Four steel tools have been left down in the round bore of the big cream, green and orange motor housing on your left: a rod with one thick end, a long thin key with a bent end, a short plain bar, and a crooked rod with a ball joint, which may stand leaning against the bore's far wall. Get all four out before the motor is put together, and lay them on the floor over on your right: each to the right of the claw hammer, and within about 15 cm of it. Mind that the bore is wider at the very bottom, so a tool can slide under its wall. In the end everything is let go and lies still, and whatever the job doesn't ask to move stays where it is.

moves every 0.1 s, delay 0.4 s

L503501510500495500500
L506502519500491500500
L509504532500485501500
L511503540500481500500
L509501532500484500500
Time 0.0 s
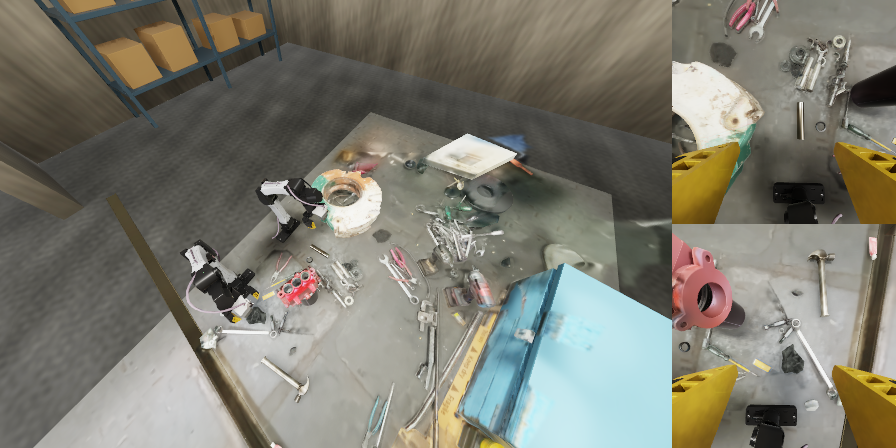C558 R408746289538589474446499416094 L484743403540588475445501417094

L509501533500483499500
L510501537499481499500
L509502534500482499500
L509502535500482500466
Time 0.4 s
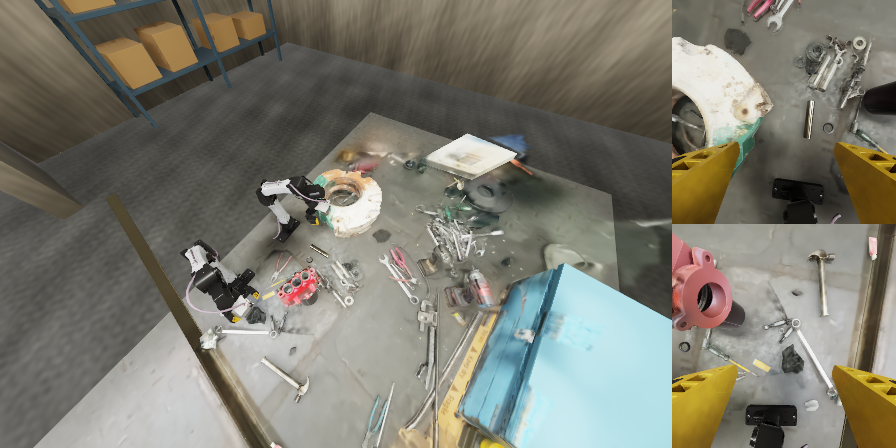C558 R408746289538589474446499416094 L487745414542589482459500409094

L511504538500481500466
L512505537500482500483
L512507538500482501500
L512509540500481502500
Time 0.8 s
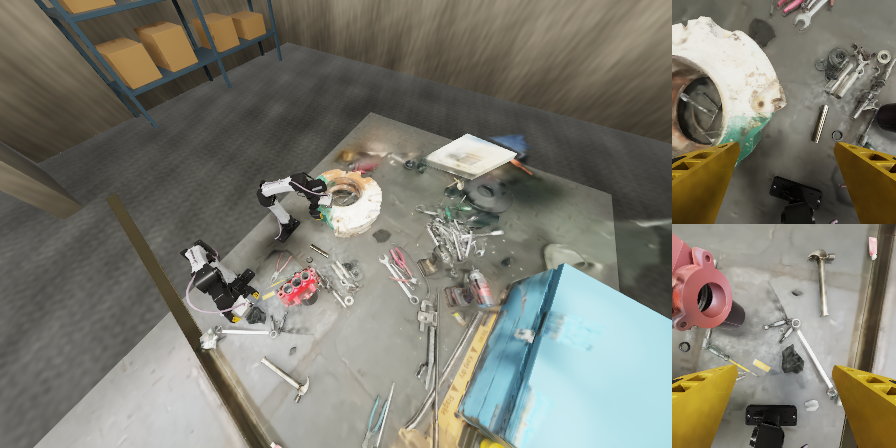C558 R408746289538589474446499416094 L490746424544589489476500403078

L512509539500482501500
L512509540500482501500
L512510542500482501500
L512511544500482502500
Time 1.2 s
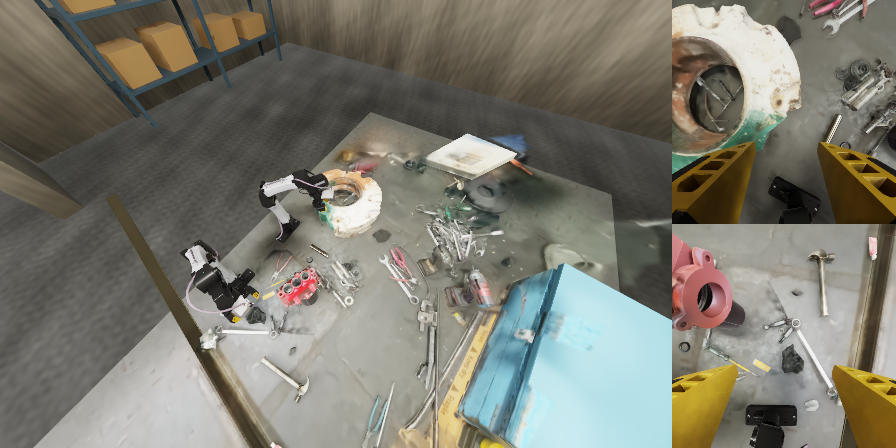C558 R408746289538589474446499416094 L494748438545589498497499400061

L512512545500482502500
L513510545501482501500
L513508546501483500500
L510503534501487499500
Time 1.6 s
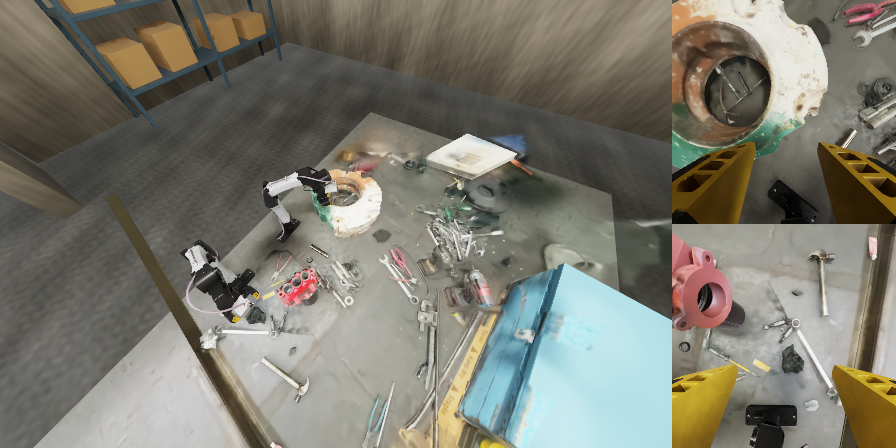C558 R408746289538589474446499416094 L498751450543590506515499401061

L511501535501487498500
L512498535502488497500
L512498538502487497500
L511499533502489498500
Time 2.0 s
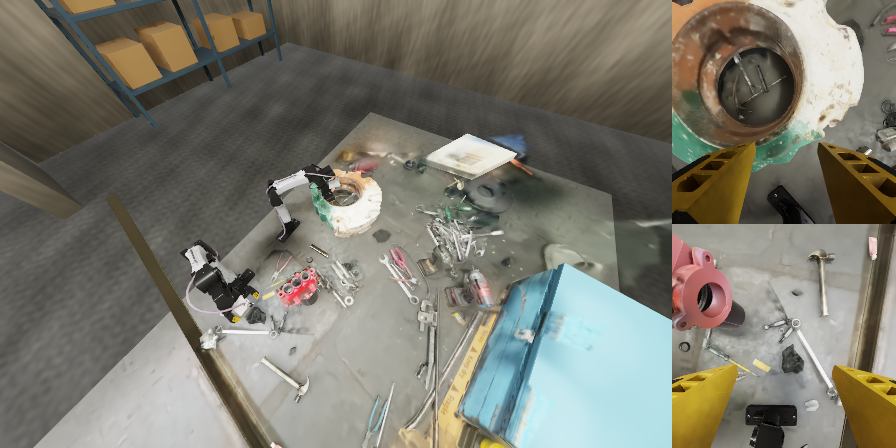C558 R408746289538589474446499416094 L501757462539592511530499405061

L509496526502491497500
L508494523502493497500
L507493521502493497500
L508493521502494497500
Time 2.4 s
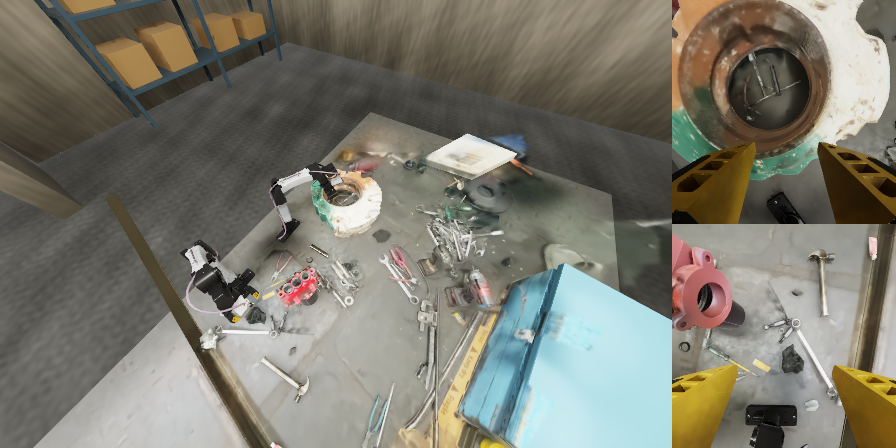C558 R408746289538589474446499416094 L503760470537592514539499408061

L507493519503494497500
L507493518503494497500
L507493517503494497500
L507493518502494498500
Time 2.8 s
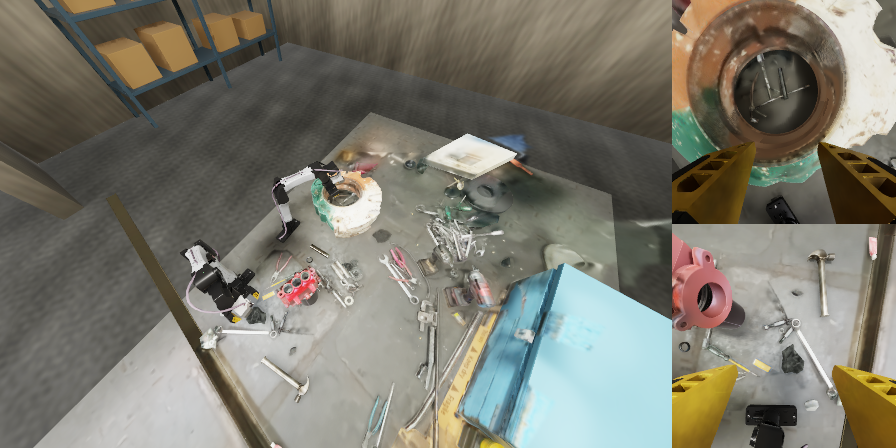C558 R408746289538589474446499416094 L505761475536592516543498410061

L506493517502495498500
L504493515502496498500
L502492511502497498500
L503491510502497497500
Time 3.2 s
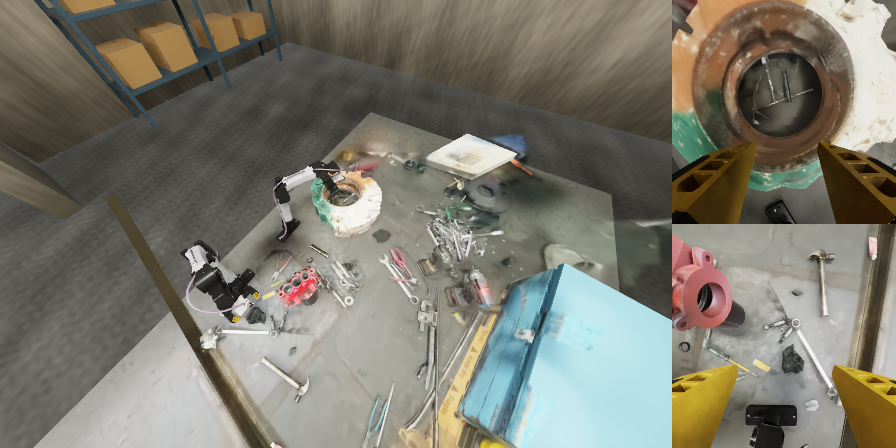C558 R408746289538589474446499416094 L506761478536592517546499411061

L503491509502497497500
L503491509502497498500
L503492508502497498500
L502494507502498498500
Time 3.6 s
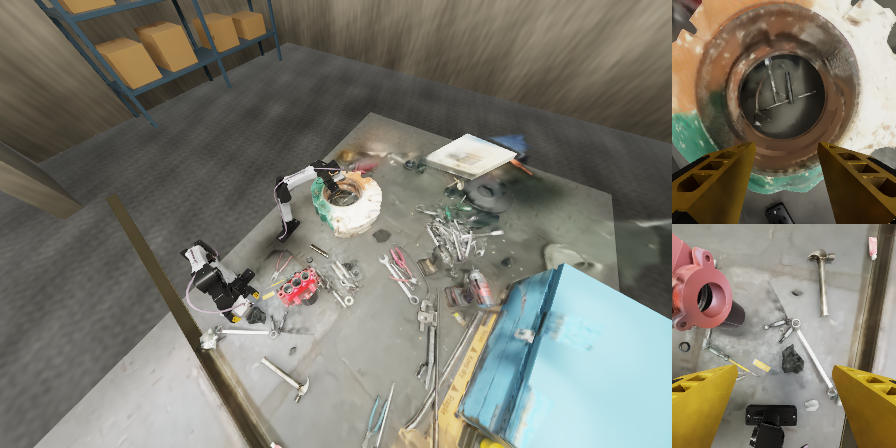C558 R408746289538589474446499416094 L506761479536592518547499412061

L501498504
L501498503
L501499502
hold
hold
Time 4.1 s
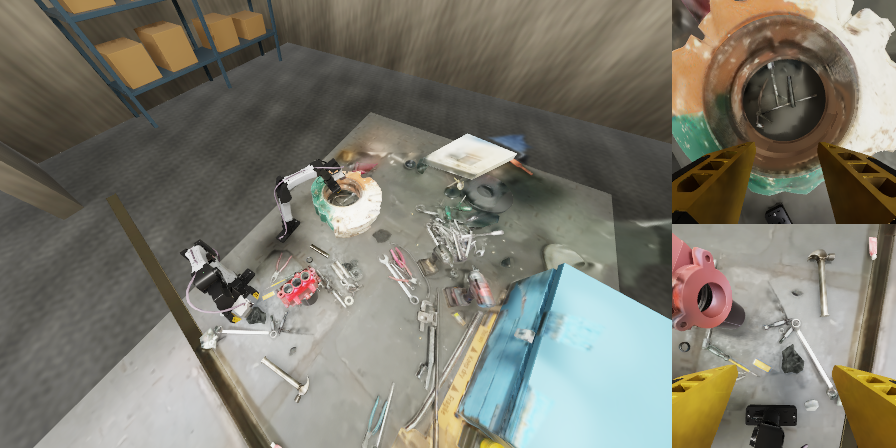C558 R408746289538589474446499416094 L507760481537591520549499413061

hold
hold
L506511501498499500481
L512521502496497500481
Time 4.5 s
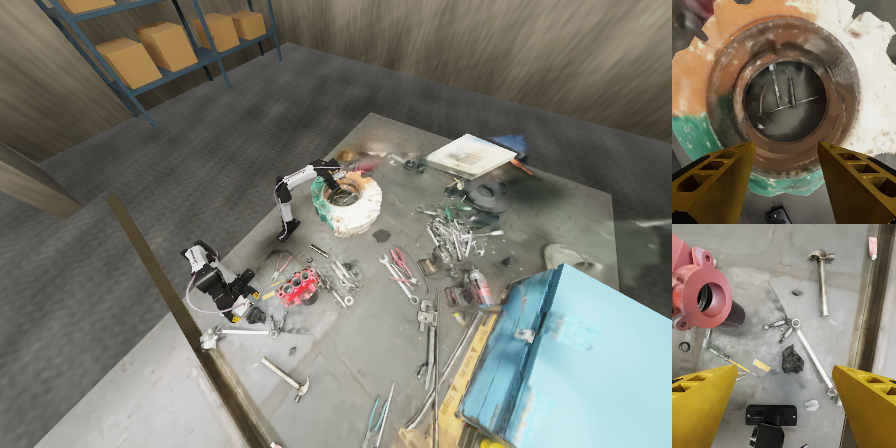C558 R408746289538589474446499416094 L507760481537591520549499413061

L516535502494495500490
L516545499491495502500
L513550495489495503500
L513552494488496504500
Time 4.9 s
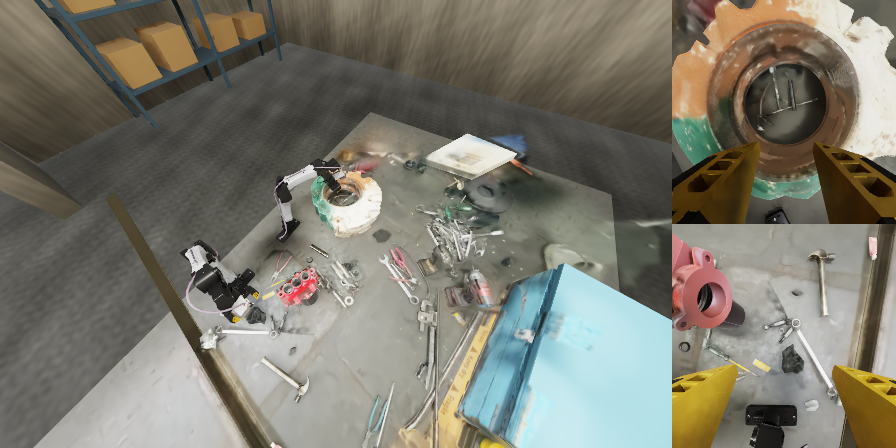C558 R408746289538589474446499416094 L511761483540589522551498414043

L513552492488497505500
L512549491489498505500
L510550490489499506500
L509551489489500506500
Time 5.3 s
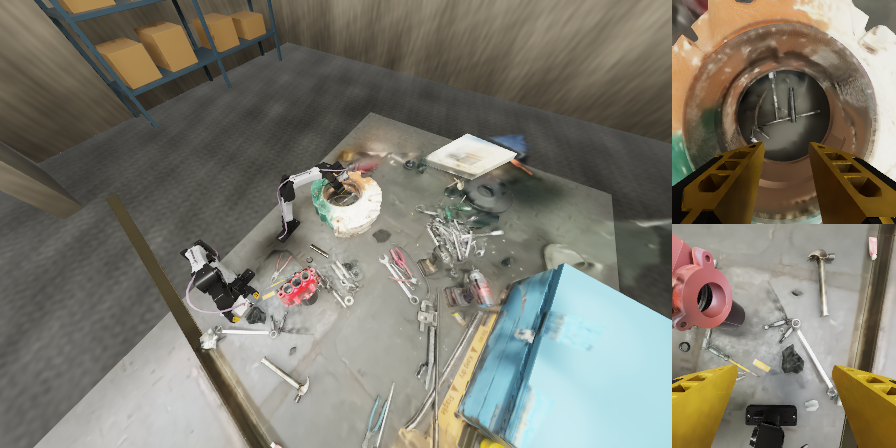C558 R408746289538589474446499416094 L517773486538590520556494418043

L507545488489501506500
L505544487489502507500
L505540488490502506500
L507534489492502505500
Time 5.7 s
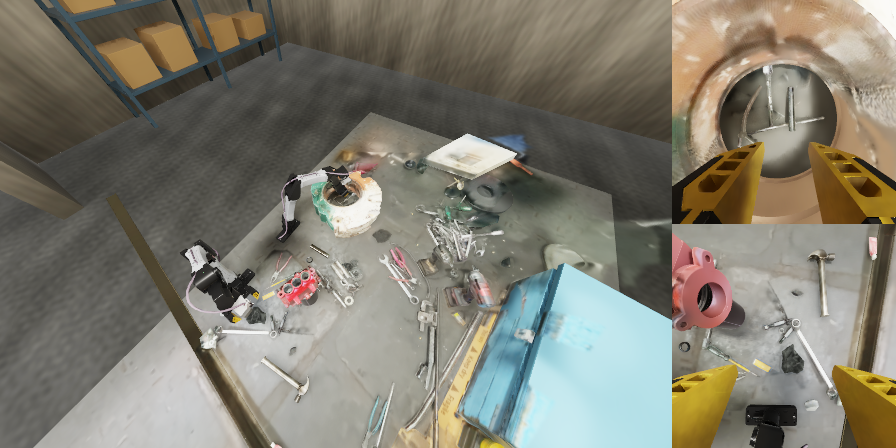C558 R408746289538589474446499416094 L521784488535592515559491420043

L508527490493502503500
L507514491495502501500
L508509492496502500500
L509507492496502499500
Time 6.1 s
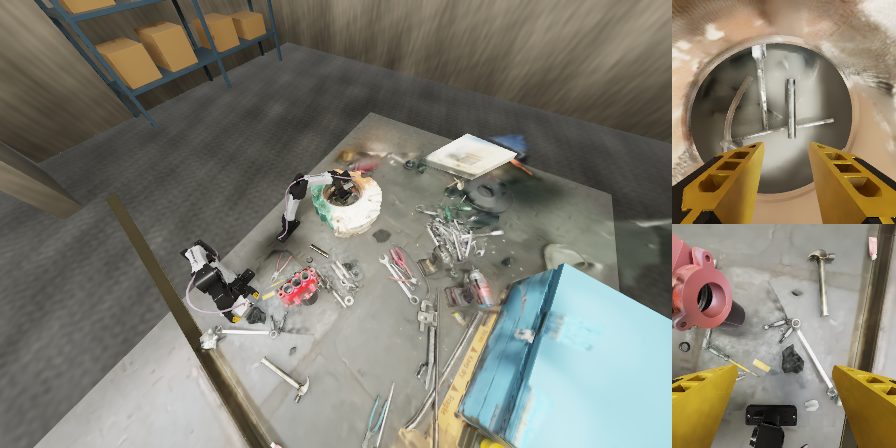C558 R408746289538589474446499416094 L522799487526596507560489421043

L508510492496502500500
L507512492496502501500
L507511492496502501500
L507509492496502500500
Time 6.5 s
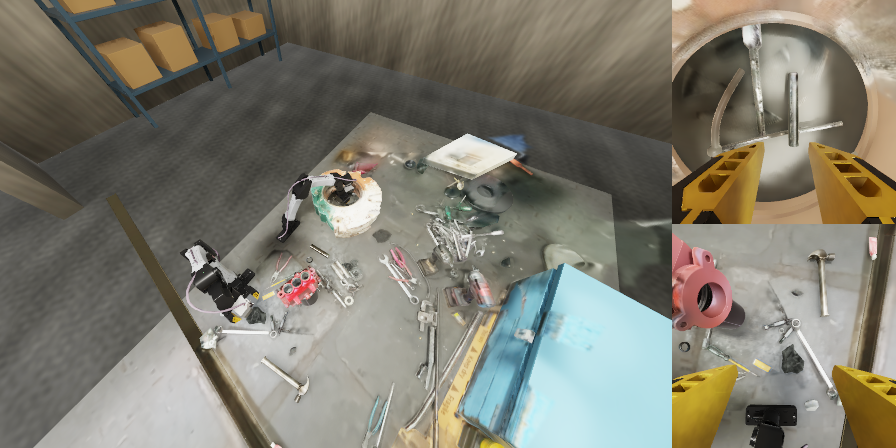C558 R408746289538589474446499416094 L523802487525597506560489421043

L506509491496502500500
L506507491496502500500
L506505491496502500500
L505502491497502499500
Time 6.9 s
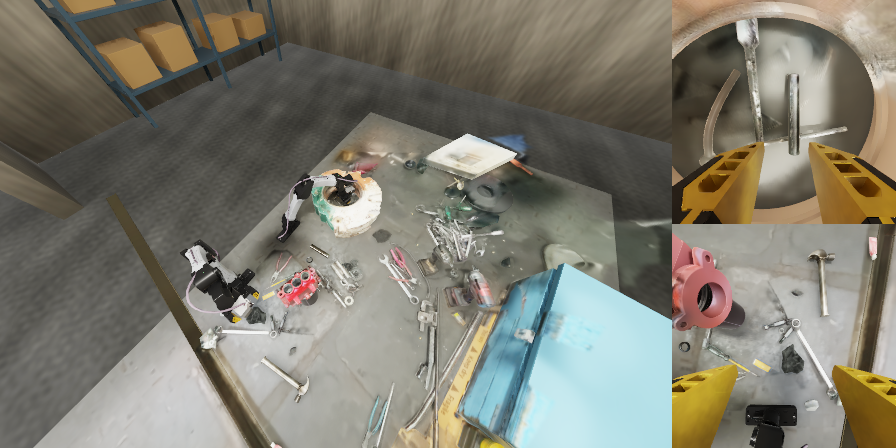C558 R408746289538589474446499416094 L524806488523597504561489421043

L503501490497502499500
L503501490497502500500
L503501490497502500500
L502501492
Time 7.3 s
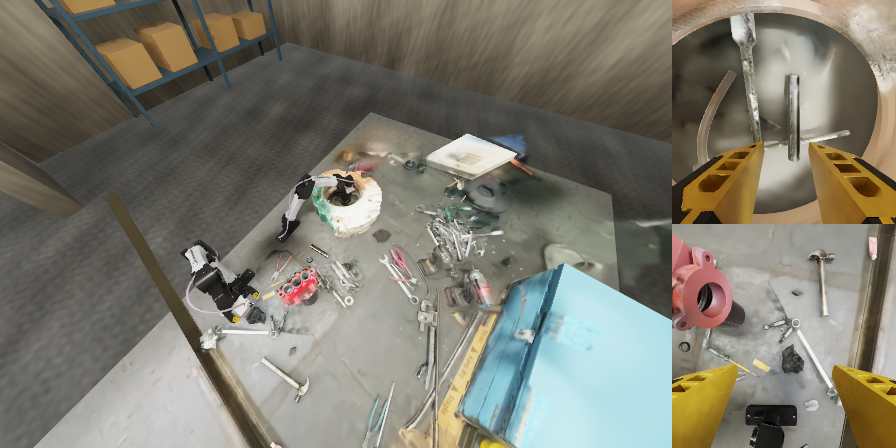C558 R408746289538589474446499416094 L525807488523597503560488421043

L501501494
L501502496
L500501497
L501501498
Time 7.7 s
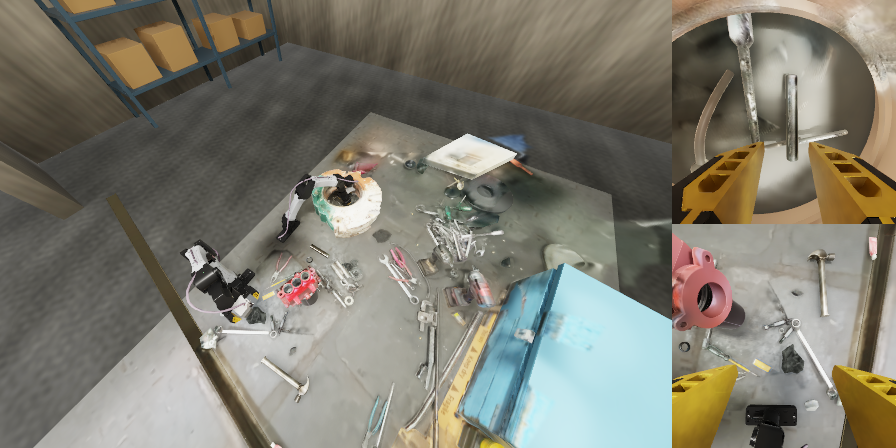C558 R408746289538589474446499416094 L525807487524597502560487421043

hold
hold
hold
hold
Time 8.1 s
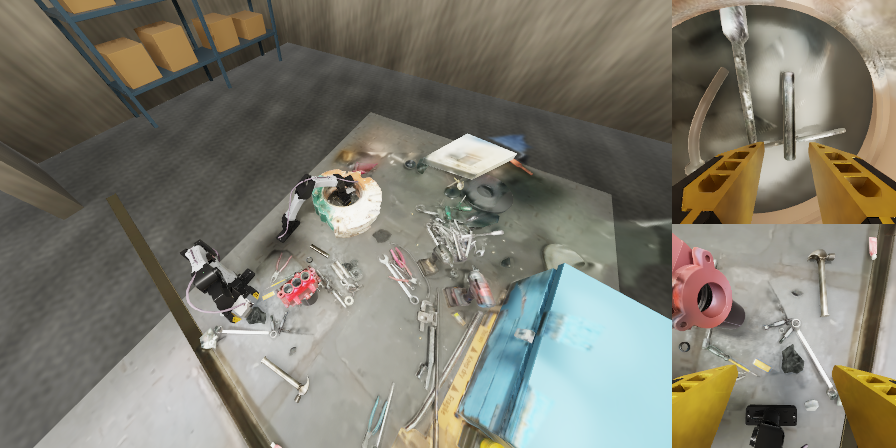C558 R408746289538589474446499416094 L525807486523597500560486421043

hold
L504508500
L508514501
L509515501
L507514501
L506511502
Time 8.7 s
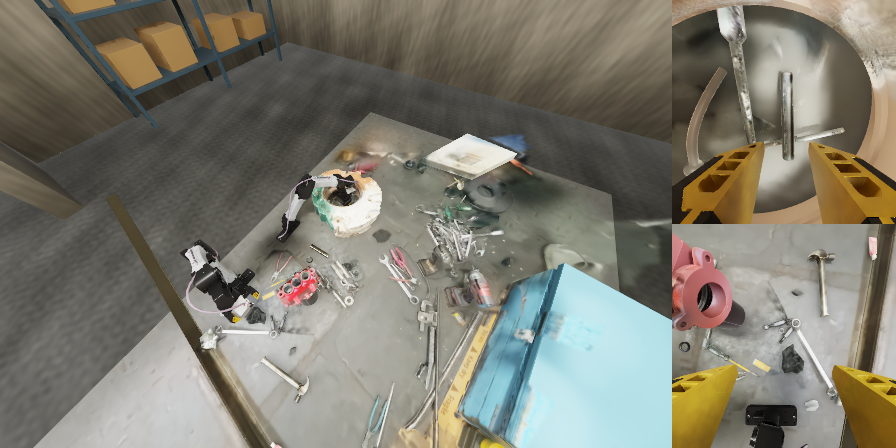C558 R408746289538589474446499416094 L526808486523597500559486421043

L505509502
L502507501
L501509500
L500510500500500501500
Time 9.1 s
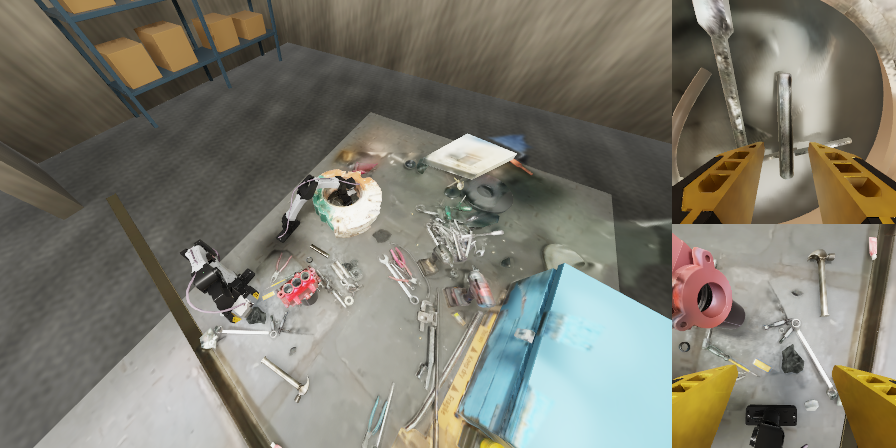C558 R408746289538589474446499416094 L528813486523597500559486421043

L500512500
L499510500
L500508500
L501507500
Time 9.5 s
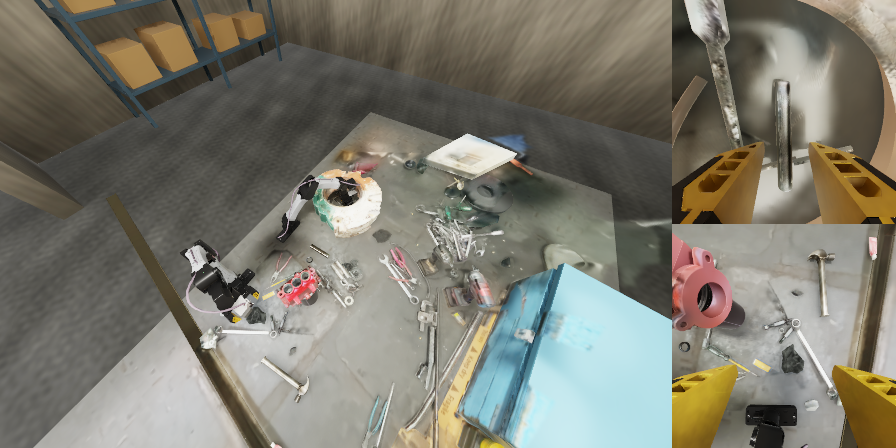C558 R408746289538589474446499416094 L529814486524597500559486421043

L500507500
L499507500
L498505500
L498504500
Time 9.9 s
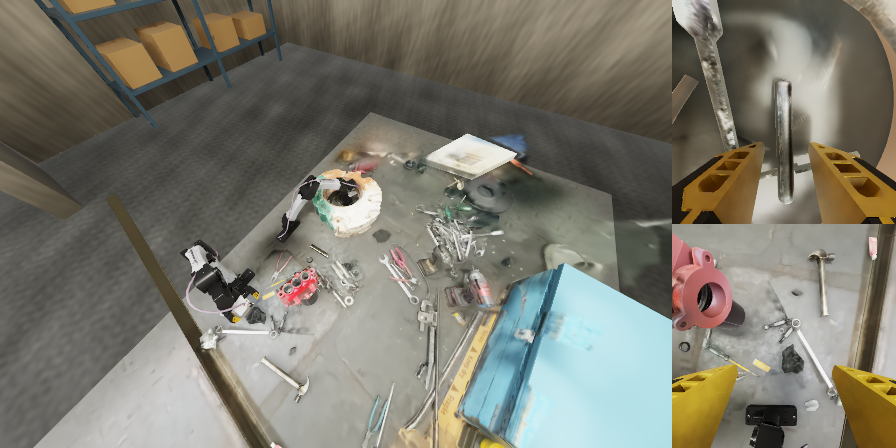C558 R408746289538589474446499416094 L530817486523597500559486421043

L498504500
L498504500
L497504499
L496504499
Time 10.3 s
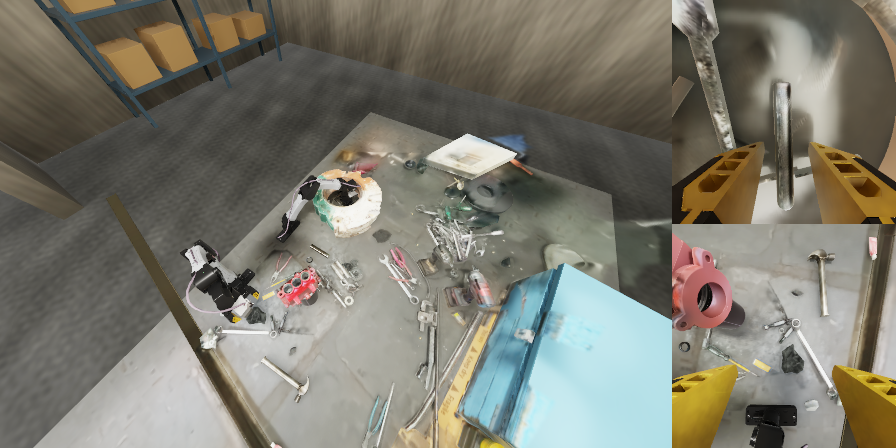C558 R408746289538589474446499416094 L530817486523597500559486421043

L496504499
L496504498
L497502499
hold
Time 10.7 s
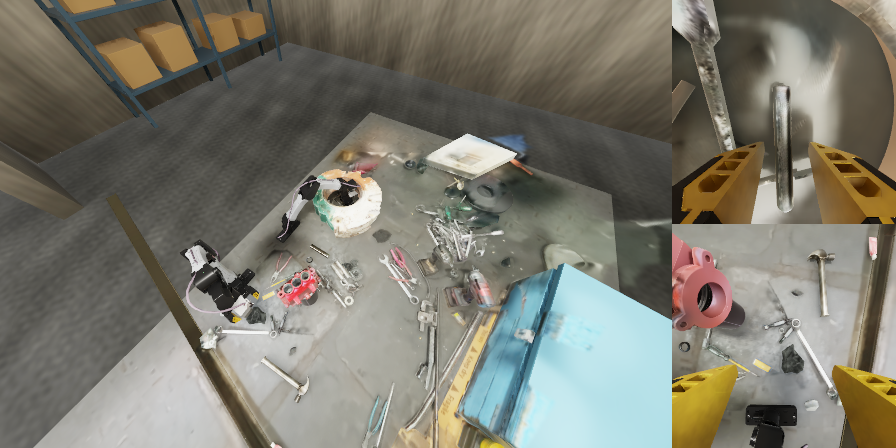C558 R408746289538589474446499416094 L530817486524597500559486421043

hold
L500499500499500501460
L500499500499500500460
L501499500500500500481
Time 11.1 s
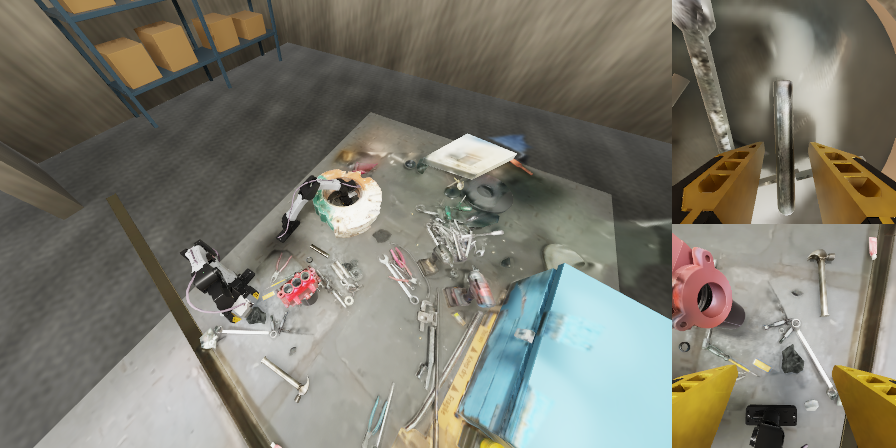C558 R408746289538589474446499416094 L529818486523597500559486421043

L501499501500500500486
L501499501500500500486
L501499501500500500486
hold
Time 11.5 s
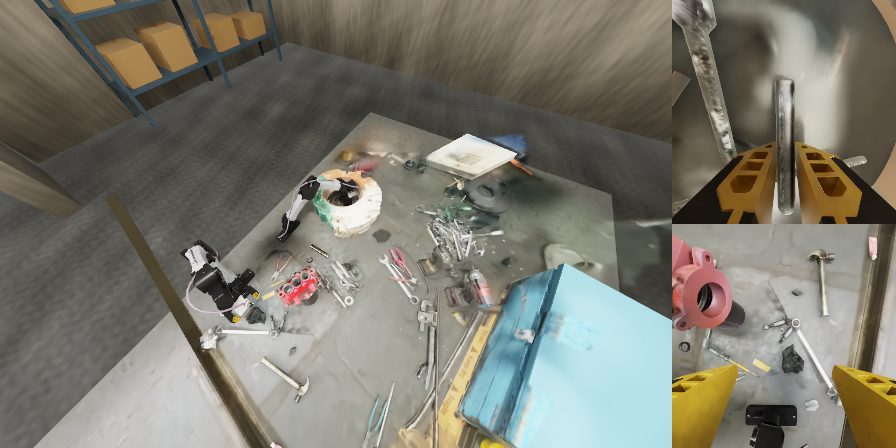C558 R408746289538589474446499416094 L529818486522598500560486421015

hold
L502499501
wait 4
R502498503501501498460 L501486501
R503497506501502495460 L501473501
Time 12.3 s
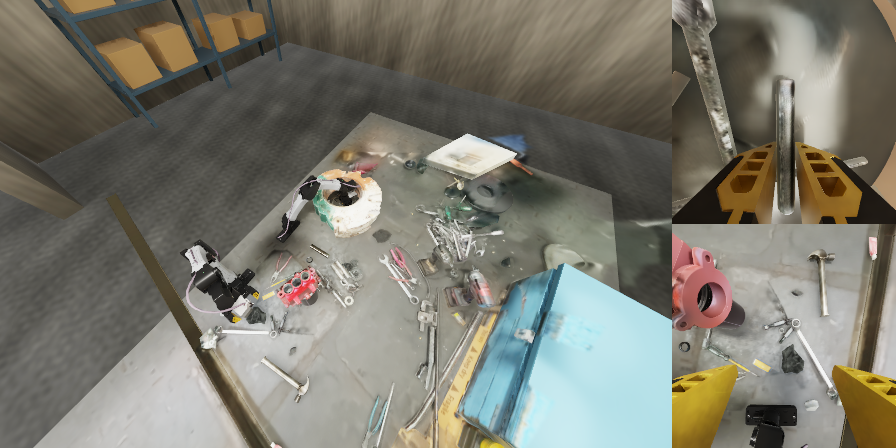C558 R408746289538589474446499416094 L529818486522598499560486421015

R505495509503503492469 L501459499500501497490
R507492514504503490488 L504449499501503492490
R507491515504503490494 L504447498501503490490
R508491516504503489500 L503436495500505486490
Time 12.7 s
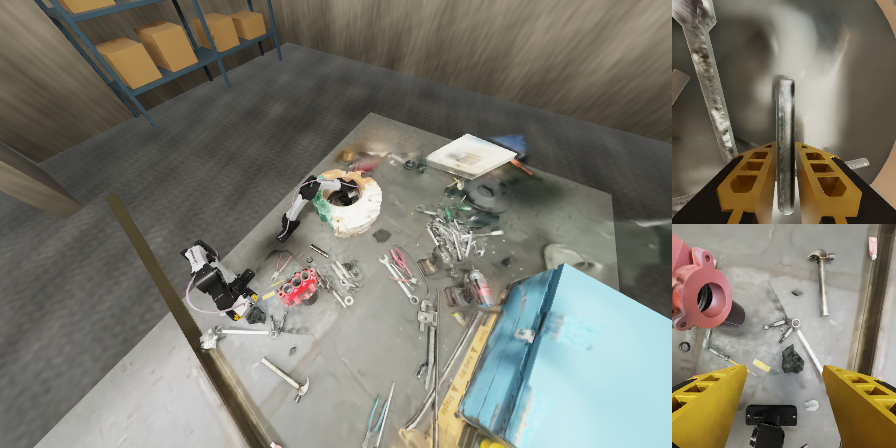C558 R408746289538589474446499416055 L528817485519598498560487421015

R509492516505503489500 L503427493500507482490
R509491518506503488500 L502422490500508480490
R507493515505502490500 L500436491500507483490
R507493515506502490500 L494444488499506485490
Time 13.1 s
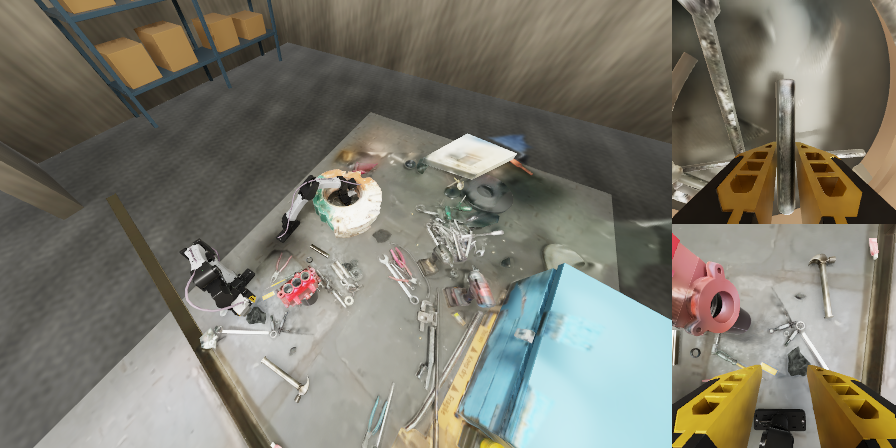C558 R409744292545585474442506419044 L527809483520598494558484420015

R508493516506501490500 L489450485497506486490
R509492517506501489500 L485449480496507486490
R507493515505501491500 L487455484497506488490
R507492516506501491500 L485457479497505488490
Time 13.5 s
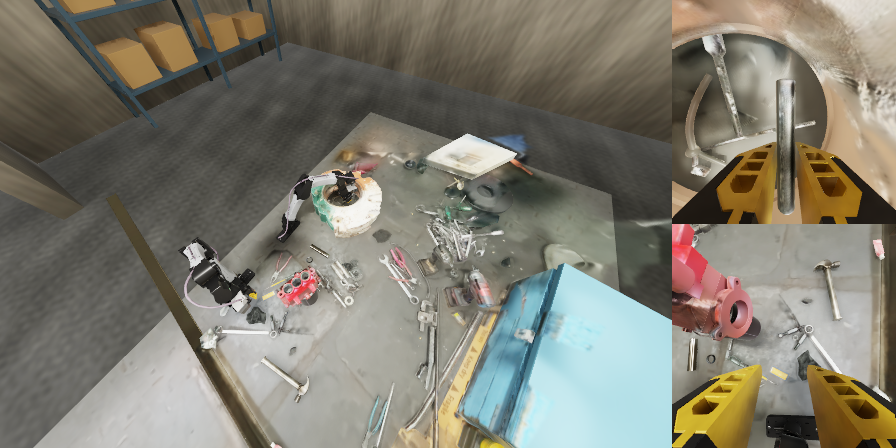C558 R411742295552582476440514421044 L528793479533594492550475417015

R508492516507501490500 L482461473496505488490
R509492517507501489500 L479460467495505488490
R506493515506501491500 L486463473497504488490
R506493516507500491500 L486466470496504488490
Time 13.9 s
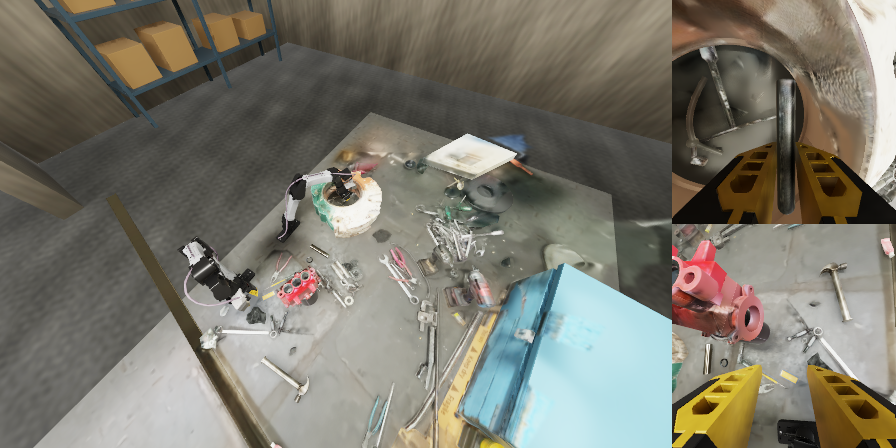C558 R413740298557579478440521423044 L526783475540591488545469416015

R507492516507500491500 L484472463495503490490
R508492518508500490500 L480473455493504491490
R506493516507500492500 L485474463494503491490
R506493516507500492500 L485473464494503491490
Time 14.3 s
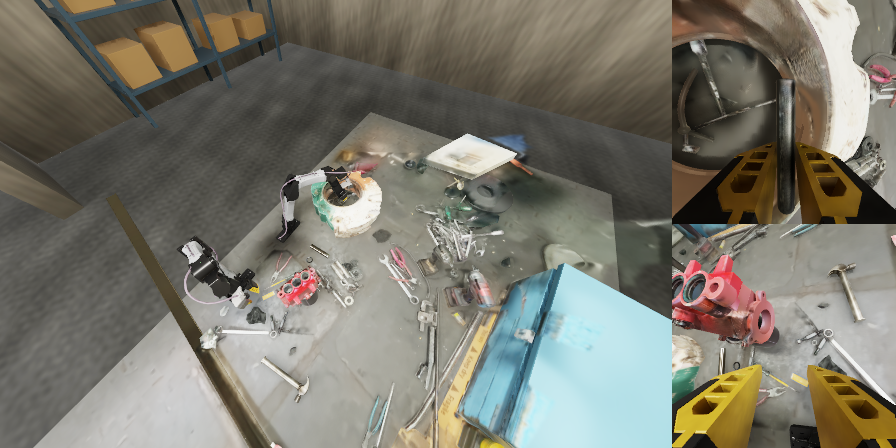C558 R415739301563575480441530425044 L521776469547587484540463416015

R507492516508499491500 L483476462493503491490
R508491518509499490500 L480476455492504492490
R506493516507499492500 L484478463493503492490
R506493517508498492500 L484477464493503492490
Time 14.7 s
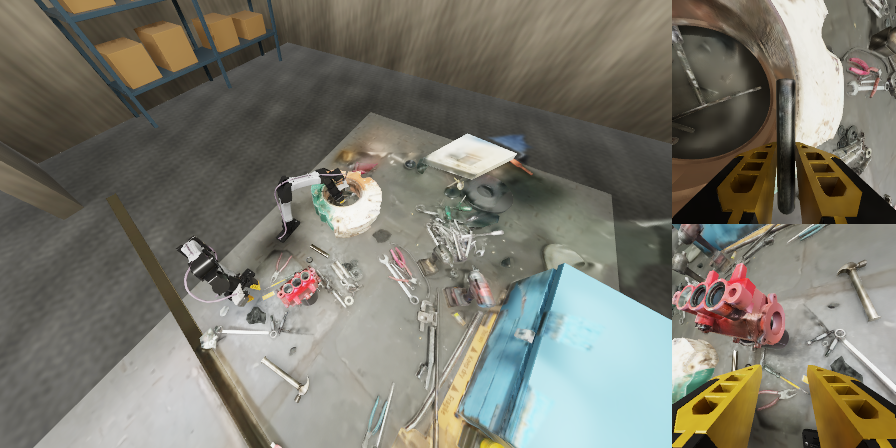C558 R417737304569570483443539428044 L516770457550583478535456417015

R506492517508498492500 L481479461492504493490
R507491518509498491500 L478479456491505493490
R506493516508498493500 L482480464493505493490
R505493516508498493500 L482480464492505494490
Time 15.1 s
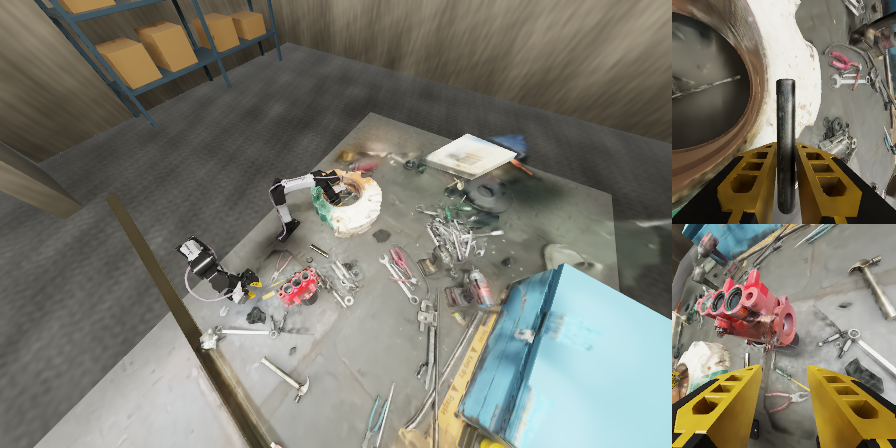C558 R419735307574566487445547431044 L512766448553580473531451418015

R506492517509498492500 L480482462491506495490
R507491519510497491500 L477481456490507495490
R505493516508498493500 L480483464491506495490
R505493517509497494500 L479483464491507495490
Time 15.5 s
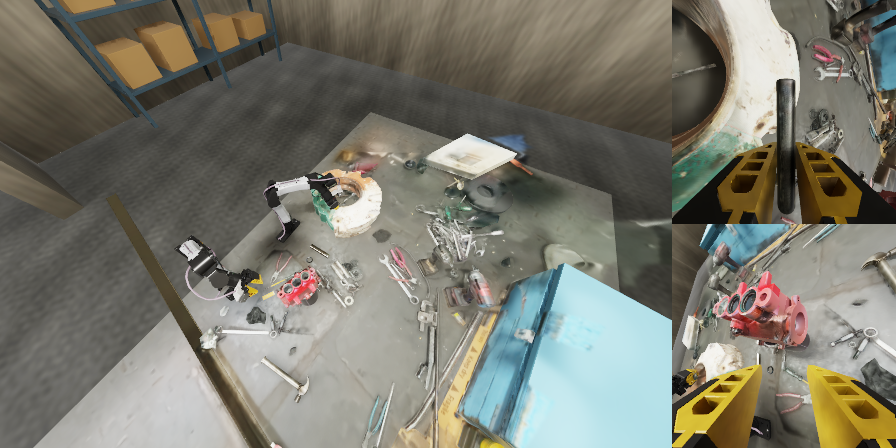C558 R421733310578562491449555434044 L508761438555576466525446420015

R505493517509497493500 L477484462491508496490
R506491518510496492500 L475482456490510497490
R504493516508497494500 L478484465491508497490
R504492517509496495500 L478484466490508497490
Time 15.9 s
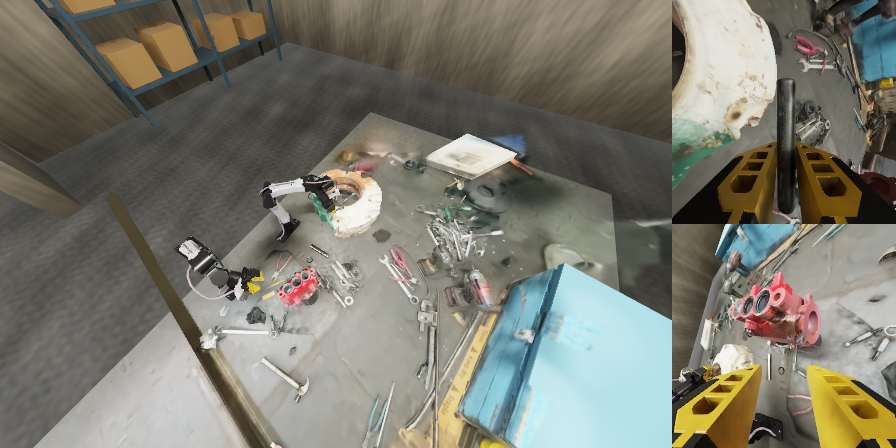C558 R423731314583556496454564438044 L503757425555571457517439422015

R505492517509496494500 L476484464490509498490
R506491518510496493500 L472482458489511498490
R504493516509496495500 L476484468491509498490
R503493517509496495500 L474484469490509498490
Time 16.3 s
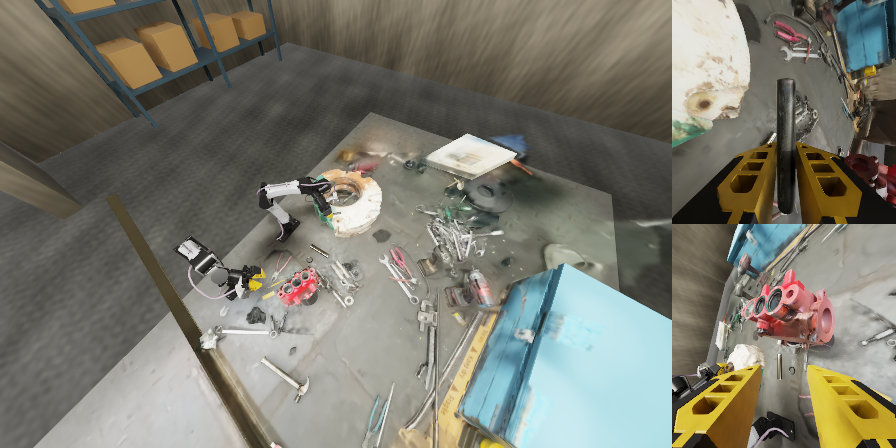C558 R425729317586551501459570442044 L499753415552567448510434425015

R504492518509495494500 L472484467490510499490
R505492519510495494500 L468481461489513499490
R503493516509495496500 L472483470490510499490
R503493516509495496500 L472482472490510500490
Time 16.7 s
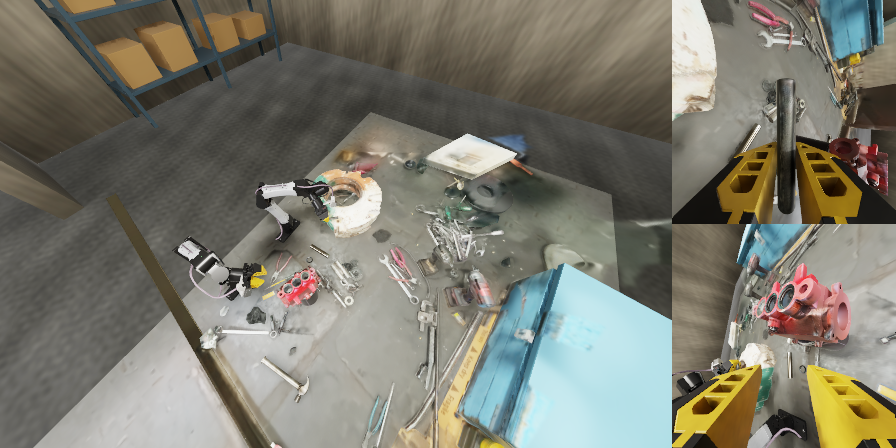C558 R426727319588547506463576446044 L494749406548564440504430429015

R504492517510494495500 L469480471490511500490
R505492519511494495500 L465477466489514500490
R502494517509495497500 L470477474490511498490
R502493517509494497500 L469474475490511498490
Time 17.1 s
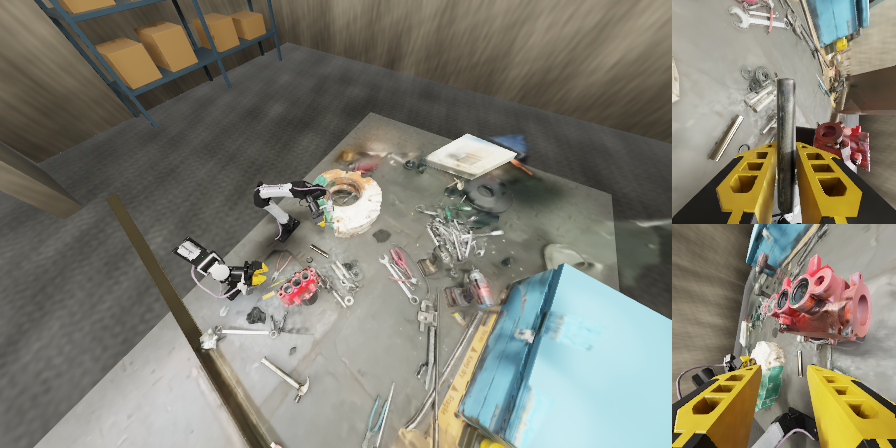C558 R428725323590542512469582451044 L488745396541559431497425434015

R502491517509494496500 L467471474490512499490
R504491519510493495500 L462467470489515499490
R502494517509494497500 L469470478490512498490
R501494517509494498500 L467470479490512498490
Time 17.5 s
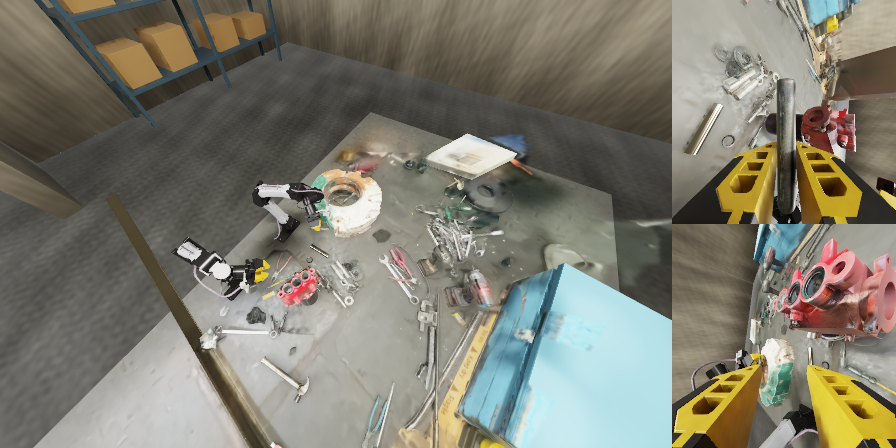C558 R430723326591536519474587458044 L480742386529555422492420440015

R502492517510493497500 L464469479490513499490
R504491519510492496500 L459464475488516499490
R502495516509493498500 L467469483490512499490
R502495516509493499500 L466470484490512500490
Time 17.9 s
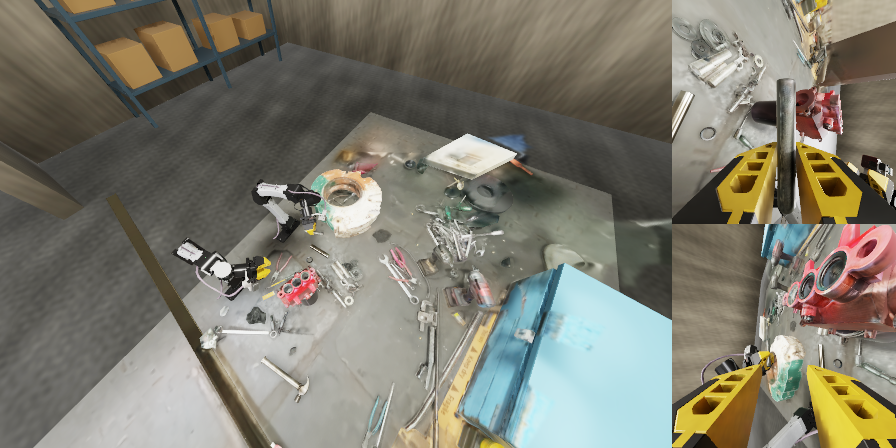C558 R432721330592531525479591464044 L472738377517551416487417446015

R504494517510492499500 L463468483490514500490
R505493519510491499500 L459466480489516501490
R505494519511491500500 L458465480489517502490
R505494519512491500500 L458467480490518503490
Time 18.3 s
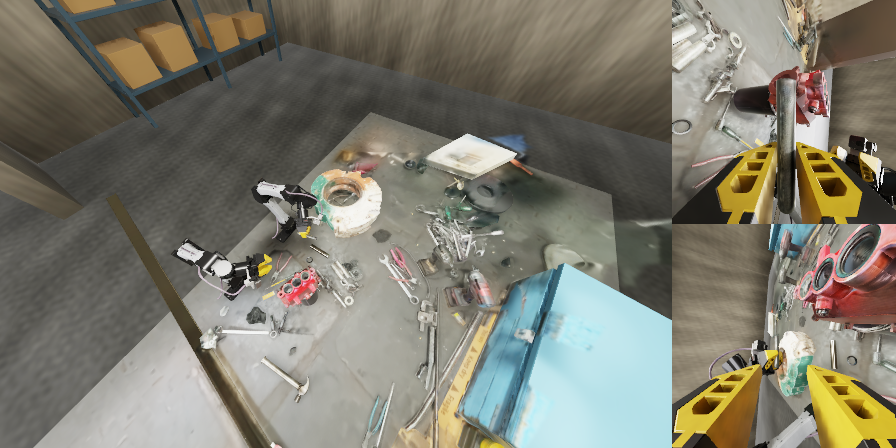C558 R434718333591525532485594470044 L463733370505547412483413453015

R505494518511491500500 L460469481491517503490
R504495518511491500500 L462469483491517503490
R504496516510491501500 L465471486491515503490
R502497515509492501500 L468473489492514503490
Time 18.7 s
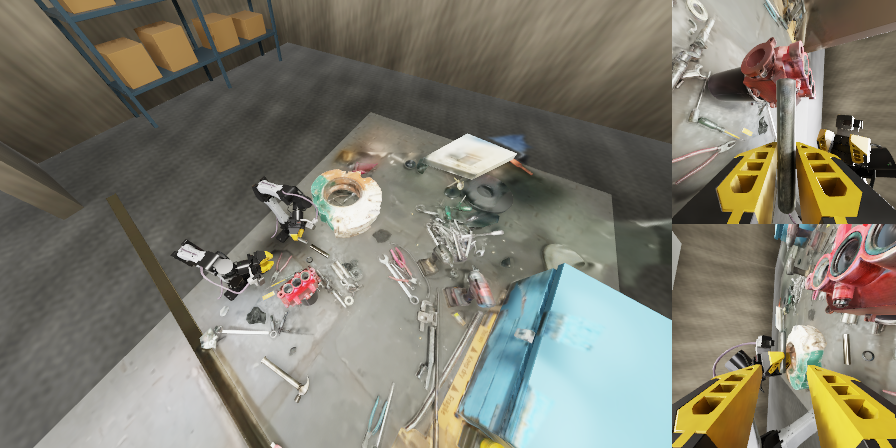C558 R436715337590520539488597477044 L454726364490542410480410461015

R502498513507493501500 L471475493493512502490
R500498511505494501500 L477478496493510501490
R500499510504494501500 L480480498493508501490
R501499509504495501500 L481481499494508501490
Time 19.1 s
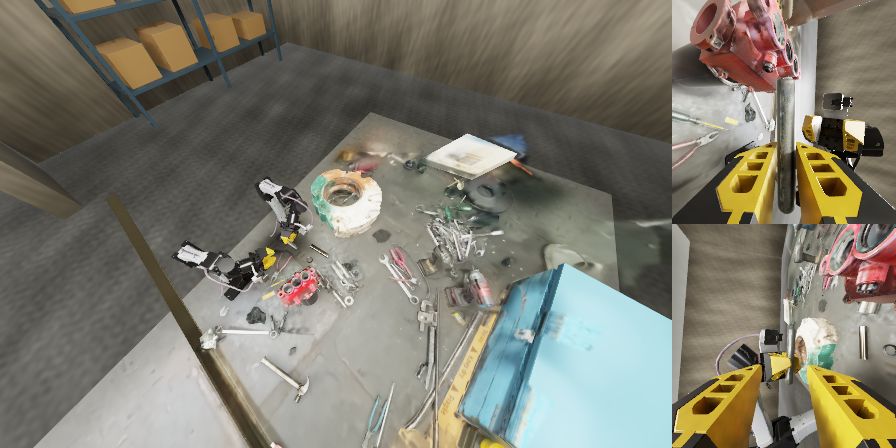C558 R438713340587515546491598485044 L445721357475537411479408468015

R500498509503495500500 L482481500494507500490
R500497508503496500500 L483481501494507500490
R500497508502496500500 L483483502494507500490
R500498508502496500500 L483482501494507500490
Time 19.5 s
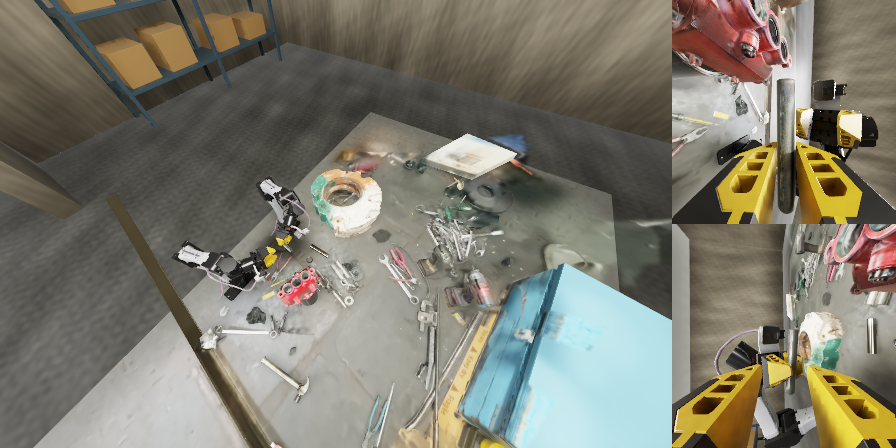C558 R438713342585514550490599489044 L440719353467534412479407471015

R500497508502496499500 L483482501494507500490
R499496507502496499500 L486483503494505499490
R499498506501496499500 L489484505494504499490
R499500506501497500500 L490485506494503499490
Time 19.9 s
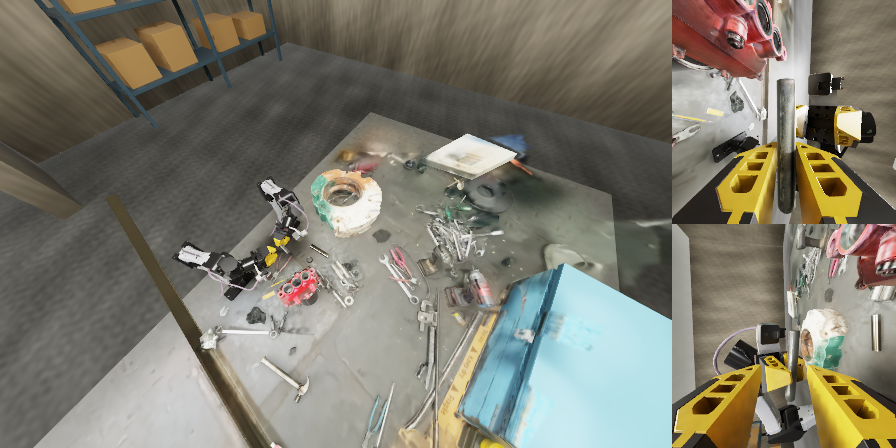C558 R439713343585514552490599491044 L438718352463534413480406472015

R499499505 L490485506494503498490
R499499505 L490486506495503498490
R499500504 L490486506495504498490
R499500502 L491487506495503498490
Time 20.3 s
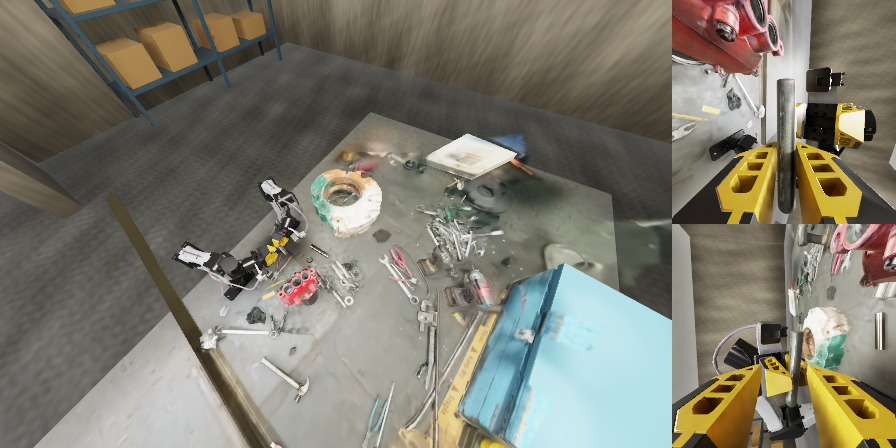C558 R439712344584512553491599492044 L437717351462533414480406473015

L492490506496502498490
L495494504497501499490
L498498502
hold
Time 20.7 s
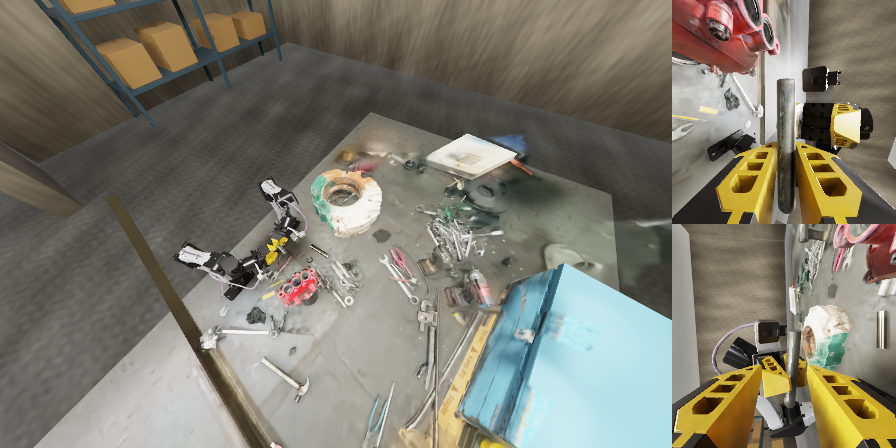C558 R439712345583512554491599492044 L436715352460531414479405476015

L502504499
L502504499
L502504499
L502504499
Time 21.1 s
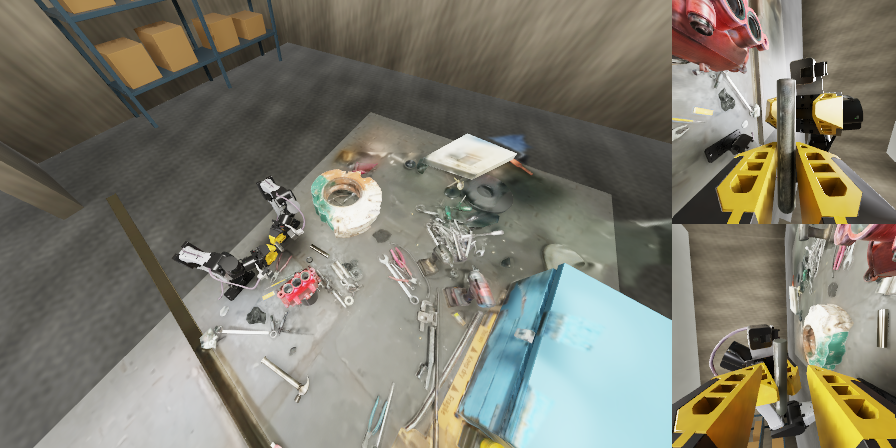C558 R439712345583512555491599492044 L434712353459528413477405480015

L502504499
L502504499
L502504499
L502504499
R505496501499505500500 L502504499
R511494503498509501500 L501503499
R510494501498510500500 L501502499
R513493496498514500500
R514492493497516500500
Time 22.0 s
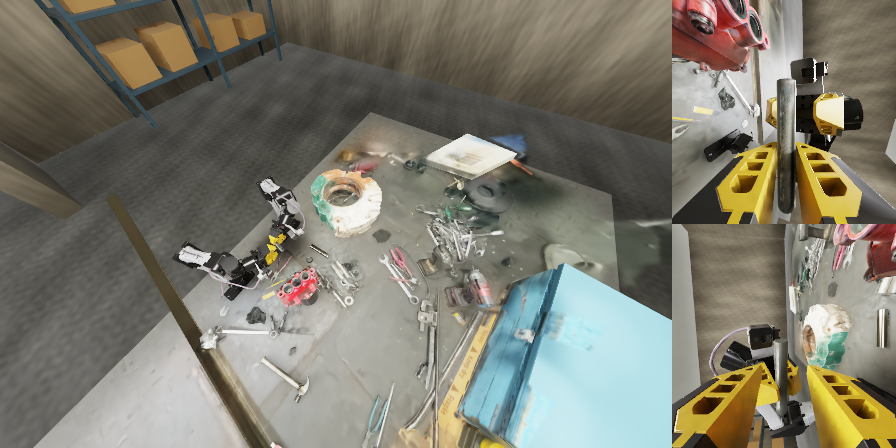C558 R439712346583512555490599492044 L434713353459529413478405479015

R513492494497516499500
R512491492497517499500
R512491491497518499500
R511490490497518498500
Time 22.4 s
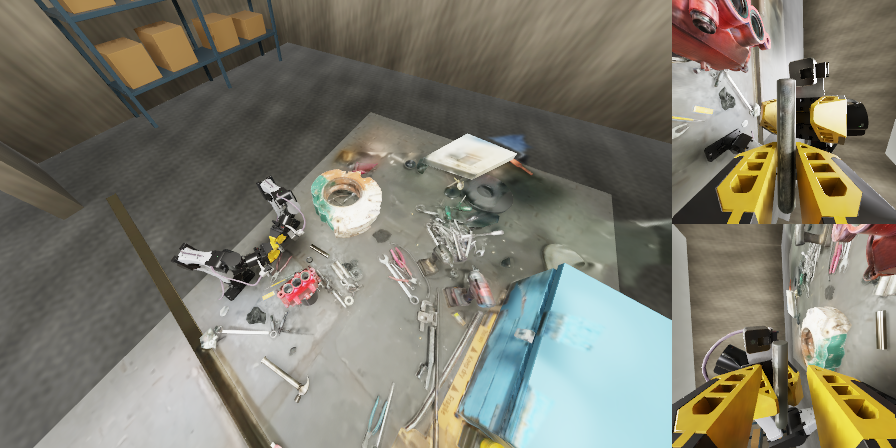C558 R442714348586515548487599491044 L434713353459529413478405479015

R511489489497521498500
R510489489497523498500
R508488488497519497500
R505487486498515497500
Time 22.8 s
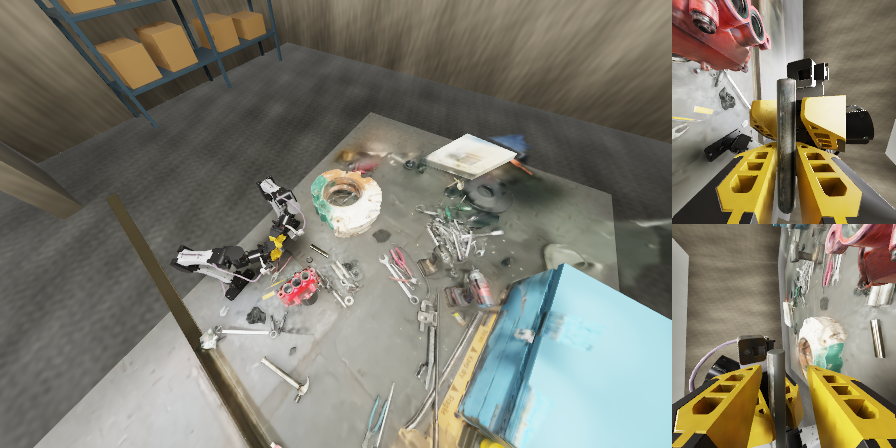C558 R445715349591518537485598489044 L434713353459529413478405479015

R503487488499510497500
R501487491500507497500
R501486494500505497500
R500486496500504497500
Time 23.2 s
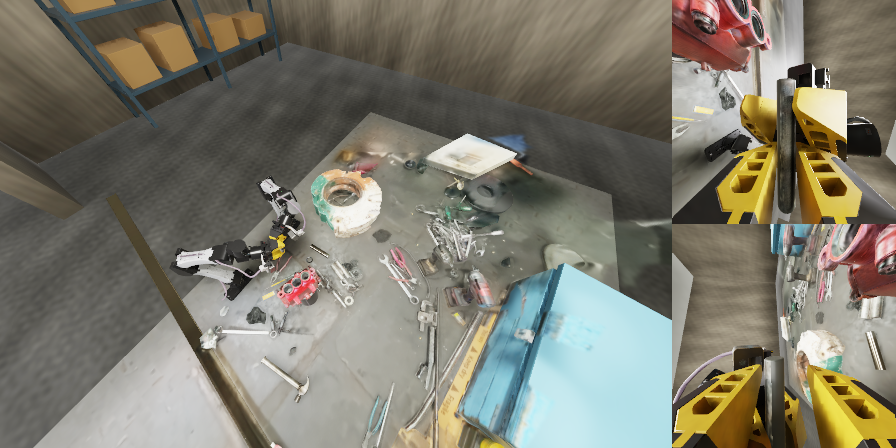C558 R447715348595519524483598488044 L434713353459529413478405479015

R500488497500503497500
R500493498
R500497499
R500498500
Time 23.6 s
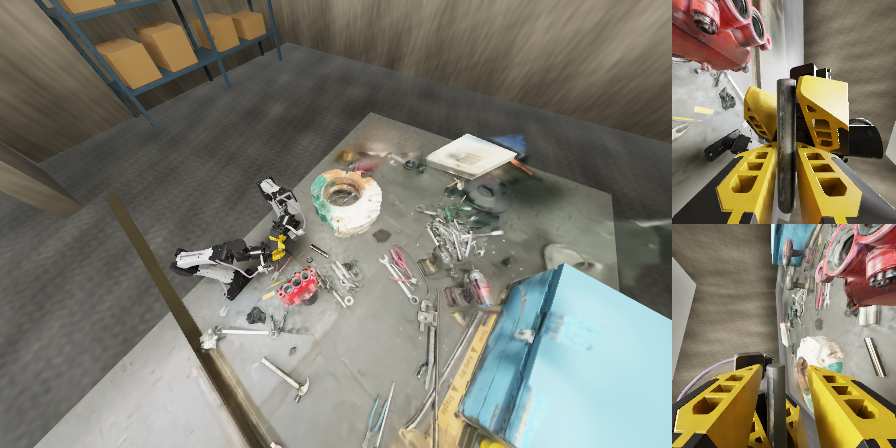C558 R447713347596518520484598489044 L434713353459529413478405478015

hold
hold
R500499501500499500460
R500500501500499500460
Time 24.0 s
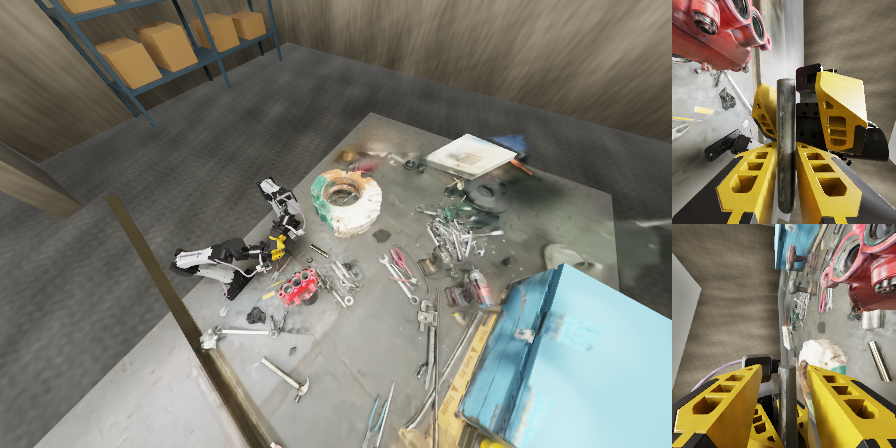C558 R447712346597517518485598489044 L434713353459529413478405478015

R500499501500499500480
R499497502500499499485
R499497501500499499485
R499497501501499499485
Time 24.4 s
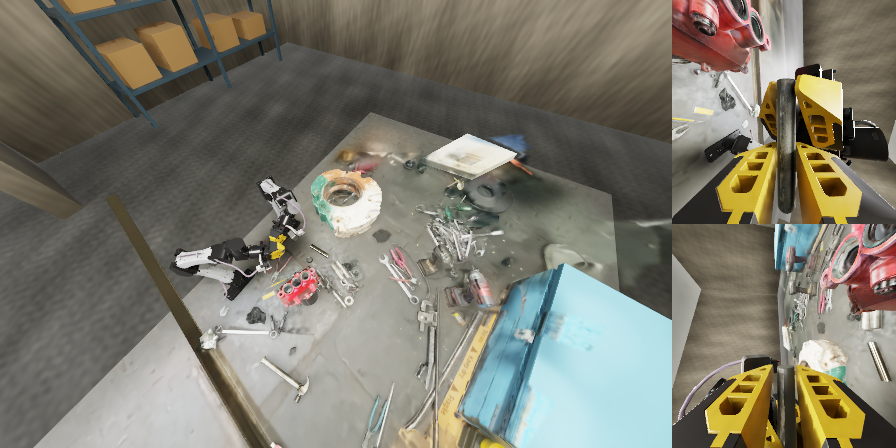C558 R447713346597518518484598488016 L434713352460528413478405479015

R499497501
R499498501
R499498501
R499498501
R499498501
R499498501
R499498501
R499498501
R499498501
R499498501
hold
R499498501
hold
L500500500500501499516
L500500500500501499516
L500500499500501499513
R499503497 L502498498
R500503497 L502498498
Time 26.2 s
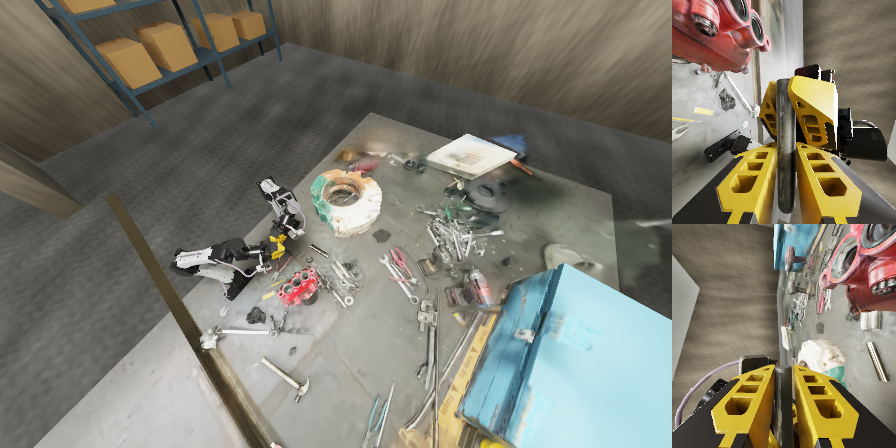C558 R448712346597517519485598489016 L434713353459529413478405478023

R500503497 L503498498
R496502497499497501490 L508494510497500501500
R492501496499492501490 L513491522493502503500
R488499498500486500490 L521496529493496501500
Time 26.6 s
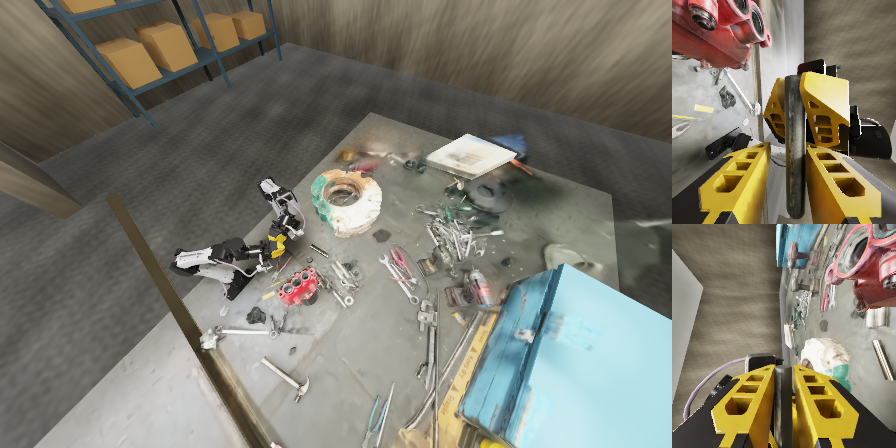C558 R448711347597516520486598490016 L434714353458529414478405479030

R484495498501482498490 L526502531494491497500
R484494502501482498490 L520507527496490495500
R483498502500480498490 L518511525499489493500
R482502497499479499490 L521516524501486493500
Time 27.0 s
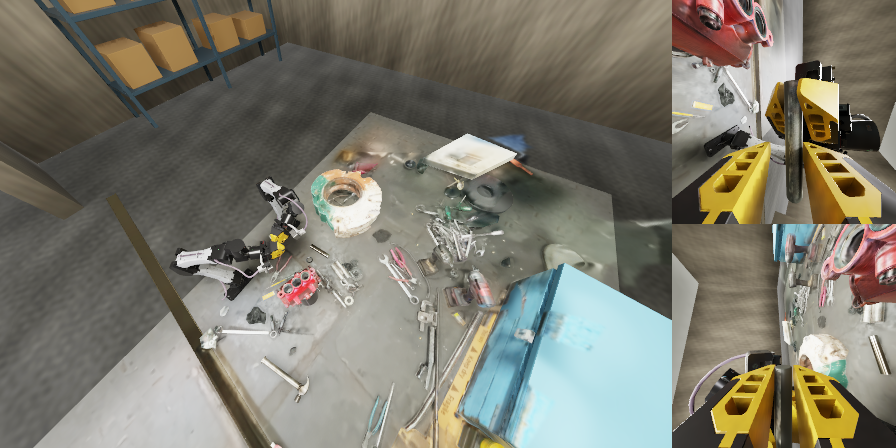C558 R446713346595518526484598491016 L438713357458526413482404480030

R485504496498483499490 L517514519502488494500
R489507489495492499490 L519516518504487494500
R492511478492501500490 L522518519505486494500
R495514470491507501490 L523520519505486494500
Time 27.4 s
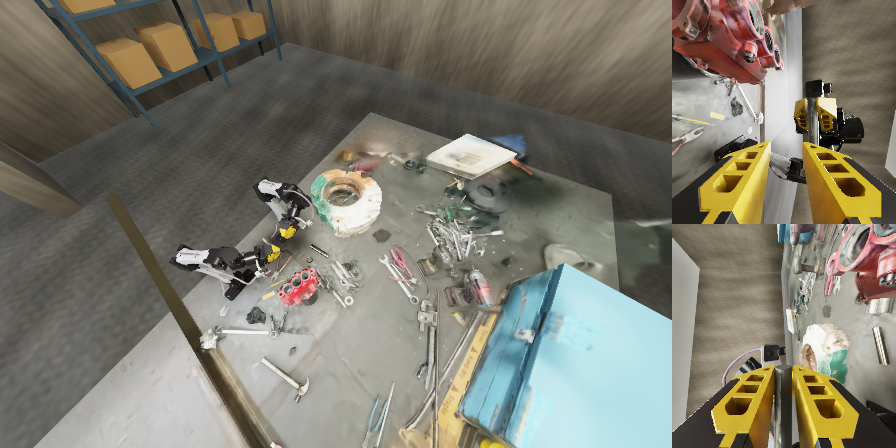C558 R441710341591514540488599492016 L448717366475528407480405476030

R496515464489510501490 L525522521506485494500
R497517461488512502490 L526523523507484494500
R498518462488512503490 L525522522508485495500
R498518460488513504490 L525523523509486495500
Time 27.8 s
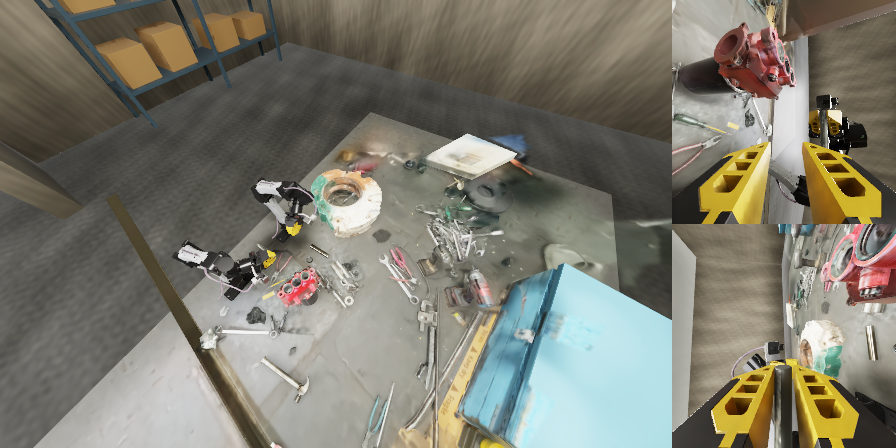C558 R438711335591515539488599489016 L454721371489533406479407470030

R498519456487514504490 L527524524509486495500
R498519454487514505490 L528524524509486495500
R499521452487514506490 L528525525510487495500
R500522450488514507490 L528525527511487495500
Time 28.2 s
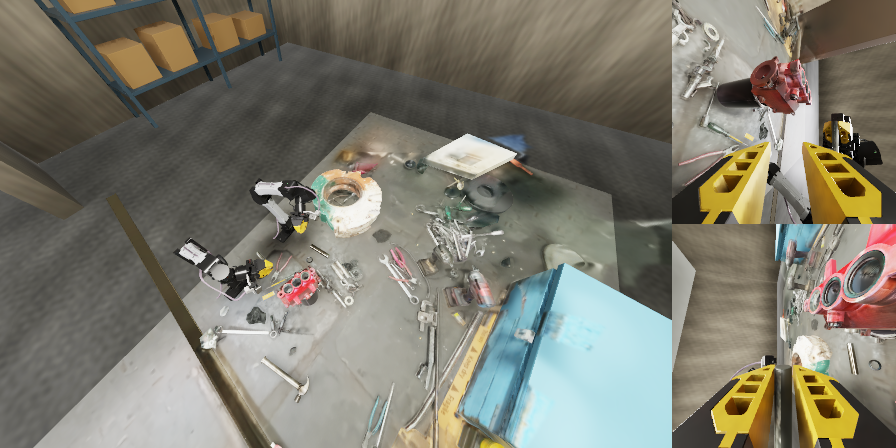C558 R436715323595520524485597480016 L464728378507541409480411458030

R500521448488514508490 L529526528511487495500
R500517462490510507490 L520521521509490497500
R499517463490509507490 L519520522509491498500
R498518460489509508490 L522520526510490498500
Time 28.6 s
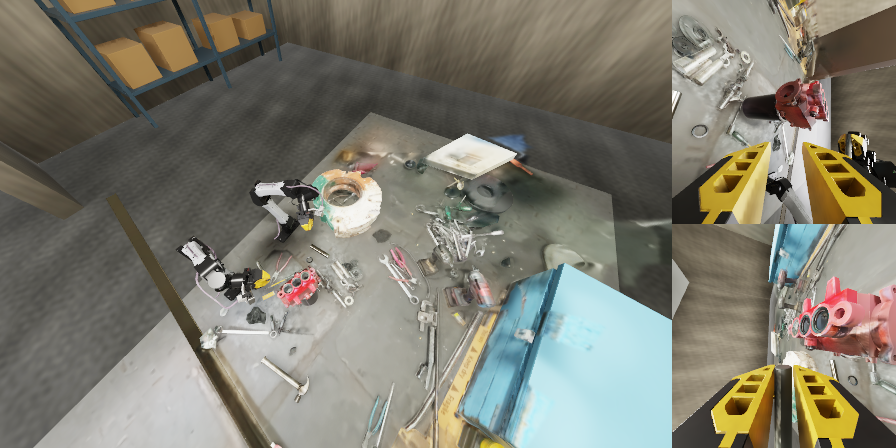C558 R435718311597524510479594474016 L472733384521548415482416449030

R498521452488510509490 L526524531511489498500
R499520461491508508490 L518521524509491499500
R499521461491507509490 L517521526510492499500
R498522460490506509490 L519521530511491499500
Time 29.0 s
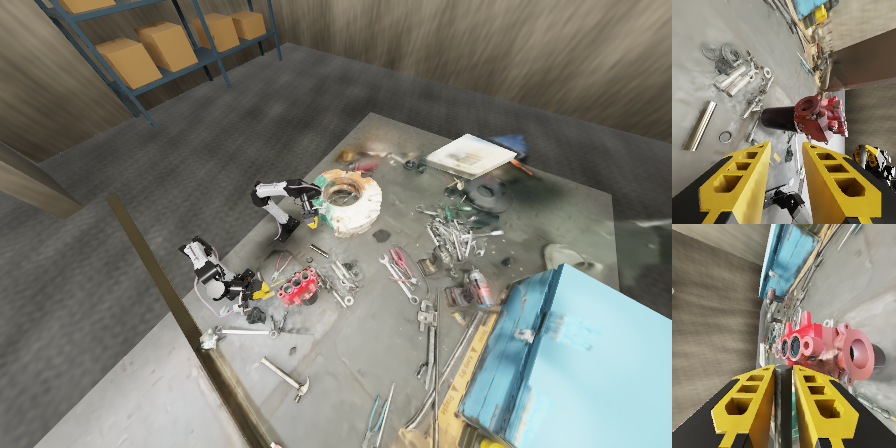C558 R434722300596529498471590468016 L479738391531555422486422439030

R498525453489507511490 L523524536513489499500
R498523463491506510490 L516519528510492499500
R498523463491505510490 L515518529511492500500
R497523462491504510490 L516519534512492500500
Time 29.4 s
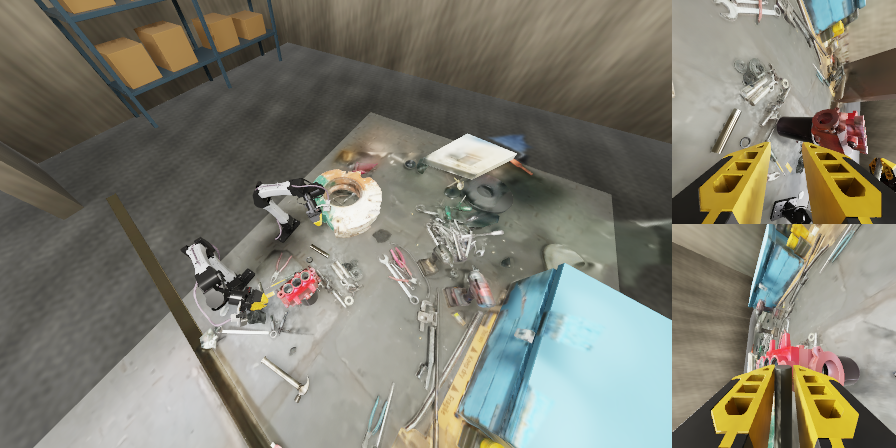C558 R434726289593535488463586464016 L486744399538562432492429431030

R498527455490504511490 L519522540513491501500
R498525464492503510490 L514516532511493500500
R499526465492502511490 L512514532511493500500
R498525463490502511490 L512513536512493500500
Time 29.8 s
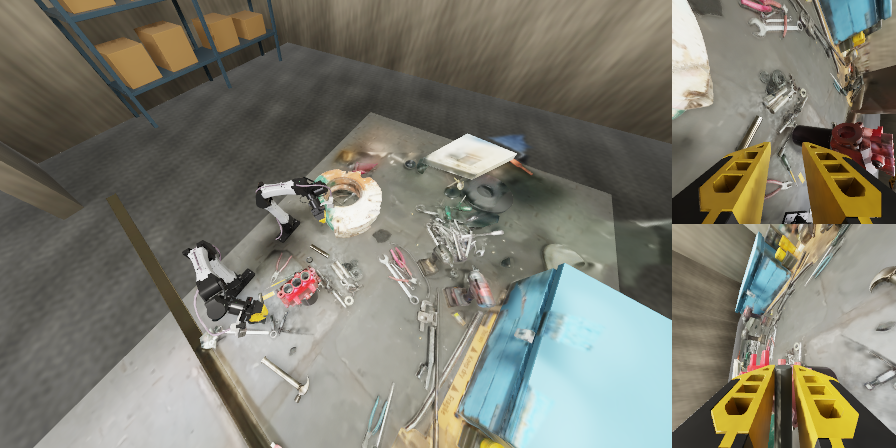C558 R433732278589541480455580460016 L492750408543569442498437423030

R498530457490502512490 L515515543514492501500
R498528465492501511490 L512510534511494501500
R498529466492500511490 L511506535511494500500
R499528465491500511490 L511504539512494500500
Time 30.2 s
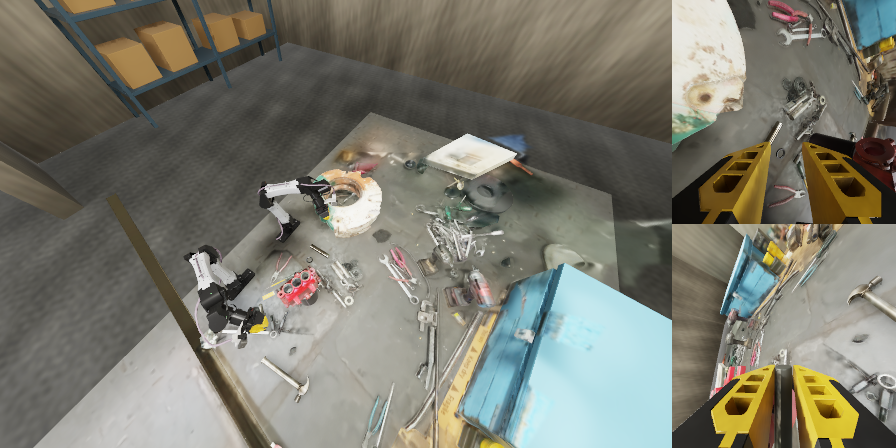C558 R434738268585547475447573456016 L496755418545576454506446416030

R499532460491500512490 L512506545514493501500
R498529467493500511490 L509504535511494501500
R498532468493499511490 L507504536511495502500
R499531467492498511490 L507503540512495502500
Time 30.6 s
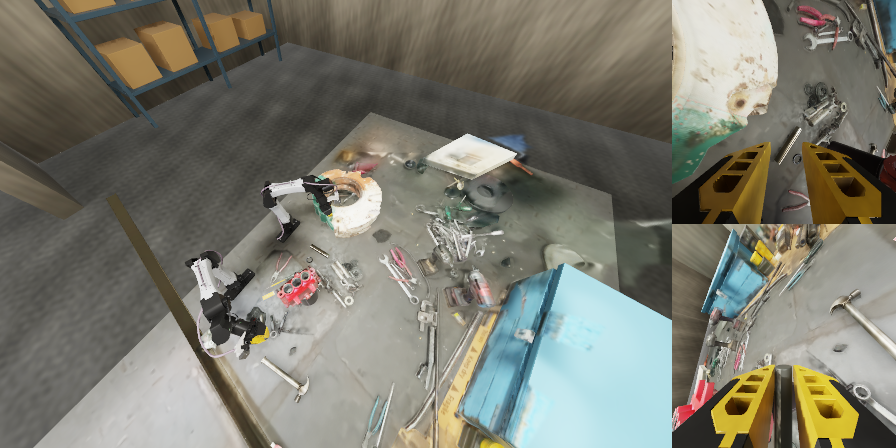C558 R434747257580553471440564451016 L501761430545583467514457411030

R500535462492497513490 L509505547513494503500
R498532470494498512490 L506504537510495502500
R497534470494497512490 L506504538511496503500
R498535469494497512490 L507503541511496503500
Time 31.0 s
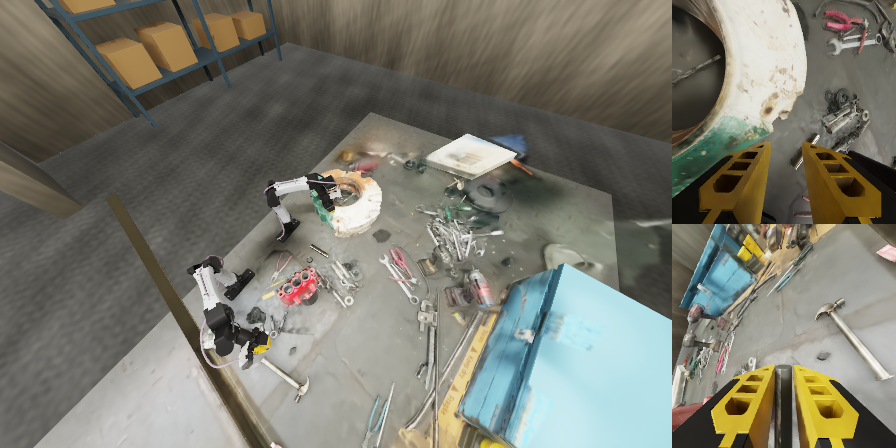C558 R435754248576558469436555447016 L504765441542588478521467408030

R499539465494496513490 L509505548512496504500
R497536472495497512490 L505504538510497504500
R497536472495496512490 L505504538510497505500
R497535470494496512490 L506503541511498505500
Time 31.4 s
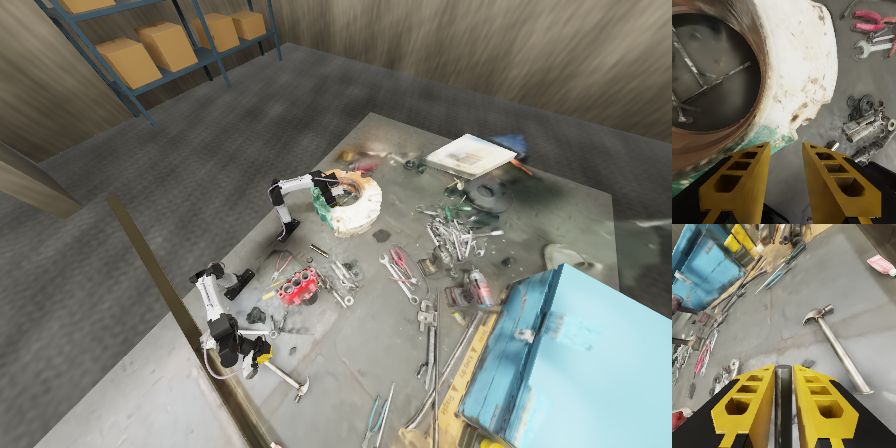C558 R436763239571563468433547442016 L506768452538592488525477406030

R498539465494495513490 L508505548512497506500
R495538474497496512490 L504505538510497505500
R495540474497496513490 L503507538510498505500
R495539472497495514490 L504507541511498506500
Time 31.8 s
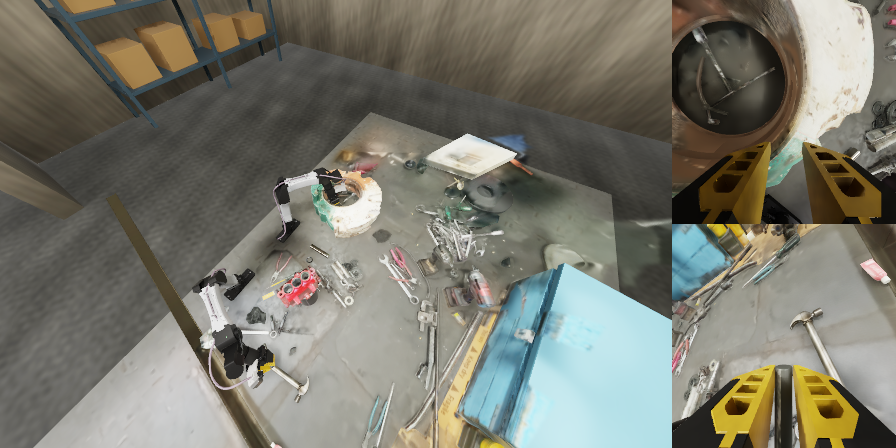C558 R438770232567566468432539438016 L509771462533594495528486405030

R497541466495494514490 L505510547512498508500
R495538474497495512490 L502508538510498507500
R493541475498495513490 L501511534510498506500
R494541473498494514490 L501512534511498506500
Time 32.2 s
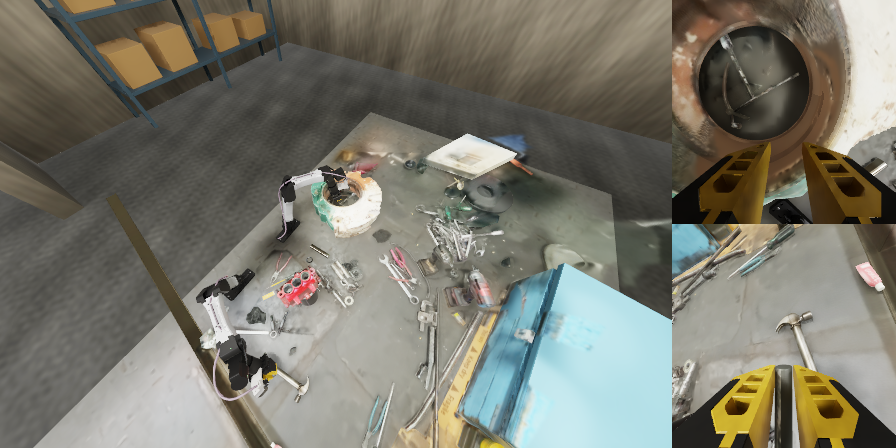C558 R439778224562571468431530434016 L511775473526597504529496405030

R496544467496492514490 L503517538513498507500
R494540475497494512490 L502513532511498505500
R492546479498493513490 L500516529512497505500
R492548481498492514490 L500517528513496504500
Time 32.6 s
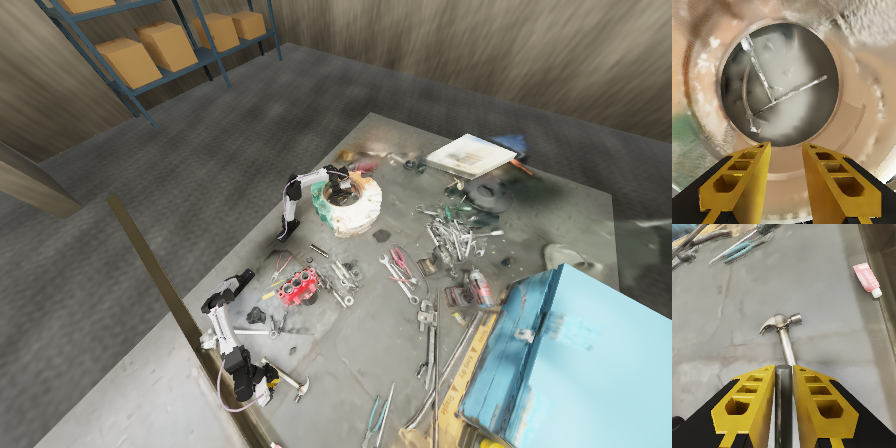C558 R440786216557576469432522430016 L512780482517598512529506405030

R493552479497490515490 L498526528513496507500
R491547486499492513490 L492527520509496508500
R490546492499493512490 L490533517509496509500
R490540496499493511490 L491531517510496508500
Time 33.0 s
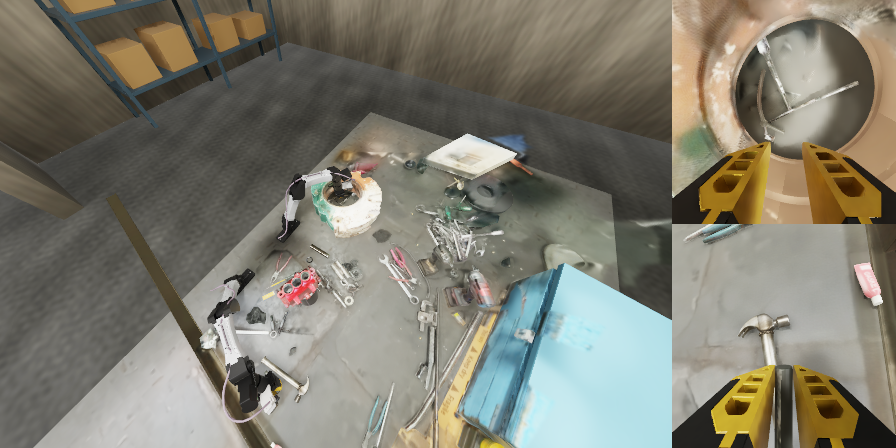C558 R441796208552580470436513425016 L516785490515596524530519406030

R490537497499493510490 L492531516511496508500
R491537498500494509490 L491530514509496508500
R492532500501496508490 L490521509507496506500
R493530500501497506490 L492516507506497505500
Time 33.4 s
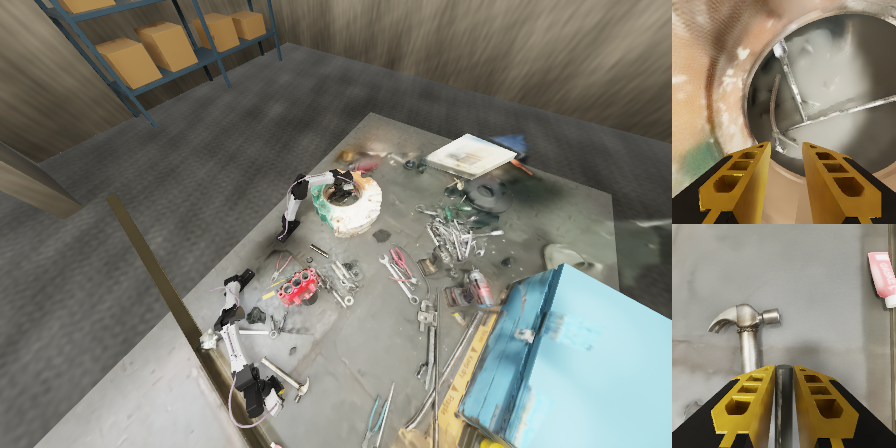C558 R441807205546584472441505419016 L516795497508593535531531410030

R493526500501498505490 L494514507506497504500
R493527501501498505490 L495516506505497504500
R492530504503498505490 L494517504504497505500
R491533506504498506490 L494517503504498504500
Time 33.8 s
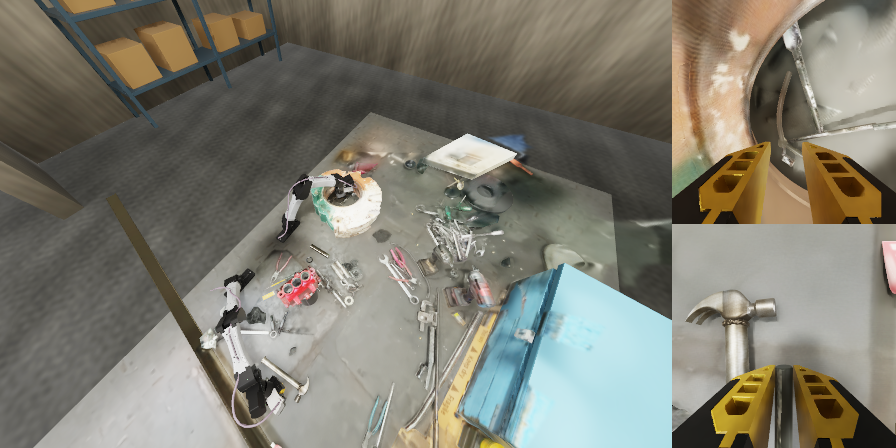C558 R440811204545585472443502418016 L515800500504591541531538413030

R490535507505499506490 L495515503505498503500
R490536507505499506490 L494514502504498504500
R490536508505499506490 L494513502504498504500
R490534508505499506490 L495511501503498503500
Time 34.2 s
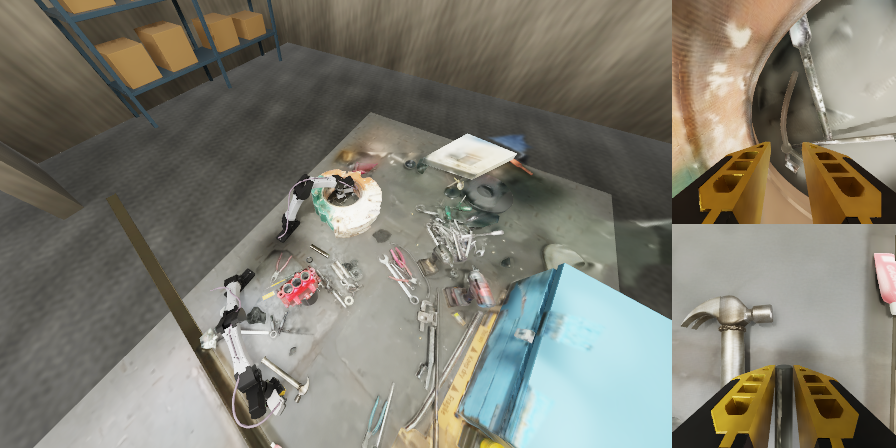C558 R441811203545584470444501417016 L515803502502589545531542415030

R490531508505499506490 L495509500502498503500
R491528507505499506490 L495507499501498502500
R491528507504499506490 L496507499
R492526506504499505490 L496506499
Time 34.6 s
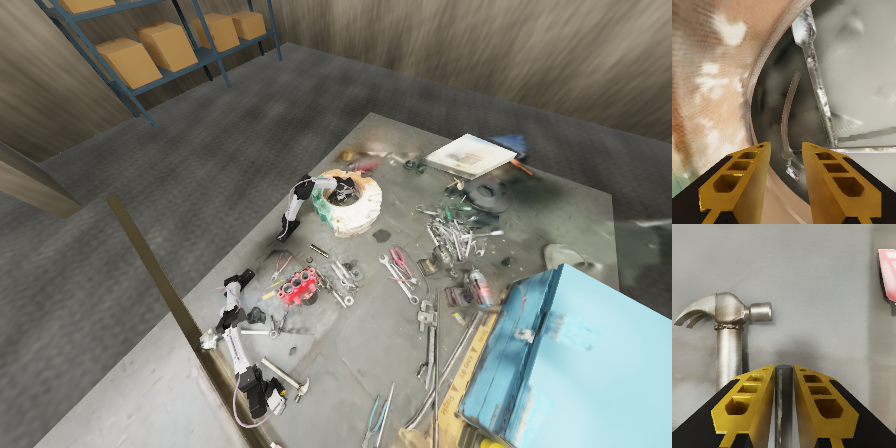C558 R441813203545584470444501417016 L515805503500588547531545416030

R493521505504499504490 L496506498
R496511502 L496506499
R497502500 L497504499
R498499499 L498502500
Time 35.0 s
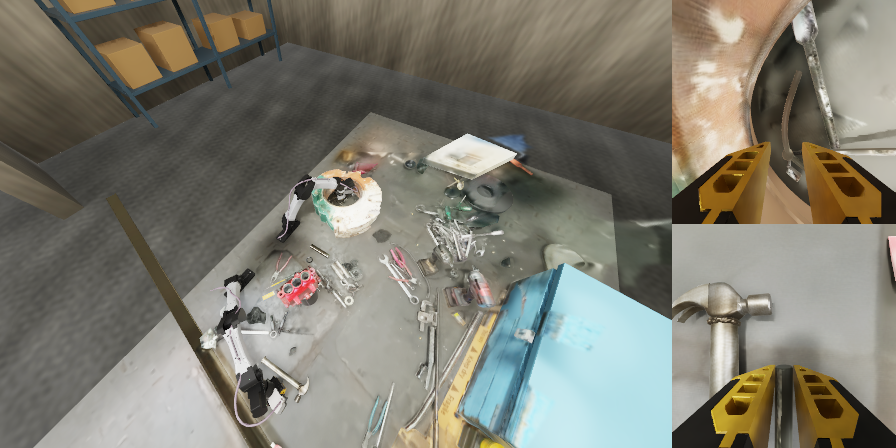C558 R440817204543586472444501417016 L515806503500588547531545416030

R498500499
R498500499
R498499499
hold
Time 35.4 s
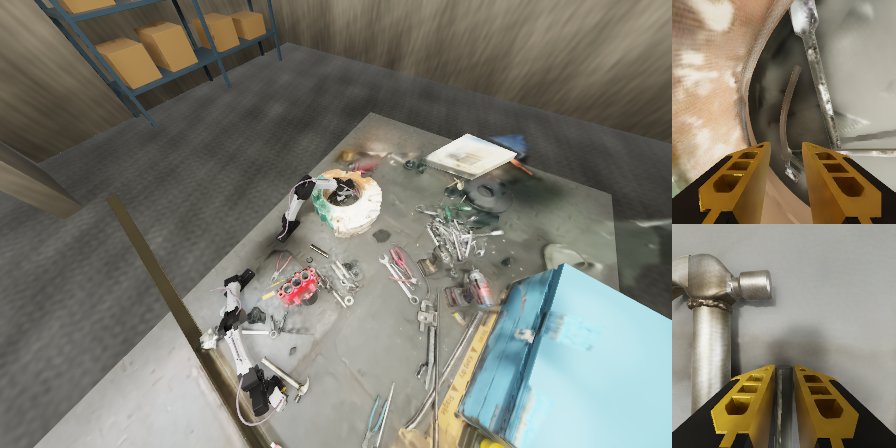C558 R439819205542587474445501416016 L513807503498588548531546417030

hold
R500499498
R501499498
hold
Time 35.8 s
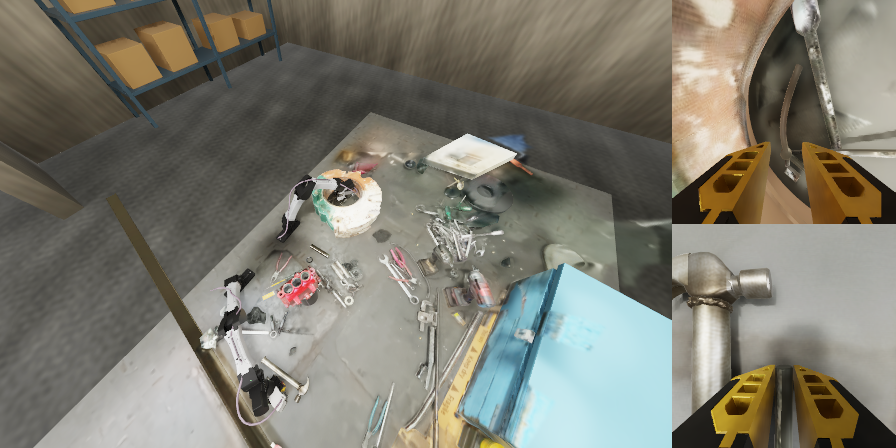C558 R439819205541588475445501416016 L513807503498588548531546417030

hold
hold
hold
R501500500499500500514 L498509507498501501493
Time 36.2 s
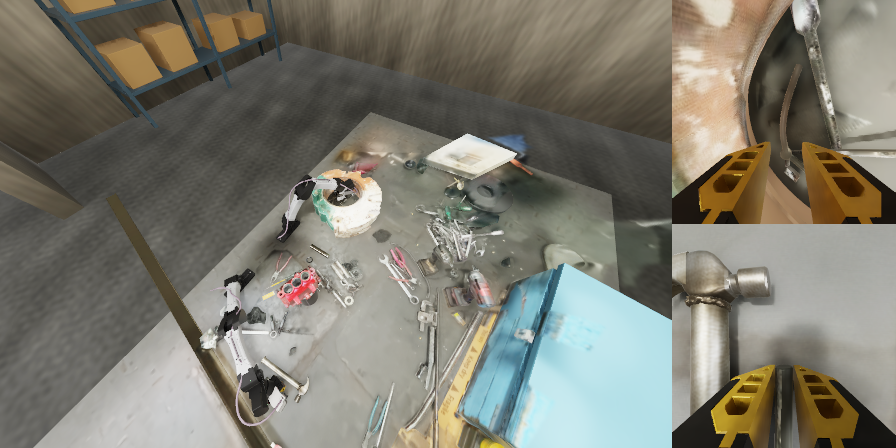C558 R438819205541588475445502416016 L513807503498588548531546417030

R501500500499500500513 L496518514495502501493
R501500500500500500511 L496524515495503502500
L495525515495502502500
R499495502 L496519512496501502500
R499488502 L497516509497501501500
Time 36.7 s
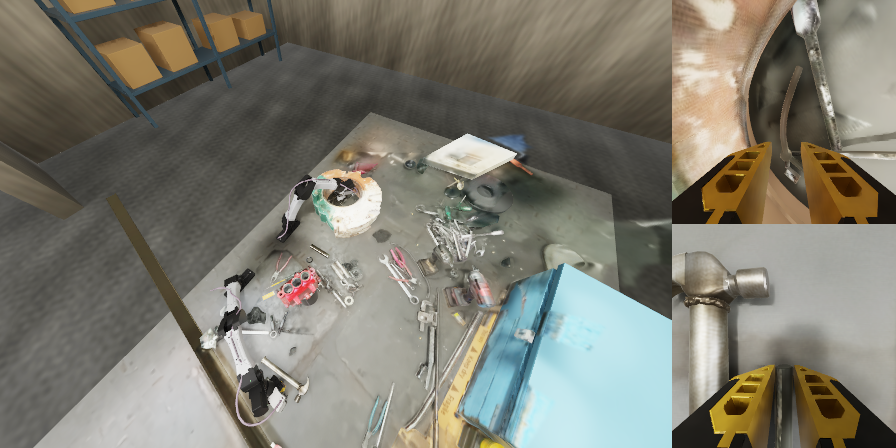C558 R439819205541587474445501416028 L514810504498588547531545416025

R498483502499500499500 L499511508
R498479501 L499506507
R498476500497500498500 L497504506
R498473501497500498500 L497504505
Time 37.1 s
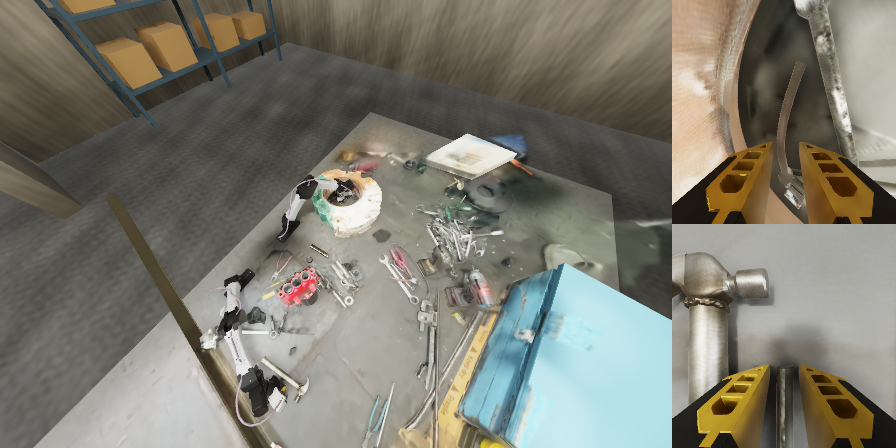C558 R438819205541588475445502416028 L513816507496589545530544415025

R498470501497500498500 L497504505
R498467501497500498500 L497505505
R499465501497500498500 L497505505
R499463500496500498500 L497504504
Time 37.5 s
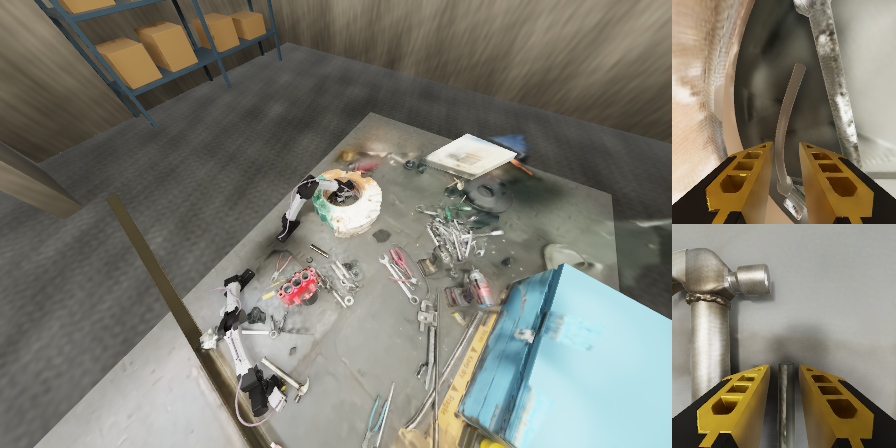C558 R438819206541588475445502417028 L514817508497589546530544415025

R500464498495500497500 L499502503
R501464497495500497500 L499501502
R501466497495500497500 L499501502
R501468498495500497500
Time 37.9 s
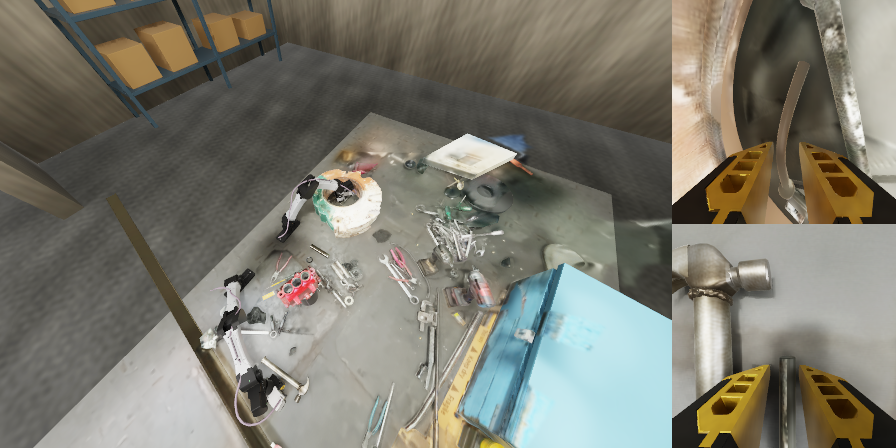C558 R437819207540589477445503417028 L513818508497589545530544415025

R501468498495500497500
R501469498495500497500
R501473498496500497500
R500485499
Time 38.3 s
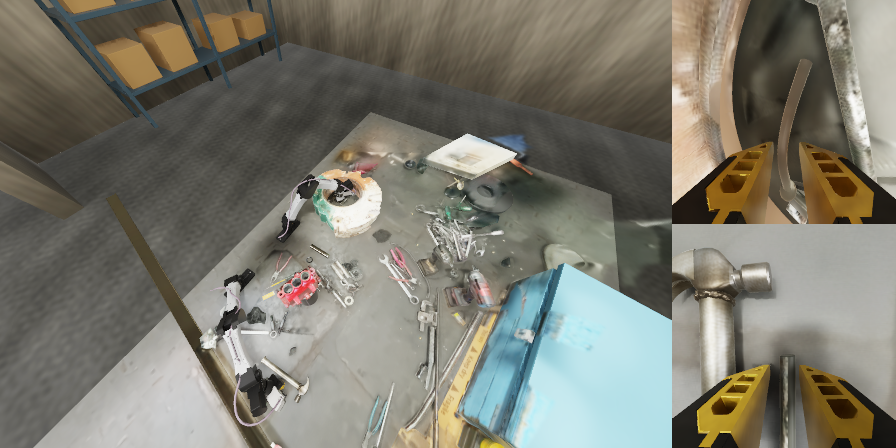C558 R437817206540589476445503417028 L513818509497590544529543414025

hold
R500507502
R501507502
R501505501
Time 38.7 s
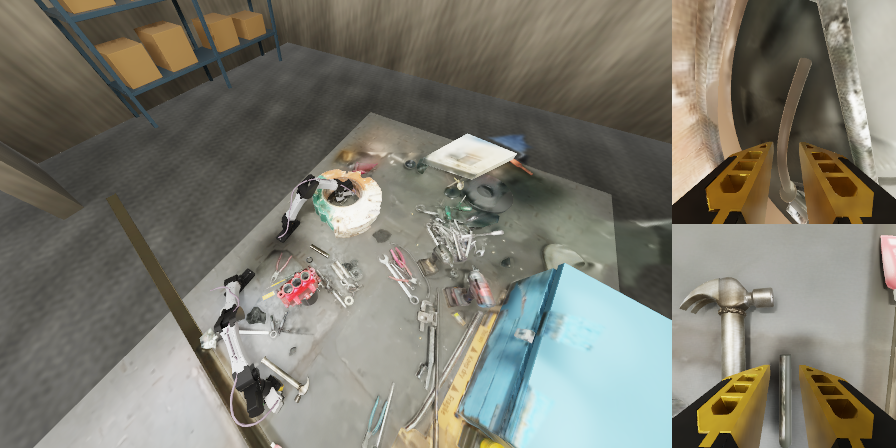C558 R437808205542586471445500417028 L513818509497590544529543414024

R501505501
R501504501
R501504501
R501504501
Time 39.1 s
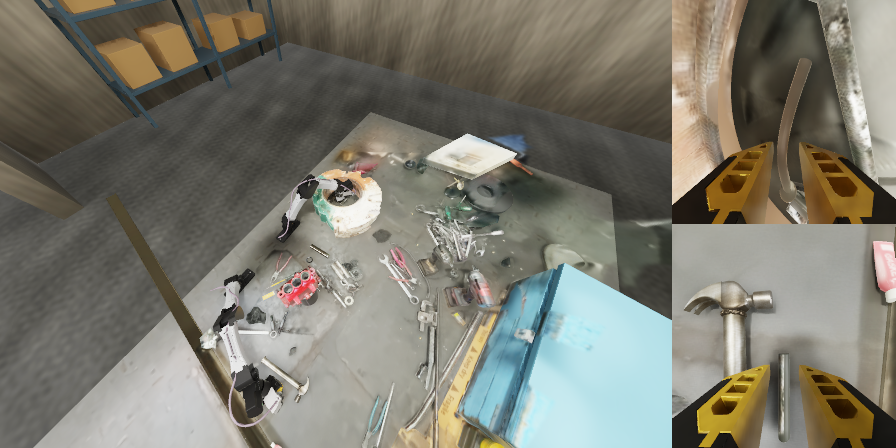C558 R437809205542586472445500417028 L513818509497590544529543414024

R501504501
R501504501
R501504501 L501500501500500500476
R501504501 L501500501500500500476
R500504501 L501500500500500500493
R500504501 L501500499500500500493
R500504501 L501500499500500500493
R500504501 L501500499
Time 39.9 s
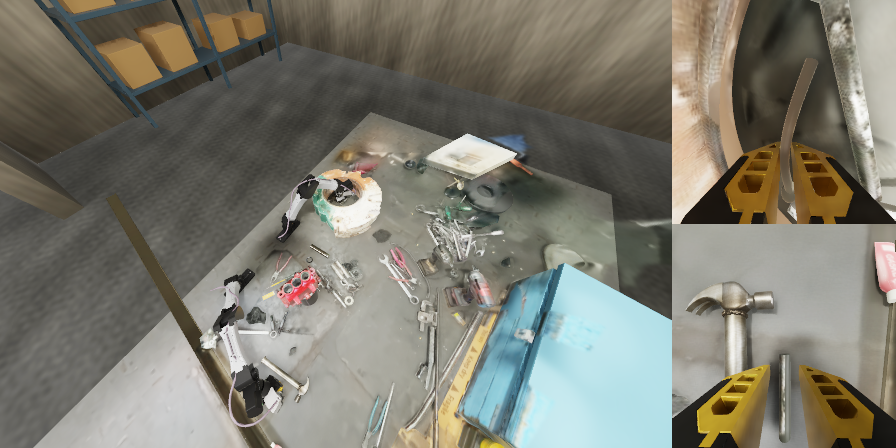C558 R437809205543586472445500417028 L512818509497590544529543415008

R500504501
R500504501
R500504501
R500503500
R500503500
R501502500
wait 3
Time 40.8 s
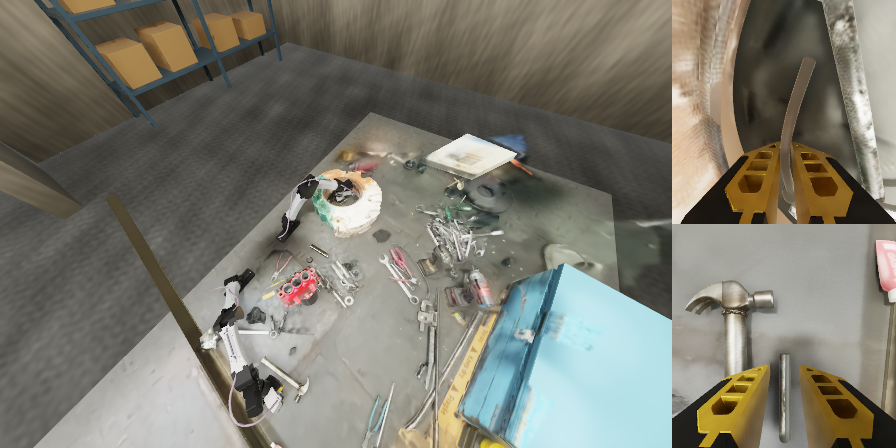C558 R437809206543586473445501417028 L512818509497590544529543415008

hold
R500491506500502498500 L502487498
R499484512501504495500 L503474497
R497469523502506492510 L503457494498500497493
R498441527500508487510 L505443493497500494493
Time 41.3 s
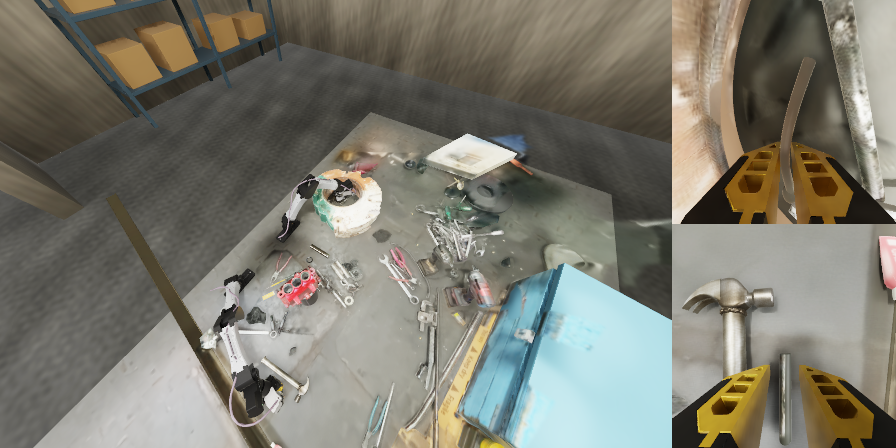C558 R437810206542586473445501417028 L512818509497590544529543414008

R499421530499509483505 L505428487492500489493
R500418532499510481500 L506413484489499483493
R501439523499507486500 L509426490494499482493
R499447525502507487500 L507427486493497480493
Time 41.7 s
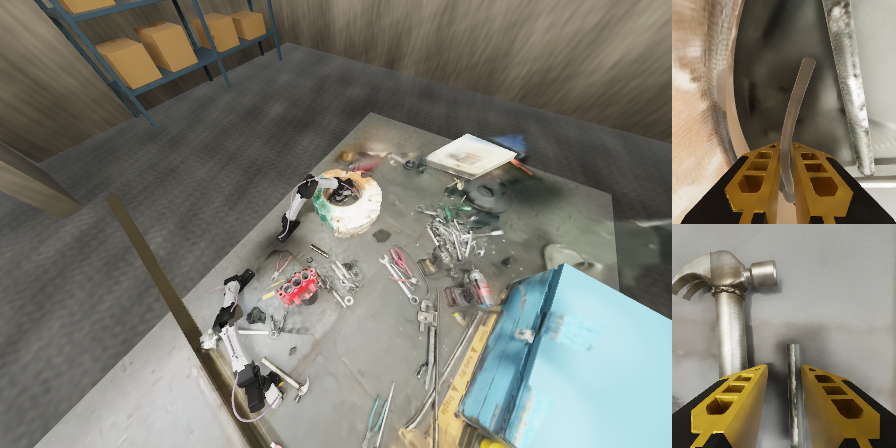C558 R435813212544587476440508420037 L510814506491592538527539412008

R498451530503507486500 L497431478489496482493
R496444537504508484500 L492432464487495480493
R498432538503508482500 L494428457489494476493
R500432534502507483500 L492437453491495477493
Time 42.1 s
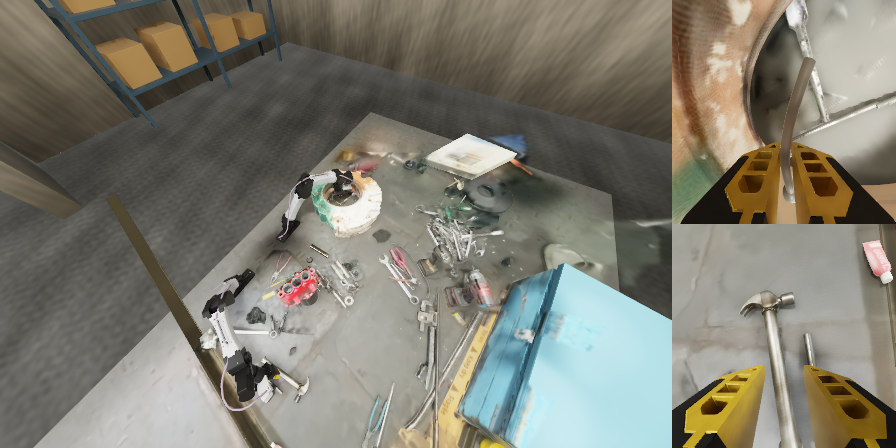C558 R434795221554579472435518426037 L511794499500597524531523408008

R500441531502505485500 L489455449490496482493
R500452530503504486500 L488473450490496486493
R501467523502502490500 L493485461492498491493
R501466524502502491500 L492484461493498491493
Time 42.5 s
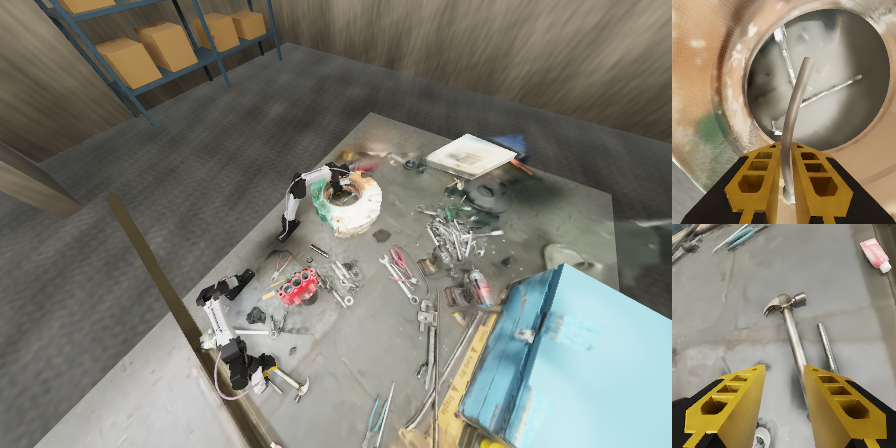C558 R433782230561573471432530433037 L509777490515598515539508408008

R500462526502502490500 L490480459493498490493
R500456530502502489500 L488476453493499488493
R501460525501501490500 L491477464495499489493
R501461526501501491500 L491478463494500489493
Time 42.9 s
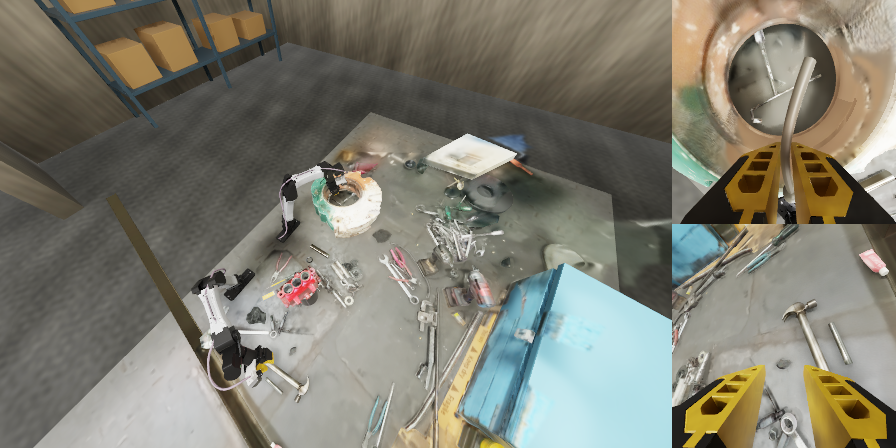C558 R432774235567568471433539437037 L506773479523597507543496410008

R500465529503501491500 L489482460492500491493
R499462533504501490500 L487481453490501490493
R499466527502501492500 L490482463492501491493
R499465528502500491500 L489482463492501491493
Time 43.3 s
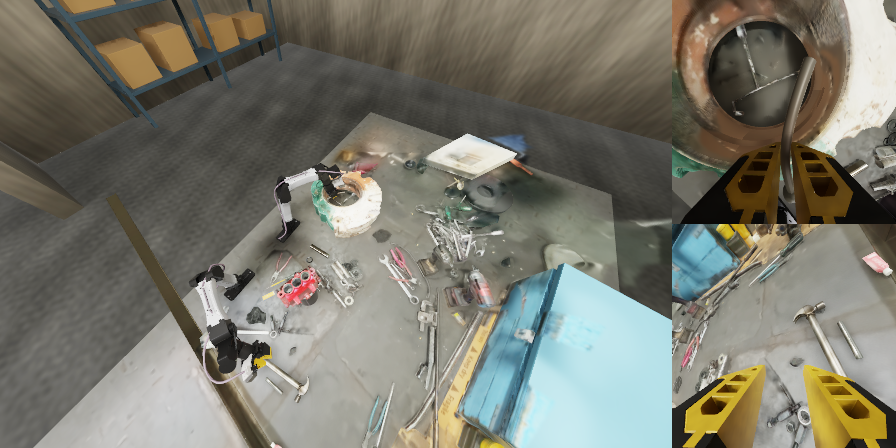C558 R432765241572563470435547441037 L504767468532595502544487411008

R499467530504500491500 L488484459491502492493
R498465534505500490500 L486482452489503492493
R499469529503500492500 L489484463491502493493
R499468530503499492500 L487484463491502493493
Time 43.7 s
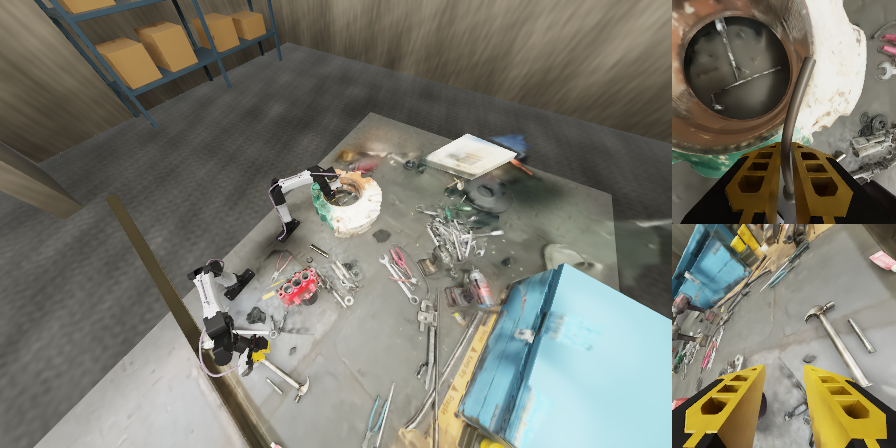C558 R431757247576558471438555445037 L501763456539592494542476412008

R499469533504499492500 L485486460490503494493
R498467536505499491500 L484484453488505494493
R499471531503499492500 L486485463490504495493
R499472532503498492500 L485486463489504495493
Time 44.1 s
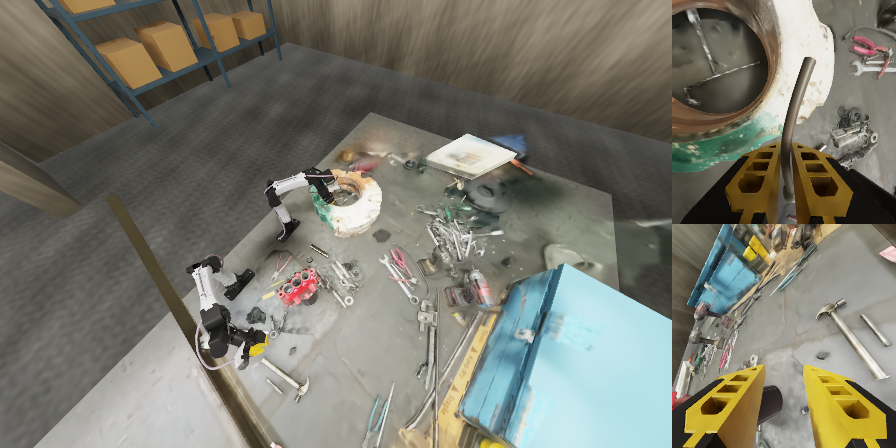C558 R431749254580553473441563449037 L499758445544589486538467414008

R499474534505498492500 L484487460488505496493
R499472538506497491500 L482484453487507496493
R498475532504498493500 L484486464489505496493
R498476534504497493500 L482486464489505497493
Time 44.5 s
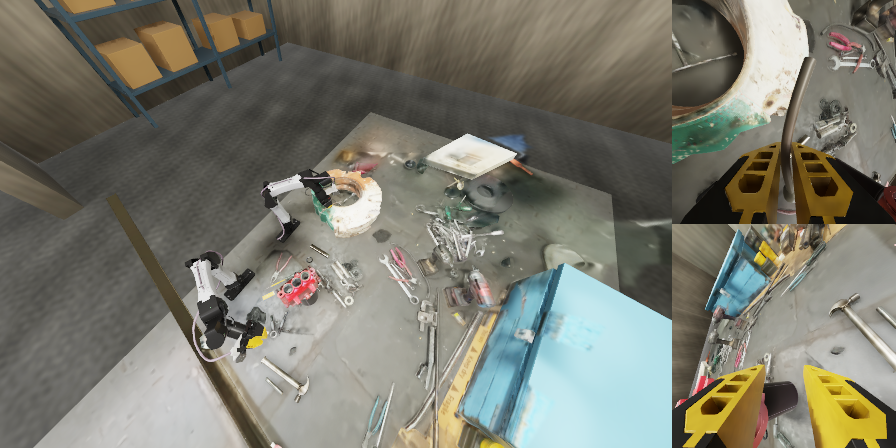C558 R431743260584549475446568451037 L497755435547585477534459415008

R499477536505496493500 L480486462488506498493
R499476540506496492500 L477484455486508498493
R499479533504497493500 L480487466488506498493
R498480534505496493500 L478486467488506499493
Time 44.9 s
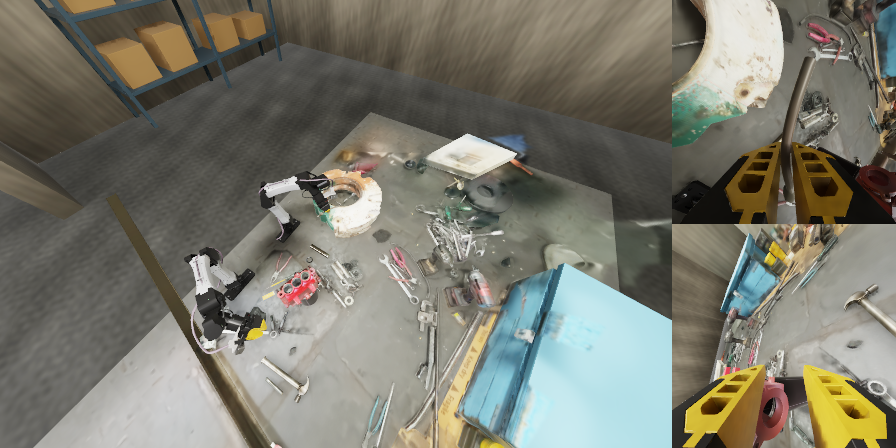C558 R431737267587544479452575455037 L495751424548581467528450418008

R499480536506495493500 L477486465487508500493
R500479541507494492500 L473483458486510500493
R499481535505495493500 L477485468488508499493
R498482535505494494500 L475483469488508500493
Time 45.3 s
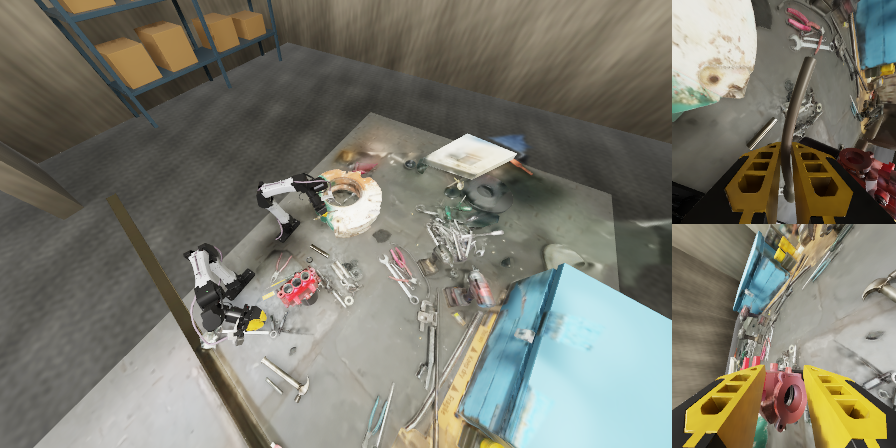C558 R432731276591539485459581459037 L491746412546576454522440423008

R499483537505493494500 L473481467487509500493
R500482542506492493500 L469478461485511501493
R499485535504494494500 L474480472488508499493
R498485535505493494500 L473478472488508500493
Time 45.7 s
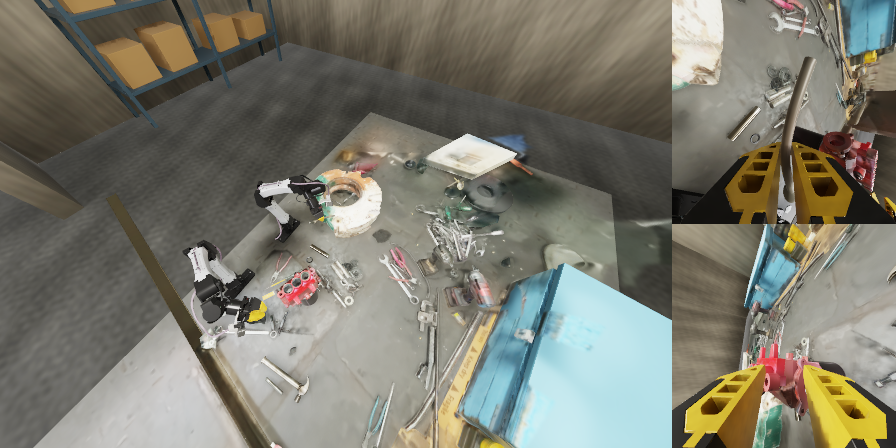C558 R432727284593534491465586462037 L486743404541572444518434427008

R499486537506492495500 L471476470487510500493
R500485542507490494500 L467473466486512501493
R500485544507489494500 L464469466485513501493
R499486544507488494500 L462466467485514501493
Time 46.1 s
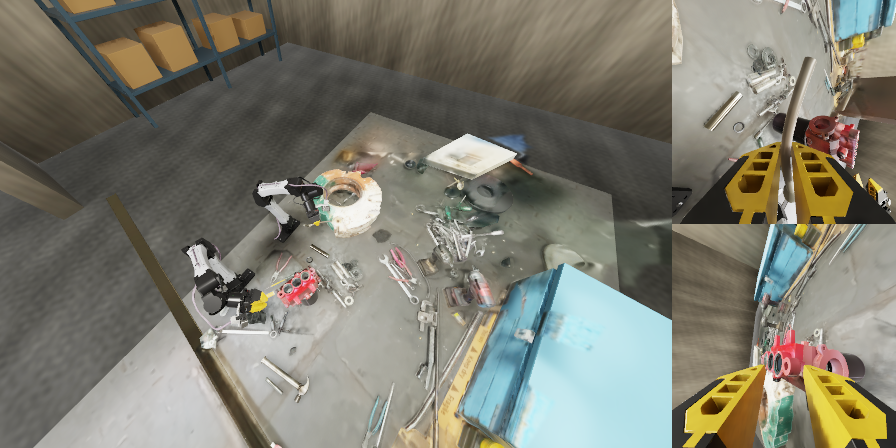C558 R434723294596529501473590467037 L479740393532567433515427434008

R499488542507489495500 L463467470485513501493
R499489541507488496500 L461467471485514502493
R498489542507488497500 L459467472486515503493
R497489538506489497500 L460468475487514503493
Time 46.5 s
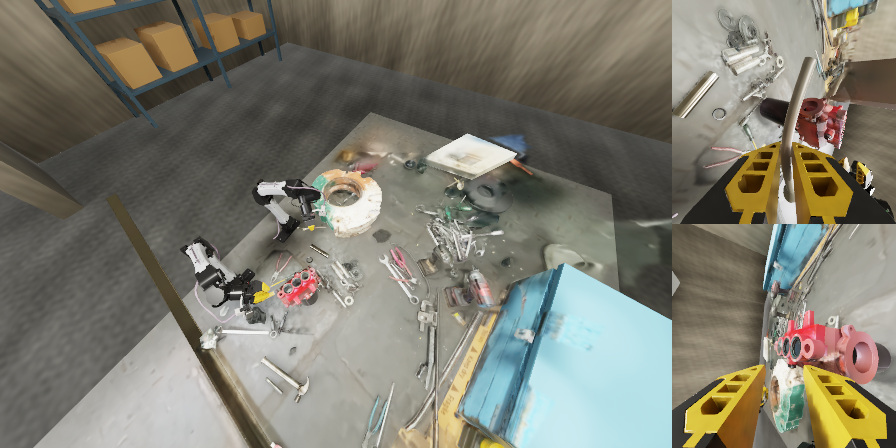C558 R436720306596524514481594471037 L471735382519561423512421440008

R497489539507488496500 L461468476487515504493
R497488540507487496500 L460470476488516506493
R496491537507488498500 L464473479489515506493
R496491537507488499500 L463473478489516507493
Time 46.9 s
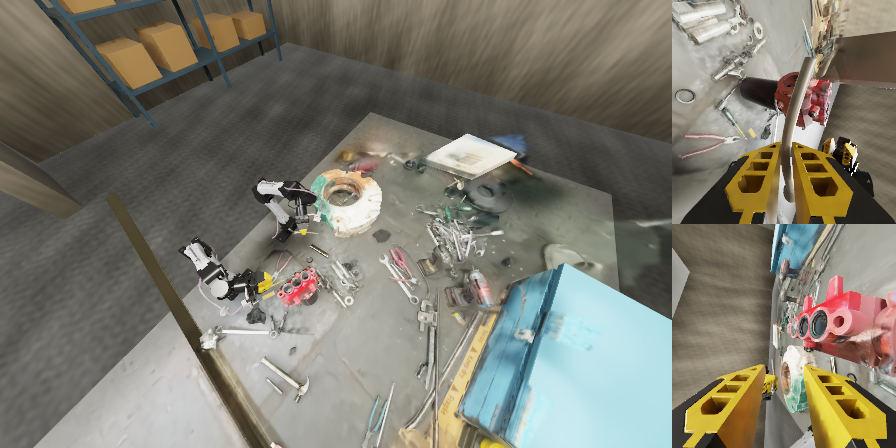C558 R438718316594520527486596477037 L461729372505553415509416447008

R496490538506487498500 L461472478490517507493
R496491534505488498500 L463473481490515506493
R495493530505489499500 L466474484491514506493
R496494526505490500500 L468476488492513506493
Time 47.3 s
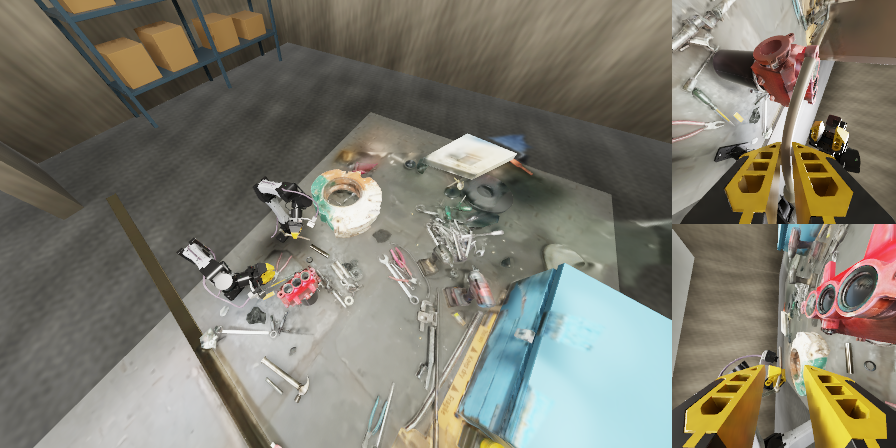C558 R439716325591516539490598483037 L454724365490547413509413452008

R497495524504491500500 L470477489493513505493
R497495521504493500500 L473479492493511504493
R496495516502495499500 L478480496493509503493
R496495513502496499500 L480482498494508502493
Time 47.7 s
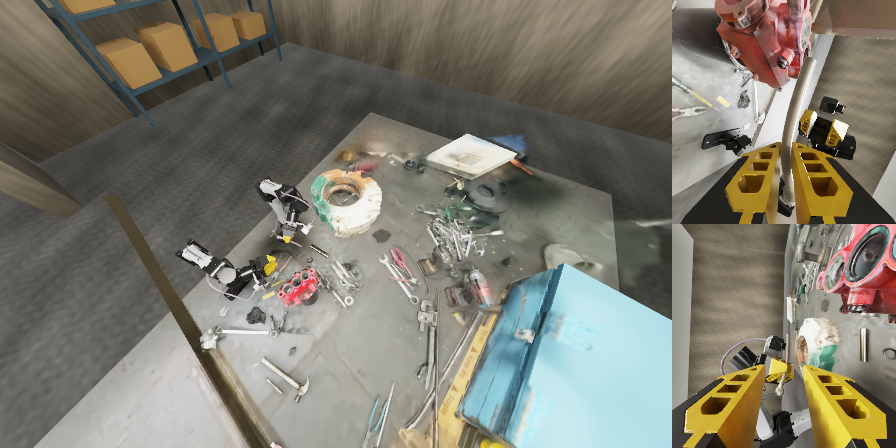C558 R439714335585513551493599487037 L445720358474541413509411455008

R496496512501496499500 L481482499494508501493
R496497512501496499500 L482483499494508501493
R496497511500496499500 L483483499494507501493
R496496511500496498500 L483483500494507501493
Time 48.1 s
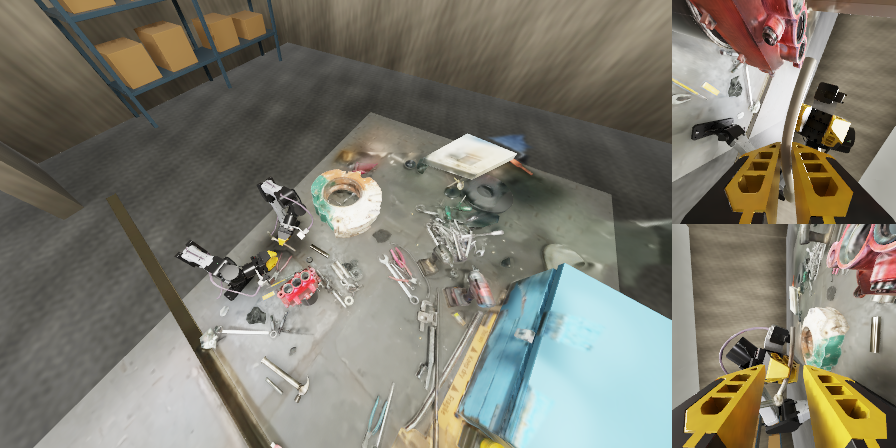C558 R440713339582511556493599491037 L441717354466538414511411456008

R496496511500496498500 L482484500494507500493
R496495510500497498500 L484484501494506500493
R495496508 L486485503495505499493
R495496506 L489486505495504499493
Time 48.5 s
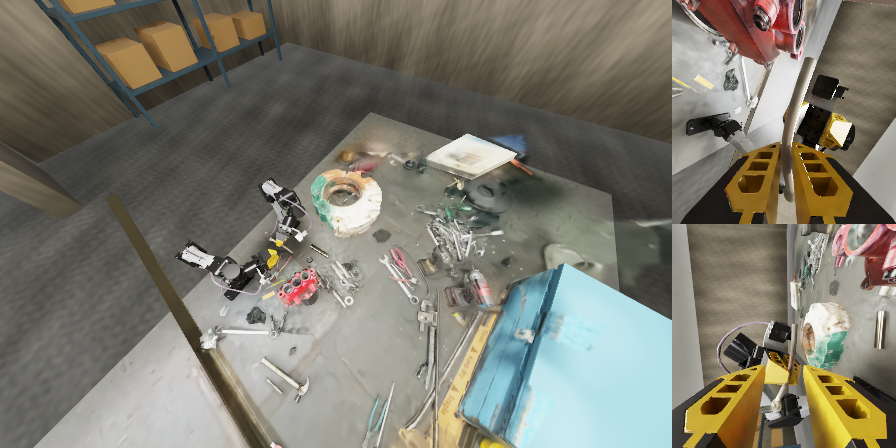C558 R440713341579511560493599492037 L438716351460536416512411456008

R495496506 L489487506495504498493
R495496506 L489489506495504499493
R495496505 L490489506495503499493
R496497504 L491490506496503498493
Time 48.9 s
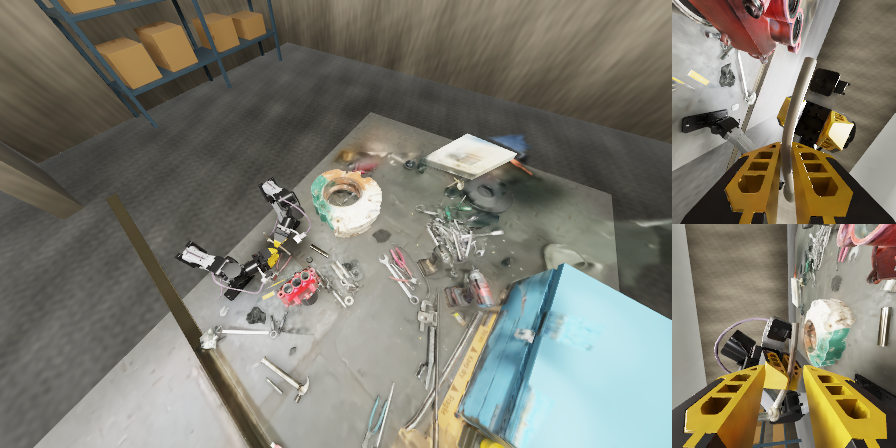C558 R440713342579510561493599493037 L437715350458535416512411457008

R496497503 L492492506497502498493
R496498502 L494494504497501498493
L497496503
hold
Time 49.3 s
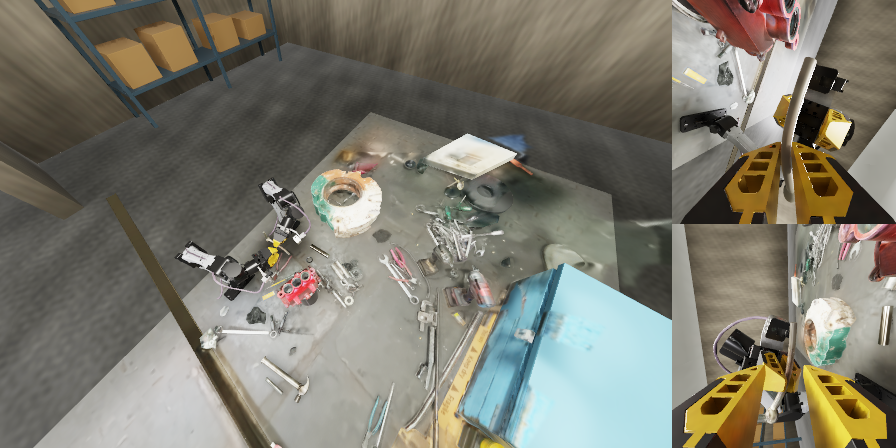C558 R440712343578510562493600493037 L436714351457534416511410458008

R501502499 L501503499
L502504498
L502504498
L502504498
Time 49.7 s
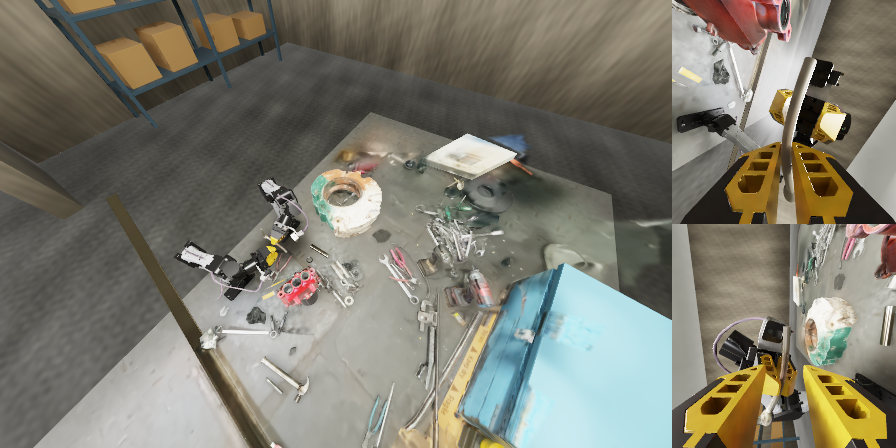C558 R439711344578509562495600492037 L434711352456531416509408461008

L502504498
L502504498
L502505498
L502504499
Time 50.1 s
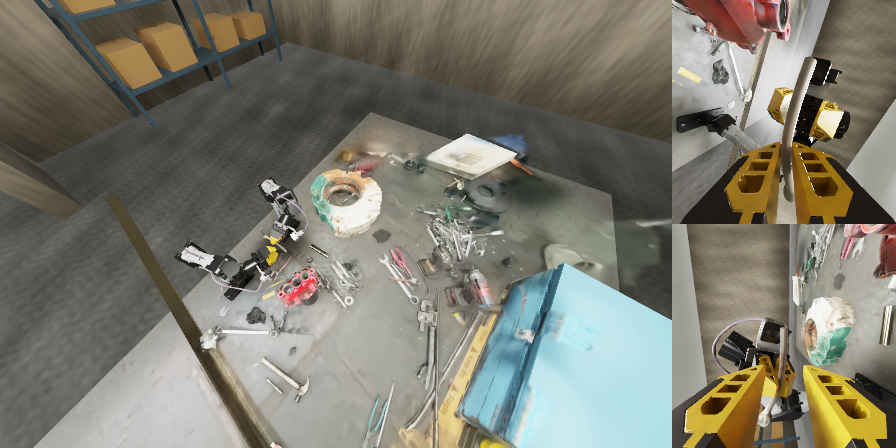C558 R439712344578509562494600492037 L434711352456531416509408461008

R506499502499503500500 L502504499
R512497505499507501500 L502503499
R511497503499507501500 L502503499
R513497500499509501500 L502503499
R514496498499510501500 L501502499
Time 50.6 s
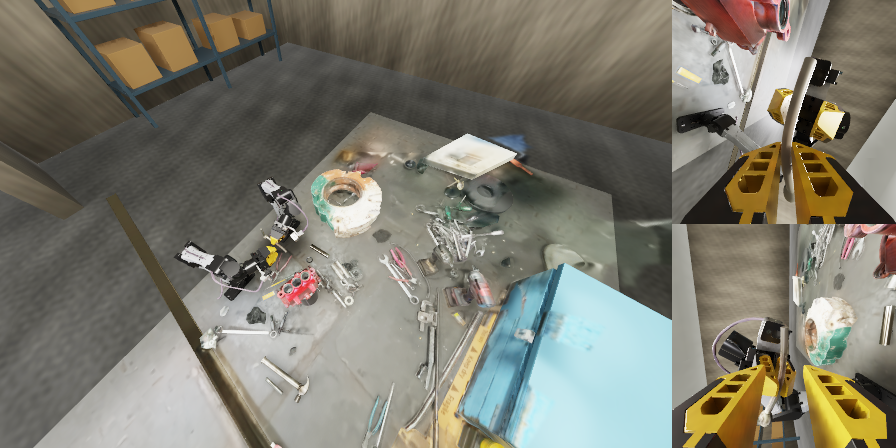C558 R439712345578510562494599492037 L434711352456531416509408461008

R513496499499510500500
R513495497499511500500
R512495497500511500500
R511496497500510501500
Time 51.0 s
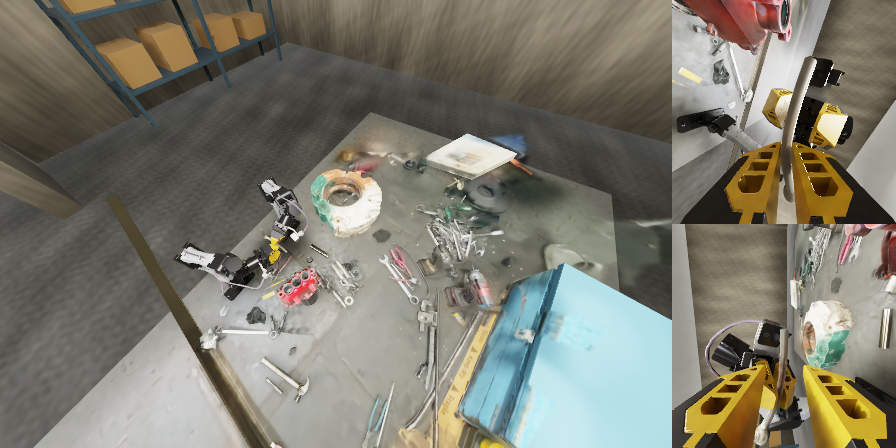C558 R442713347581512558493599490037 L434712352456532416509409461008

R511496497500510500500
R510495497500510500500
R508495496500508500500
R506495495501506500500
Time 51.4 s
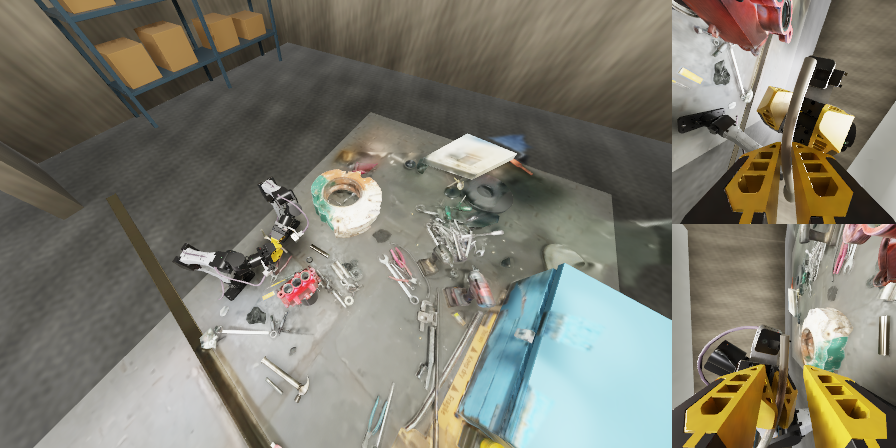C558 R445713348585513552491599489037 L434712352457532416509409461008

R504495495501504500500
R503495497501503500500
R502494498
R502494499
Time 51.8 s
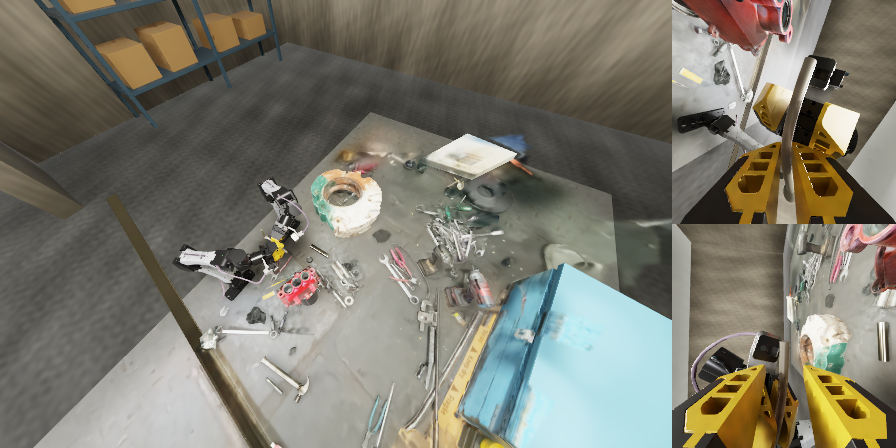C558 R447714348588514546490599488037 L434712352457532416509409461008

R502494499
R501494500
R500495500
R499496500
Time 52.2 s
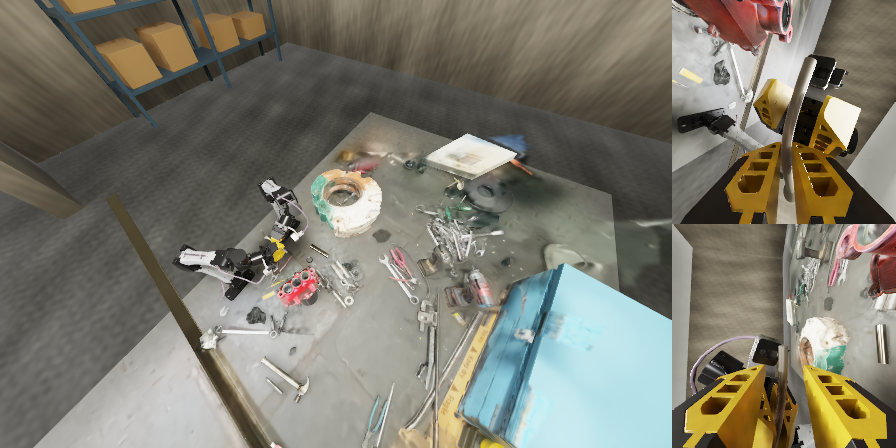C558 R447714347589514544490599489037 L434712352457532416509409461008

hold
hold
hold
R500501500500500500463
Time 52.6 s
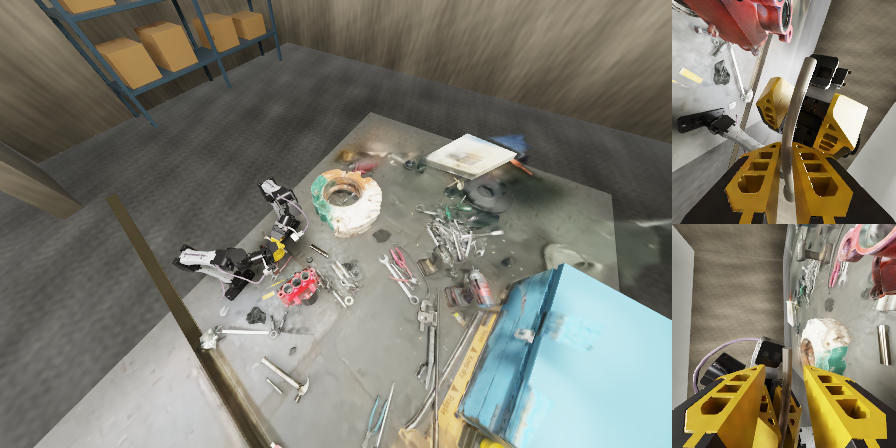C558 R447712347589514544490599489037 L434712352457532416509409461008

R500501500500500500463
R500500501500500500486
R500498501500499499493
R499498501500499499493
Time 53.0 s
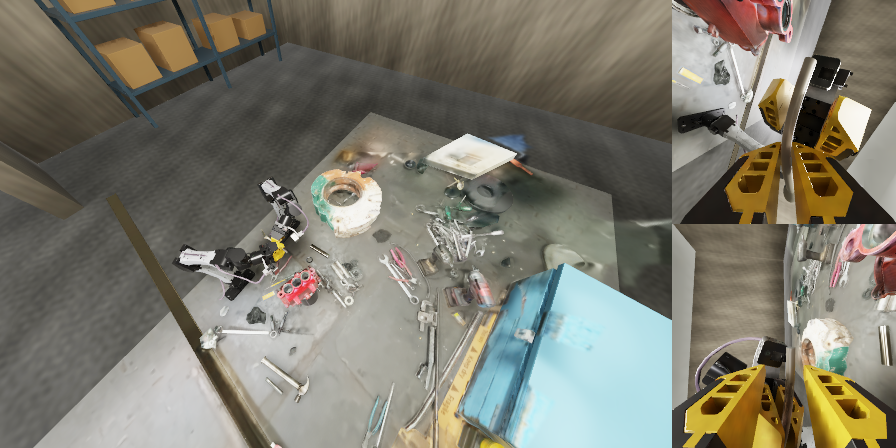C558 R447713347589514543489599489012 L434712352457532416509408461008

R500498501500499499493
R500498501
R500498501
R500498501
R500498501
R500498501
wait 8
L500500500500501501517
L500500500500501501517
L500499500500501500513
R498503499 L502498499
R498503499 L502497499
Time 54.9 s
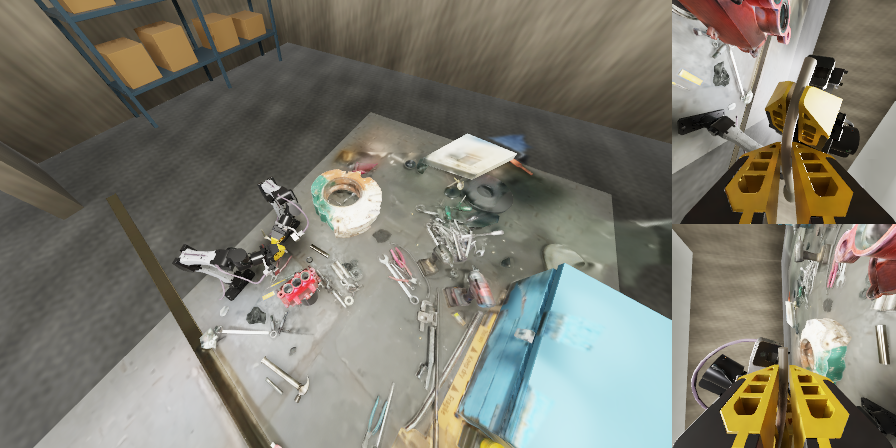C558 R448712347589514543490599489008 L434712352456532416510409460017

R498502499 L502497499
R492501497501495501493 L508494510495501500500
R486499494502491500493 L514490521492502502500
R480499486501489499493 L522495528491497497511
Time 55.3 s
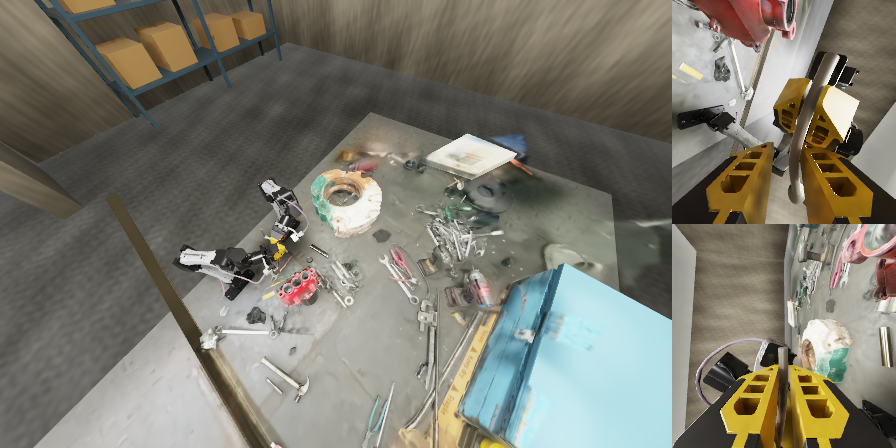C558 R448712347589513543491599489008 L433713352455532417511409459024

R477498477499490497493 L527502530491492491510
R477500480497491496493 L522506526492492488506
R481503477493497496493 L518511526495491487500
R485506471490504496493 L520514525498490485500
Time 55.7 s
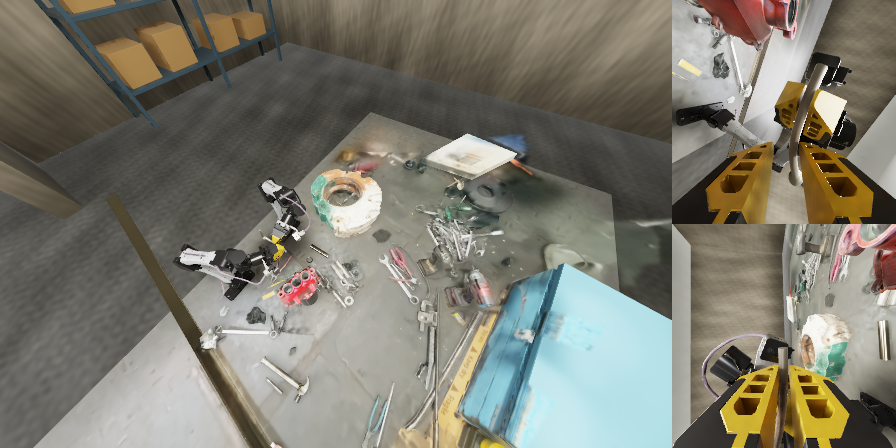C558 R446712345586513549490599491008 L438713357455529415515409461029

R490507470489508497493 L518515521500491487500
R493509466488511497493 L522518521502489485500
R494511461487513498493 L525521522503488484500
R495512462487513499493 L524520522504488485500
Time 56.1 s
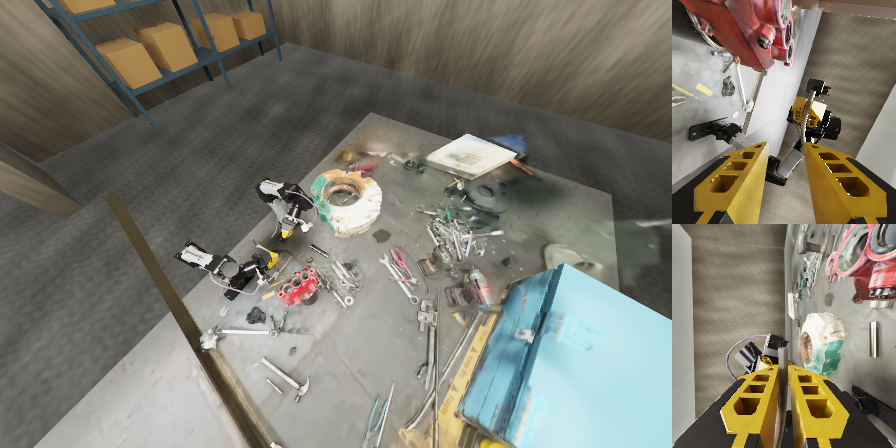C558 R440713334587514548492599487008 L447716365470530409509406466034

R496514460487514501493 L524521523505489485500
R496515456486515502493 L526523524507488485500
R496514454486515502493 L526524524507489485500
R497514452485514502493 L526524525509490485500
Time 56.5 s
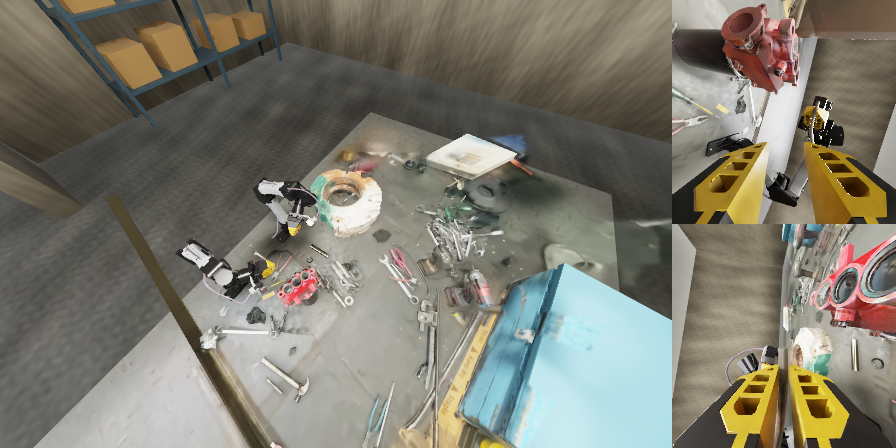C558 R438715324592516536491597478008 L456722371486535407502407464034

R498516450485514504493 L527524526510490485500
R497517449485514505493 L528525527510491485500
R497518448484513505493 L528526528511491486500
R496519448484513506493 L528526529512492486500
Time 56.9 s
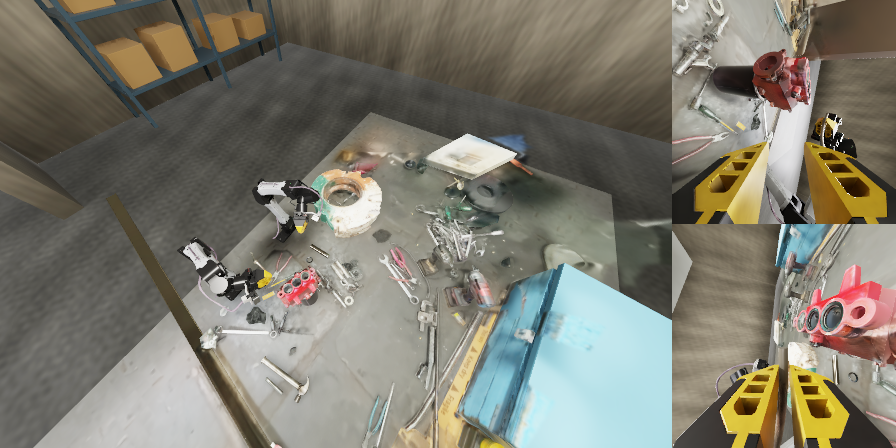C558 R436717313595520523487594469008 L463728377500541409496409459034

R495521448485512507493 L528525530513493486500
R496518460488509506493 L521520523511495489500
R495519460488508507493 L521521525512496490500
R495520458488508508493 L523522529513496490500
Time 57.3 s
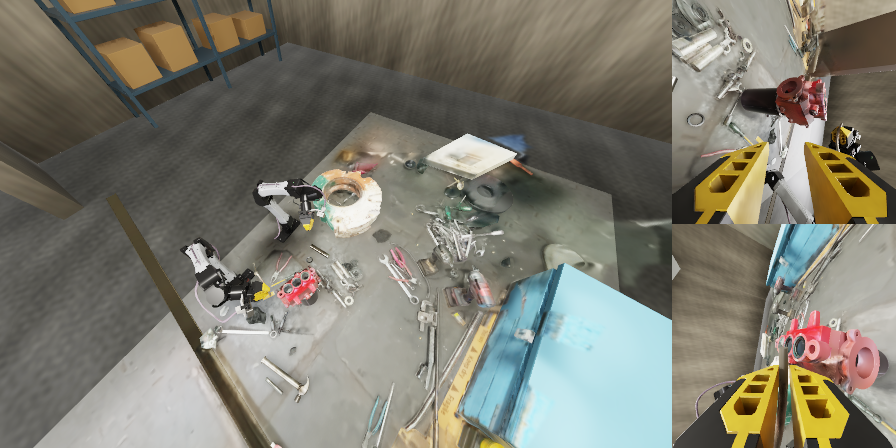C558 R435722297596527506478588458008 L473735386516550415490415448034

R494523452486509509493 L527526534514495490500
R495521461489507508493 L519522527512496492500
R494523462489506508493 L518521528513497493500
R493523460488505509493 L519520532514498493500
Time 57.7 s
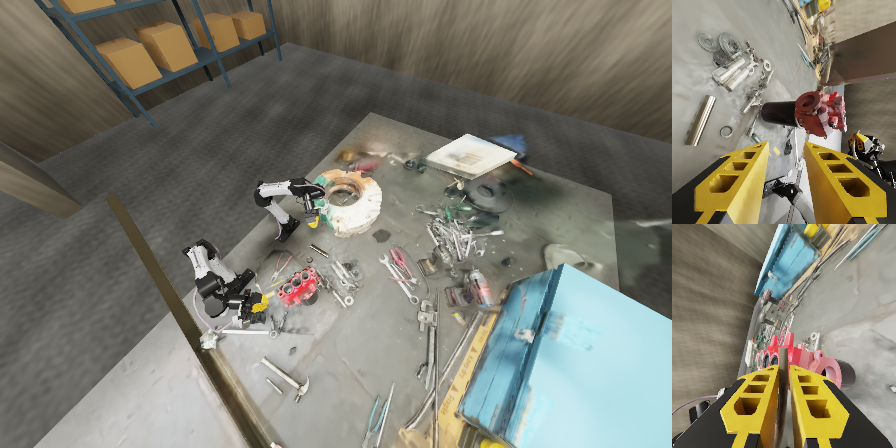C558 R435725287595531498471582451008 L480740393524556421485421440034

R492526454487505510493 L523523538515497493500
R493523462490505509493 L517517530513498493500
R493526464490504509493 L515514531513500493500
R493526463489503510493 L517514535514500493500
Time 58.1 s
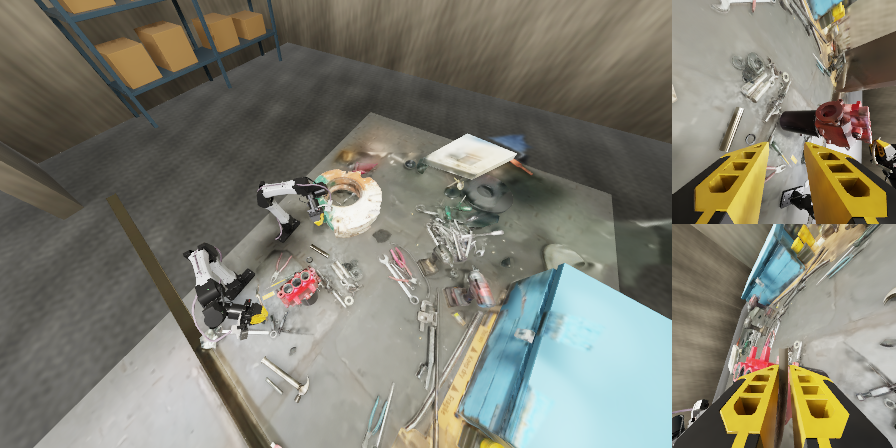C558 R434732275592538488463574444008 L488747402531564430484431429034

R493530457488503511493 L521517541516500493500
R493527464491502510493 L516510532514500494500
R492528465491502510493 L515506533514501493500
R492528464489501510493 L516505538515502493500
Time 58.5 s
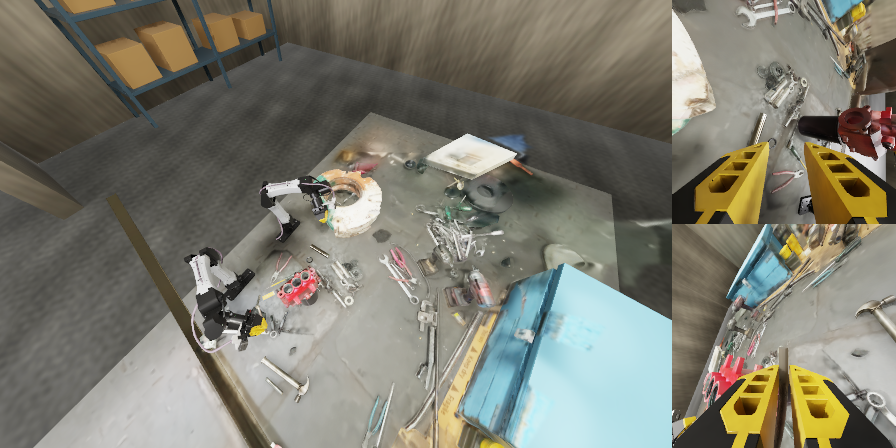C558 R433737266589543483457566439008 L492752410534570437483439423034

R492532460489500512493 L517508544517502494500
R492529466491500510493 L513507535514502495500
R492531467491500510493 L512505536514503496500
R492532467491499511493 L512504540514503496500
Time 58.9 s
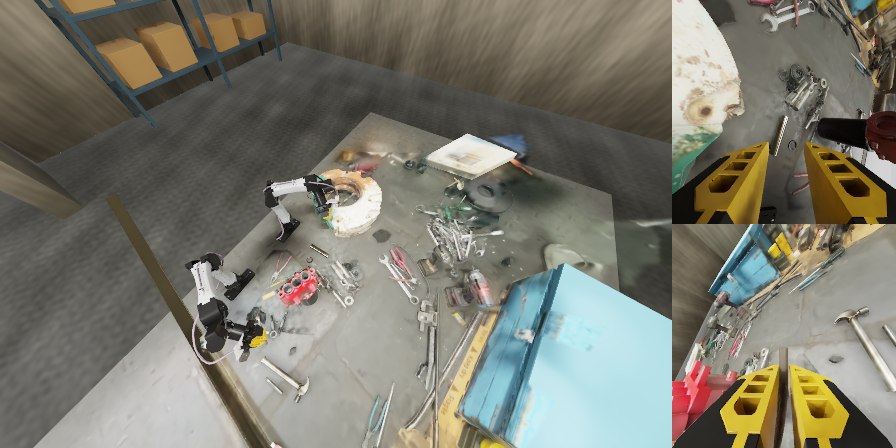C558 R433744256585548479451557434008 L498757420536576446482449416034

R492535462490498512493 L515506546516503497500
R491531468492499510493 L510505537513503497500
R490533470492499511493 L510505537513504498500
R491533468491498511493 L510504540513505499500
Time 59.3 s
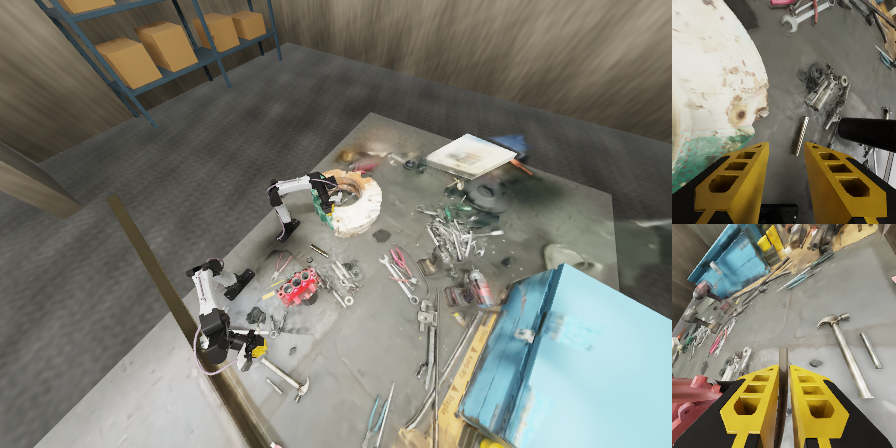C558 R433754246580555477448546428008 L503762432535583456479461410034

R492537463491497512493 L513506547515506499500
R491533470493498511493 L510506538513505499500
R490534470493497511493 L509505538513506500500
R490534469493496511493 L509504541512507500500
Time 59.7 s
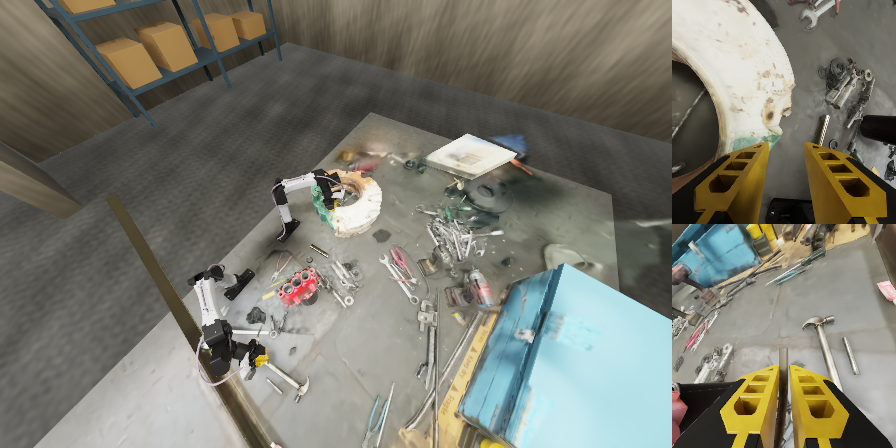C558 R432762238576560475447535423008 L506765443533587464476471407034

R489538464492495513493 L512506548513508501500
R488536473495497511493 L508506539511506501500
R488538473495496512493 L508509537512508501500
R489536471494495512493 L508510538512509502500
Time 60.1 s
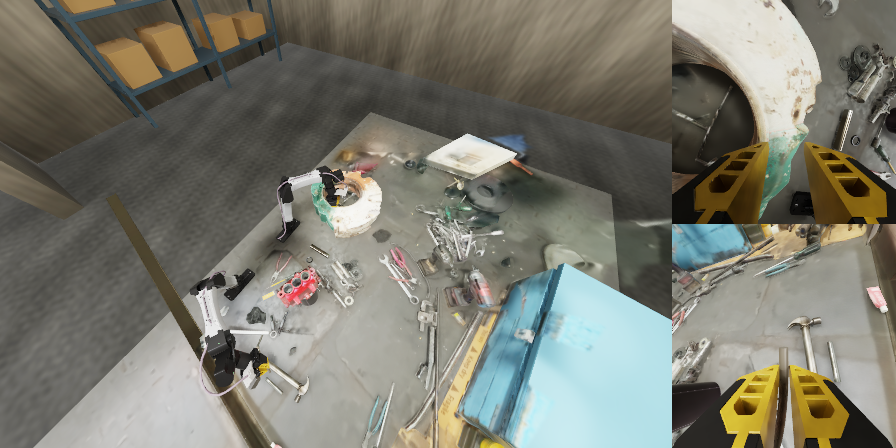C558 R433770229572564474448525418008 L510768454529591471471479406034

R489539465493494513493 L510513545513510503500
R488537473496495511493 L506512537511508503500
R487539473496495512493 L505515532510509503500
R487538471496494512493 L504517529510510503500
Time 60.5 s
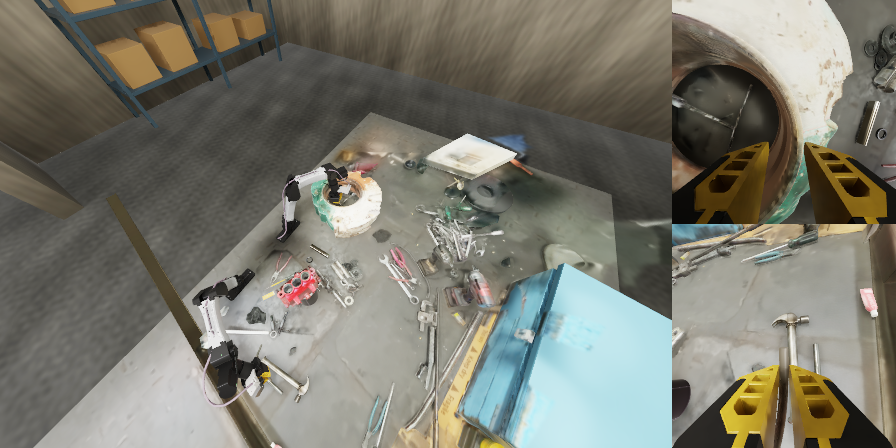C558 R432779220567569474451515414008 L514773465524594477464487408034

R488540467494493513493 L506522531511510503500
R487537474496494511493 L503518527509508503500
R486542479497493512493 L503520524510508502500
R487545480496491513493 L504522523510508502500
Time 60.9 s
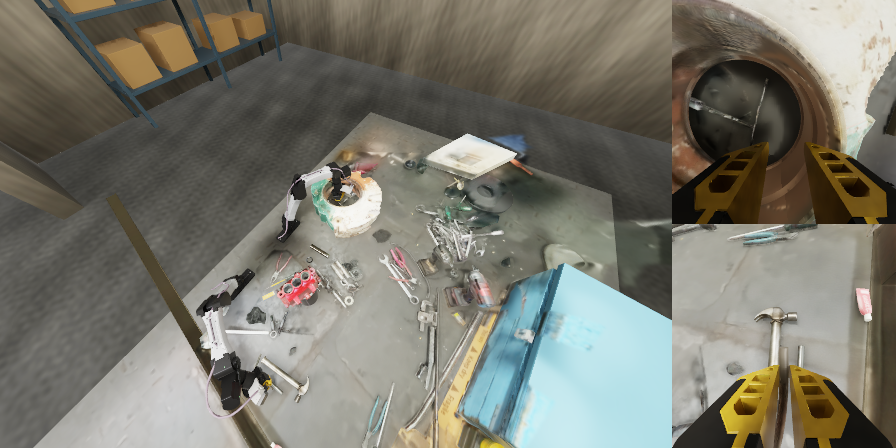C558 R432788212562574475456506410008 L516780472517597483456492411034

R487550478495490514493 L503530521510509503500
R486543484497493511493 L497529514506506505500
R486542491498493510493 L495534511506507507500
R486536495499493509493 L496533510506507506500
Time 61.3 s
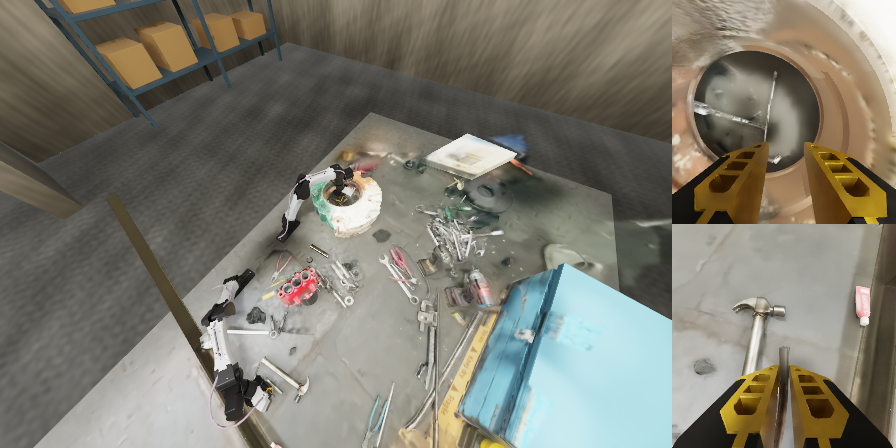C558 R432796206558578476462500407008 L519785478516598489449499414034

R487534496499493509493 L497534509507507506500
R487535498499494508493 L495532508505506507500
R488533499500497507493 L495527506505505506500
R488530500501499505493 L496522504504505505500
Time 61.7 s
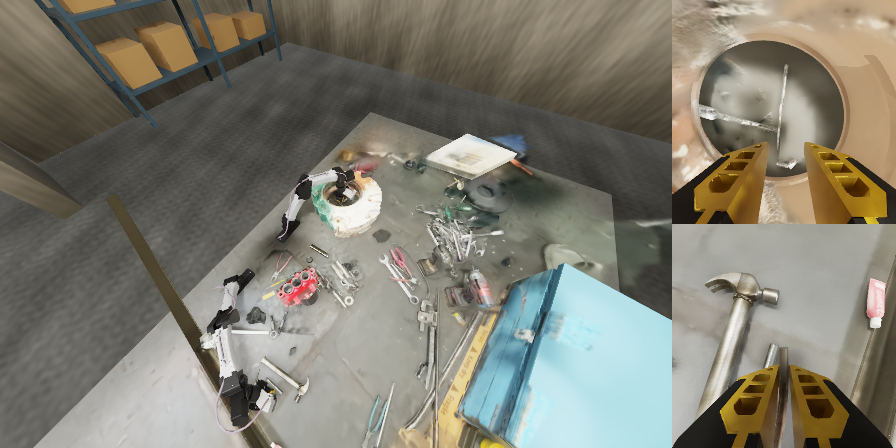C558 R432806203553582478471493405008 L520794482513599495443503418034

R488533503504500505493 L496519502504505504500
R487533506505500505493 L497518502503504504500
R488531505505500505493 L496517501503503504500
R487533506505500505493 L496516501502503504500
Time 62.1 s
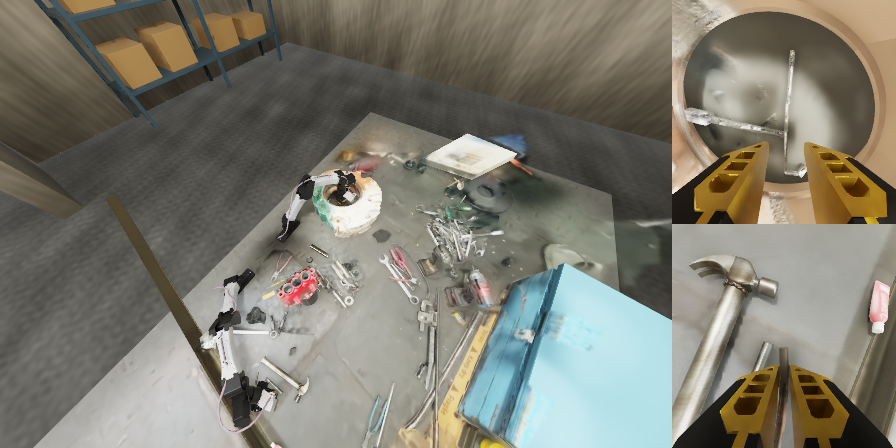C558 R431809201552582476476488404008 L520802484509600499439505421034

R488532505505500505493 L496516501502503504500
R488533506506500504493 L497515501502503503500
R488531506506501504493 L496513500502502503500
R488530506505501504493 L496510499501502503500
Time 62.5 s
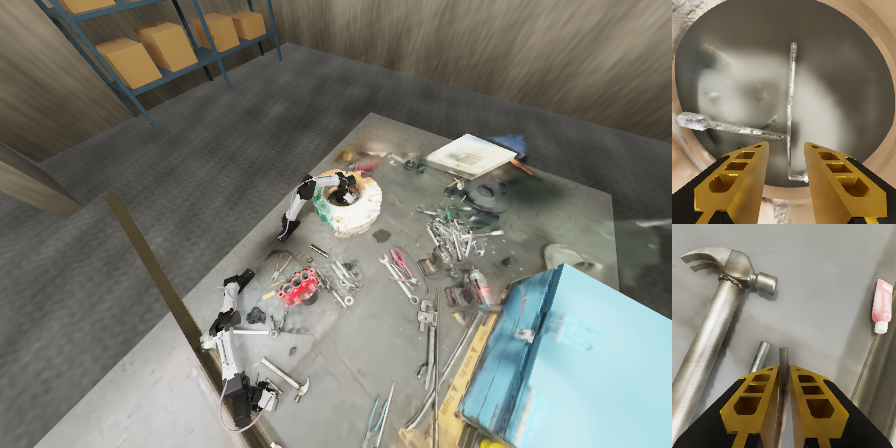C558 R431811201551582476477487404008 L521805485507600501437506423034

R488529506505501504493 L496508499501501503500
R488527507506501504493 L497507500
R488523505505501504493 L497507500
R488522505505501504493 L497506499
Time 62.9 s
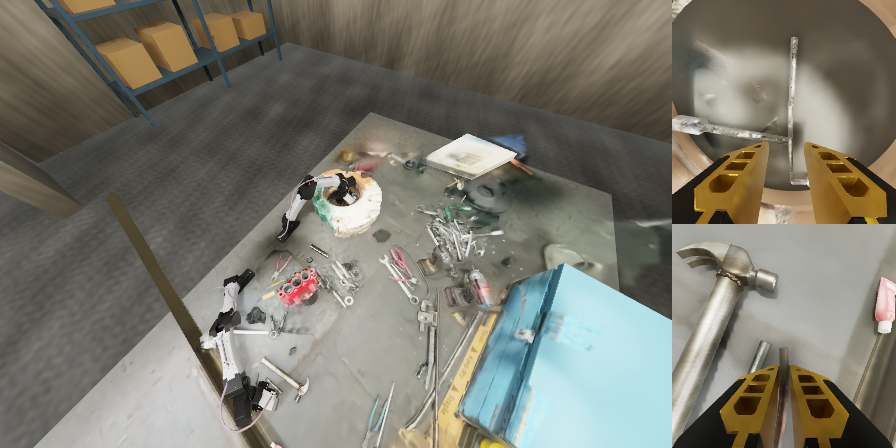C558 R431812201551582476477487404008 L521807485507600502435506424034

R489522505505501504493 L497505499
R490518503504501503493 L498504499
R493512502502500502493 L499502500
R497505501
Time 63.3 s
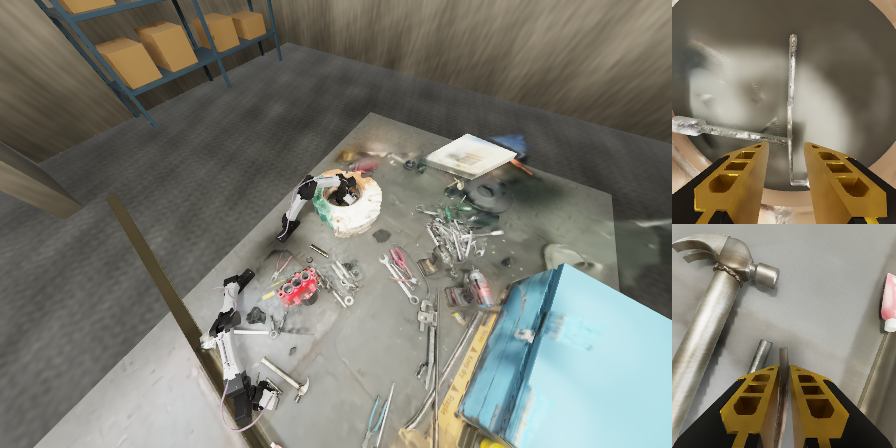C558 R431814201551583478477488403008 L520808485506600503435506424034

hold
R501498500
R501498500
R501498500
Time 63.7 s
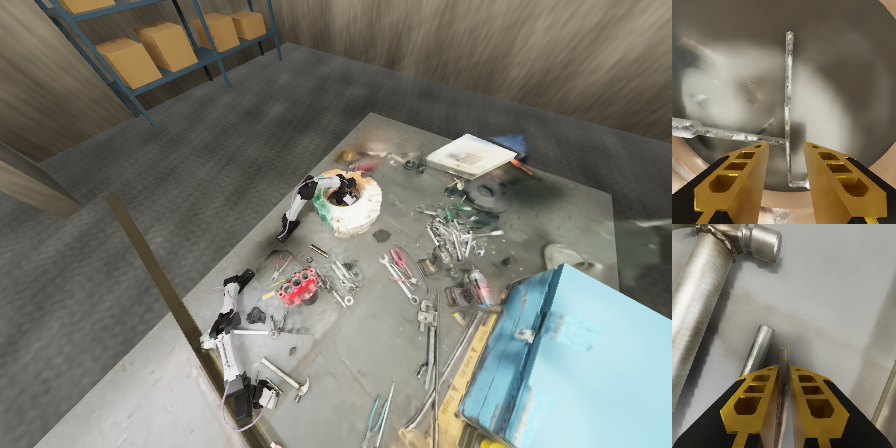C558 R428819202548585480476491403008 L520809485505600502435505424034

R501498500
R501498500
R501498500
R501498500
hold
R501498500
R501498500500500500515 L500509500499500501500
R501498500500500500515 L501517500499500502500
R501498500500500500512 L500523499498500504500
L498523499498500504500
R500493502 L499518500498500503500
R499487502 L500512500
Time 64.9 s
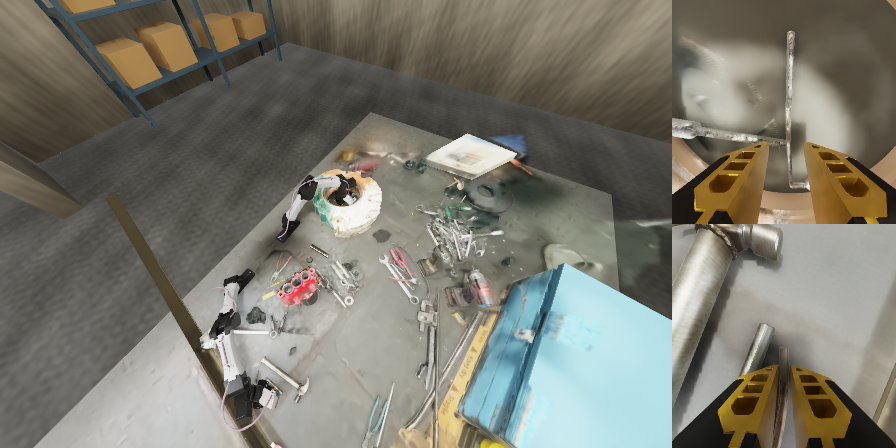C558 R428819202548585480477490403021 L520812485504600502435504424034

R498482502 L501507501
R499477501 L501503501
R500474500497500498500 L500502501
R500471498496500498500
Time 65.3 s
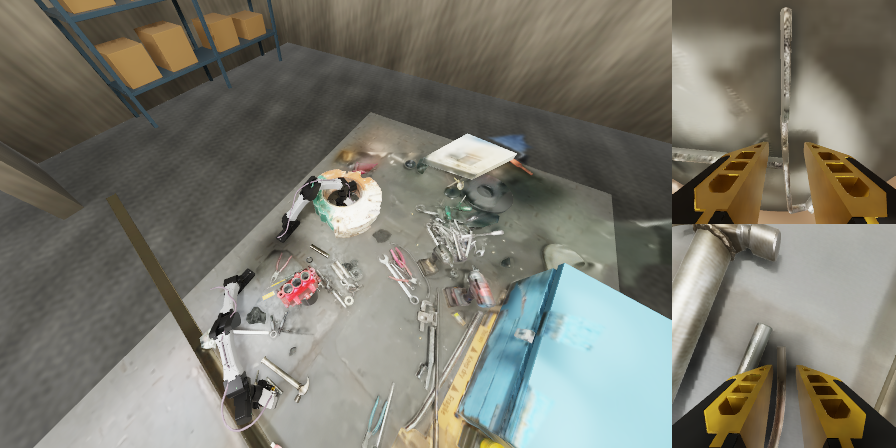C558 R428819203548586481477491403022 L520818484500600500435500424034

R500470498496500498500 L499501500500500501500
R500468499496500498500 L499501500
R500467497495500497500 L500502501
R500466497495500497500
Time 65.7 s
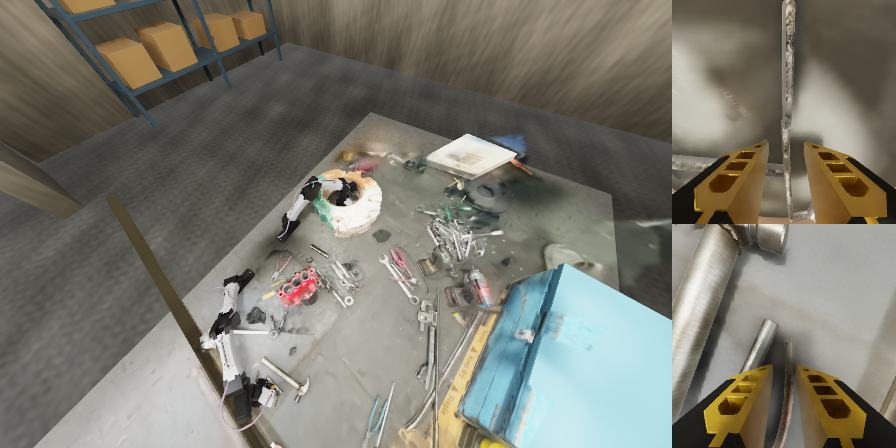C558 R427819204547587483477494403022 L520819485500600500434500424034

R500469497495500497500
R500474498496500498500
R500478498497500498500
R500480498497500498500
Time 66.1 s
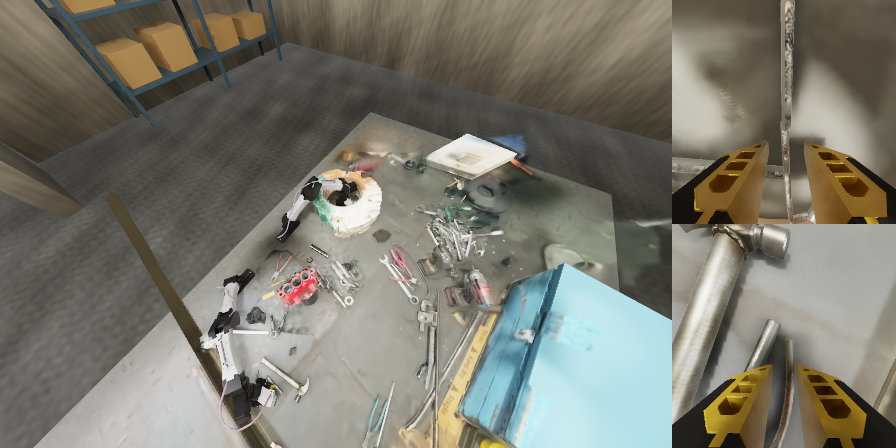C558 R427815205547587483477493403022 L520820485500600500434500424034

R501479497496500498500
R501479496496500498500
R501481496496500498500
R500486497497500498500
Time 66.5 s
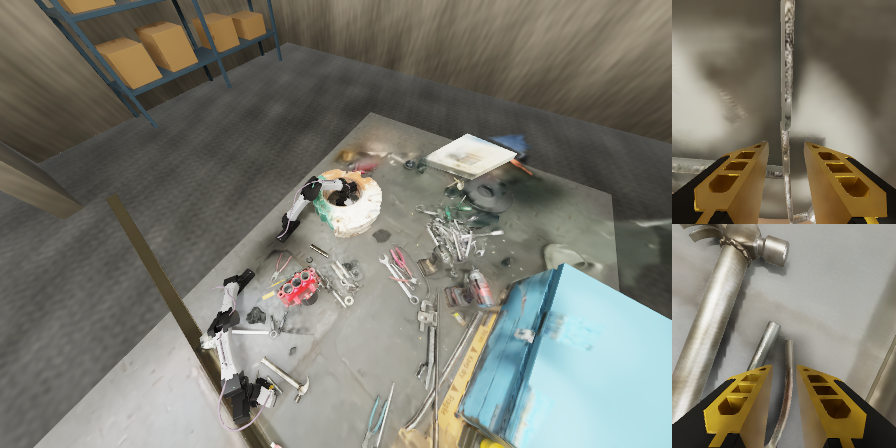C558 R427815205547587483477494403022 L520820485500600500434500424034

R500492498
hold
R499503500
R499504500
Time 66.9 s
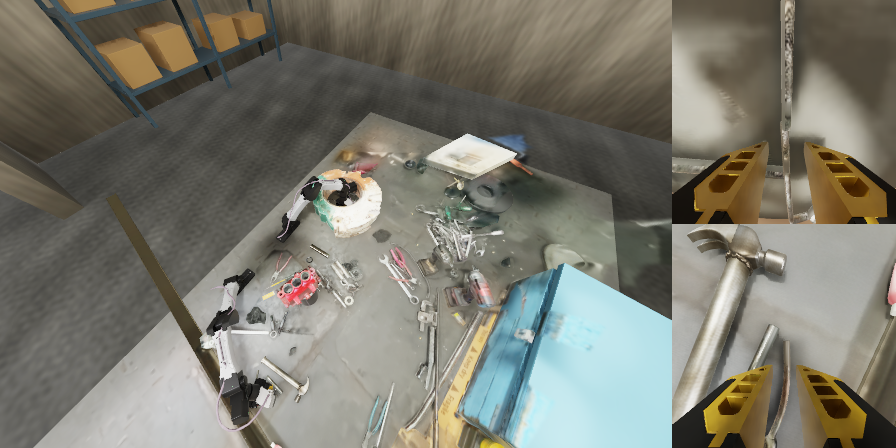C558 R427809204548585480477490403022 L520820485499600500434499424034

R500504501
R500504501
R501504501
R501502501
hold
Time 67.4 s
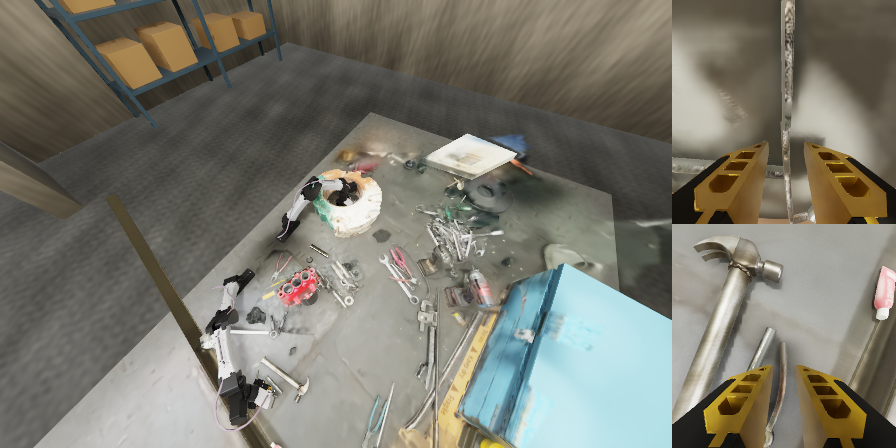C558 R427808204548585479476490403022 L520820485499600500434499424034

R500502500
hold
L500500500500500500466
L500500500500500500466
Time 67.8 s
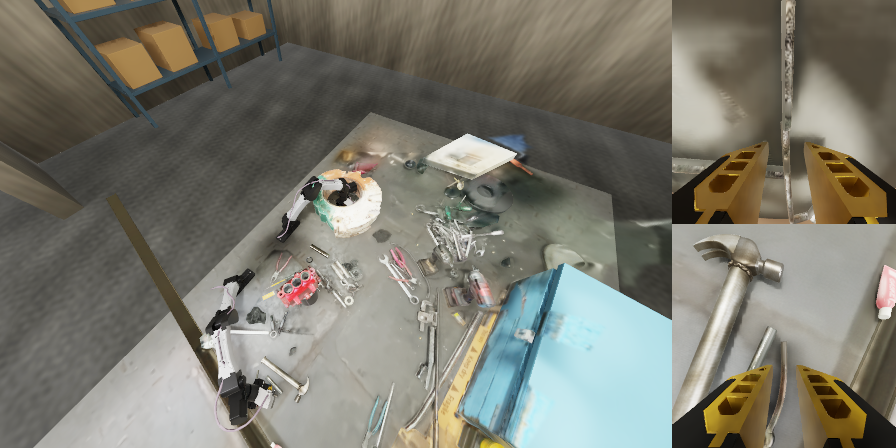C558 R427809204549585480477490403022 L520820485499600500434499424034

L498501499499500501487
L500500500500500500495
L500500500500500500495
L499500500500500500495
hold
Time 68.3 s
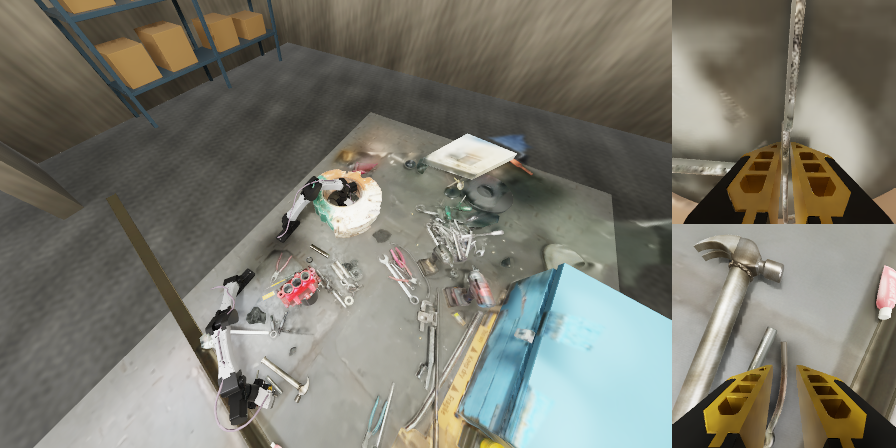C558 R427809204549585480477490403022 L520820485499600500434499425007

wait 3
R501496504501502498500 L500496501
R502490509501504496500 L501492501
R502480518503507493513 L509490507
R504462523503509490513 L518487514
R507446525502511487507 L519484514498499495495
R509442527502511485500 L516479511495499491495
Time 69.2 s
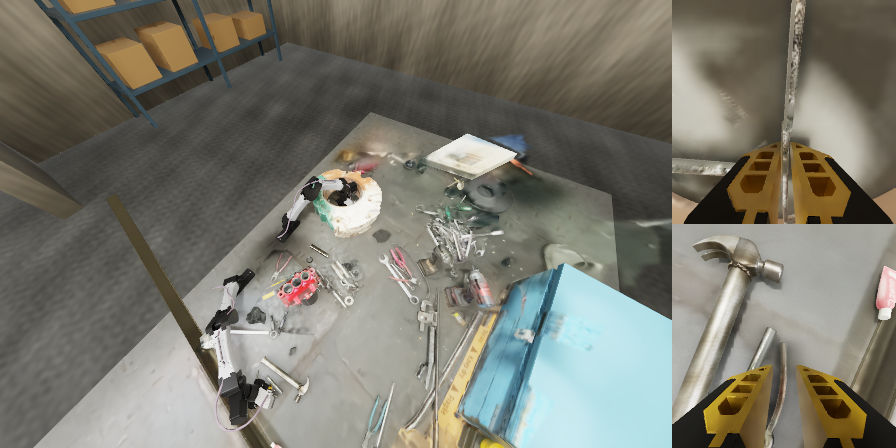C558 R427811206549585480475492403025 L520820485498600499434498425007

R508458522503509488500 L510480507495499491495
R508465524506508488500 L508476507493499488495
R508468528507509488500 L506474505492499487495
R507474525507507490500 L505474503493499488495
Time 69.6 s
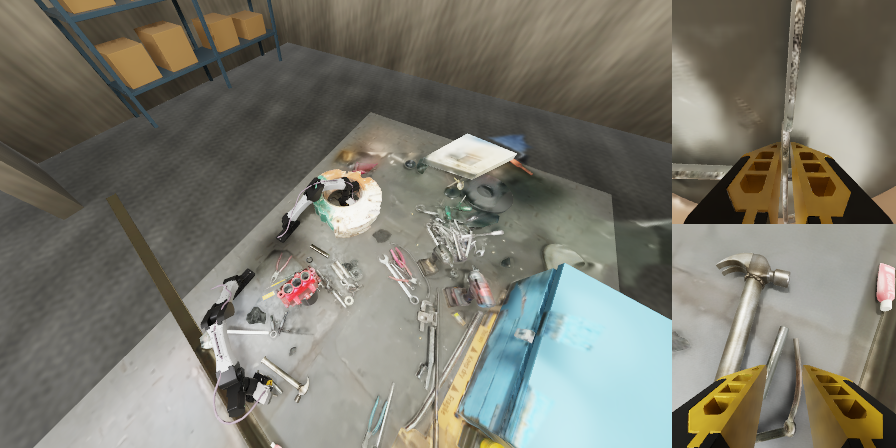C558 R426801211555580476466495406035 L524820486498600497433496425007

R509464526506507489500 L505470503492499486495
R511459528505507487500 L505467502491499484495
R511467526505505489500 L504468501492499486495
R512464528506505488500 L504468501492500485495
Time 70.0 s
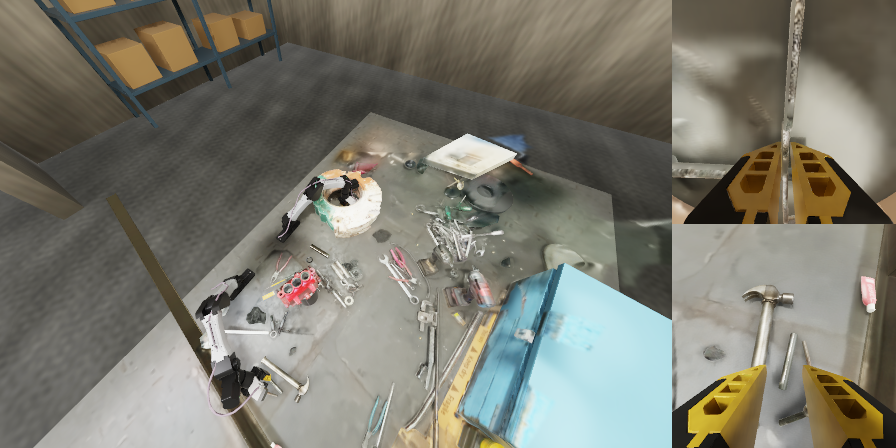C558 R426793217561575475458504409035 L524819487503600491434495425007

R512464531507505487500 L504467500491501483495
R511471529507504490500 L504468499492501484495
R512465531507504488500 L507459498493501484495
R512461534508505486500 L509451496493502485495
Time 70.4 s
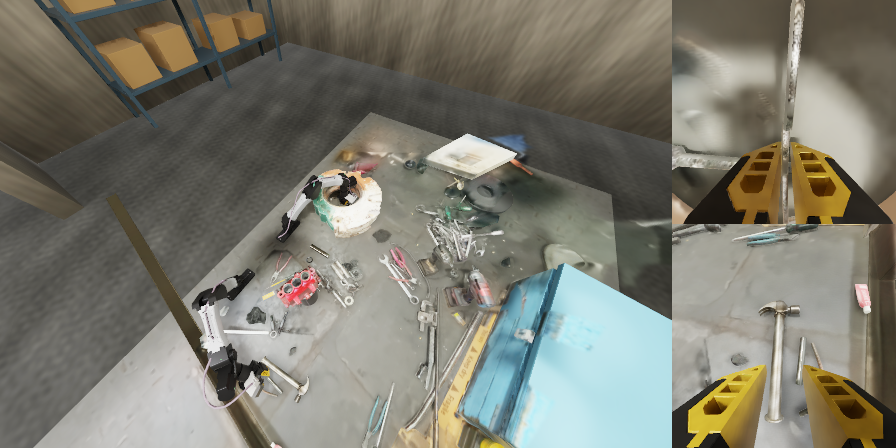C558 R427782223568568473452513413035 L525816489512598483435494424007

R511458539510505485500 L512435493495501486495
R512454540511504484500 L516419494497500486495
R511467530509503488500 L517430499500499487495
R511469530510502489500 L513428495499494486495
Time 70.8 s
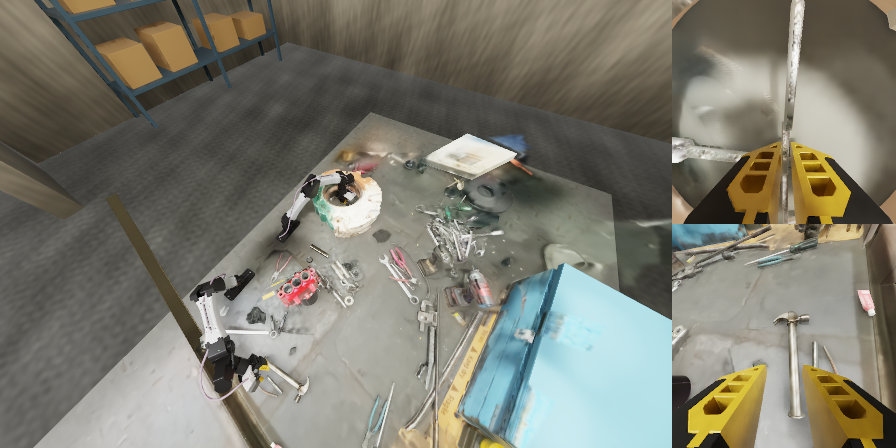C558 R429772230574562473449524417035 L524812488518595475435492425007

R510470533512502488500 L506426489496488488495
R510464539513502487500 L501410484493482487495
R509470532509501489500 L504415488497485485495
R507481521506500493500 L505429492499489485495
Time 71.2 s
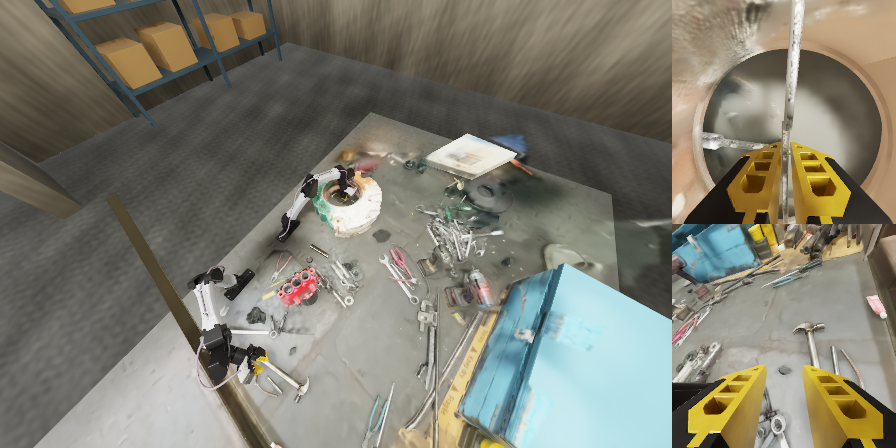C558 R431762237579555473450534421035 L527799488523594474434495425007

R507483523508500493500 L500426488496487487495
R508479531512500491500 L494422477492483487495
R507479529509499492500 L496428480494485487495
R507470534509499490500 L491419471492483486495
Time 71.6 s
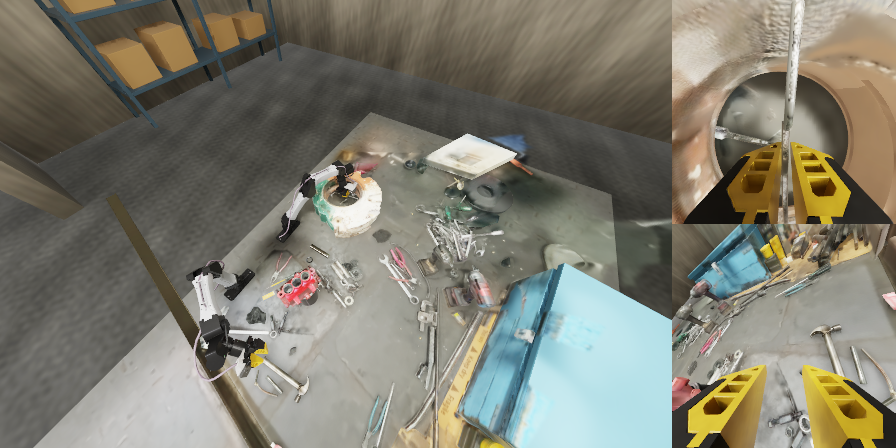C558 R432752244585547475452545425035 L527785485530591472444494417007

R506474534510498490500 L488432463489485488495
R507476535511498490500 L484442457487486490495
R507477534511498491500 L484448452487488491495
R506485527509498494500 L488457460489492492495
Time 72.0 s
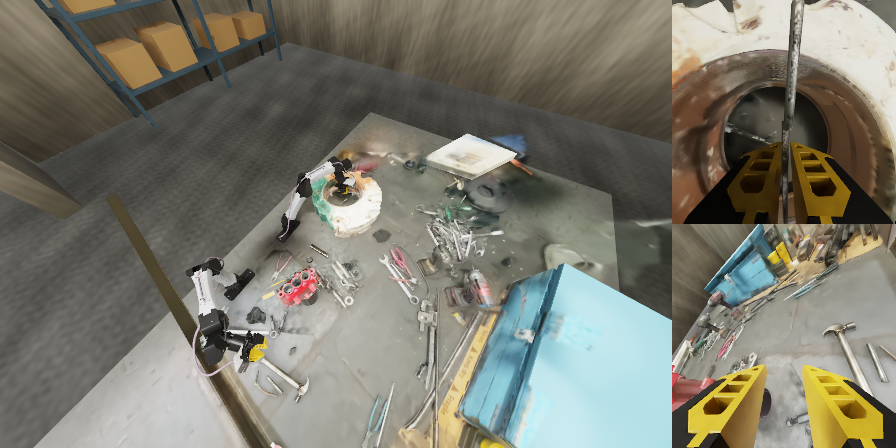C558 R433746250588543478456554429035 L526772481540588473455493411007

R505486527510498494500 L487461458489493493495
R505487529510497494500 L485465456489494493495
R505484533511497493500 L482464449488494493495
R505486528508497494500 L485464458490495493495
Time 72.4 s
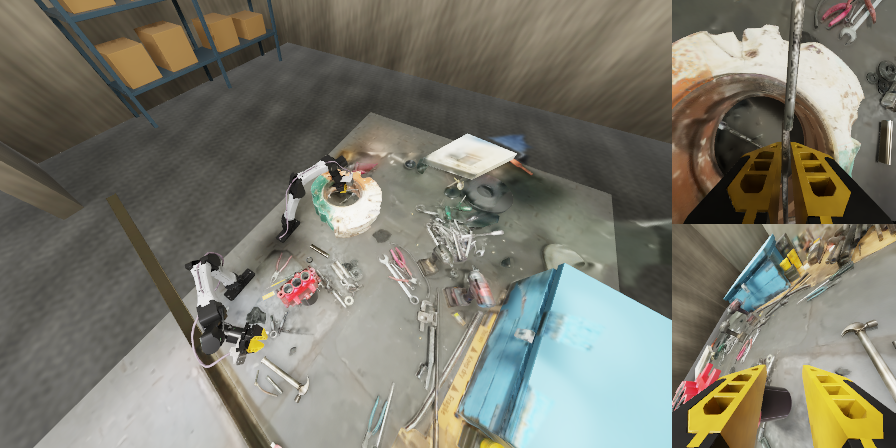C558 R434738258592536482462564433035 L522761472548583471466487407007

R504486529509497494500 L483463458489496493495
R504488530510496494500 L483466456488496493495
R504487534511495494500 L480467449486497494495
R503489528509496495500 L483468458489497494495
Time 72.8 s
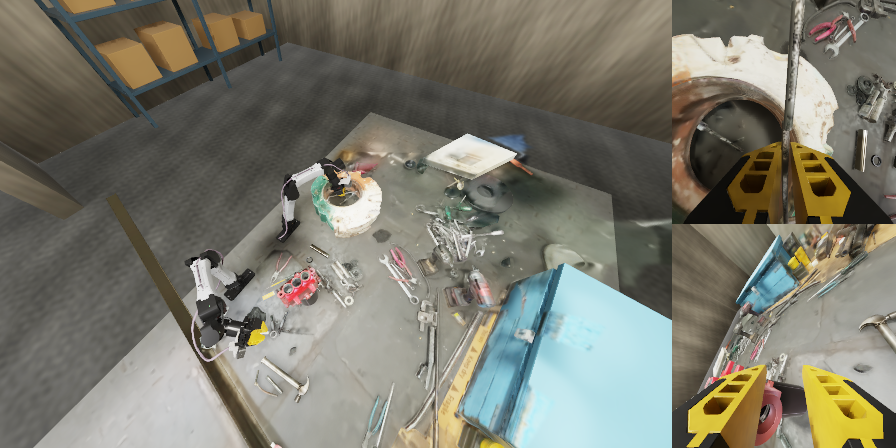C558 R434732265594531486468572438035 L519757460551579467470480407007

R503489528509496495500 L482467458488498494495
R503491530510495495500 L481469457487498495495
R503490534511494495500 L478469450485499496495
R502492528509495496500 L481470460488499495495
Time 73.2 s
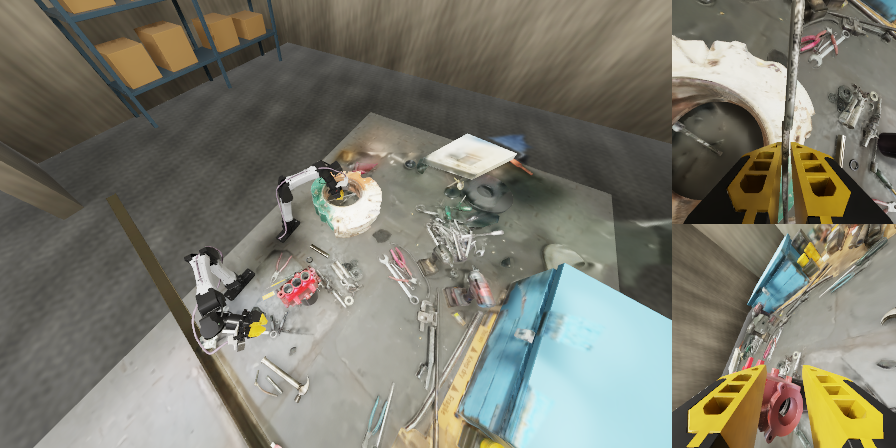C558 R435728272596526491474578443035 L516753450553576462472473408007

R502492528509495497500 L479469460487499496495
R502494530510494497500 L477471458486500497495
R502493534511493496500 L474470451485501498495
R501495528509495497500 L478472461487501497495
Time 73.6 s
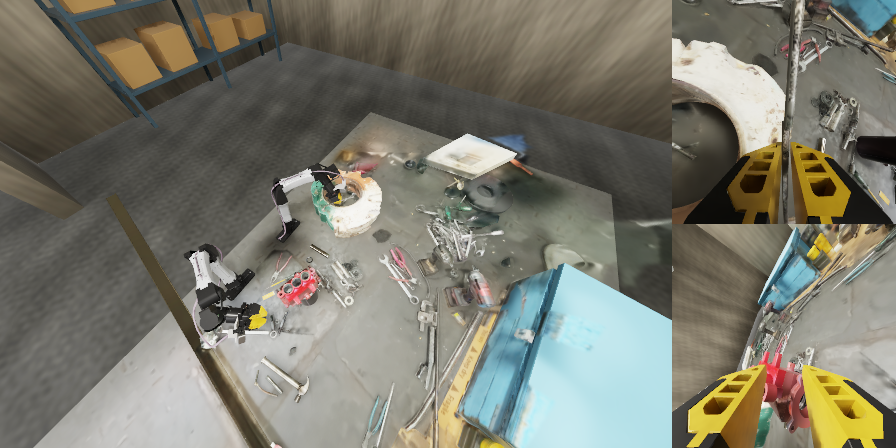C558 R435724280598521497481583448035 L512749438555571456473465410007

R501495528509494498500 L476471462487501497495
R501496529510494498500 L474473460486502499495
R501496533510492497500 L470473454484503500495
R501497527509494498500 L474474463486502499495
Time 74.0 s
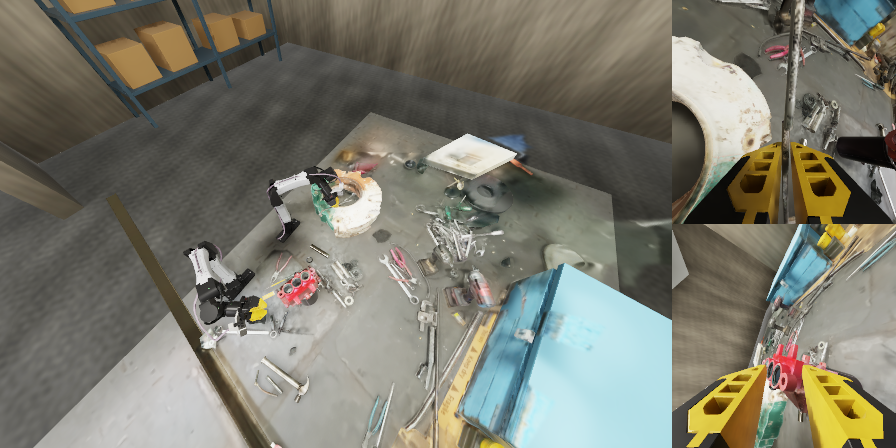C558 R435721287598517503486587453035 L508745428554567449472457414007

R500497527509493499500 L472474464486503500495
R500499529509493499500 L470474462485504501495
R500499532510492499500 L467474456484506502495
R500499526508493499500 L471476466486504501495
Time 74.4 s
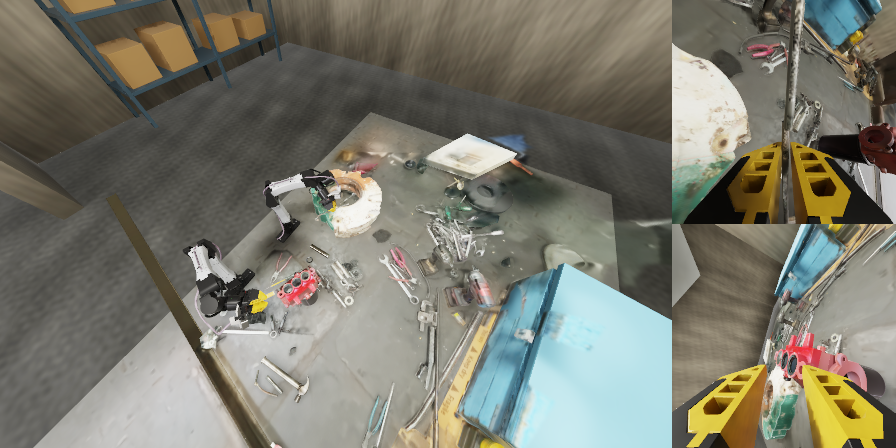C558 R435719294599513510492591459035 L503742418552563442471449419007

R500499526508493499500 L469475466486505502495
R500501527509492500500 L467476464486506503495
R500501531510491500500 L463475459484508504495
R499500524508493500500 L467477469486506503495
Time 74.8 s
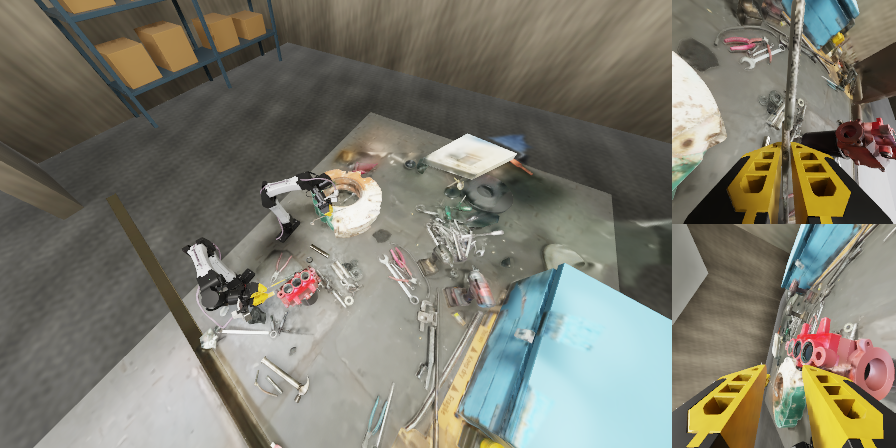C558 R434716302598510518497594465035 L498737407547558433469439427007

R499501525508493501500 L465477470486507505495
R499501526509492501500 L463477468487508506495
R499501529509491501500 L459476462486510507495
R499501523508493501500 L466478473488508504495
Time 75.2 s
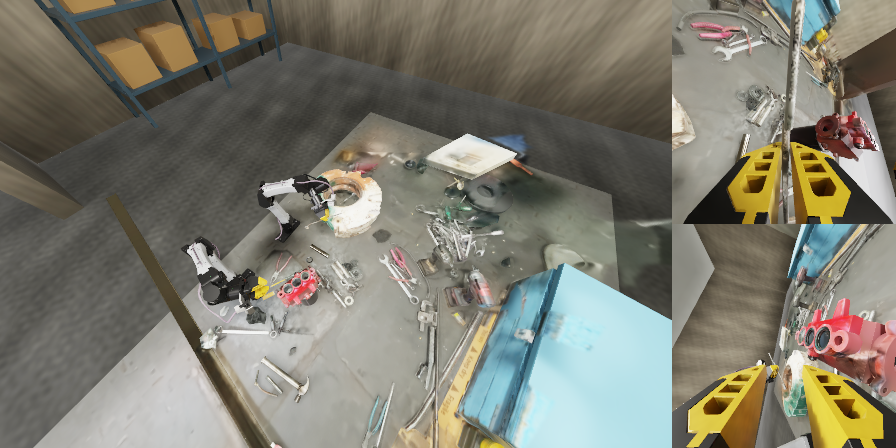C558 R434715309596507526501596471035 L492734397541553426467432434007

R499501523508492502500 L464478474488508506495
R500502525508491502500 L461478472488510508495
R499502528508490502500 L456477468487512509495
R498501530508489502500 L454475468487513510495
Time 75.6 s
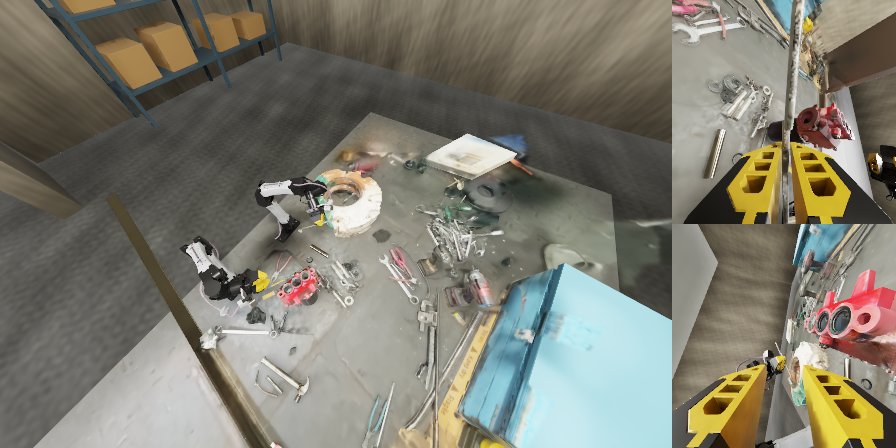C558 R434714316594505534503597478035 L485731386530548418467424444007

R497500531509489502500 L453475469487514511495
R498501528508489503500 L455476473488513511495
R498502528509489504500 L456476474489513512495
R498502528508488504500 L455476473490514513495
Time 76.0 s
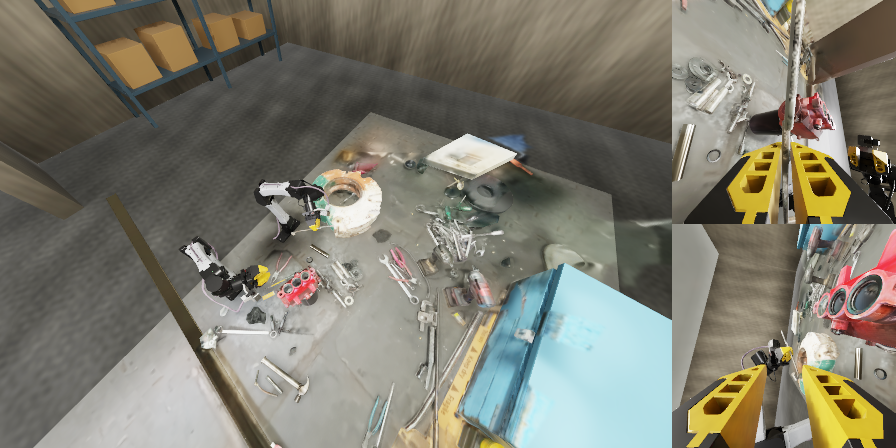C558 R433713324590502544505599484035 L476727376516543411467417454007

R498501526508489504500 L458478477491514512495
R498502526508489504500 L459478477492514513495
R498501527508489504500 L458476476493515514495
R498503525507489505500 L460475479493514513495
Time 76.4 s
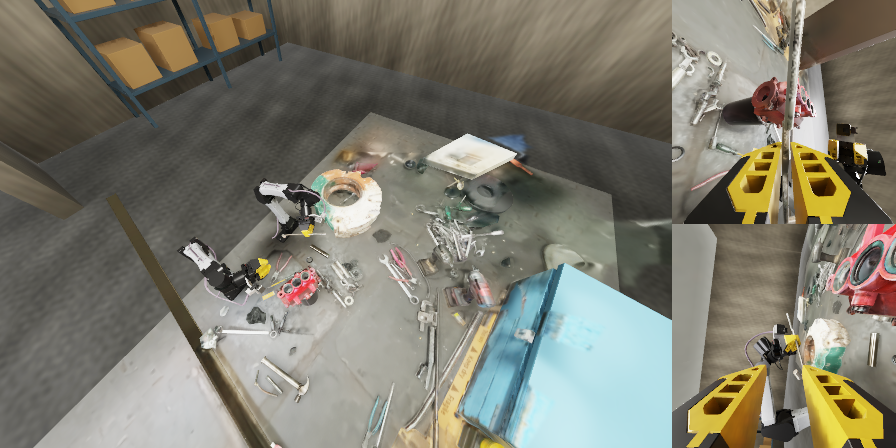C558 R433712332584500555505599491035 L466724365500537407470411465007

R498502523507490505500 L462472481493514512495
R498502520505491504500 L464469485494512510495
R499503517505492504500 L465469488494512508495
R500504514505494504500 L469470492494510507495
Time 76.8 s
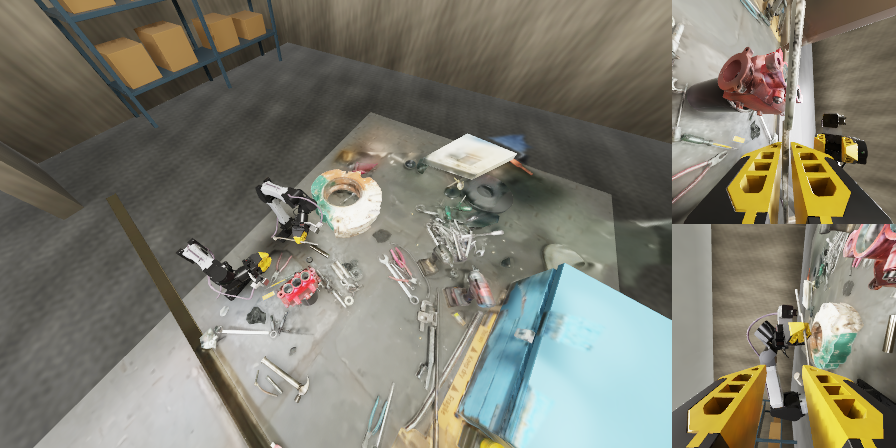C558 R432711339577499563504600496035 L459723356484534407477407470007

R502505511504496504500 L475472497494508505495
R502506509504496504500 L477474499494507504495
R503506508503497504500 L478474500494507503495
R503506507503497504500 L478474501495507503495
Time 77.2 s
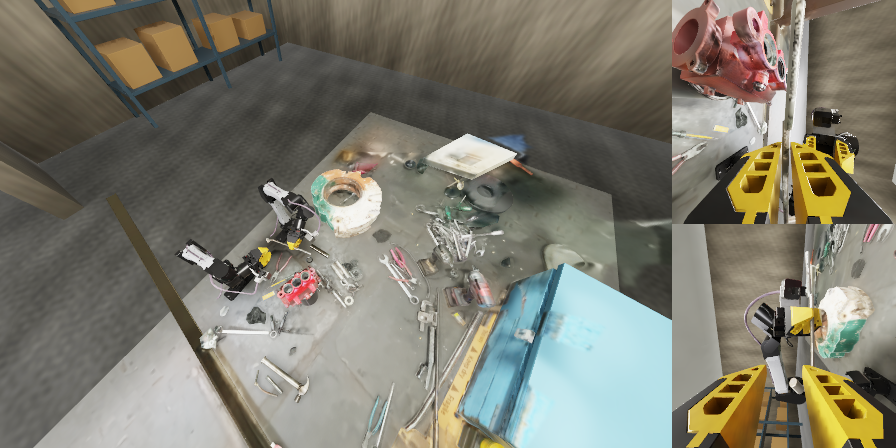C558 R431709344572497570504600500035 L452721349471530409483405474007

R503506507503497504500 L479474502495506503495
R503505506503497503500 L479474503495506503495
R502505507503497503500 L479474503494506502495
R502505507502498503500 L480475503494506502495
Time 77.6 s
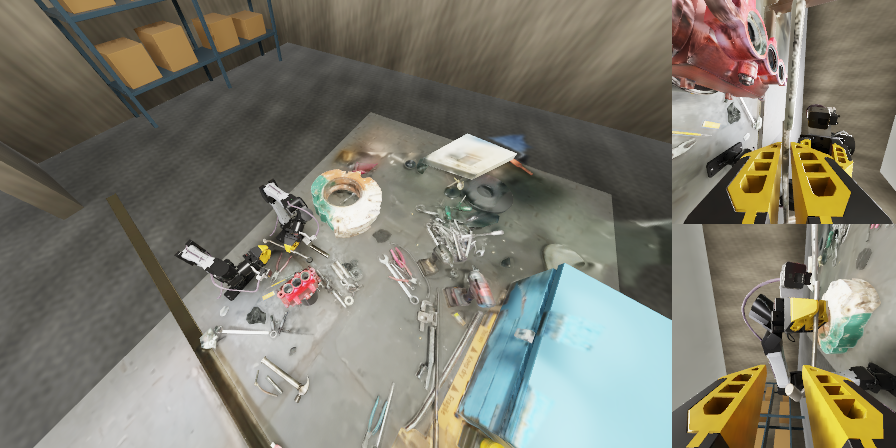C558 R431710346569497572502600502035 L449720345466528411487404475007

R503506505502498503500 L482476506495505501495
R503506504502499503500 L484477508495504501495
R503505503 L485477509495504500495
R503505503 L485477509495504500495
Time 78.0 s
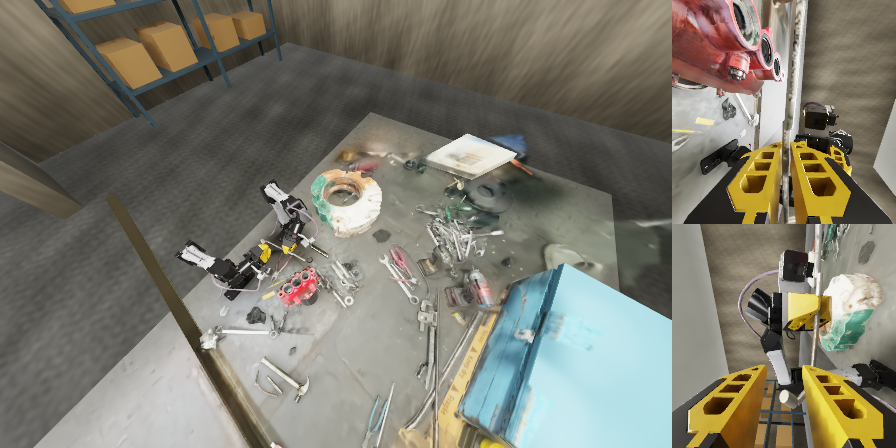C558 R430709348568497574501600503035 L447719343462527411489404475007

R503505503 L485477509495504499495
R503505502 L485478509495504500495
R503504500 L487481509495503499495
R503503499 L490486508496502500495
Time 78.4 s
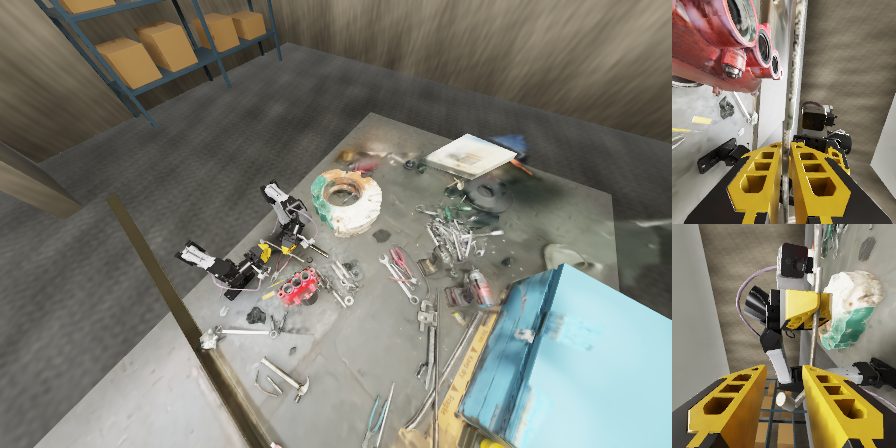C558 R430710348567497574501600503035 L447718343461527412489404476007

R502501499 L493489506497501499495
L496494503
hold
L502501499
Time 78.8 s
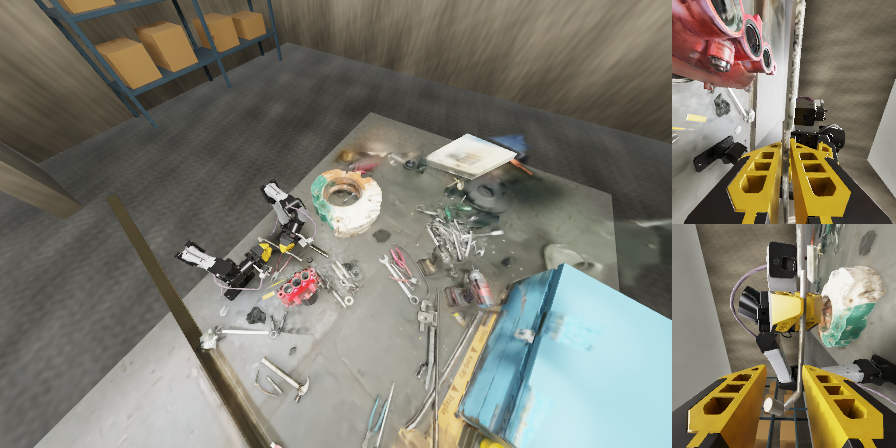C558 R431711349566498575499600504035 L444714345459523412489403479007

L502502499
L502502499
L502502499
L502502499
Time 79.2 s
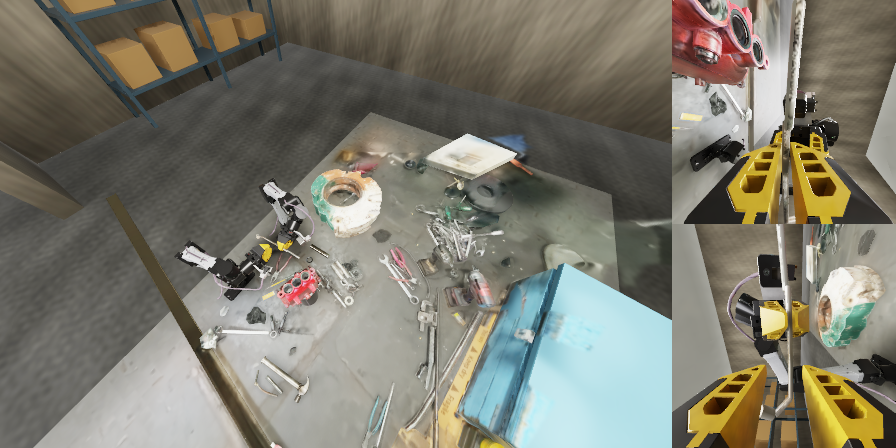C558 R431711349566498575498600505035 L443713345458522412489403481007

L502502499
L502502499
L502502499
L501502499
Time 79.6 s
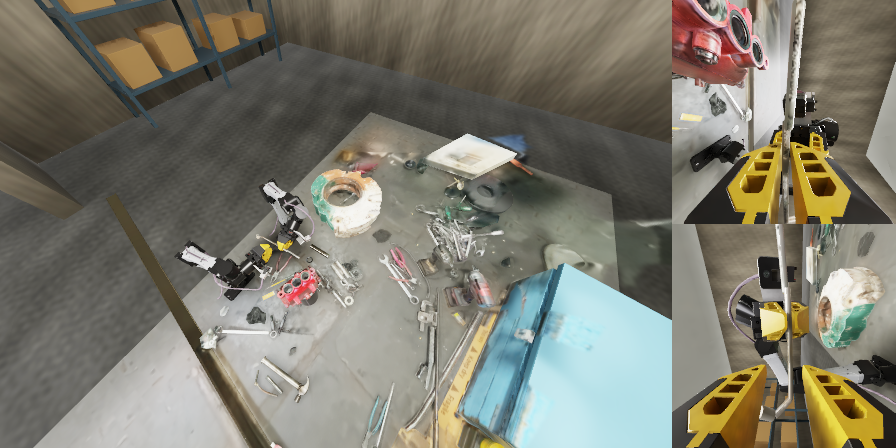C558 R431711349567497574499600504035 L443713345458522412488403481007

R505503504500502499500 L502502499
R509506508500503499500 L501502499
R509506506501504500500 L501502499
R510503504501506500500 L501502499
R509500503500507499500 L501502500
R508499504500506499500 L501502500
R508499502500506499500
R507500502500506499500
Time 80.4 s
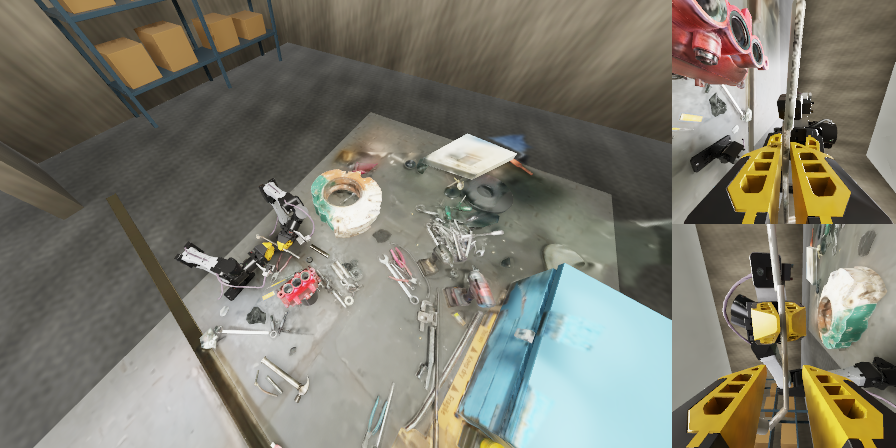C558 R434712351568497573499600505035 L443713345459522412488403481007

R507500502500506499500
R507500502500506499500
R506499502500506499500
R504499500499504499500
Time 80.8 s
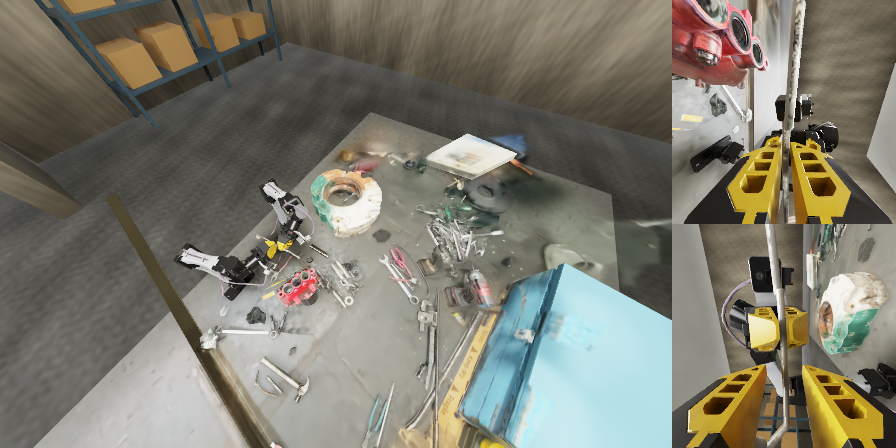C558 R437712354571497570499600506035 L443713345459522412488403481007

R502499499499503499500
hold
hold
R499500500499501499466
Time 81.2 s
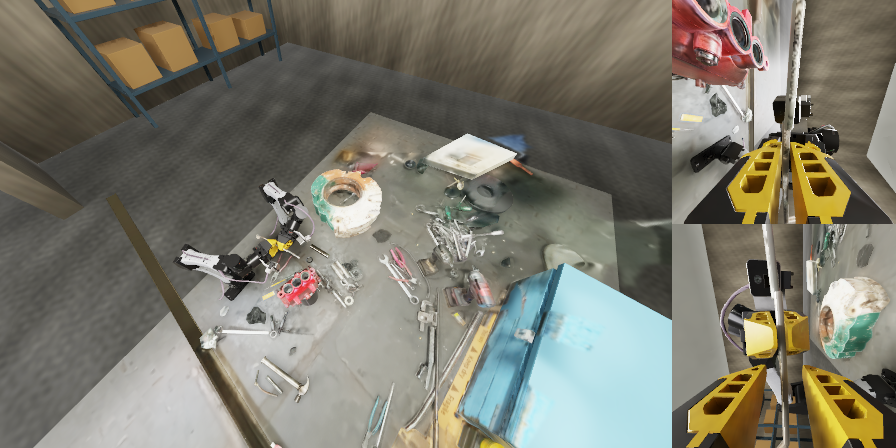C558 R438712355574496567499600506035 L443713345459522412488403481007

R498500500499501499466
R498500500499500499487
R498500500500500500495
R498500500500500500495
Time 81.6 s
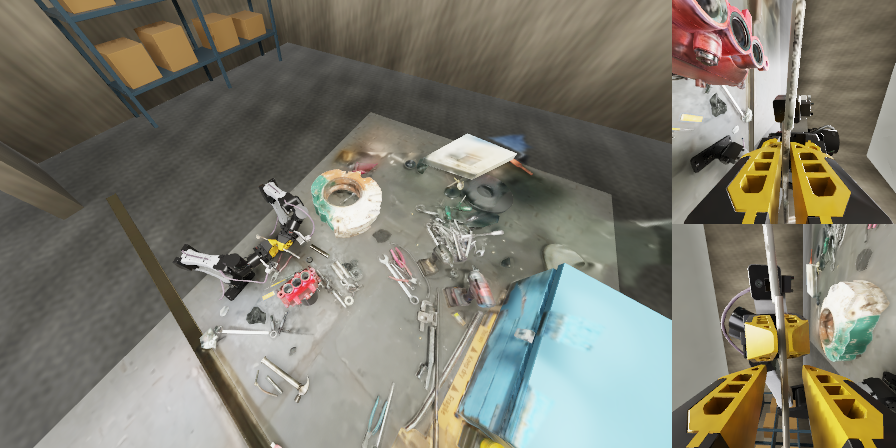C558 R439712354575496566499600506014 L443713345459522412488403481007

R498500500501500500495
hold
hold
hold
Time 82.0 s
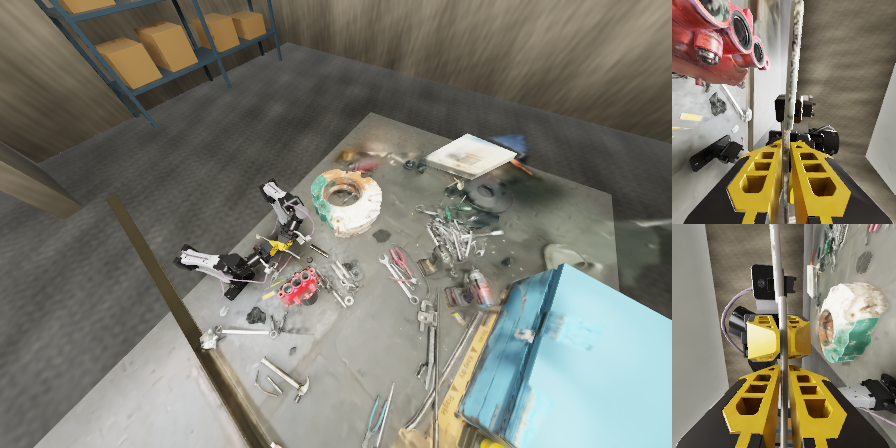C558 R439712354575496566501600505006 L443713345459523412489403480007

hold
L500500499500500499517
L500500499500500499517
L501500500500500500513
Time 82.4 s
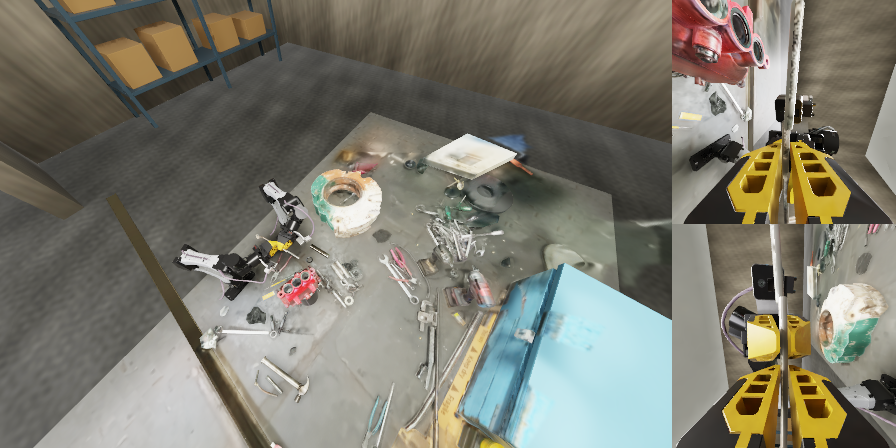C558 R438712354575496566501600505006 L443713345458523412489403480007

R500498500
R500498500
hold
R491499492498495500495 L505497510498502502500
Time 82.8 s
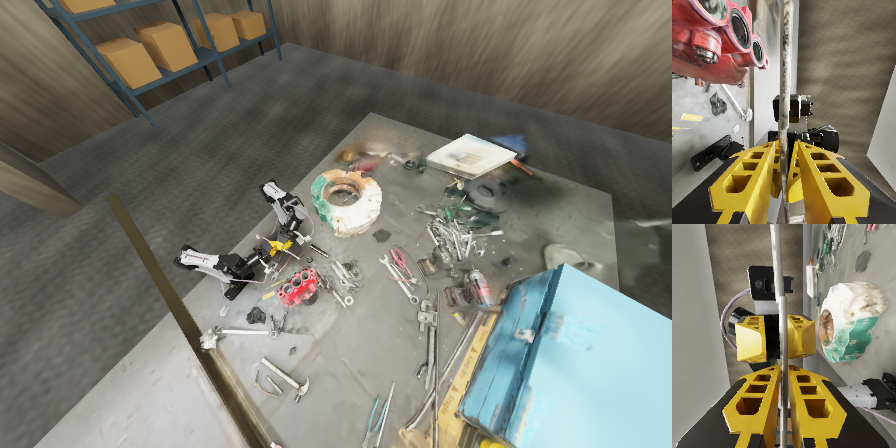C558 R438713354575496566499600507006 L443713345458523412488403481022

R482500484497491500495 L510495521496503504500
R482502473495497499495 L518498529495499501517
R484503468494503497495 L521502532495495498517
R487501473493506496495 L516505529496494497508
R492503471492511496495 L516508529498490495500
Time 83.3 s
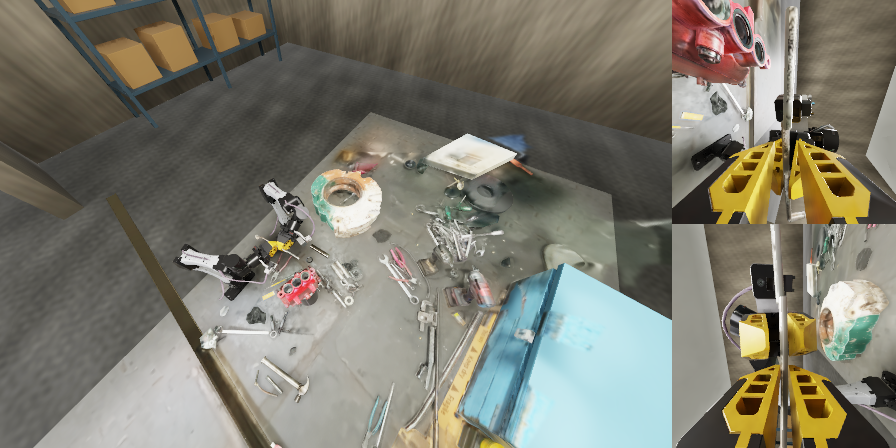C558 R437713351574497567499600506006 L445714348458522412491402480022

R497507467491515497495 L518511529500487494500
R500506471492513497495 L514509523501489494500
R502507468491515498495 L518512522502487494500
R503508462490518498495 L523516524504485493500
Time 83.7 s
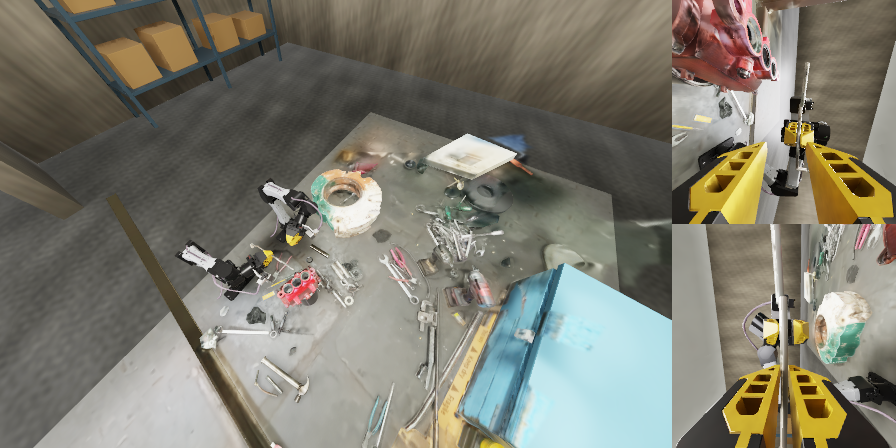C558 R433714340580499560500600501006 L454717357469521407492402480038

R503506465491517498495 L521515522504486495500
R503505462489518498495 L522516522505485494500
R504507457489519500495 L525518525506484494500
R504505460489518500495 L522516523506485494500
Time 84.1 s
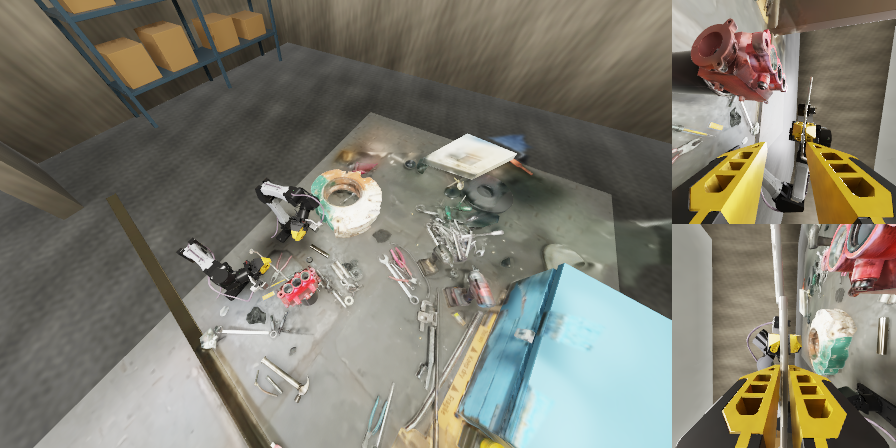C558 R433717331587502550500600496006 L460720364481524405491403477038

R504504457488518500495 L523517524506486494500
R503502454487518500495 L525519526507485495500
R503499456487517500495 L524518525507486495500
R502499455486516502495 L524519526508486495500
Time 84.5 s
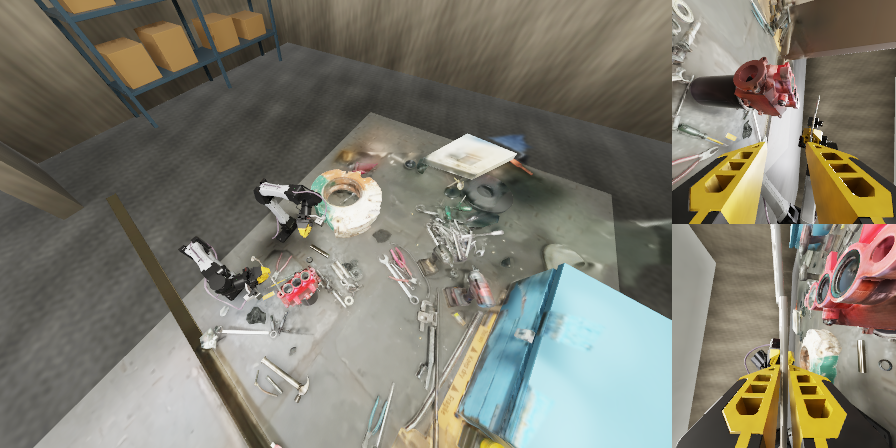C558 R433721319594506533498599487006 L469726372500530405491405470038

R501499454485516503495 L524520528509486495500
R501499453484516502495 L524520529509486496500
R500501452483515503495 L523520530509486496500
R499503451484515505495 L524521532510486497500
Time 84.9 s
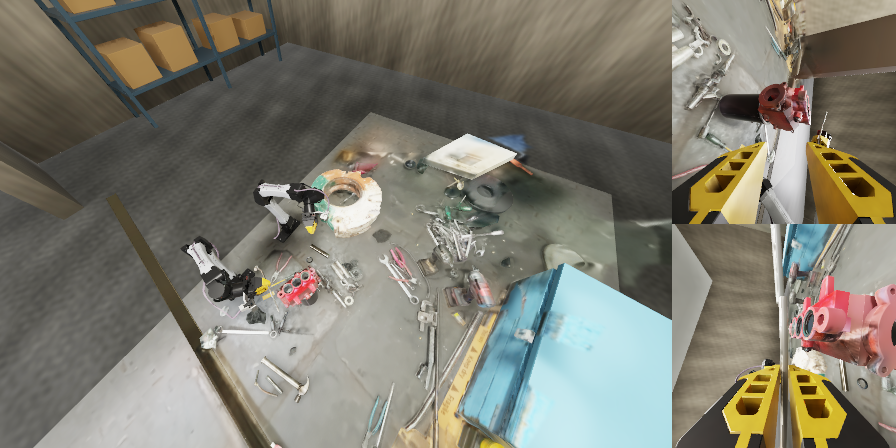C558 R434724306598512517492598480006 L477732379515537408493408462038

R499503451484515506495 L524522533510487497500
R498505451483514507495 L524522534511487498500
R496506451483513508495 L524524535511487499500
R495507450483512509495 L523524536512487499500
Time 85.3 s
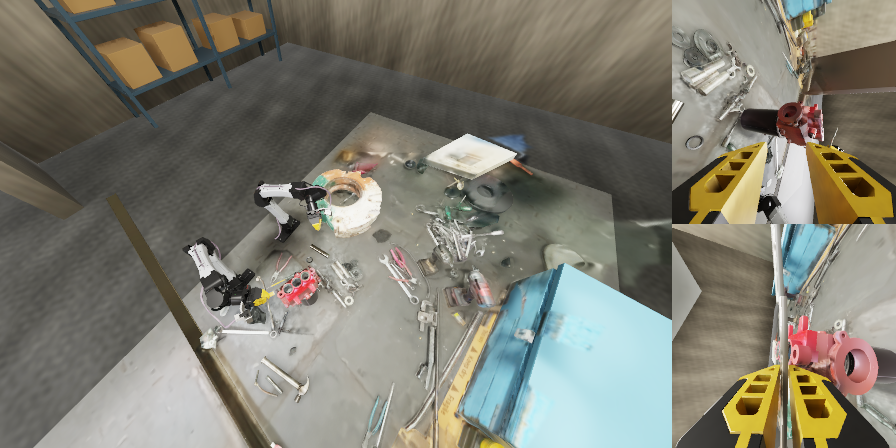C558 R434728293598518502483594471006 L485737389529544415496412453038

R494509450483511510495 L522524538512488500500
R494510451483510511495 L521524539512488500500
R493511452483510511495 L520523540512489501500
R494505464486507508495 L513516528509492500500
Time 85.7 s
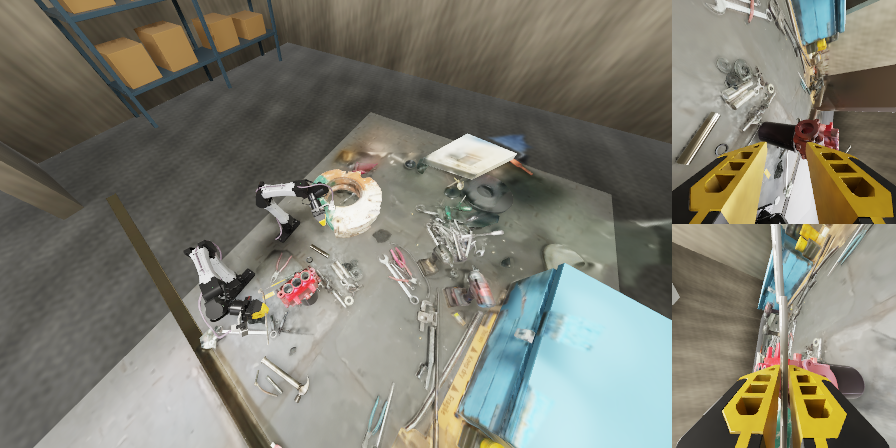C558 R434733278595527488470588463006 L493743399541551425502417444038

R493506465487507509495 L512515529509493501500
R492507462487506511495 L512514532510492500500
R491512456486507513495 L516517539511490501500
R492509464488506510495 L512511530509493500500
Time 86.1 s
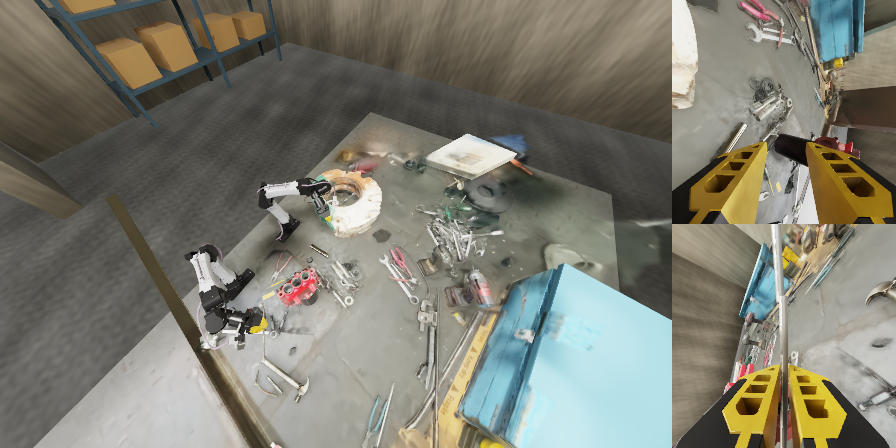C558 R432740267591535477458580456006 L499749410548559435510423437038

R491511465488505511495 L511510531509493500500
R490512464488504512495 L511508535510493500500
R488516458488505514495 L513510541511492501500
R490513466490504511495 L511505532509494500500
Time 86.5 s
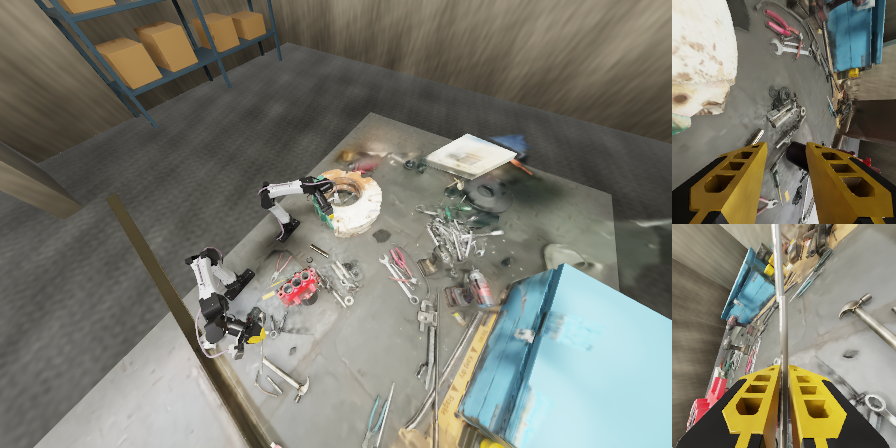C558 R431745258586542471449572453006 L502755418550565443516428432038

R489513467490503512495 L511502533510494499500
R488514465489502513495 L510501536510494500500
R486518460489502515495 L512503543511493501500
R488515467491502513495 L509502534510495500500
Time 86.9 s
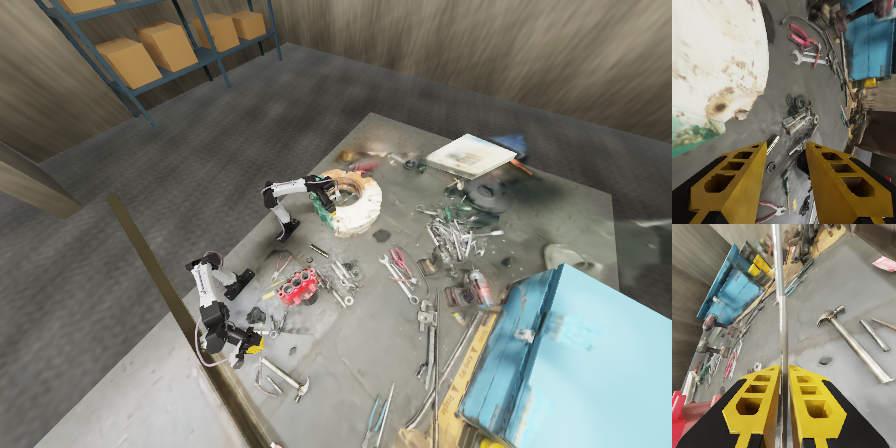C558 R428753248579550464438560449006 L505760429551572453524435428038

R487516468491502513495 L509502534510495500500
R487516466491501514495 L509501537510495501500
R485520461491501516495 L510504544511494502500
R486517468492501513495 L508503535509495502500
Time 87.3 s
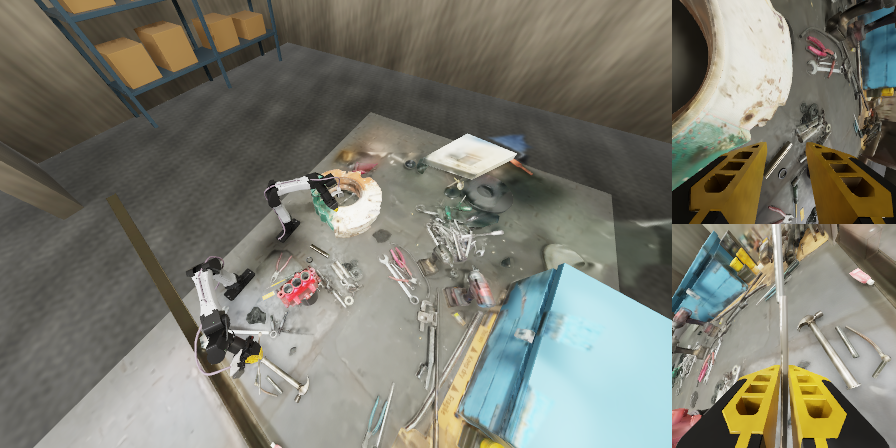C558 R425760239571558461431549447006 L508764439551577461531442425038

R486519468493500514495 L507503536510496502500
R485518466493499515495 L508502539510496502500
R484522461492498517495 L510504545511496503500
R486518469493499514495 L507503535509497503500
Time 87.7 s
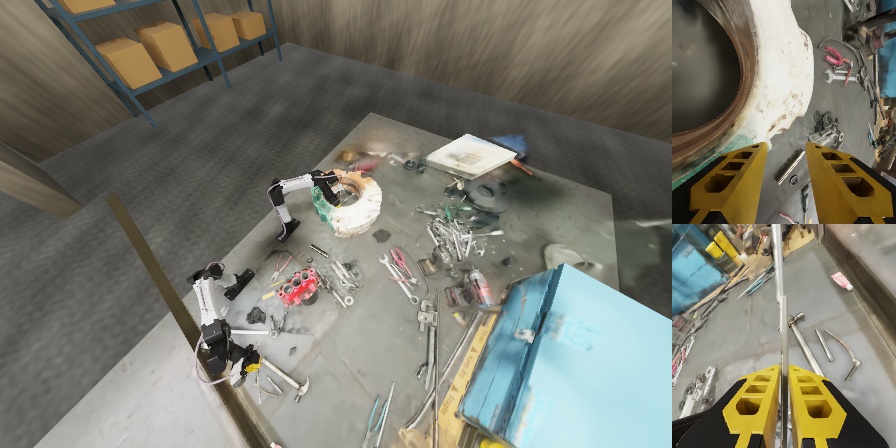C558 R422768231563565458425537444006 L510767449549581470537449422038

R486519470494498514495 L507504536509498503500
R485518467494497515495 L507504539509497504500
R484522461494496517495 L509506546510497504500
R485518470495498514495 L506504535509497503500
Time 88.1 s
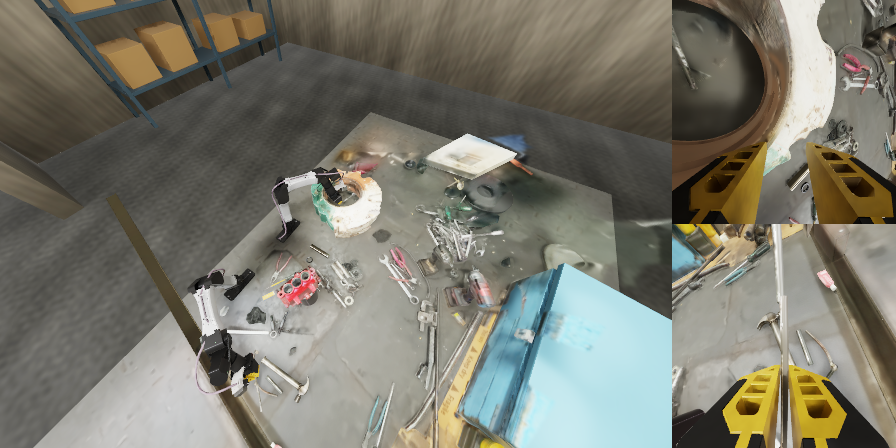C558 R419776223556571456423525442006 L512770458546585476541456420038

R485520471496497514495 L506507534509498504500
R485520468496496515495 L507510536510497504500
R483523461495495517495 L508515542511496505500
R484519471496496513495 L504512533509497504500
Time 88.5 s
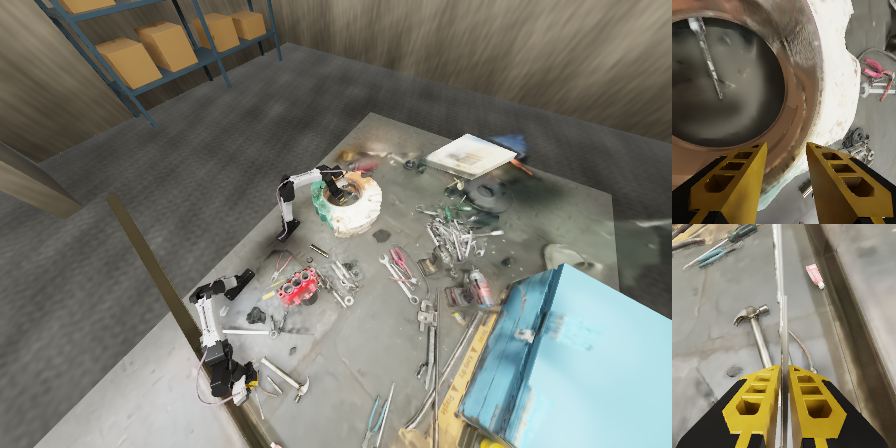C558 R416783215547577457422513438006 L514774469542589483545463419038

R484521473497496514495 L505512530509497503500
R484521470498494515495 L506513530510496502500
R484523464497493517495 L507517532511495503500
R484534470498492518495 L504527531511493505500
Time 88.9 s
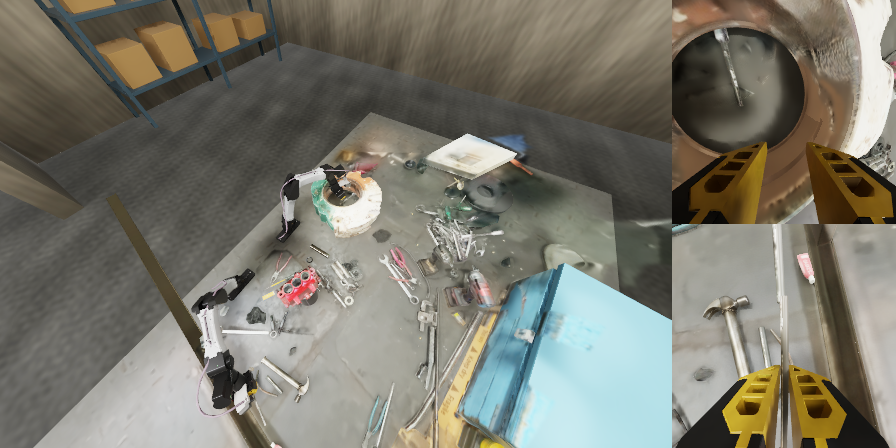C558 R413791207539582458425502434006 L516781477536593489548472417038

R484541476498490520495 L503533530511492505500
R486535483499491517495 L498533523509492506500
R489529488499491515495 L494537518507491507500
R492522492499492512495 L495536516507491507500
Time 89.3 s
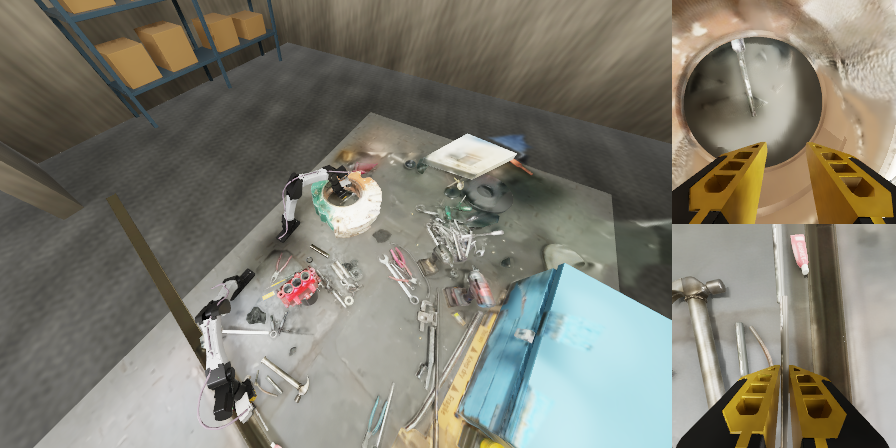C558 R411801199529587461431490428006 L520787485536593500550481416038

R494518493498493510495 L496533514506491506500
R495517495499494509495 L496529511505492506500
R496513495499496507495 L495520508504493504500
R496512495499498505495 L496517506503494503500
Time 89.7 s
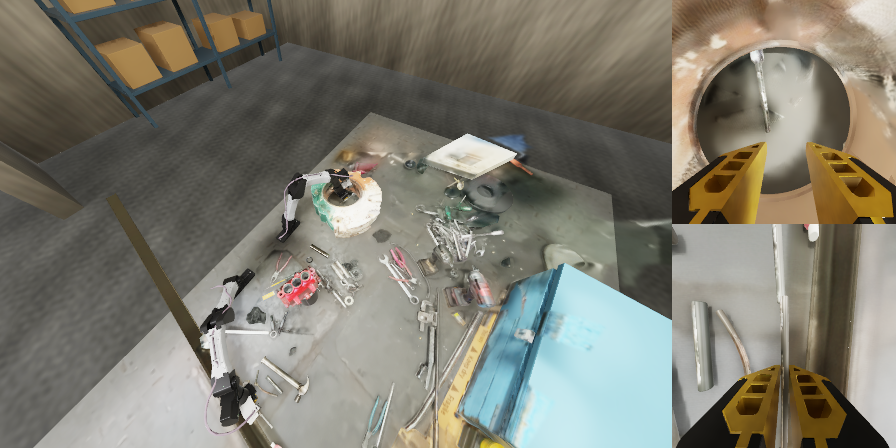C558 R409810197521591464439483423006 L521795490533594509554489417038

R497510495499499504495 L497515505503495503500
R498510495 L497516505503495503500
R497513497 L497517504502495503500
R498514497 L497517503502495503500
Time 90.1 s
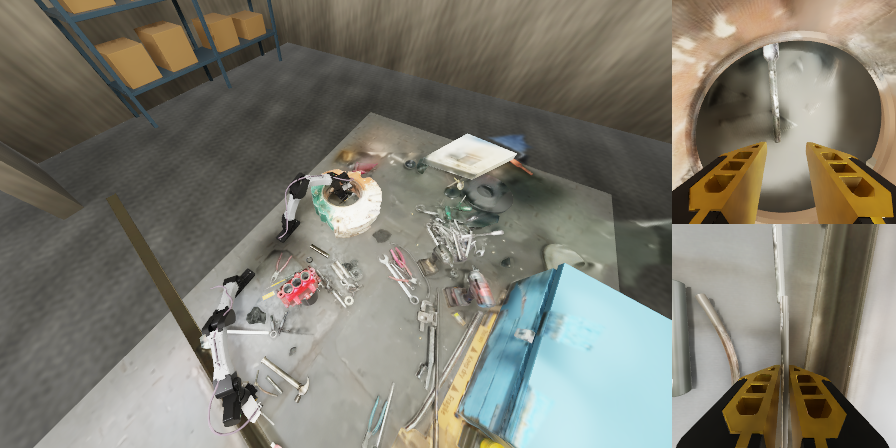C558 R407814196518592465443480420006 L520802493530594514558494419038

R497516499 L498516503502495503500
R496519502502500503495 L498515502502495503500
R496519502502500503495 L498513501502496503500
R496519504503500503495 L497511500501497503500
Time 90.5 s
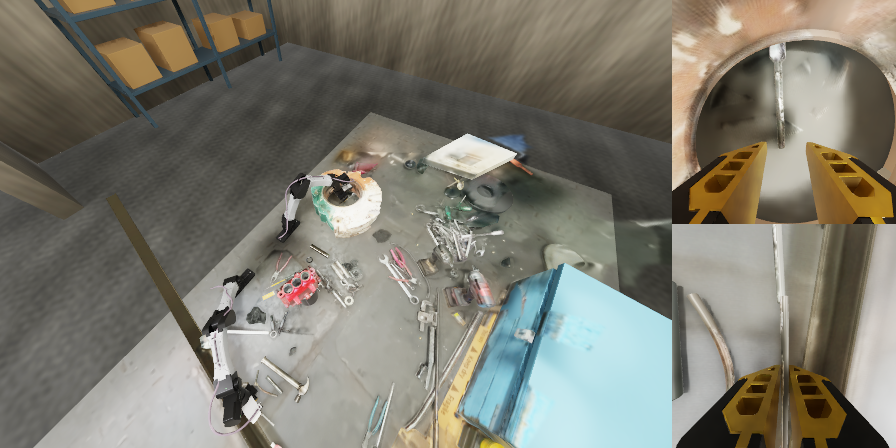C558 R407814195518591462444478420006 L520805495529594517560496420038

R496515503503500503495 L498508499501497502500
R496515503503500503495 L498507499501497502500
R496515503503500503495 L498507499501497502500
R496514502503500503495 L498507499500497502500
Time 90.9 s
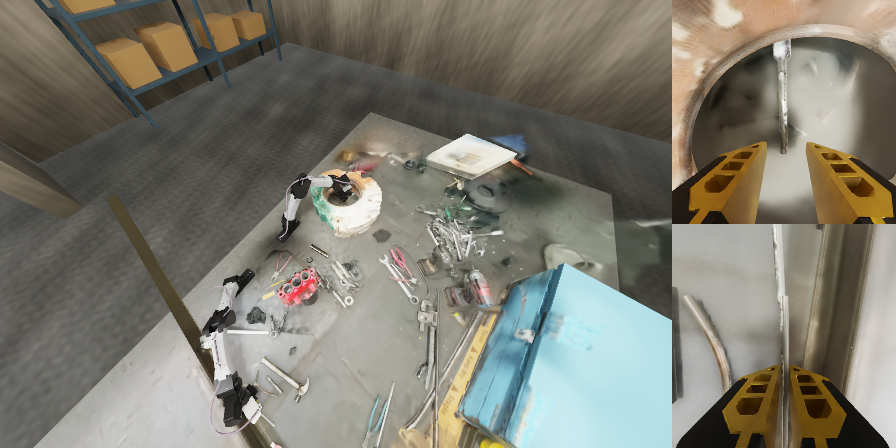C558 R407815194518591462444478421006 L520807496528594519561498421038

R496512502502500503495 L498506499
R498506501 L498504500
R499498499 L499502500
R500497499
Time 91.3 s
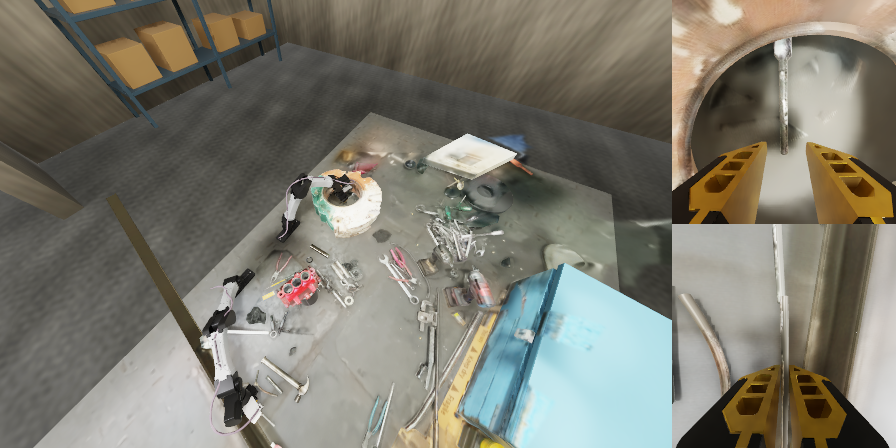C558 R407817195517591463444478420006 L520807496527594520562499422038

R500497499
R500497499
R500497499
R500497499
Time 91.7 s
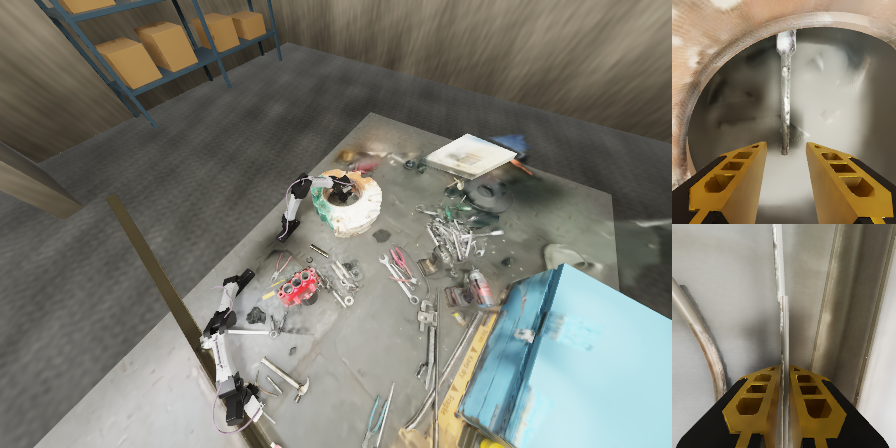C558 R407819195516592465444479420006 L520808496525595520564500423038

R501497499
R501497500
R502497500
R501497500
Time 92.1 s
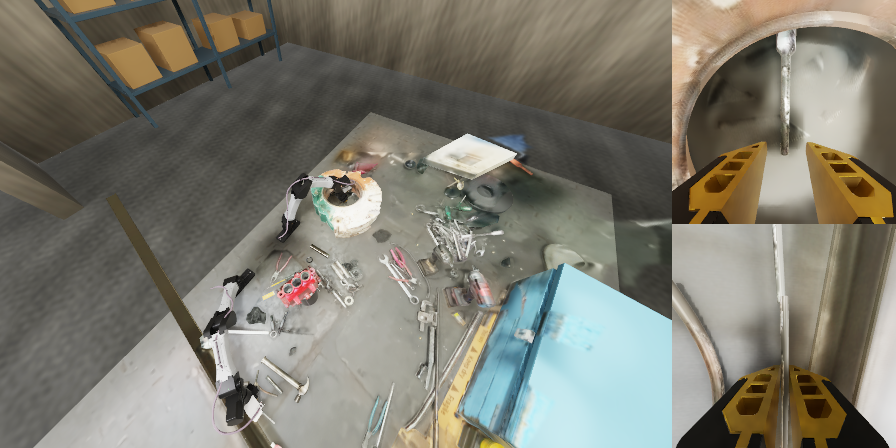C558 R406819195515592464444478420006 L520809496525595520564500423038

R501498500500500499515 L504509503
R501498500500500499515 L508518505501501499500
R501498500500500499511 L508523506
R502499502 L504522504
R502494504 L502517503
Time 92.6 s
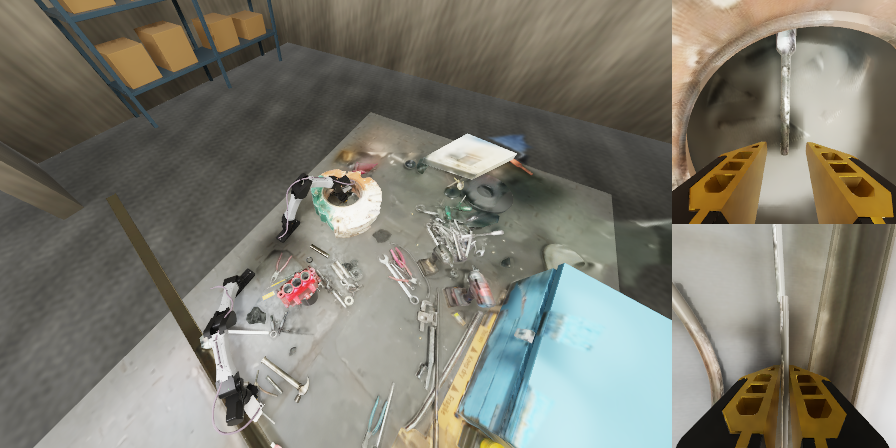C558 R406819195514592463444477420014 L521810496526594521564500423038

R502488505 L502513503
R502483507 L502508502
R503478505 L500505502
R504475504 L500502502
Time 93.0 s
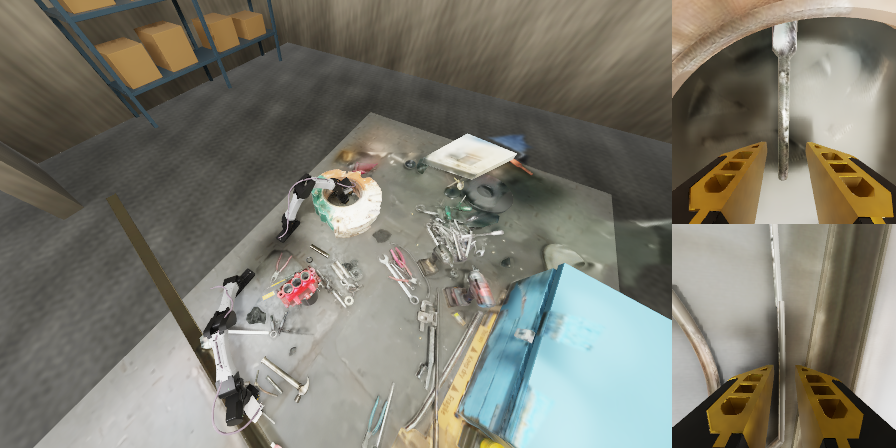C558 R406819195514592463444477420020 L523817498526594521564499423038

R505474502497499498500 L500501502
R506473501497499497500 L500501502
R506475502497499497500 L500502502
R506478503498499498500 L500502502
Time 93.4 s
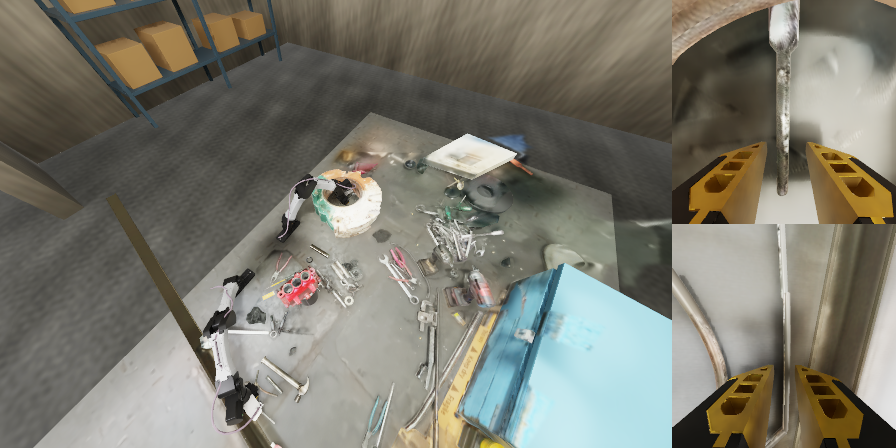C558 R405818197513593466444479420020 L523819498526594521564500423038

R506480504 L500501502
R506484503
R506485502
R505486501
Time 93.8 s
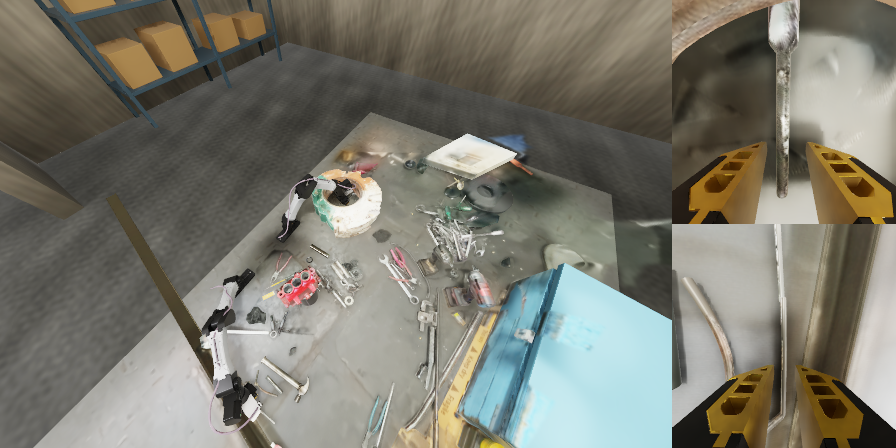C558 R405813197514592464444478420020 L523819498526594521564500423038

R505486501
R505486501
R505486501
R504487501
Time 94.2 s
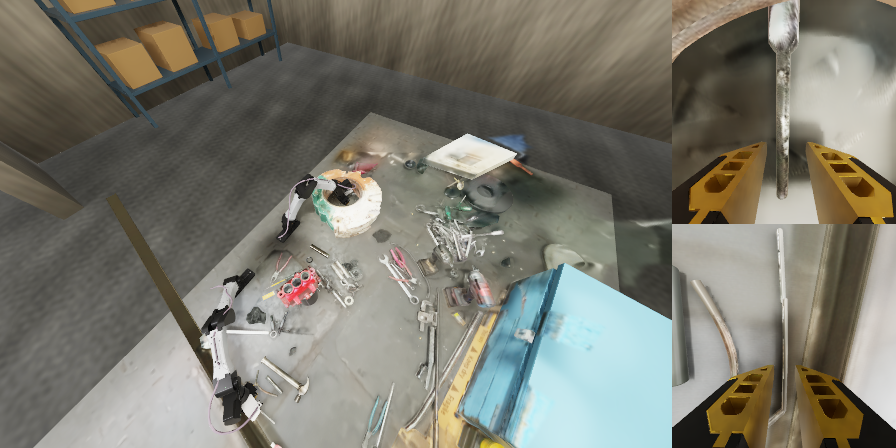C558 R405813198514593465445478420020 L524819498526594521564500423038

R503492500
R501497500
R500502501
R500502500
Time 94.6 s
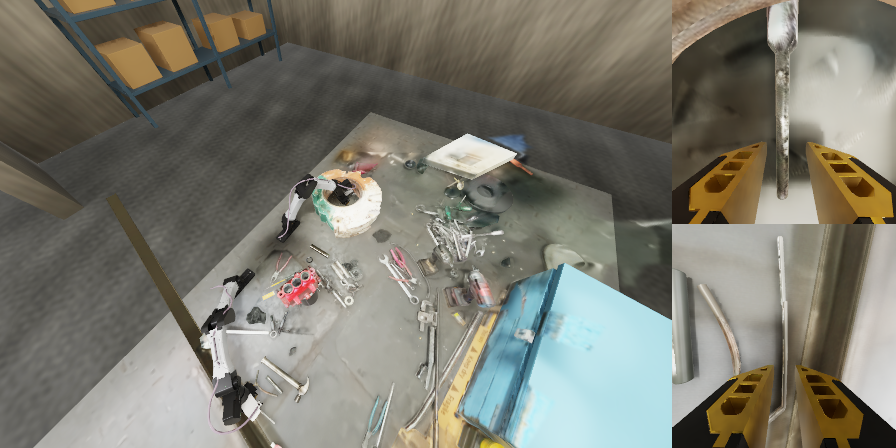C558 R406809197515592463445477420020 L524819498526594521563500422038

R500502499
R500502499
R500502499
hold
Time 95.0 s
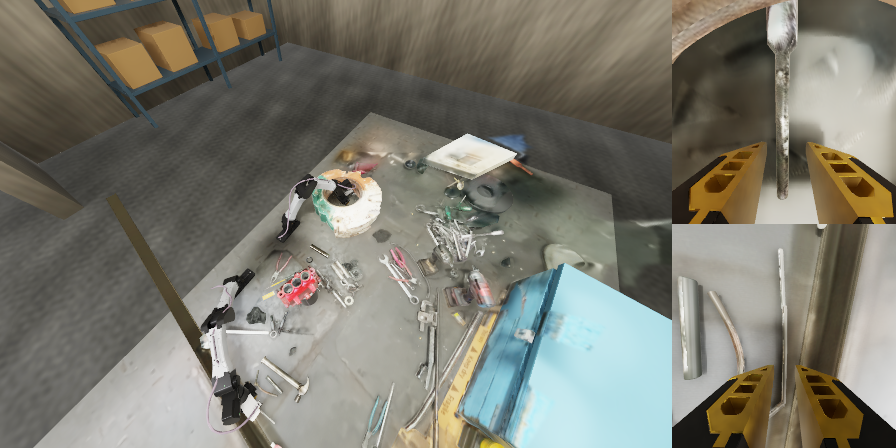C558 R407809198516592463445477420020 L524819498526594521563500422038

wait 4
L501500500500500500463
L501500500500500500463
L500501500499499500485
R500503500 L499501499499500500490
R500503501 L500500499499500500490
R500503501 L500500498499500500490
R500503501
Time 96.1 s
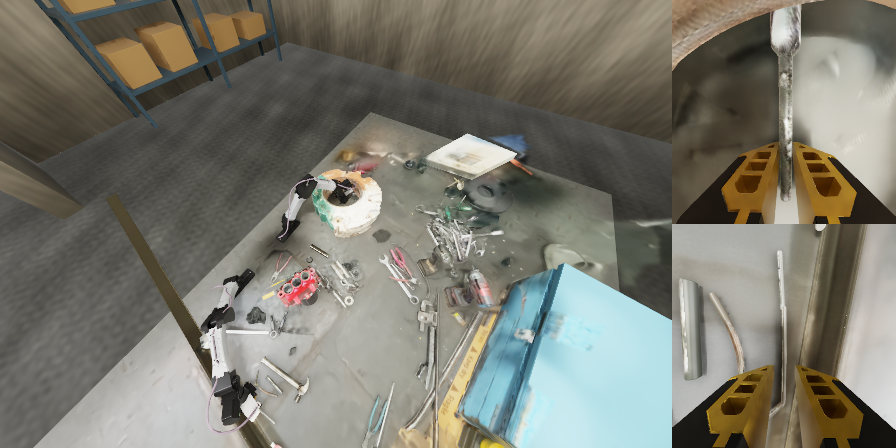C558 R407808197516591463444477420020 L524819498526594522563500423011

R500503501
R500503501
R500503501
R500503501
R500503501
R499503501
R500503501
R500503501
R500503501
R500503501
R499503501
R499503501
R501496507500502497520 L498497498
R502490514500504494520 L496494495
R503474524500506490510 L490493488
R507448525495508486500 L484493482
R508441516492507487500 L482493482
R509440518493508486500 L482492481
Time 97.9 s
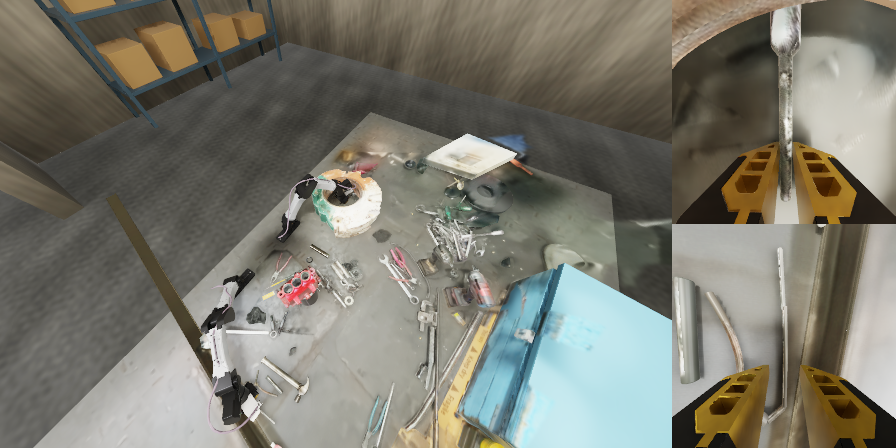C558 R406814201516593467442481420039 L524819498526594522563500423011

R508450524496508485500 L482491480
R506461525499507486500 L483491481
R507455528498508484500 L487477486
R508448532498509482500 L491462490503499499490
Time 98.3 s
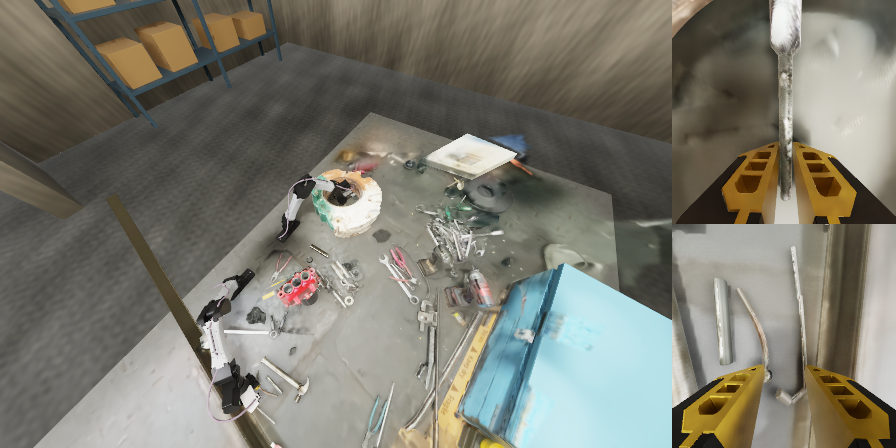C558 R408802208524589461435485426039 L519819494526595519563499422011

R509442539499509480500 L494442490501502498490
R510438539498509478500 L501425492500505494490
R510440539499509478500 L511409494499509489490
R507457527500507484500 L519420503503508485490
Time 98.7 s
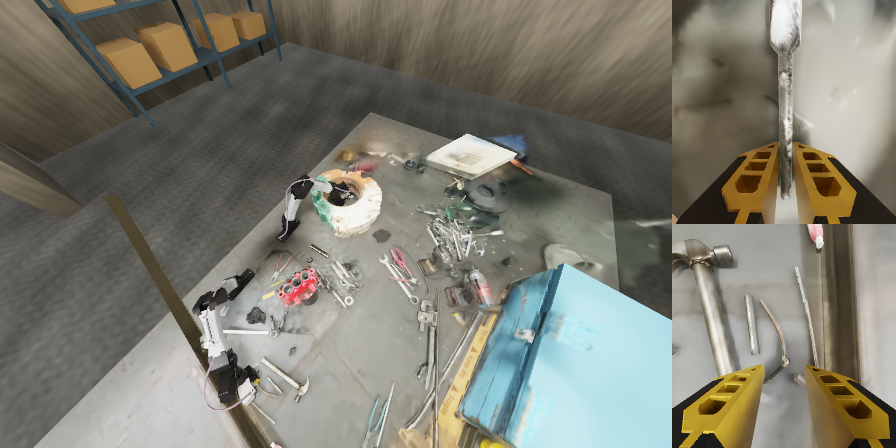C558 R410794218532586460427495432039 L513818487520597514562499422011

R507460528501506484500 L518417501502510484490
R507461532502506483500 L509417490499510486490
R507454540503506480500 L504412482497511485490
R507457528500504484500 L508426491501508483490
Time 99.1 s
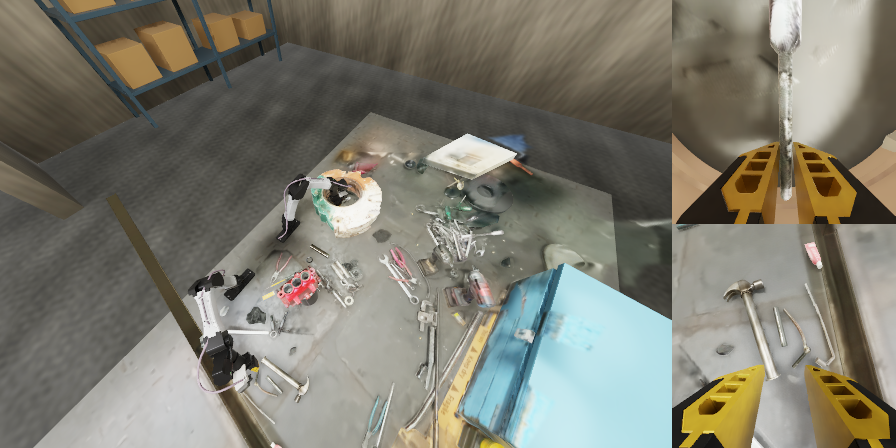C558 R412779229543579456422508438039 L512802481519598503558491419011

R507456529501504484500 L505429483502507481490
R506460534503504483500 L497433470500506481490
R506462538505503483500 L491439462499505482490
R506461537504502484500 L491445459499504482490
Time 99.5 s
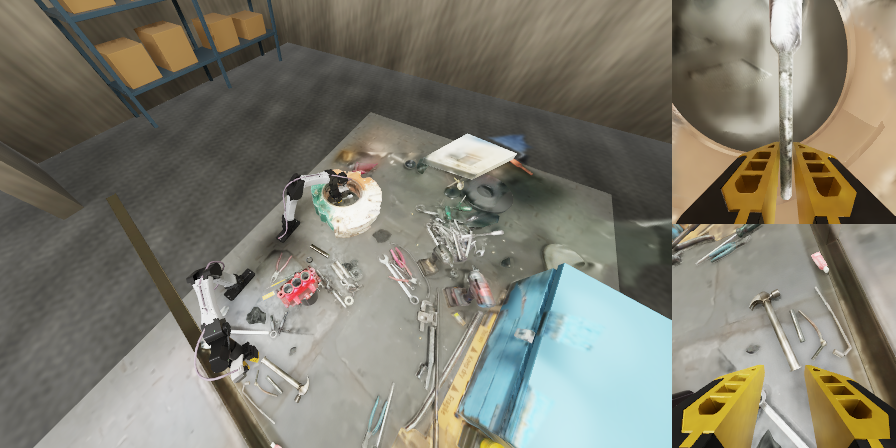C558 R414770238552573455421521443039 L511788475522597492551481416011

R506464534504502485500 L488458455497503485490
R503477525504501489500 L491473468498502489490
R503479526505501490500 L490477470498501490490
R503478528505500490500 L489475467498501489490
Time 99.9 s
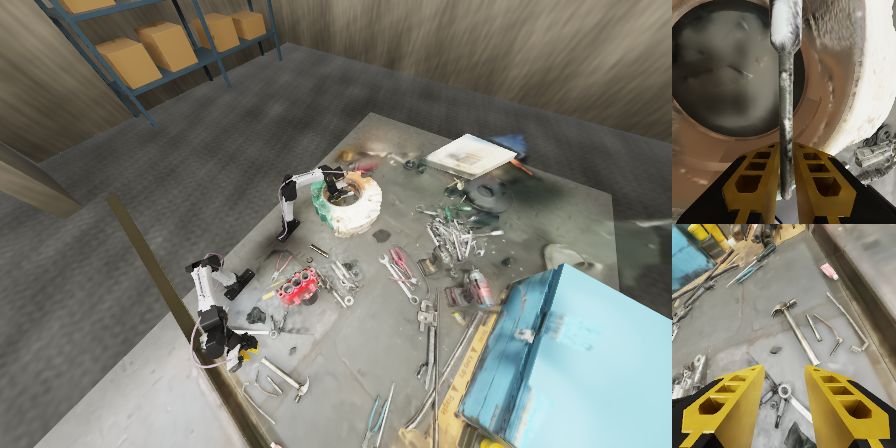C558 R416759247561566455423535446039 L509773466534593487544472415011

R504474533505500488500 L487471460497502488490
R502476526503500490500 L491471469498501488490
R502477527504499490500 L491472470498502488490
R503478529505499490500 L489476467497502489490
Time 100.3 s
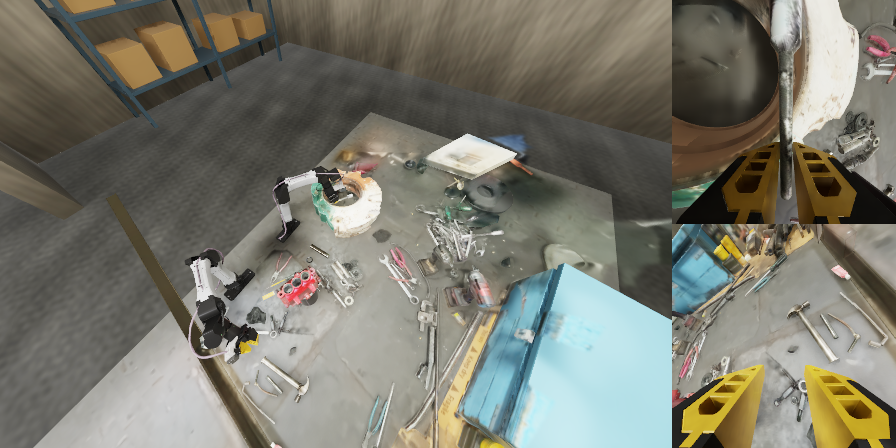C558 R418754254566562458426545449039 L506770455538590480541464416011

R504477534506498489500 L486475460495504489490
R503479528504498491500 L489476470497503489490
R502480528504498490500 L490475470496503489490
R503481530506498490500 L488476467495504490490
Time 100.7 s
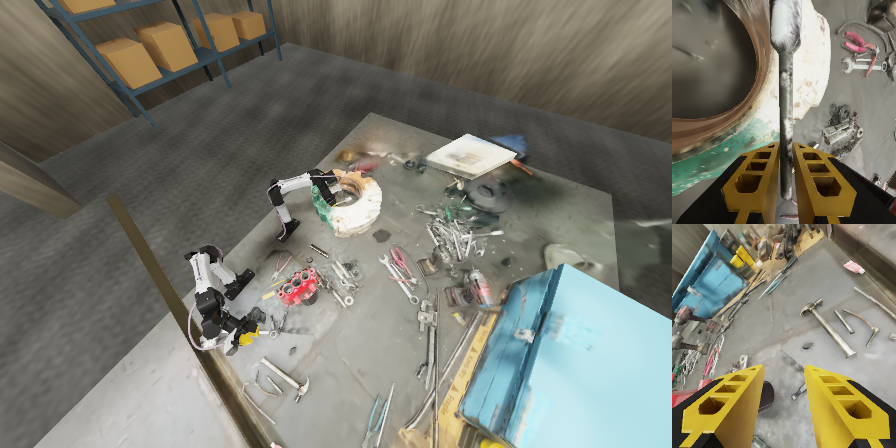C558 R420747263573556461432555452039 L502765443543586473535456417011

R504479535507497489500 L486476459494506490490
R503480527504497491500 L488477469496505490490
R502482528505497492500 L488477470495505490490
R503484530506496492500 L487478468494506491490
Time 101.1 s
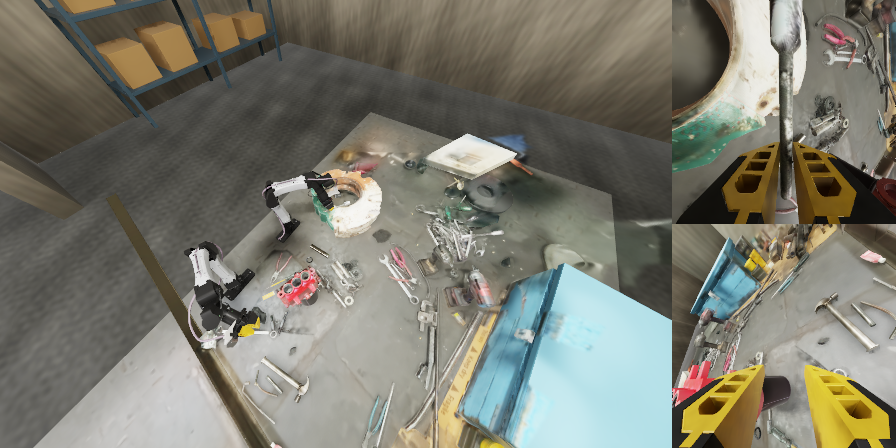C558 R422742271579550465439564453039 L499760432545582465529450419011

R504481536507495491500 L484477460493508491490
R502484528506496492500 L487478470494506491490
R501485528506495492500 L486477470494506491490
R502486529507495493500 L484477468493507492490
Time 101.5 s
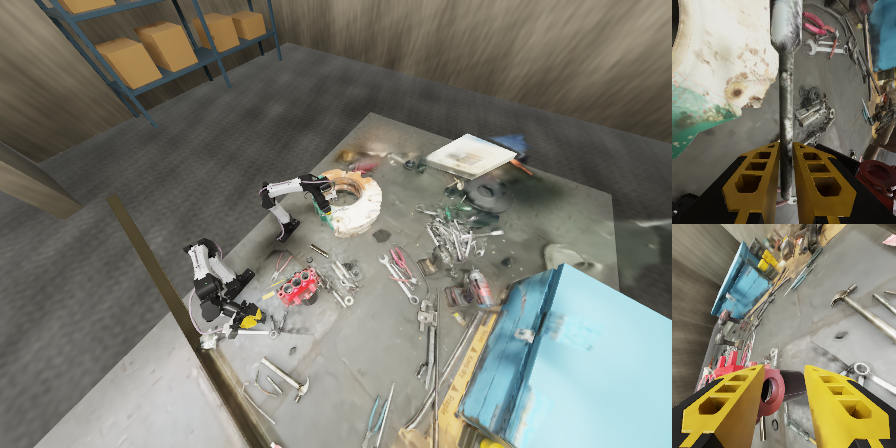C558 R424737279584545471446571455039 L495757421545578456521443421011

R504484535508493492500 L481476461491510492490
R502486528505495493500 L484478472493507492490
R501486527506495493500 L482477473492507493490
R502487528506494494500 L480477470492508493490
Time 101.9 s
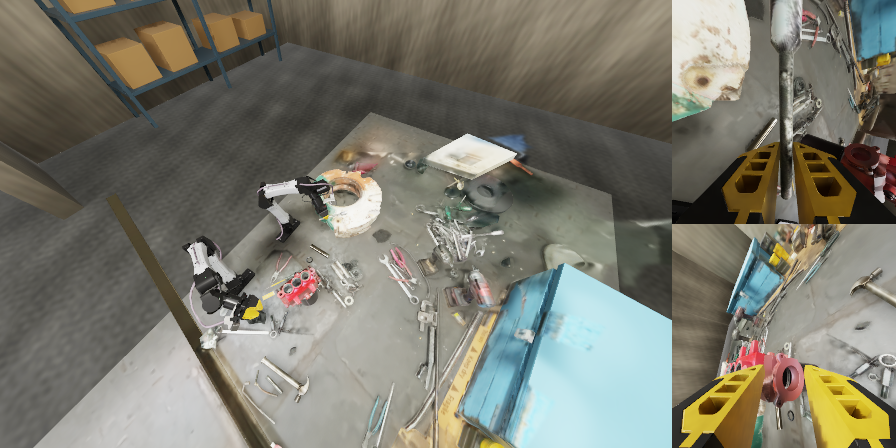C558 R426732287589540479454578458039 L492752410543573447513437424011

R504485532507492493500 L476474464490511493490
R502487525505494494500 L480476473492508493490
R501487525505494494500 L478476475492508494490
R501487527506493494500 L476474473491509494490
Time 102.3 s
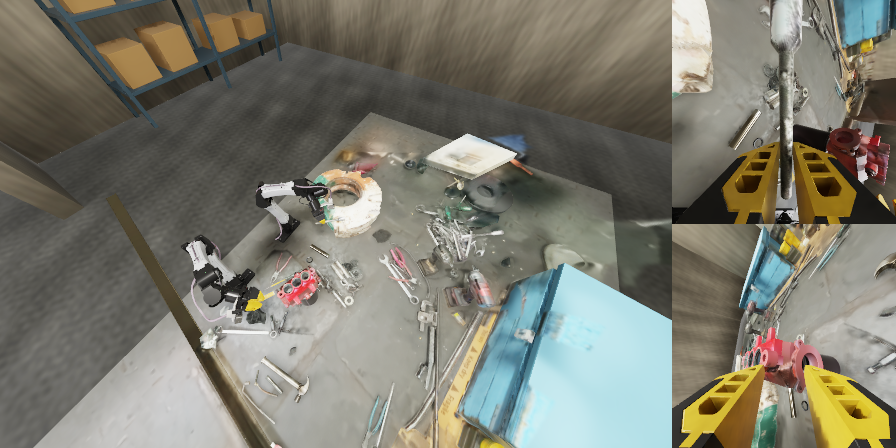C558 R428730294592537486460583461039 L488749402539569439507432427011

R503486531507491494500 L472469468489511493490
R501488524505493495500 L478471477491508492490
R501488524505493495500 L475470478491509493490
R501487526505492495500 L473469476490510494490
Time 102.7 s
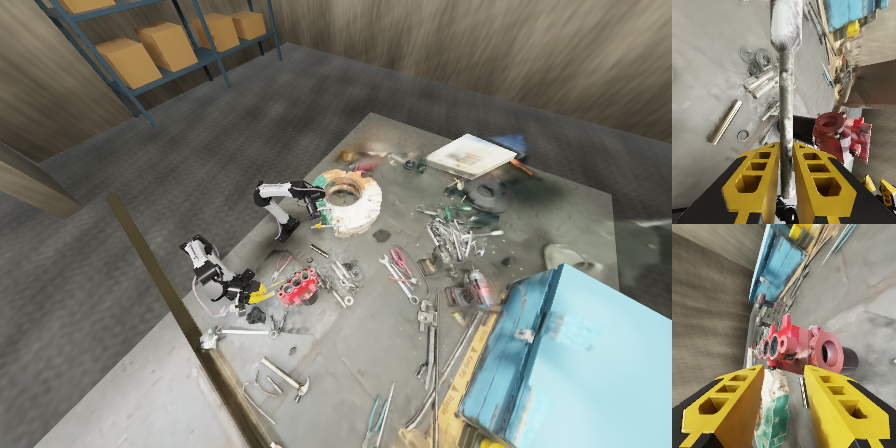C558 R430727302594533495468588464039 L482746392531564430501426433011

R501486531506491494500 L468464472489513494490
R501486532507490495500 L465459472487514494490
R501486532508489495500 L463456473487514493490
R502487530508489496500 L463455475487514494490
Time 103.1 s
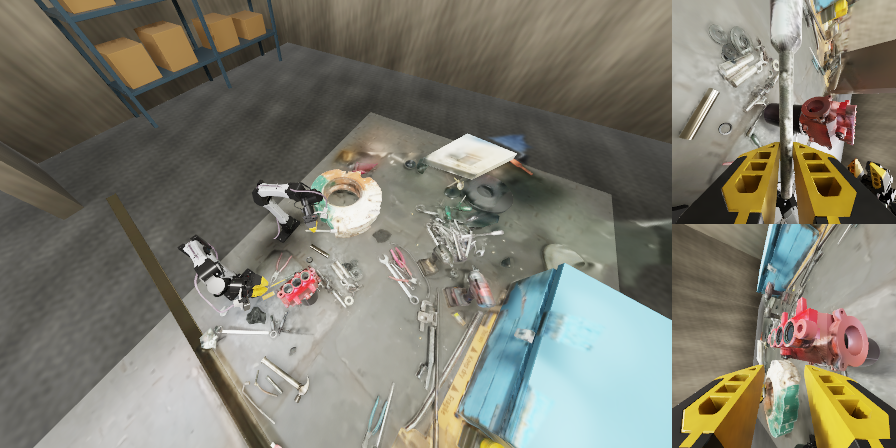C558 R432723311596528507475592468039 L474742382520559422495421439011

R502486530508489496500 L462455477487514494490
R501487531508489497500 L461455479486514495490
R501487528507490497500 L463459480487514496490
R502486528507489497500 L462459481488515497490
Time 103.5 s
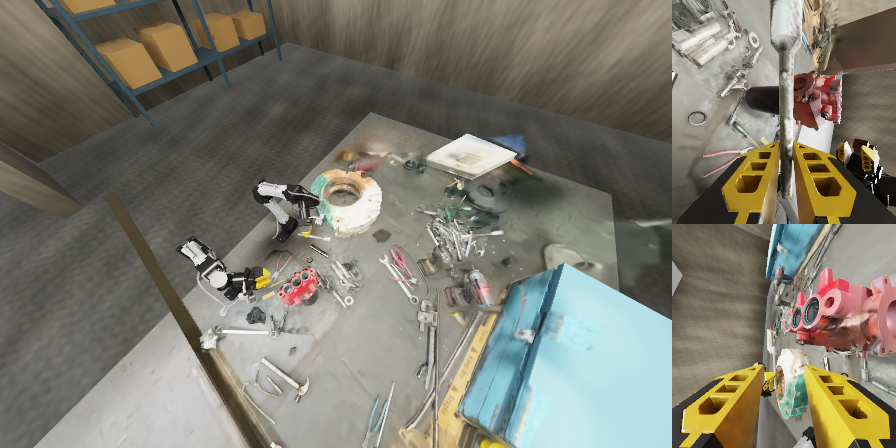C558 R434720319595524518482594473039 L465737374507553415491416447011

R503486528508488498500 L462458481488515497490
R502487527507489498500 L465461483488514497490
R501485525507490498500 L467463485489513498490
R499482522505491497500 L470465487490512498490
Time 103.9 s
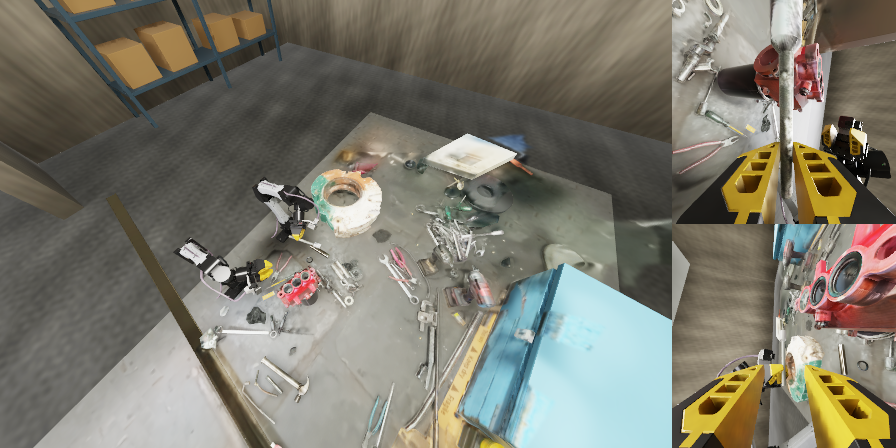C558 R436718330592519533487597480039 L453729365489545411485411457011

R499484519505492497500 L473467489490511498490
R498483516503493497500 L476469492490510497490
R497483513502495496500 L480472496491507496490
R497483510501496496500 L483472498491506495490
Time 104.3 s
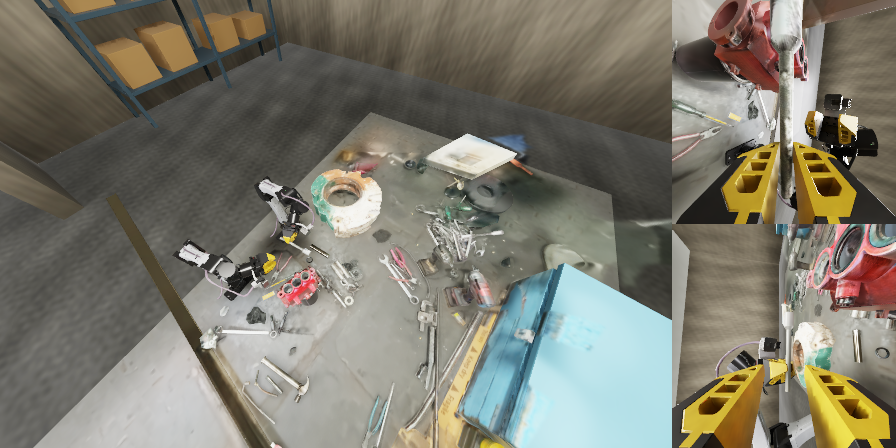C558 R438717337588517545488598487039 L445723358474539412484408464011

R496483509500497496500 L484473500491505495490
R496484508500497496500 L485473500491505495490
R496482507500497496500 L485474500491505495490
R496482507500497495500 L486474500491505494490
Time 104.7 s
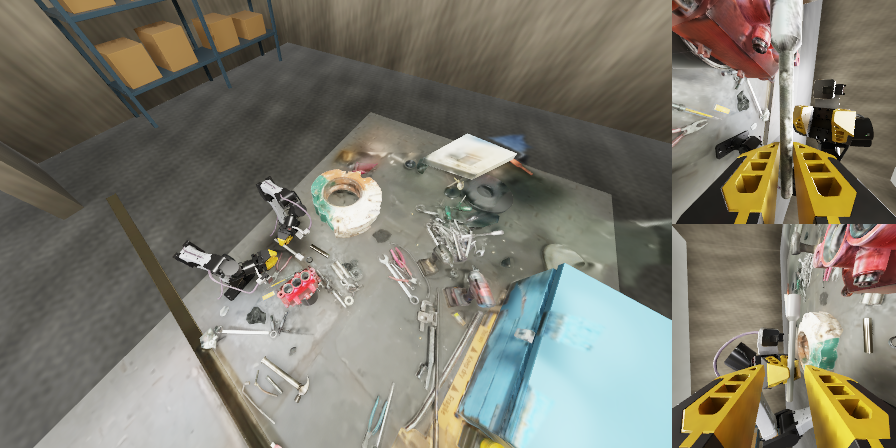C558 R439716341585515550489599490039 L441721355467537413485407466011

R497482507499497495500 L486475501491505494490
R496483507499497495500 L487475502491504494490
R496484505499498496500 L489476503491503494490
R495484503499499495500 L491477504491502494490
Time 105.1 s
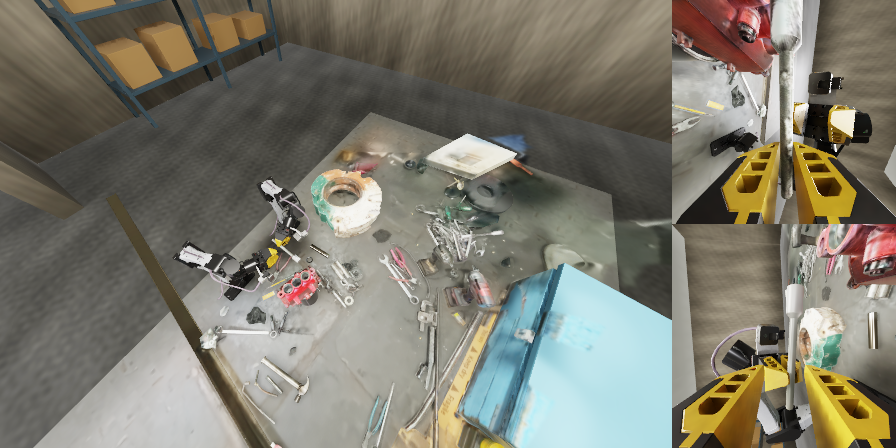C558 R439715343584514553488599492039 L438720353462535414486406468011

R495484502498500495500 L492478505491501493490
R495485502498500495500 L493479506492501493490
R495485502498500495500 L492480506492501493490
R495487502498500496500 L492480506492501493490
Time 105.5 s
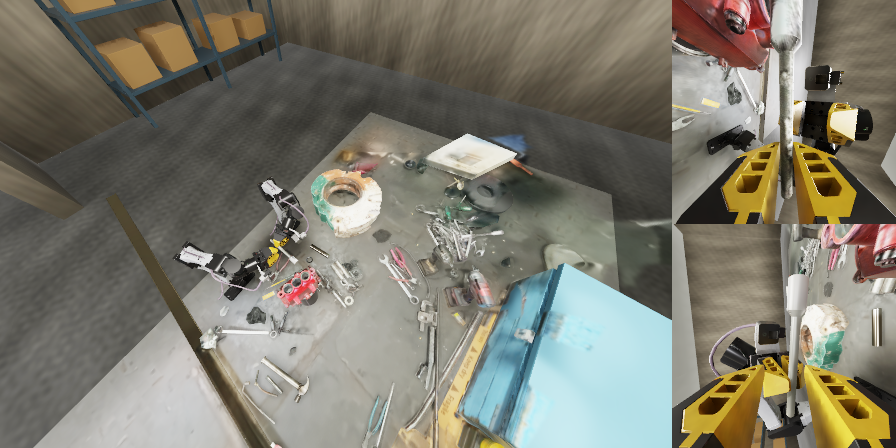C558 R440715344583514555488599493039 L437719352460534415486406469011

R496491502498500497500 L493481506493501494490
R497494501 L494485507495500495490
R498498500 L496490505497500497490
L499497501
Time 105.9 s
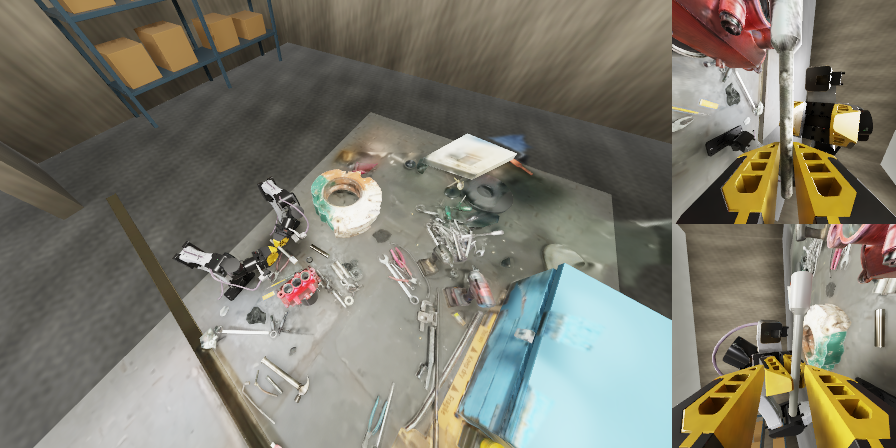C558 R439712344583512555490599492039 L436716352460532414483405473011

L501501499
L502503498
L502503498
L502503498
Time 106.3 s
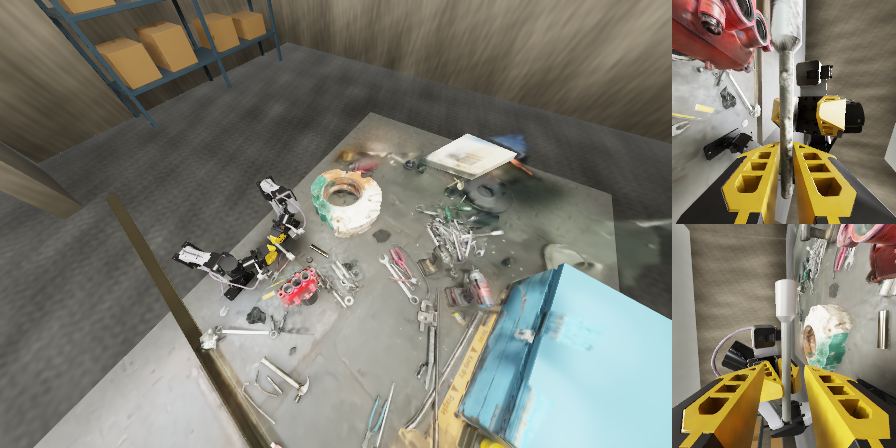C558 R439711344583511555492599491039 L434712354461530413480405477011

L502503498
L502503498
L502503499
L501502499
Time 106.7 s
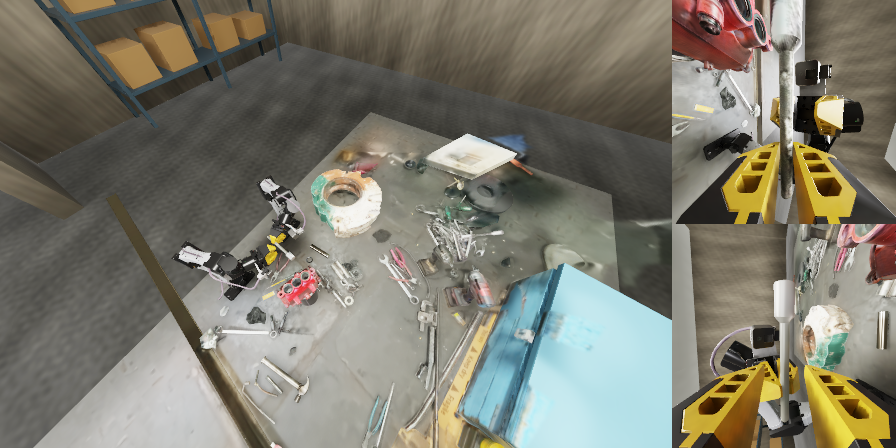C558 R438711344583512555492599491039 L434712354461530413480405477011

hold
hold
R507500500499505500500
R513500501499510501500
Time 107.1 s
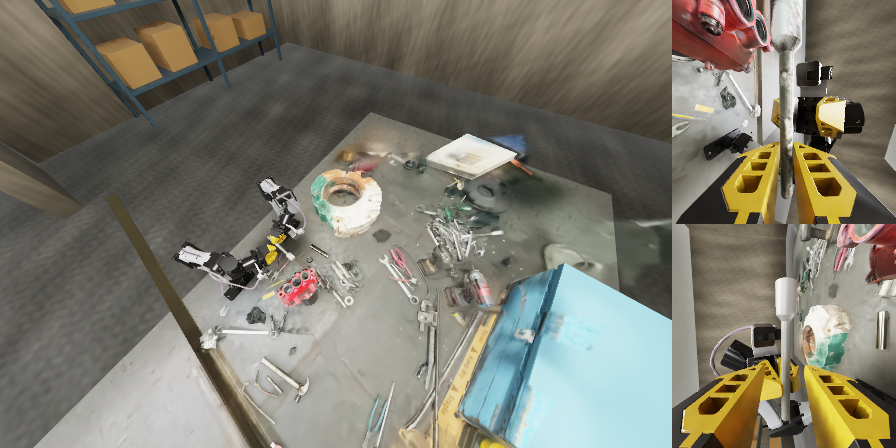C558 R438711344583512555492599491039 L435713353461530413480405476011

R512500500499510501500
R514500496499514501500
R515500495499515501500
R514500495499515500500
R514499493499516500500
R514500492499517500500
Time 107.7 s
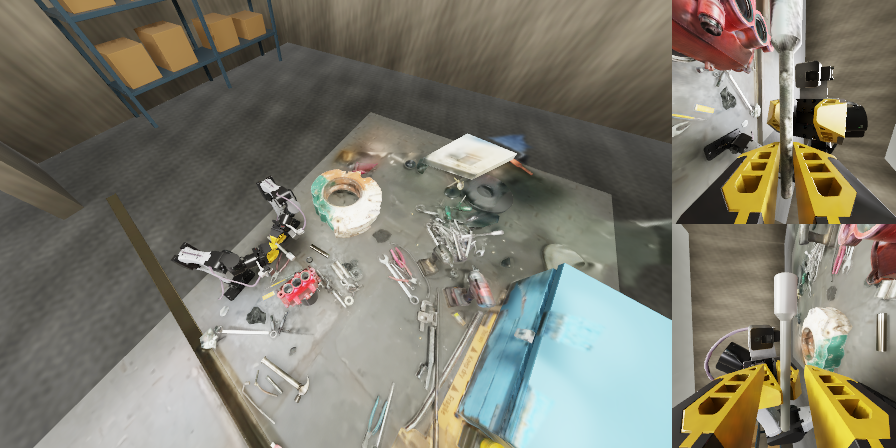C558 R441712346585514550491599489039 L435713353461530413480405476011

R513500493499517500500
R512500491499520500500
R512500491498522500500
R509500489499518500500
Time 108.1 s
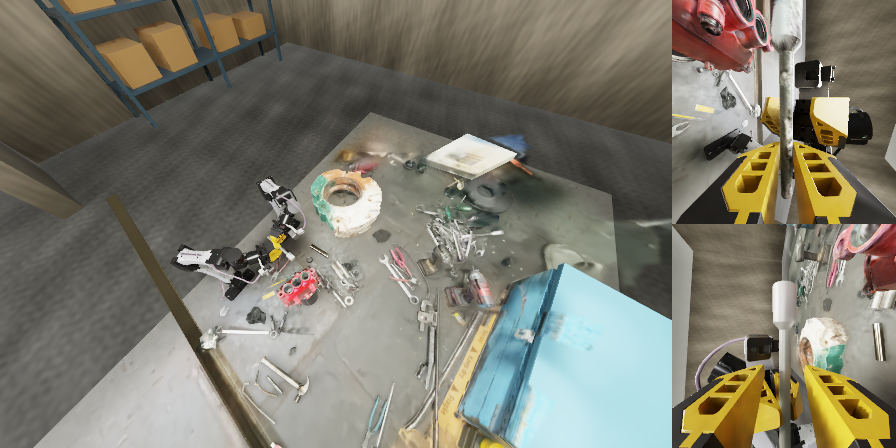C558 R444712348590515540489599488039 L435713353461530413480405476011

R506499487500514499500
R504498488501510499500
R503498494501506499500
R502499497501504500500
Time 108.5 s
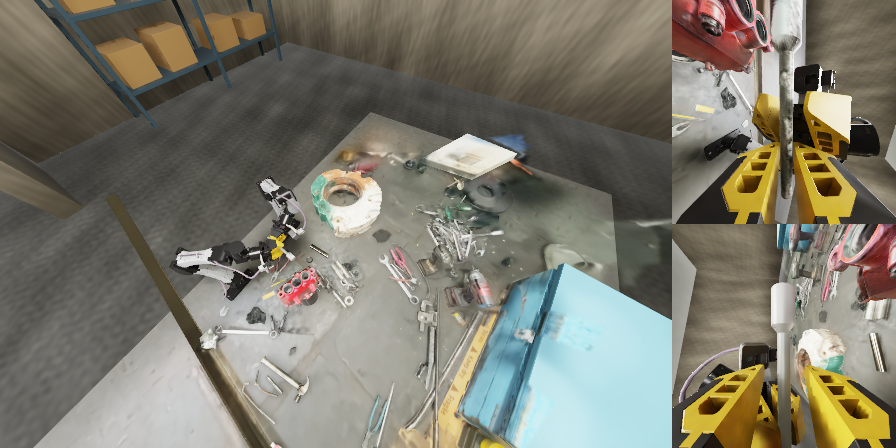C558 R447713348595517525486598486039 L435713353461530413480405476011

R502499498502503500500
R502499498
R502499499
hold
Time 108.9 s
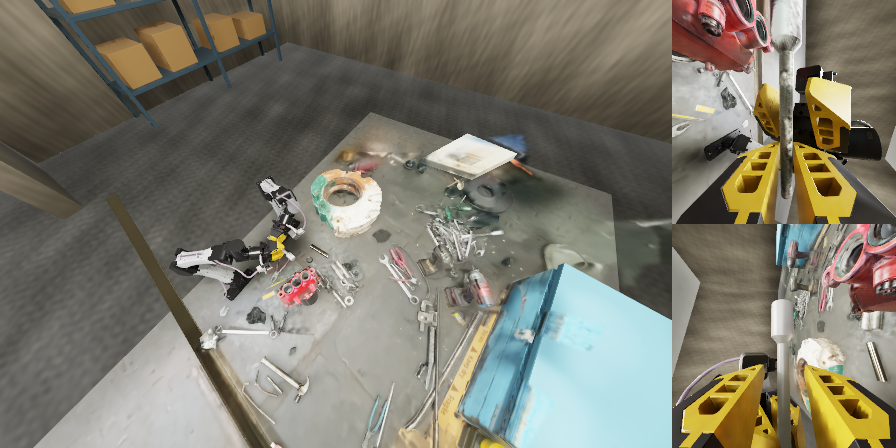C558 R447713346596517520486598486039 L435713353461530413480405476011

hold
R501500501500499500461
R501501501499499500461
R501501501499499500485
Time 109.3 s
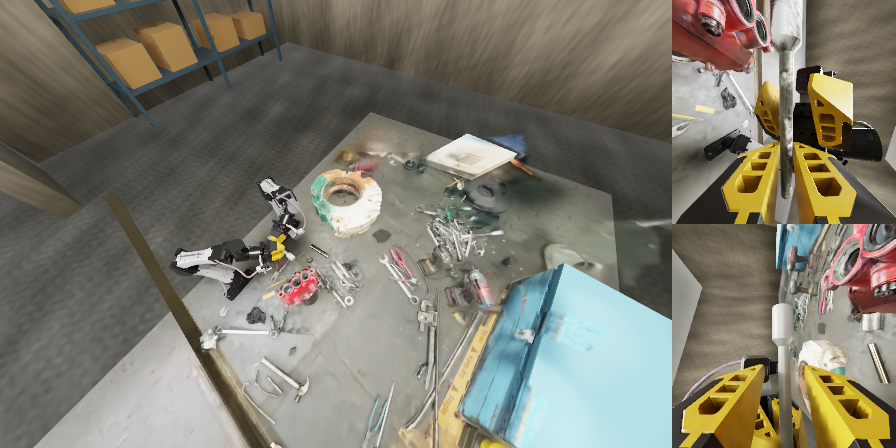C558 R447713345597516518486598488039 L435713353461530413480405476011

R501500501500499500489
R501500501501499500489
R501500501501499500489
hold
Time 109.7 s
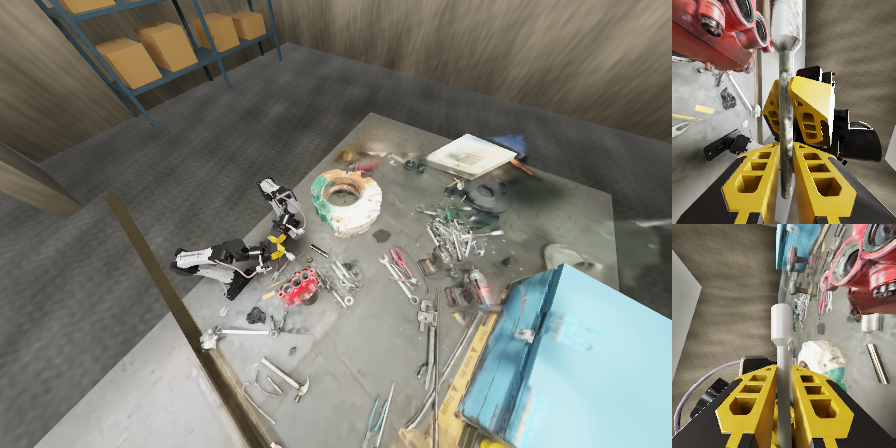C558 R447713345597517518485598487012 L435713353461530413480405476011

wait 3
L500501500500501500516
L500501500500501500516
L500501500500500500513
R496497500
R495495499
R496495499
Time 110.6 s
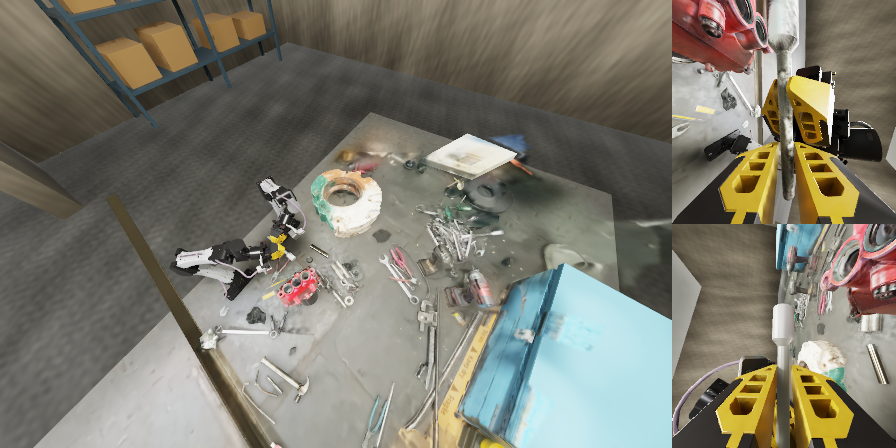C558 R449714346597518519484598489012 L435713353461530413478405477025

R492495499499496498490 L505496512498502504500
R489495499500491498490 L510493523494504506500
R484495499501484498490 L519493530494497501515
R481497500502478499490 L524495531494489494515
R478500499501476499490 L524498529497484488508
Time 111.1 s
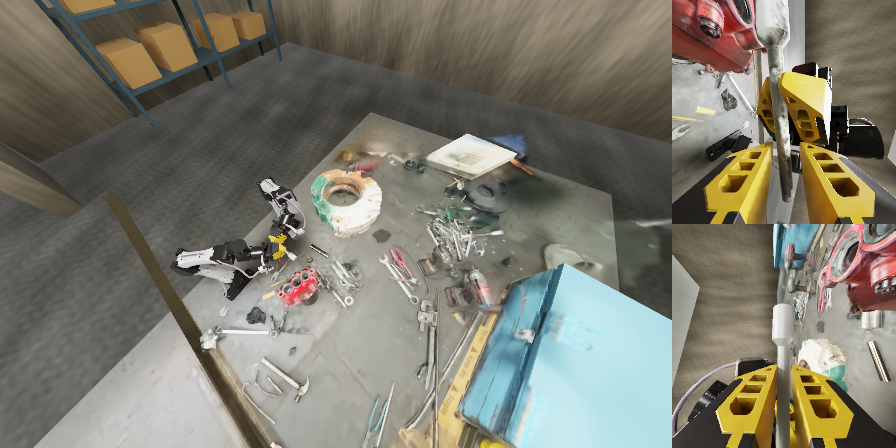C558 R448713346596517521485598489012 L435713355459529413481405477026

R477502498500475499490 L523501527500481486500
R481505488496485499490 L524505523504481487500
R486508478492495499490 L528510520506480488500
R492507476491502498490 L527510516506482490500
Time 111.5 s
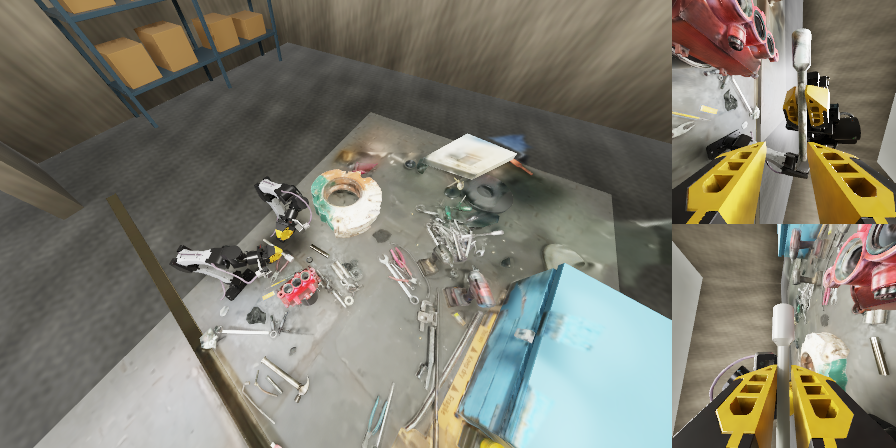C558 R444712341593515533488599491012 L443713363468526409482404478040

R495508470489507499490 L527510517507481490500
R496511464488510500490 L527509519507481489500
R497511464489511501490 L526509518507482490500
R498511462488512502490 L527510519508482490500
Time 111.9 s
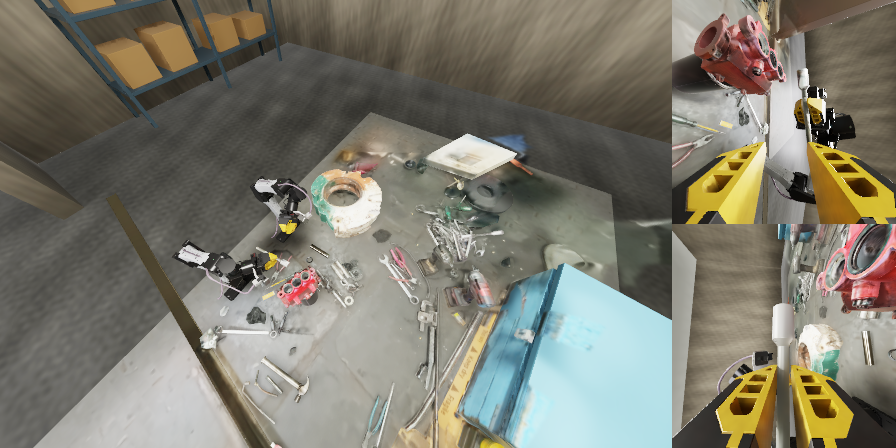C558 R440713332592515536489598485012 L449714370490532406476407471040

R499513459488513503490 L528510520508481491500
R500512456488514503490 L528510520508482491500
R501512453487514504490 L528509521508482491500
R501513451487514505490 L528508521508482490500
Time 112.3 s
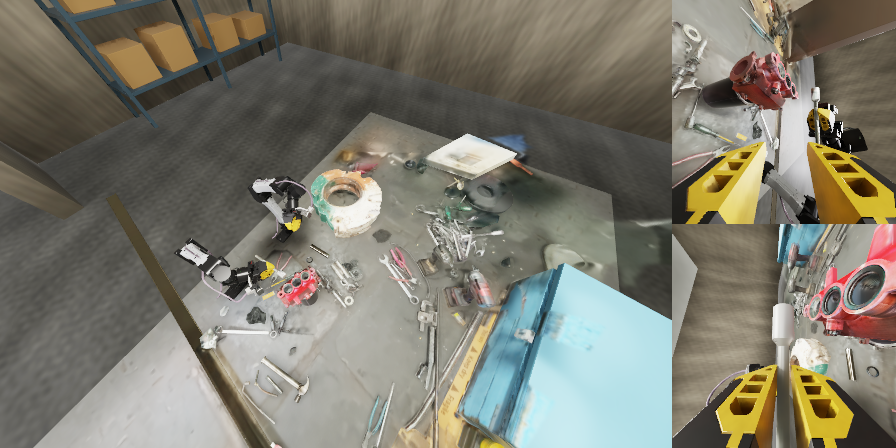C558 R438715323595518526487597478012 L455716374506536407473411464040

R500512449486514505490 L529508522509482490500
R499513449486513506490 L526508521509484491500
R498514450486512507490 L523507519508486492500
R498514451487511507490 L521506518507487493500
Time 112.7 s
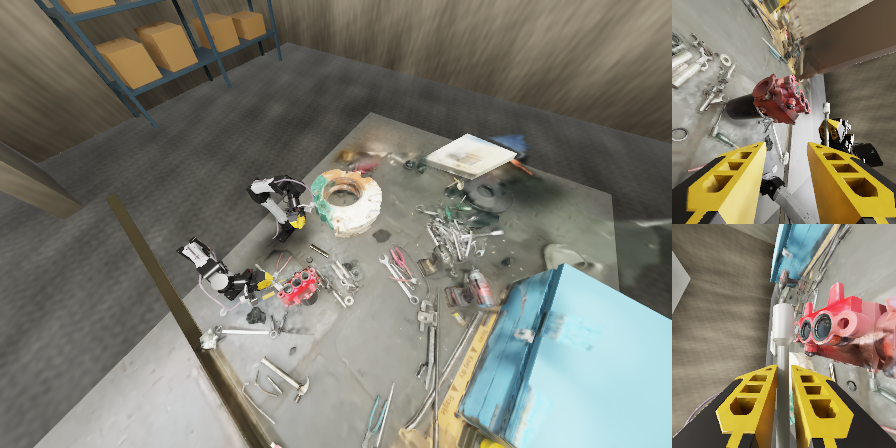C558 R438718310597523511481594470012 L462718379523541412473415454040

R498511463489508506490 L516504515505489495500
R498512464490508507490 L511502511504492496500
R498513461489508507490 L508501509503494497500
R497516453488509508490 L507500507502495497500
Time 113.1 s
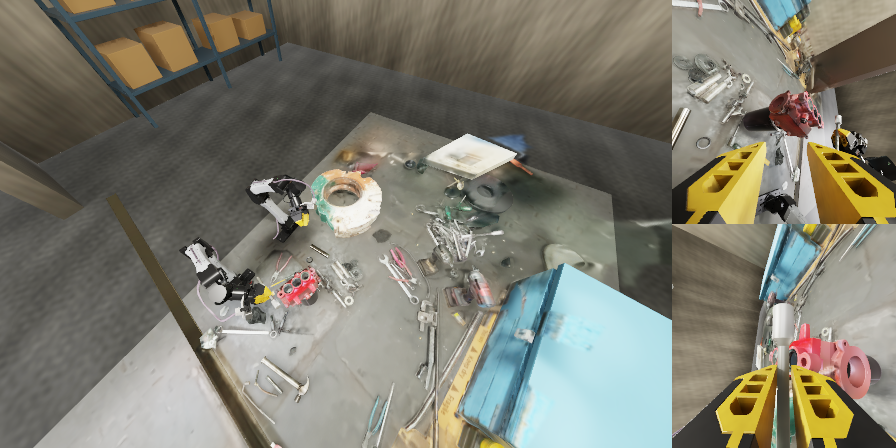C558 R437723293595529494471588462012 L468720383537545418474421445040

R497515463491507507490 L506500507502496497500
R497515462490506508490 L505500506502496498500
R497514461489505508490 L504500505501497498500
R496517455488506509490 L502500503
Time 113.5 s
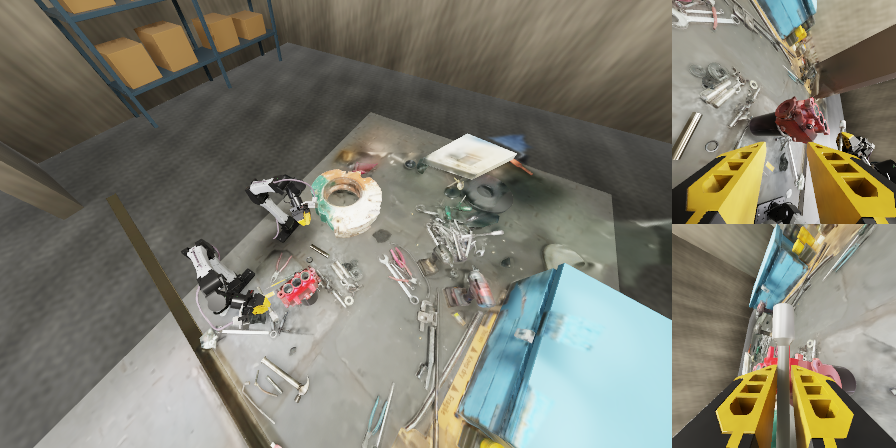C558 R437726284593533486464583457012 L469721384539546420475422443040

R497517465491505508490 L501500502
R497518465490504508490
R497517463489504509490
R496520456489504510490
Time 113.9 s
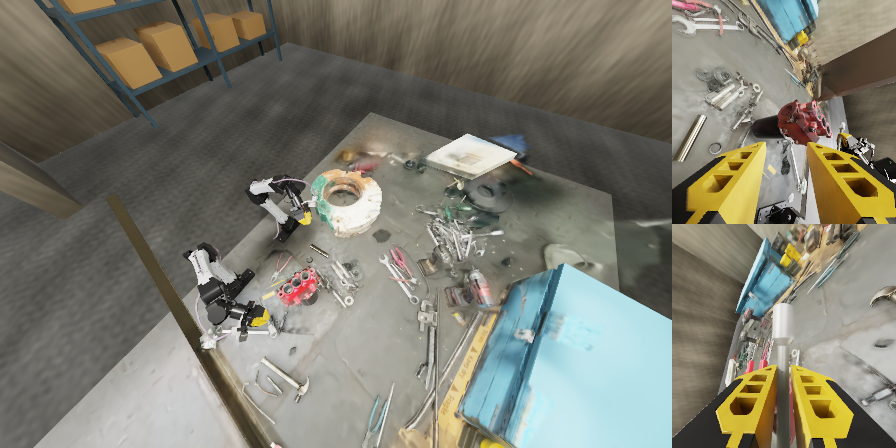C558 R436732271589539477454575452012 L470721386543546422475423441040

R496518465491504508490
R495520466491503509490
R495521465491502510490
R495526459490503511490
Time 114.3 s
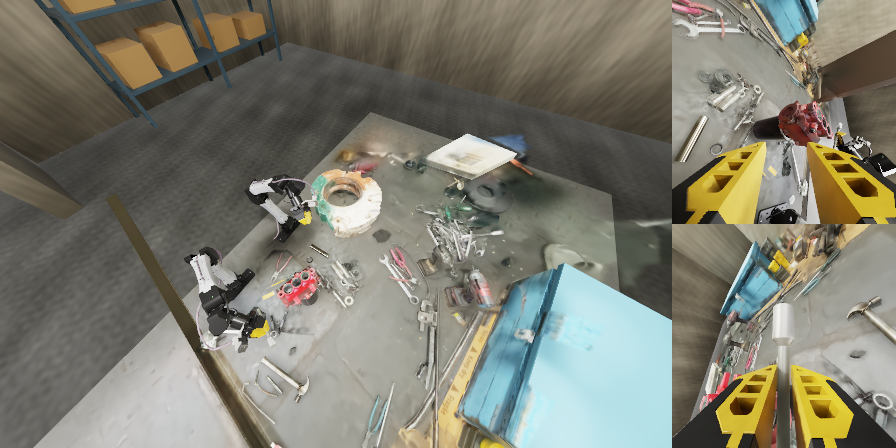C558 R436737263586543472448568448012 L470721386543546422475423441040

R495523466492503509490
R495524468492502510490
R495524466492501510490
R495528461491501511490
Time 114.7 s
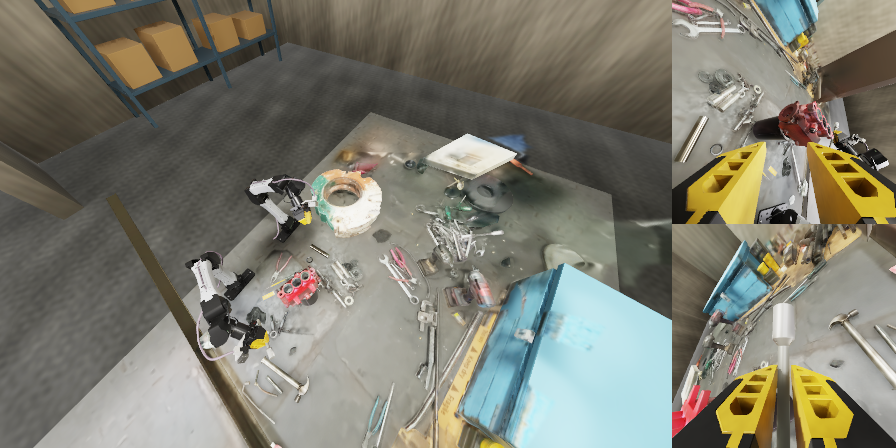C558 R435745251581549466441559444012 L470721386543546422475423441040

R494524468493501510490
R494525469493501510490
R495524467492500511490
R494529463492500512490
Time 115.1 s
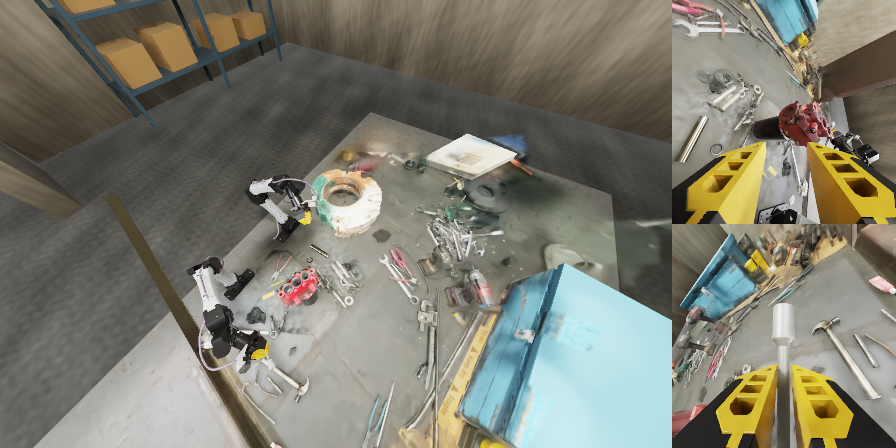C558 R434753242576553463436550441012 L470721386543546422475423441040

R494525470494500510490
R493527470494500510490
R494526467493499511490
R494529462492498512490
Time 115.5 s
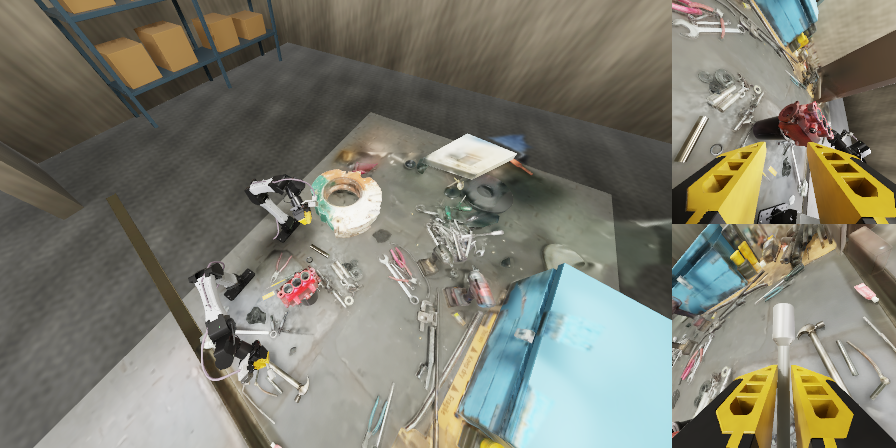C558 R434759235572557460433541438012 L470721386543546422475423441040

R493526470494499510490
R492528471495499511490
R493528468495498511490
R493531463494497513490
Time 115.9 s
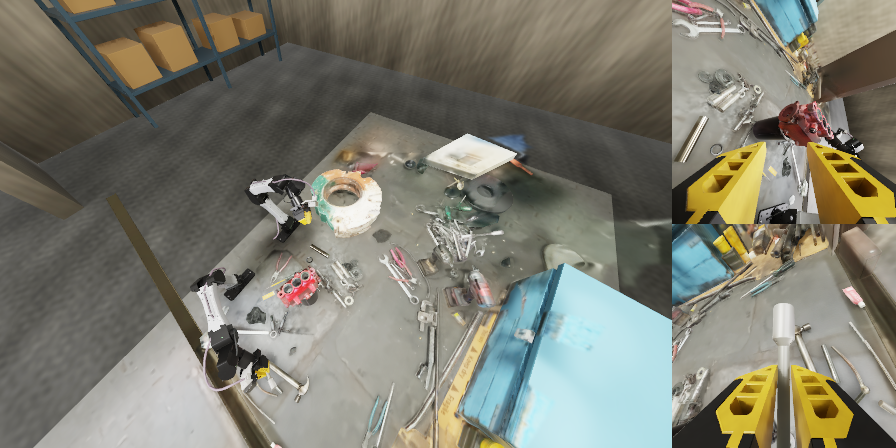C558 R433767226567561458431531435012 L470721386543546422475423441040

R491529473496498511490
R491532473497498512490
R492531471496498512490
R492533464495497513490
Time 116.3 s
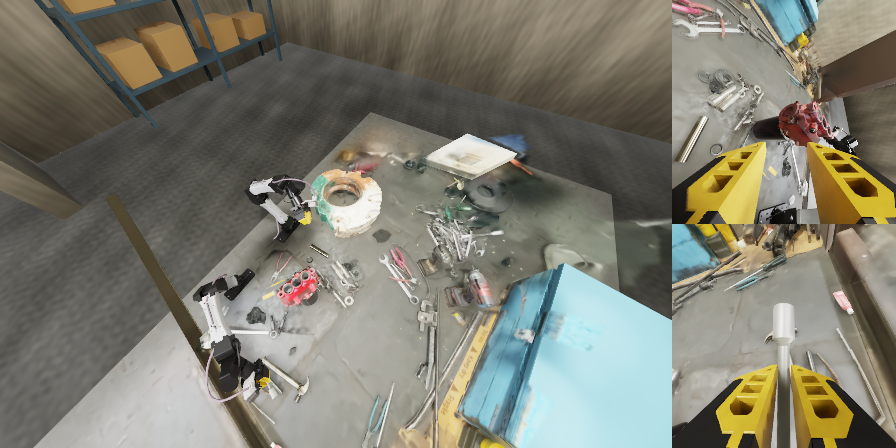C558 R433774217563565457431522431012 L470721386543546422475423441040

R490530473497498511490
R489533473498497512490
R490533471498497512490
R492535465496496513490
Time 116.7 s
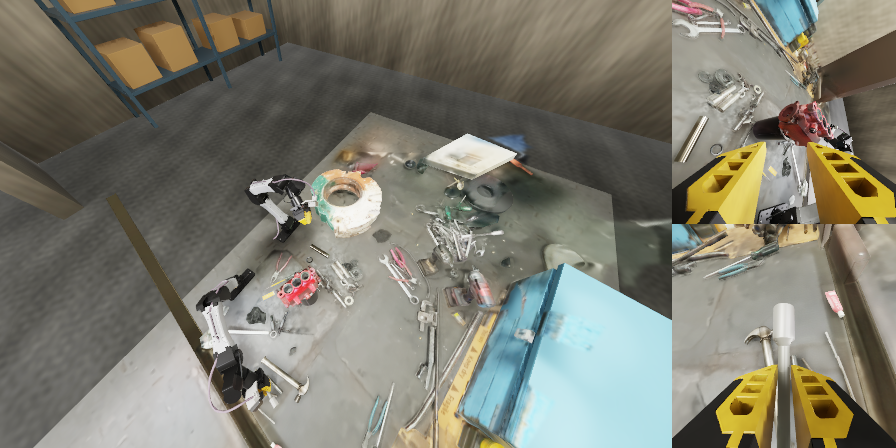C558 R432782208558569456431512428012 L470721386543546422475423441040

R491531475497497511490
R490537479498496512490
R490540481498495513490
R491543479497493514490
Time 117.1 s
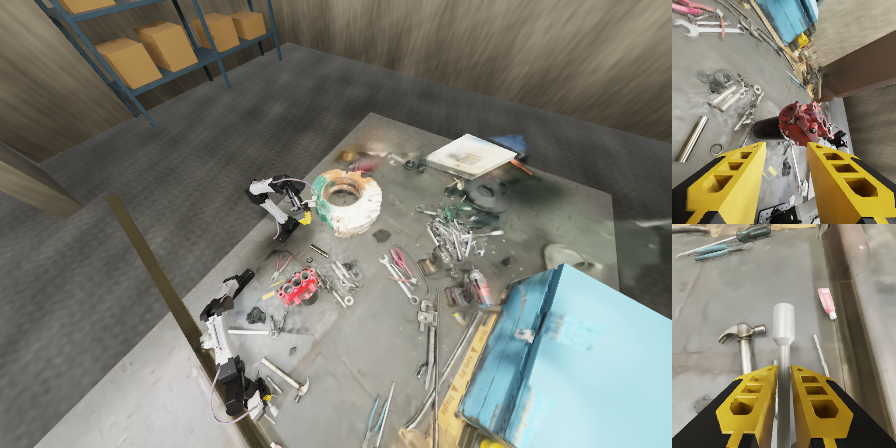C558 R431792199552573456434502425012 L470721386543546422475423441040

R490539485499495512490
R490538491499496511490
R491532495499496509490
R492528496499496508490
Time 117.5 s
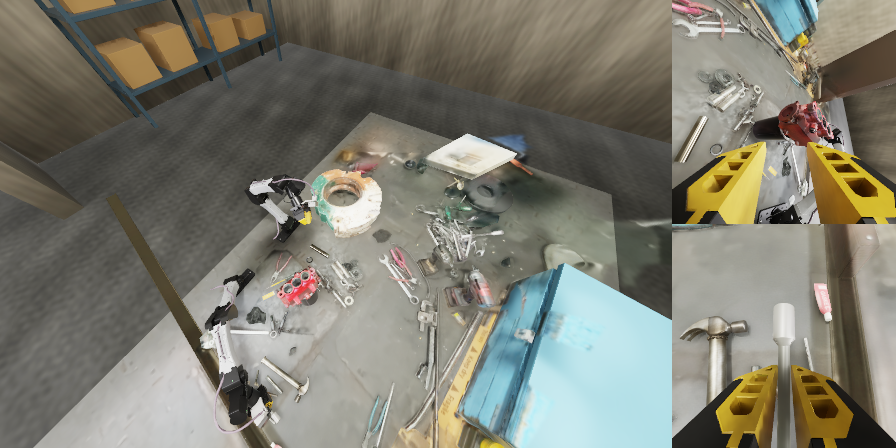C558 R431800193548576456438494422012 L470721386543546422475423441040

R493528497500497508490
R493527498500498507490
R494524498500499505490
R495522500501499504490
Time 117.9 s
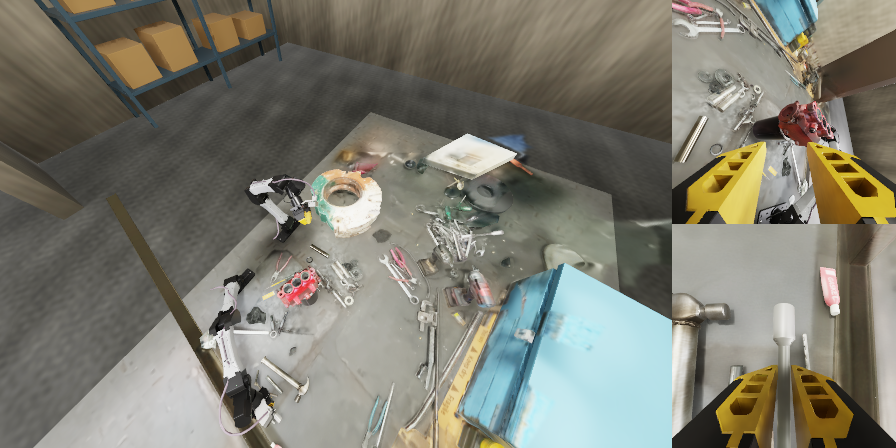C558 R430808192544579458443488419012 L470721386543546422475423441040

R494526503503500504490
R494530504504500504490
R493534505505500504490
R493537507506501504490
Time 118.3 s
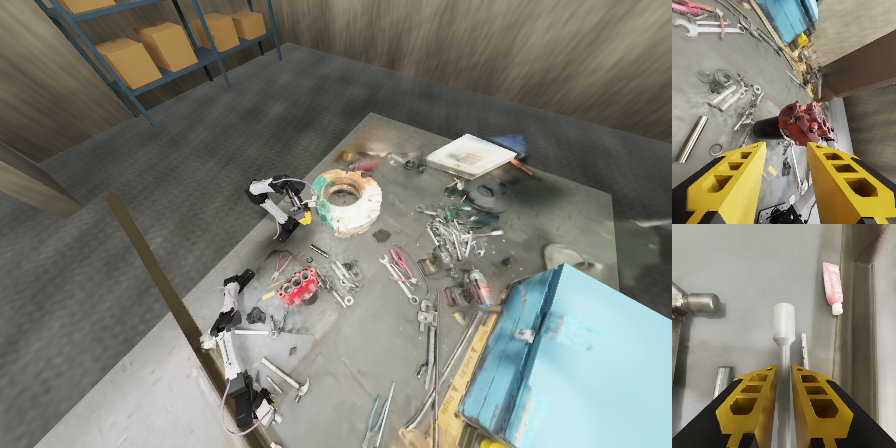C558 R430810190542579456446483418012 L470721386543546422475423441040

R493536508506501504490
R492532508506501504490
R493529507506501504490
R493526506505501504490
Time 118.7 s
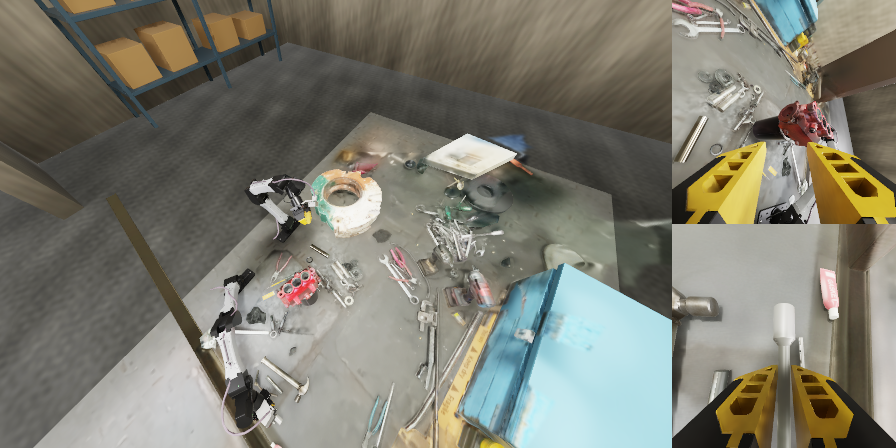C558 R430811189543578455446482418012 L470721386543546422475423441040

R493526506505501504490
R494523506505500503490
R495517504503500502490
R496508502
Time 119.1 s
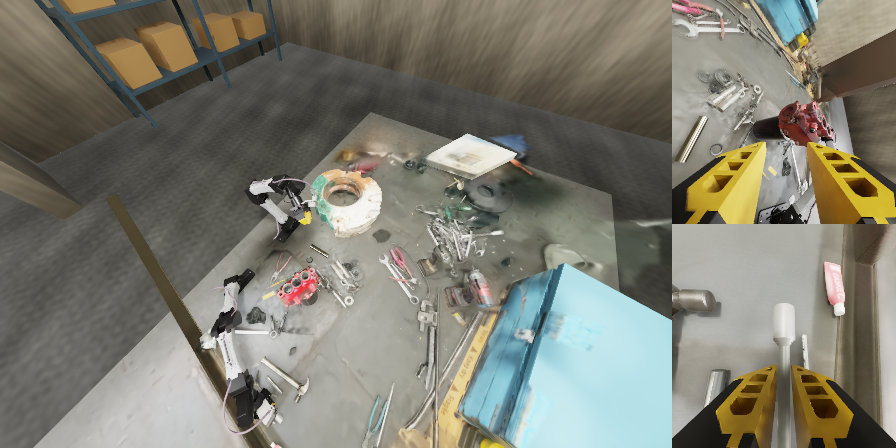C558 R430814190542579456446483418012 L470721386543546422475423441040

R497506502
R497506503
R497505503
R497505503
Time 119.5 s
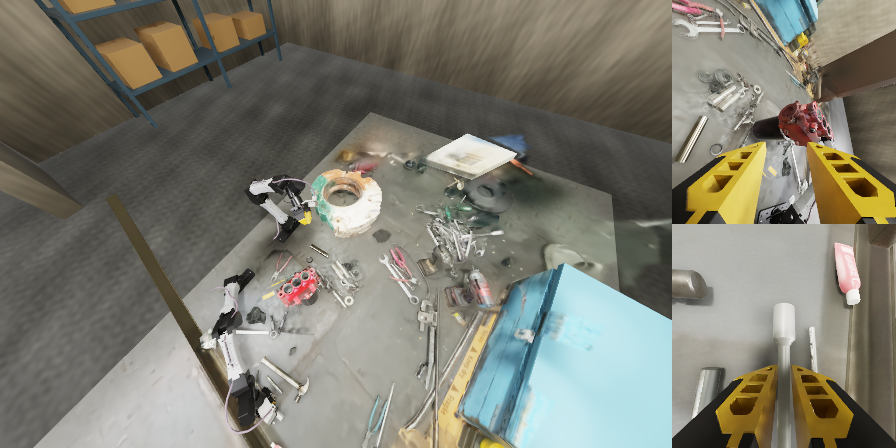C558 R429817191541581457446484417012 L470721386543546422475423441040

R497505503
R498504503
R498504503
R498503502
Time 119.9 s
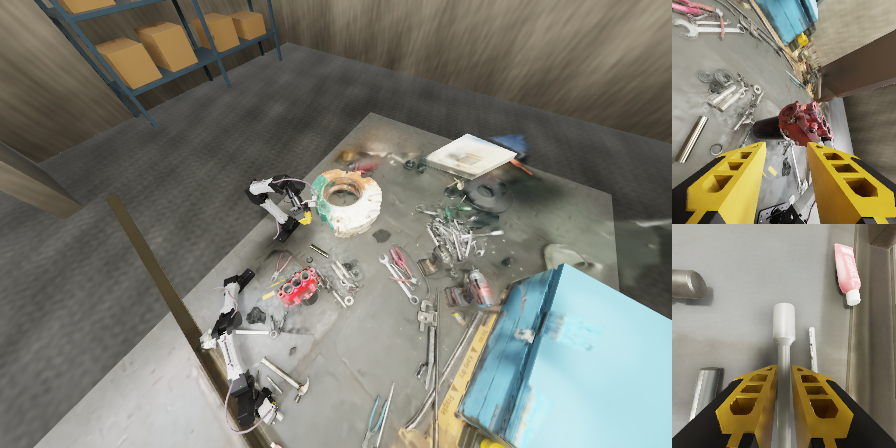C558 R429817191542580458446484417012 L470721386543546422475423441040

R498503502
R498502502
R499502501
R499502501
hold
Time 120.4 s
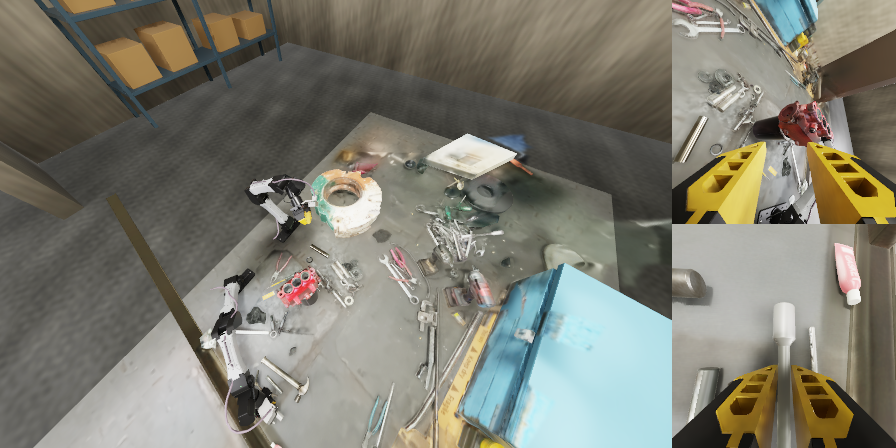C558 R429818191542580457446484417012 L470721386543546422475423441040

R499501501501500501514
R499501501501500501513
R501498498499500500511
R505498497
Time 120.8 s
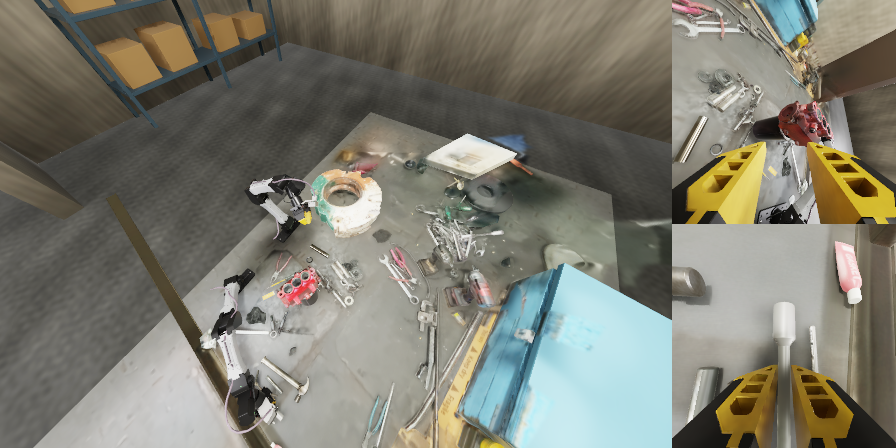C558 R429818191542580457446484417012 L470721386543546422475423441040

R505498498
R504498498
R503499498
R503498498
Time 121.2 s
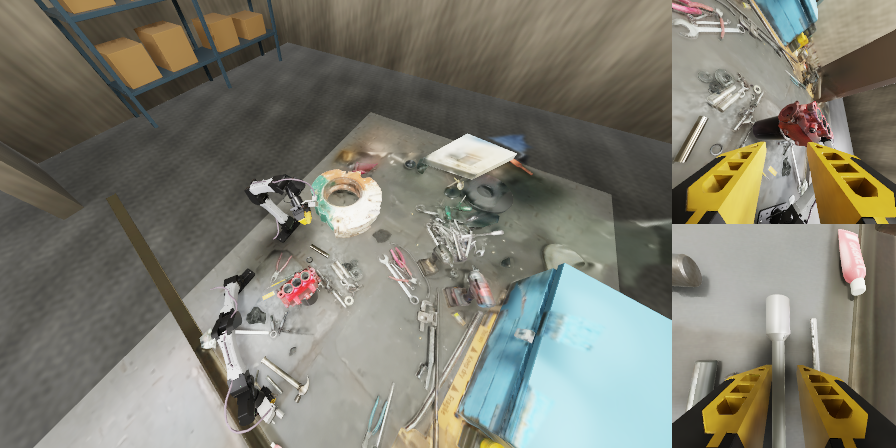C558 R428819192539582459446485417023 L470721386543546422475423441040

R503493500
R502487502
R499472505
R496456507
R492438515
R490421519495500497500
R494425511493500496500
R493419515491500495500
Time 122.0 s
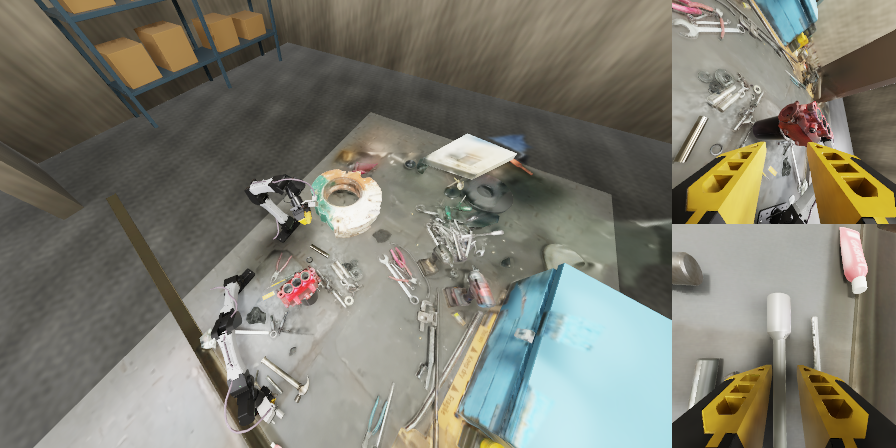C558 R426819194538585462446487417024 L470721386543546422475423441040

R489424523493500496500
R484425533494500496537
R483420532493500496537
R485425528493500495517
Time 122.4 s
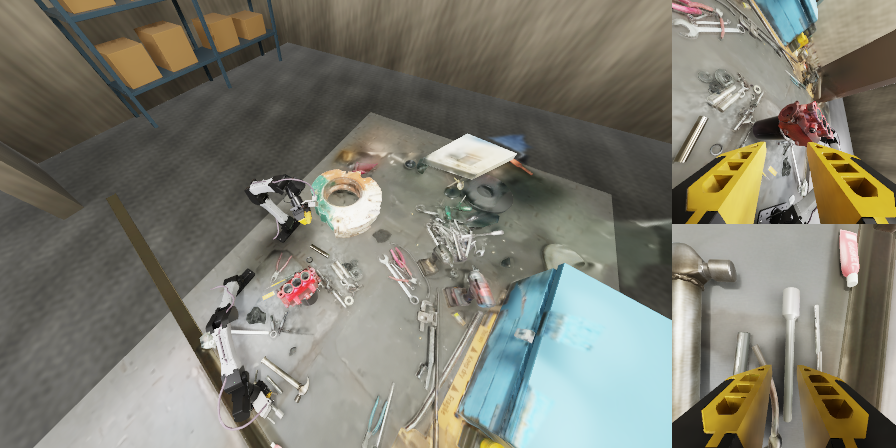C558 R423804202537586464447488416024 L470721386543546422475423441040

R487434522493500495500
R491455513494501496500
R494470507495501496500
R496478503496501497500
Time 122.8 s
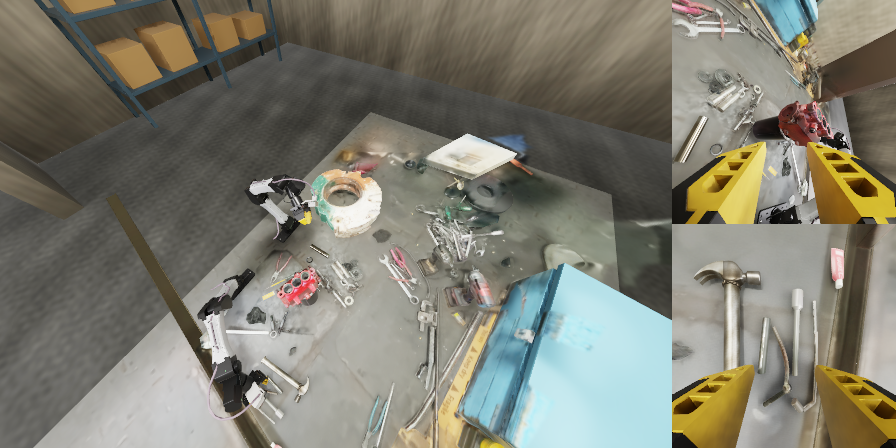C558 R418787212537585463447487416060 L470721386543546422475423441040

R497477502496501496500
R498474500495501496500
R498474500495501496500
R498476501495500496500
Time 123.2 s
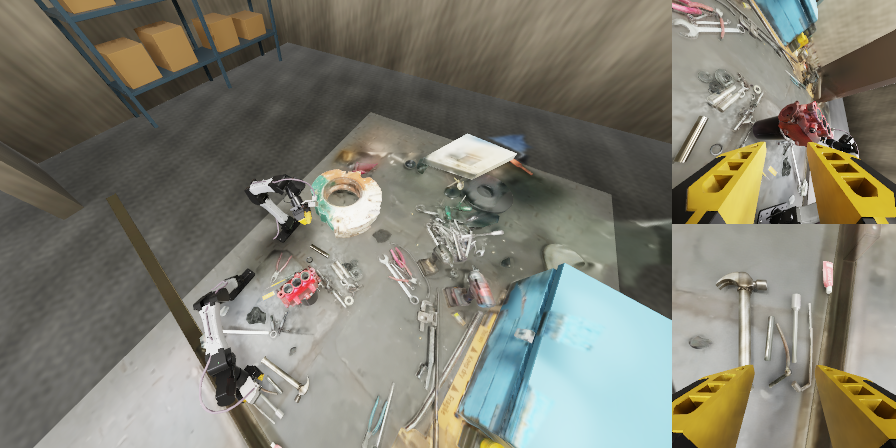C558 R417784215537585463447487416060 L470721386543546422475423441040

R499481501496500497500
R501490500
R502500500
R502504500
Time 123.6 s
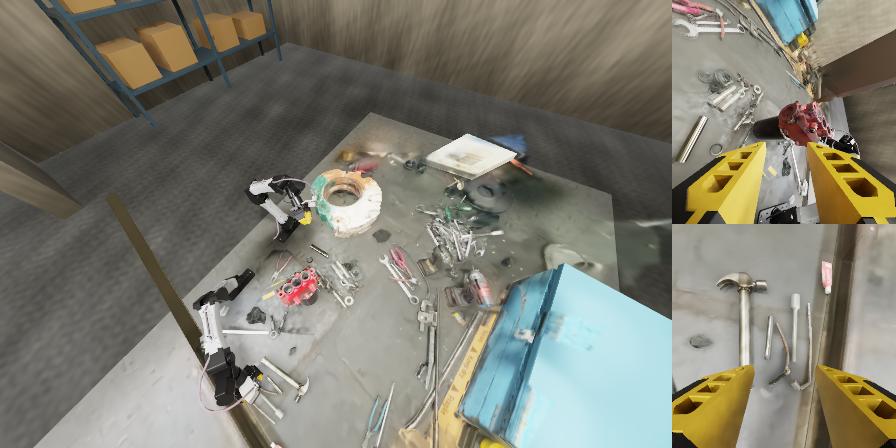C558 R416779214538583459446484417060 L470721386543546422475423441040

R502504500
R501504500
R501504500
R500504500
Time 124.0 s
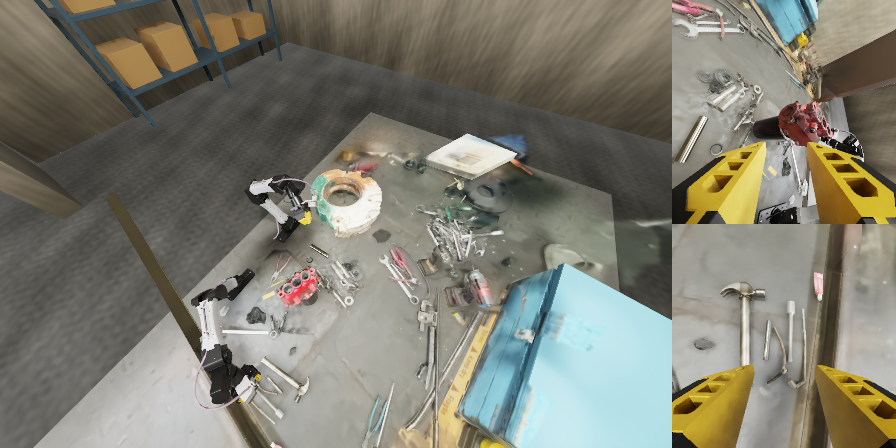C558 R416777215540582458446484417060 L470721386543546422475423441040

R500504500
R500504500
R500504500
R501503500
R500503500
R500503500
R500503500
R500503499
R501502499
R501502499
R501502499
hold
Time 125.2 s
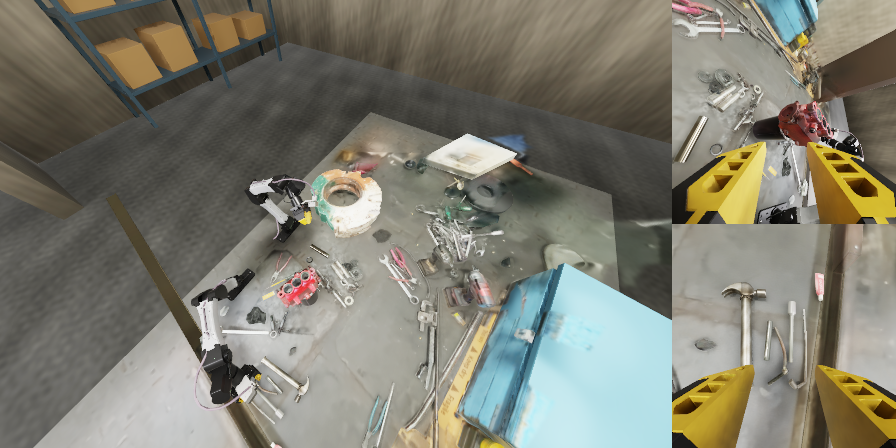C558 R416777215540582459446484417060 L470721386543546422475423441040

hold
hold
hold
hold
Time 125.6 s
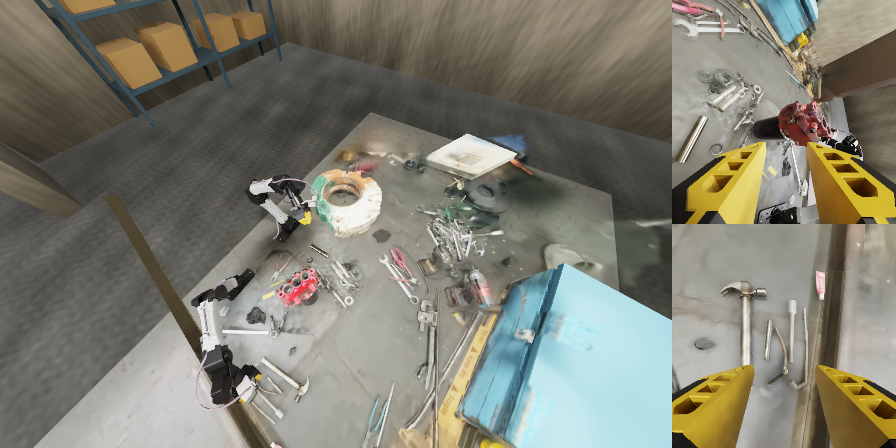C558 R416778215540582459446485417060 L470721386543546422475423441040

done
